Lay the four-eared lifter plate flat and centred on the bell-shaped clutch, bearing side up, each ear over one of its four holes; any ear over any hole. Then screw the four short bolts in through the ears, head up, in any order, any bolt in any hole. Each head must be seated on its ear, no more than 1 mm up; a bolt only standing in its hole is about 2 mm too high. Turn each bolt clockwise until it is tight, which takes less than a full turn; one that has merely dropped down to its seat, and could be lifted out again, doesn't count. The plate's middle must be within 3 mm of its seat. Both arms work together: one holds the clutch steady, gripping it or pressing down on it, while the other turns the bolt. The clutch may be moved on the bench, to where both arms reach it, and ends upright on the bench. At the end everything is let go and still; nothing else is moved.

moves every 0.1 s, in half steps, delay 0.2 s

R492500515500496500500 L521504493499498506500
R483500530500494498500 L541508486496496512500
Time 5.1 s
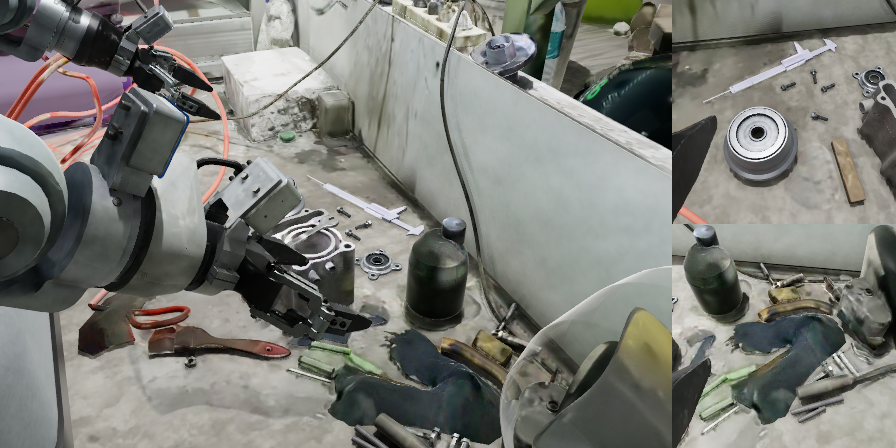C533 R503589361570559541552498415102e381511281 L462587458579557522526501403102e321514423

R469498552503484496495 L579510472493494521491e577588514
R461498567505478497495e529498470 L599520465491490531491e623618514
R459504568505472497491e540502464 L616518458487490532485
R459506566505468497494 L610530459484488538489
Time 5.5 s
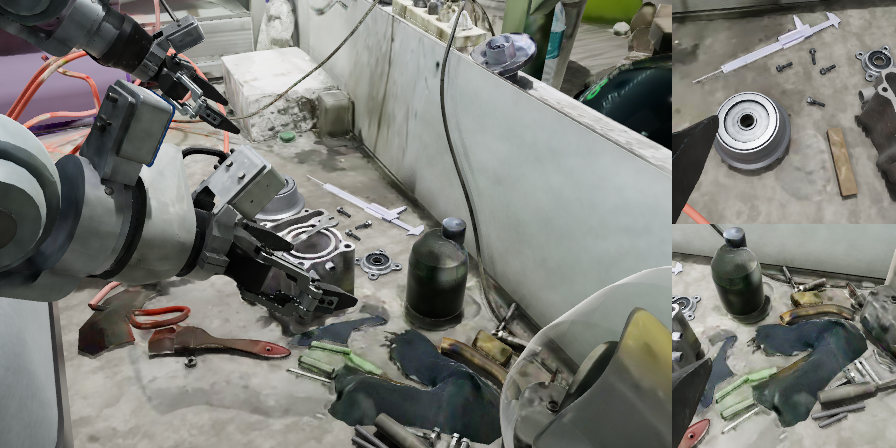C533 R496589372565556551562498422097e385511278 L476592453565572522533500405093e336527433

R462508561505468497491 L592562470486490559485e770542785
R464508559507466495493 L595580467484490572489e815528719
R464508557507466495490 L595594477485490583486e833510655
R467512553505466497493 L602594486484488585491e837488599
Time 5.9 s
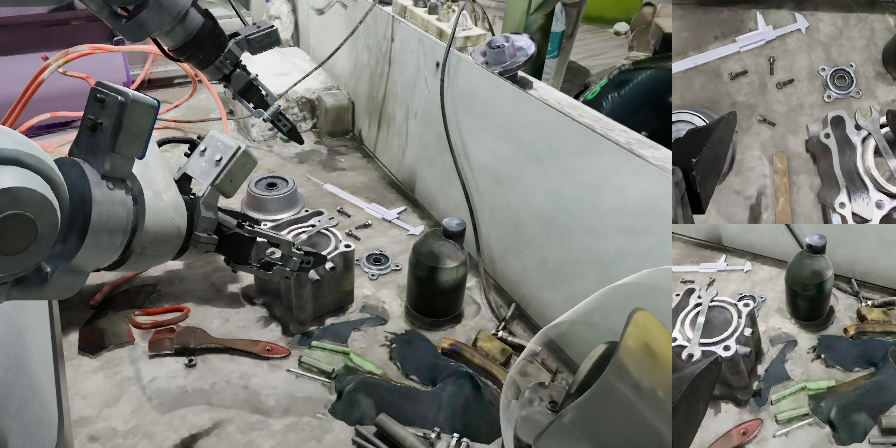C533 R488589386553551568579499439087e394513273 L492598444550585514540492409076e370538454

R467512555507466497492 L607594491483488580493e820466552
R469512554507466497494 L612588494482486572500e795442517
R465514553507466497494 L600590506490488549500e724436492
R467514555507468497500 L575598510495490530500e660440477
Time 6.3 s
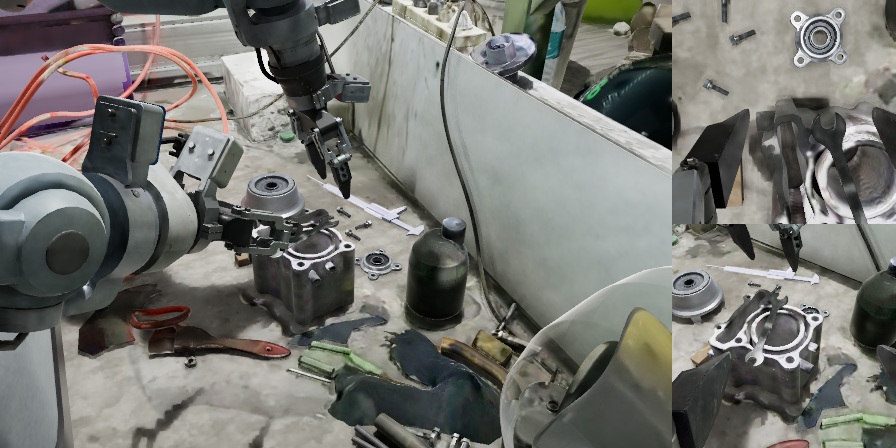C533 R480591397535546581592499461078e404517272 L510615436510599502547497412068e411536463

R464518559504468499500 L528584513499494516500
R464518561506470499500 L503558517505498507500
R466518561506474499500 L496530510
R463524563504478501500 L498508498e519478521
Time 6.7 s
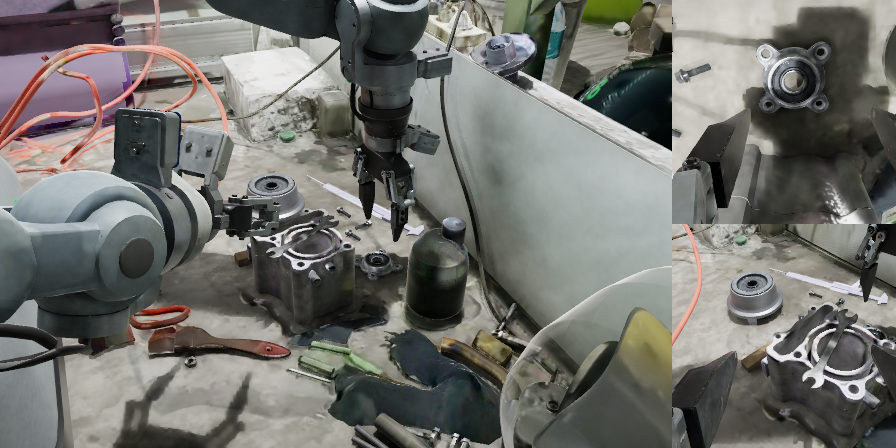C533 R473593410516542589598500482076e413524275 L517629438500600501550501413068e433528462

R472516550504486501500 L502500500e520472530
R480512533502492500500 L502498512
R490508515 L501500506
R497502504 Le505492507
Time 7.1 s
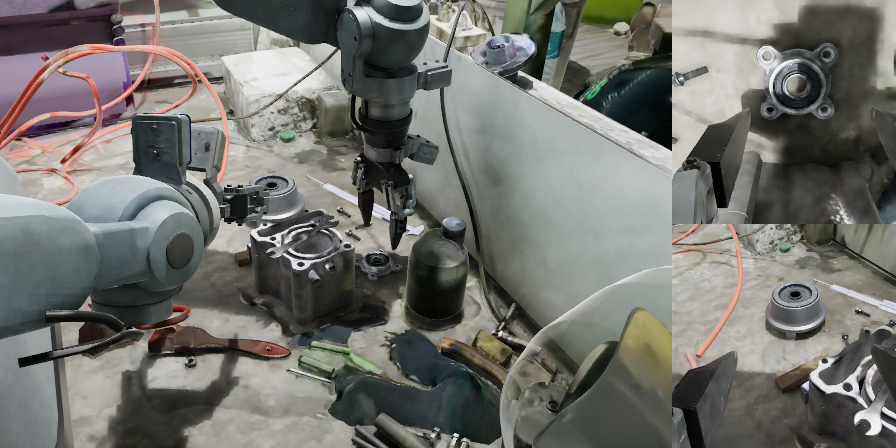C533 R467596419508540591600500492076e418529279 L517629437500600501550501413068e436526464

Le505492507
L499500506
L499502504
hold
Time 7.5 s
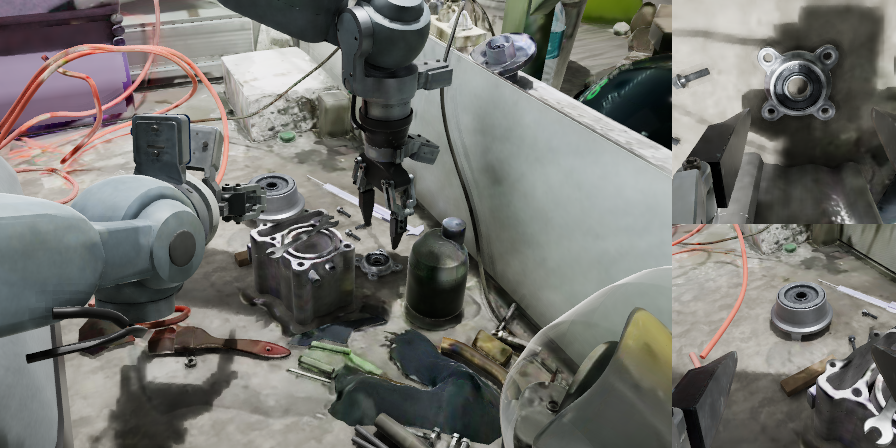C533 R467596419508540591600500492076e418530280 L517629437500600501550501413068e436525465

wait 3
L500514502
L500528502500498500500
L495536503
L496534501e520484503
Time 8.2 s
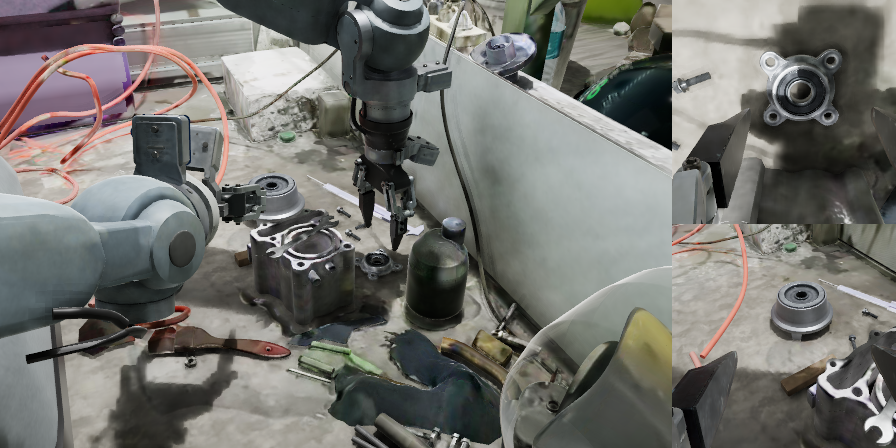C533 R467596419507540591600500492076e418530280 L518633438500600501550501414068e437524464

L493530503e523478508
L500516512
L499514506
L500514498
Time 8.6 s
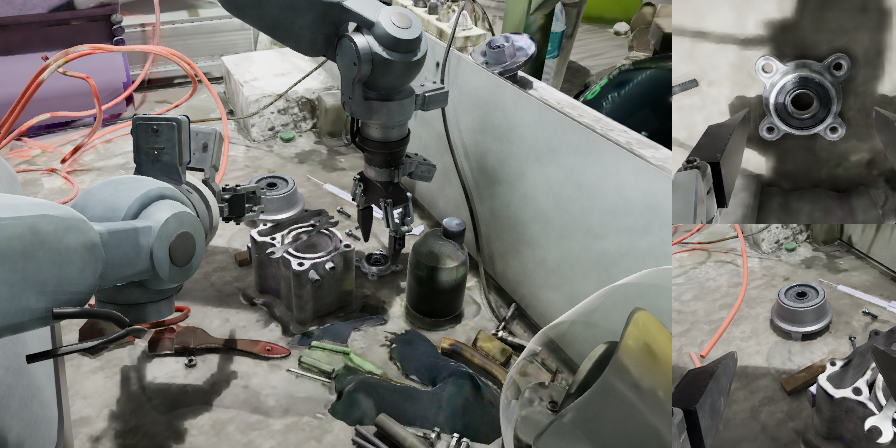C533 R467596419507540591600500492076e418530280 L517638439500600502551501414068e440523464

L498516500e516486501
L498512500e517482505
L501510508
L502510502
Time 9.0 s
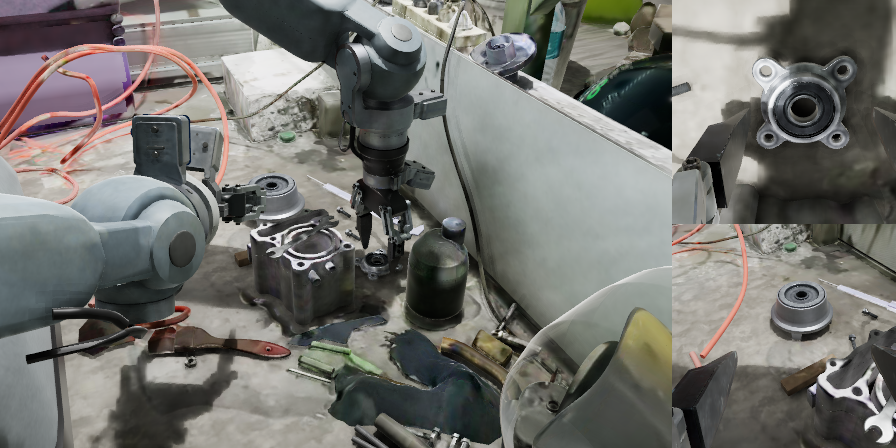C533 R467596419507540591600500492076e418530280 L517641438500600501551501414068e442521463

L498508500500498500460
L498504500500498500460
L496502497500500502460
L496502497500500502460
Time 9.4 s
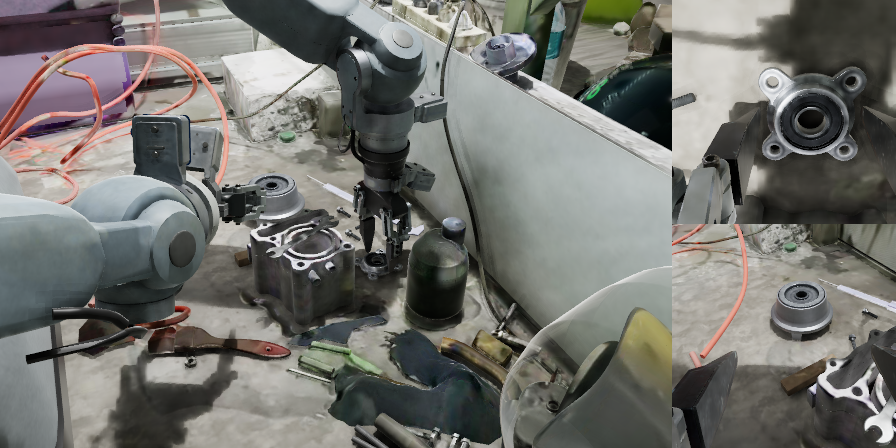C533 R467596419507540591600500492076e418530280 L517641439500600502551501414049e443521463

L496502497500500500460
L496502497498500500460
L496502497
L496502499
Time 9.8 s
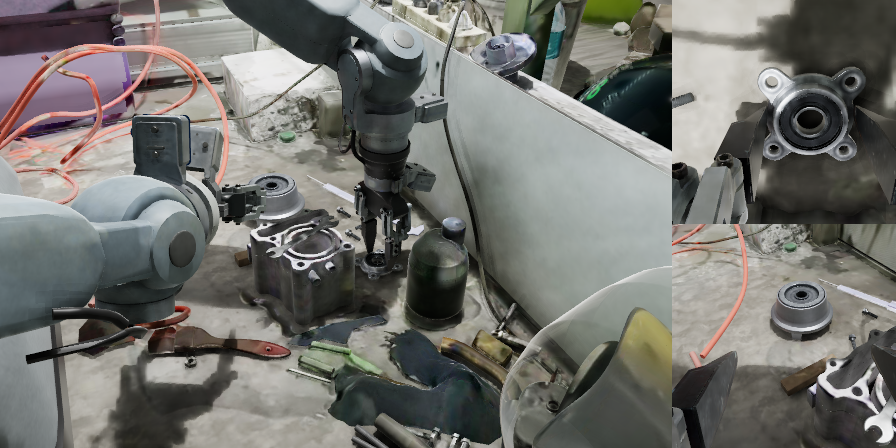C533 R467596419507540591600500492076e418530280 L517641439500600501551501414049e443521463

L496502499
L496502499
L496502499
L496502499
L496502499
hold
Le506494499
Le506494499
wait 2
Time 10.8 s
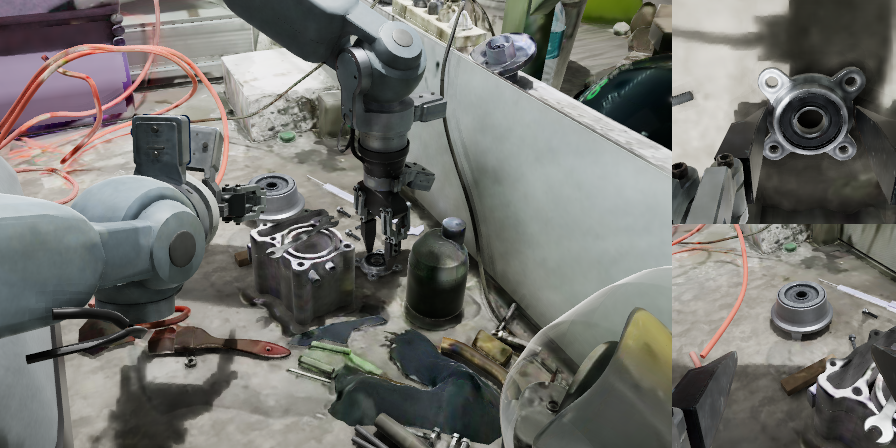C533 R467596419507540591600500492076e418530280 L517641438500600501552500414049e443520464

hold
L498478500
L498454500
L501412506
L501378508
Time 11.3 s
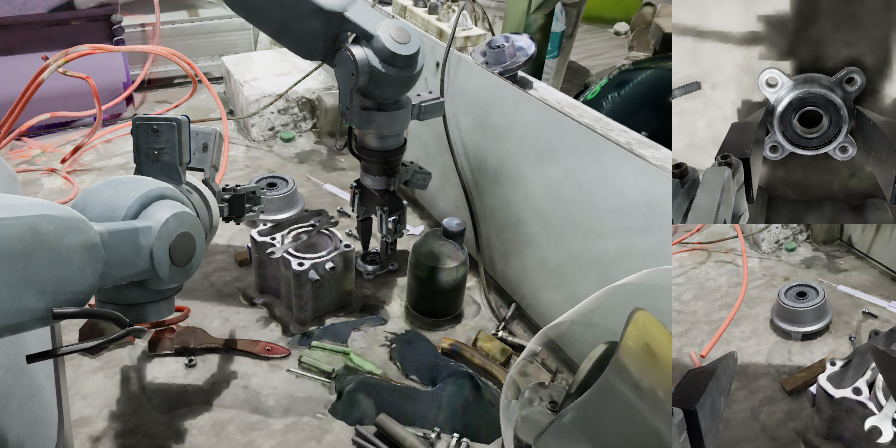C533 R467596419507540591600500492076e418530280 L514636440498600501552502414049e440518470

L491368517
L481372519e470446582
L464386537e462436587
L453396551503506496490
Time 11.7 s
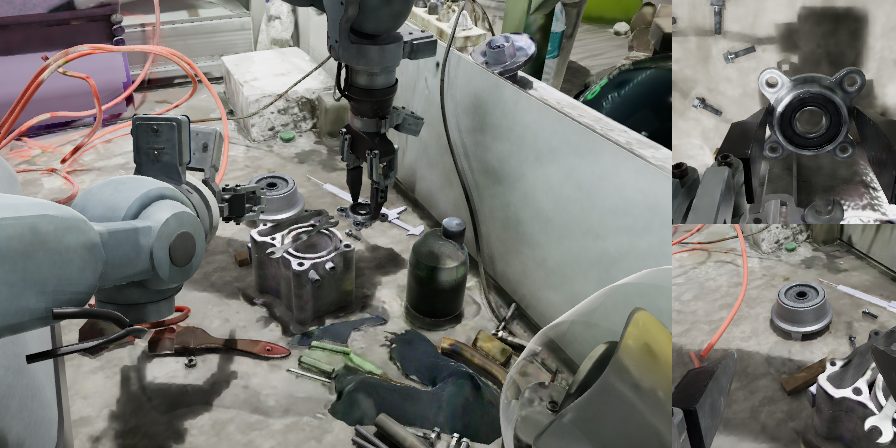C533 R467596419507540591600500492076e418530280 L510615444498600500553501415049e433512483

L435420562502506498490
L429436563498506498490
L423468575e418442566
L423490577501504496490e416444555
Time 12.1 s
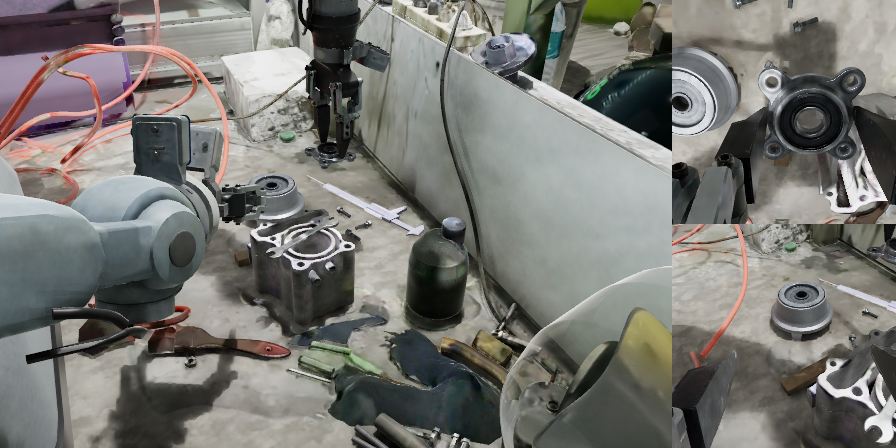C533 R467596419507540591600500492076e418530280 L494599459498600501550501413049e418500500

L421532572
L429564561500504500490
L445592540
L464602533
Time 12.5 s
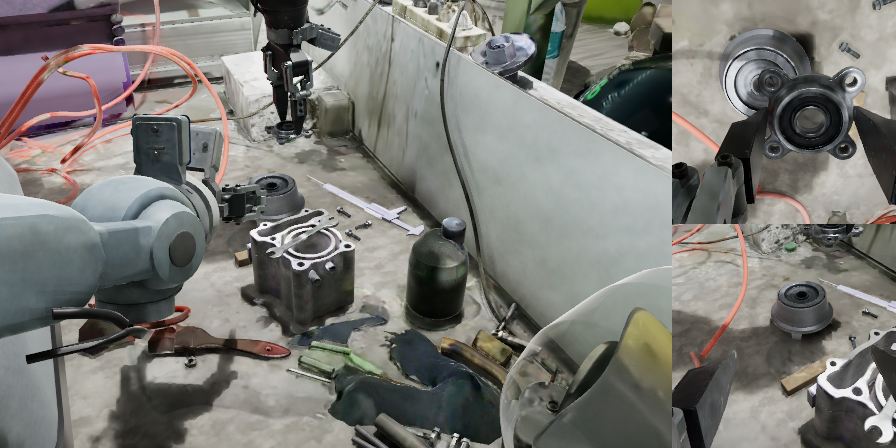C533 R467596419507540591600500492076e418530280 L479608473500600501548501412049e406496506

L483580516
L493554507
L506522503e518496499
L506506501e514490502
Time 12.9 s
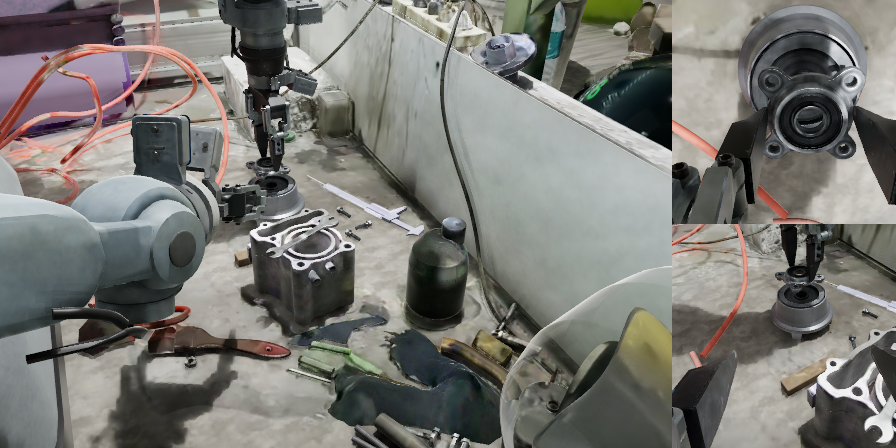C533 R467596419507540591600500492076e418530280 L475622476499600500548501412048e403499505

L510496504
L512496500
L510496500
L510496502
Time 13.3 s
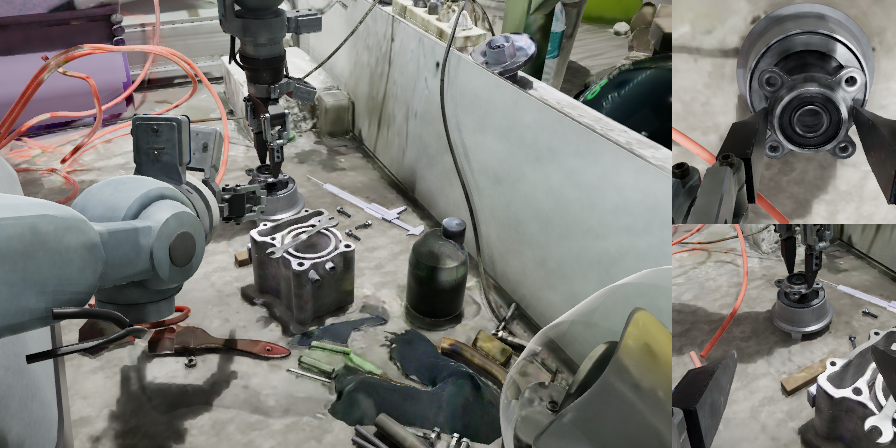C533 R467596419507540591600500492076e418530280 L475623476499600501548501412048e405499505

L510496502
L510496502
L510496502
L510496502
L508496499
L504498499
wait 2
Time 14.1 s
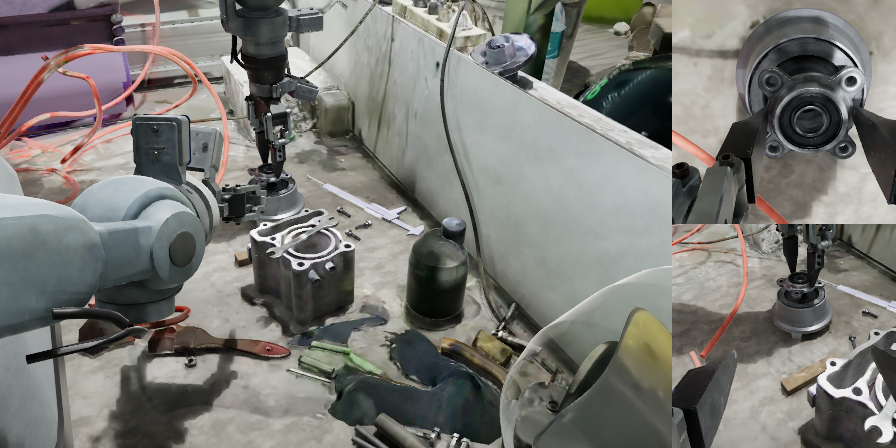C533 R467596419507540591600500492076e418530280 L475623476499600501548501412048e405499505

hold
L502506500
L504512501
L500514502
L497516504500502500490
L497516504e518488501
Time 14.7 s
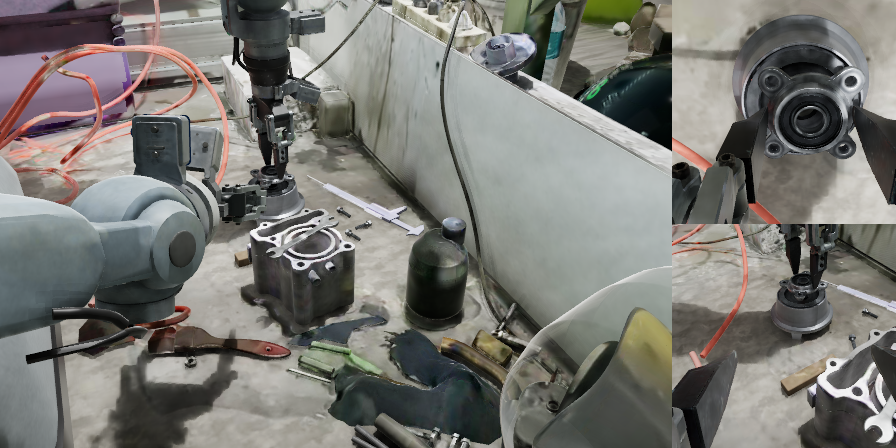C533 R467596419507540591600500492076e418530280 L476624476500600501548501412048e406499505

L494514501e522486504
L497508506
L499504504
hold
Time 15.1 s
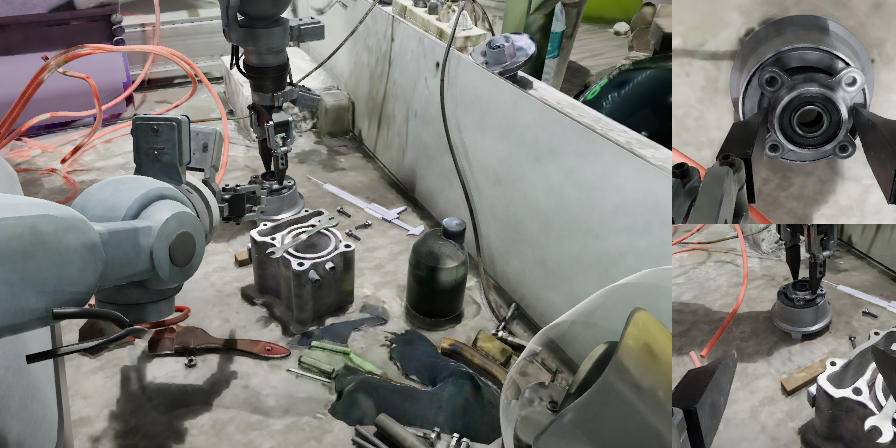C533 R467596419507540591600500492076e418530280 L476626477500600501547501412048e408498505

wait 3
L498504500
L496506499
L496506499
L496506501
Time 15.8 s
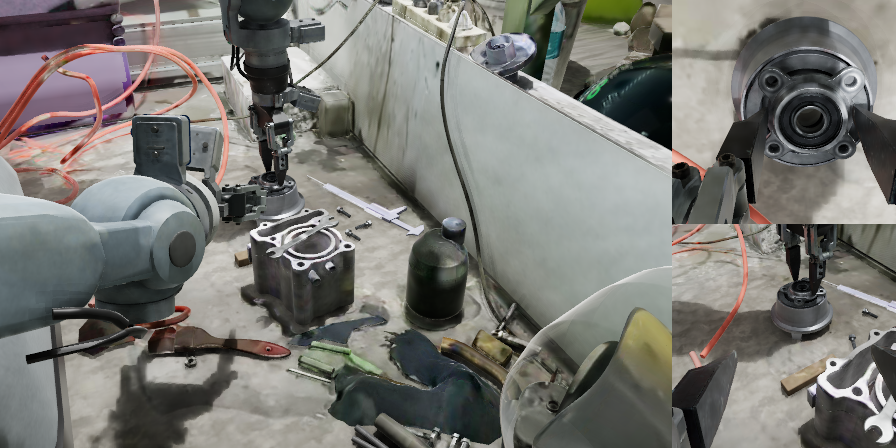C533 R467596419507540591600500492076e418530280 L476627477500600501547501412048e409497505

L498504502e512488502
L496502499e512488502
hold
hold
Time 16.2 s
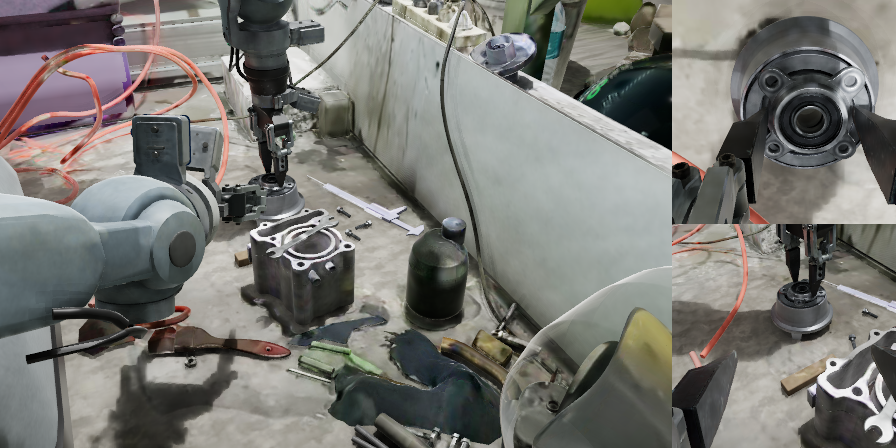C533 R467596419507540591600500492076e418530280 L476627477500600501547501412048e409497505

hold
hold
L496502501
L496502501
L496502501
L496502501
L496502501
L496502501
L496502501
L496502501
L496502501
hold
hold
hold
L498500500
L498500500
L498500500
L498500500
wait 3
L500500500500500500514
L500500500500500500514
L500500500500500500512
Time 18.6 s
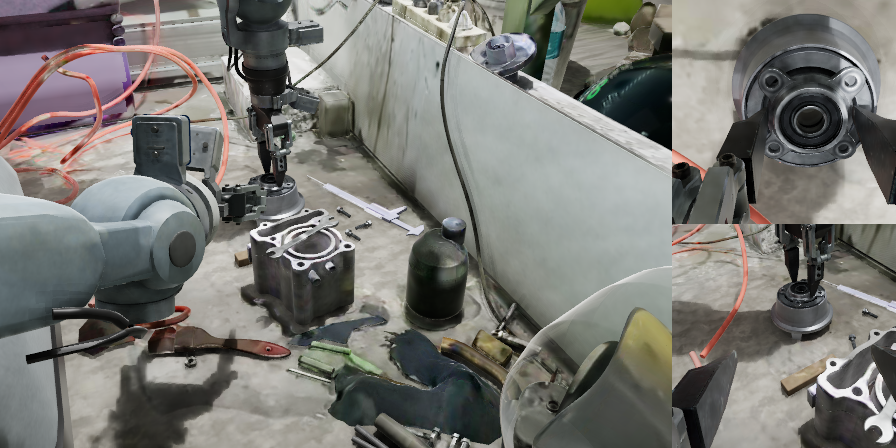C533 R467596419507540591600500492076e418530280 L476627477500600501547501412048e410496505

L508494501
L510494500
L510494500
L510494500
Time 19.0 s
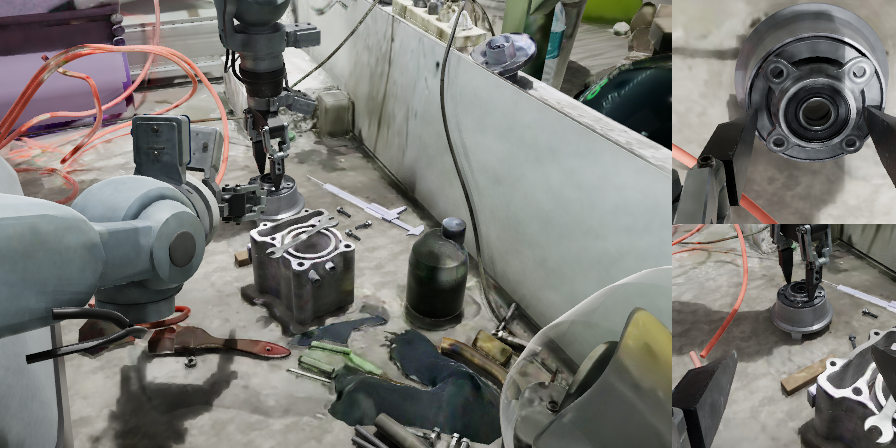C533 R467596419507540591600500492076e418530280 L474628477499600501547501412060e409496505

L510494500
L510494500
L508496499
L504498501
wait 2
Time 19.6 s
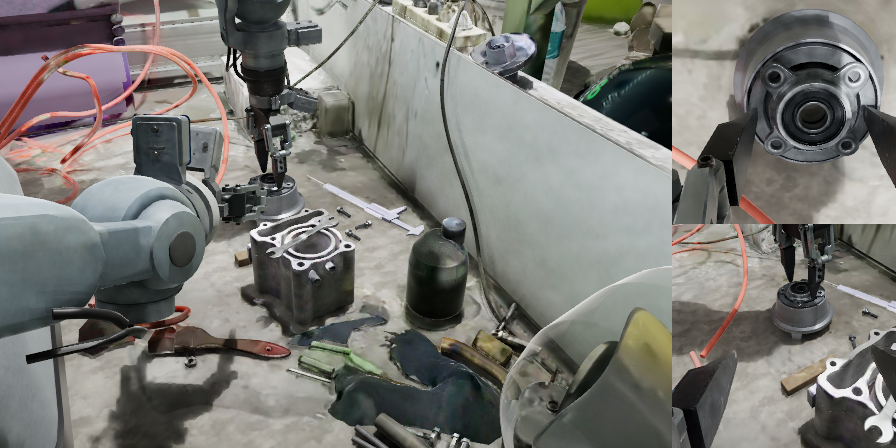C533 R467596419507540591600500492076e418530280 L475627477499600501548501412060e409496505

L506482499500494500500
L512466500500488502500
L526466500497462504500
L534474501495440507500
L538488504493432507500
L538498506491432505500
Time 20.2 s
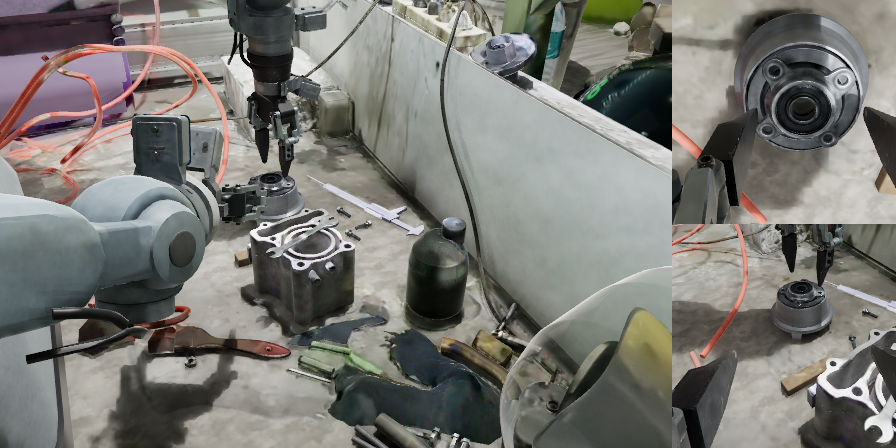C533 R467596419507540591600500492076e418530280 L479621476495600497573501432060e411496505

L531506507491432507492
L532508505491430505492e484558473
L534512503489430502484e473568469
L531516497486428502488
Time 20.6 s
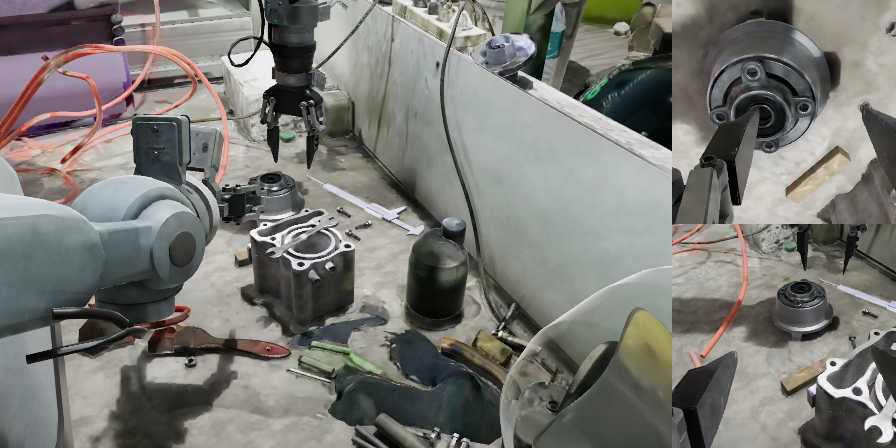C533 R467596419507540591600500492076e418530280 L487621477496599487597501476052e411502501

L531518499488430500481
L532520501488430498487e474560463
L531524497486430498483e467572452
L531528495486430496489
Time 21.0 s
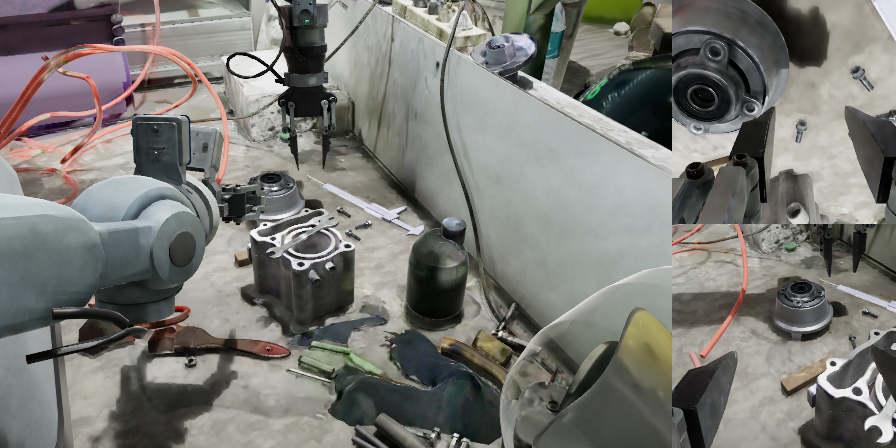C533 R467596419507540591600500492076e418530280 L494624477506598479596500527031e406514495

L533532495489434494490
L530536493489436494495
L522536491492458497500
L511534492496482499500
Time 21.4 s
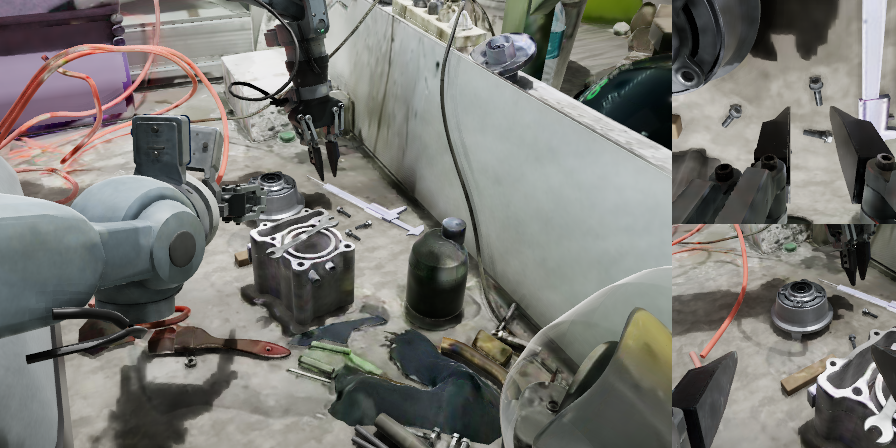C533 R467596419507540591600500492076e418530280 L501629477519596478576500565021e402524487

L509520495498494500500e505526466
L501508496e500520476
L499502496
hold
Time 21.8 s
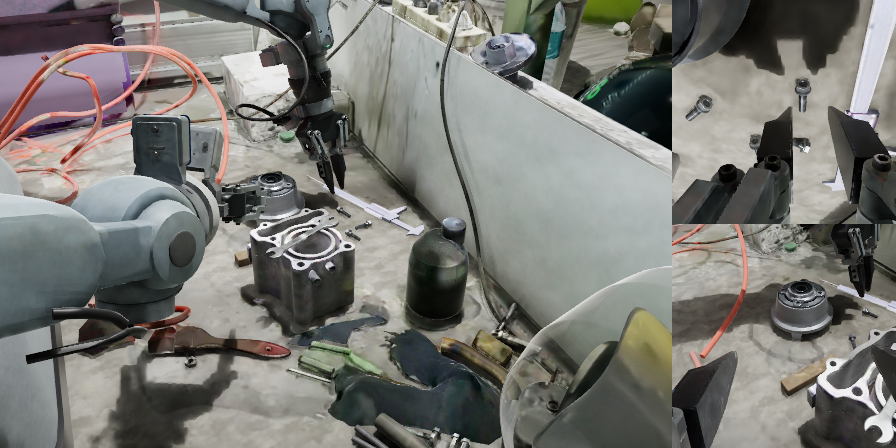C533 R467596419507540591600500492076e418530280 L503633476521595477571501570020e402530480

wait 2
L501516496
L501526496
L501522496
L502518498e506524462
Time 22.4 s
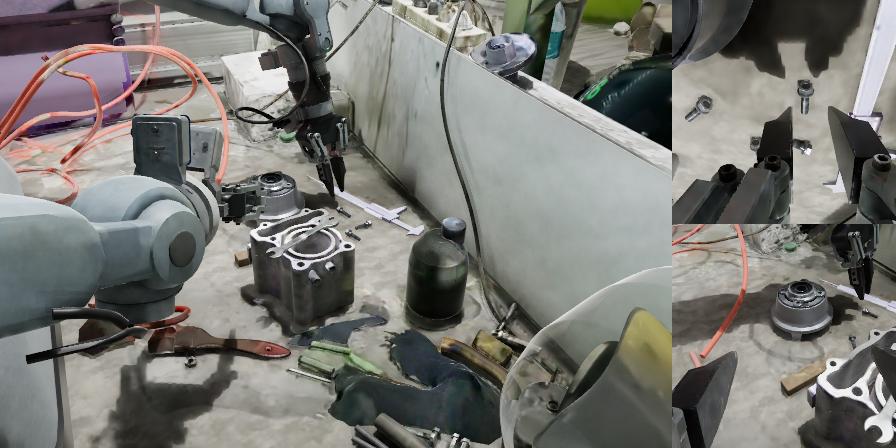C533 R467596419507540591600500492076e418530280 L503636476521595477571501571020e402531478

L505518497e507528455
L502518488
L498514498
L500514498
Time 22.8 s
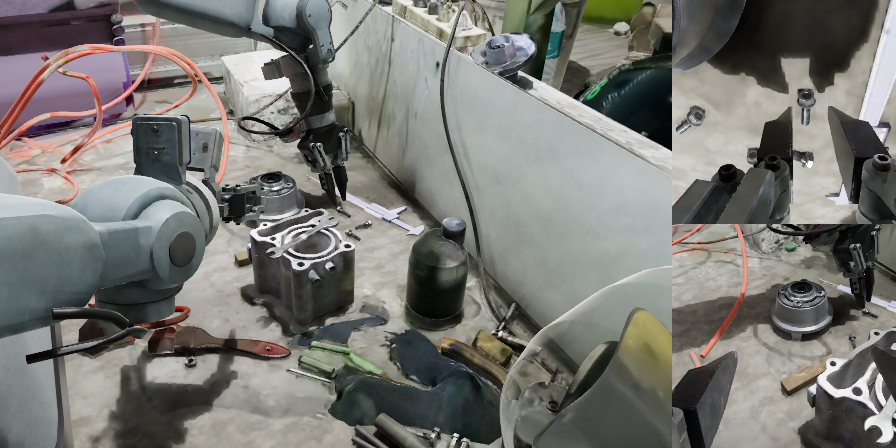C533 R467596419507540591600500492076e418530280 L503639475521595477571501570020e404535472

L503514496e507516467
L502510498e508518465
L503506492
L500506498500498500494
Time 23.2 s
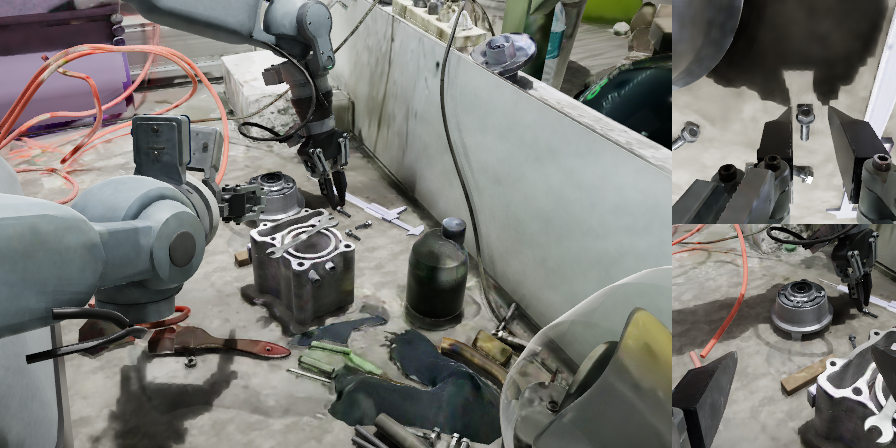C533 R467596419507540591600500492076e418530280 L504641475521595477571501570020e405536469

L500502498500498500494
L500502498500500500490
L500500498500500500491
L500500498500500500493
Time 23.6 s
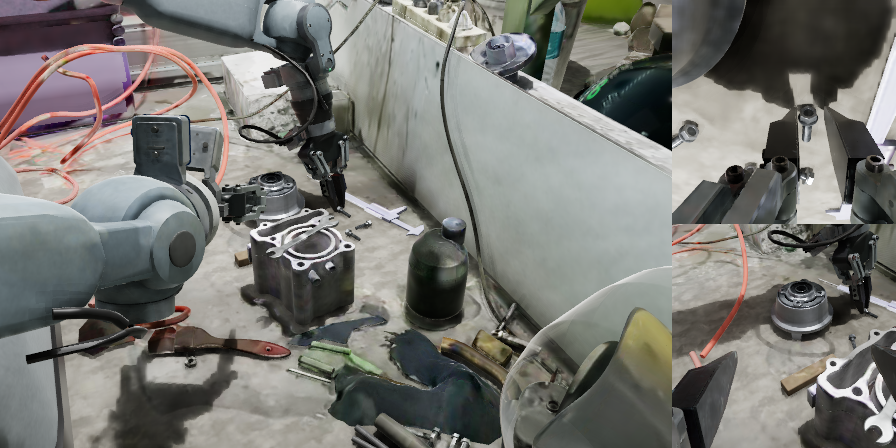C533 R467596419507540591600500492076e418530280 L503642475521595477570501571011e405537468

L500500498500500500495
L500500498500500500495
L500500498500500500495
L500500498500500500504
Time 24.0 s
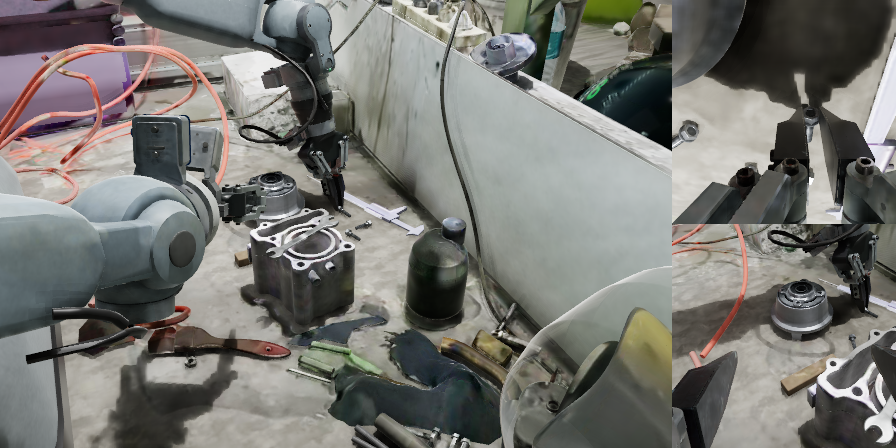C533 R467596419507540591600500492076e418530280 L503642475521595478570501571009e405537468

hold
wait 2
L496478497
L492454499
L483438503513524508500
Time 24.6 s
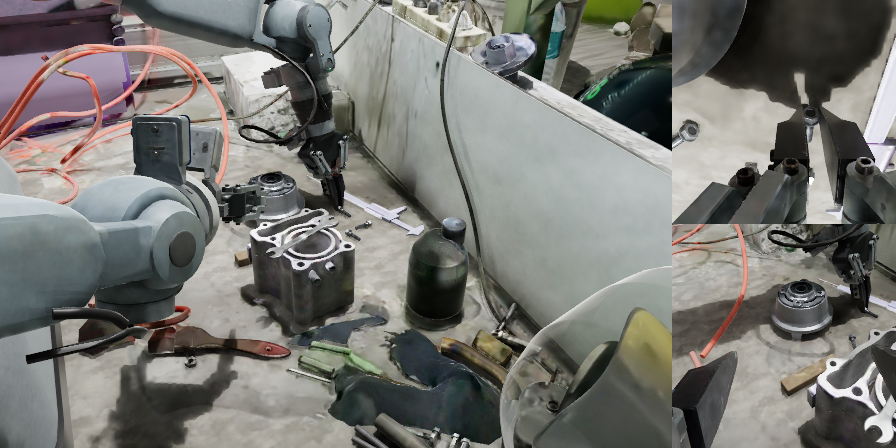C533 R467596419507540591600500492076e418530280 L503640474521595477570502571009e405536469

L473432502524548516500
L478438496530560517500
L476450498534562516500
L472462496537564512500
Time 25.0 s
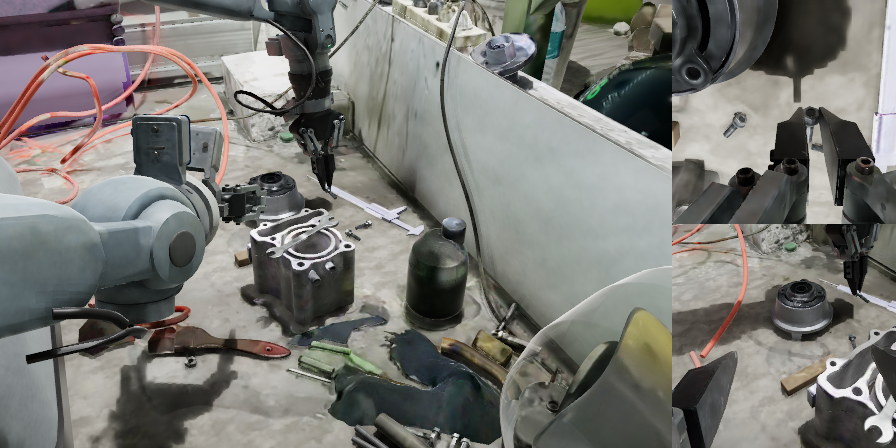C533 R467596419507540591600500492076e418530280 L496628476504599490589501545009e403533476

L470466495537566510500
L470472495538564506500
L473474494538564500500
L469476491537564496500
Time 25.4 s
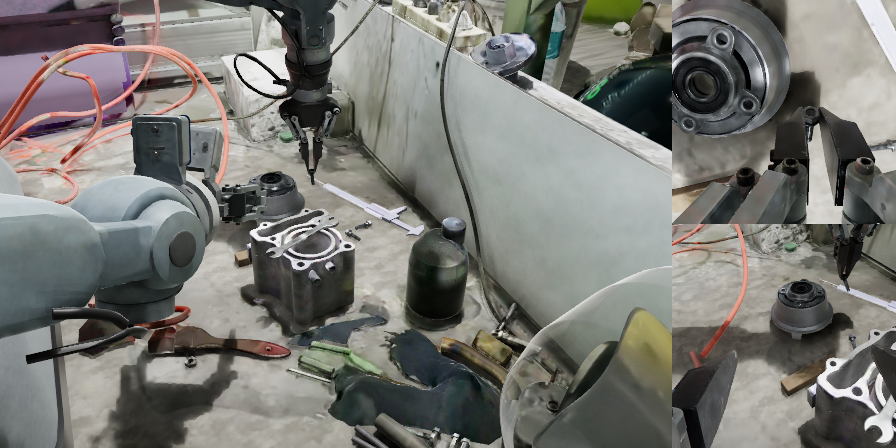C533 R467596419507540591600500492076e418530280 L490621476500598519600500501009e402528482

L465480488535564494500
L463482488536564490500e451466543
L464484486535566485500e443462541
L462488486531566483500
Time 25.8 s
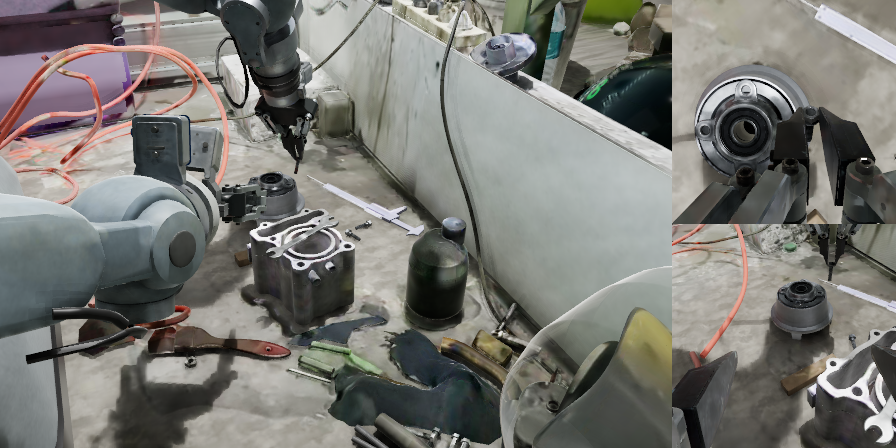C533 R467596419507540591600500492076e418530280 L485616477521588542590499456010e393522489

L458492483528564480500
L458494485524562478500
L454498486522562475500
L453500492521562471500
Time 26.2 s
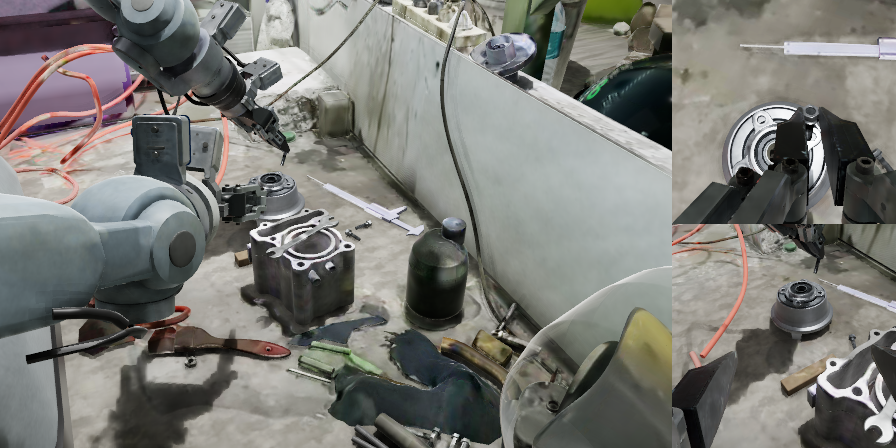C533 R467596419507540591600500492076e418530280 L481613475553574542564499423010e381514496

L450506494517562470500e432448517
L449514502513556472500e444460509
L452518510511552471500
L463530514507532483500
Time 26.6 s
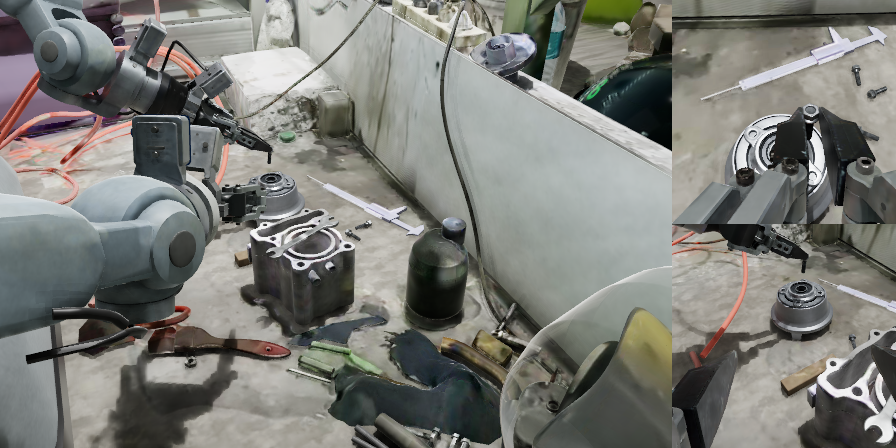C533 R467596419507540591600500492076e418530280 L474611471586549514518497402010e369505501

L470544520505512497500
L489526502
L494512501e489506492
L496504501e489502494
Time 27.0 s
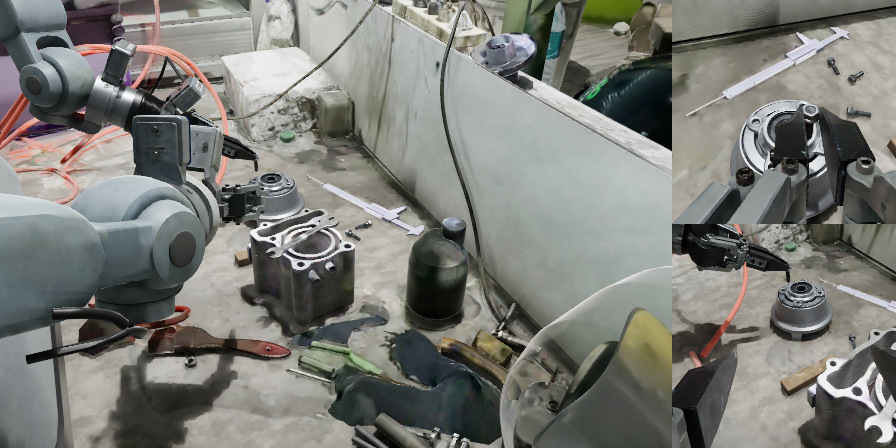C533 R467596419507540591600500492076e418530280 L470616473590544506508499400010e366504500

hold
hold
hold
L512500502
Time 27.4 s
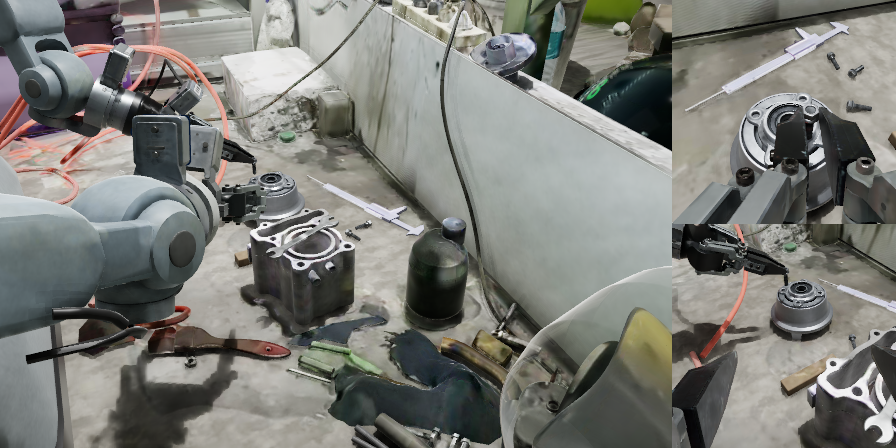C533 R467596419507540591600500492076e418530280 L469616473589544506507499400010e366505499

L524500502
L542496503
L546498505502500500500
L534496505e495512491
L526498504e491512491
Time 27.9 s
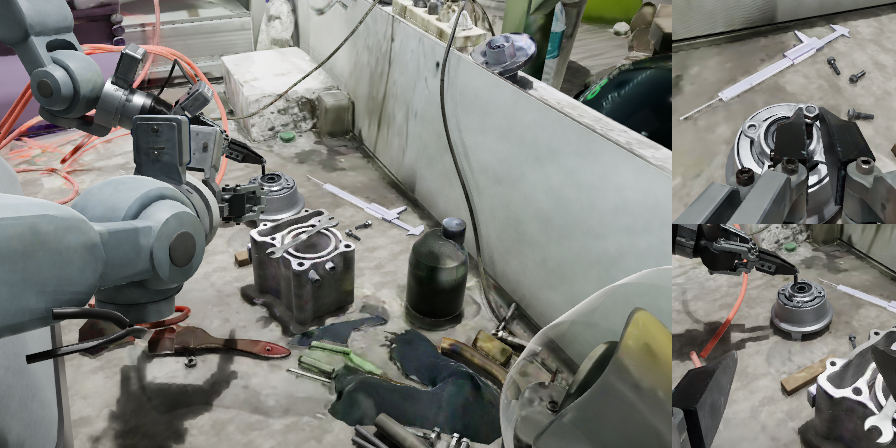C533 R467596419507540591600500492076e418530280 L476616473589545506507500400010e367507499

L522502504502498502500
L522502502
L522498502
L516498503
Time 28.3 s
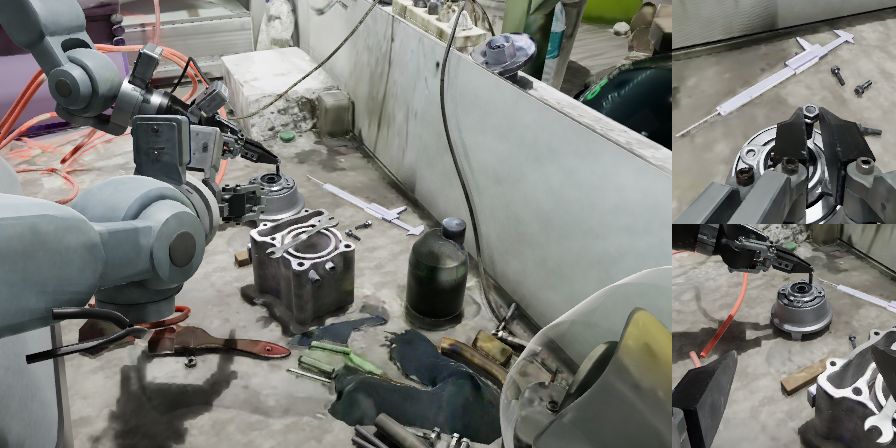C533 R467596419507540591600500492076e418530280 L481616474589546507508501400010e367508498

L512504504
L512508504
L510510502e496512489
L506508503e491510491
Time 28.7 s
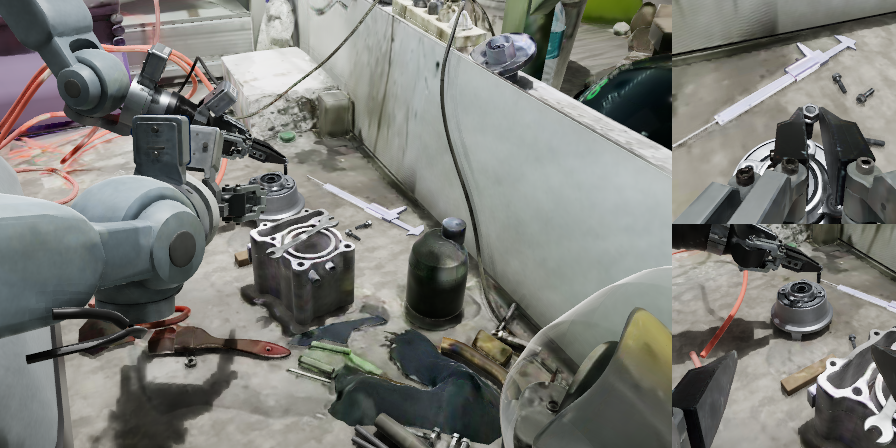C533 R467596419507540591600500492076e418530280 L483617474589546507507501400010e368510497

L500508502
L498506502
hold
hold
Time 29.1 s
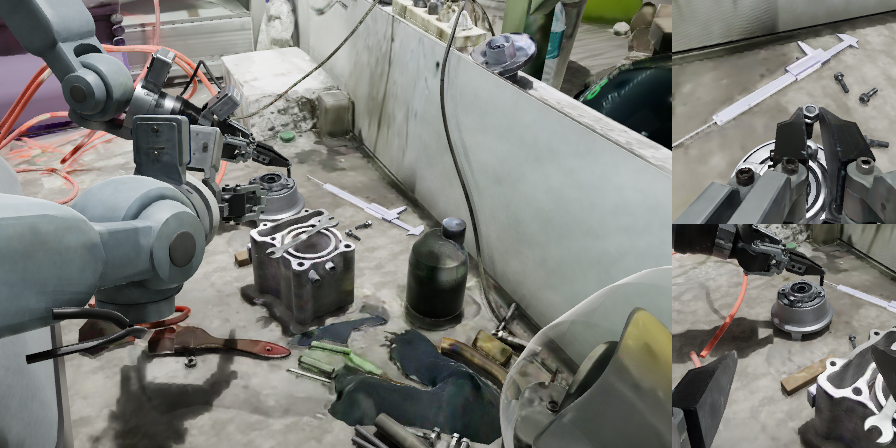C533 R467596419507540591600500492076e418530280 L483619474589546507508501400010e368511496

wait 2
L500506500
L500512500
L498510500
L498508500
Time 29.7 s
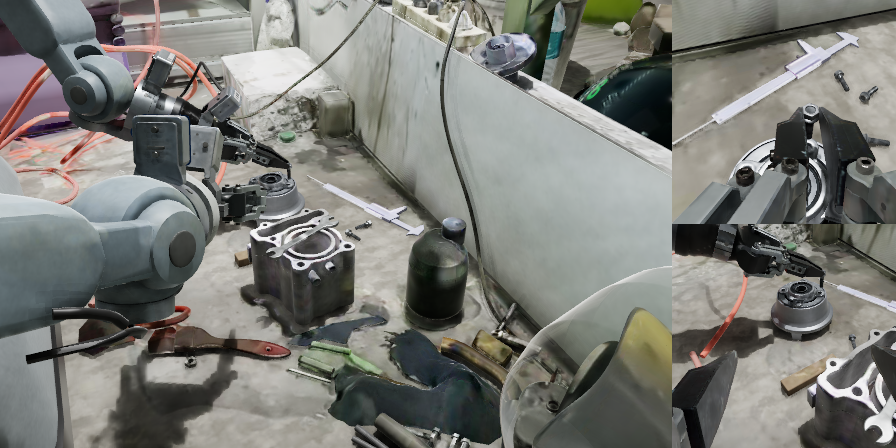C533 R467596419507540591600500492076e418530280 L483620474589545507508501400010e368512495

L498508500
L498510500
L498512500
L498510500
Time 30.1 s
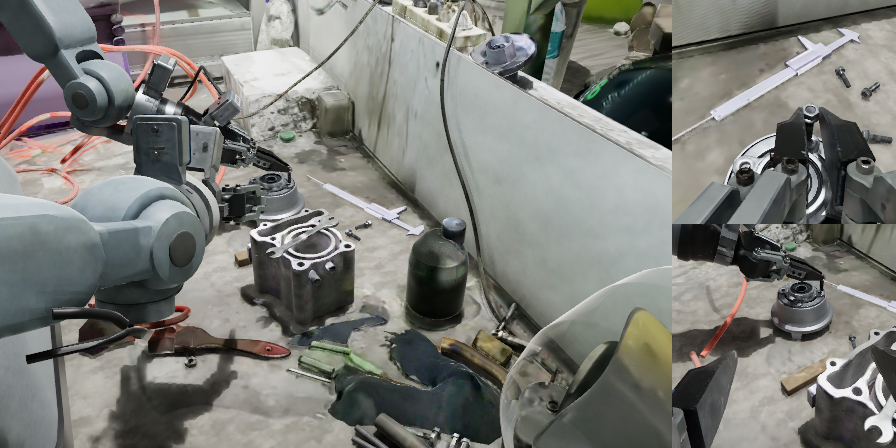C533 R467596419507540591600500492076e418530280 L483621474589545507508501400010e368513494

L498508500e489508490
L498508500e487508490
L498506502
L498506502
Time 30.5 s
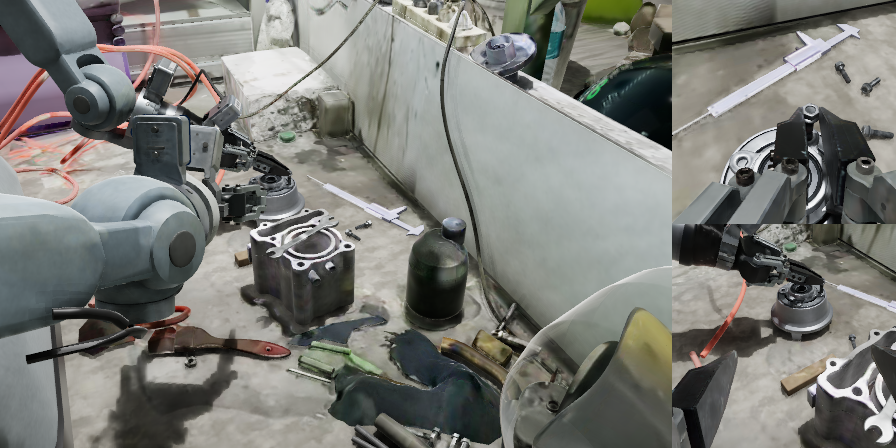C533 R467596419507540591600500492076e418530280 L483622474589545507507501400010e368515493

L498506502
L498506502
L496506501
L496506501
L496506501
L496504501
L496504501
L496504501
L496504501
L496504501
L498504500
L498504500
L496500501
L496496501
L496496501
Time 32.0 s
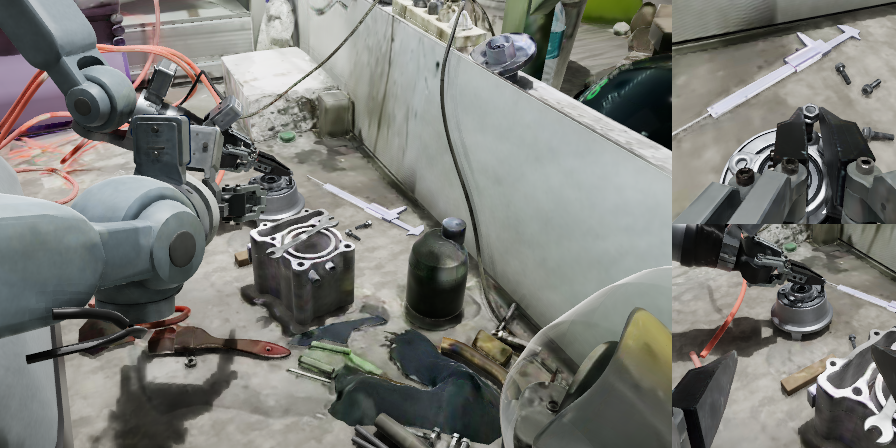C533 R467596419507540591600500492076e418530280 L483622474589545507508501400010e367515493

hold
L500498500
L504498501
L502500498
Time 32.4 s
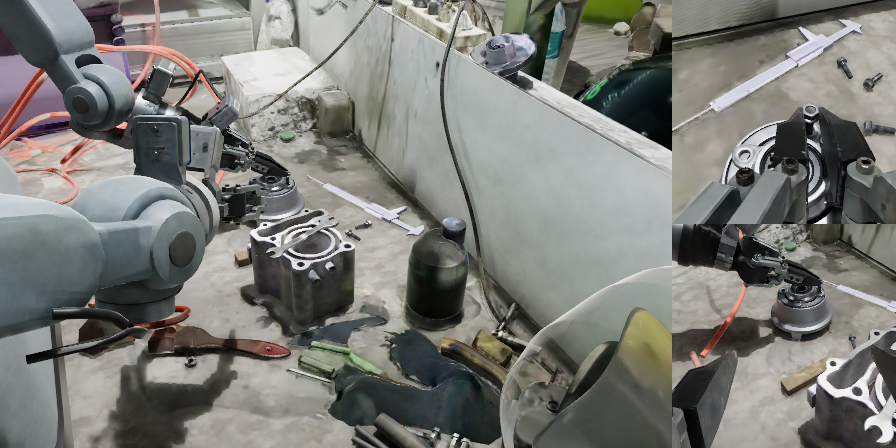C533 R467596419507540591600500492076e418530280 L482623474588546507508501400010e367515493

L505500497
L505498497
L505498497e491504494
L505496497e491504494
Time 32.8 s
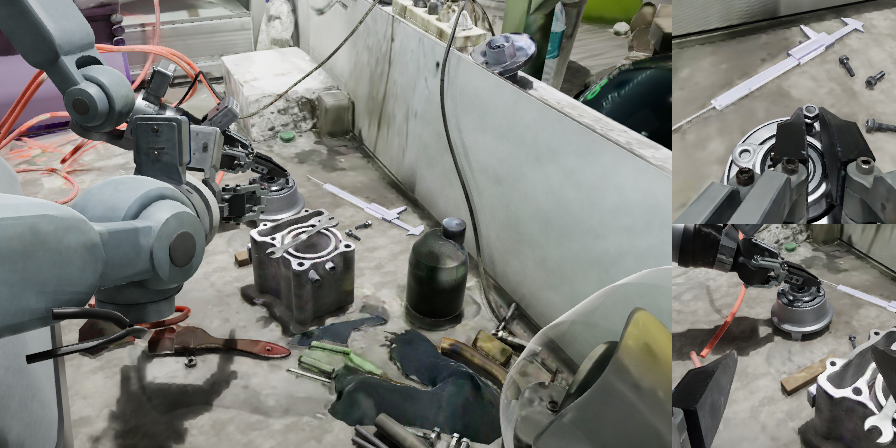C533 R467596419507540591600500492076e418530280 L482623475588546507508501400010e366515492

L504496499
L504496499
L504496499
L504496499
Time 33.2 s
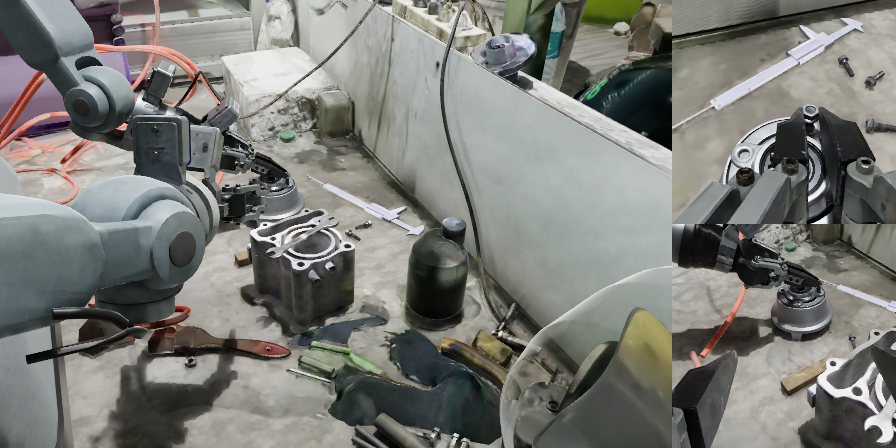C533 R467596419507540591600500492076e418530280 L483623474589546507508501400010e366515492

L504496499
L502498498
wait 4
L502498498
L504498499
L504502499
L504504499
L502504500
L502506500
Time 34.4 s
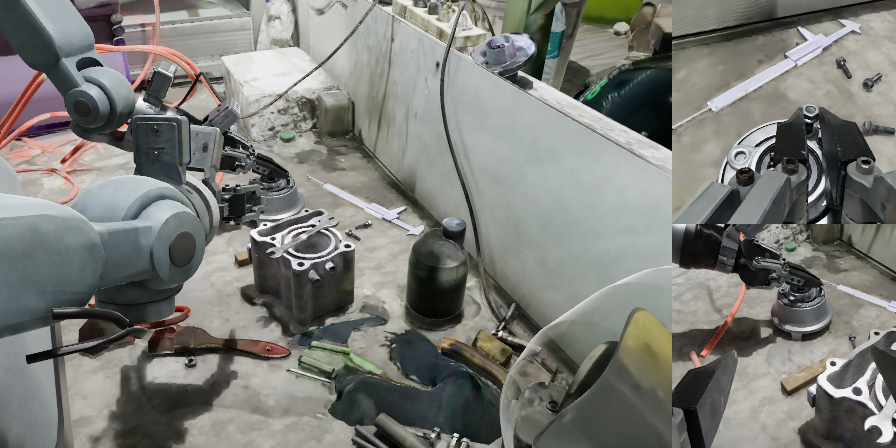C533 R467596419507540591600500492076e418530280 L483624474589546507508501400010e366516491

L502502500
hold
hold
hold
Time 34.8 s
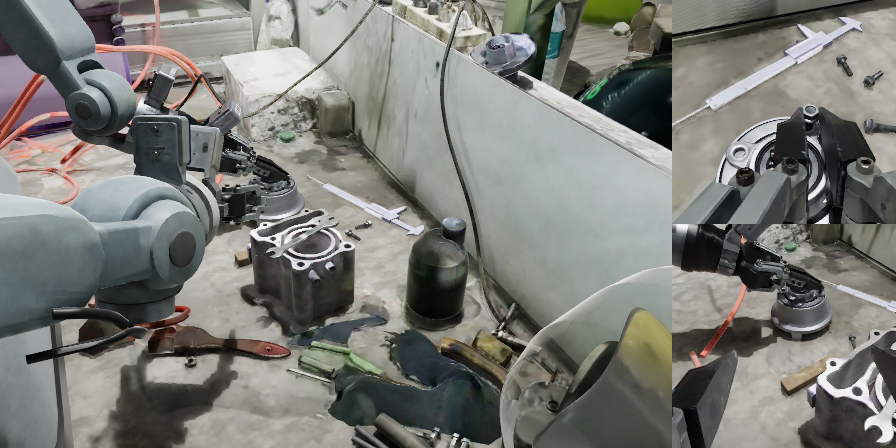C533 R467596419507540591600500492076e418530280 L483625474589546507508501400010e366517491

L502502500
L500506500
L500506500500500502514
L500504500500500502510
L500500500500500500507
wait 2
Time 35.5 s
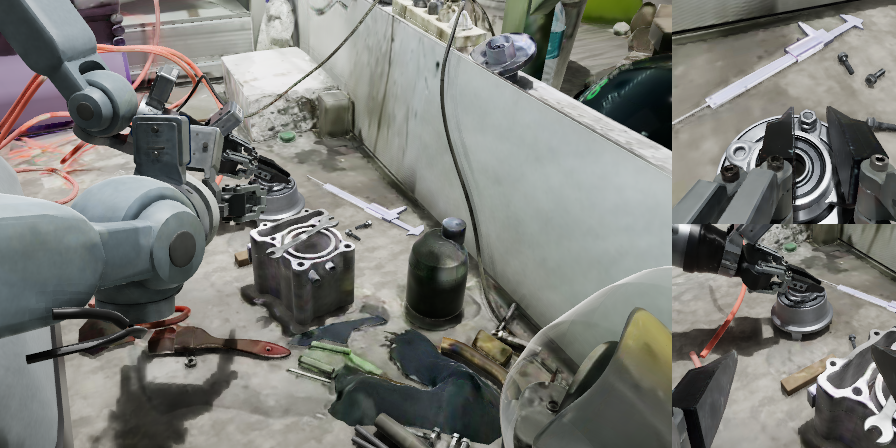C533 R467596419507540591600500492076e418530280 L483625474588546507508501400019e367517491

hold
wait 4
L498486498499496506500
L499470496498490510500
L508466487494470525500
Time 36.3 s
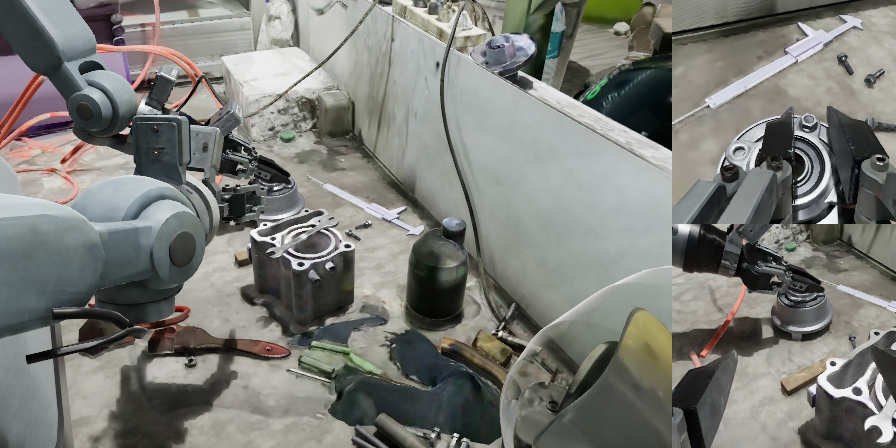C533 R467596419507540591600500492076e418530280 L482624475587549510510501401019e367516491

L513474482489452541500
L529470468481450540500
L535474469478450537500
L534484479476450537500
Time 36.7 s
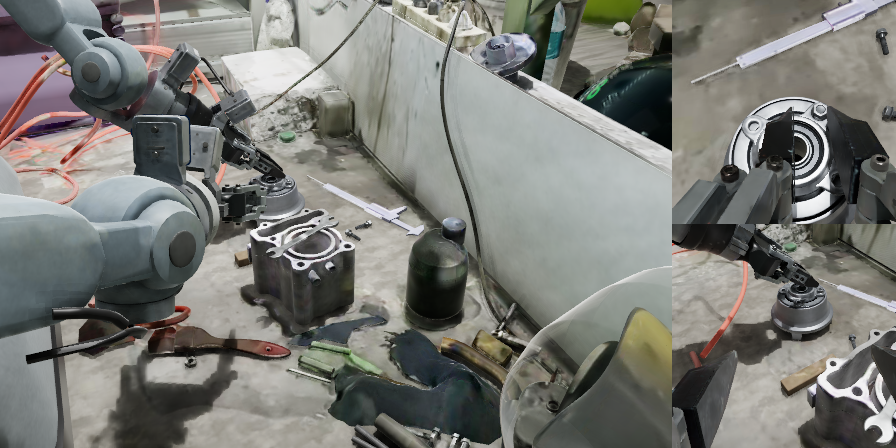C533 R467596419507540591600500492076e418530280 L481623473564571528539502408019e369518490

L535490481474450534500e565572438
L532496491471448532500e572566433
L528504492465444531500
L527508498463446528500
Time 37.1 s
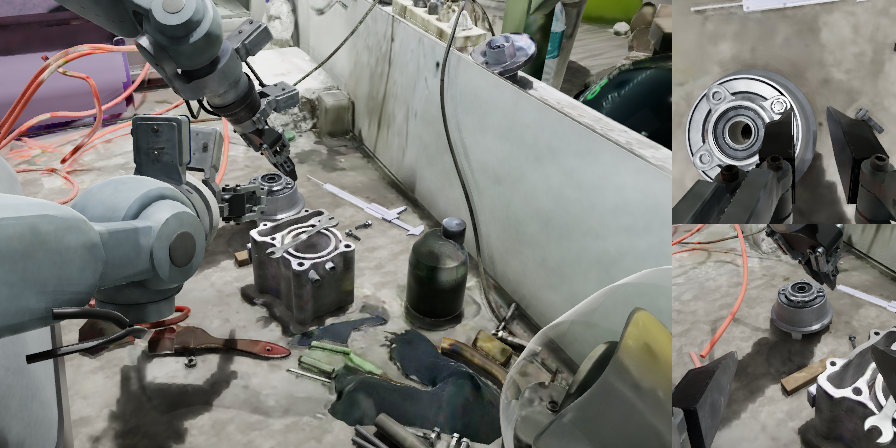C533 R467596419507540591600500492076e418530280 L485623468529591529570501428019e382529481

L527510496461446526500
L522518500460444522500
L525522496457444517500
L517528495455446513500
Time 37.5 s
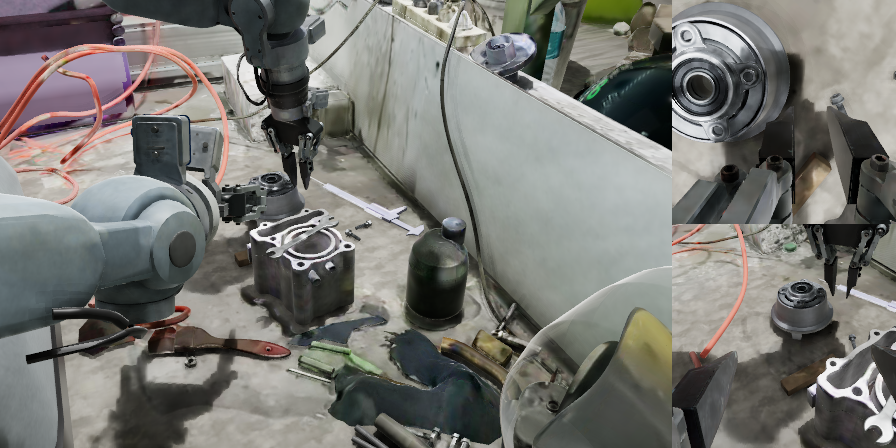C533 R467596419507540591600500492076e418530280 L490626464501600502594500465019e398536471

L517532495458448511500e540492500
L511534496473468506500e529490509
L508532501489486502500
L499520494496494501500
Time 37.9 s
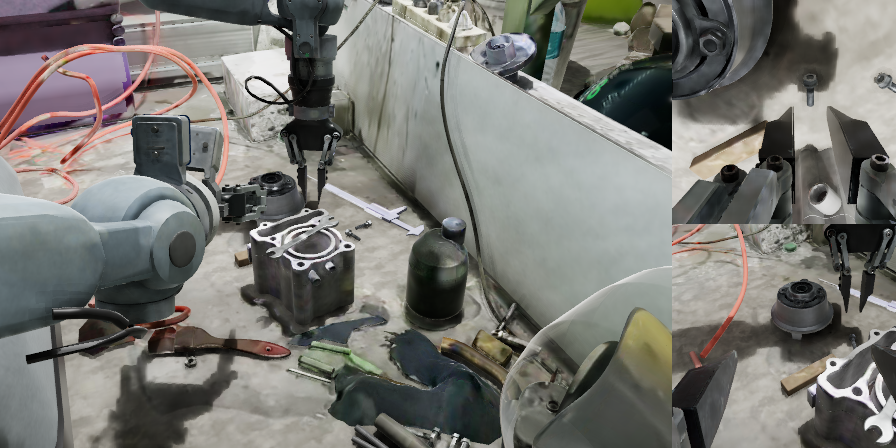C533 R467596419507540591600500492076e418530280 L493631462498598478600500492019e406536469

L501506496
hold
hold
hold
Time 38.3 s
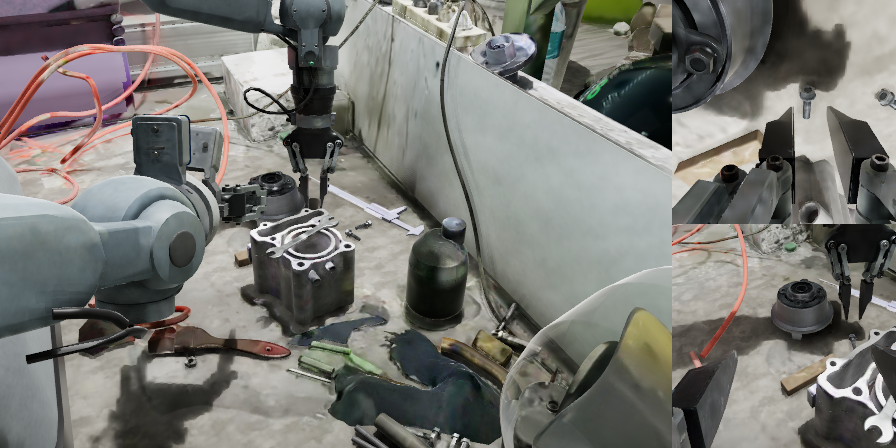C533 R467596419507540591600500492076e418530280 L493633462498597477600501495019e407536469

hold
L501512496502500500500
L501524494504500499500
L497522491
L495520493504500501500
L499518496e507494509
L497518491504502503500e506492511
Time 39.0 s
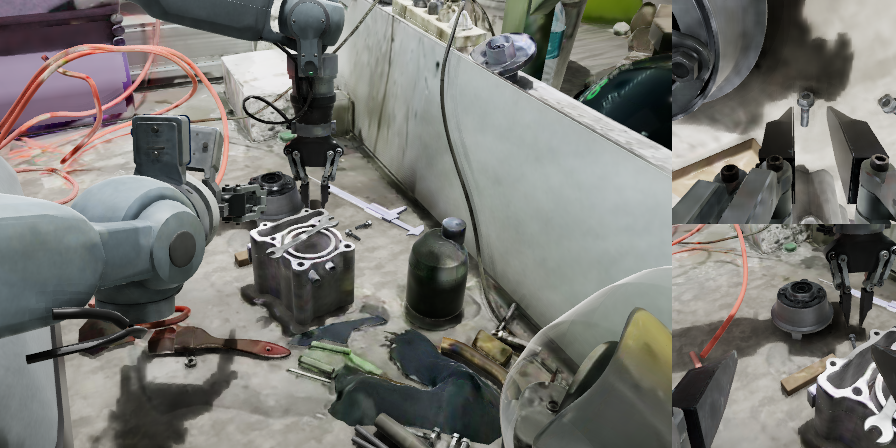C533 R467596419507540591600500492076e418530280 L493638460499598479600500495019e408536468

L495514503506502503500
L500512502
L500512498
L500510498
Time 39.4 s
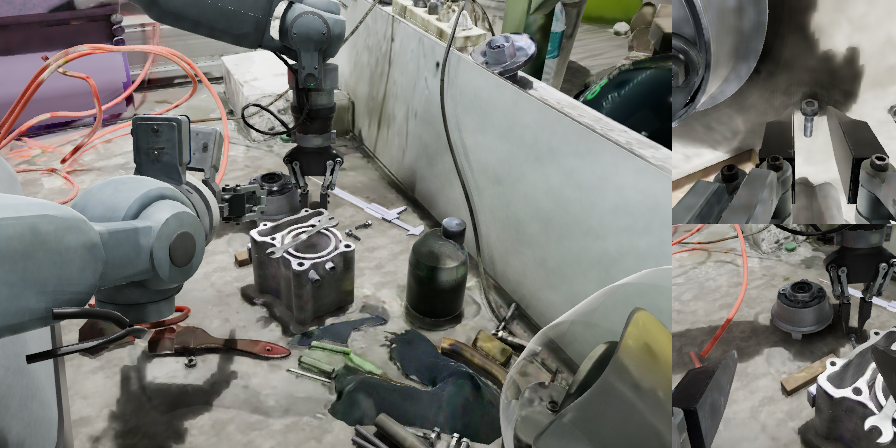C533 R467596419507540591600500492076e418530280 L493641460498598481600501495019e409536469

L500506498
L500502500500502500494e500494510
L500500498500502498494e500494510
L499500506502500500490
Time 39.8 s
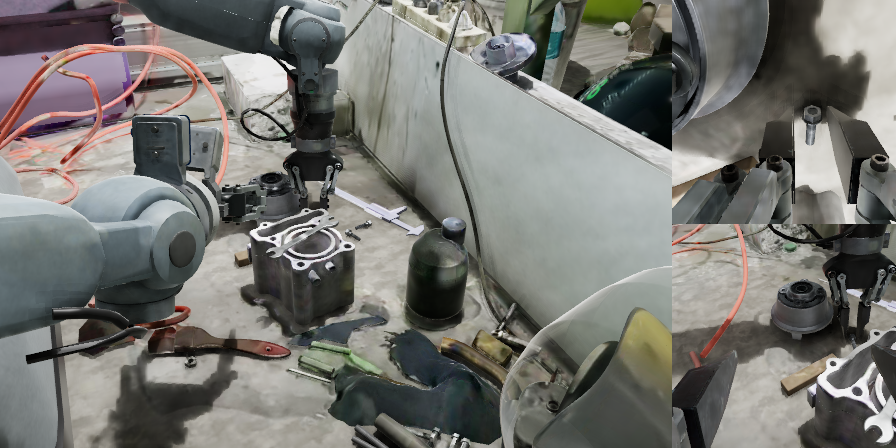C533 R467596419507540591600500492076e418530280 L493642459498598481600501494016e409536469

L500500502500500500492
L500500500500500500494
L500500500500500500494
L500500500500500500495
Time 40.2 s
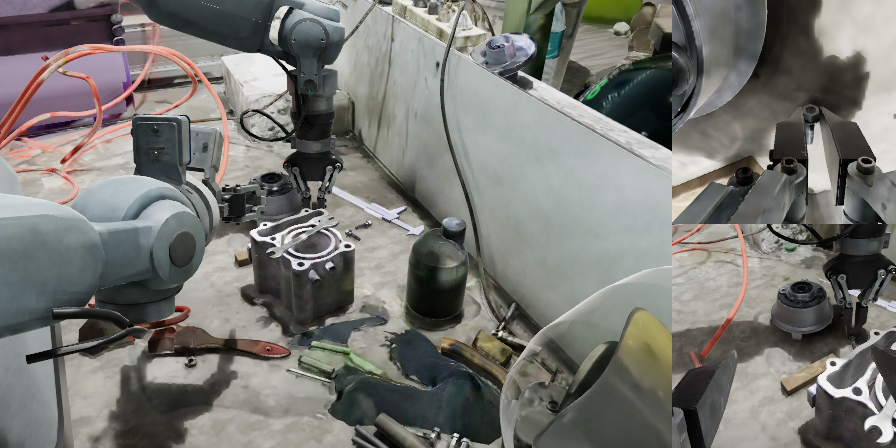C533 R467596419507540591600500492076e418530280 L493642460498598481600501495010e409535469

L500500500500500500495
L500500500500500500504
hold
hold
hold
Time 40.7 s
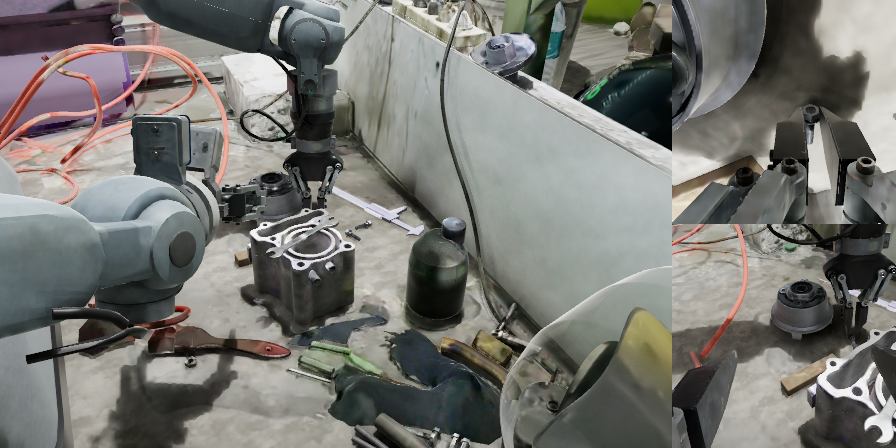C533 R467596419507540591600500492076e418530280 L493642460498598481600501495010e408535470

L499476504
L497450508
L493430521521522495500
L487424528542544493500
L486434514549558488500
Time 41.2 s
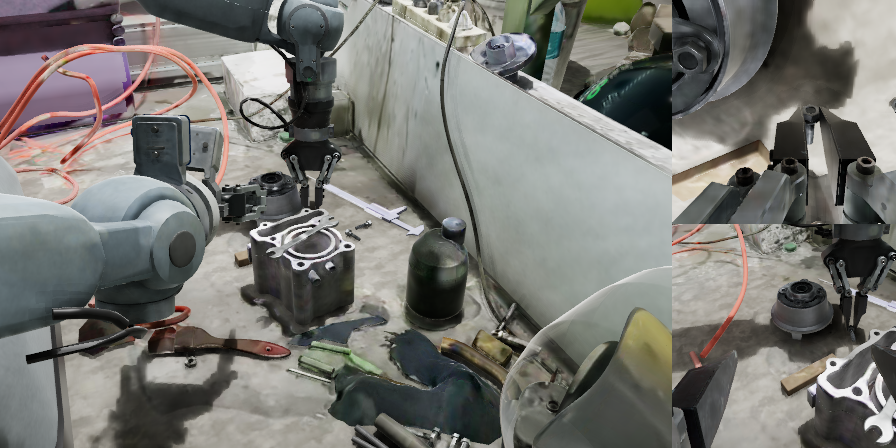C533 R467596419507540591600500492076e418530280 L491634464497599488599502490010e405534473

L486446514549560484500e456472550
L477458515548560477500e443466554
L481464515545560473500
L474472510541560470500
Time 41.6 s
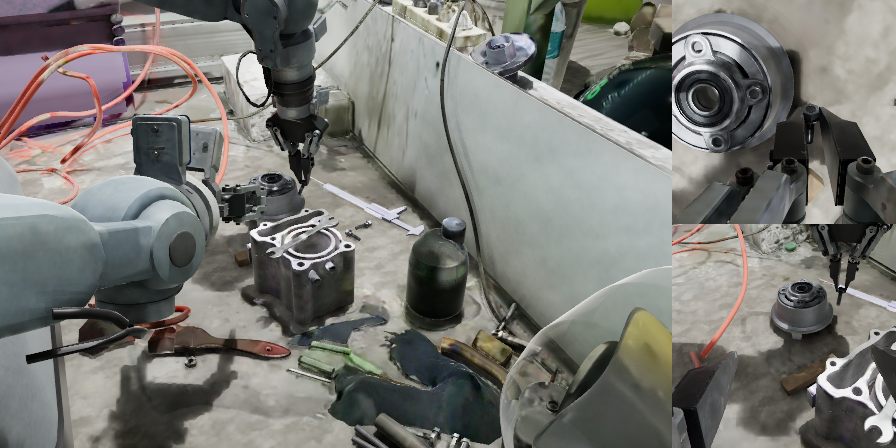C533 R467596419507540591600500492076e418530280 L489622471512596524587501451010e395529482

L474476512538558468500
L470482511534558463500
L469486513531558460500
L463496518525556457500
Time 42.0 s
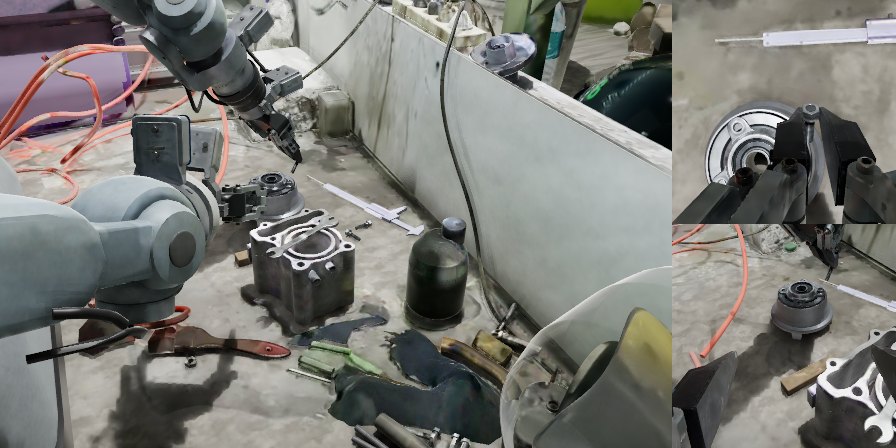C533 R467596419507540591600500492076e418530280 L487615476551577539559501419010e380519492

L464500525521556455500e432452517
L458512534519552458500e449472504
L459520540515548458500
L469532544510528475500
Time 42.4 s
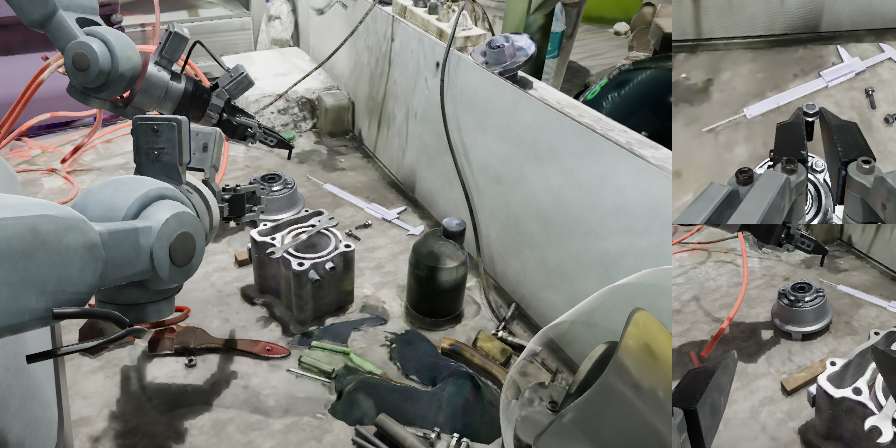C533 R467596419507540591600500492076e418530280 L482612478589543515516500401010e367511496

L474548538507510495500
L492530511e490526476
L497518506e483520477
L499506508
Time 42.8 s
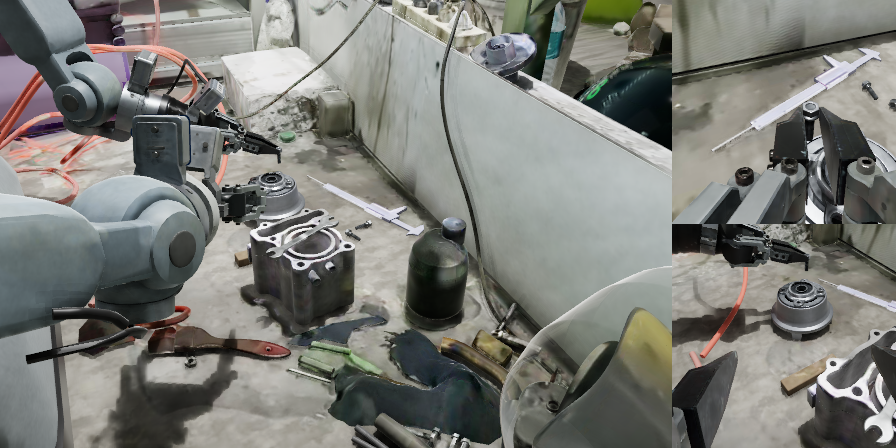C533 R467596419507540591600500492076e418530280 L479618483593536507506503400010e365512494

hold
hold
hold
hold
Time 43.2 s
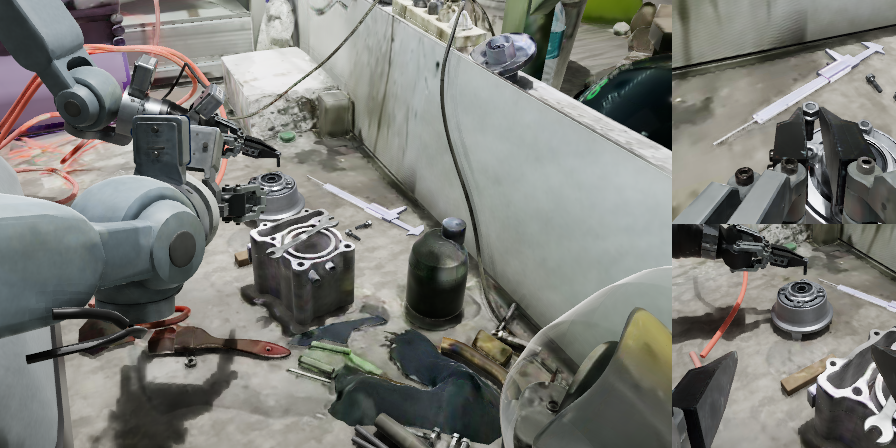C533 R467596419507540591600500492076e418530280 L478619484593536508507503400010e363514492

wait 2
L498506500
L496512499
L496510499
L498508500e487514482
L500508500e483516479
L497508506
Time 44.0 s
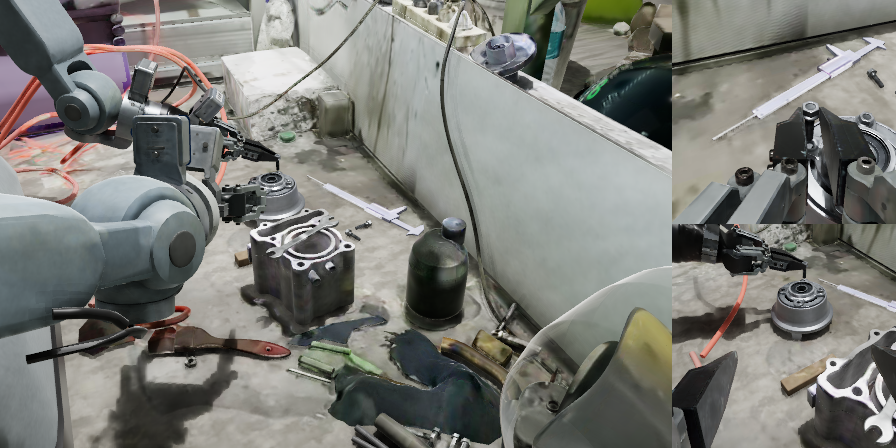C533 R467596419507540591600500492076e418530280 L478621483593536507507503400010e363516490

L499508506
L500508502
L502506500e491514482
L502504502e487514480
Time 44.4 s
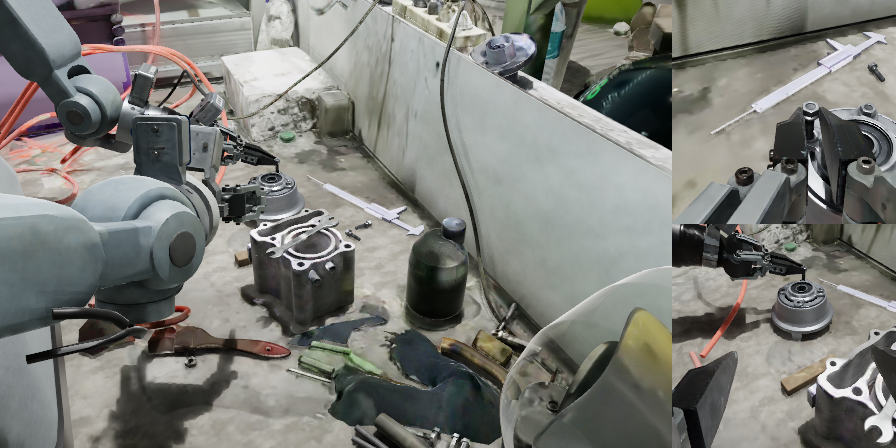C533 R467596419507540591600500492076e418530280 L478623483593536508507503400010e361517488

L499504504
L499502504
hold
hold
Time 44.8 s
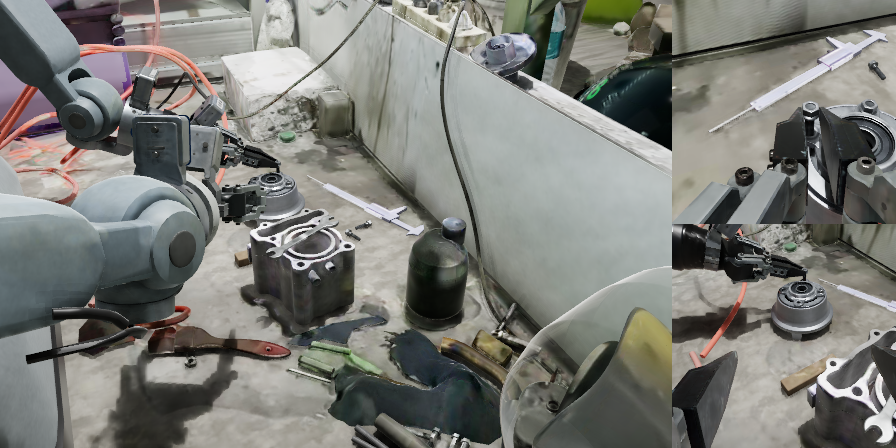C533 R467596419507540591600500492076e418530280 L478623484593536508507503400010e359519485

hold
L500500500
L500500498
L500502498
L500506498e491512482
L500506500e487514478
L497506504
L497504504
L497504504
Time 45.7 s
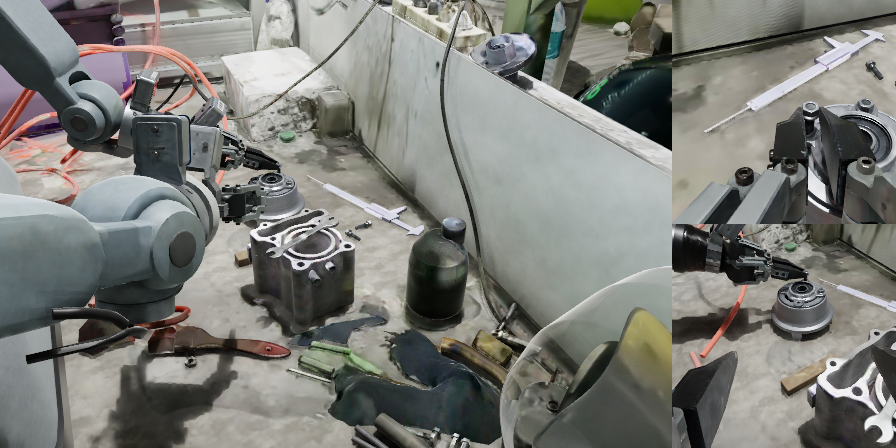C533 R467596419507540591600500492076e418530280 L478624483593535508507503400010e358521483

L497504504
L497504504
L497504504
L498504502
L498504502
L498504502
L498504502
L498504502
L498504502
L498504502
L498504502
L497500504
L495496503
L495496503
L496496501e486504488
L500496498e487508482
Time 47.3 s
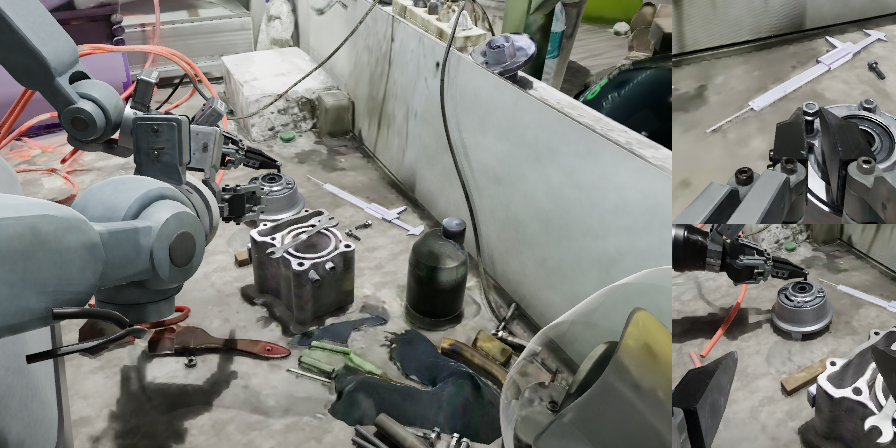C533 R467596419507540591600500492076e418530280 L478624484593536508507503400010e357521482

L502498500
L502500498
L502500498
hold
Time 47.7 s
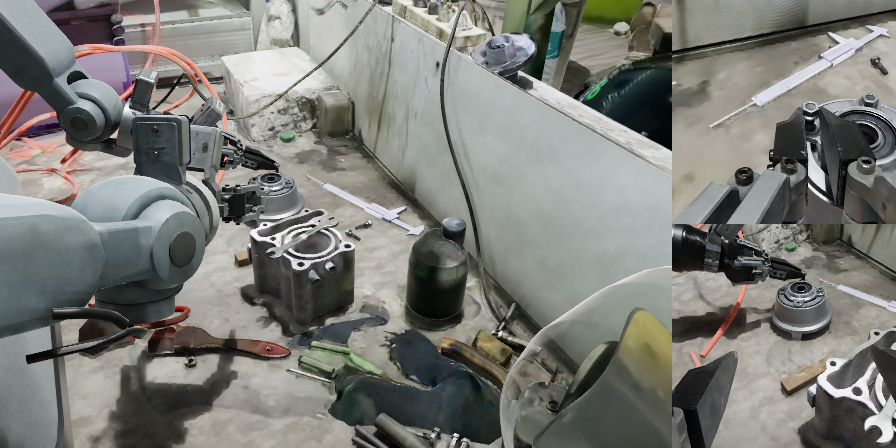C533 R467596419507540591600500492076e418530280 L477625484593536508508503400010e356522481

L502496498e495506491
L502496498e495506491
L502494498
L503494496
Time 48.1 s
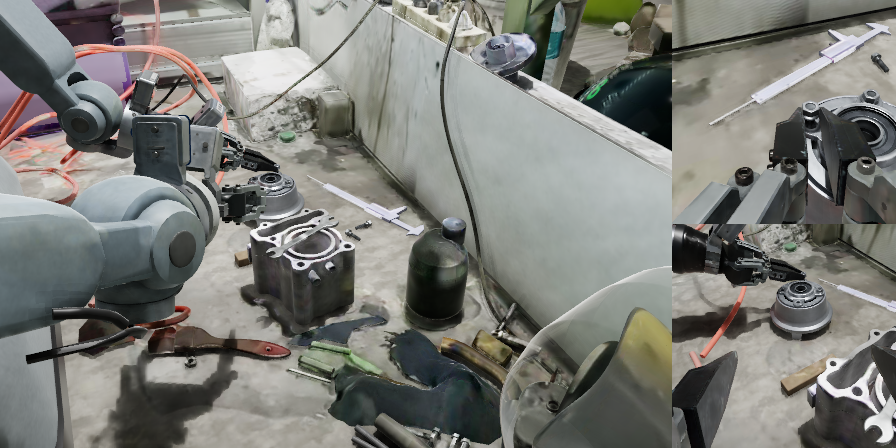C533 R467596419507540591600500492076e418530280 L477625484593536508508503400010e356522480

L503494496
L503494496
L503494496
L503494496
L504494499
L504496501
hold
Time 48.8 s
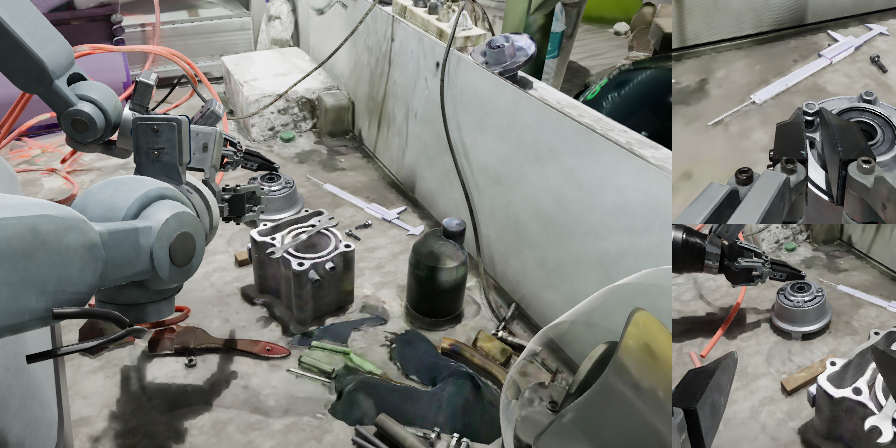C533 R467596419507540591600500492076e418530280 L478625484593536508508503400010e356523480

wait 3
L502498500500500498514
L500498500500500498510
L500500498500500500506
hold
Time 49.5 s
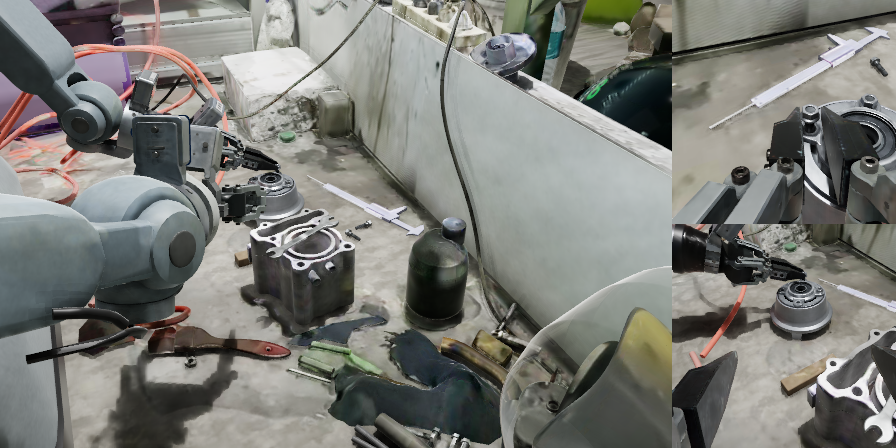C533 R467596419507540591600500492076e418530280 L478624484593535508508503400019e356523480

hold
hold
hold
hold
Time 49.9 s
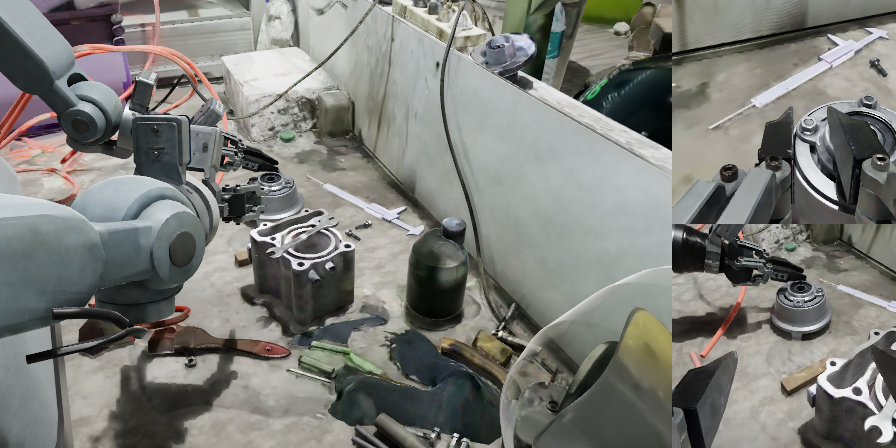C533 R467596419507540591600500492076e418530280 L478624484593535508507503400019e355522480

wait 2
L501486496499492504500
L503472492498484510500
L516468478493462521500
L525474472489442531500
L538472451481438529500
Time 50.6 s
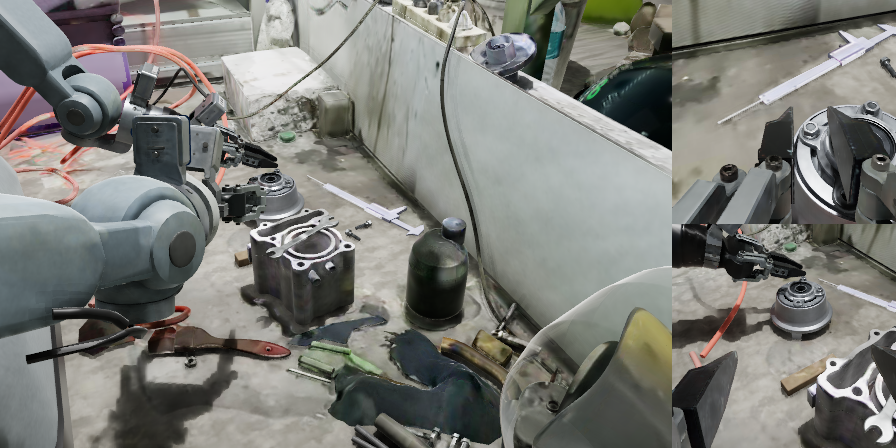C533 R467596419507540591600500492076e418530280 L477623485583549528530505405019e354524476

L541478458477436529500e538584403
L544482469475434526500e566594383
L541488474472432524500
L540494478468432521500
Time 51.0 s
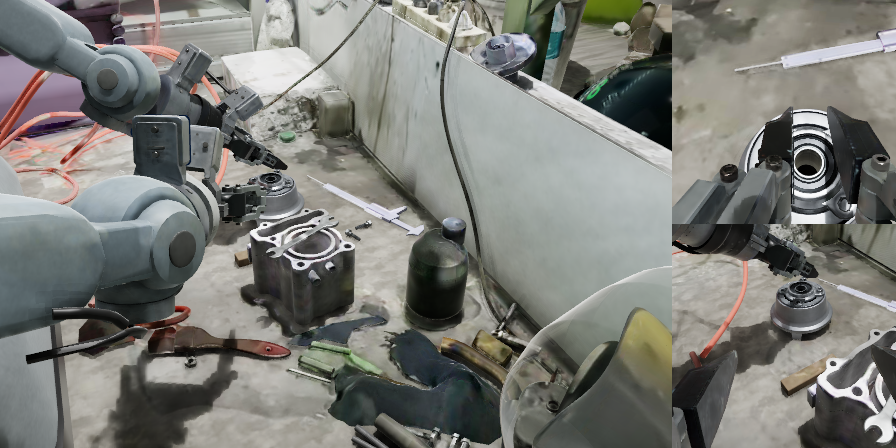C533 R467596419507540591600500492076e418530280 L482621477547572551571503429019e364536459

L539498482467432519500
L535506483465432515500
L535510481464432510500
L531514481460430508500
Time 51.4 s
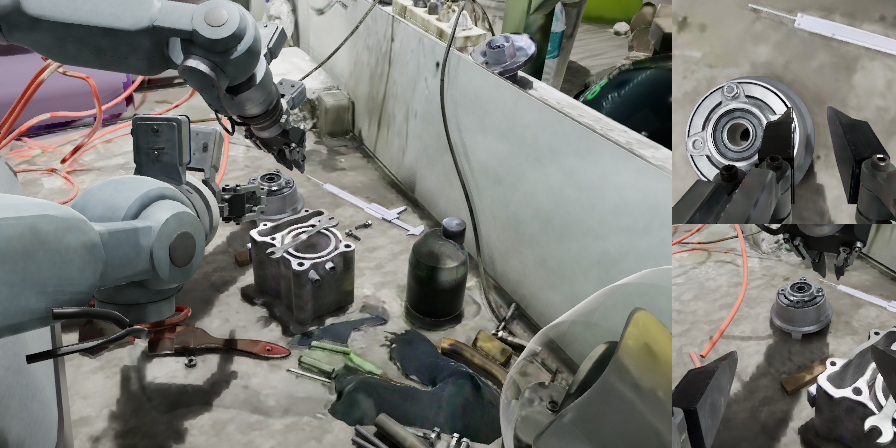C533 R467596419507540591600500492076e418530280 L489622472512589545596502471019e388546440

L533514481459430503500e612488498
L531514481460432498500e586484520
L531514487462434494500
L532520479461432488500
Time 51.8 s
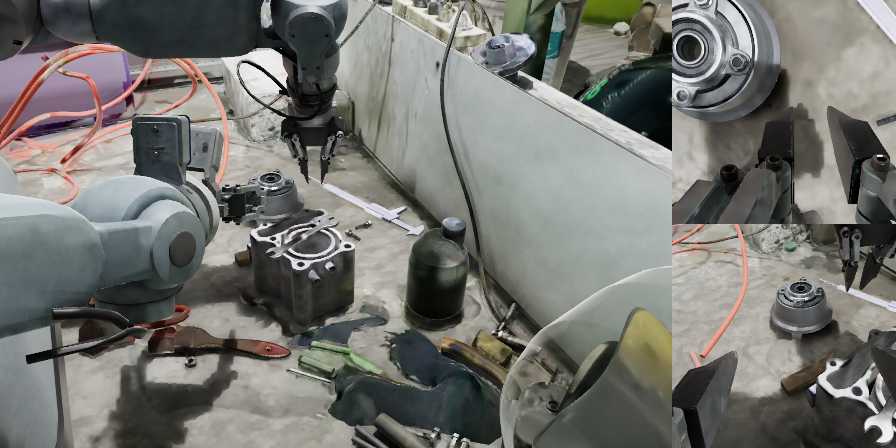C533 R467596419507540591600500492076e418530280 L495624467496598521599501515019e407546434

L532522475462430484500
L530526478466434482500e498500510
L530528480471438479500e483504503
L518530489484462487500
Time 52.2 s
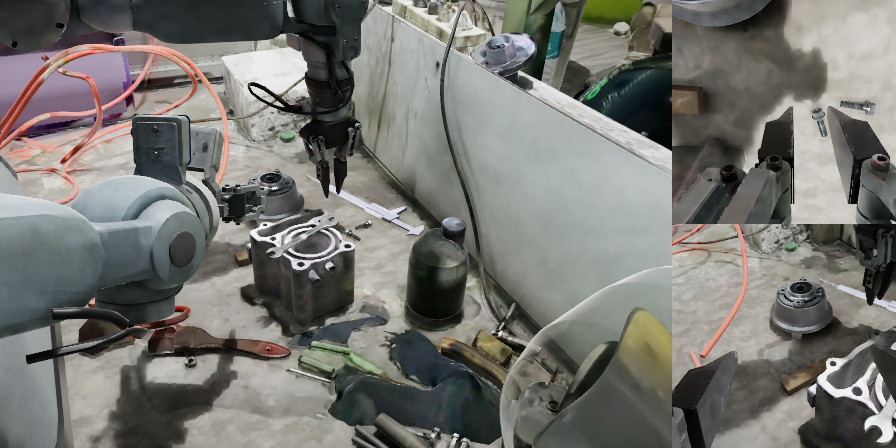C533 R467596419507540591600500492076e418530280 L504628460508599490576500565019e413545435

L506534491493482495500
L508520489496492497500e496500510
L501508494e496500514
L497504504
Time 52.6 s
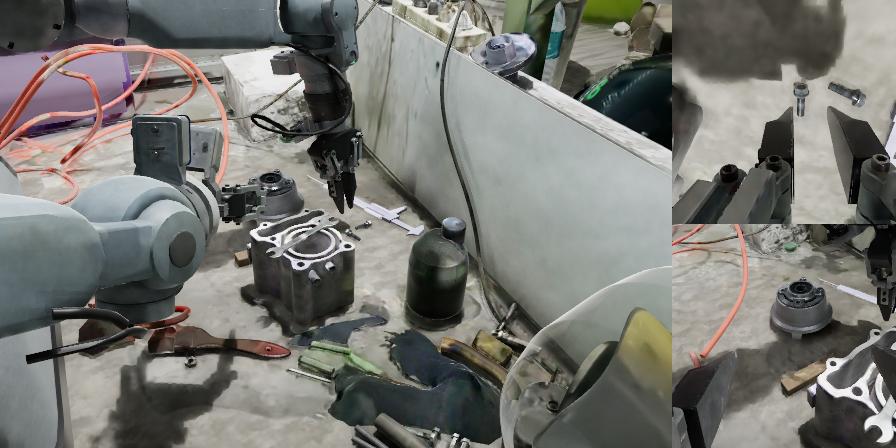C533 R467596419507540591600500492076e418530280 L506633459514598486566501575019e412545435

hold
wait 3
L502514498
L502524498
L499522494500502500500e496498526
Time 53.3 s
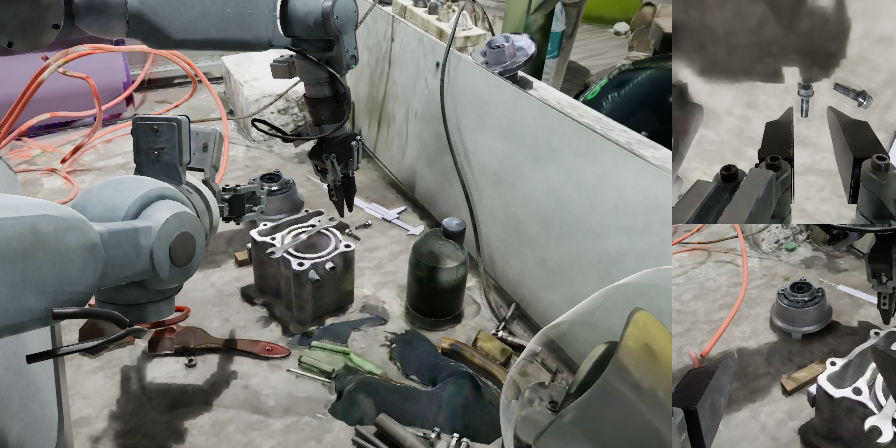C533 R467596419507540591600500492076e418530280 L506634459514598487566501575019e411545437

L501518492e492498535
L498518502
L498516498
L500514498
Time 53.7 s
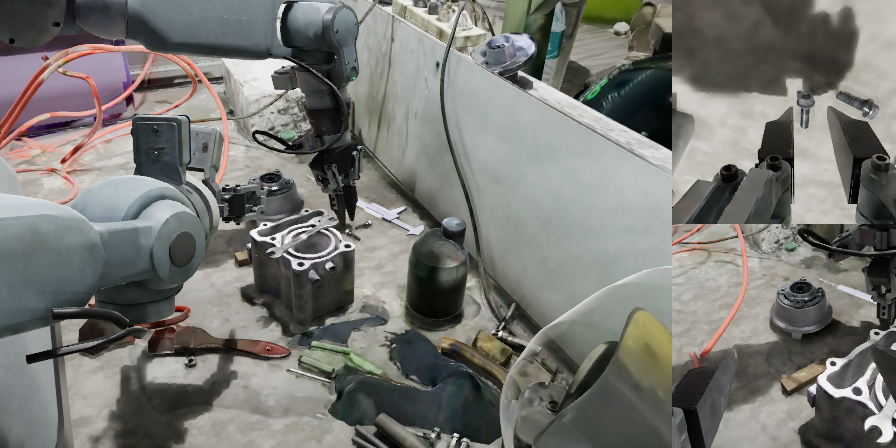C533 R467596419507540591600500492076e418530280 L506638459514598487567500574019e411545441

L501512496e499494532
L503512494e498494538
L497512504
L498508498
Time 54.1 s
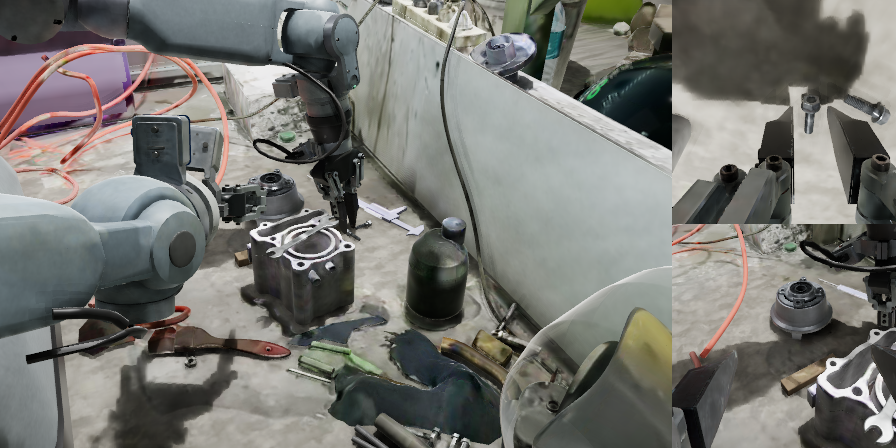C533 R467596419507540591600500492076e418530280 L507641458514598487567500574019e411544443

L500504498500502502494
L500502498498502500494e502496512
L500500498498500500490e498498512
L497500504502500500492
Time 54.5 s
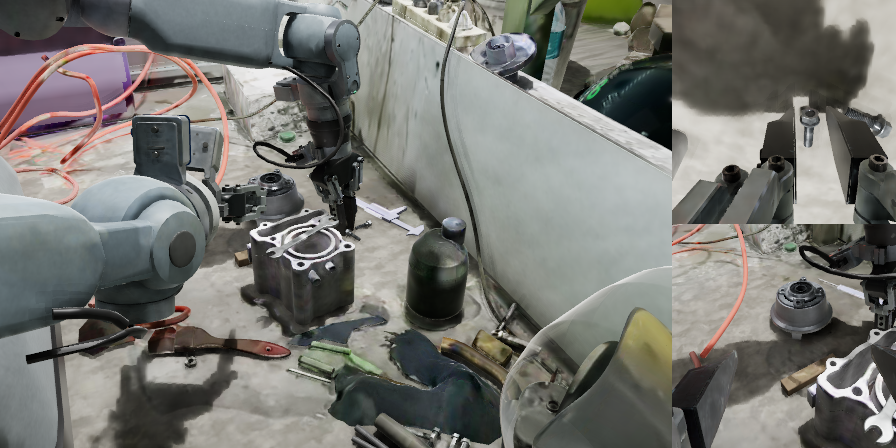C533 R467596419507540591600500492076e418530280 L507642458514598486567501574013e411544446

L500500498500500500493
L500500498500500500494
L500500498500500500495
L500500498500500500495
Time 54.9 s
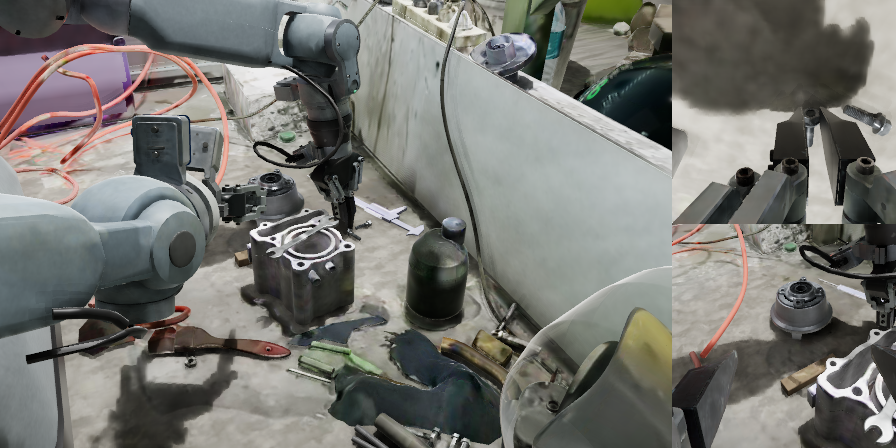C533 R467596419507540591600500492076e418530280 L506642458513598486567501574010e411544447

L500500498500500500504
hold
hold
hold
L494476501502504502500
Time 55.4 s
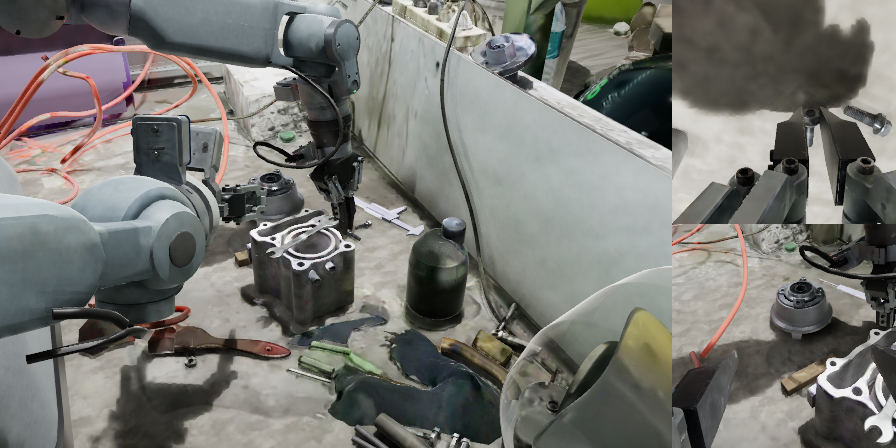C533 R467596419507540591600500492076e418530280 L506642458513598487567501574010e410543448

L489454502502506502500
L482446511515532510500
L469448515527558521500
L474452510533568520500e517472572
L474462512538570516500e511470569
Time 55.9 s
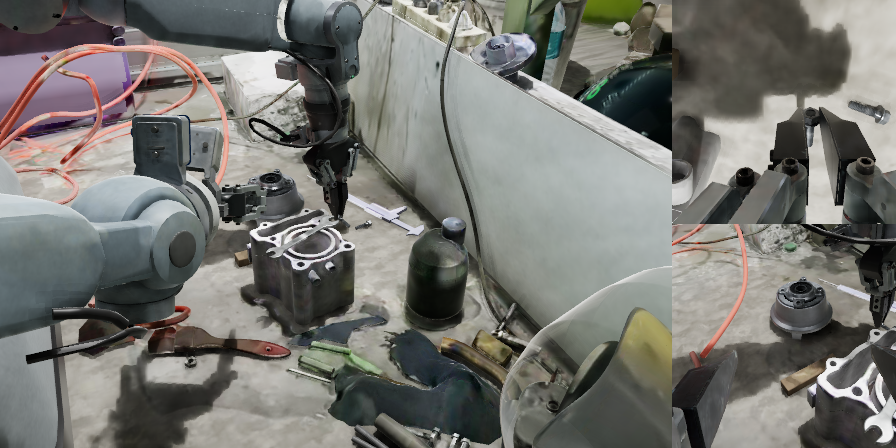C533 R467596419507540591600500492076e418530280 L500631460500600498585501552010e410541455

L469470513541572513500
L470472507541570509500
L470476507542570505500
L469478503540570500500
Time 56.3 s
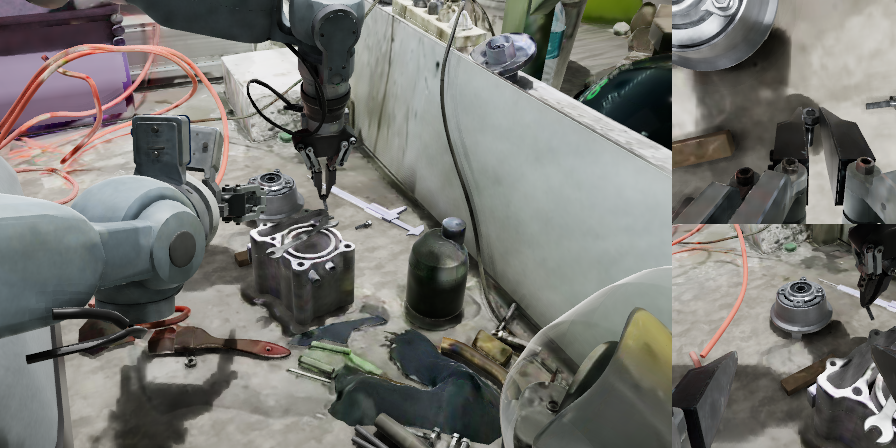C533 R467596419507540591600500492076e418530280 L495625464499596529600500504010e408537466

L465482502539570494500
L465484500536570490500
L462486498535570485500
L464486498533570481500
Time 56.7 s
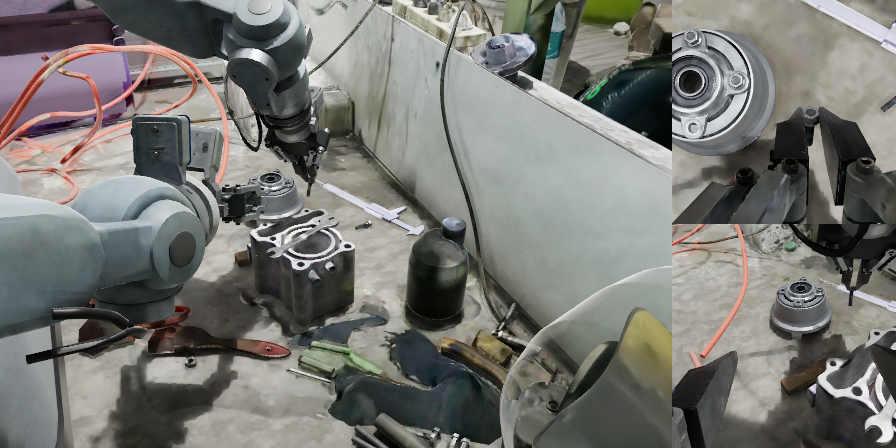C533 R467596419507540591600500492076e418530280 L490621466521584550592501461010e398534474

L458492497530570477500
L457492501528568474500
L451496504525568472500e410436552
L455498505519568469500e418438543
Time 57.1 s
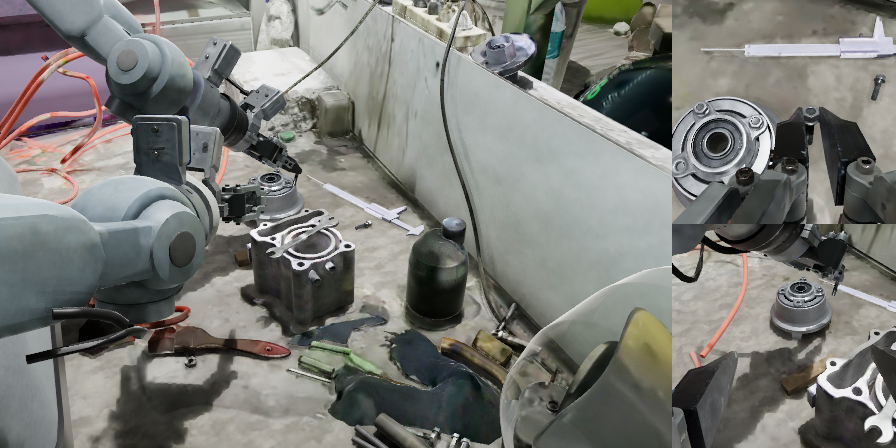C533 R467596419507540591600500492076e418530280 L485616467567560544555500416010e380523487

L447506516515562470500
L452508521513560470500
L460518524509538479500
L463528528507516493500e475504490
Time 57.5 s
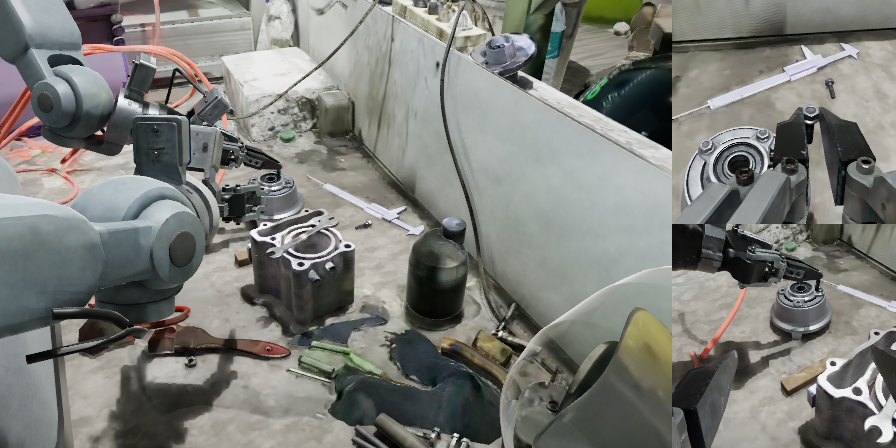C533 R467596419507540591600500492076e418530280 L478615467592537512513500401010e368515493

L482520509502506498500e474510484
L494512511
L501504506
L501502504
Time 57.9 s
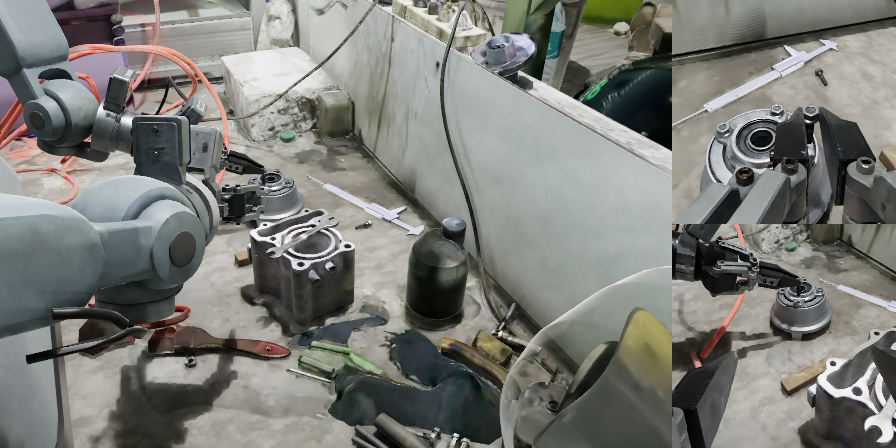C533 R467596419507540591600500492076e418530280 L474618469593535508508501400010e365514493

hold
hold
hold
hold
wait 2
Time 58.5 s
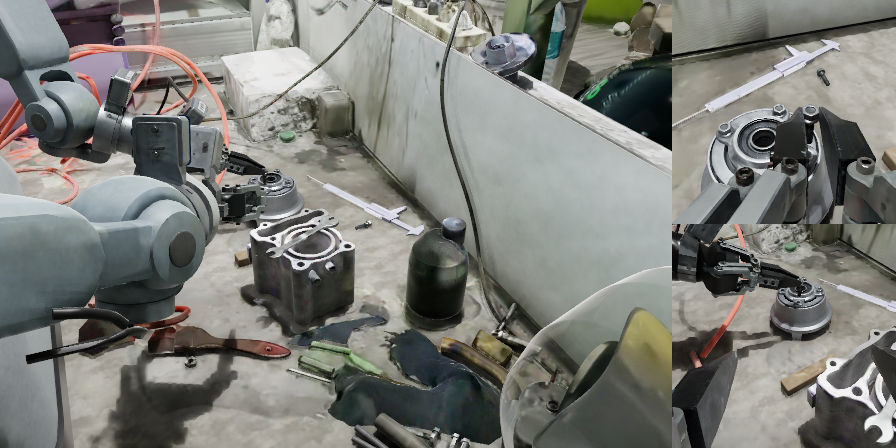C533 R467596419507540591600500492076e418530280 L474618469593535508508501400010e365515492

hold
L496508501
L494512501
L496510501
L498508502e482510485
L498510500e479512480
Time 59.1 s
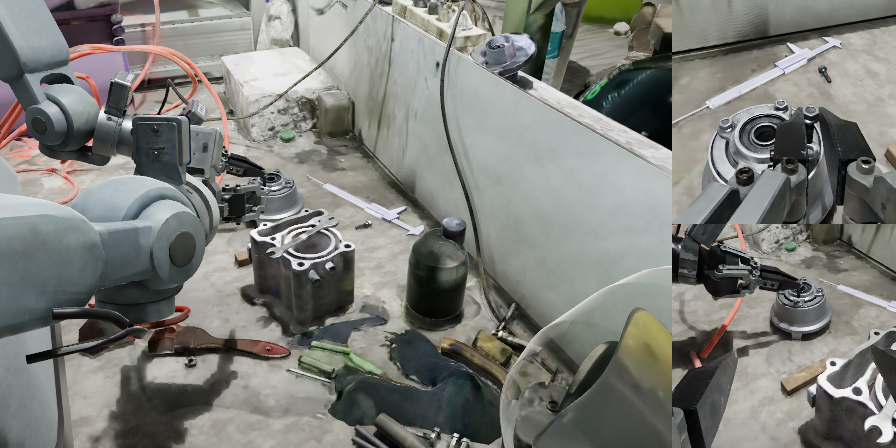C533 R467596419507540591600500492076e418530280 L474620469593535508508501400010e365516491

L497510504
L498510502
L500508502
L500506500e482510483
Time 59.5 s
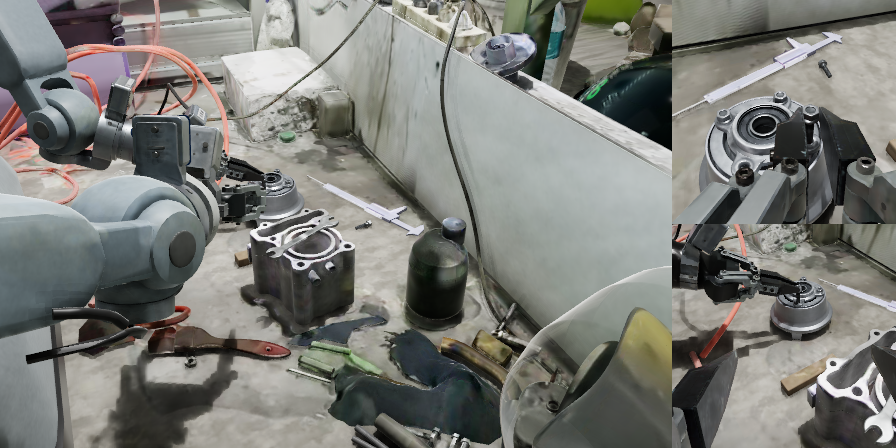C533 R467596419507540591600500492076e418530280 L474622469593535508508501400010e362517489

L500506502e479510480
L497506504
L499504504
hold
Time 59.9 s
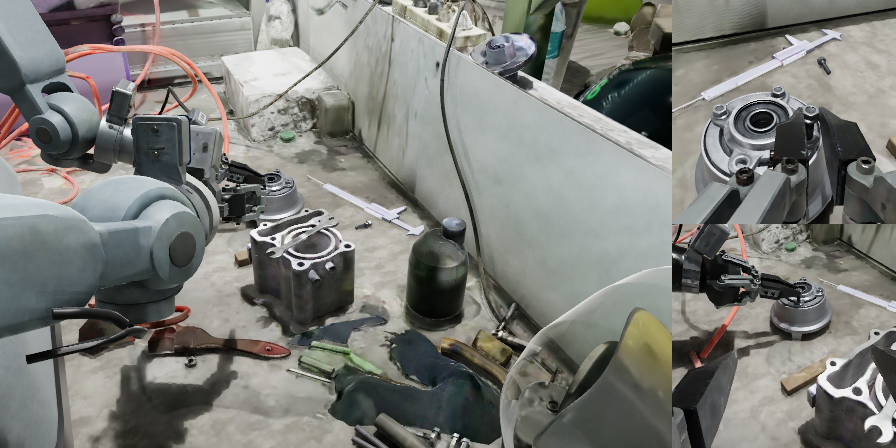C533 R467596419507540591600500492076e418530280 L474623469593535508508501400010e361519486

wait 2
L500502500
L500504500
L500504500
L500504500e486508484
Le486506486
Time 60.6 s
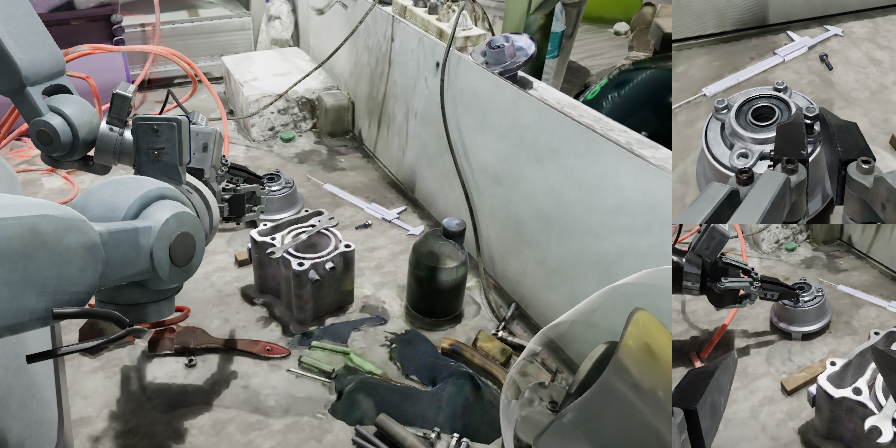C533 R467596419507540591600500492076e418530280 L474624469593535508508501400010e360520485

L497502504
hold
hold
hold
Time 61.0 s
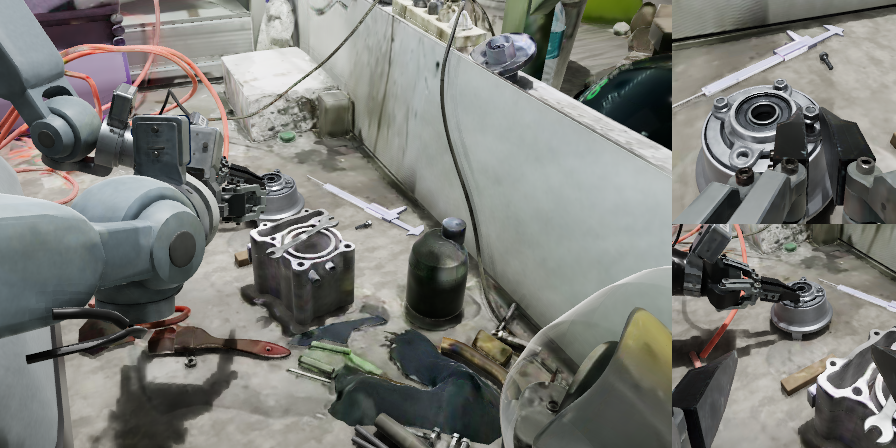C533 R467596419507540591600500492076e418530280 L474624469593535508508501400010e359521484

L500502500
hold
L500502500500500500514
L502500500500500500510e493504493
L502500500500500500507e493504493
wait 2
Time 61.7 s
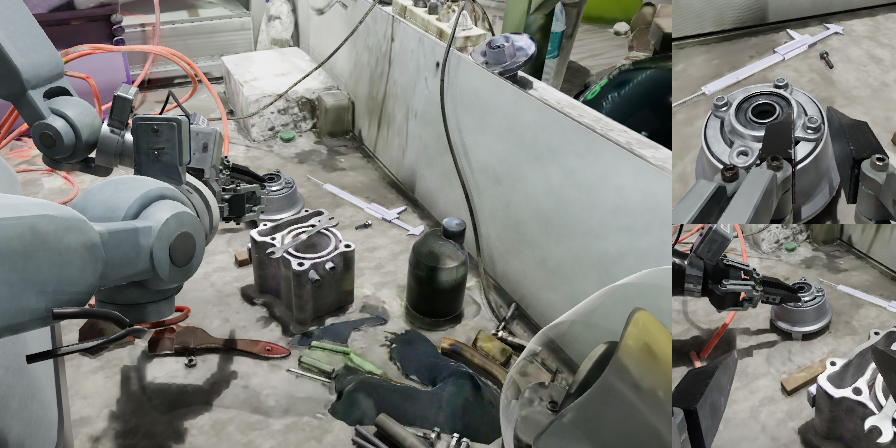C533 R467596419507540591600500492076e418530280 L474625470593535508508501400019e359521484

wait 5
L507484497499500506500
L515468496498498512500
L545464495495490532500
L571472489494484552500
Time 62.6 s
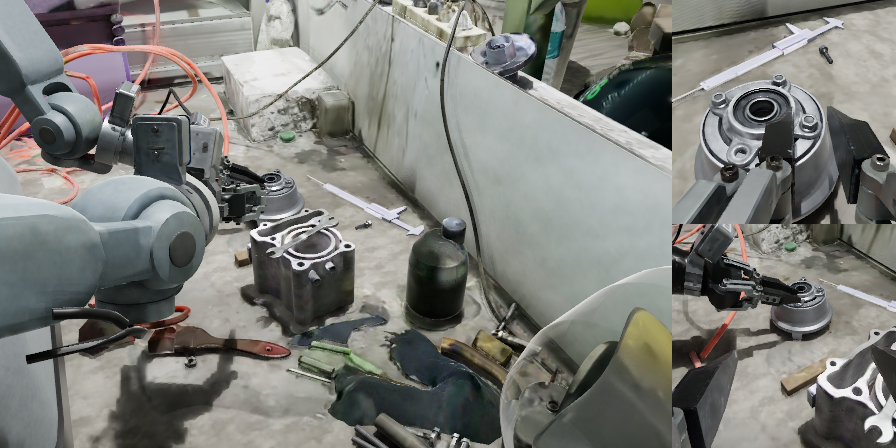C533 R467596419507540591600500492076e418530280 L474624470588545510510502401019e360519486

L598464481489486553500e547512512
L600472482487486553500e573542489
L597486489487482555500
L601492492485484552500
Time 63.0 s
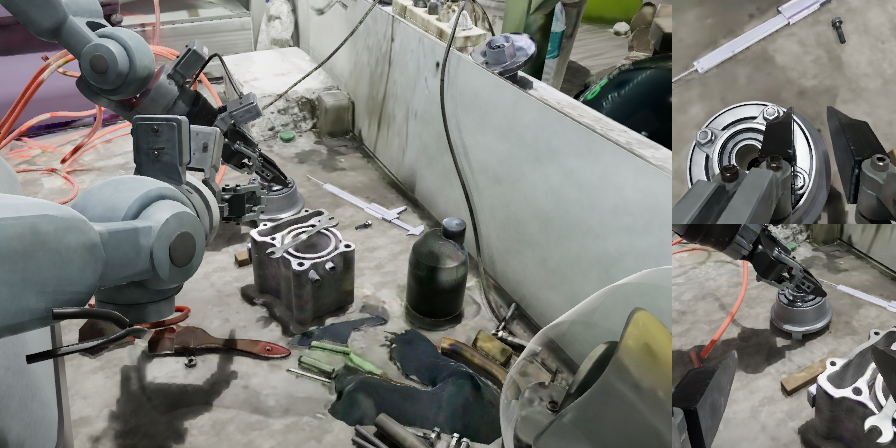C533 R467596419507540591600500492076e418530280 L486624468562577514520502402019e369520488

L599502500485484552500
L594514509485482554500e727470514
L587524512485484552500e757400538
L578534529491486555500e781352505
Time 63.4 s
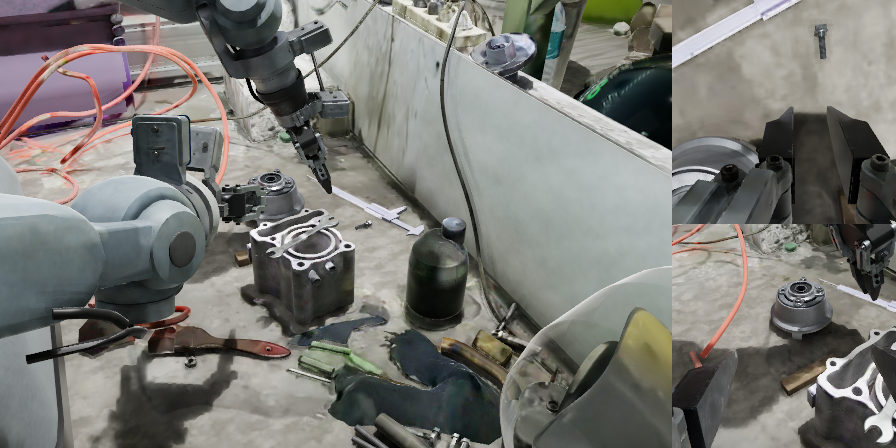C533 R467596419507540591600500492076e418530280 L504627460521598503532496405019e407522483

L563532547500490536500e713378476
L546528564509494518500e636418461
L516518561511498506500
L499508530506500503500
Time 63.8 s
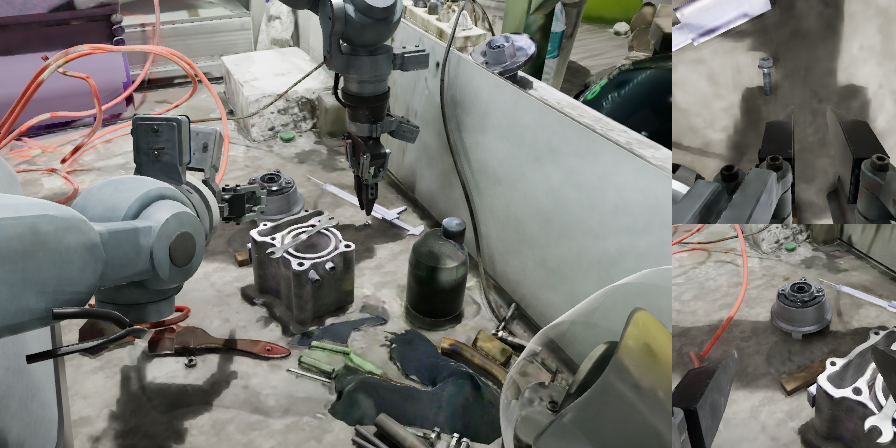C533 R467596419507540591600500492076e418530280 L515633462499600499538499407019e440508482

L499500508
L502498502
hold
hold
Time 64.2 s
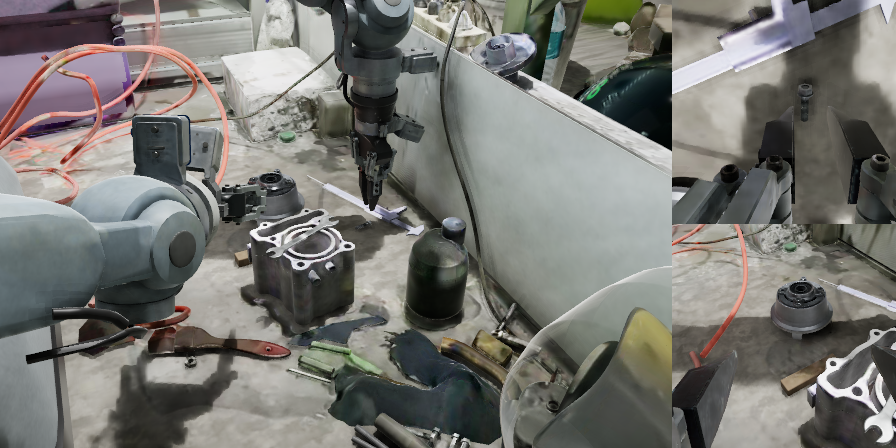C533 R467596419507540591600500492076e418530280 L515633464499600500538501407019e444505480

L500512502
L500524502502500498500
L497524504
L495522503e514494490
L499518504e516490490
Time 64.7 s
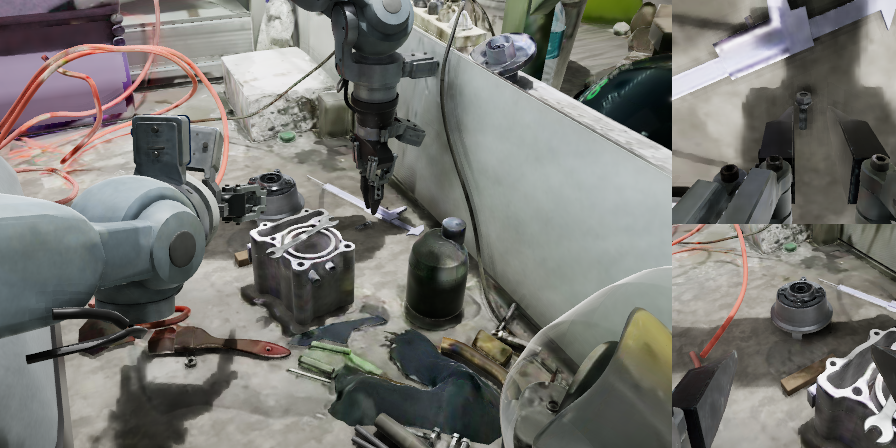C533 R467596419507540591600500492076e418530280 L515637464499600500538500407019e445506478

L498514510
L499512508
L499514504
L498516502
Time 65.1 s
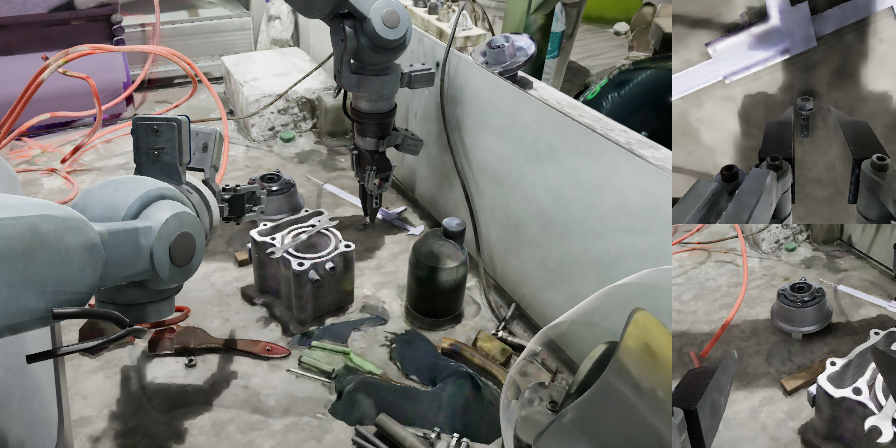C533 R467596419507540591600500492076e418530280 L515639464499600501538501407019e447506476

L497512504e511492492
L497508506e513488496
L500502510
L501500506
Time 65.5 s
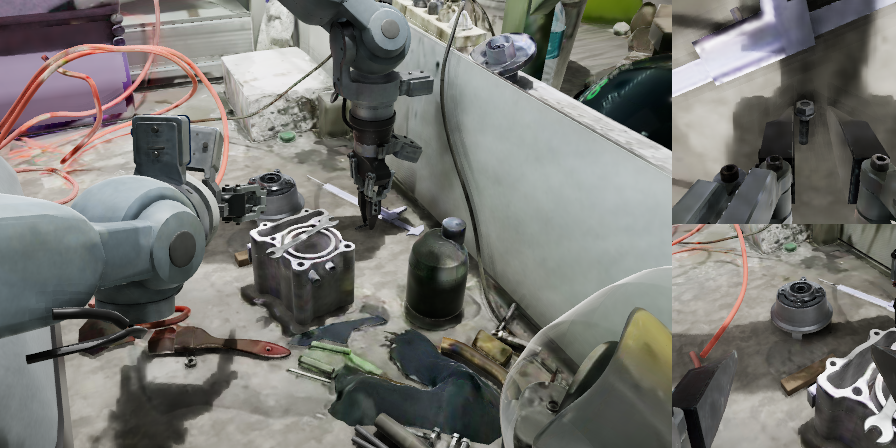C533 R467596419507540591600500492076e418530280 L515642464499600501538501407019e448506475

hold
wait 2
L502500502500500498494
L502500502500500498494
L498500502500500500490
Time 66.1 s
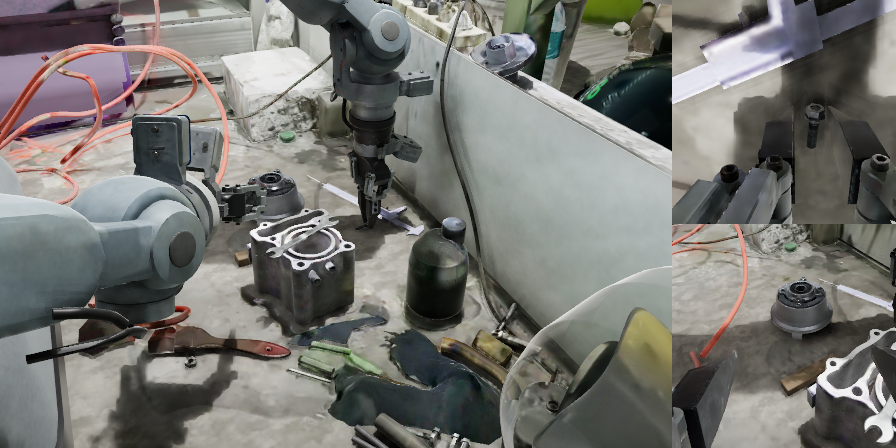C533 R467596419507540591600500492076e418530280 L515642464500600501538501407018e449505474

L497500504500500500492
L497500504500500500493
L499500506500500500494
L499500504500500500495
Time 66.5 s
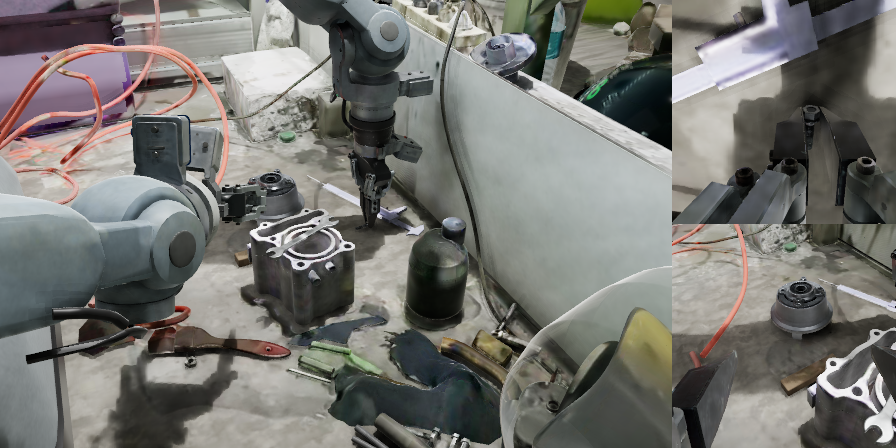C533 R467596419507540591600500492076e418530280 L515642464500600501538501407010e449505475

L499500506502500500495
L499500506502500500504
hold
hold
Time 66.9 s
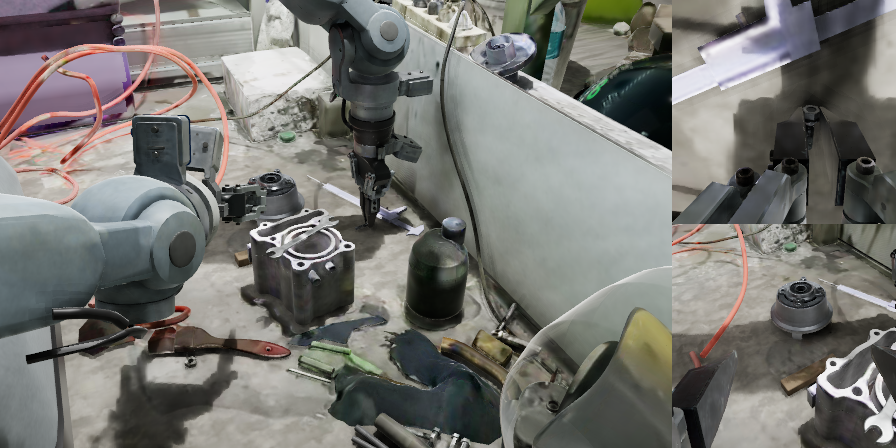C533 R467596419507540591600500492076e418530280 L515642464500600501538501407010e448505475

hold
L491476505
L483452505
L454432509498522500500
L428424509496542499500
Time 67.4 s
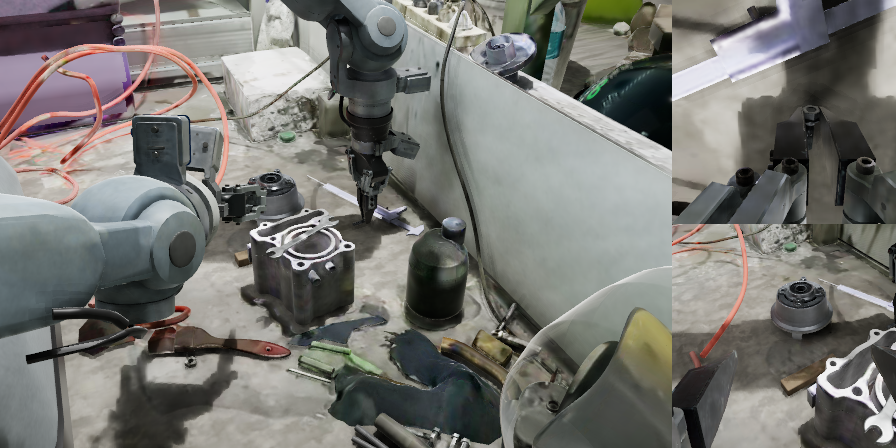C533 R467596419507540591600500492076e418530280 L512636467500600503535503407010e444499483

L396434514498544502500
L387444512498542502500e447410577
L400460506498524473500e406424582
L419468513501508445500
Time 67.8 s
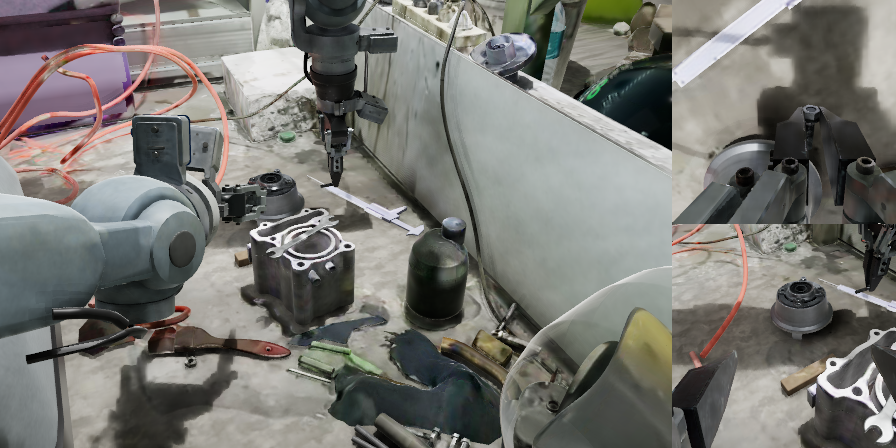C533 R467596419507540591600500492076e418530280 L495625472501600502510502401010e431488498

L414482494498502435500
L431486477497502431500
L434494481497500431500
L438500494499498429500e404562493
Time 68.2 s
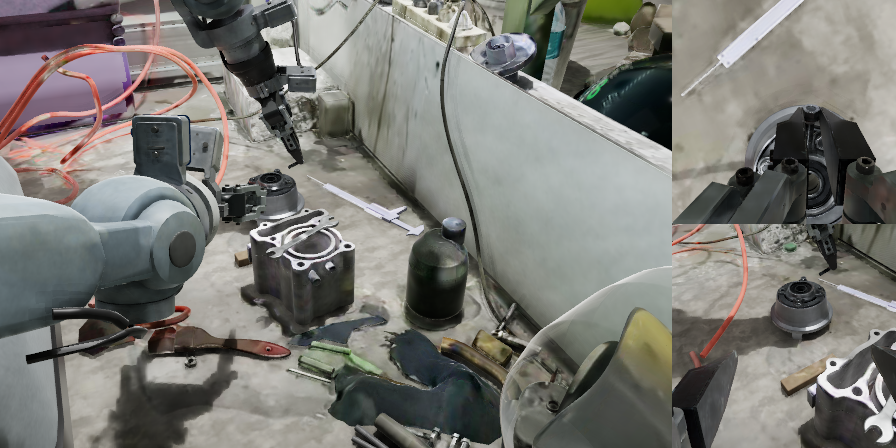C533 R467596419507540591600500492076e418530280 L485618476556583505507501400010e405485510

L439506502501498429500e423588475
L443510513501496429500
L446512522505496432500
L462518522504494464500
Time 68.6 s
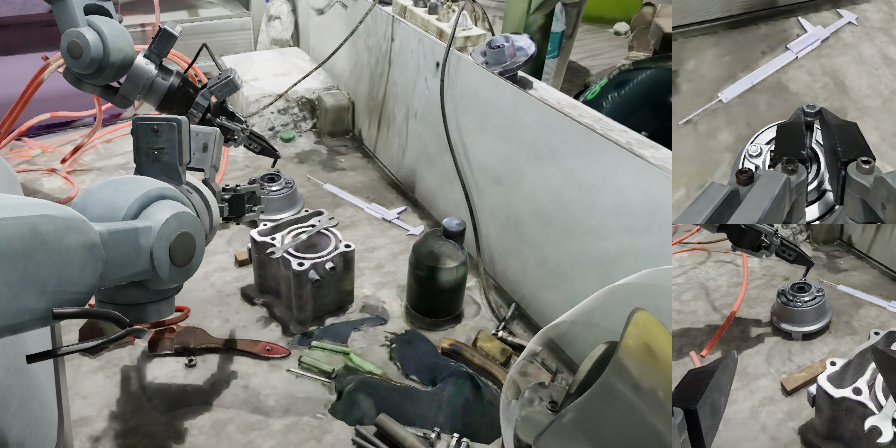C533 R467596419507540591600500492076e418530280 L478614474589546504506497400010e387497506

L449504551508490451500e235660244
L451508553506490462500e285634261
L423524575509484471500e315622239
L382550604513480484500e350606225
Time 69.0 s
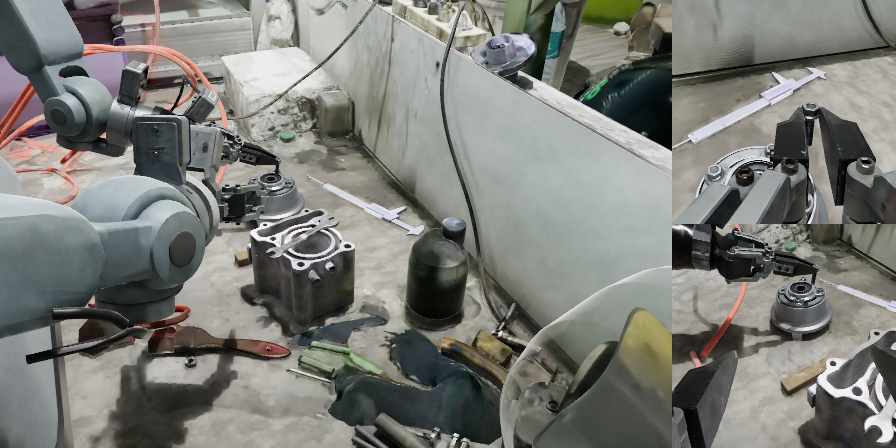C533 R467596419507540591600500492076e418530280 L484611465598522498500492400010e365518487

L372564605511480498500e393574274
L376570591507480505500e430544331
L402558567504484511500e463518405
L458524536501490506500
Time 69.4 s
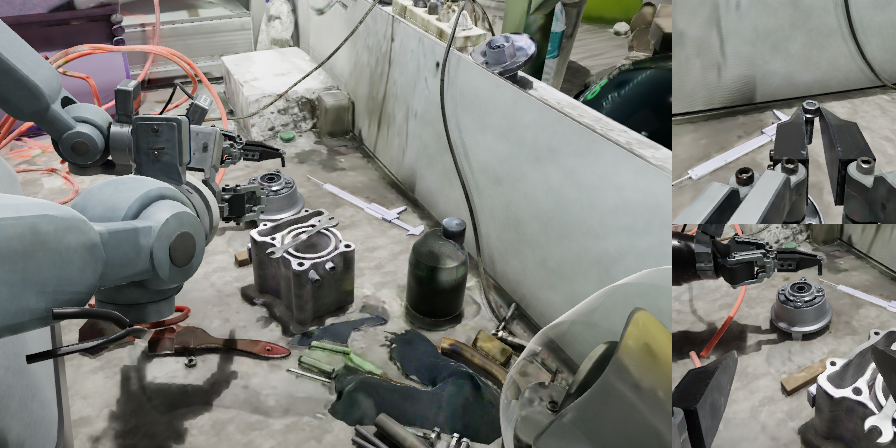C533 R467596419507540591600500492076e418530280 L471618475599514505505496400010e350532459

L500494512
L502496502
hold
hold
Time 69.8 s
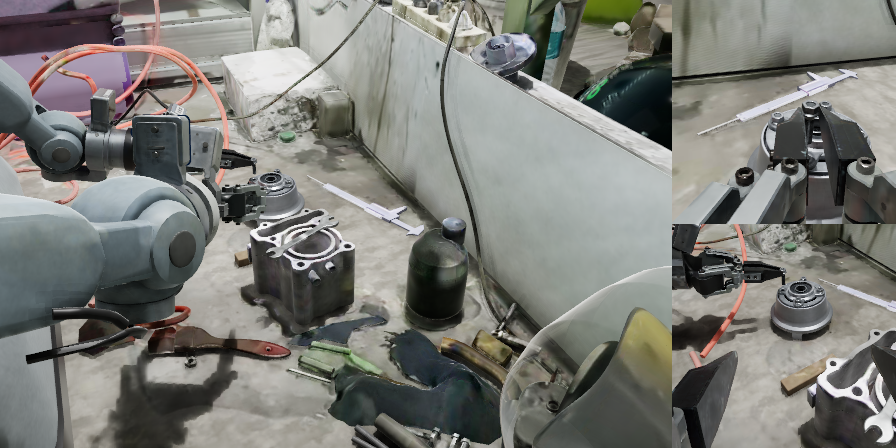C533 R467596419507540591600500492076e418530280 L469619478599515507508496400010e346533452

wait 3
L498506500500500502500
L494512501501500506500
L496514501
L498512502e506512473
L498512502e511516467
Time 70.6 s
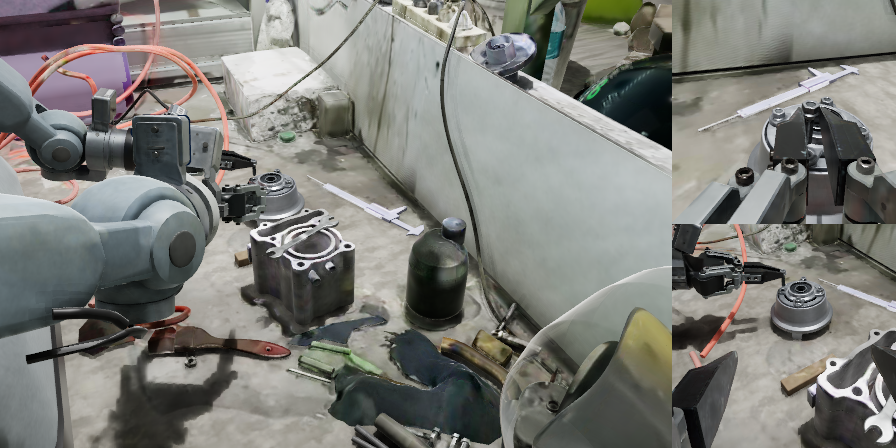C533 R467596419507540591600500492076e418530280 L468620478598517507508497400010e347534450

L497512508
L497512508
L500510502
L500508500e510512475
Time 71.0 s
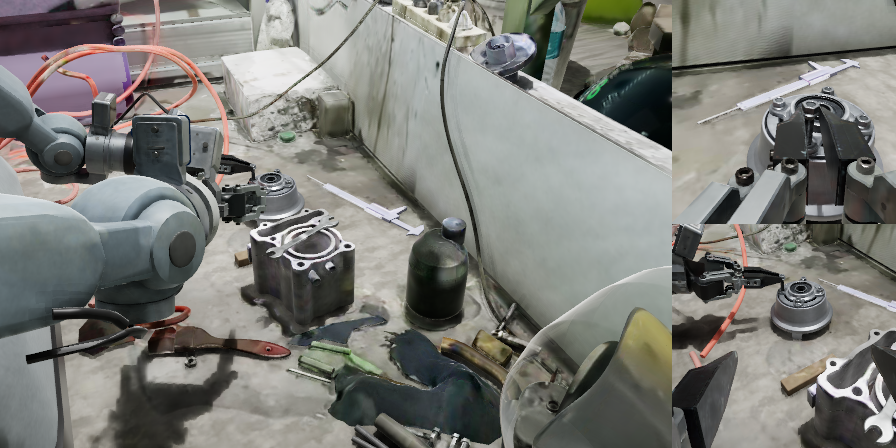C533 R467596419507540591600500492076e418530280 L468622479598517507508497400010e348535446

L500506500e511512471
L499504506
L497504506
hold
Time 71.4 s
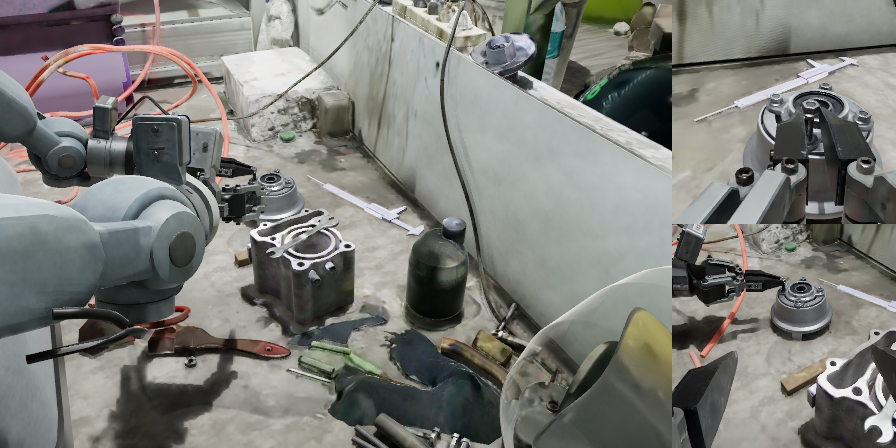C533 R467596419507540591600500492076e418530280 L468623479598517507508497400010e349537444

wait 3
L502502500
L502504500
L502506500
L500506500e511508484
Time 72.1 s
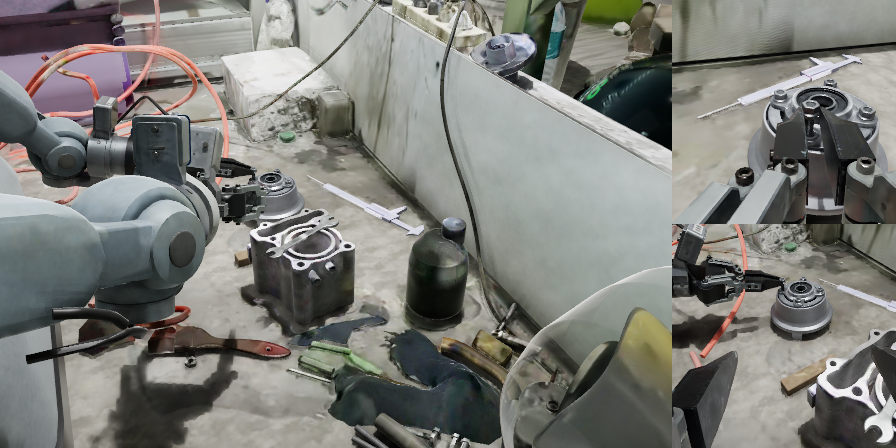C533 R467596419507540591600500492076e418530280 L468624479598517507508497400010e350537443

L500506500e509508483
L498506502
L498506500
L498506500
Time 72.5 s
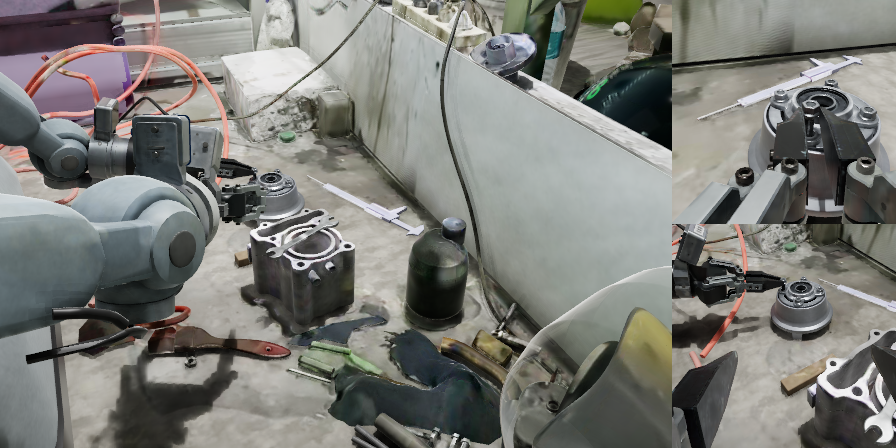C533 R467596419507540591600500492076e418530280 L468624479598517507508497400010e351538441

L498504500
L498504500
L498504500
L498504500
L498504500
L498504500
L498504500
L498504500
L498504500
L498500500
L498496502
L498496502
L496498501
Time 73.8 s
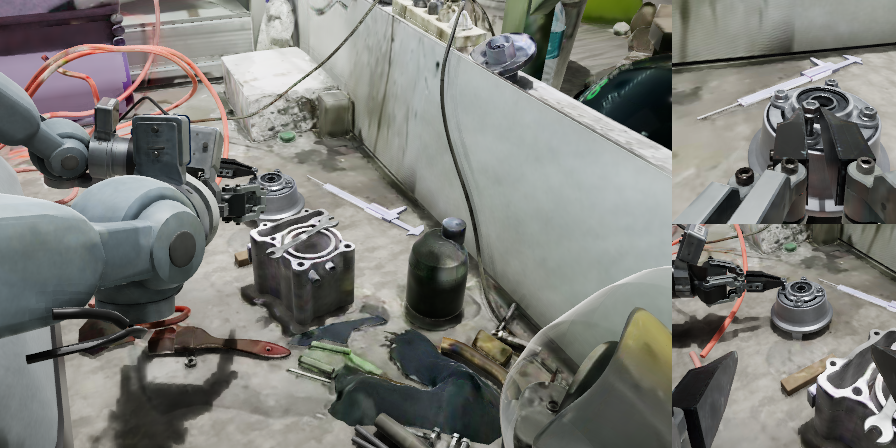C533 R467596419507540591600500492076e418530280 L469624479598518508508497400010e351538441

L498500502e506504487
L498502502e508506485
L499500504
L499498504
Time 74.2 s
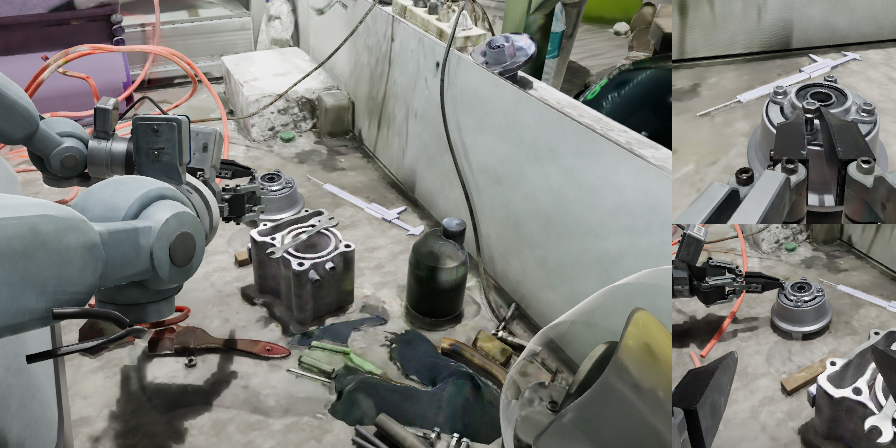C533 R467596419507540591600500492076e418530280 L468625478598518507508497400010e351538440

hold
hold
L502496502
L502496502
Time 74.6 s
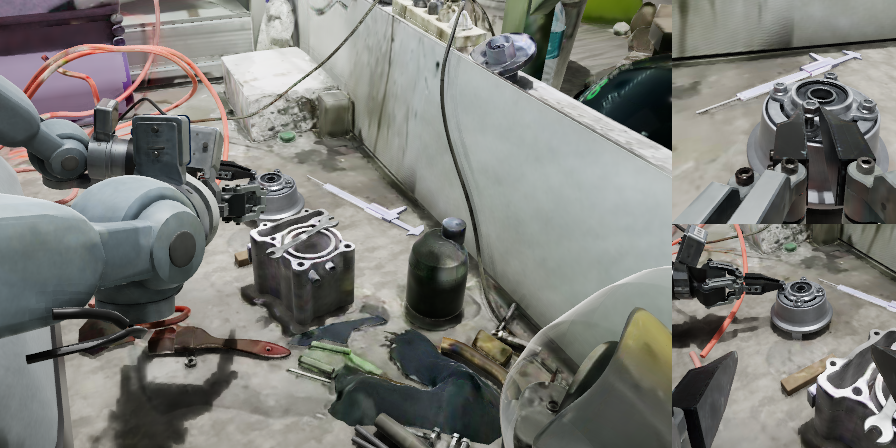C533 R467596419507540591600500492076e418530280 L468625479598518507508497400010e352539439

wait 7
L500504500
L500508500
L500506500498500500514
L500504500498500500510
L500502498500500500507
hold
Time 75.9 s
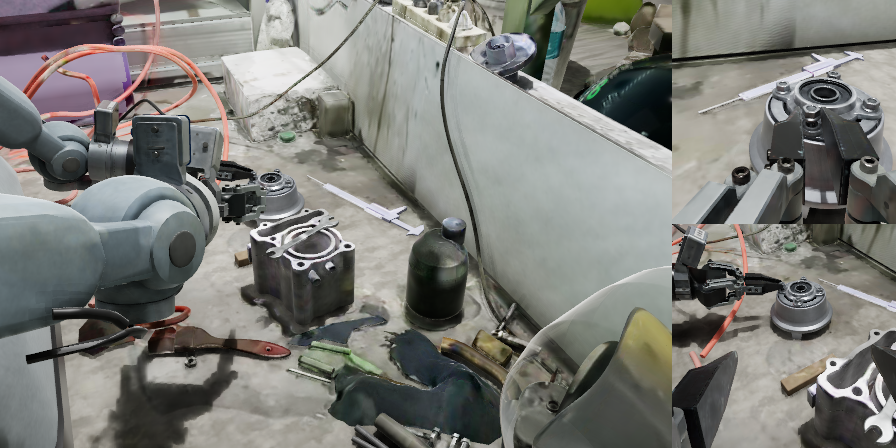C533 R467596419507540591600500492076e418530280 L468625479598517507508497400019e353539440

hold
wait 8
R500504514499498494500 L498488502499500508500
R498506526498496488500 L498476502499500518500
R497508546498490475500 L503466507500502538500
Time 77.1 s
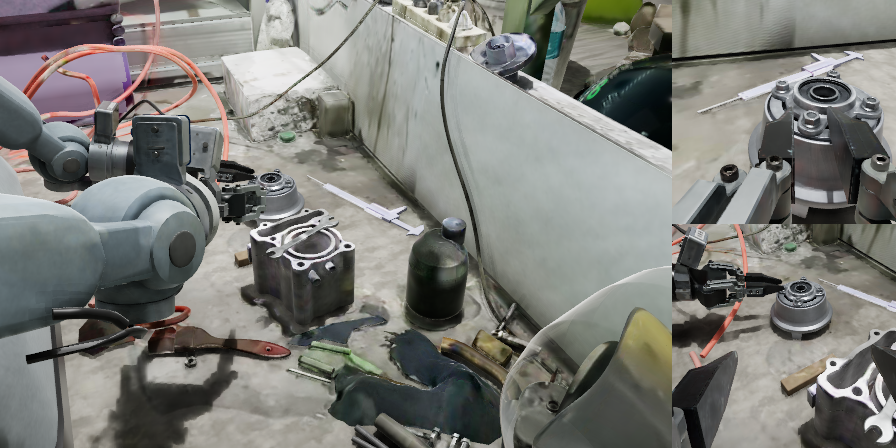C533 R467597419508541591600498493076e419530281 L468626478598520507509496400019e349537440

R497512556496486465500 L509466508499504557500
R497512556495484459494 L519454507501504559500
R494512552495482457494 L524458504501504559500
R494512548493482456492 L526464502499504559500
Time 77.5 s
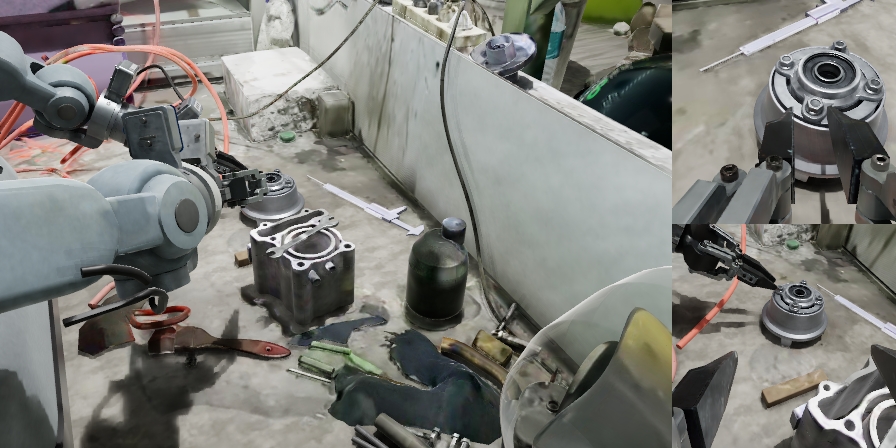C533 R467600430510542590595469504073e422535287 L466625480578563506510497400019e341531445

R495512546493482454495 L528468502498504561500
R495512546495482455494 L527472508500504561500
R496508528498490475500 L529476507501504531500
R496508526496490475500 L483506516503506557500e665328796
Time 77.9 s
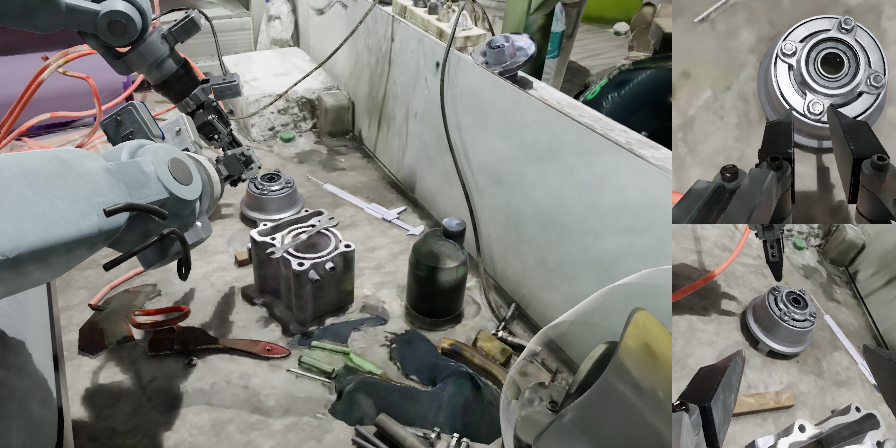C533 R467602438512543589580443516066e426538291 L472619479554584503510497400019e348527462

R499514534492484460500 L475512518502508575500e762292771
R495512546493482454500 L475504543506510590500e846258718
R495514546493482454500 L452508581518528588500e853234658
R493518545493482456500 L438504630531550582500e849218607
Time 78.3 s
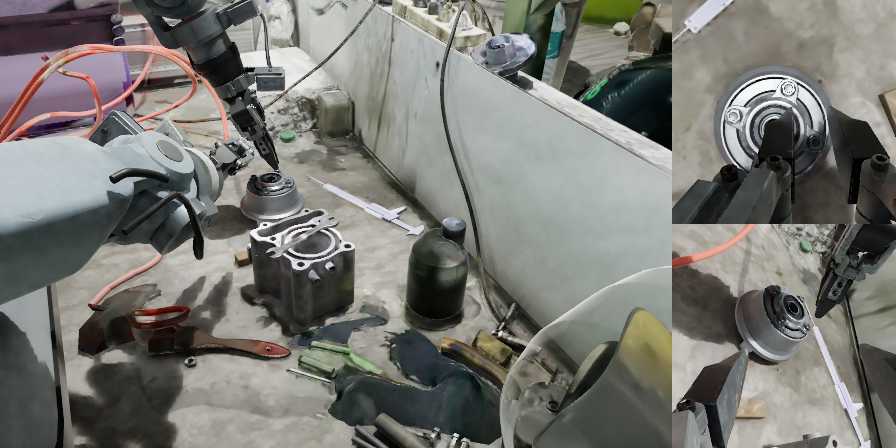C533 R466605446515543589557423528064e431541297 L481619463534594489499489401019e377510496

R495520546493482456500 L438496680542568566500e798230573
R494520548493482456500 L445486712549582548500e748246542
R496520552494484461500 L455478728549592532500e702270518
R497522554496486465500 L472474712543598519500e658308497
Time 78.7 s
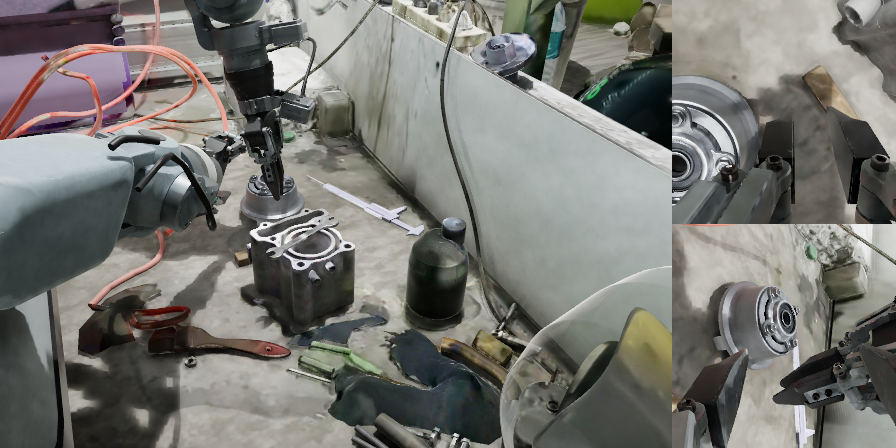C533 R465608455518542589525411538064e437543305 L478623460510599487467491406019e410490505

R497522542496490477500 L485474666531596511500e619356481
R498518528498496489500 L496482599517582505500e577414476
R500510514e522502514 L500498536508568501500
R497504506e524498504 L500504510502566502500
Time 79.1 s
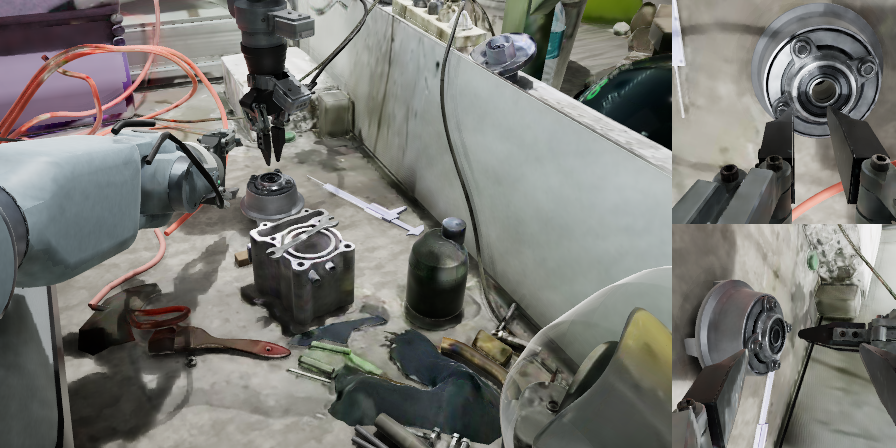C533 R465612462519541589510409540064e440545311 L476620483502600500421501438019e431470504

L505504509502562502500
L506504511502560500500
L503506509500544500500
L501504508502526500500e505502497
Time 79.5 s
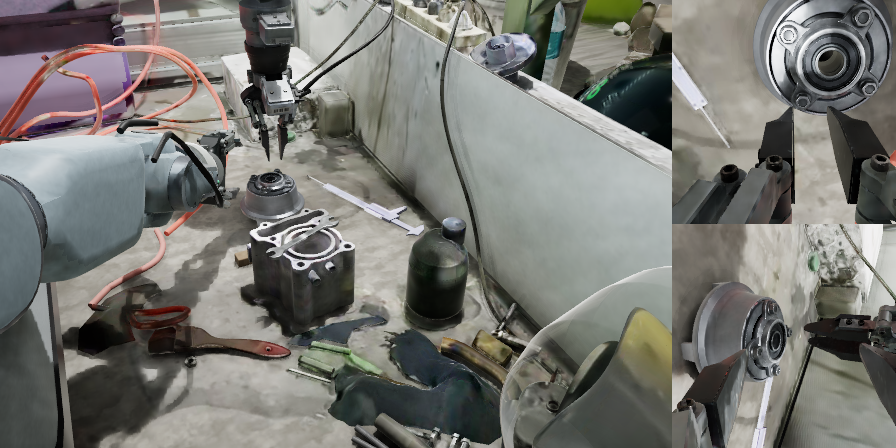C533 R465612463519541589509409540064e442545312 L477622483501600499401501485019e439465500

L503502509502512500500e496504501
Re512498500
Re512498500
hold
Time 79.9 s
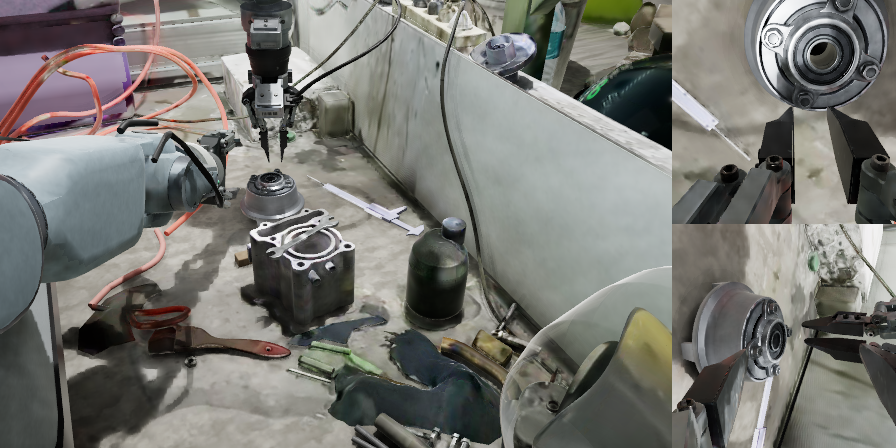C533 R465612463519541589510409540064e443545312 L477622484501600500400501494019e440465499

hold
hold
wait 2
R501508506500500500460
R502514514500500500460
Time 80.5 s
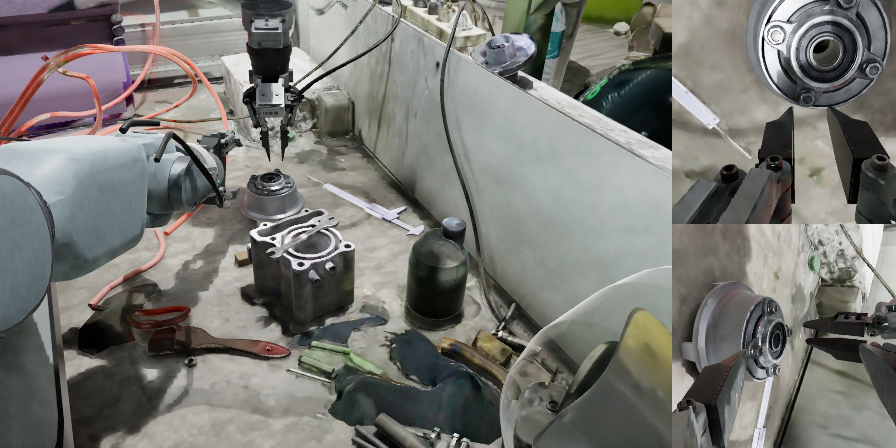C533 R465612463519541589509409540059e444545314 L477622484501600500400501494019e440465499

R502524527500498500460
R503530533500498500465
R505536531498500500477
R503536529498500500491e515504543
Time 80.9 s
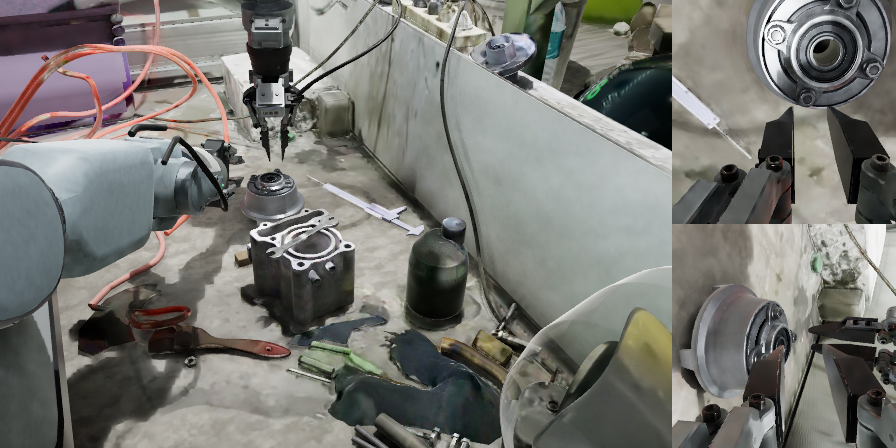C533 R466616467519541589509409540009e445546318 L477622484501600500400501494019e440465499

R501524518e520500528
R502522511
R498522512
R498522514
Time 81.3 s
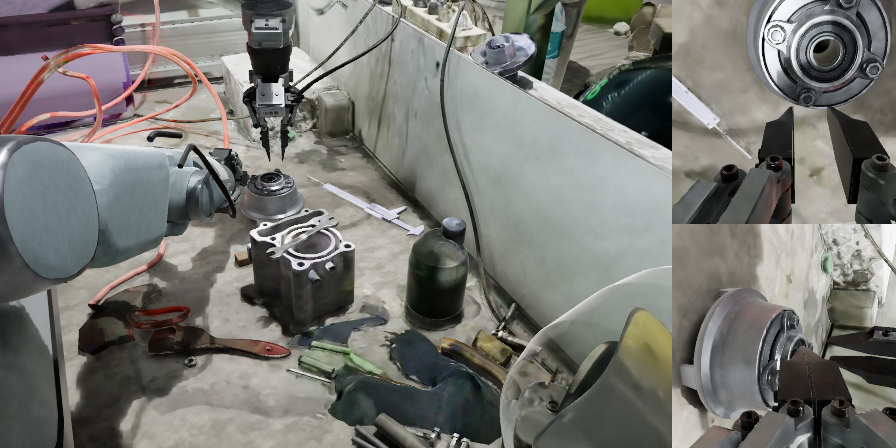C533 R467622472519542589508409541000e447547325 L477622484501600500400501494019e440465499

R499516508
R499514504e516498513
R499512504e518498513
R499508504
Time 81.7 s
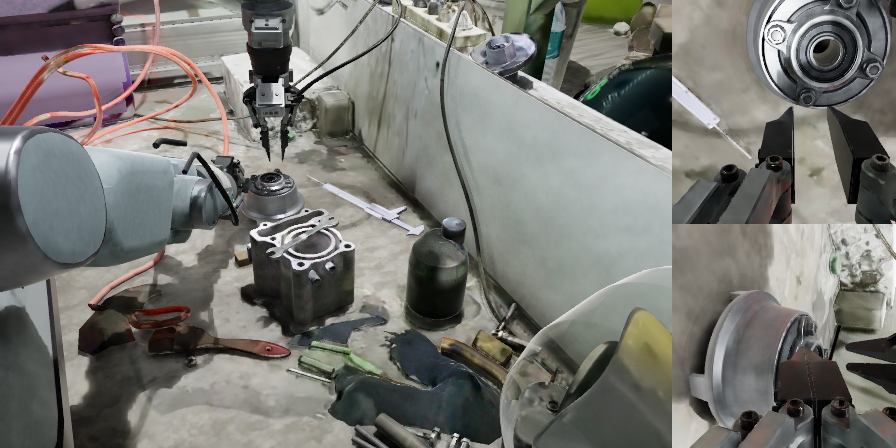C533 R467625473519542589509409541000e447547328 L477622484501600500400501494019e440465499

R498508502
R497508504
R497510504
R497510504
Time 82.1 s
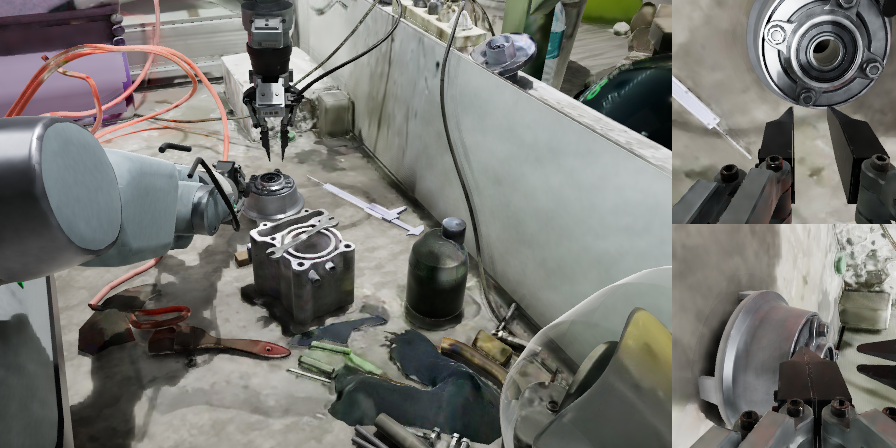C533 R467627473519542589508409541000e449546329 L477622484501600500400501494019e440465499

R497504504e513498506
R498504502e514498504
R496504499
R498504498
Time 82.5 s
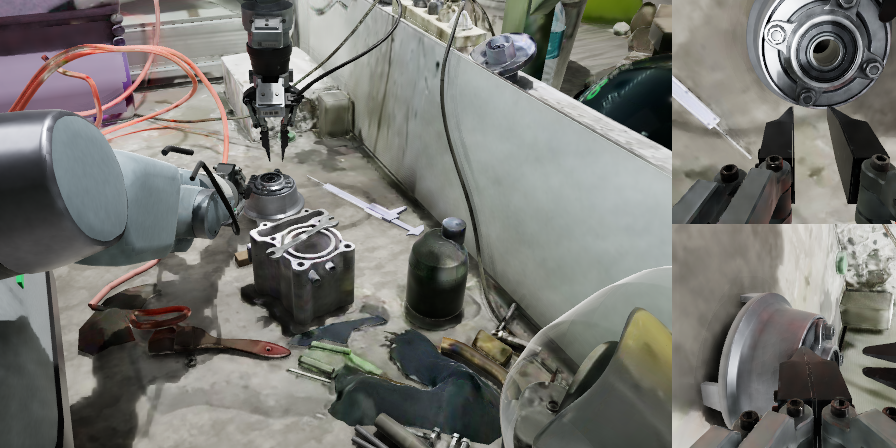C533 R467628474519541589509409540000e450546330 L477622484501600500400501494019e440465499

R498504498
R498504498
R498502498
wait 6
R498504498500500500506 L500506498
R498506498 L500512498
R500506498 L498516498
R500508498 L501514496
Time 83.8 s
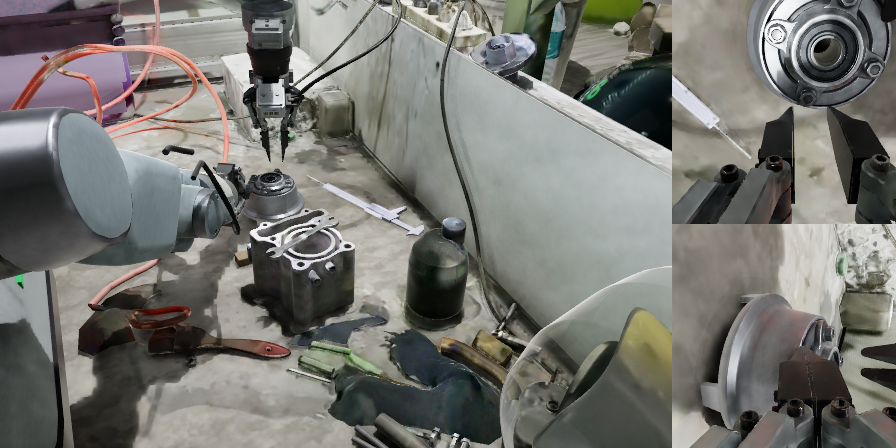C533 R467628474519541589508409540000e450546331 L477624485501600500400501494019e440466499

R500510498 L503514496
R500510498 L503510496
R498510498e515496505 L503508496
R498510498e517496505 L503506496
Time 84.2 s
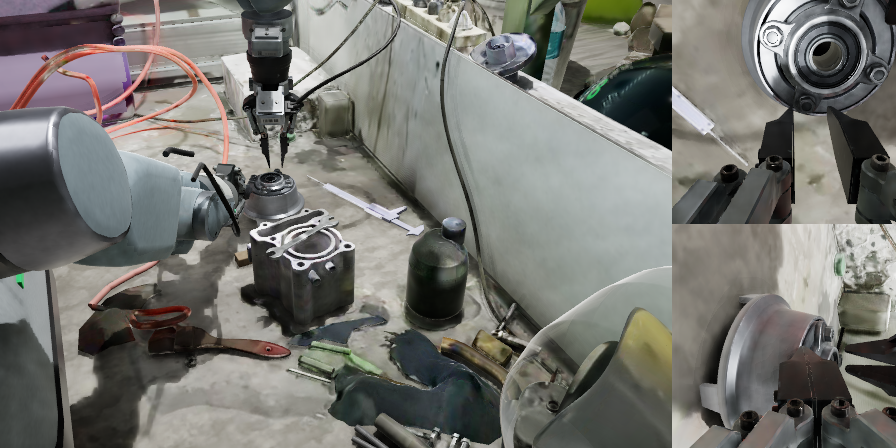C533 R467628474519540589509409539000e451546331 L477626485501600500400501494019e441468498

R499510496 L503504496500500498495
R501510494 L503502496500500500495
R501510494 L499502496500500500492
R501510494 L501502496500500500493
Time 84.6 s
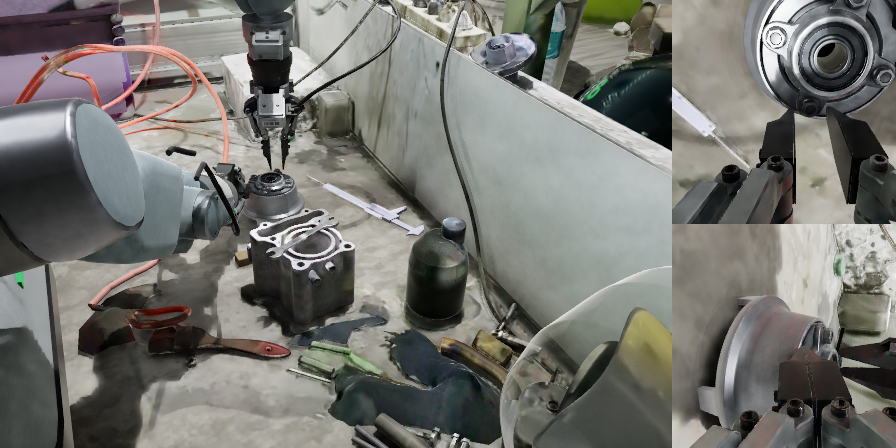C533 R467628474519540590508409540000e452546331 L477626484501600500400501494015e441468498

R501510494 L501500496500500500494
R501510494 L498500498500500500495
R501510494 L500500498500500500495
R501510494 L500500498500500500495
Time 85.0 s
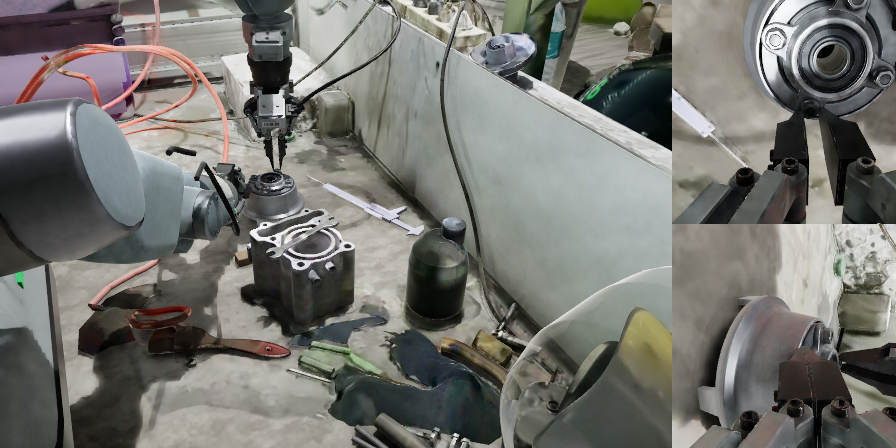C533 R467628474519540590508409540000e452546331 L477627484501600500400501493009e441469498

R501510494 L500500498500500500495
R501510494 L500500498500500500506
R501510494
R501510494
R501510494
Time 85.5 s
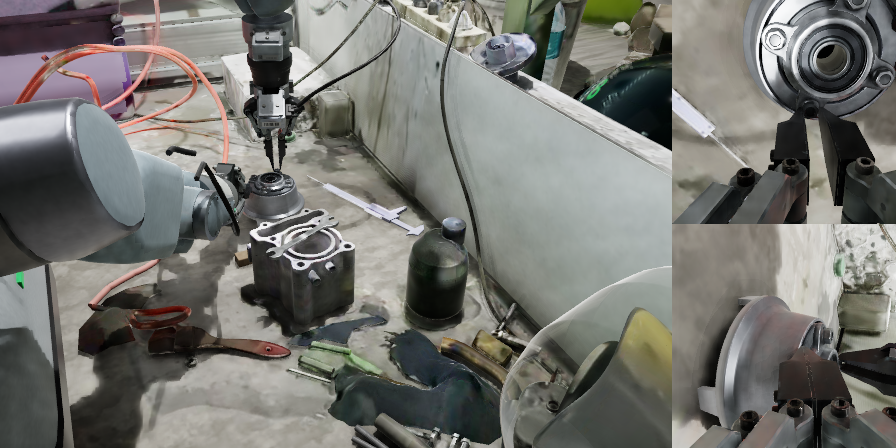C533 R467628474519540590508409540000e452546331 L477627484501600501400501493009e442468498

R501510494
R501510494
R501510494
R501510494
R501510494
R501510494
R501510494
R501510494
R501510494
R501510494 L498502498498516500500
R501510494 L498504498498530500500
R501510494 L500504500500540500500
R501510494 L498502500500548500500
R501510494 L498502502500550500500
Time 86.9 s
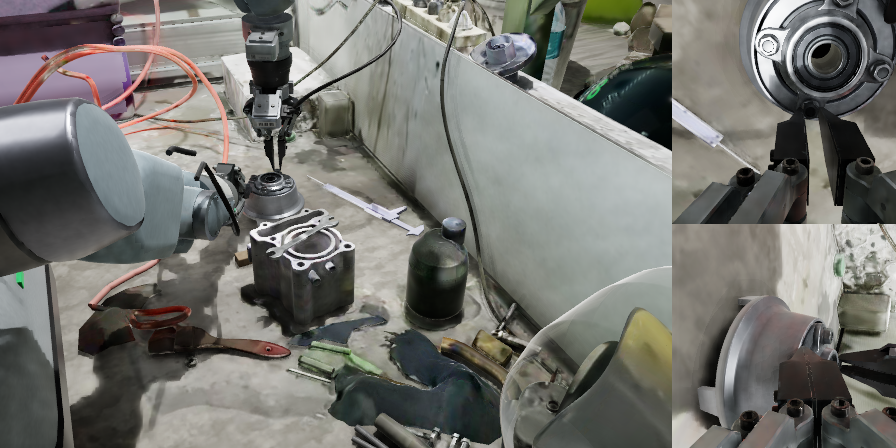C533 R467628474519540590508409540000e452546331 L477627484502600500402502517009e444467496

R501510494 L498502502502548500500
R501510494 L497502504502548500500
R501510494 L497502504500550500500e507498493
R501510494 L497502504500550500500e505498495
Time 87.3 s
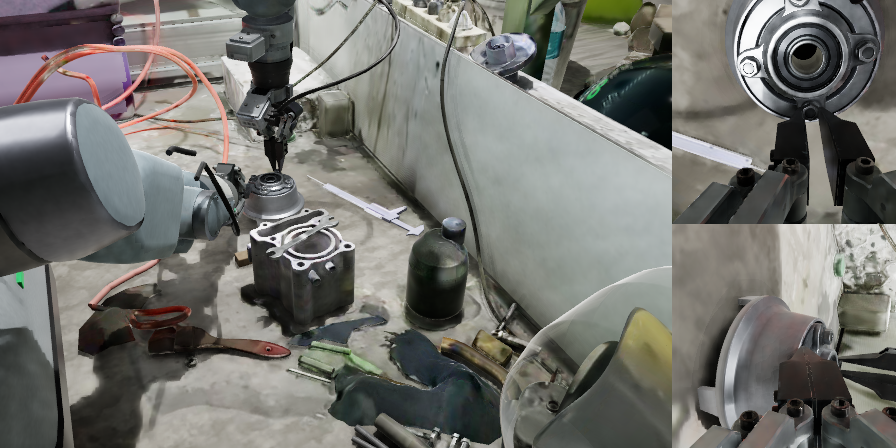C533 R467628474519540590508409540000e452546331 L477627484501600499412502548009e448466493

R499510494 L497502504500546500500
R501510494 L499500504500526500500
R501510494 L499500504502506500500
R501510494
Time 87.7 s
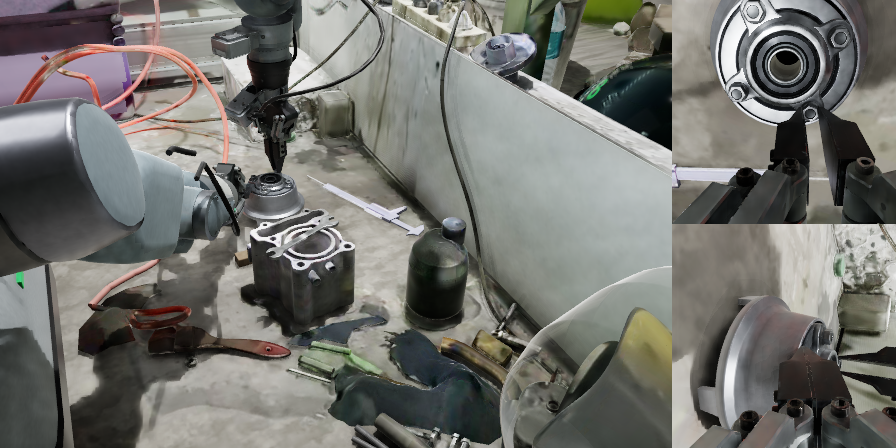C533 R467628474519540590508409540000e452546331 L477627483501600499430502572009e450465491

R501510494
R501510494
R501510494
R501510494
R501510494
R501510494
R501510494
R501510494
R501510494
R501510494
R501510494 L500500502500518500500
R501510494 L500500502500538500500
R499510494 L500500502500544502500
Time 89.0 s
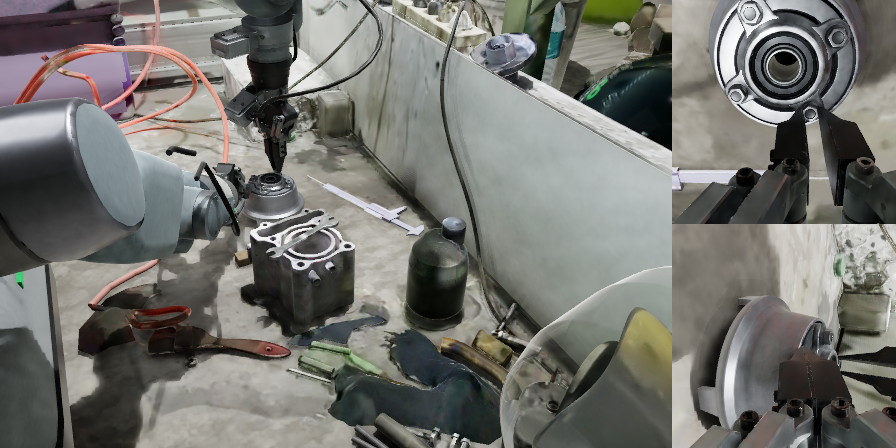C533 R467628474519540590508409540000e452546331 L477627484501600499438501578009e451464490

R501510494 L500500502500546502500
R501510494 L500500502500548500500
R501510494 L500500500500546500500e505498495
R501510494 L500500500500546500500e502500498
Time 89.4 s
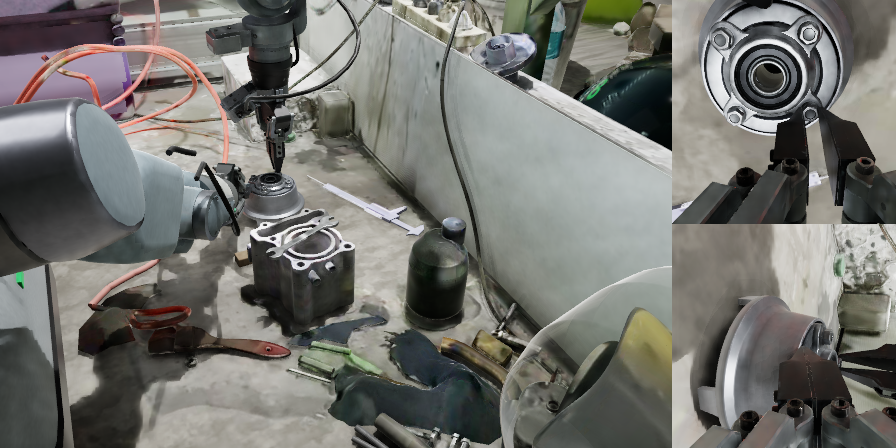C533 R467628474519540590508409540000e452546331 L477627484500600499465501594010e454463487

R501510494 L500500500500546500500
R501510494 L500500500500546500500
R501508494 L500500498500546500500
R501508494 L500500498500526500500e498500502
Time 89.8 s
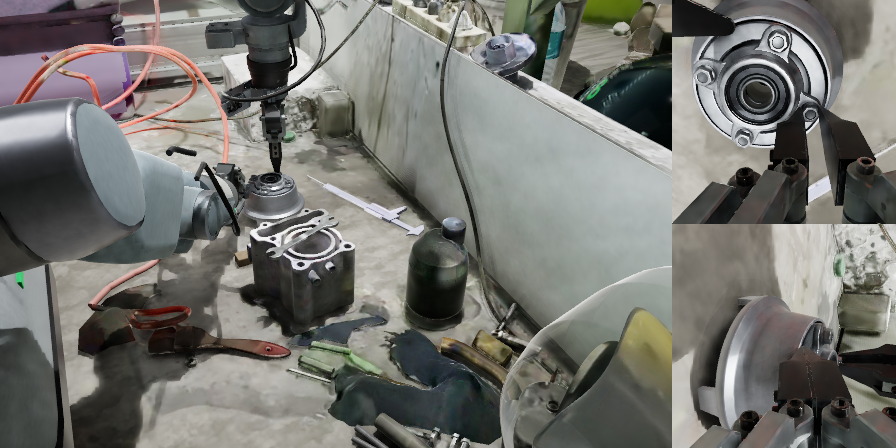C533 R467628474519540590508408539000e452546331 L477627484500600499500501600010e455463485

R501508494 Le490502511
R501508494
R501508494
R501508494
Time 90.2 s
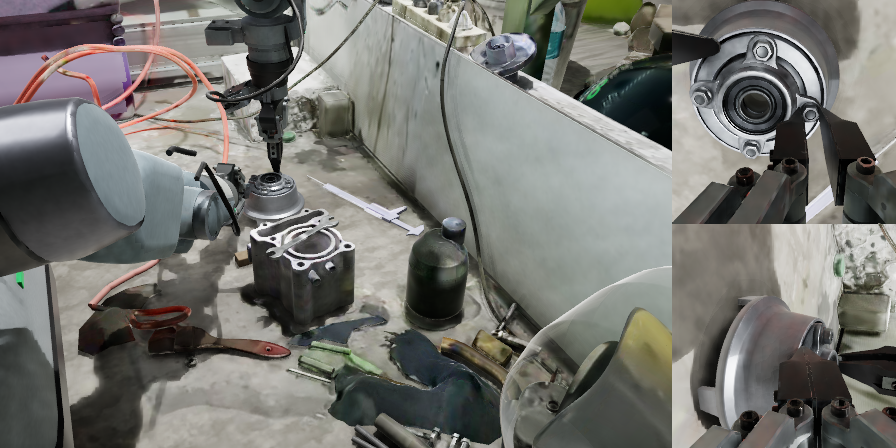C533 R467628474519540590508408539000e452546331 L477627484500600499511501599010e456463485

R501508494
R501508494
R501508494
R501508494
R501508494
R501508494
R501508494
R501508494
R501508494 L500500500500518500500
R501508494 L500500500500536500500
R501508494 L500500500500544500500
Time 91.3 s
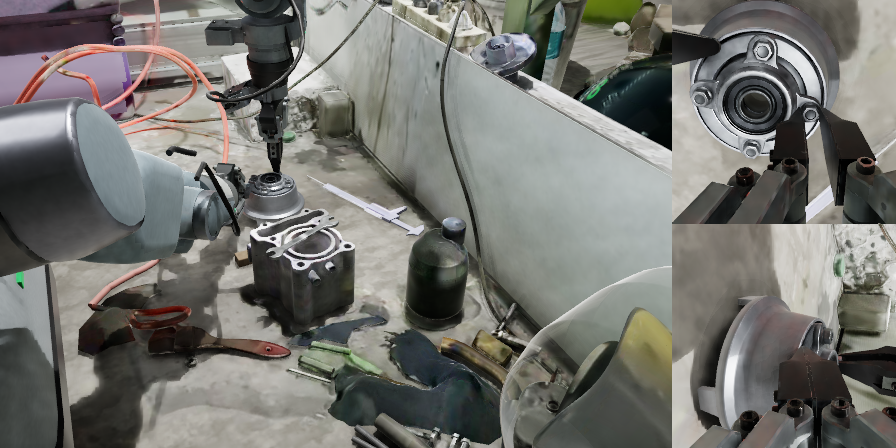C533 R467628474519540590508408539000e452546331 L477627484500600499520501598010e457463484

R501508494 L500500500500548500500e502500498
R501508494 L500500500500548500500e498500502
R501508494 L500500500500546500500
R501508494 L500500500500526500500
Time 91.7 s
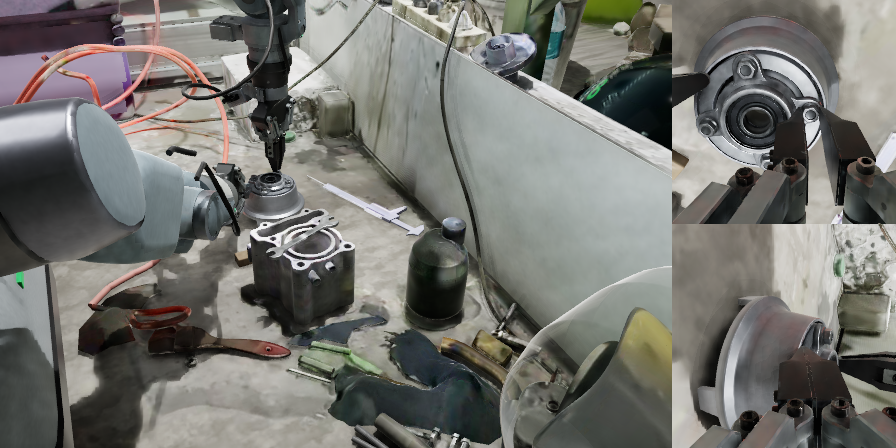C533 R467628474519540590508408539000e452546331 L477627484499600499549501587010e458462482

R501508494 L500500500500506500500e498500502
R501508494 Le495500507
R501508494
R501508494
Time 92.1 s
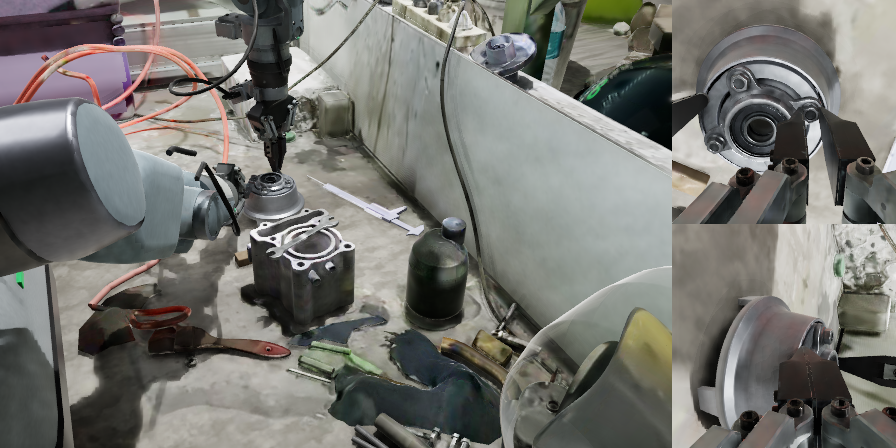C533 R467628474519540590508408539000e453546331 L477627484499600499559501581010e458462482

R501508494
R501508494
R501508494
R501508494
R501508494
R501508494
R501508494
R501508494
R501508494 L502500498500516500500
R501508494 L503500494500530500500
R501508494 L501500496500536500500
R501508494 L501500496500536500500e495500507
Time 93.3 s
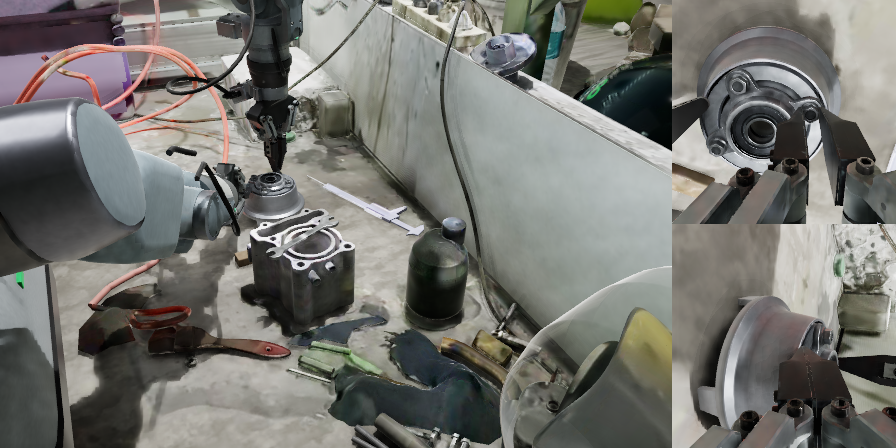C533 R467628474519540590508408539000e453546331 L477627483499600499567501574010e458462482

R501508494 L501500496500534500500e490502515
R501508494 L501500494498532500500
R501508494 L501500496500534500500
R501508494 L501500496500536500500
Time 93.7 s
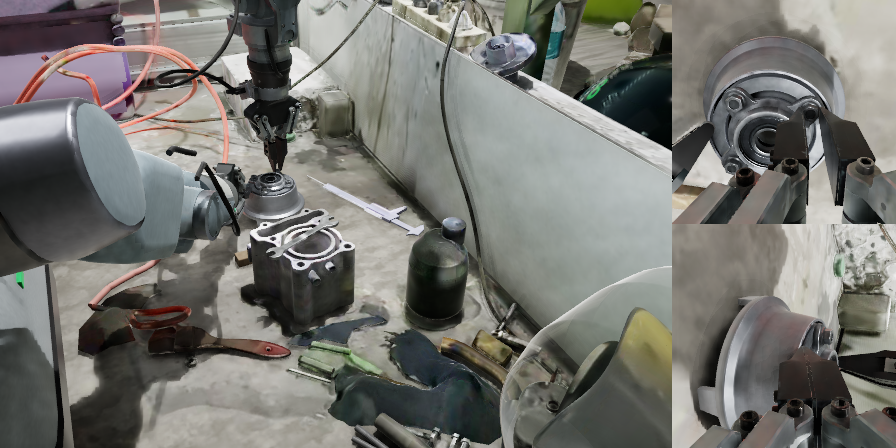C533 R467628474519540590508408539000e453546331 L477627483499600500586501551010e459462481

R501508494 L499500496500522500500e492502511
R501508494 Le487502518
R501508494 L501500496
R501508494
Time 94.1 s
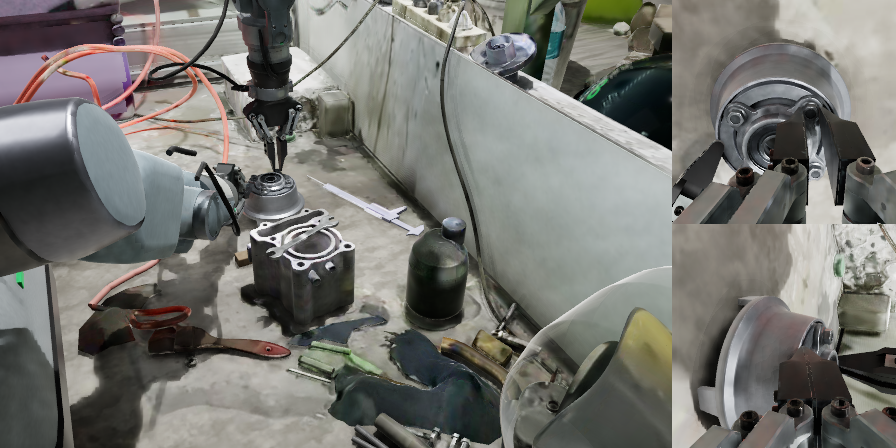C533 R467628474519540590508409539000e453546331 L477627483499600500592500540010e459462481

R501508494
R501508494
R501508494
R501508494
R501508494
R501508494
R501508494
R501508494
R501508494
R501508494 L500496498
R501508494 L500494498
R501508494 L500494498
R501508494 Le490498511
R501508494 Le490500511
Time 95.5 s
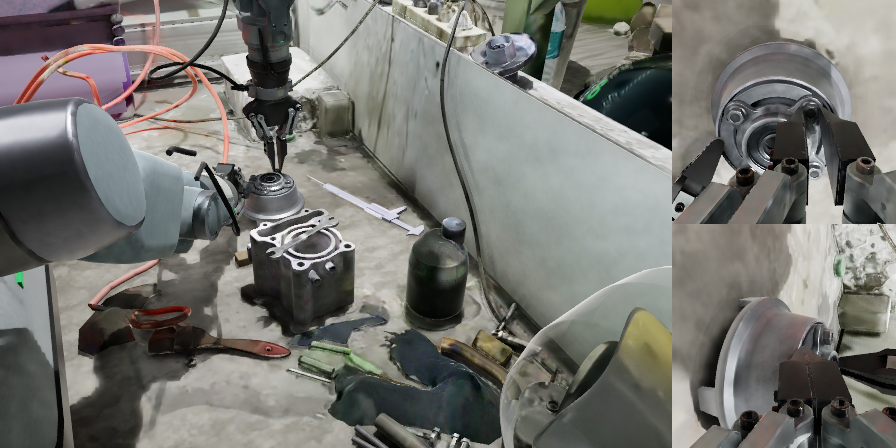C533 R466628474519540590508409539000e453546331 L477627483499600500592501540010e458462482

R501508494
R501508494
R501508494
R501508494
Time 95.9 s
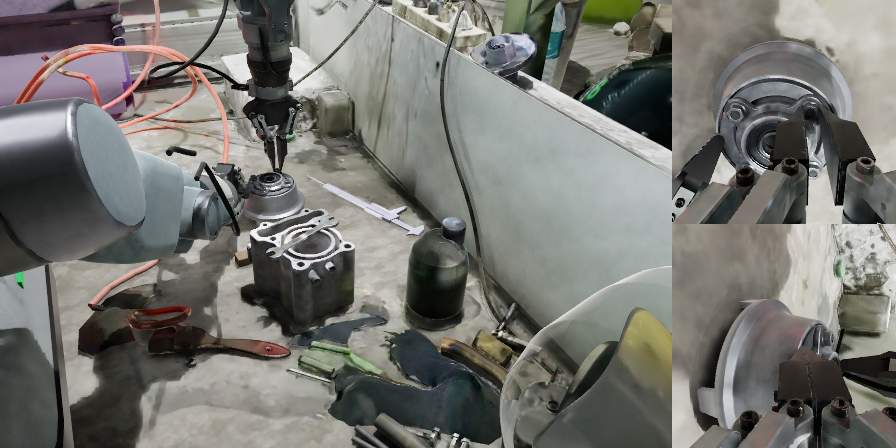C533 R466628474519540590508409539000e453546331 L477626483499600500592501540010e457462483

R501508494
R501508494
R501508494
R501508494
R501508494
R501508494
R501508494 L500504502
R501508494 L500506502
R501508494 L500506502500500500514
R501508494 L500504502500500500507e492506509
R501508494 L498504502e492506509
R501508496 L496504501
R501508494 L496504501
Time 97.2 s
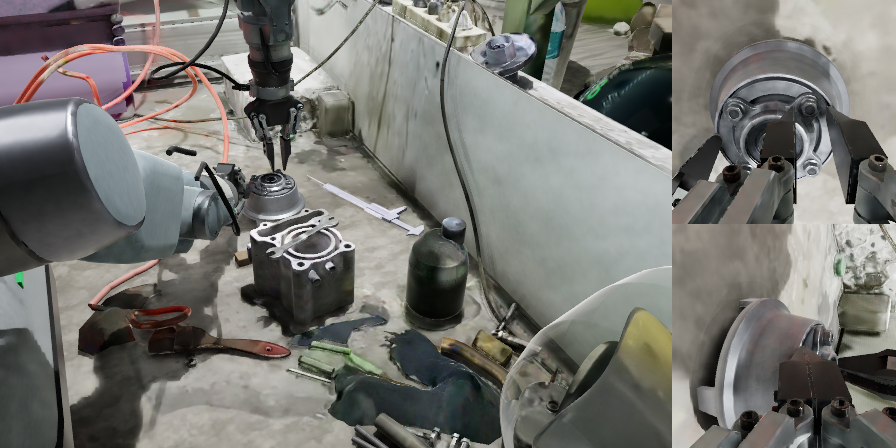C533 R467628474519540590508409540000e453546331 L478626483500600500592501540017e457462484

R499508494 L496504501
R499508496 L496494501
R501508494 L496486501
R501508494 L501478494500466502500
R499508496 L508474491500434500500
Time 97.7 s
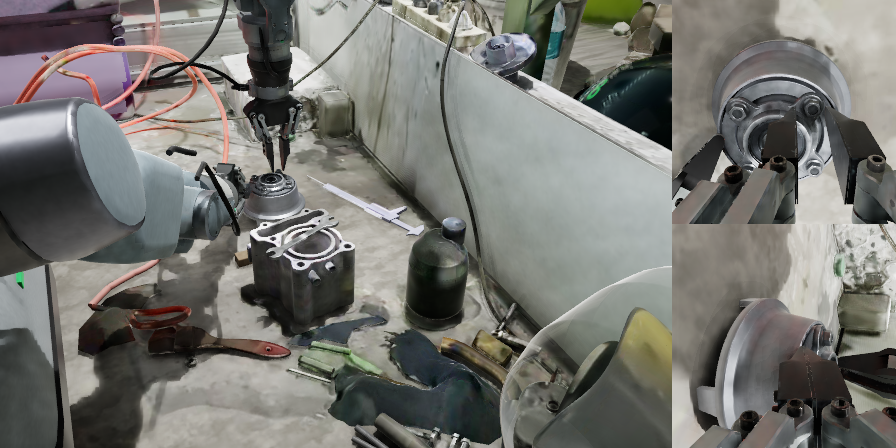C533 R467628474519540590508409540000e453546331 L477625482499600499589501545017e454461486

R499508496 L518480477500414498500e456504548
R499508494 L519488469500404500500e450520549
R499508494 L520496463498402500500
R499508496 L520498465498402498500
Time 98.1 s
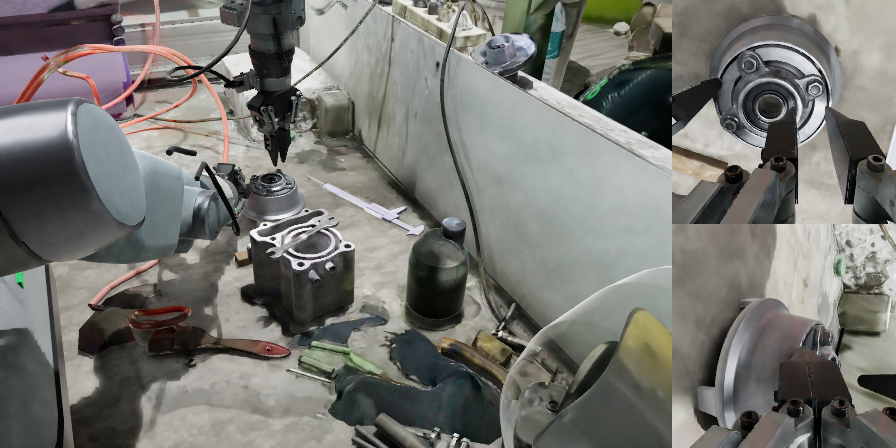C533 R467628474519540590508409540000e453546331 L479622479499600500552501586017e449462492

R501508496 L514502476500424500500
R501508494 L507506485500448500500
R499508494 L505506497500474500500
R499508494 L499504504500494500500
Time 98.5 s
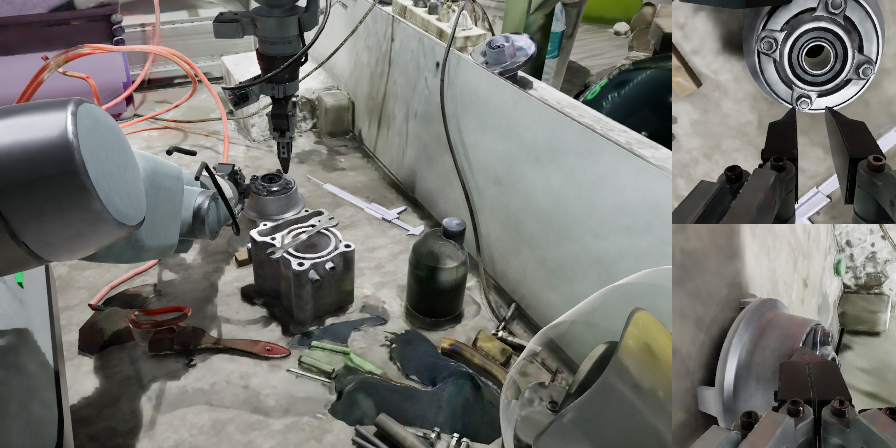C533 R467628474519540590508409540000e453546331 L483622473500600499496501600017e443467497

R501508496 L499500504
R501508496 L499500504
R499508494
R499508494 L499500504
R501508496 L499500504
R499508496 L499500504
R499508494 L499500504
R501508494 L499500504
R501508494
R499508494
R499508496
R501508494 L500508502
R501508494 L500514502
R499508494 L498516498
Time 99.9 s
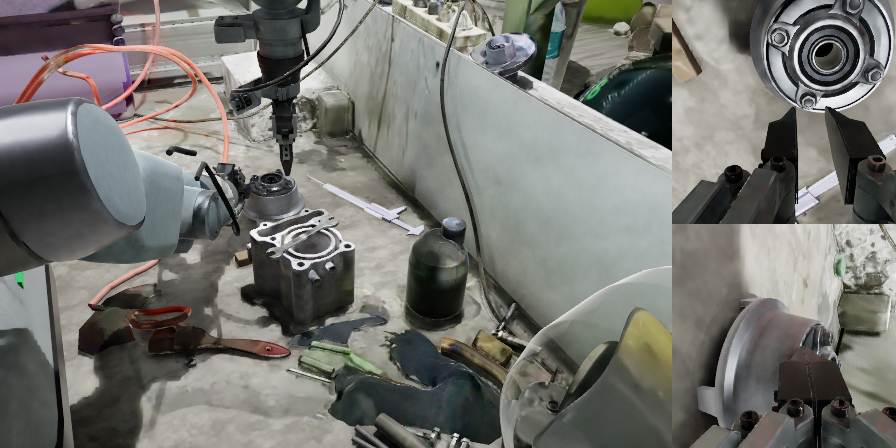C533 R467628474519540590508409540000e453546331 L483622474500600499493501600017e443469497

R499508496 L501516496
R501508496 L501516496
R501508494 L500510498
R499508494 L501506496
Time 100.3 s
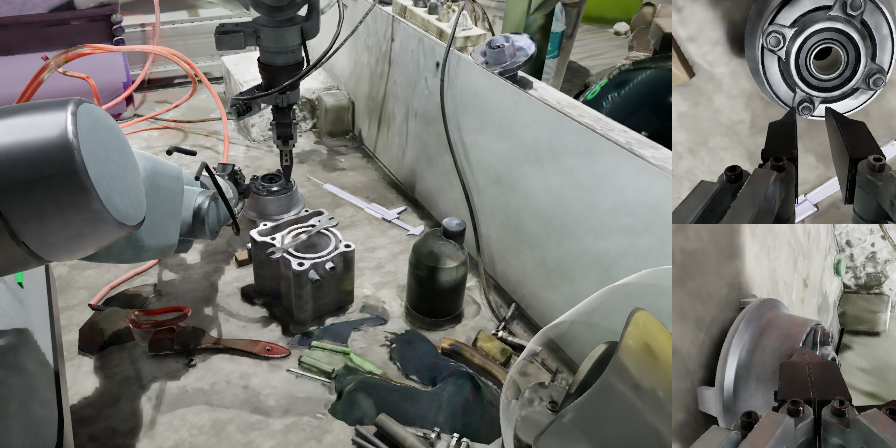C533 R467628474519540590508409540000e453546331 L482626474500600499493501600017e443470496

R499508494 L503506496
R501508494 L501506496500500500495
R501508494 L501504496500500500495
R499508496 L501502496500500500493
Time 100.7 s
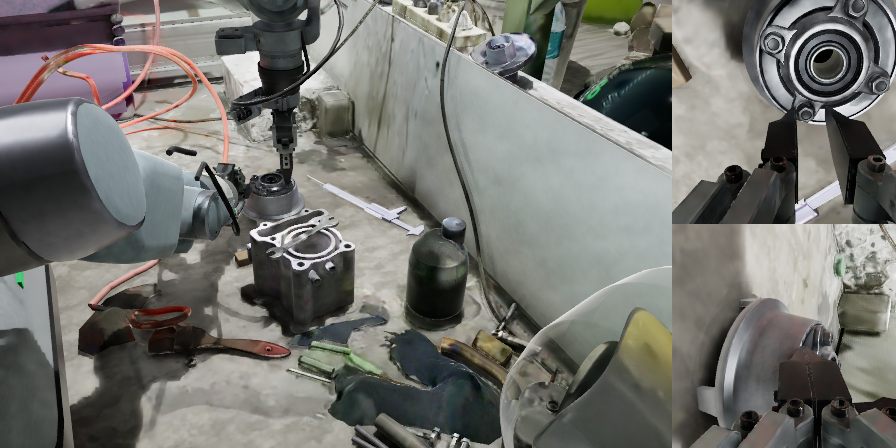C533 R467628474519540590508409540000e453546331 L482627474500600499493501600016e443471496

R499508494 L503500496500500500495
R501508494 L503500496500500500495
R501508496 L503500496500500500495
R499508494 L503500496500500500495
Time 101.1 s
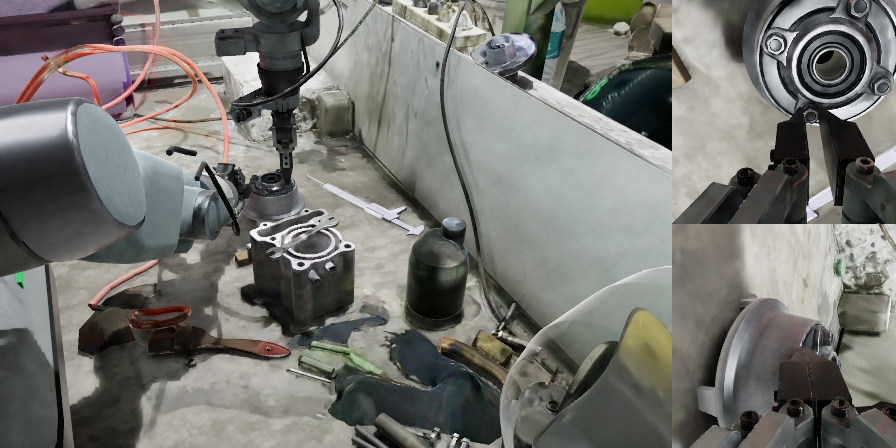C533 R467628474519540590508409540000e453546331 L482627474500600499493501600009e443472496

R499508494 L503500496498500500495
R501508494 L500502498498516500506
R499508494 L500502498500530500500
R499508496 L500502498500540500500
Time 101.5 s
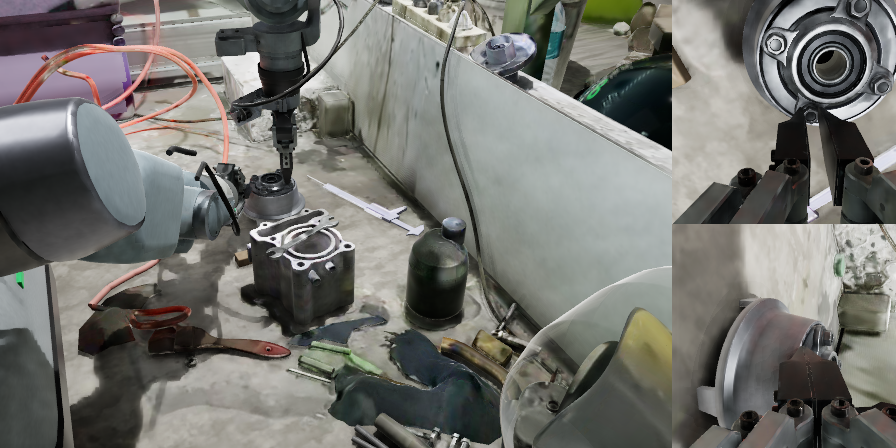C533 R467628474519540590508409540000e453546331 L482627474500600499498501600009e444471495

R501508496 L500502498500546500500
R499508494 L498502498500546500500
R499508494 L498502498500548500500
R501508494 L498502498500548500500
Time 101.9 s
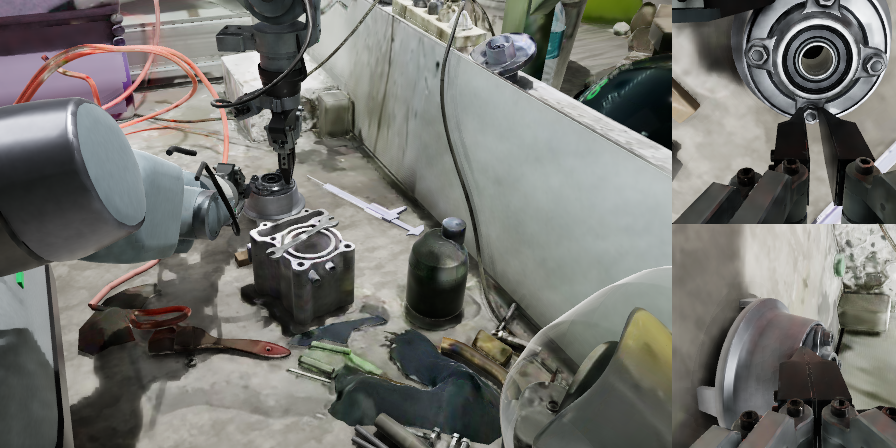C533 R467628474519540590508409540000e453546331 L482627474500600499534501594009e448469492

R499508494 L498502498500546502500
R499508496 L498502498500526502500
R501508496 L498500498498508500500
R499508494
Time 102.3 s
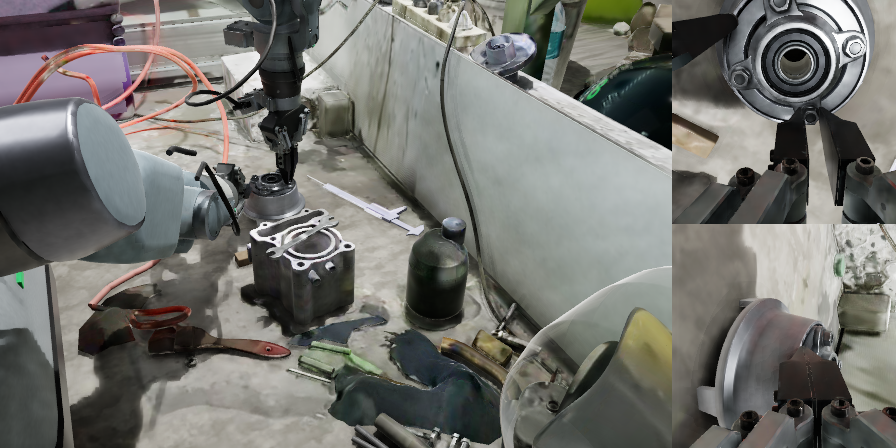C533 R467628474519540590508409540000e453546331 L482627474499600500556501583009e451467490

R499508494
R501508496
R499508496
R499508494
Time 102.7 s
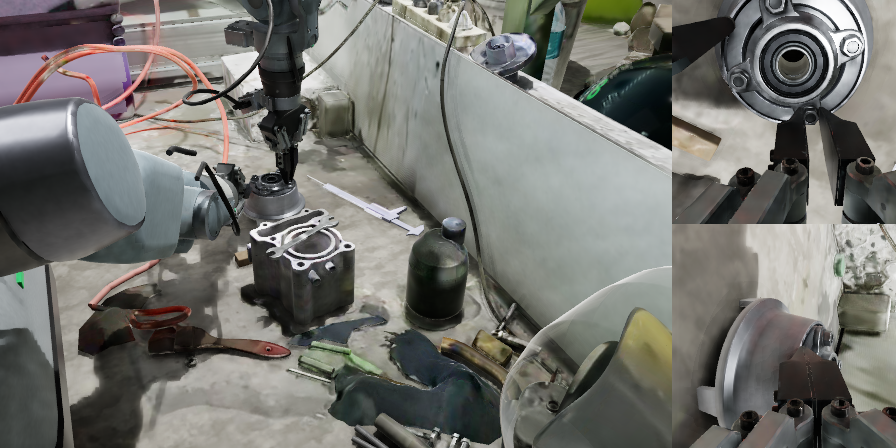C533 R467628474519540590508409540000e453546331 L482627474500600499558501581009e452467489

R501508494
R501508496
R499508496
R499508494
R499508494
R499508496
R501508496 L500500498500514500500
R501508494 L501502496500530500500
R499508494 L501502496502542500500
R499508494 L500500498500546500500
R501508496 L500500498500548500500
R501508496 L500500500502548500500
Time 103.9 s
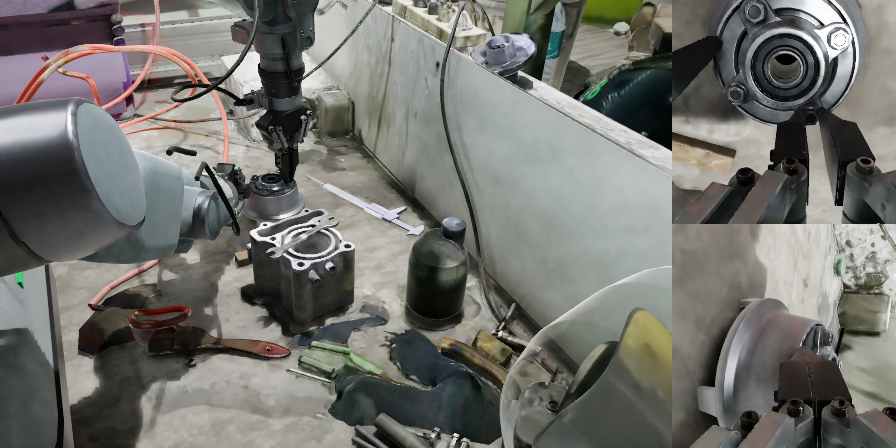C533 R467628474519540590508409540000e453546331 L482627473499600499580501560009e455465486

R499508494 L500500500502548500500e507498493
R501508494 L500500500500548500500e502500498
R501508494 L502502500500544500500
R501508494 L502500502502546500500
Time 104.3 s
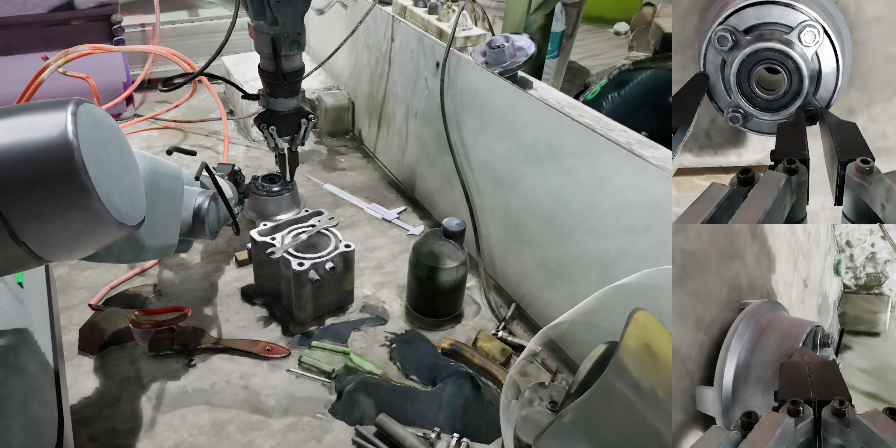C533 R466628474519540590508409540000e453546331 L482627473499600499595501532009e458464482

R501508494 L501500504500548500500
R501508494 L501500504500548500500e500500500
R501508494 L501500506502548500500e495502505
R501508494 L501502504500544498500
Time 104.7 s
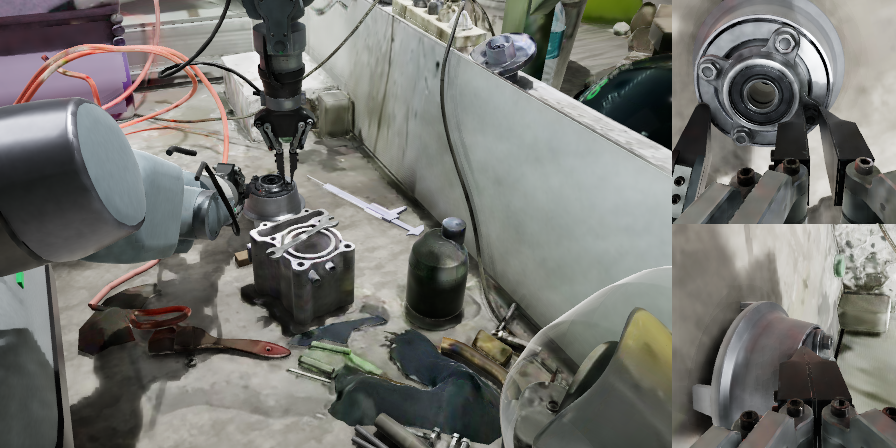C533 R466628474519540590508409540000e453546331 L482627473498600500600502491009e460463479

R501508494 L501502504500546498500
R501508494 L501502504502548500500
R501508494 L499500504502526500500e503500496
R501508496 Le492502509
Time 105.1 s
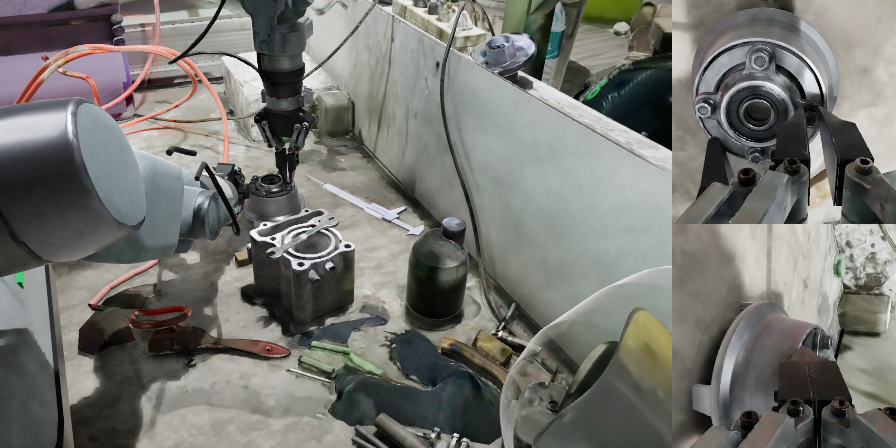C533 R466628474519540590508409540000e453546331 L482627473499600500592501461009e461463479

R501508496
R501508494 L500502502
R501508494 L500502502
R501508496 L500502502
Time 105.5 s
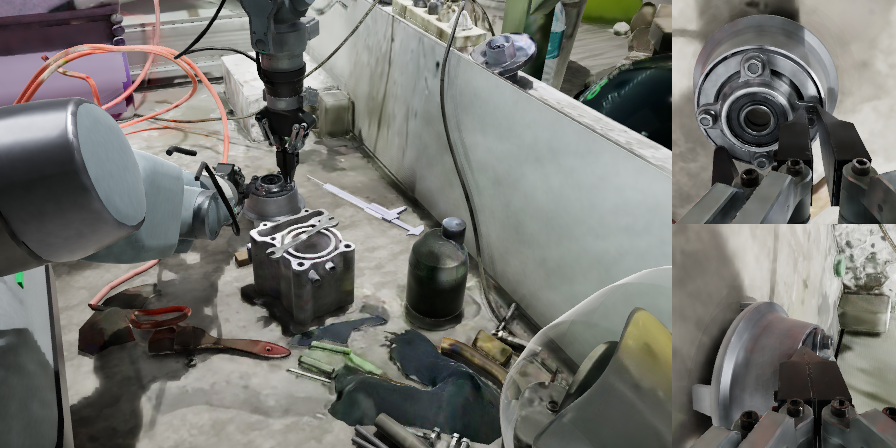C533 R466628474519540590508409540000e453546331 L482627473499600500591501459007e461463478

R501508496 L499502504
R501508494 L499502504
R501508494 L500502502
R501508496
R501508496
R501508494
R501508494
R501508496 L500502502500500500514
R501508496 L498502502500500500510
R501508494 L500502502500500500506
R501508494 L499500504
R501508496 L499500504
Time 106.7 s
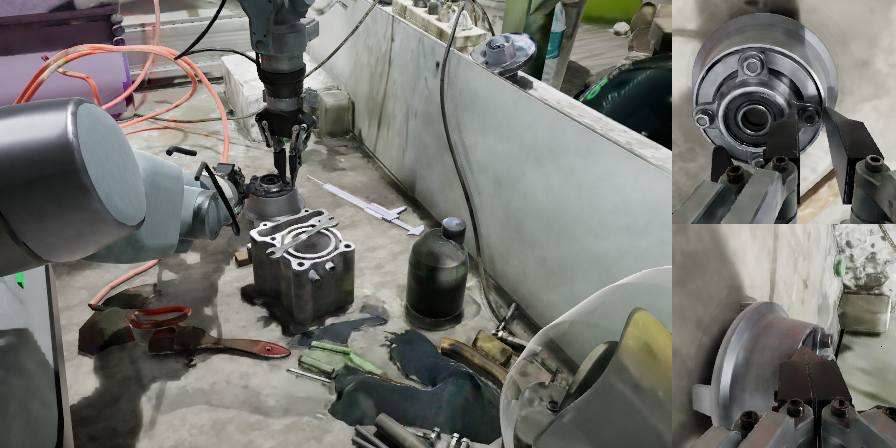C533 R466628474519540590508409540000e453546331 L482627473499600500591501459016e461463478

R501508496 L499500504
R501508494 L499490504
R501508494 L499482504
R501508496 L497480504500468500500
R501508496 L502482502500436498500
R501508494 L503484496500414498500
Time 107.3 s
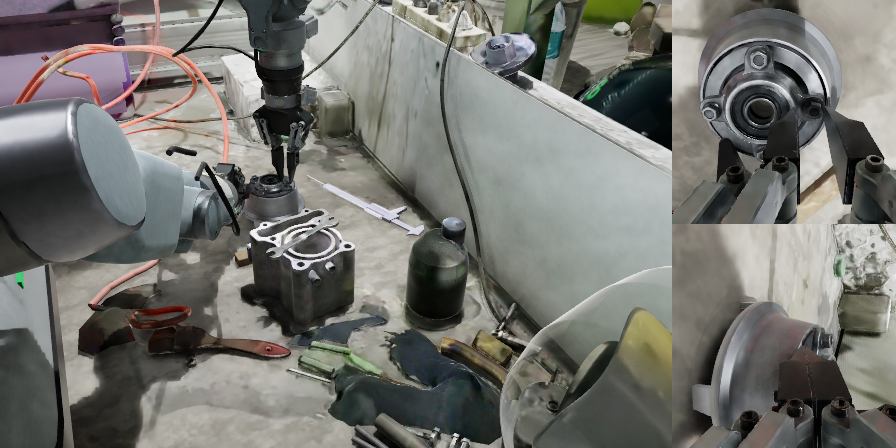C533 R466628474519540590508409540000e453546331 L480625473498600500597502475016e458462482

R501508494 L502486490500404498500e443512564
R501508496 L500488490500402498500e435522566
R501508496 L498492486498400498500
R501508494 L500492486499400496500
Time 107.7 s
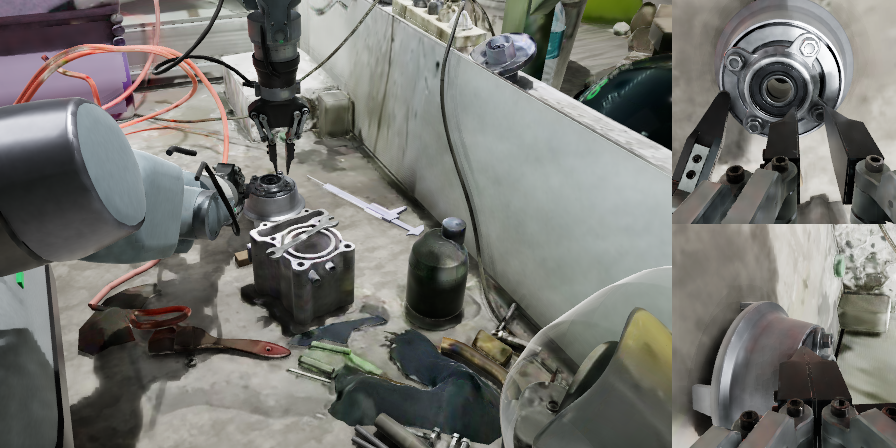C533 R466628474519540590508409540000e453546331 L479623473497600500593502537016e449464491

R501508494 L498494489500400498500
R501508496 L496494489500402498500
R501508496 L498494489500402498500e455528525
R501508494 L493496491498402498500e463524518
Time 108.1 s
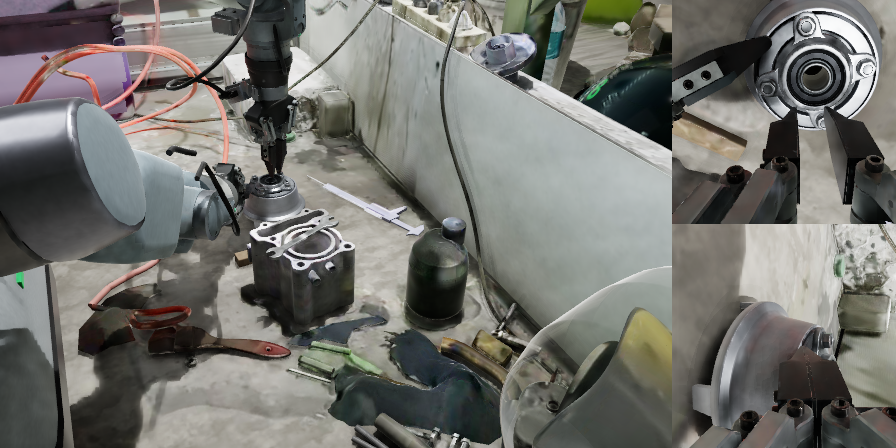C533 R466628474519540590508409540000e453546331 L478622472499600500542501591016e436471501

R501508494 L497496493500402498500
R501508496 L492496497502400500500
R501508496 L495496493500402498500
R501508494 L495498495500402498500
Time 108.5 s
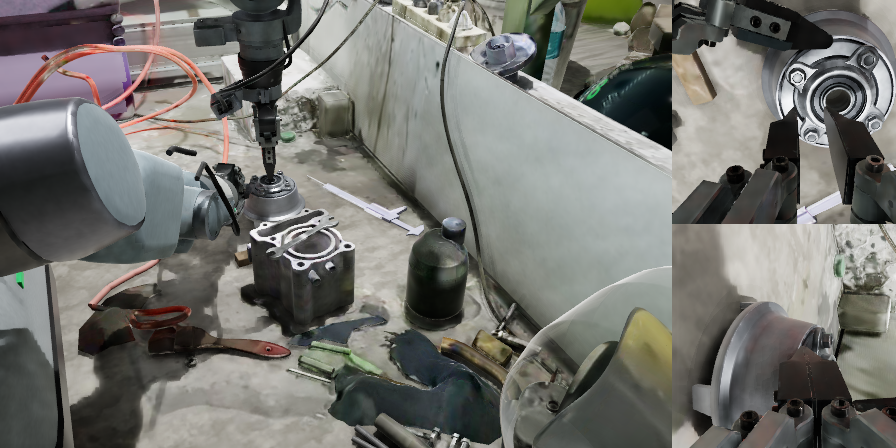C533 R466628474519540590508409540000e453546331 L475622470500600499468501595016e427477505

R501508494 L491498494500400500500
R501508496 L493498493500402500500e450546506
R501508496 L493500495500402500500e447550504
R501508494 L495502493498424500500
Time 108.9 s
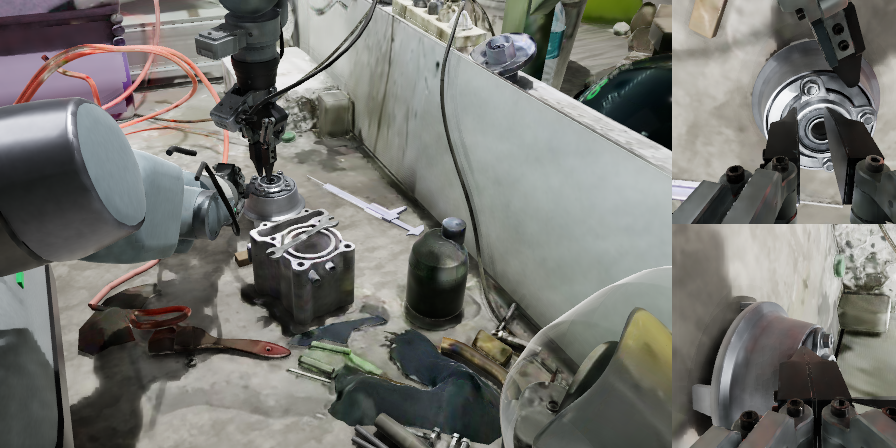C533 R466628474519540590508409540000e453546331 L473622469501600500408501539016e418485507

R501508494 L501502496500448500500
R501508496 L504498499500474500500
R501508496 L504498501500494500500
R501508494 L503498505
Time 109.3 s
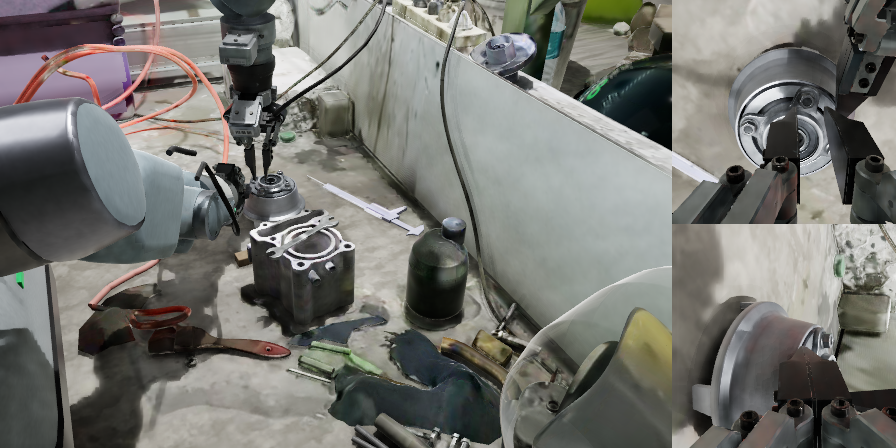C533 R466628474519540590508409540000e453546331 L472622468501600500400501507016e413490507

R501508494 L503498505
R501508496 L503498505
R501508496 L503498505
R501508494 L502498502
R501508494
R501508496
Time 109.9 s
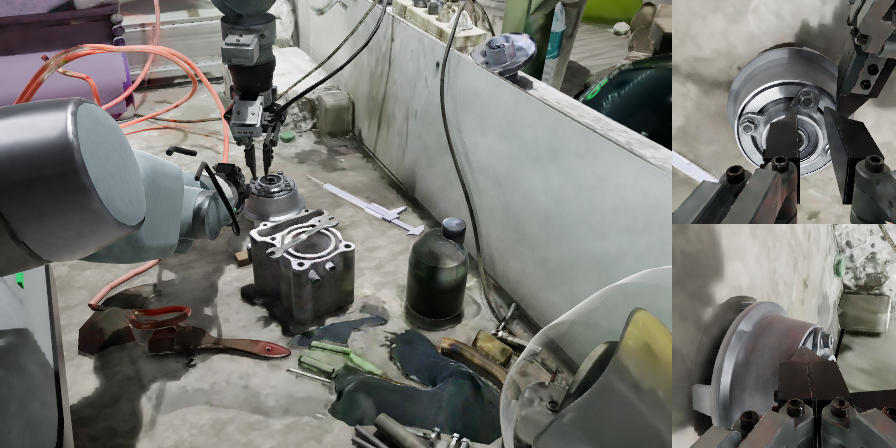C533 R466628474519540590508409540000e453546331 L472622469501600500400501507016e416488507

R501508496
R501508494
R501508494
R501508496
R501508496
R501508494 Le520478501
R501508494 Le542458501
R501508496 Le553450496
R501508496 L497500504e554450493
R501508494 L497500504e555452489
R501508494 L497500504e555452485
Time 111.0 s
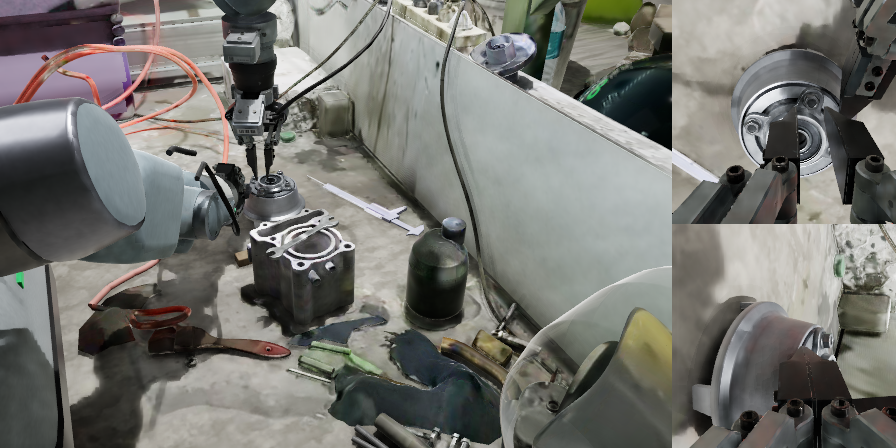C533 R466628474519540590508409540000e453546331 L473622468502600499400502506016e424480506

R501508496 L497502506e556454481
R501508496 L497502506e556456477
R501508494 L497502508e555458472
R501508494 L497500508e553460470
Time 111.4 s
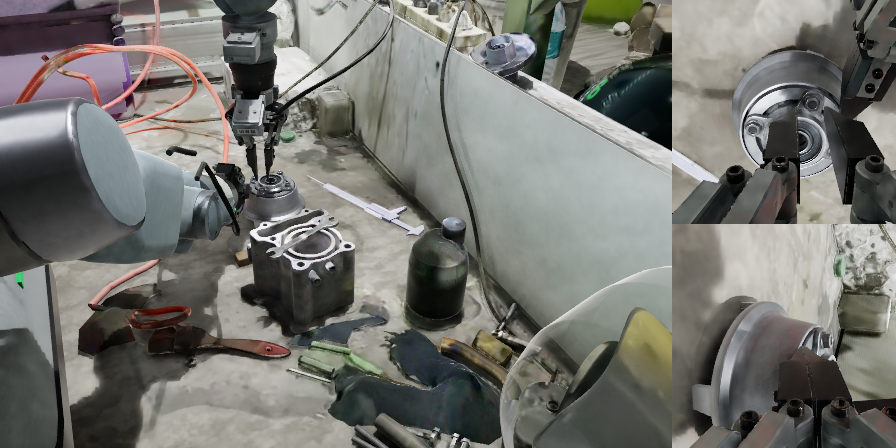C533 R466628474519540590508409540000e453546331 L473622468501600499400502506016e434472502

R501508496 L497500508e552462466
R501508496 L497500508e553466462
R501508494 L497502508e553468458
R501508494 L497502508e552472456
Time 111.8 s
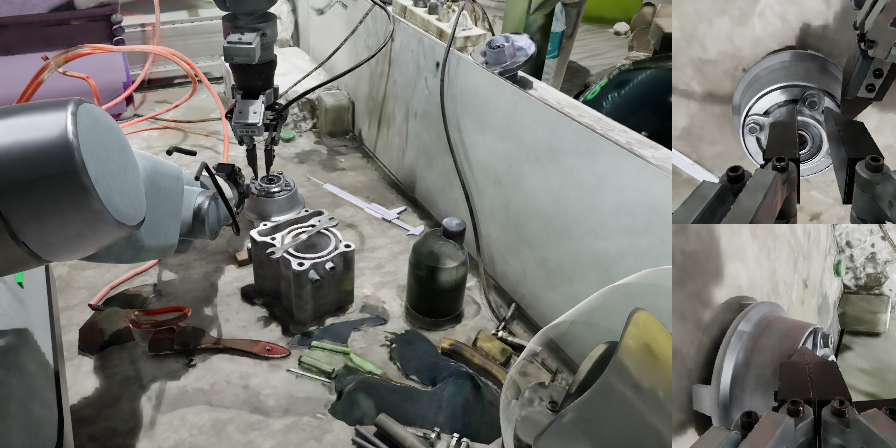C533 R466628474519540590508409540000e453546331 L473622468502600499400502506016e444465496

R501508496 L497500508
R501508496 L498500510
R501508494 L497502504
R501508494
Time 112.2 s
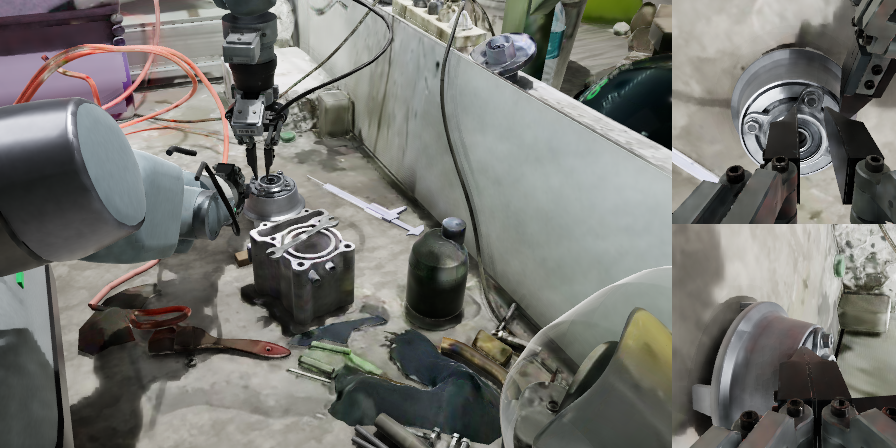C533 R466628474519540590508409540000e453546331 L472622469501600500400501507016e451461490

R501508496
R501508496
R501508494
R501508494
R501508496
R501508496
R501508494
R501508494
R501508496
R501508496 L500508500
R501508494 L498514500
R501508494 L498514498
R501508496 L500514498
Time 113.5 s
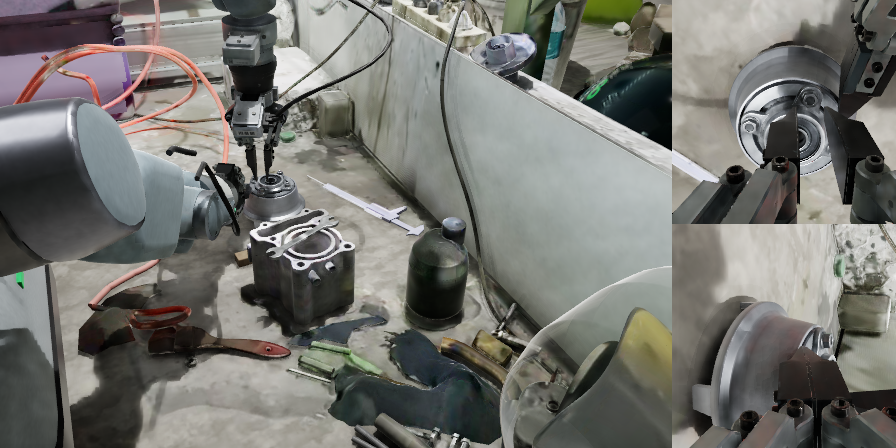C533 R466628474519540590508409540000e453546331 L472624469501600500400501507016e451462490

R501508496 L502514498
R501508494 L502510498
R501508494 L502506498
R501508496 L503506496
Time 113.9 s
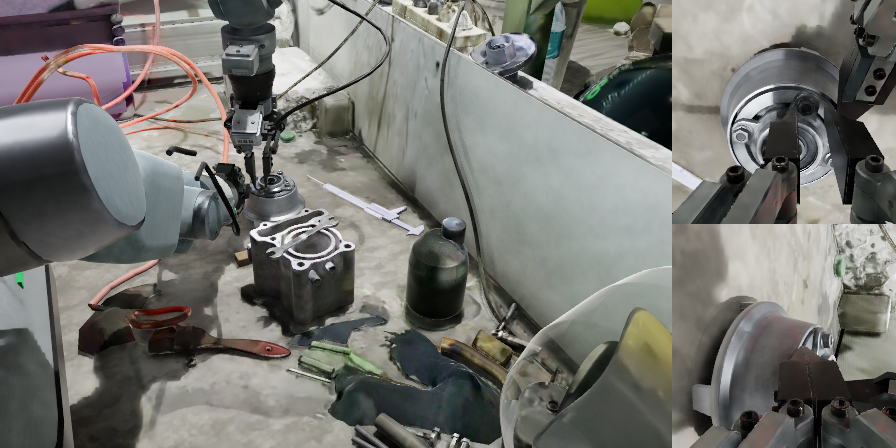C533 R466628474519540590508409540000e453546331 L472626469501600500400501507016e452464489

R501508496 L503504496498500500495
R501508494 L503500496498500500495
R501508494 L502498498500500500494
R501508496 L502498500500500500495
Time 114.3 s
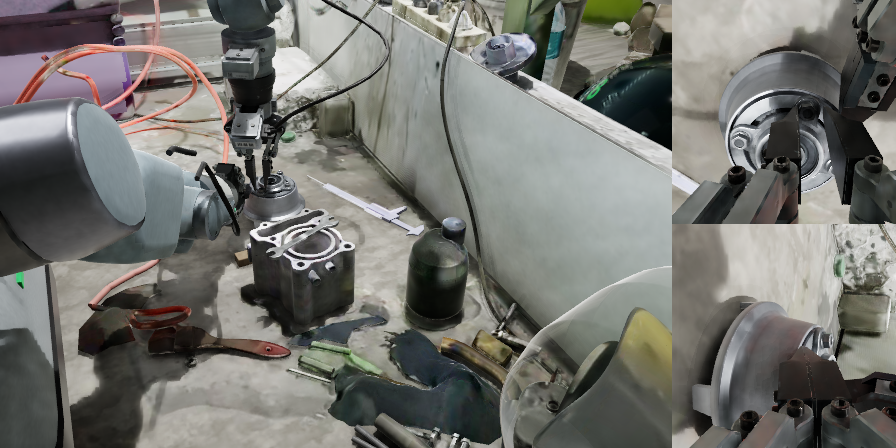C533 R466628474519540590508409540000e453546331 L472627468501600500400501507012e452465489

R501508496 L500498500500500500495
R501508494 L500500500500500500495
R501508494 L500500500500500500495
R501508496 L500498500500500500506
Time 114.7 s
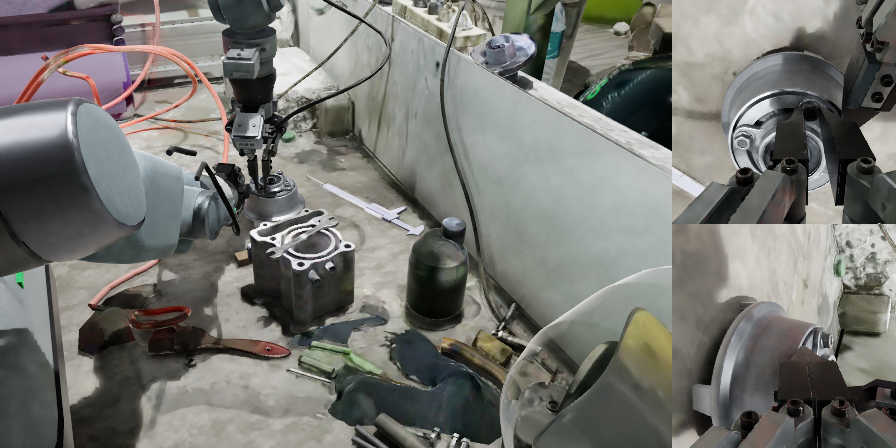C533 R466628474519540590508409540000e453546331 L472627468501600500400501507010e452465489

R501508496 L500500500500514500500
R501508494 L500500500500530500500
R501508494 L500498500500538500500
R501508496 L500498500500542500500
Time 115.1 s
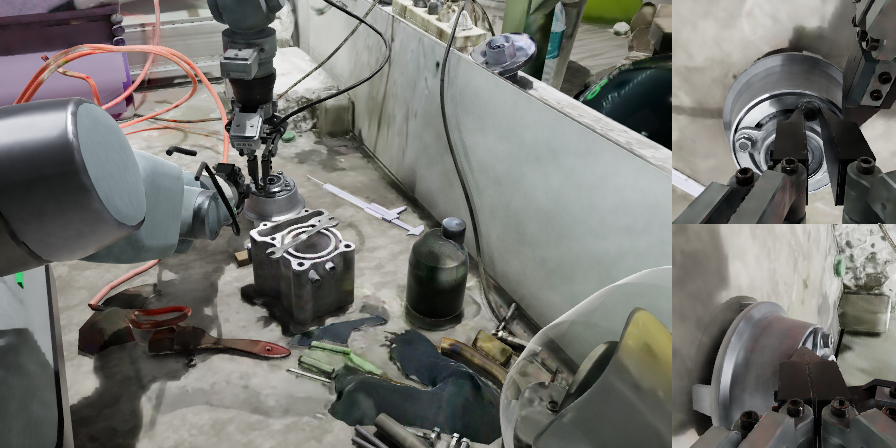C533 R466628474519540590508409540000e453546331 L472627468501600499402501522010e454464487

R501508496 L500500500500544500500
R501508494 L500500500500544500500
R501508494 L500498500500544500500e505498495
R501508496 L500498500500544500500e500498500
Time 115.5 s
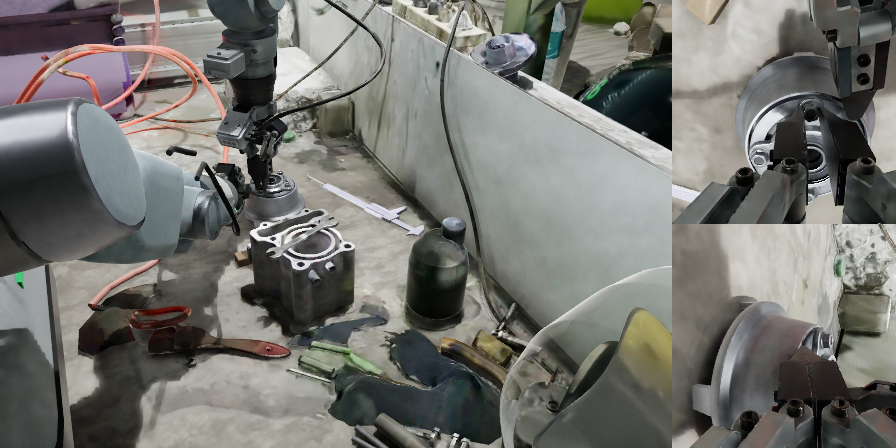C533 R466628474519540590508409540000e453546331 L472627468501600499412502548010e457463483

R501508496 L500498500500540500500
R501508494 L498498500500542500500
R501508494 L498498500500524500500
R501508496 Le492502509
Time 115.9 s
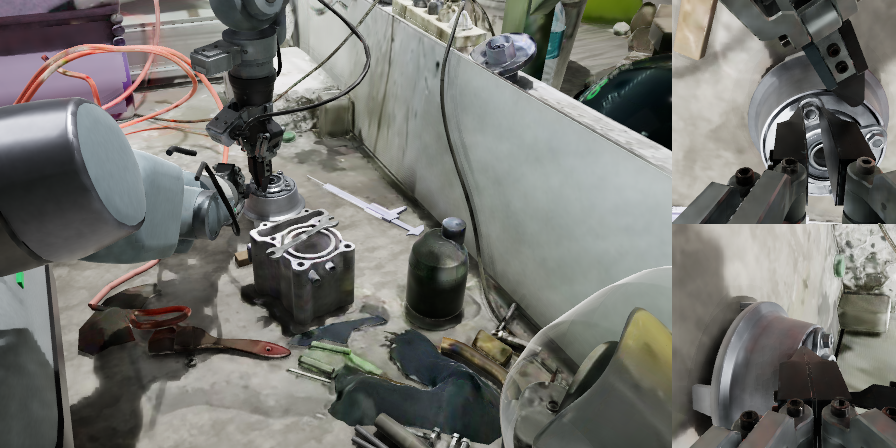C533 R466628474519540590508409540000e453546331 L472627468501600499433502574010e458463482

R501508496 Le490502513
R501508494
R501508494
R501508494
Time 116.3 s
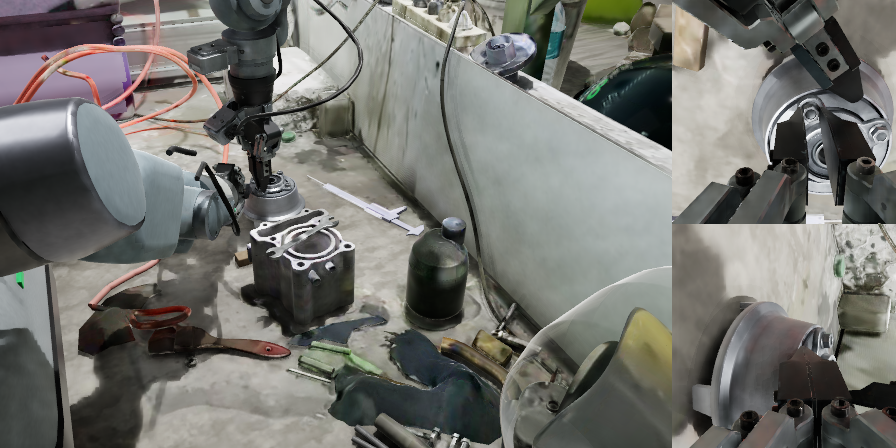C533 R466628474519540590508409540000e453546331 L472627468501600499434502575010e459463481

R501508494
R501508494
R501508494
R501508494
R501508494
R501508494
R501508494
R501508494 L502500500500516500500
R501508494 L502500500500532500500
R503508494 L502500500500540500500
R503508494 L502500500500546500500e500502502
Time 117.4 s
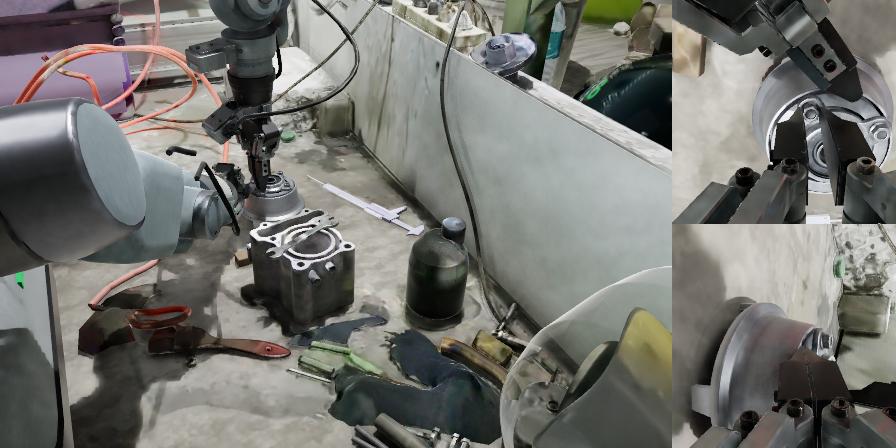C533 R466628474518540590508408539000e453546331 L472627468501600499443502582010e459462481

R503508494 L502500500502548500500e494502509
R503508494 L502502500500544498500
R503508494 L502502500500544500500
R503508494 L502500502500546500500
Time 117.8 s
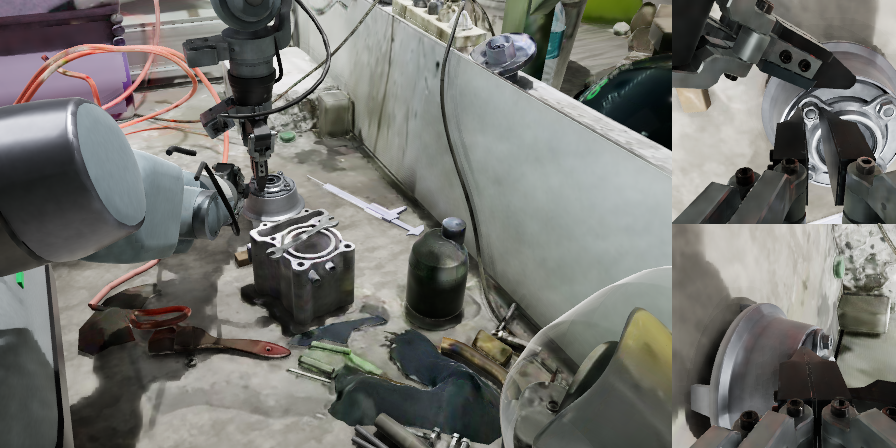C533 R466628474518540590508409540000e453546331 L472627468500600499479501598010e460462479

R503508494 L502502502500546500500e497502506
R503508494 L502502502500546500500e490504515
R503508494 L502502500500524500500
R503508494
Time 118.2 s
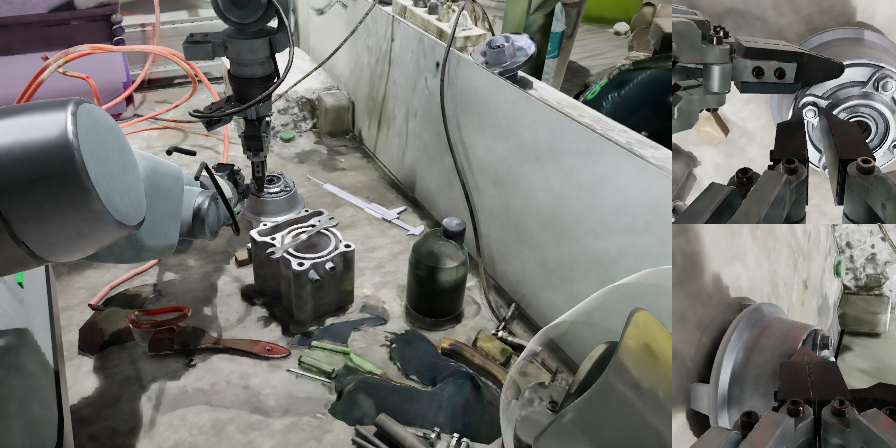C533 R466628474518540590508409540000e453546331 L472627468499600499510501599010e461461478

R501508494
R503508494
R503508494
R503508494
R503508494
R503508494
R501508494
R503508494
R503508494
R503508494
R503508494
R501508494 L502502500500500498514
R501508494 L502502500500500498507
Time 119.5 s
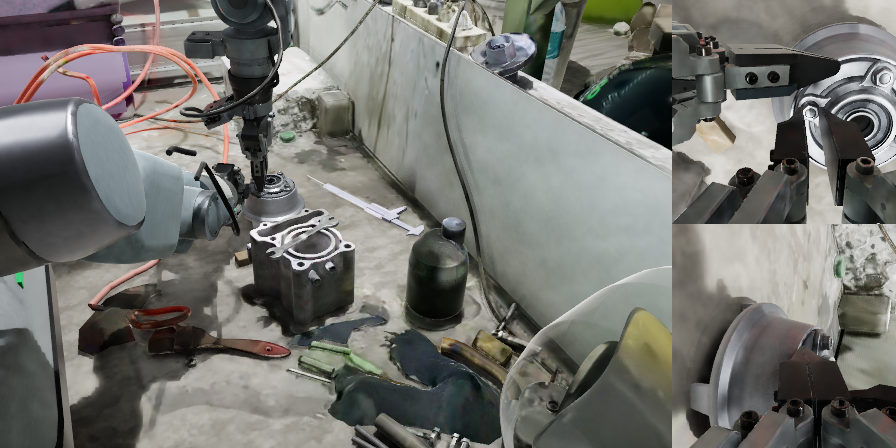C533 R466628474518540590508409540000e453546331 L472627468499600499512501599011e461462478

R503508494
R503508494 L499502506
R503508494 L499502504
R503508494 L499500504
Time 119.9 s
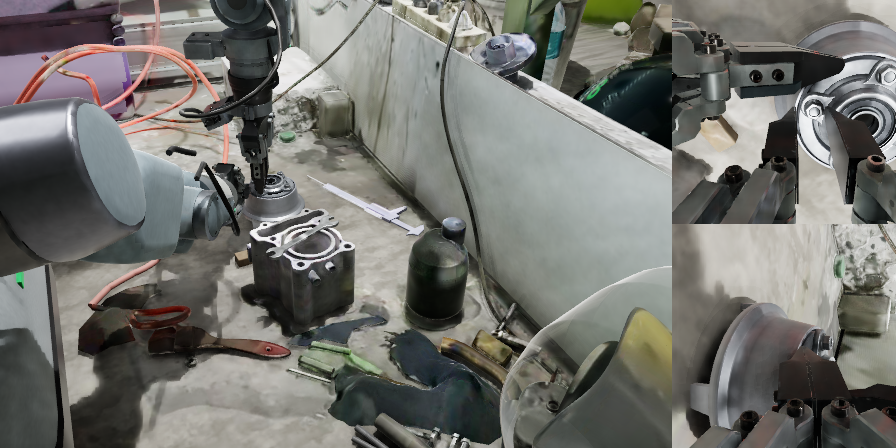C533 R466628474518540590508409540000e453546331 L472627467500600499512501599016e460461479

R503508494 L499492504
R503508494 L499482504
R503508494 L493476517e474482534
R503508494 L488478526498498500500e464484545
R503508494 L488482524
R503508494 L494486513498498500500
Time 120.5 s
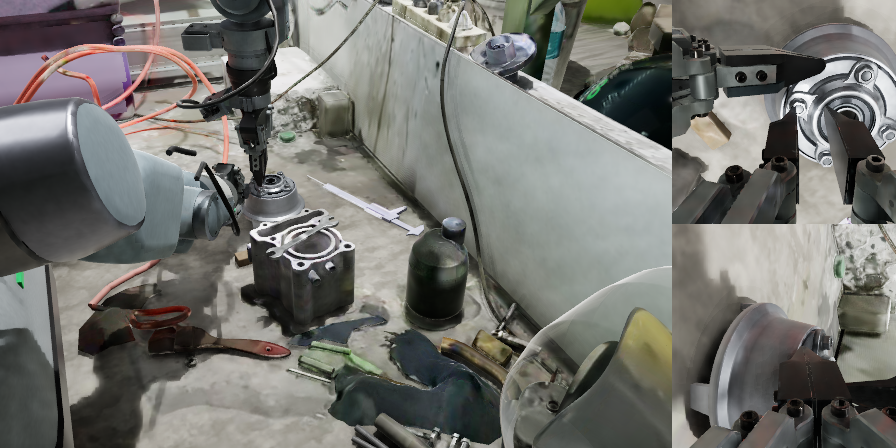C533 R466628474518540590508409540000e453546331 L471624472500600500512500599016e458459482

R503508494 L492492509
R503508494 L493498507
R503508494 L492500509498498502500e483502519
R501508494 L492500513e480504521
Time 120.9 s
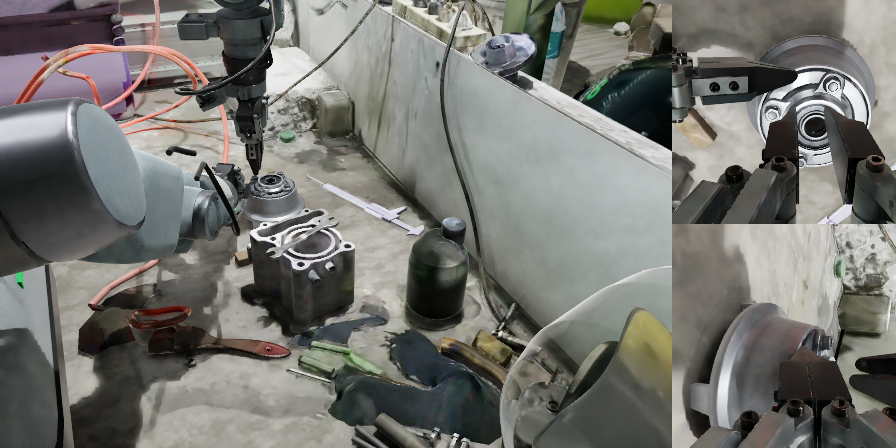C533 R466628474518540590508409540000e453546331 L470622474500600499511501599016e455457486

R501508494 L496502510
R503508494 L497502508
R503508494 L495502507500498500500
R503508494 L495502505
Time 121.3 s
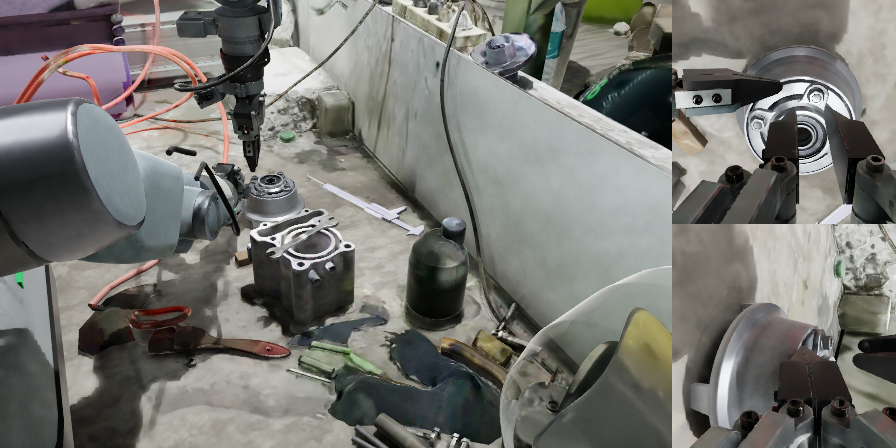C533 R466628474518540590508409540000e453546331 L469622477500600499511501599016e453457488

R503508494
R501508494
R503508494
R503508494
R503508494
R503508494
R501508494
R501508494
R503508494
R503508494
R503508494
R501508494
R501508494 L500508500
R503508494 L500514500
R503508494 L502516502
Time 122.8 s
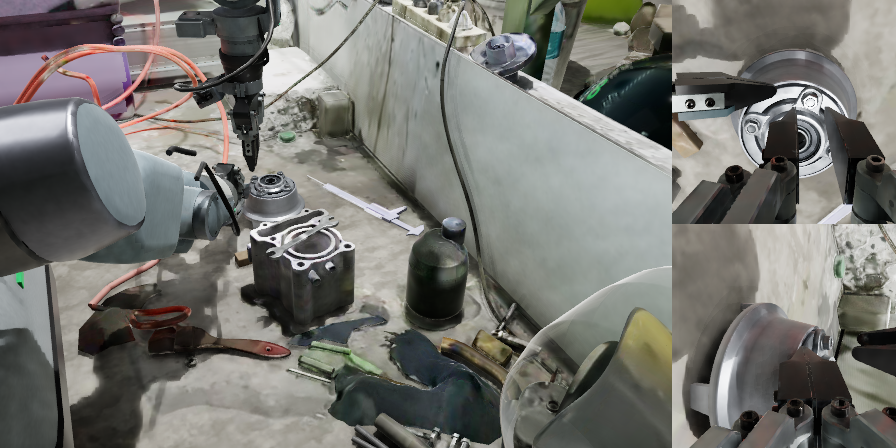C533 R466628474518540590508409540000e453546331 L468623478499600499510501600016e453458488

R503508494 L506514501
R503508494 L508514499
R501508494 L509510497
R501508494 L507506497
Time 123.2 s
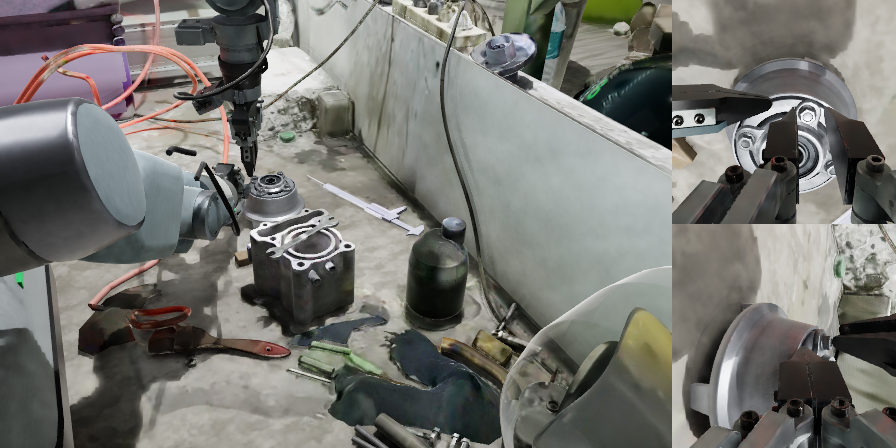C533 R466628474518540590508409540000e453546331 L467626478499600499509501600016e453461488

R503508494 L507506497
R503508494 L507504497500500498495
R503508494 L509500497500500498495
R503508494 L507498497500502500494
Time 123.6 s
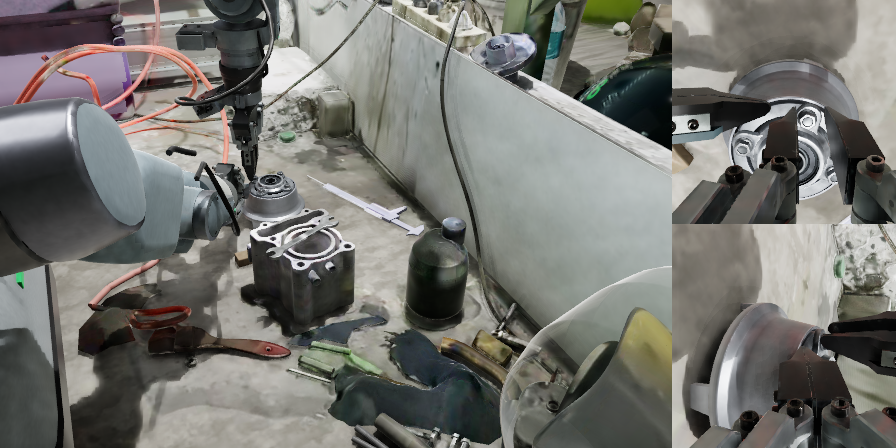C533 R466628474518540590508409540000e453546331 L467627478500600499509501600014e453462488

R501508494 L505498497498502500495
R503508494 L507500497500500500495e495502505
R503508494 L506500499500500498495
R501508494 L506498499500500498495
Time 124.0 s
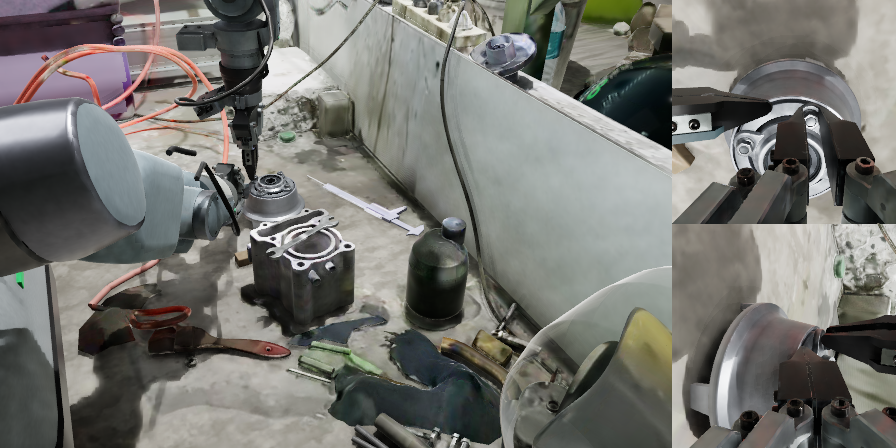C533 R466628474518540590508409540000e453546331 L467627478499600499509501600009e453462488

R503508494 L506498499500500498495
R503508494 L506500499500516500506
R503508494 L506500499500530500500
R501508494 L506500499500538500500
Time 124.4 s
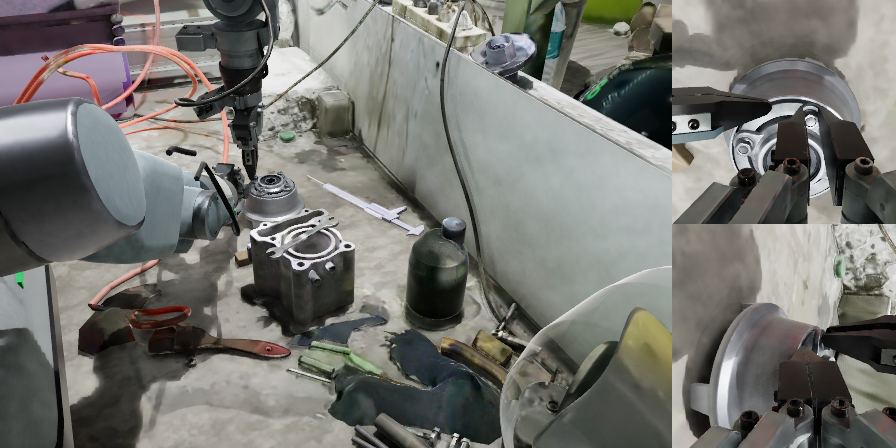C533 R466628474518540590508409540000e453546331 L467627478499600499514501599009e453462488

R501508494 L506498499500544498500
R503508494 L506498499500544498500
R503508494 L505500497500544500500
R503508494 L505498497500544500500e507498493
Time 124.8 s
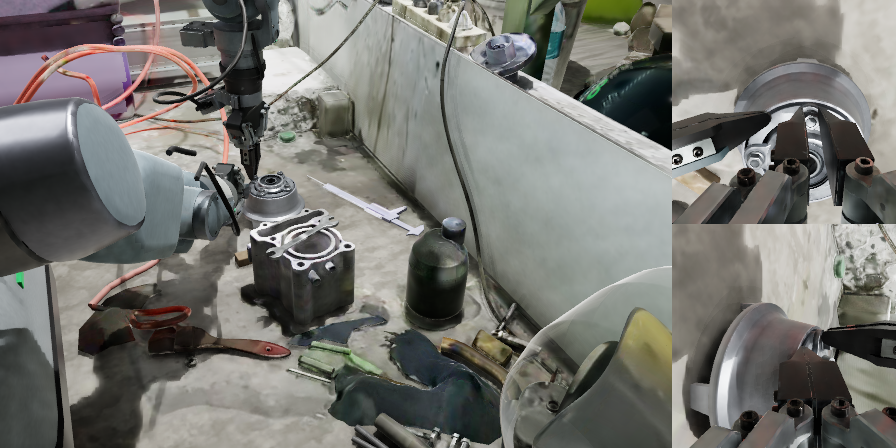C533 R466628474518540590508409540000e453546331 L467627478499600499543501590009e456462485

R501508494 L505498497498544500500e500498498
R503508494 L505500495498542500500
R503508494 L505500495500544500500
R503508494 L503498494500526500500e500498500
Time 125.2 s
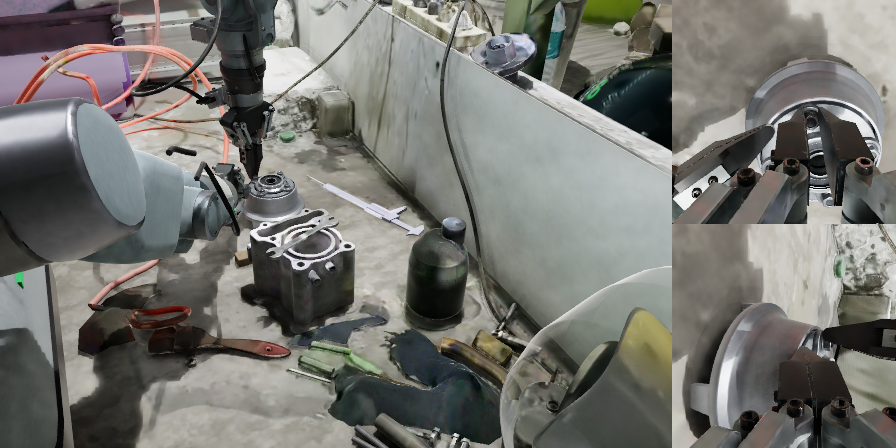C533 R466628474518540590508409540000e453546331 L468627479499600500573501569009e458461483

R503508494 L503498494498506500500e492500511
R501508494 L503498492
R501508494 L503500492
R503508494 L503500494
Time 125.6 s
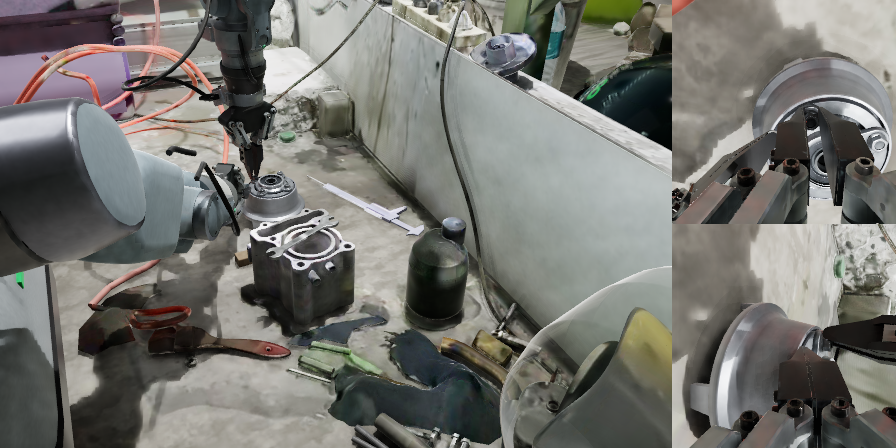C533 R466628474518540590508409540000e453546331 L468627479499600500577501564009e458461482

R503508494 L503498494
R503508494 L503498494
R501508494 L503500494
R501508494 L503500494
R503508494 L503498494
R503508494 L503498494
R501508494 L503500494
R503508494 L503500494
R503508494 L503498494500500500514
R503508494 L503498494500500500507
R503508494 L505498495
R501508494 L507498495
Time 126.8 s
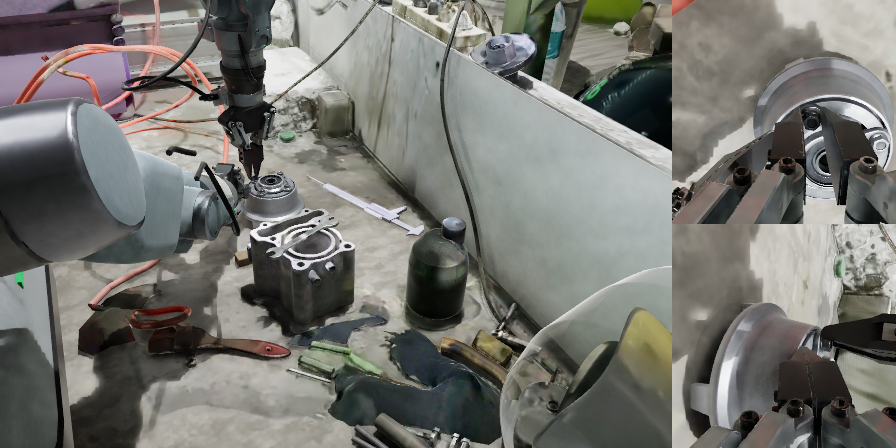C533 R466628474518540590508409540000e453546331 L467627478498600499577502564017e458461482

R501508494 L507498497
R503508494 L504500499
R503508494
R503508494
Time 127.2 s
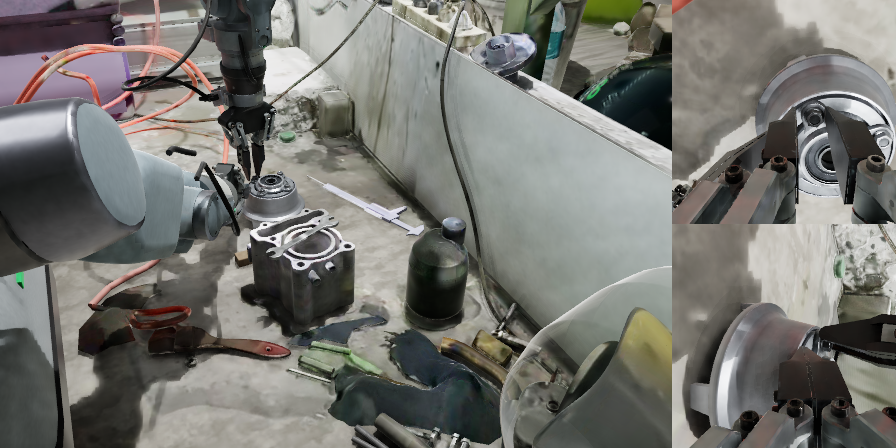C533 R466628474518540590508409540000e453546331 L468627478499600499577502564016e458461482

R503508494 L504500499
R503508494 L504500499
R503508494
R501508494
R503508494
R503508494
R501508494
R503508494
R503508494
R501508494
R503508494
R503508494 L502498500
R501508494 L502498498
R503508494 L502498498500500500495e490500513
R503508494 L502498498500500500495e490500515
R501508494 L500500500498500500494
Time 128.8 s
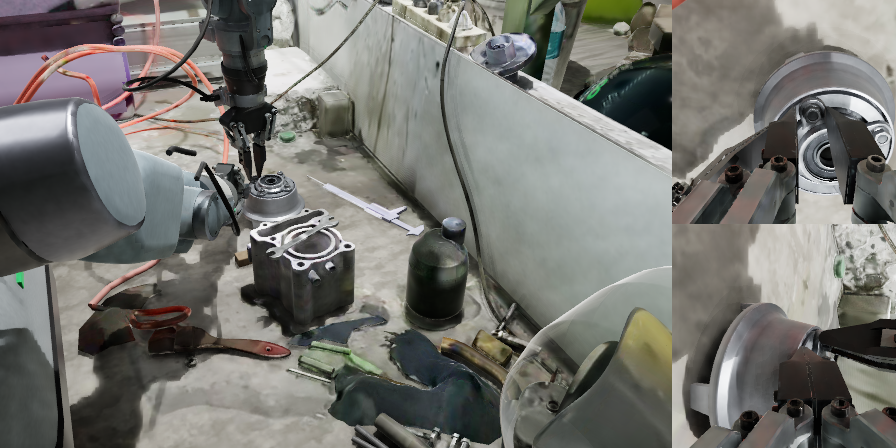C533 R466628474518540590508409540000e453546331 L468627478499600500577501564014e458461482

R503508494 L498500500498500500495
R503508494 L498500502500500500495
R501508494 L498500502500500500495
R501508494 L498500502500500500495
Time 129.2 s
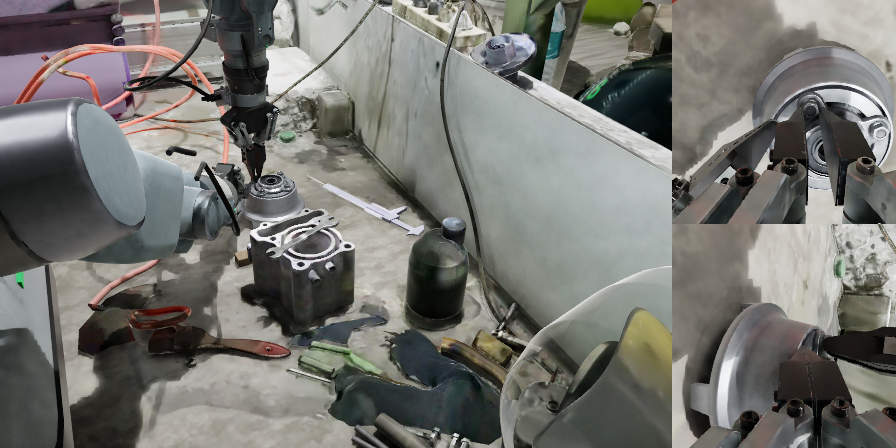C533 R466628474518540590508409540000e453546331 L469627477499600499577501563010e457461483

R503508494 L498500502500500500495
R503508494 L498500502500514500506
R503508494 L498500502500530500500
R501508494 L498500502500540500500
R501508494 L498500502500544500500e500500500
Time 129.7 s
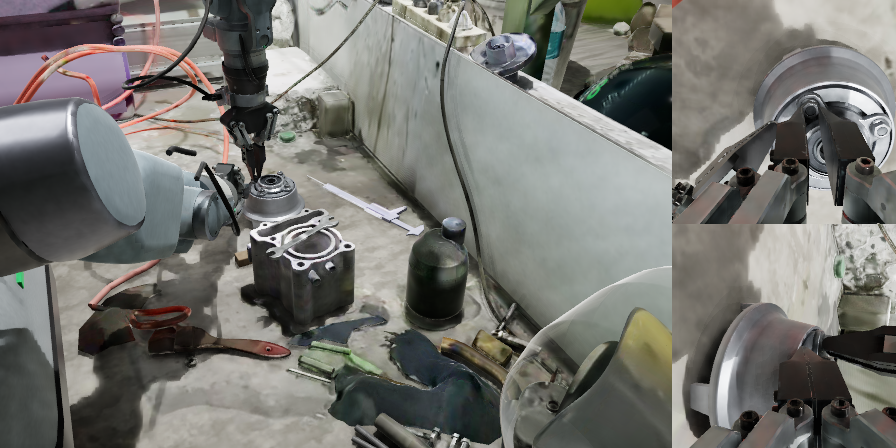C533 R466628474518540590508409540000e453546331 L469627477499600499586501551010e458461482

R503508494 L498500502502544500500e495500507
R503508494 L498500502500540500500
R503508494 L498500502500542500500
R503508494 L498500502500544500500
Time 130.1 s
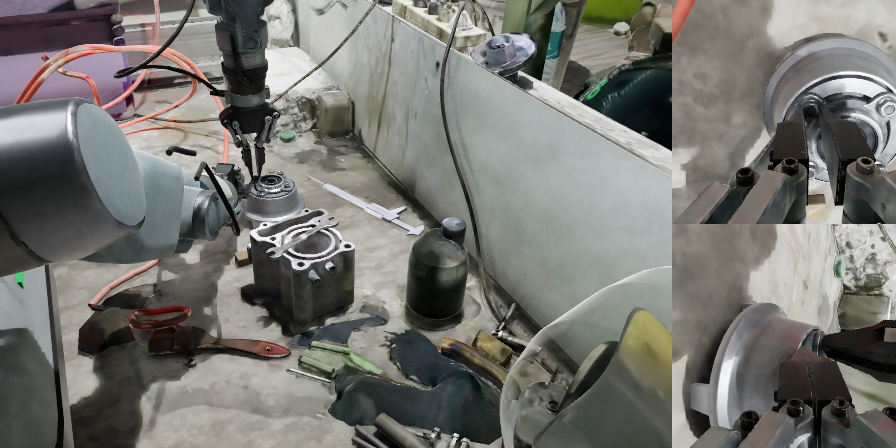C533 R466628474518540590508409540000e453546331 L468627477499600500597501525010e459461481

R503508494 L499498504500546500500e495500507
R503508494 L499498504502546500500e489500516
R501508494 L500500502500522500500
R503508494
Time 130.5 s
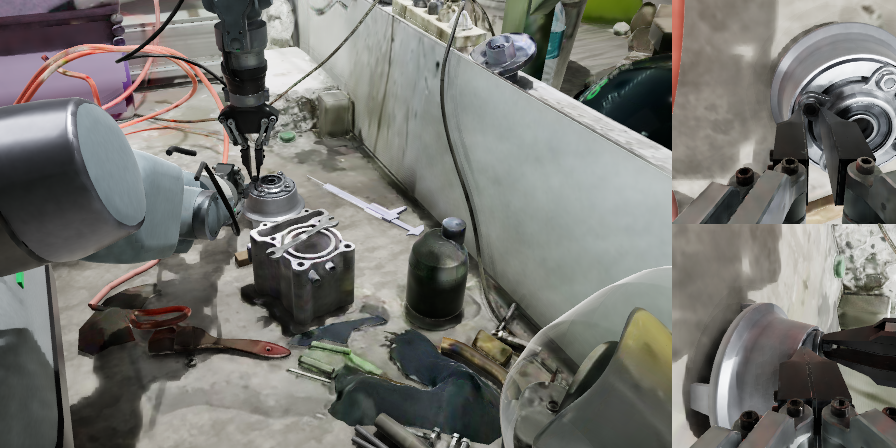C533 R466628474518540590508409540000e453546331 L468627477499600500600501490010e460461479

R503508494
R501508494
R503508494
R503508494
R503508494
R501508494
R501508494
R503508494
R503508494
R503508494
R501508494
R503508494 L500500502502500500514
R503508494 L500500502502500500507
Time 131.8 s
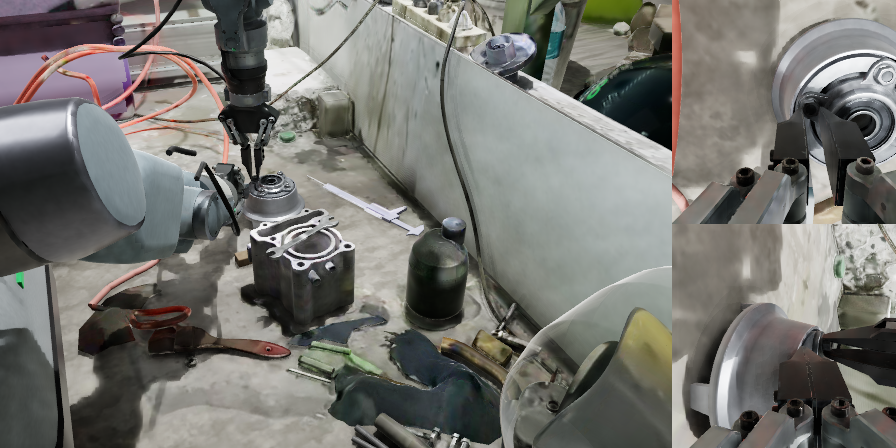C533 R466628474518540590508409540000e453546331 L468627477499600500599501488010e459461480

R501508494
R503508494 L503498494
R503508494 L503498494
R501508494 L503500494
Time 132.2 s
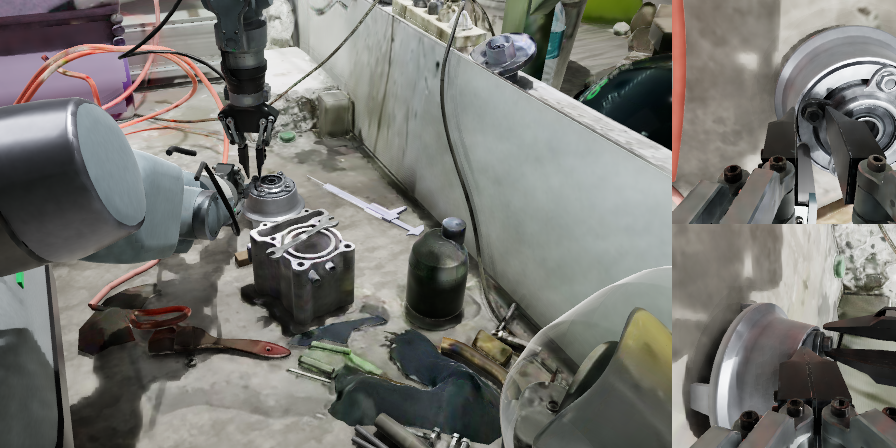C533 R466628474518540590508409540000e453546331 L468627478499600501599501489017e459460481

R503508494 L503490494
R503508494 L503482494
R503508494 L507476493498476500500e475482532
R503508494 L509478491498452502500e462486545
R503508494 L523482483498436500500
R501508494 L534486477498428498500
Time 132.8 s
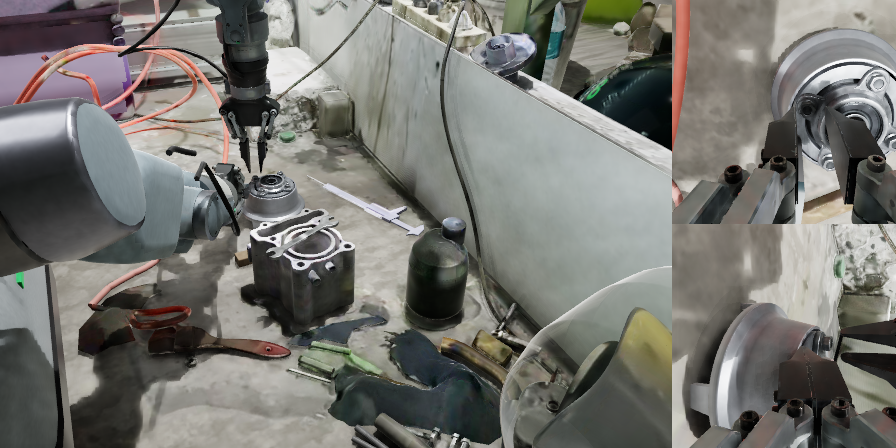C533 R466628474518540590508409540000e453546331 L469624479498600501600502507017e456459485

R501508494 L534492477498426498500
R503508494 L534496479498426500500
R503508494 L534500479498426500500
R501508494 L535500481498428498500
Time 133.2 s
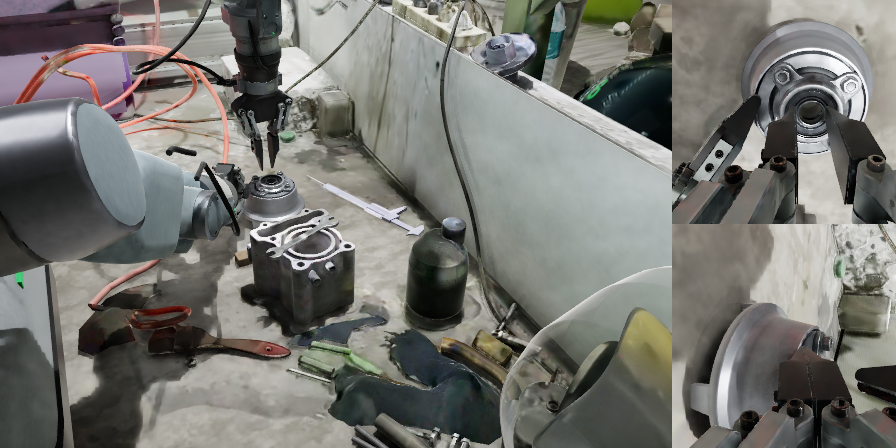C533 R466628474518540590508409540000e453546331 L475622475498600500581502558017e450460491

R503508494 L523504483498444498500e493518507
R503508494 L516506488498462498500e500512498
R501508494 L507504495500482500500
R503508494 L503500494
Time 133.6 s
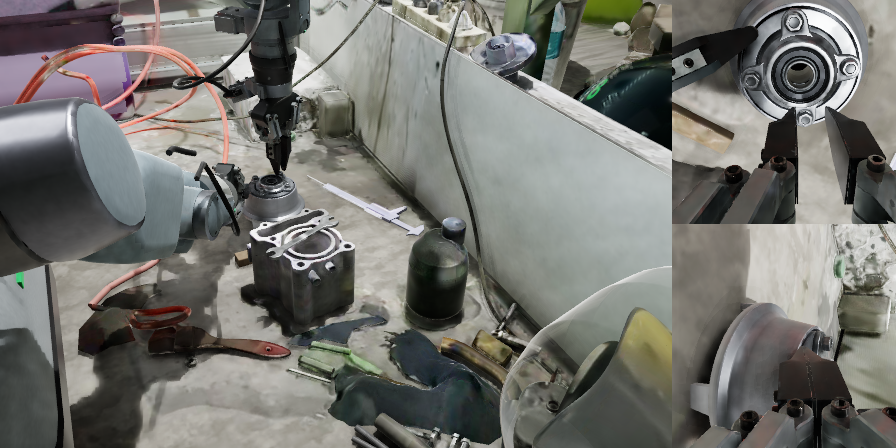C533 R466628474518540590508409540000e453546331 L480622473500600499549501587017e447464494

R503508494 L503500496
R501508494 L501500496
R503508494 L501500494
R503508494 L499500494
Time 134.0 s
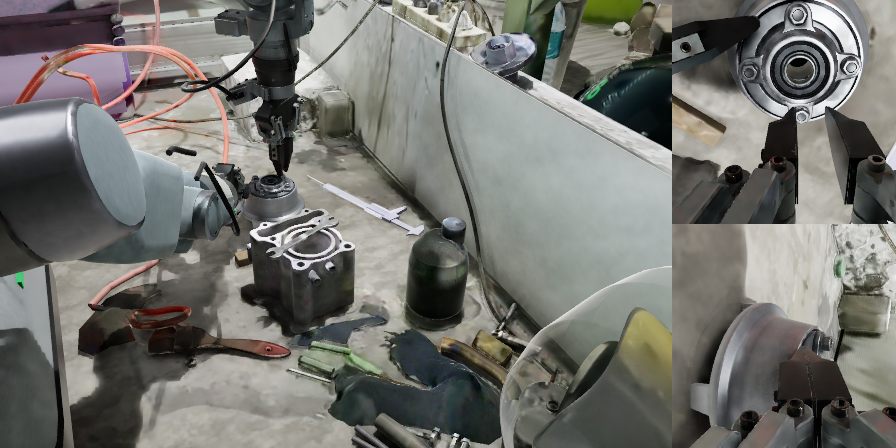C533 R466628474518540590508409540000e453546331 L480622473499600499547501588017e447465493

R501508494 L499500494
R503508494 L501500494
R503508494 L499500494
R501508494 L499500494
R503508494 L499500494
R503508494 L499500494
R503508494 L499500494
R503508494 L501500496
R501508494
R501508494
R503508494
R503508494 L505508495
R503508494 L507514493
R503508494 L507514493
R503508494 L507512495
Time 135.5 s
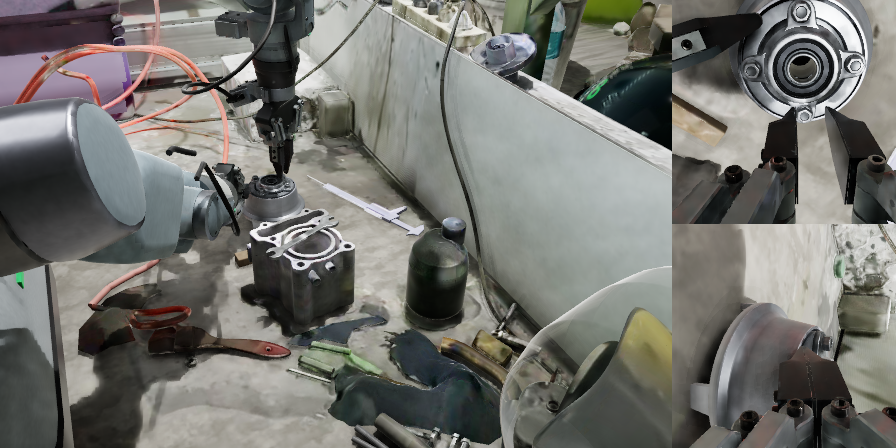C533 R466628474518540590508409540000e453546331 L481624472499600499547501588017e448466493

R503508494 L507512495
R501508494 L505510497
R503508494 L504508499
R503508494 L505508497
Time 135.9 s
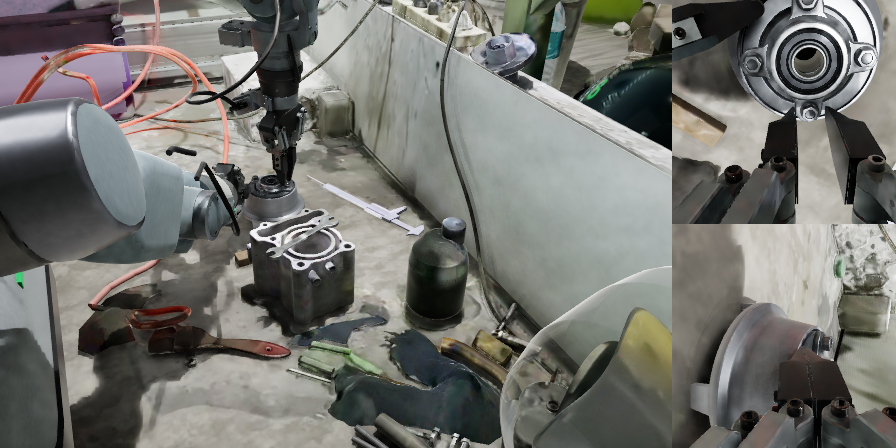C533 R466628474518540590508409540000e453546331 L482626471499600499547501588017e449468492

R501508494 L505504497500502500495
R503508494 L502502498500502500495
R503508494 L502500502500500500493
R501508494 L500500502500500500495
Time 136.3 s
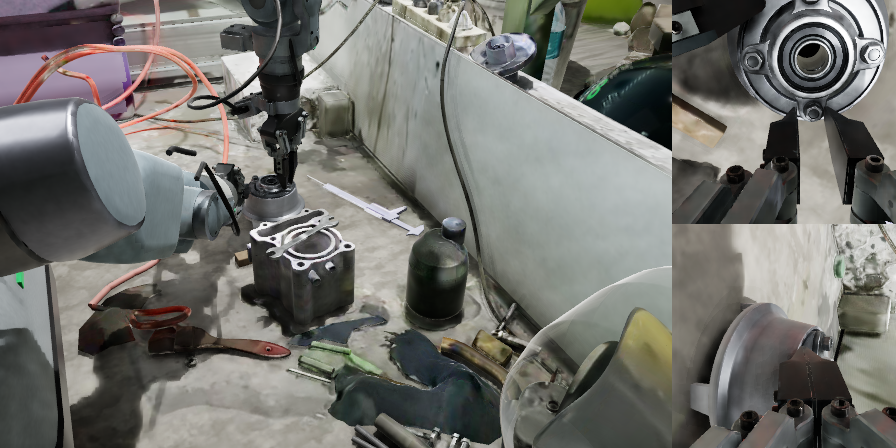C533 R466628474518540590508409540000e453546331 L482627471499600499548501588013e449469491

R503508494 L500500502500500500495
R503508494 L500500500500500500495
R501508494 L500500500500500500495
R501508494 L500500502500500500495
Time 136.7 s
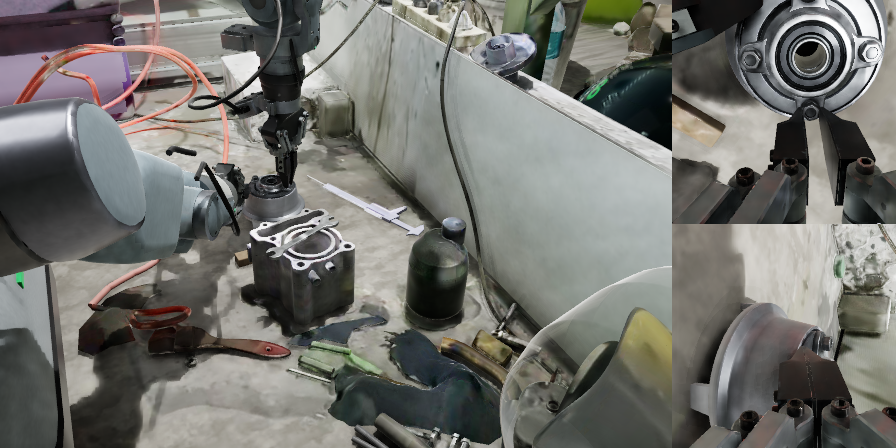C533 R466628474518540590508409540000e453546331 L482627471499600499548501588010e450469491

R503508494 L500500502500514500506
R503508494 L500500500500530500500
R501508494 L500500500500544500500e529484472
R503508494 L500500502500554500500
R503508494 L497500504502558500500
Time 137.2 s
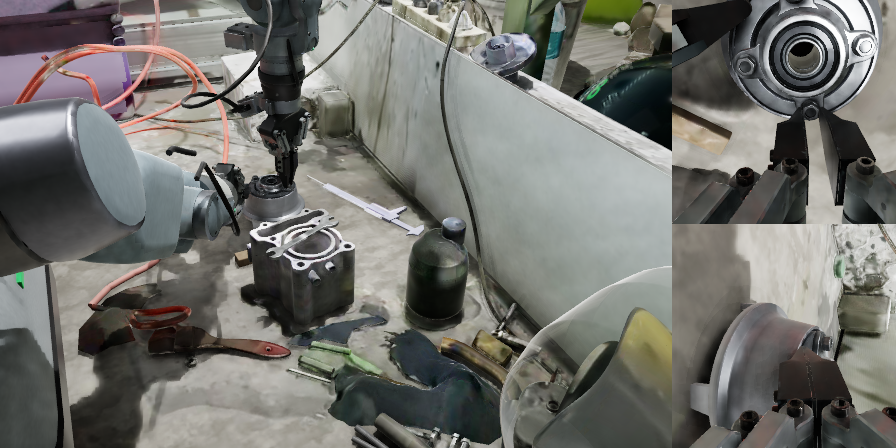C533 R466628474518540590508409540000e453546331 L482627471499600499568501573010e453467488

R503508494 L497500504502556500500
R501508494 L497500504500556500500
R501508494 L497500504500556500500
R503508494 L499500504502532500500
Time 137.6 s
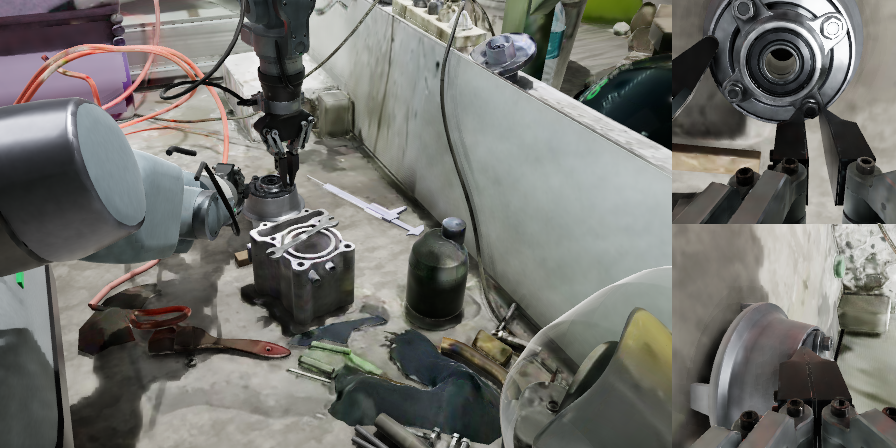C533 R466628474518540590508409540000e453546331 L482627470499600499592501538010e458465482

R503508494 L499500504502508500500e497502504
R503508494 L499500504e492502511
R501508494 L499500504
R501508494 L499500504
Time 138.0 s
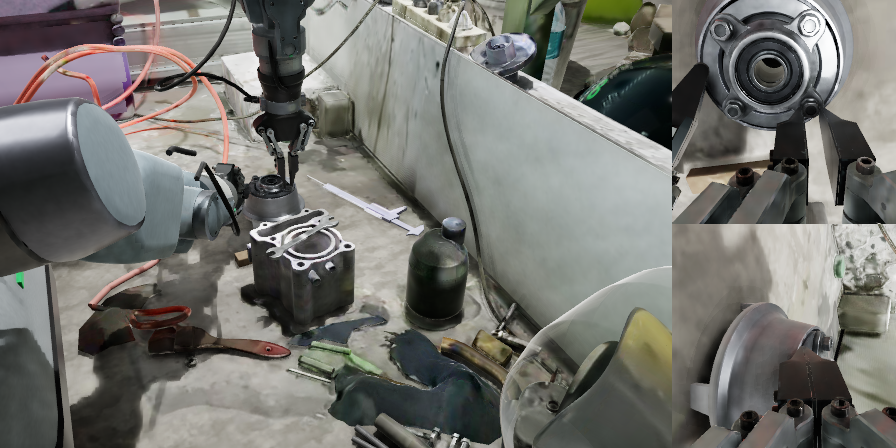C533 R466628474518540590508409540000e453546331 L482627470499600500595501530010e459464481

R503508494 L499500504
R503508494 L499500504
R503508494
R501508494
R501508494
R503508494
R503508494
R503508494
R501508494 L500500502500500500514
R501508494 L500500502500500500506
R503508494
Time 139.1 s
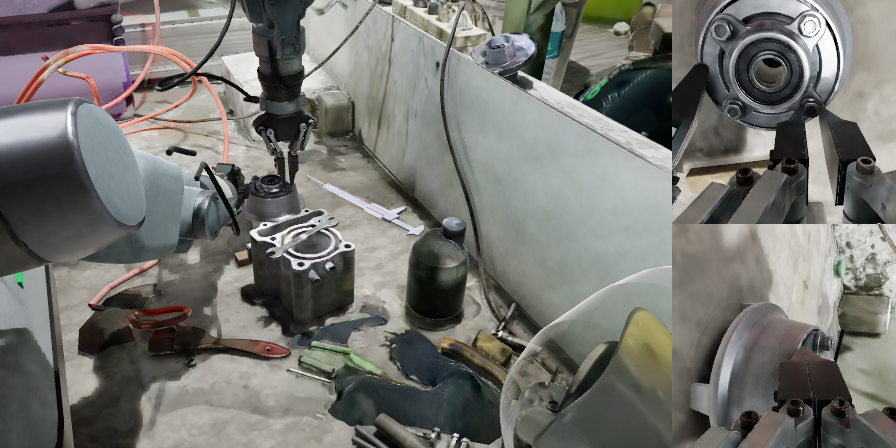C533 R466628474518540590508409540000e453546331 L482627471499600500595501530015e459464481

R503508494 L496500497
R501508494 L497500495
R503508494 L499500496
R503508494
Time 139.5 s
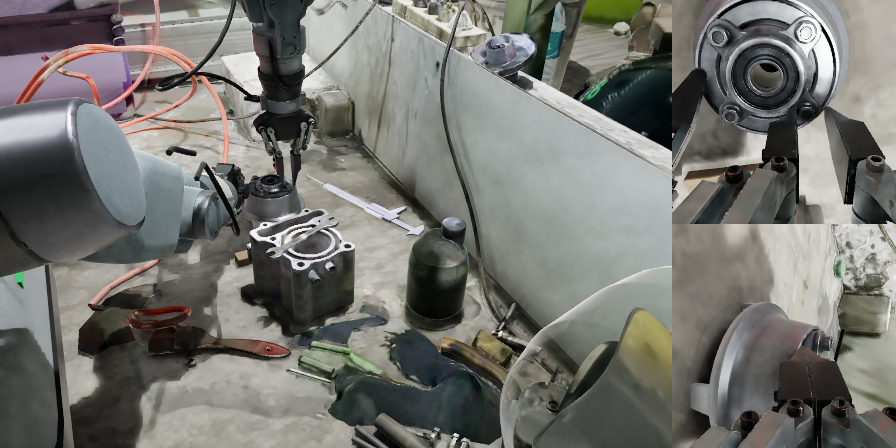C533 R466628474518540590508409540000e453546331 L482627471499600500595501530016e458464482

R501508494
R503508494
R503508494
R501508494
R503508494
R503508494
R503508494
R503508494
R501508494
R501508494
R503508494
R503508494
R501508494
R503508494 L498500502
R503508494
R501508494 L497500504500500500495
R503508494 L499500504500500500495e492502511
R503508494 L499500504500500500493e492502511
R503508494 L500500500500498500494
R503508494 L500500500500498500495
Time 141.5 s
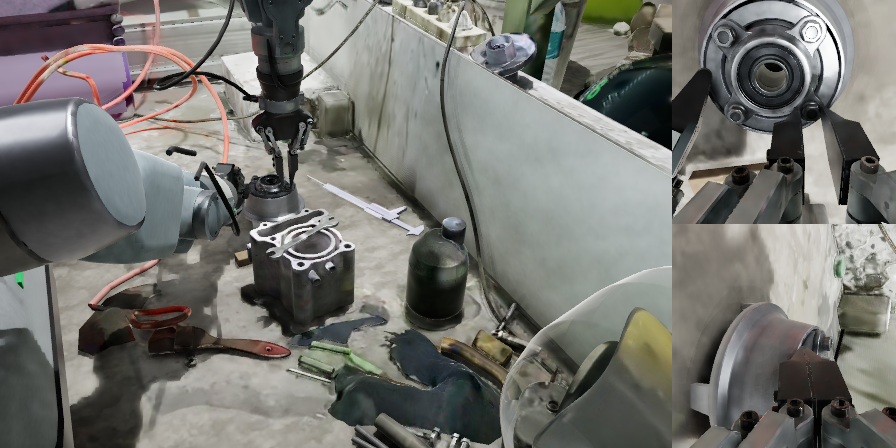C533 R466628474518540590508409540000e453546331 L482627471499600500595501530011e458464482

R503508494 L500500500500500500495
R503508494 L500500500500500500495
R503508494 L500500500500500500505
R503508494 L500500500500514500500
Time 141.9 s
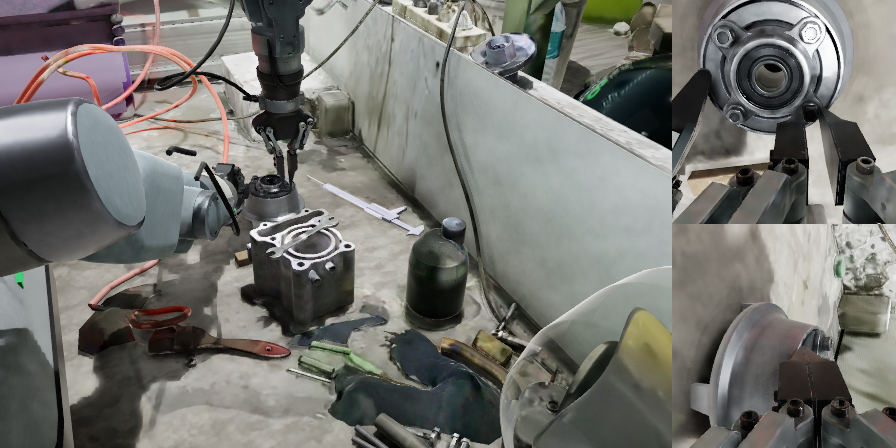C533 R466628474518540590508409540000e453546331 L482627471499600500595501530010e458464482

R503508494 L500500500500530500500
R501508494 L500500500500538500500
R501508494 L500500500500540500500e503498496
R503508494 L500500500500540500500e500500502
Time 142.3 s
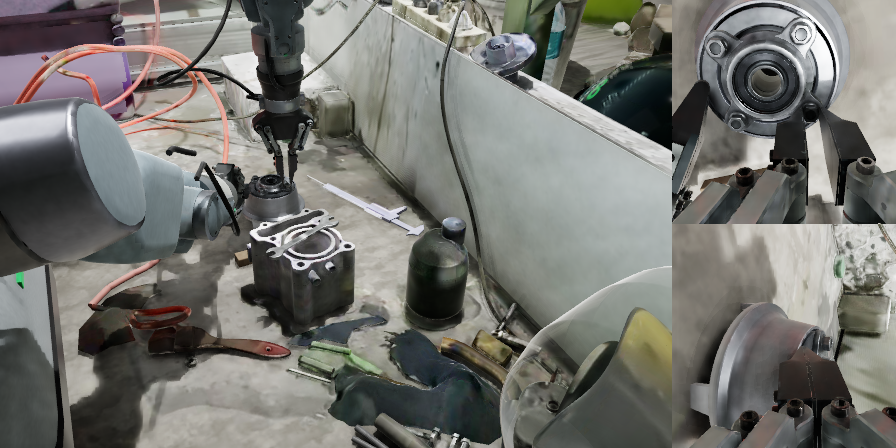C533 R466628474518540590508409540000e453546331 L482627471499600500600501508010e459464481

R503508494 L500500500500538500500
R503508494 L500500500500540500500
R501508494 L500500500500542500500
R501508494 L500500500500524500500e495502505
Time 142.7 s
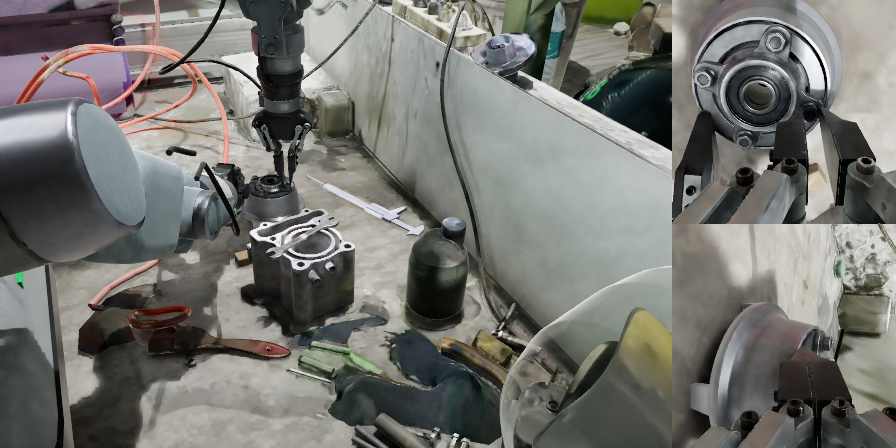C533 R466628474518540590508409540000e453546331 L482627471499600500597501478010e460463479

R503508494 Le490504515
R503508494
R503508494
R503508494
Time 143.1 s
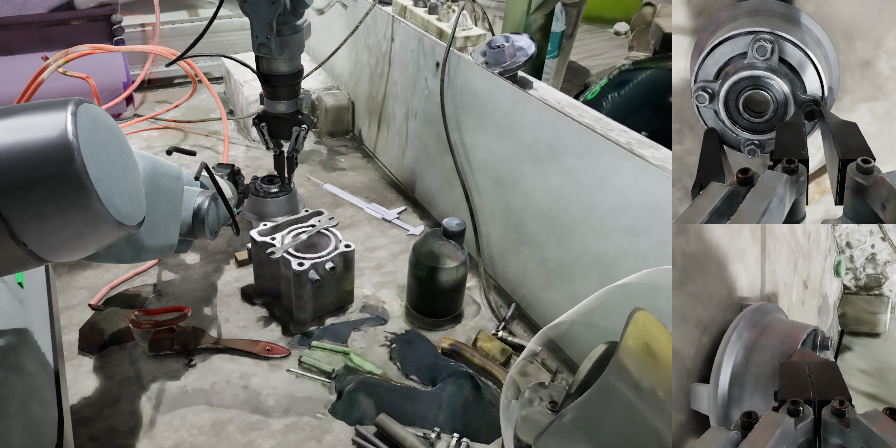C533 R466628474518540590508409540000e453546331 L482627471499600501596501471010e461463479

R503508494
R501508494
R503508494
R503508494
R501508494
R503508494
R503508494
R501508494
R501508494498502500490 L500500500500500500514
R503508494 L500500500500500500506
R503508494
R501508494 L496500501
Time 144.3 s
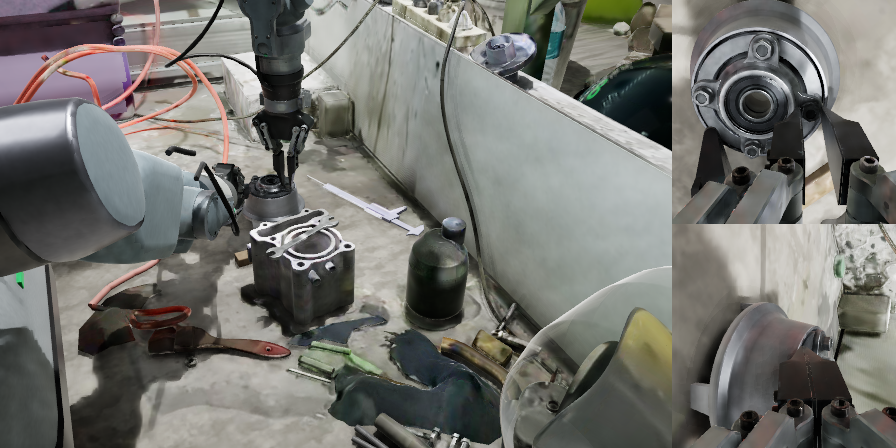C533 R466628474519540590508409540000e452546331 L482627471499600500596501471017e461463479

R501508494 L496500501
R503508494
R503508494 L498492502
R501508496 L498482502
R501498494 L495458503
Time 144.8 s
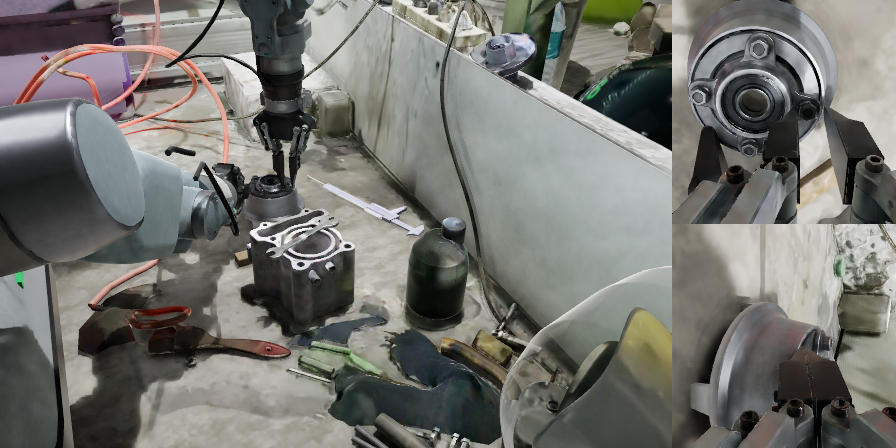C533 R466628474519540590508409540000e453546331 L481626471499600500596501471016e460461480

R501486492 L497438504e477444527
R499466484 L483424503500500500526e468432533
R495444483 L472420496498498498526
R490430488506498501514e523490455 L474440496498500498540
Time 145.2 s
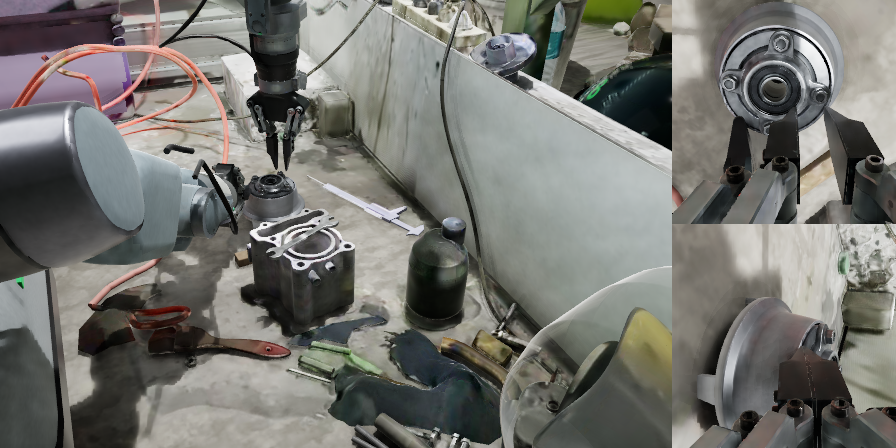C533 R467628470520544588509410543000e454545327 L479616472498600501596502471023e457454482

R489428494508498501507e523490461 L478466498500500500534
R492444497506498499505 L488482500500500500523
R492452499506500499527 L498490502500500500509
R490460496506500499529 L504496503
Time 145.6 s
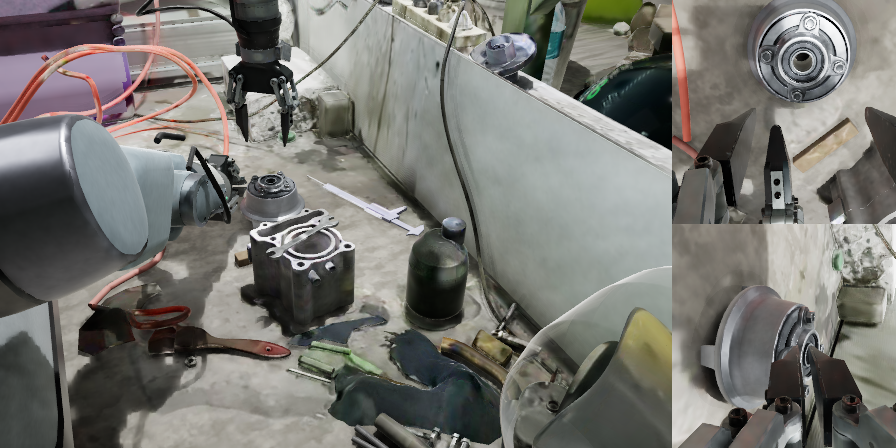C533 R466619465519544588509410543009e457543318 L474608471498600500596502472069e453445485

R492464497506498501521 L504498501
R494468501506498501506 L506498501
R495468503 L506498501
R497472506 L506498501
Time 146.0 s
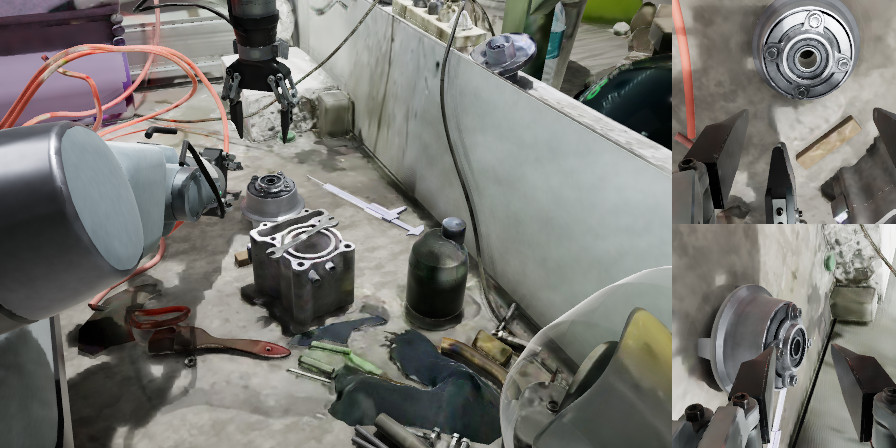C533 R465616462518543588509410542034e457542314 L473607472498600500596502472070e453444486

R497472504504500499526 L506498501
R496472501504500499526 L506498501
R493472503506500499518 L506498501
R497476508506500499505 L504498501
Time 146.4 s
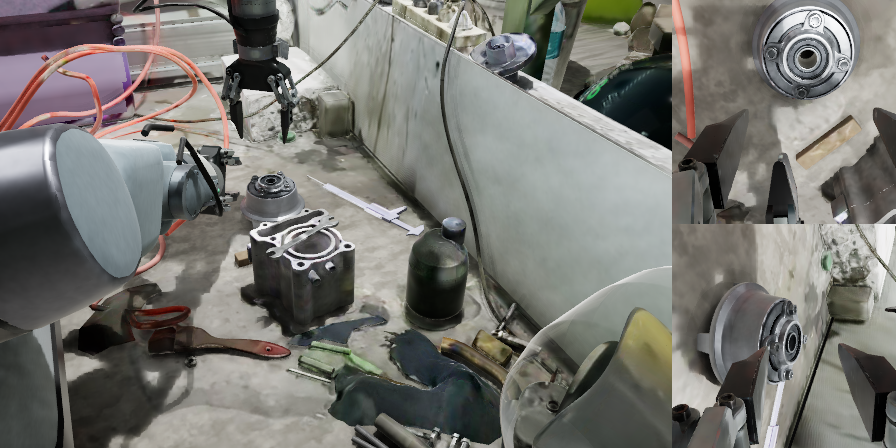C533 R464615460519544588509410543055e458542313 L473607472498600500596502472070e453444486

R498478512
R500478512
R500478512
R500486510
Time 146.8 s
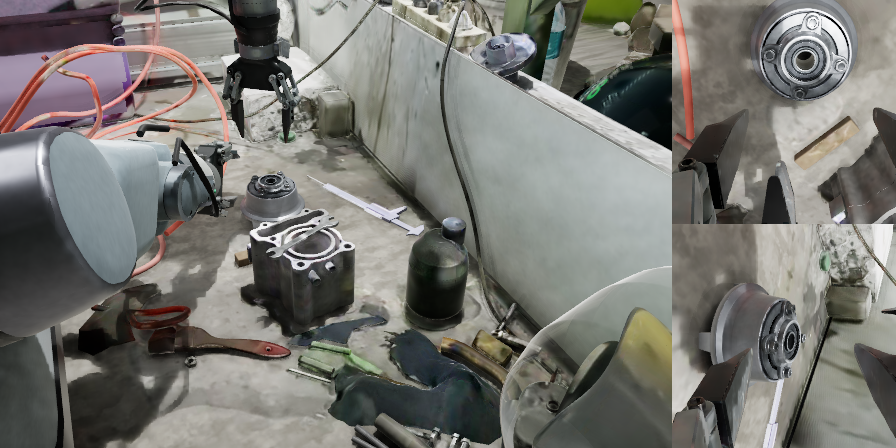C533 R464613460519542589509409542059e457542311 L474607472498600500596502472070e453444486

R501488508
R501488508
R501488508
R501488508
R501488508
R501490506
R501492506
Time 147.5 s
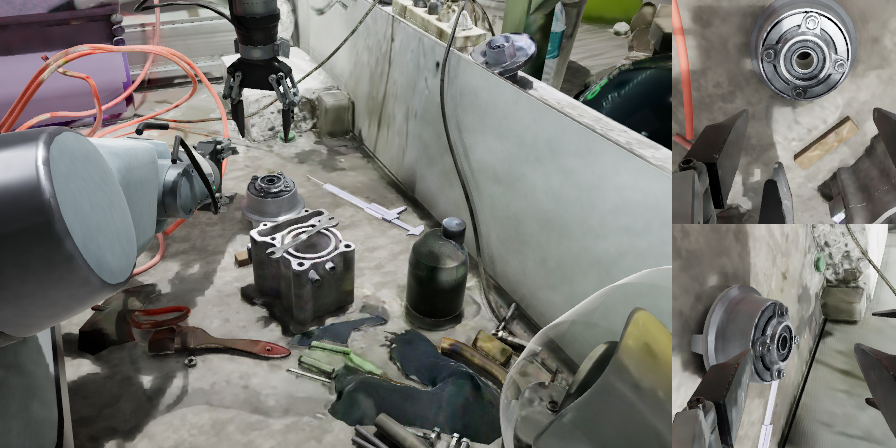C533 R464613460519542589509409541059e457542312 L474607472499600500596502472070e453444486

R501496504
R502496502
R502496502
hold
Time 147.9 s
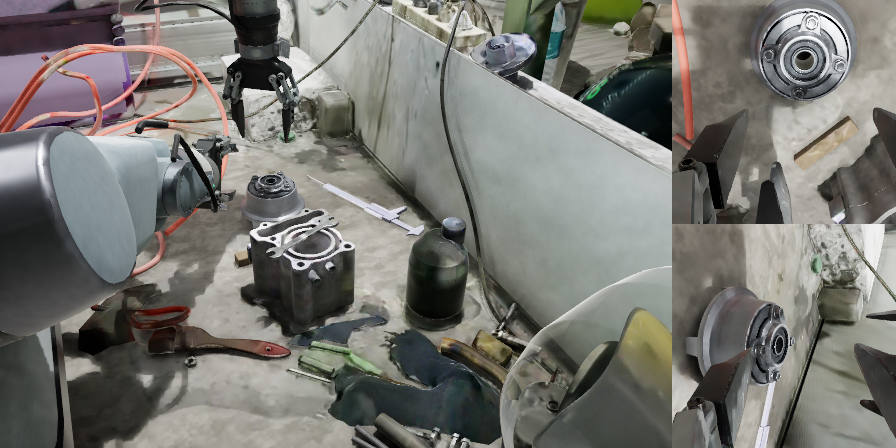C533 R464612461519541589509409540059e457542312 L474607472499600500596502472070e453444486

hold
hold
hold
hold
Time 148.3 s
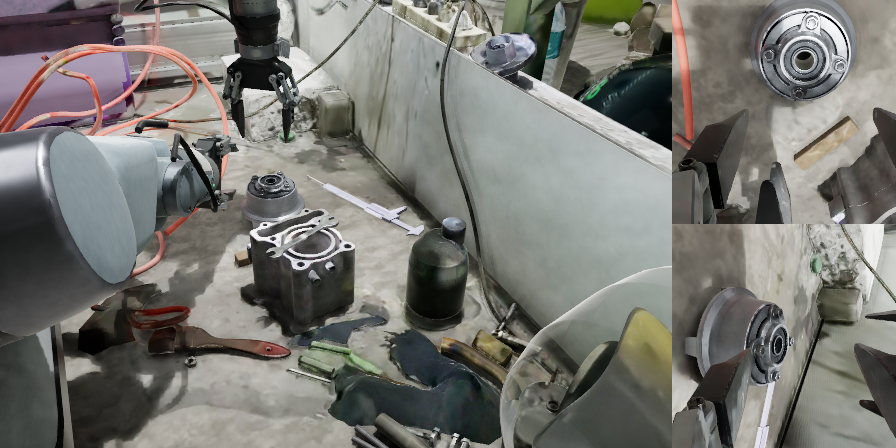C533 R464612461519541589509409540059e457542312 L474607472499600500596502472070e453444486

hold
hold
hold
hold
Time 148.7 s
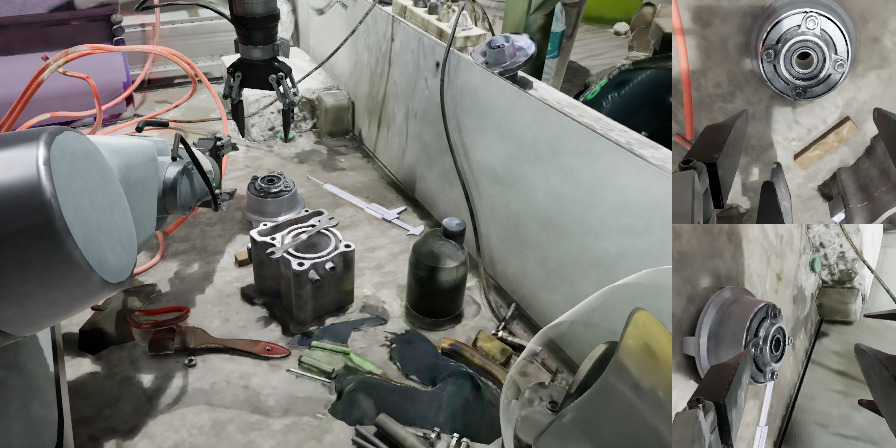C533 R464612461519541589509409540059e457542312 L474607472499600500596502472070e453444486

hold
hold
hold
hold
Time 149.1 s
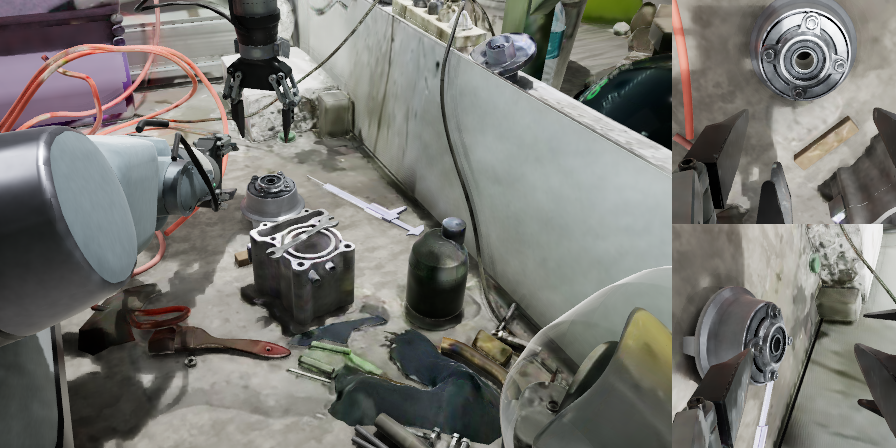C533 R464612461519541589509409540059e457542312 L474607472499600500596502472070e453444486

done
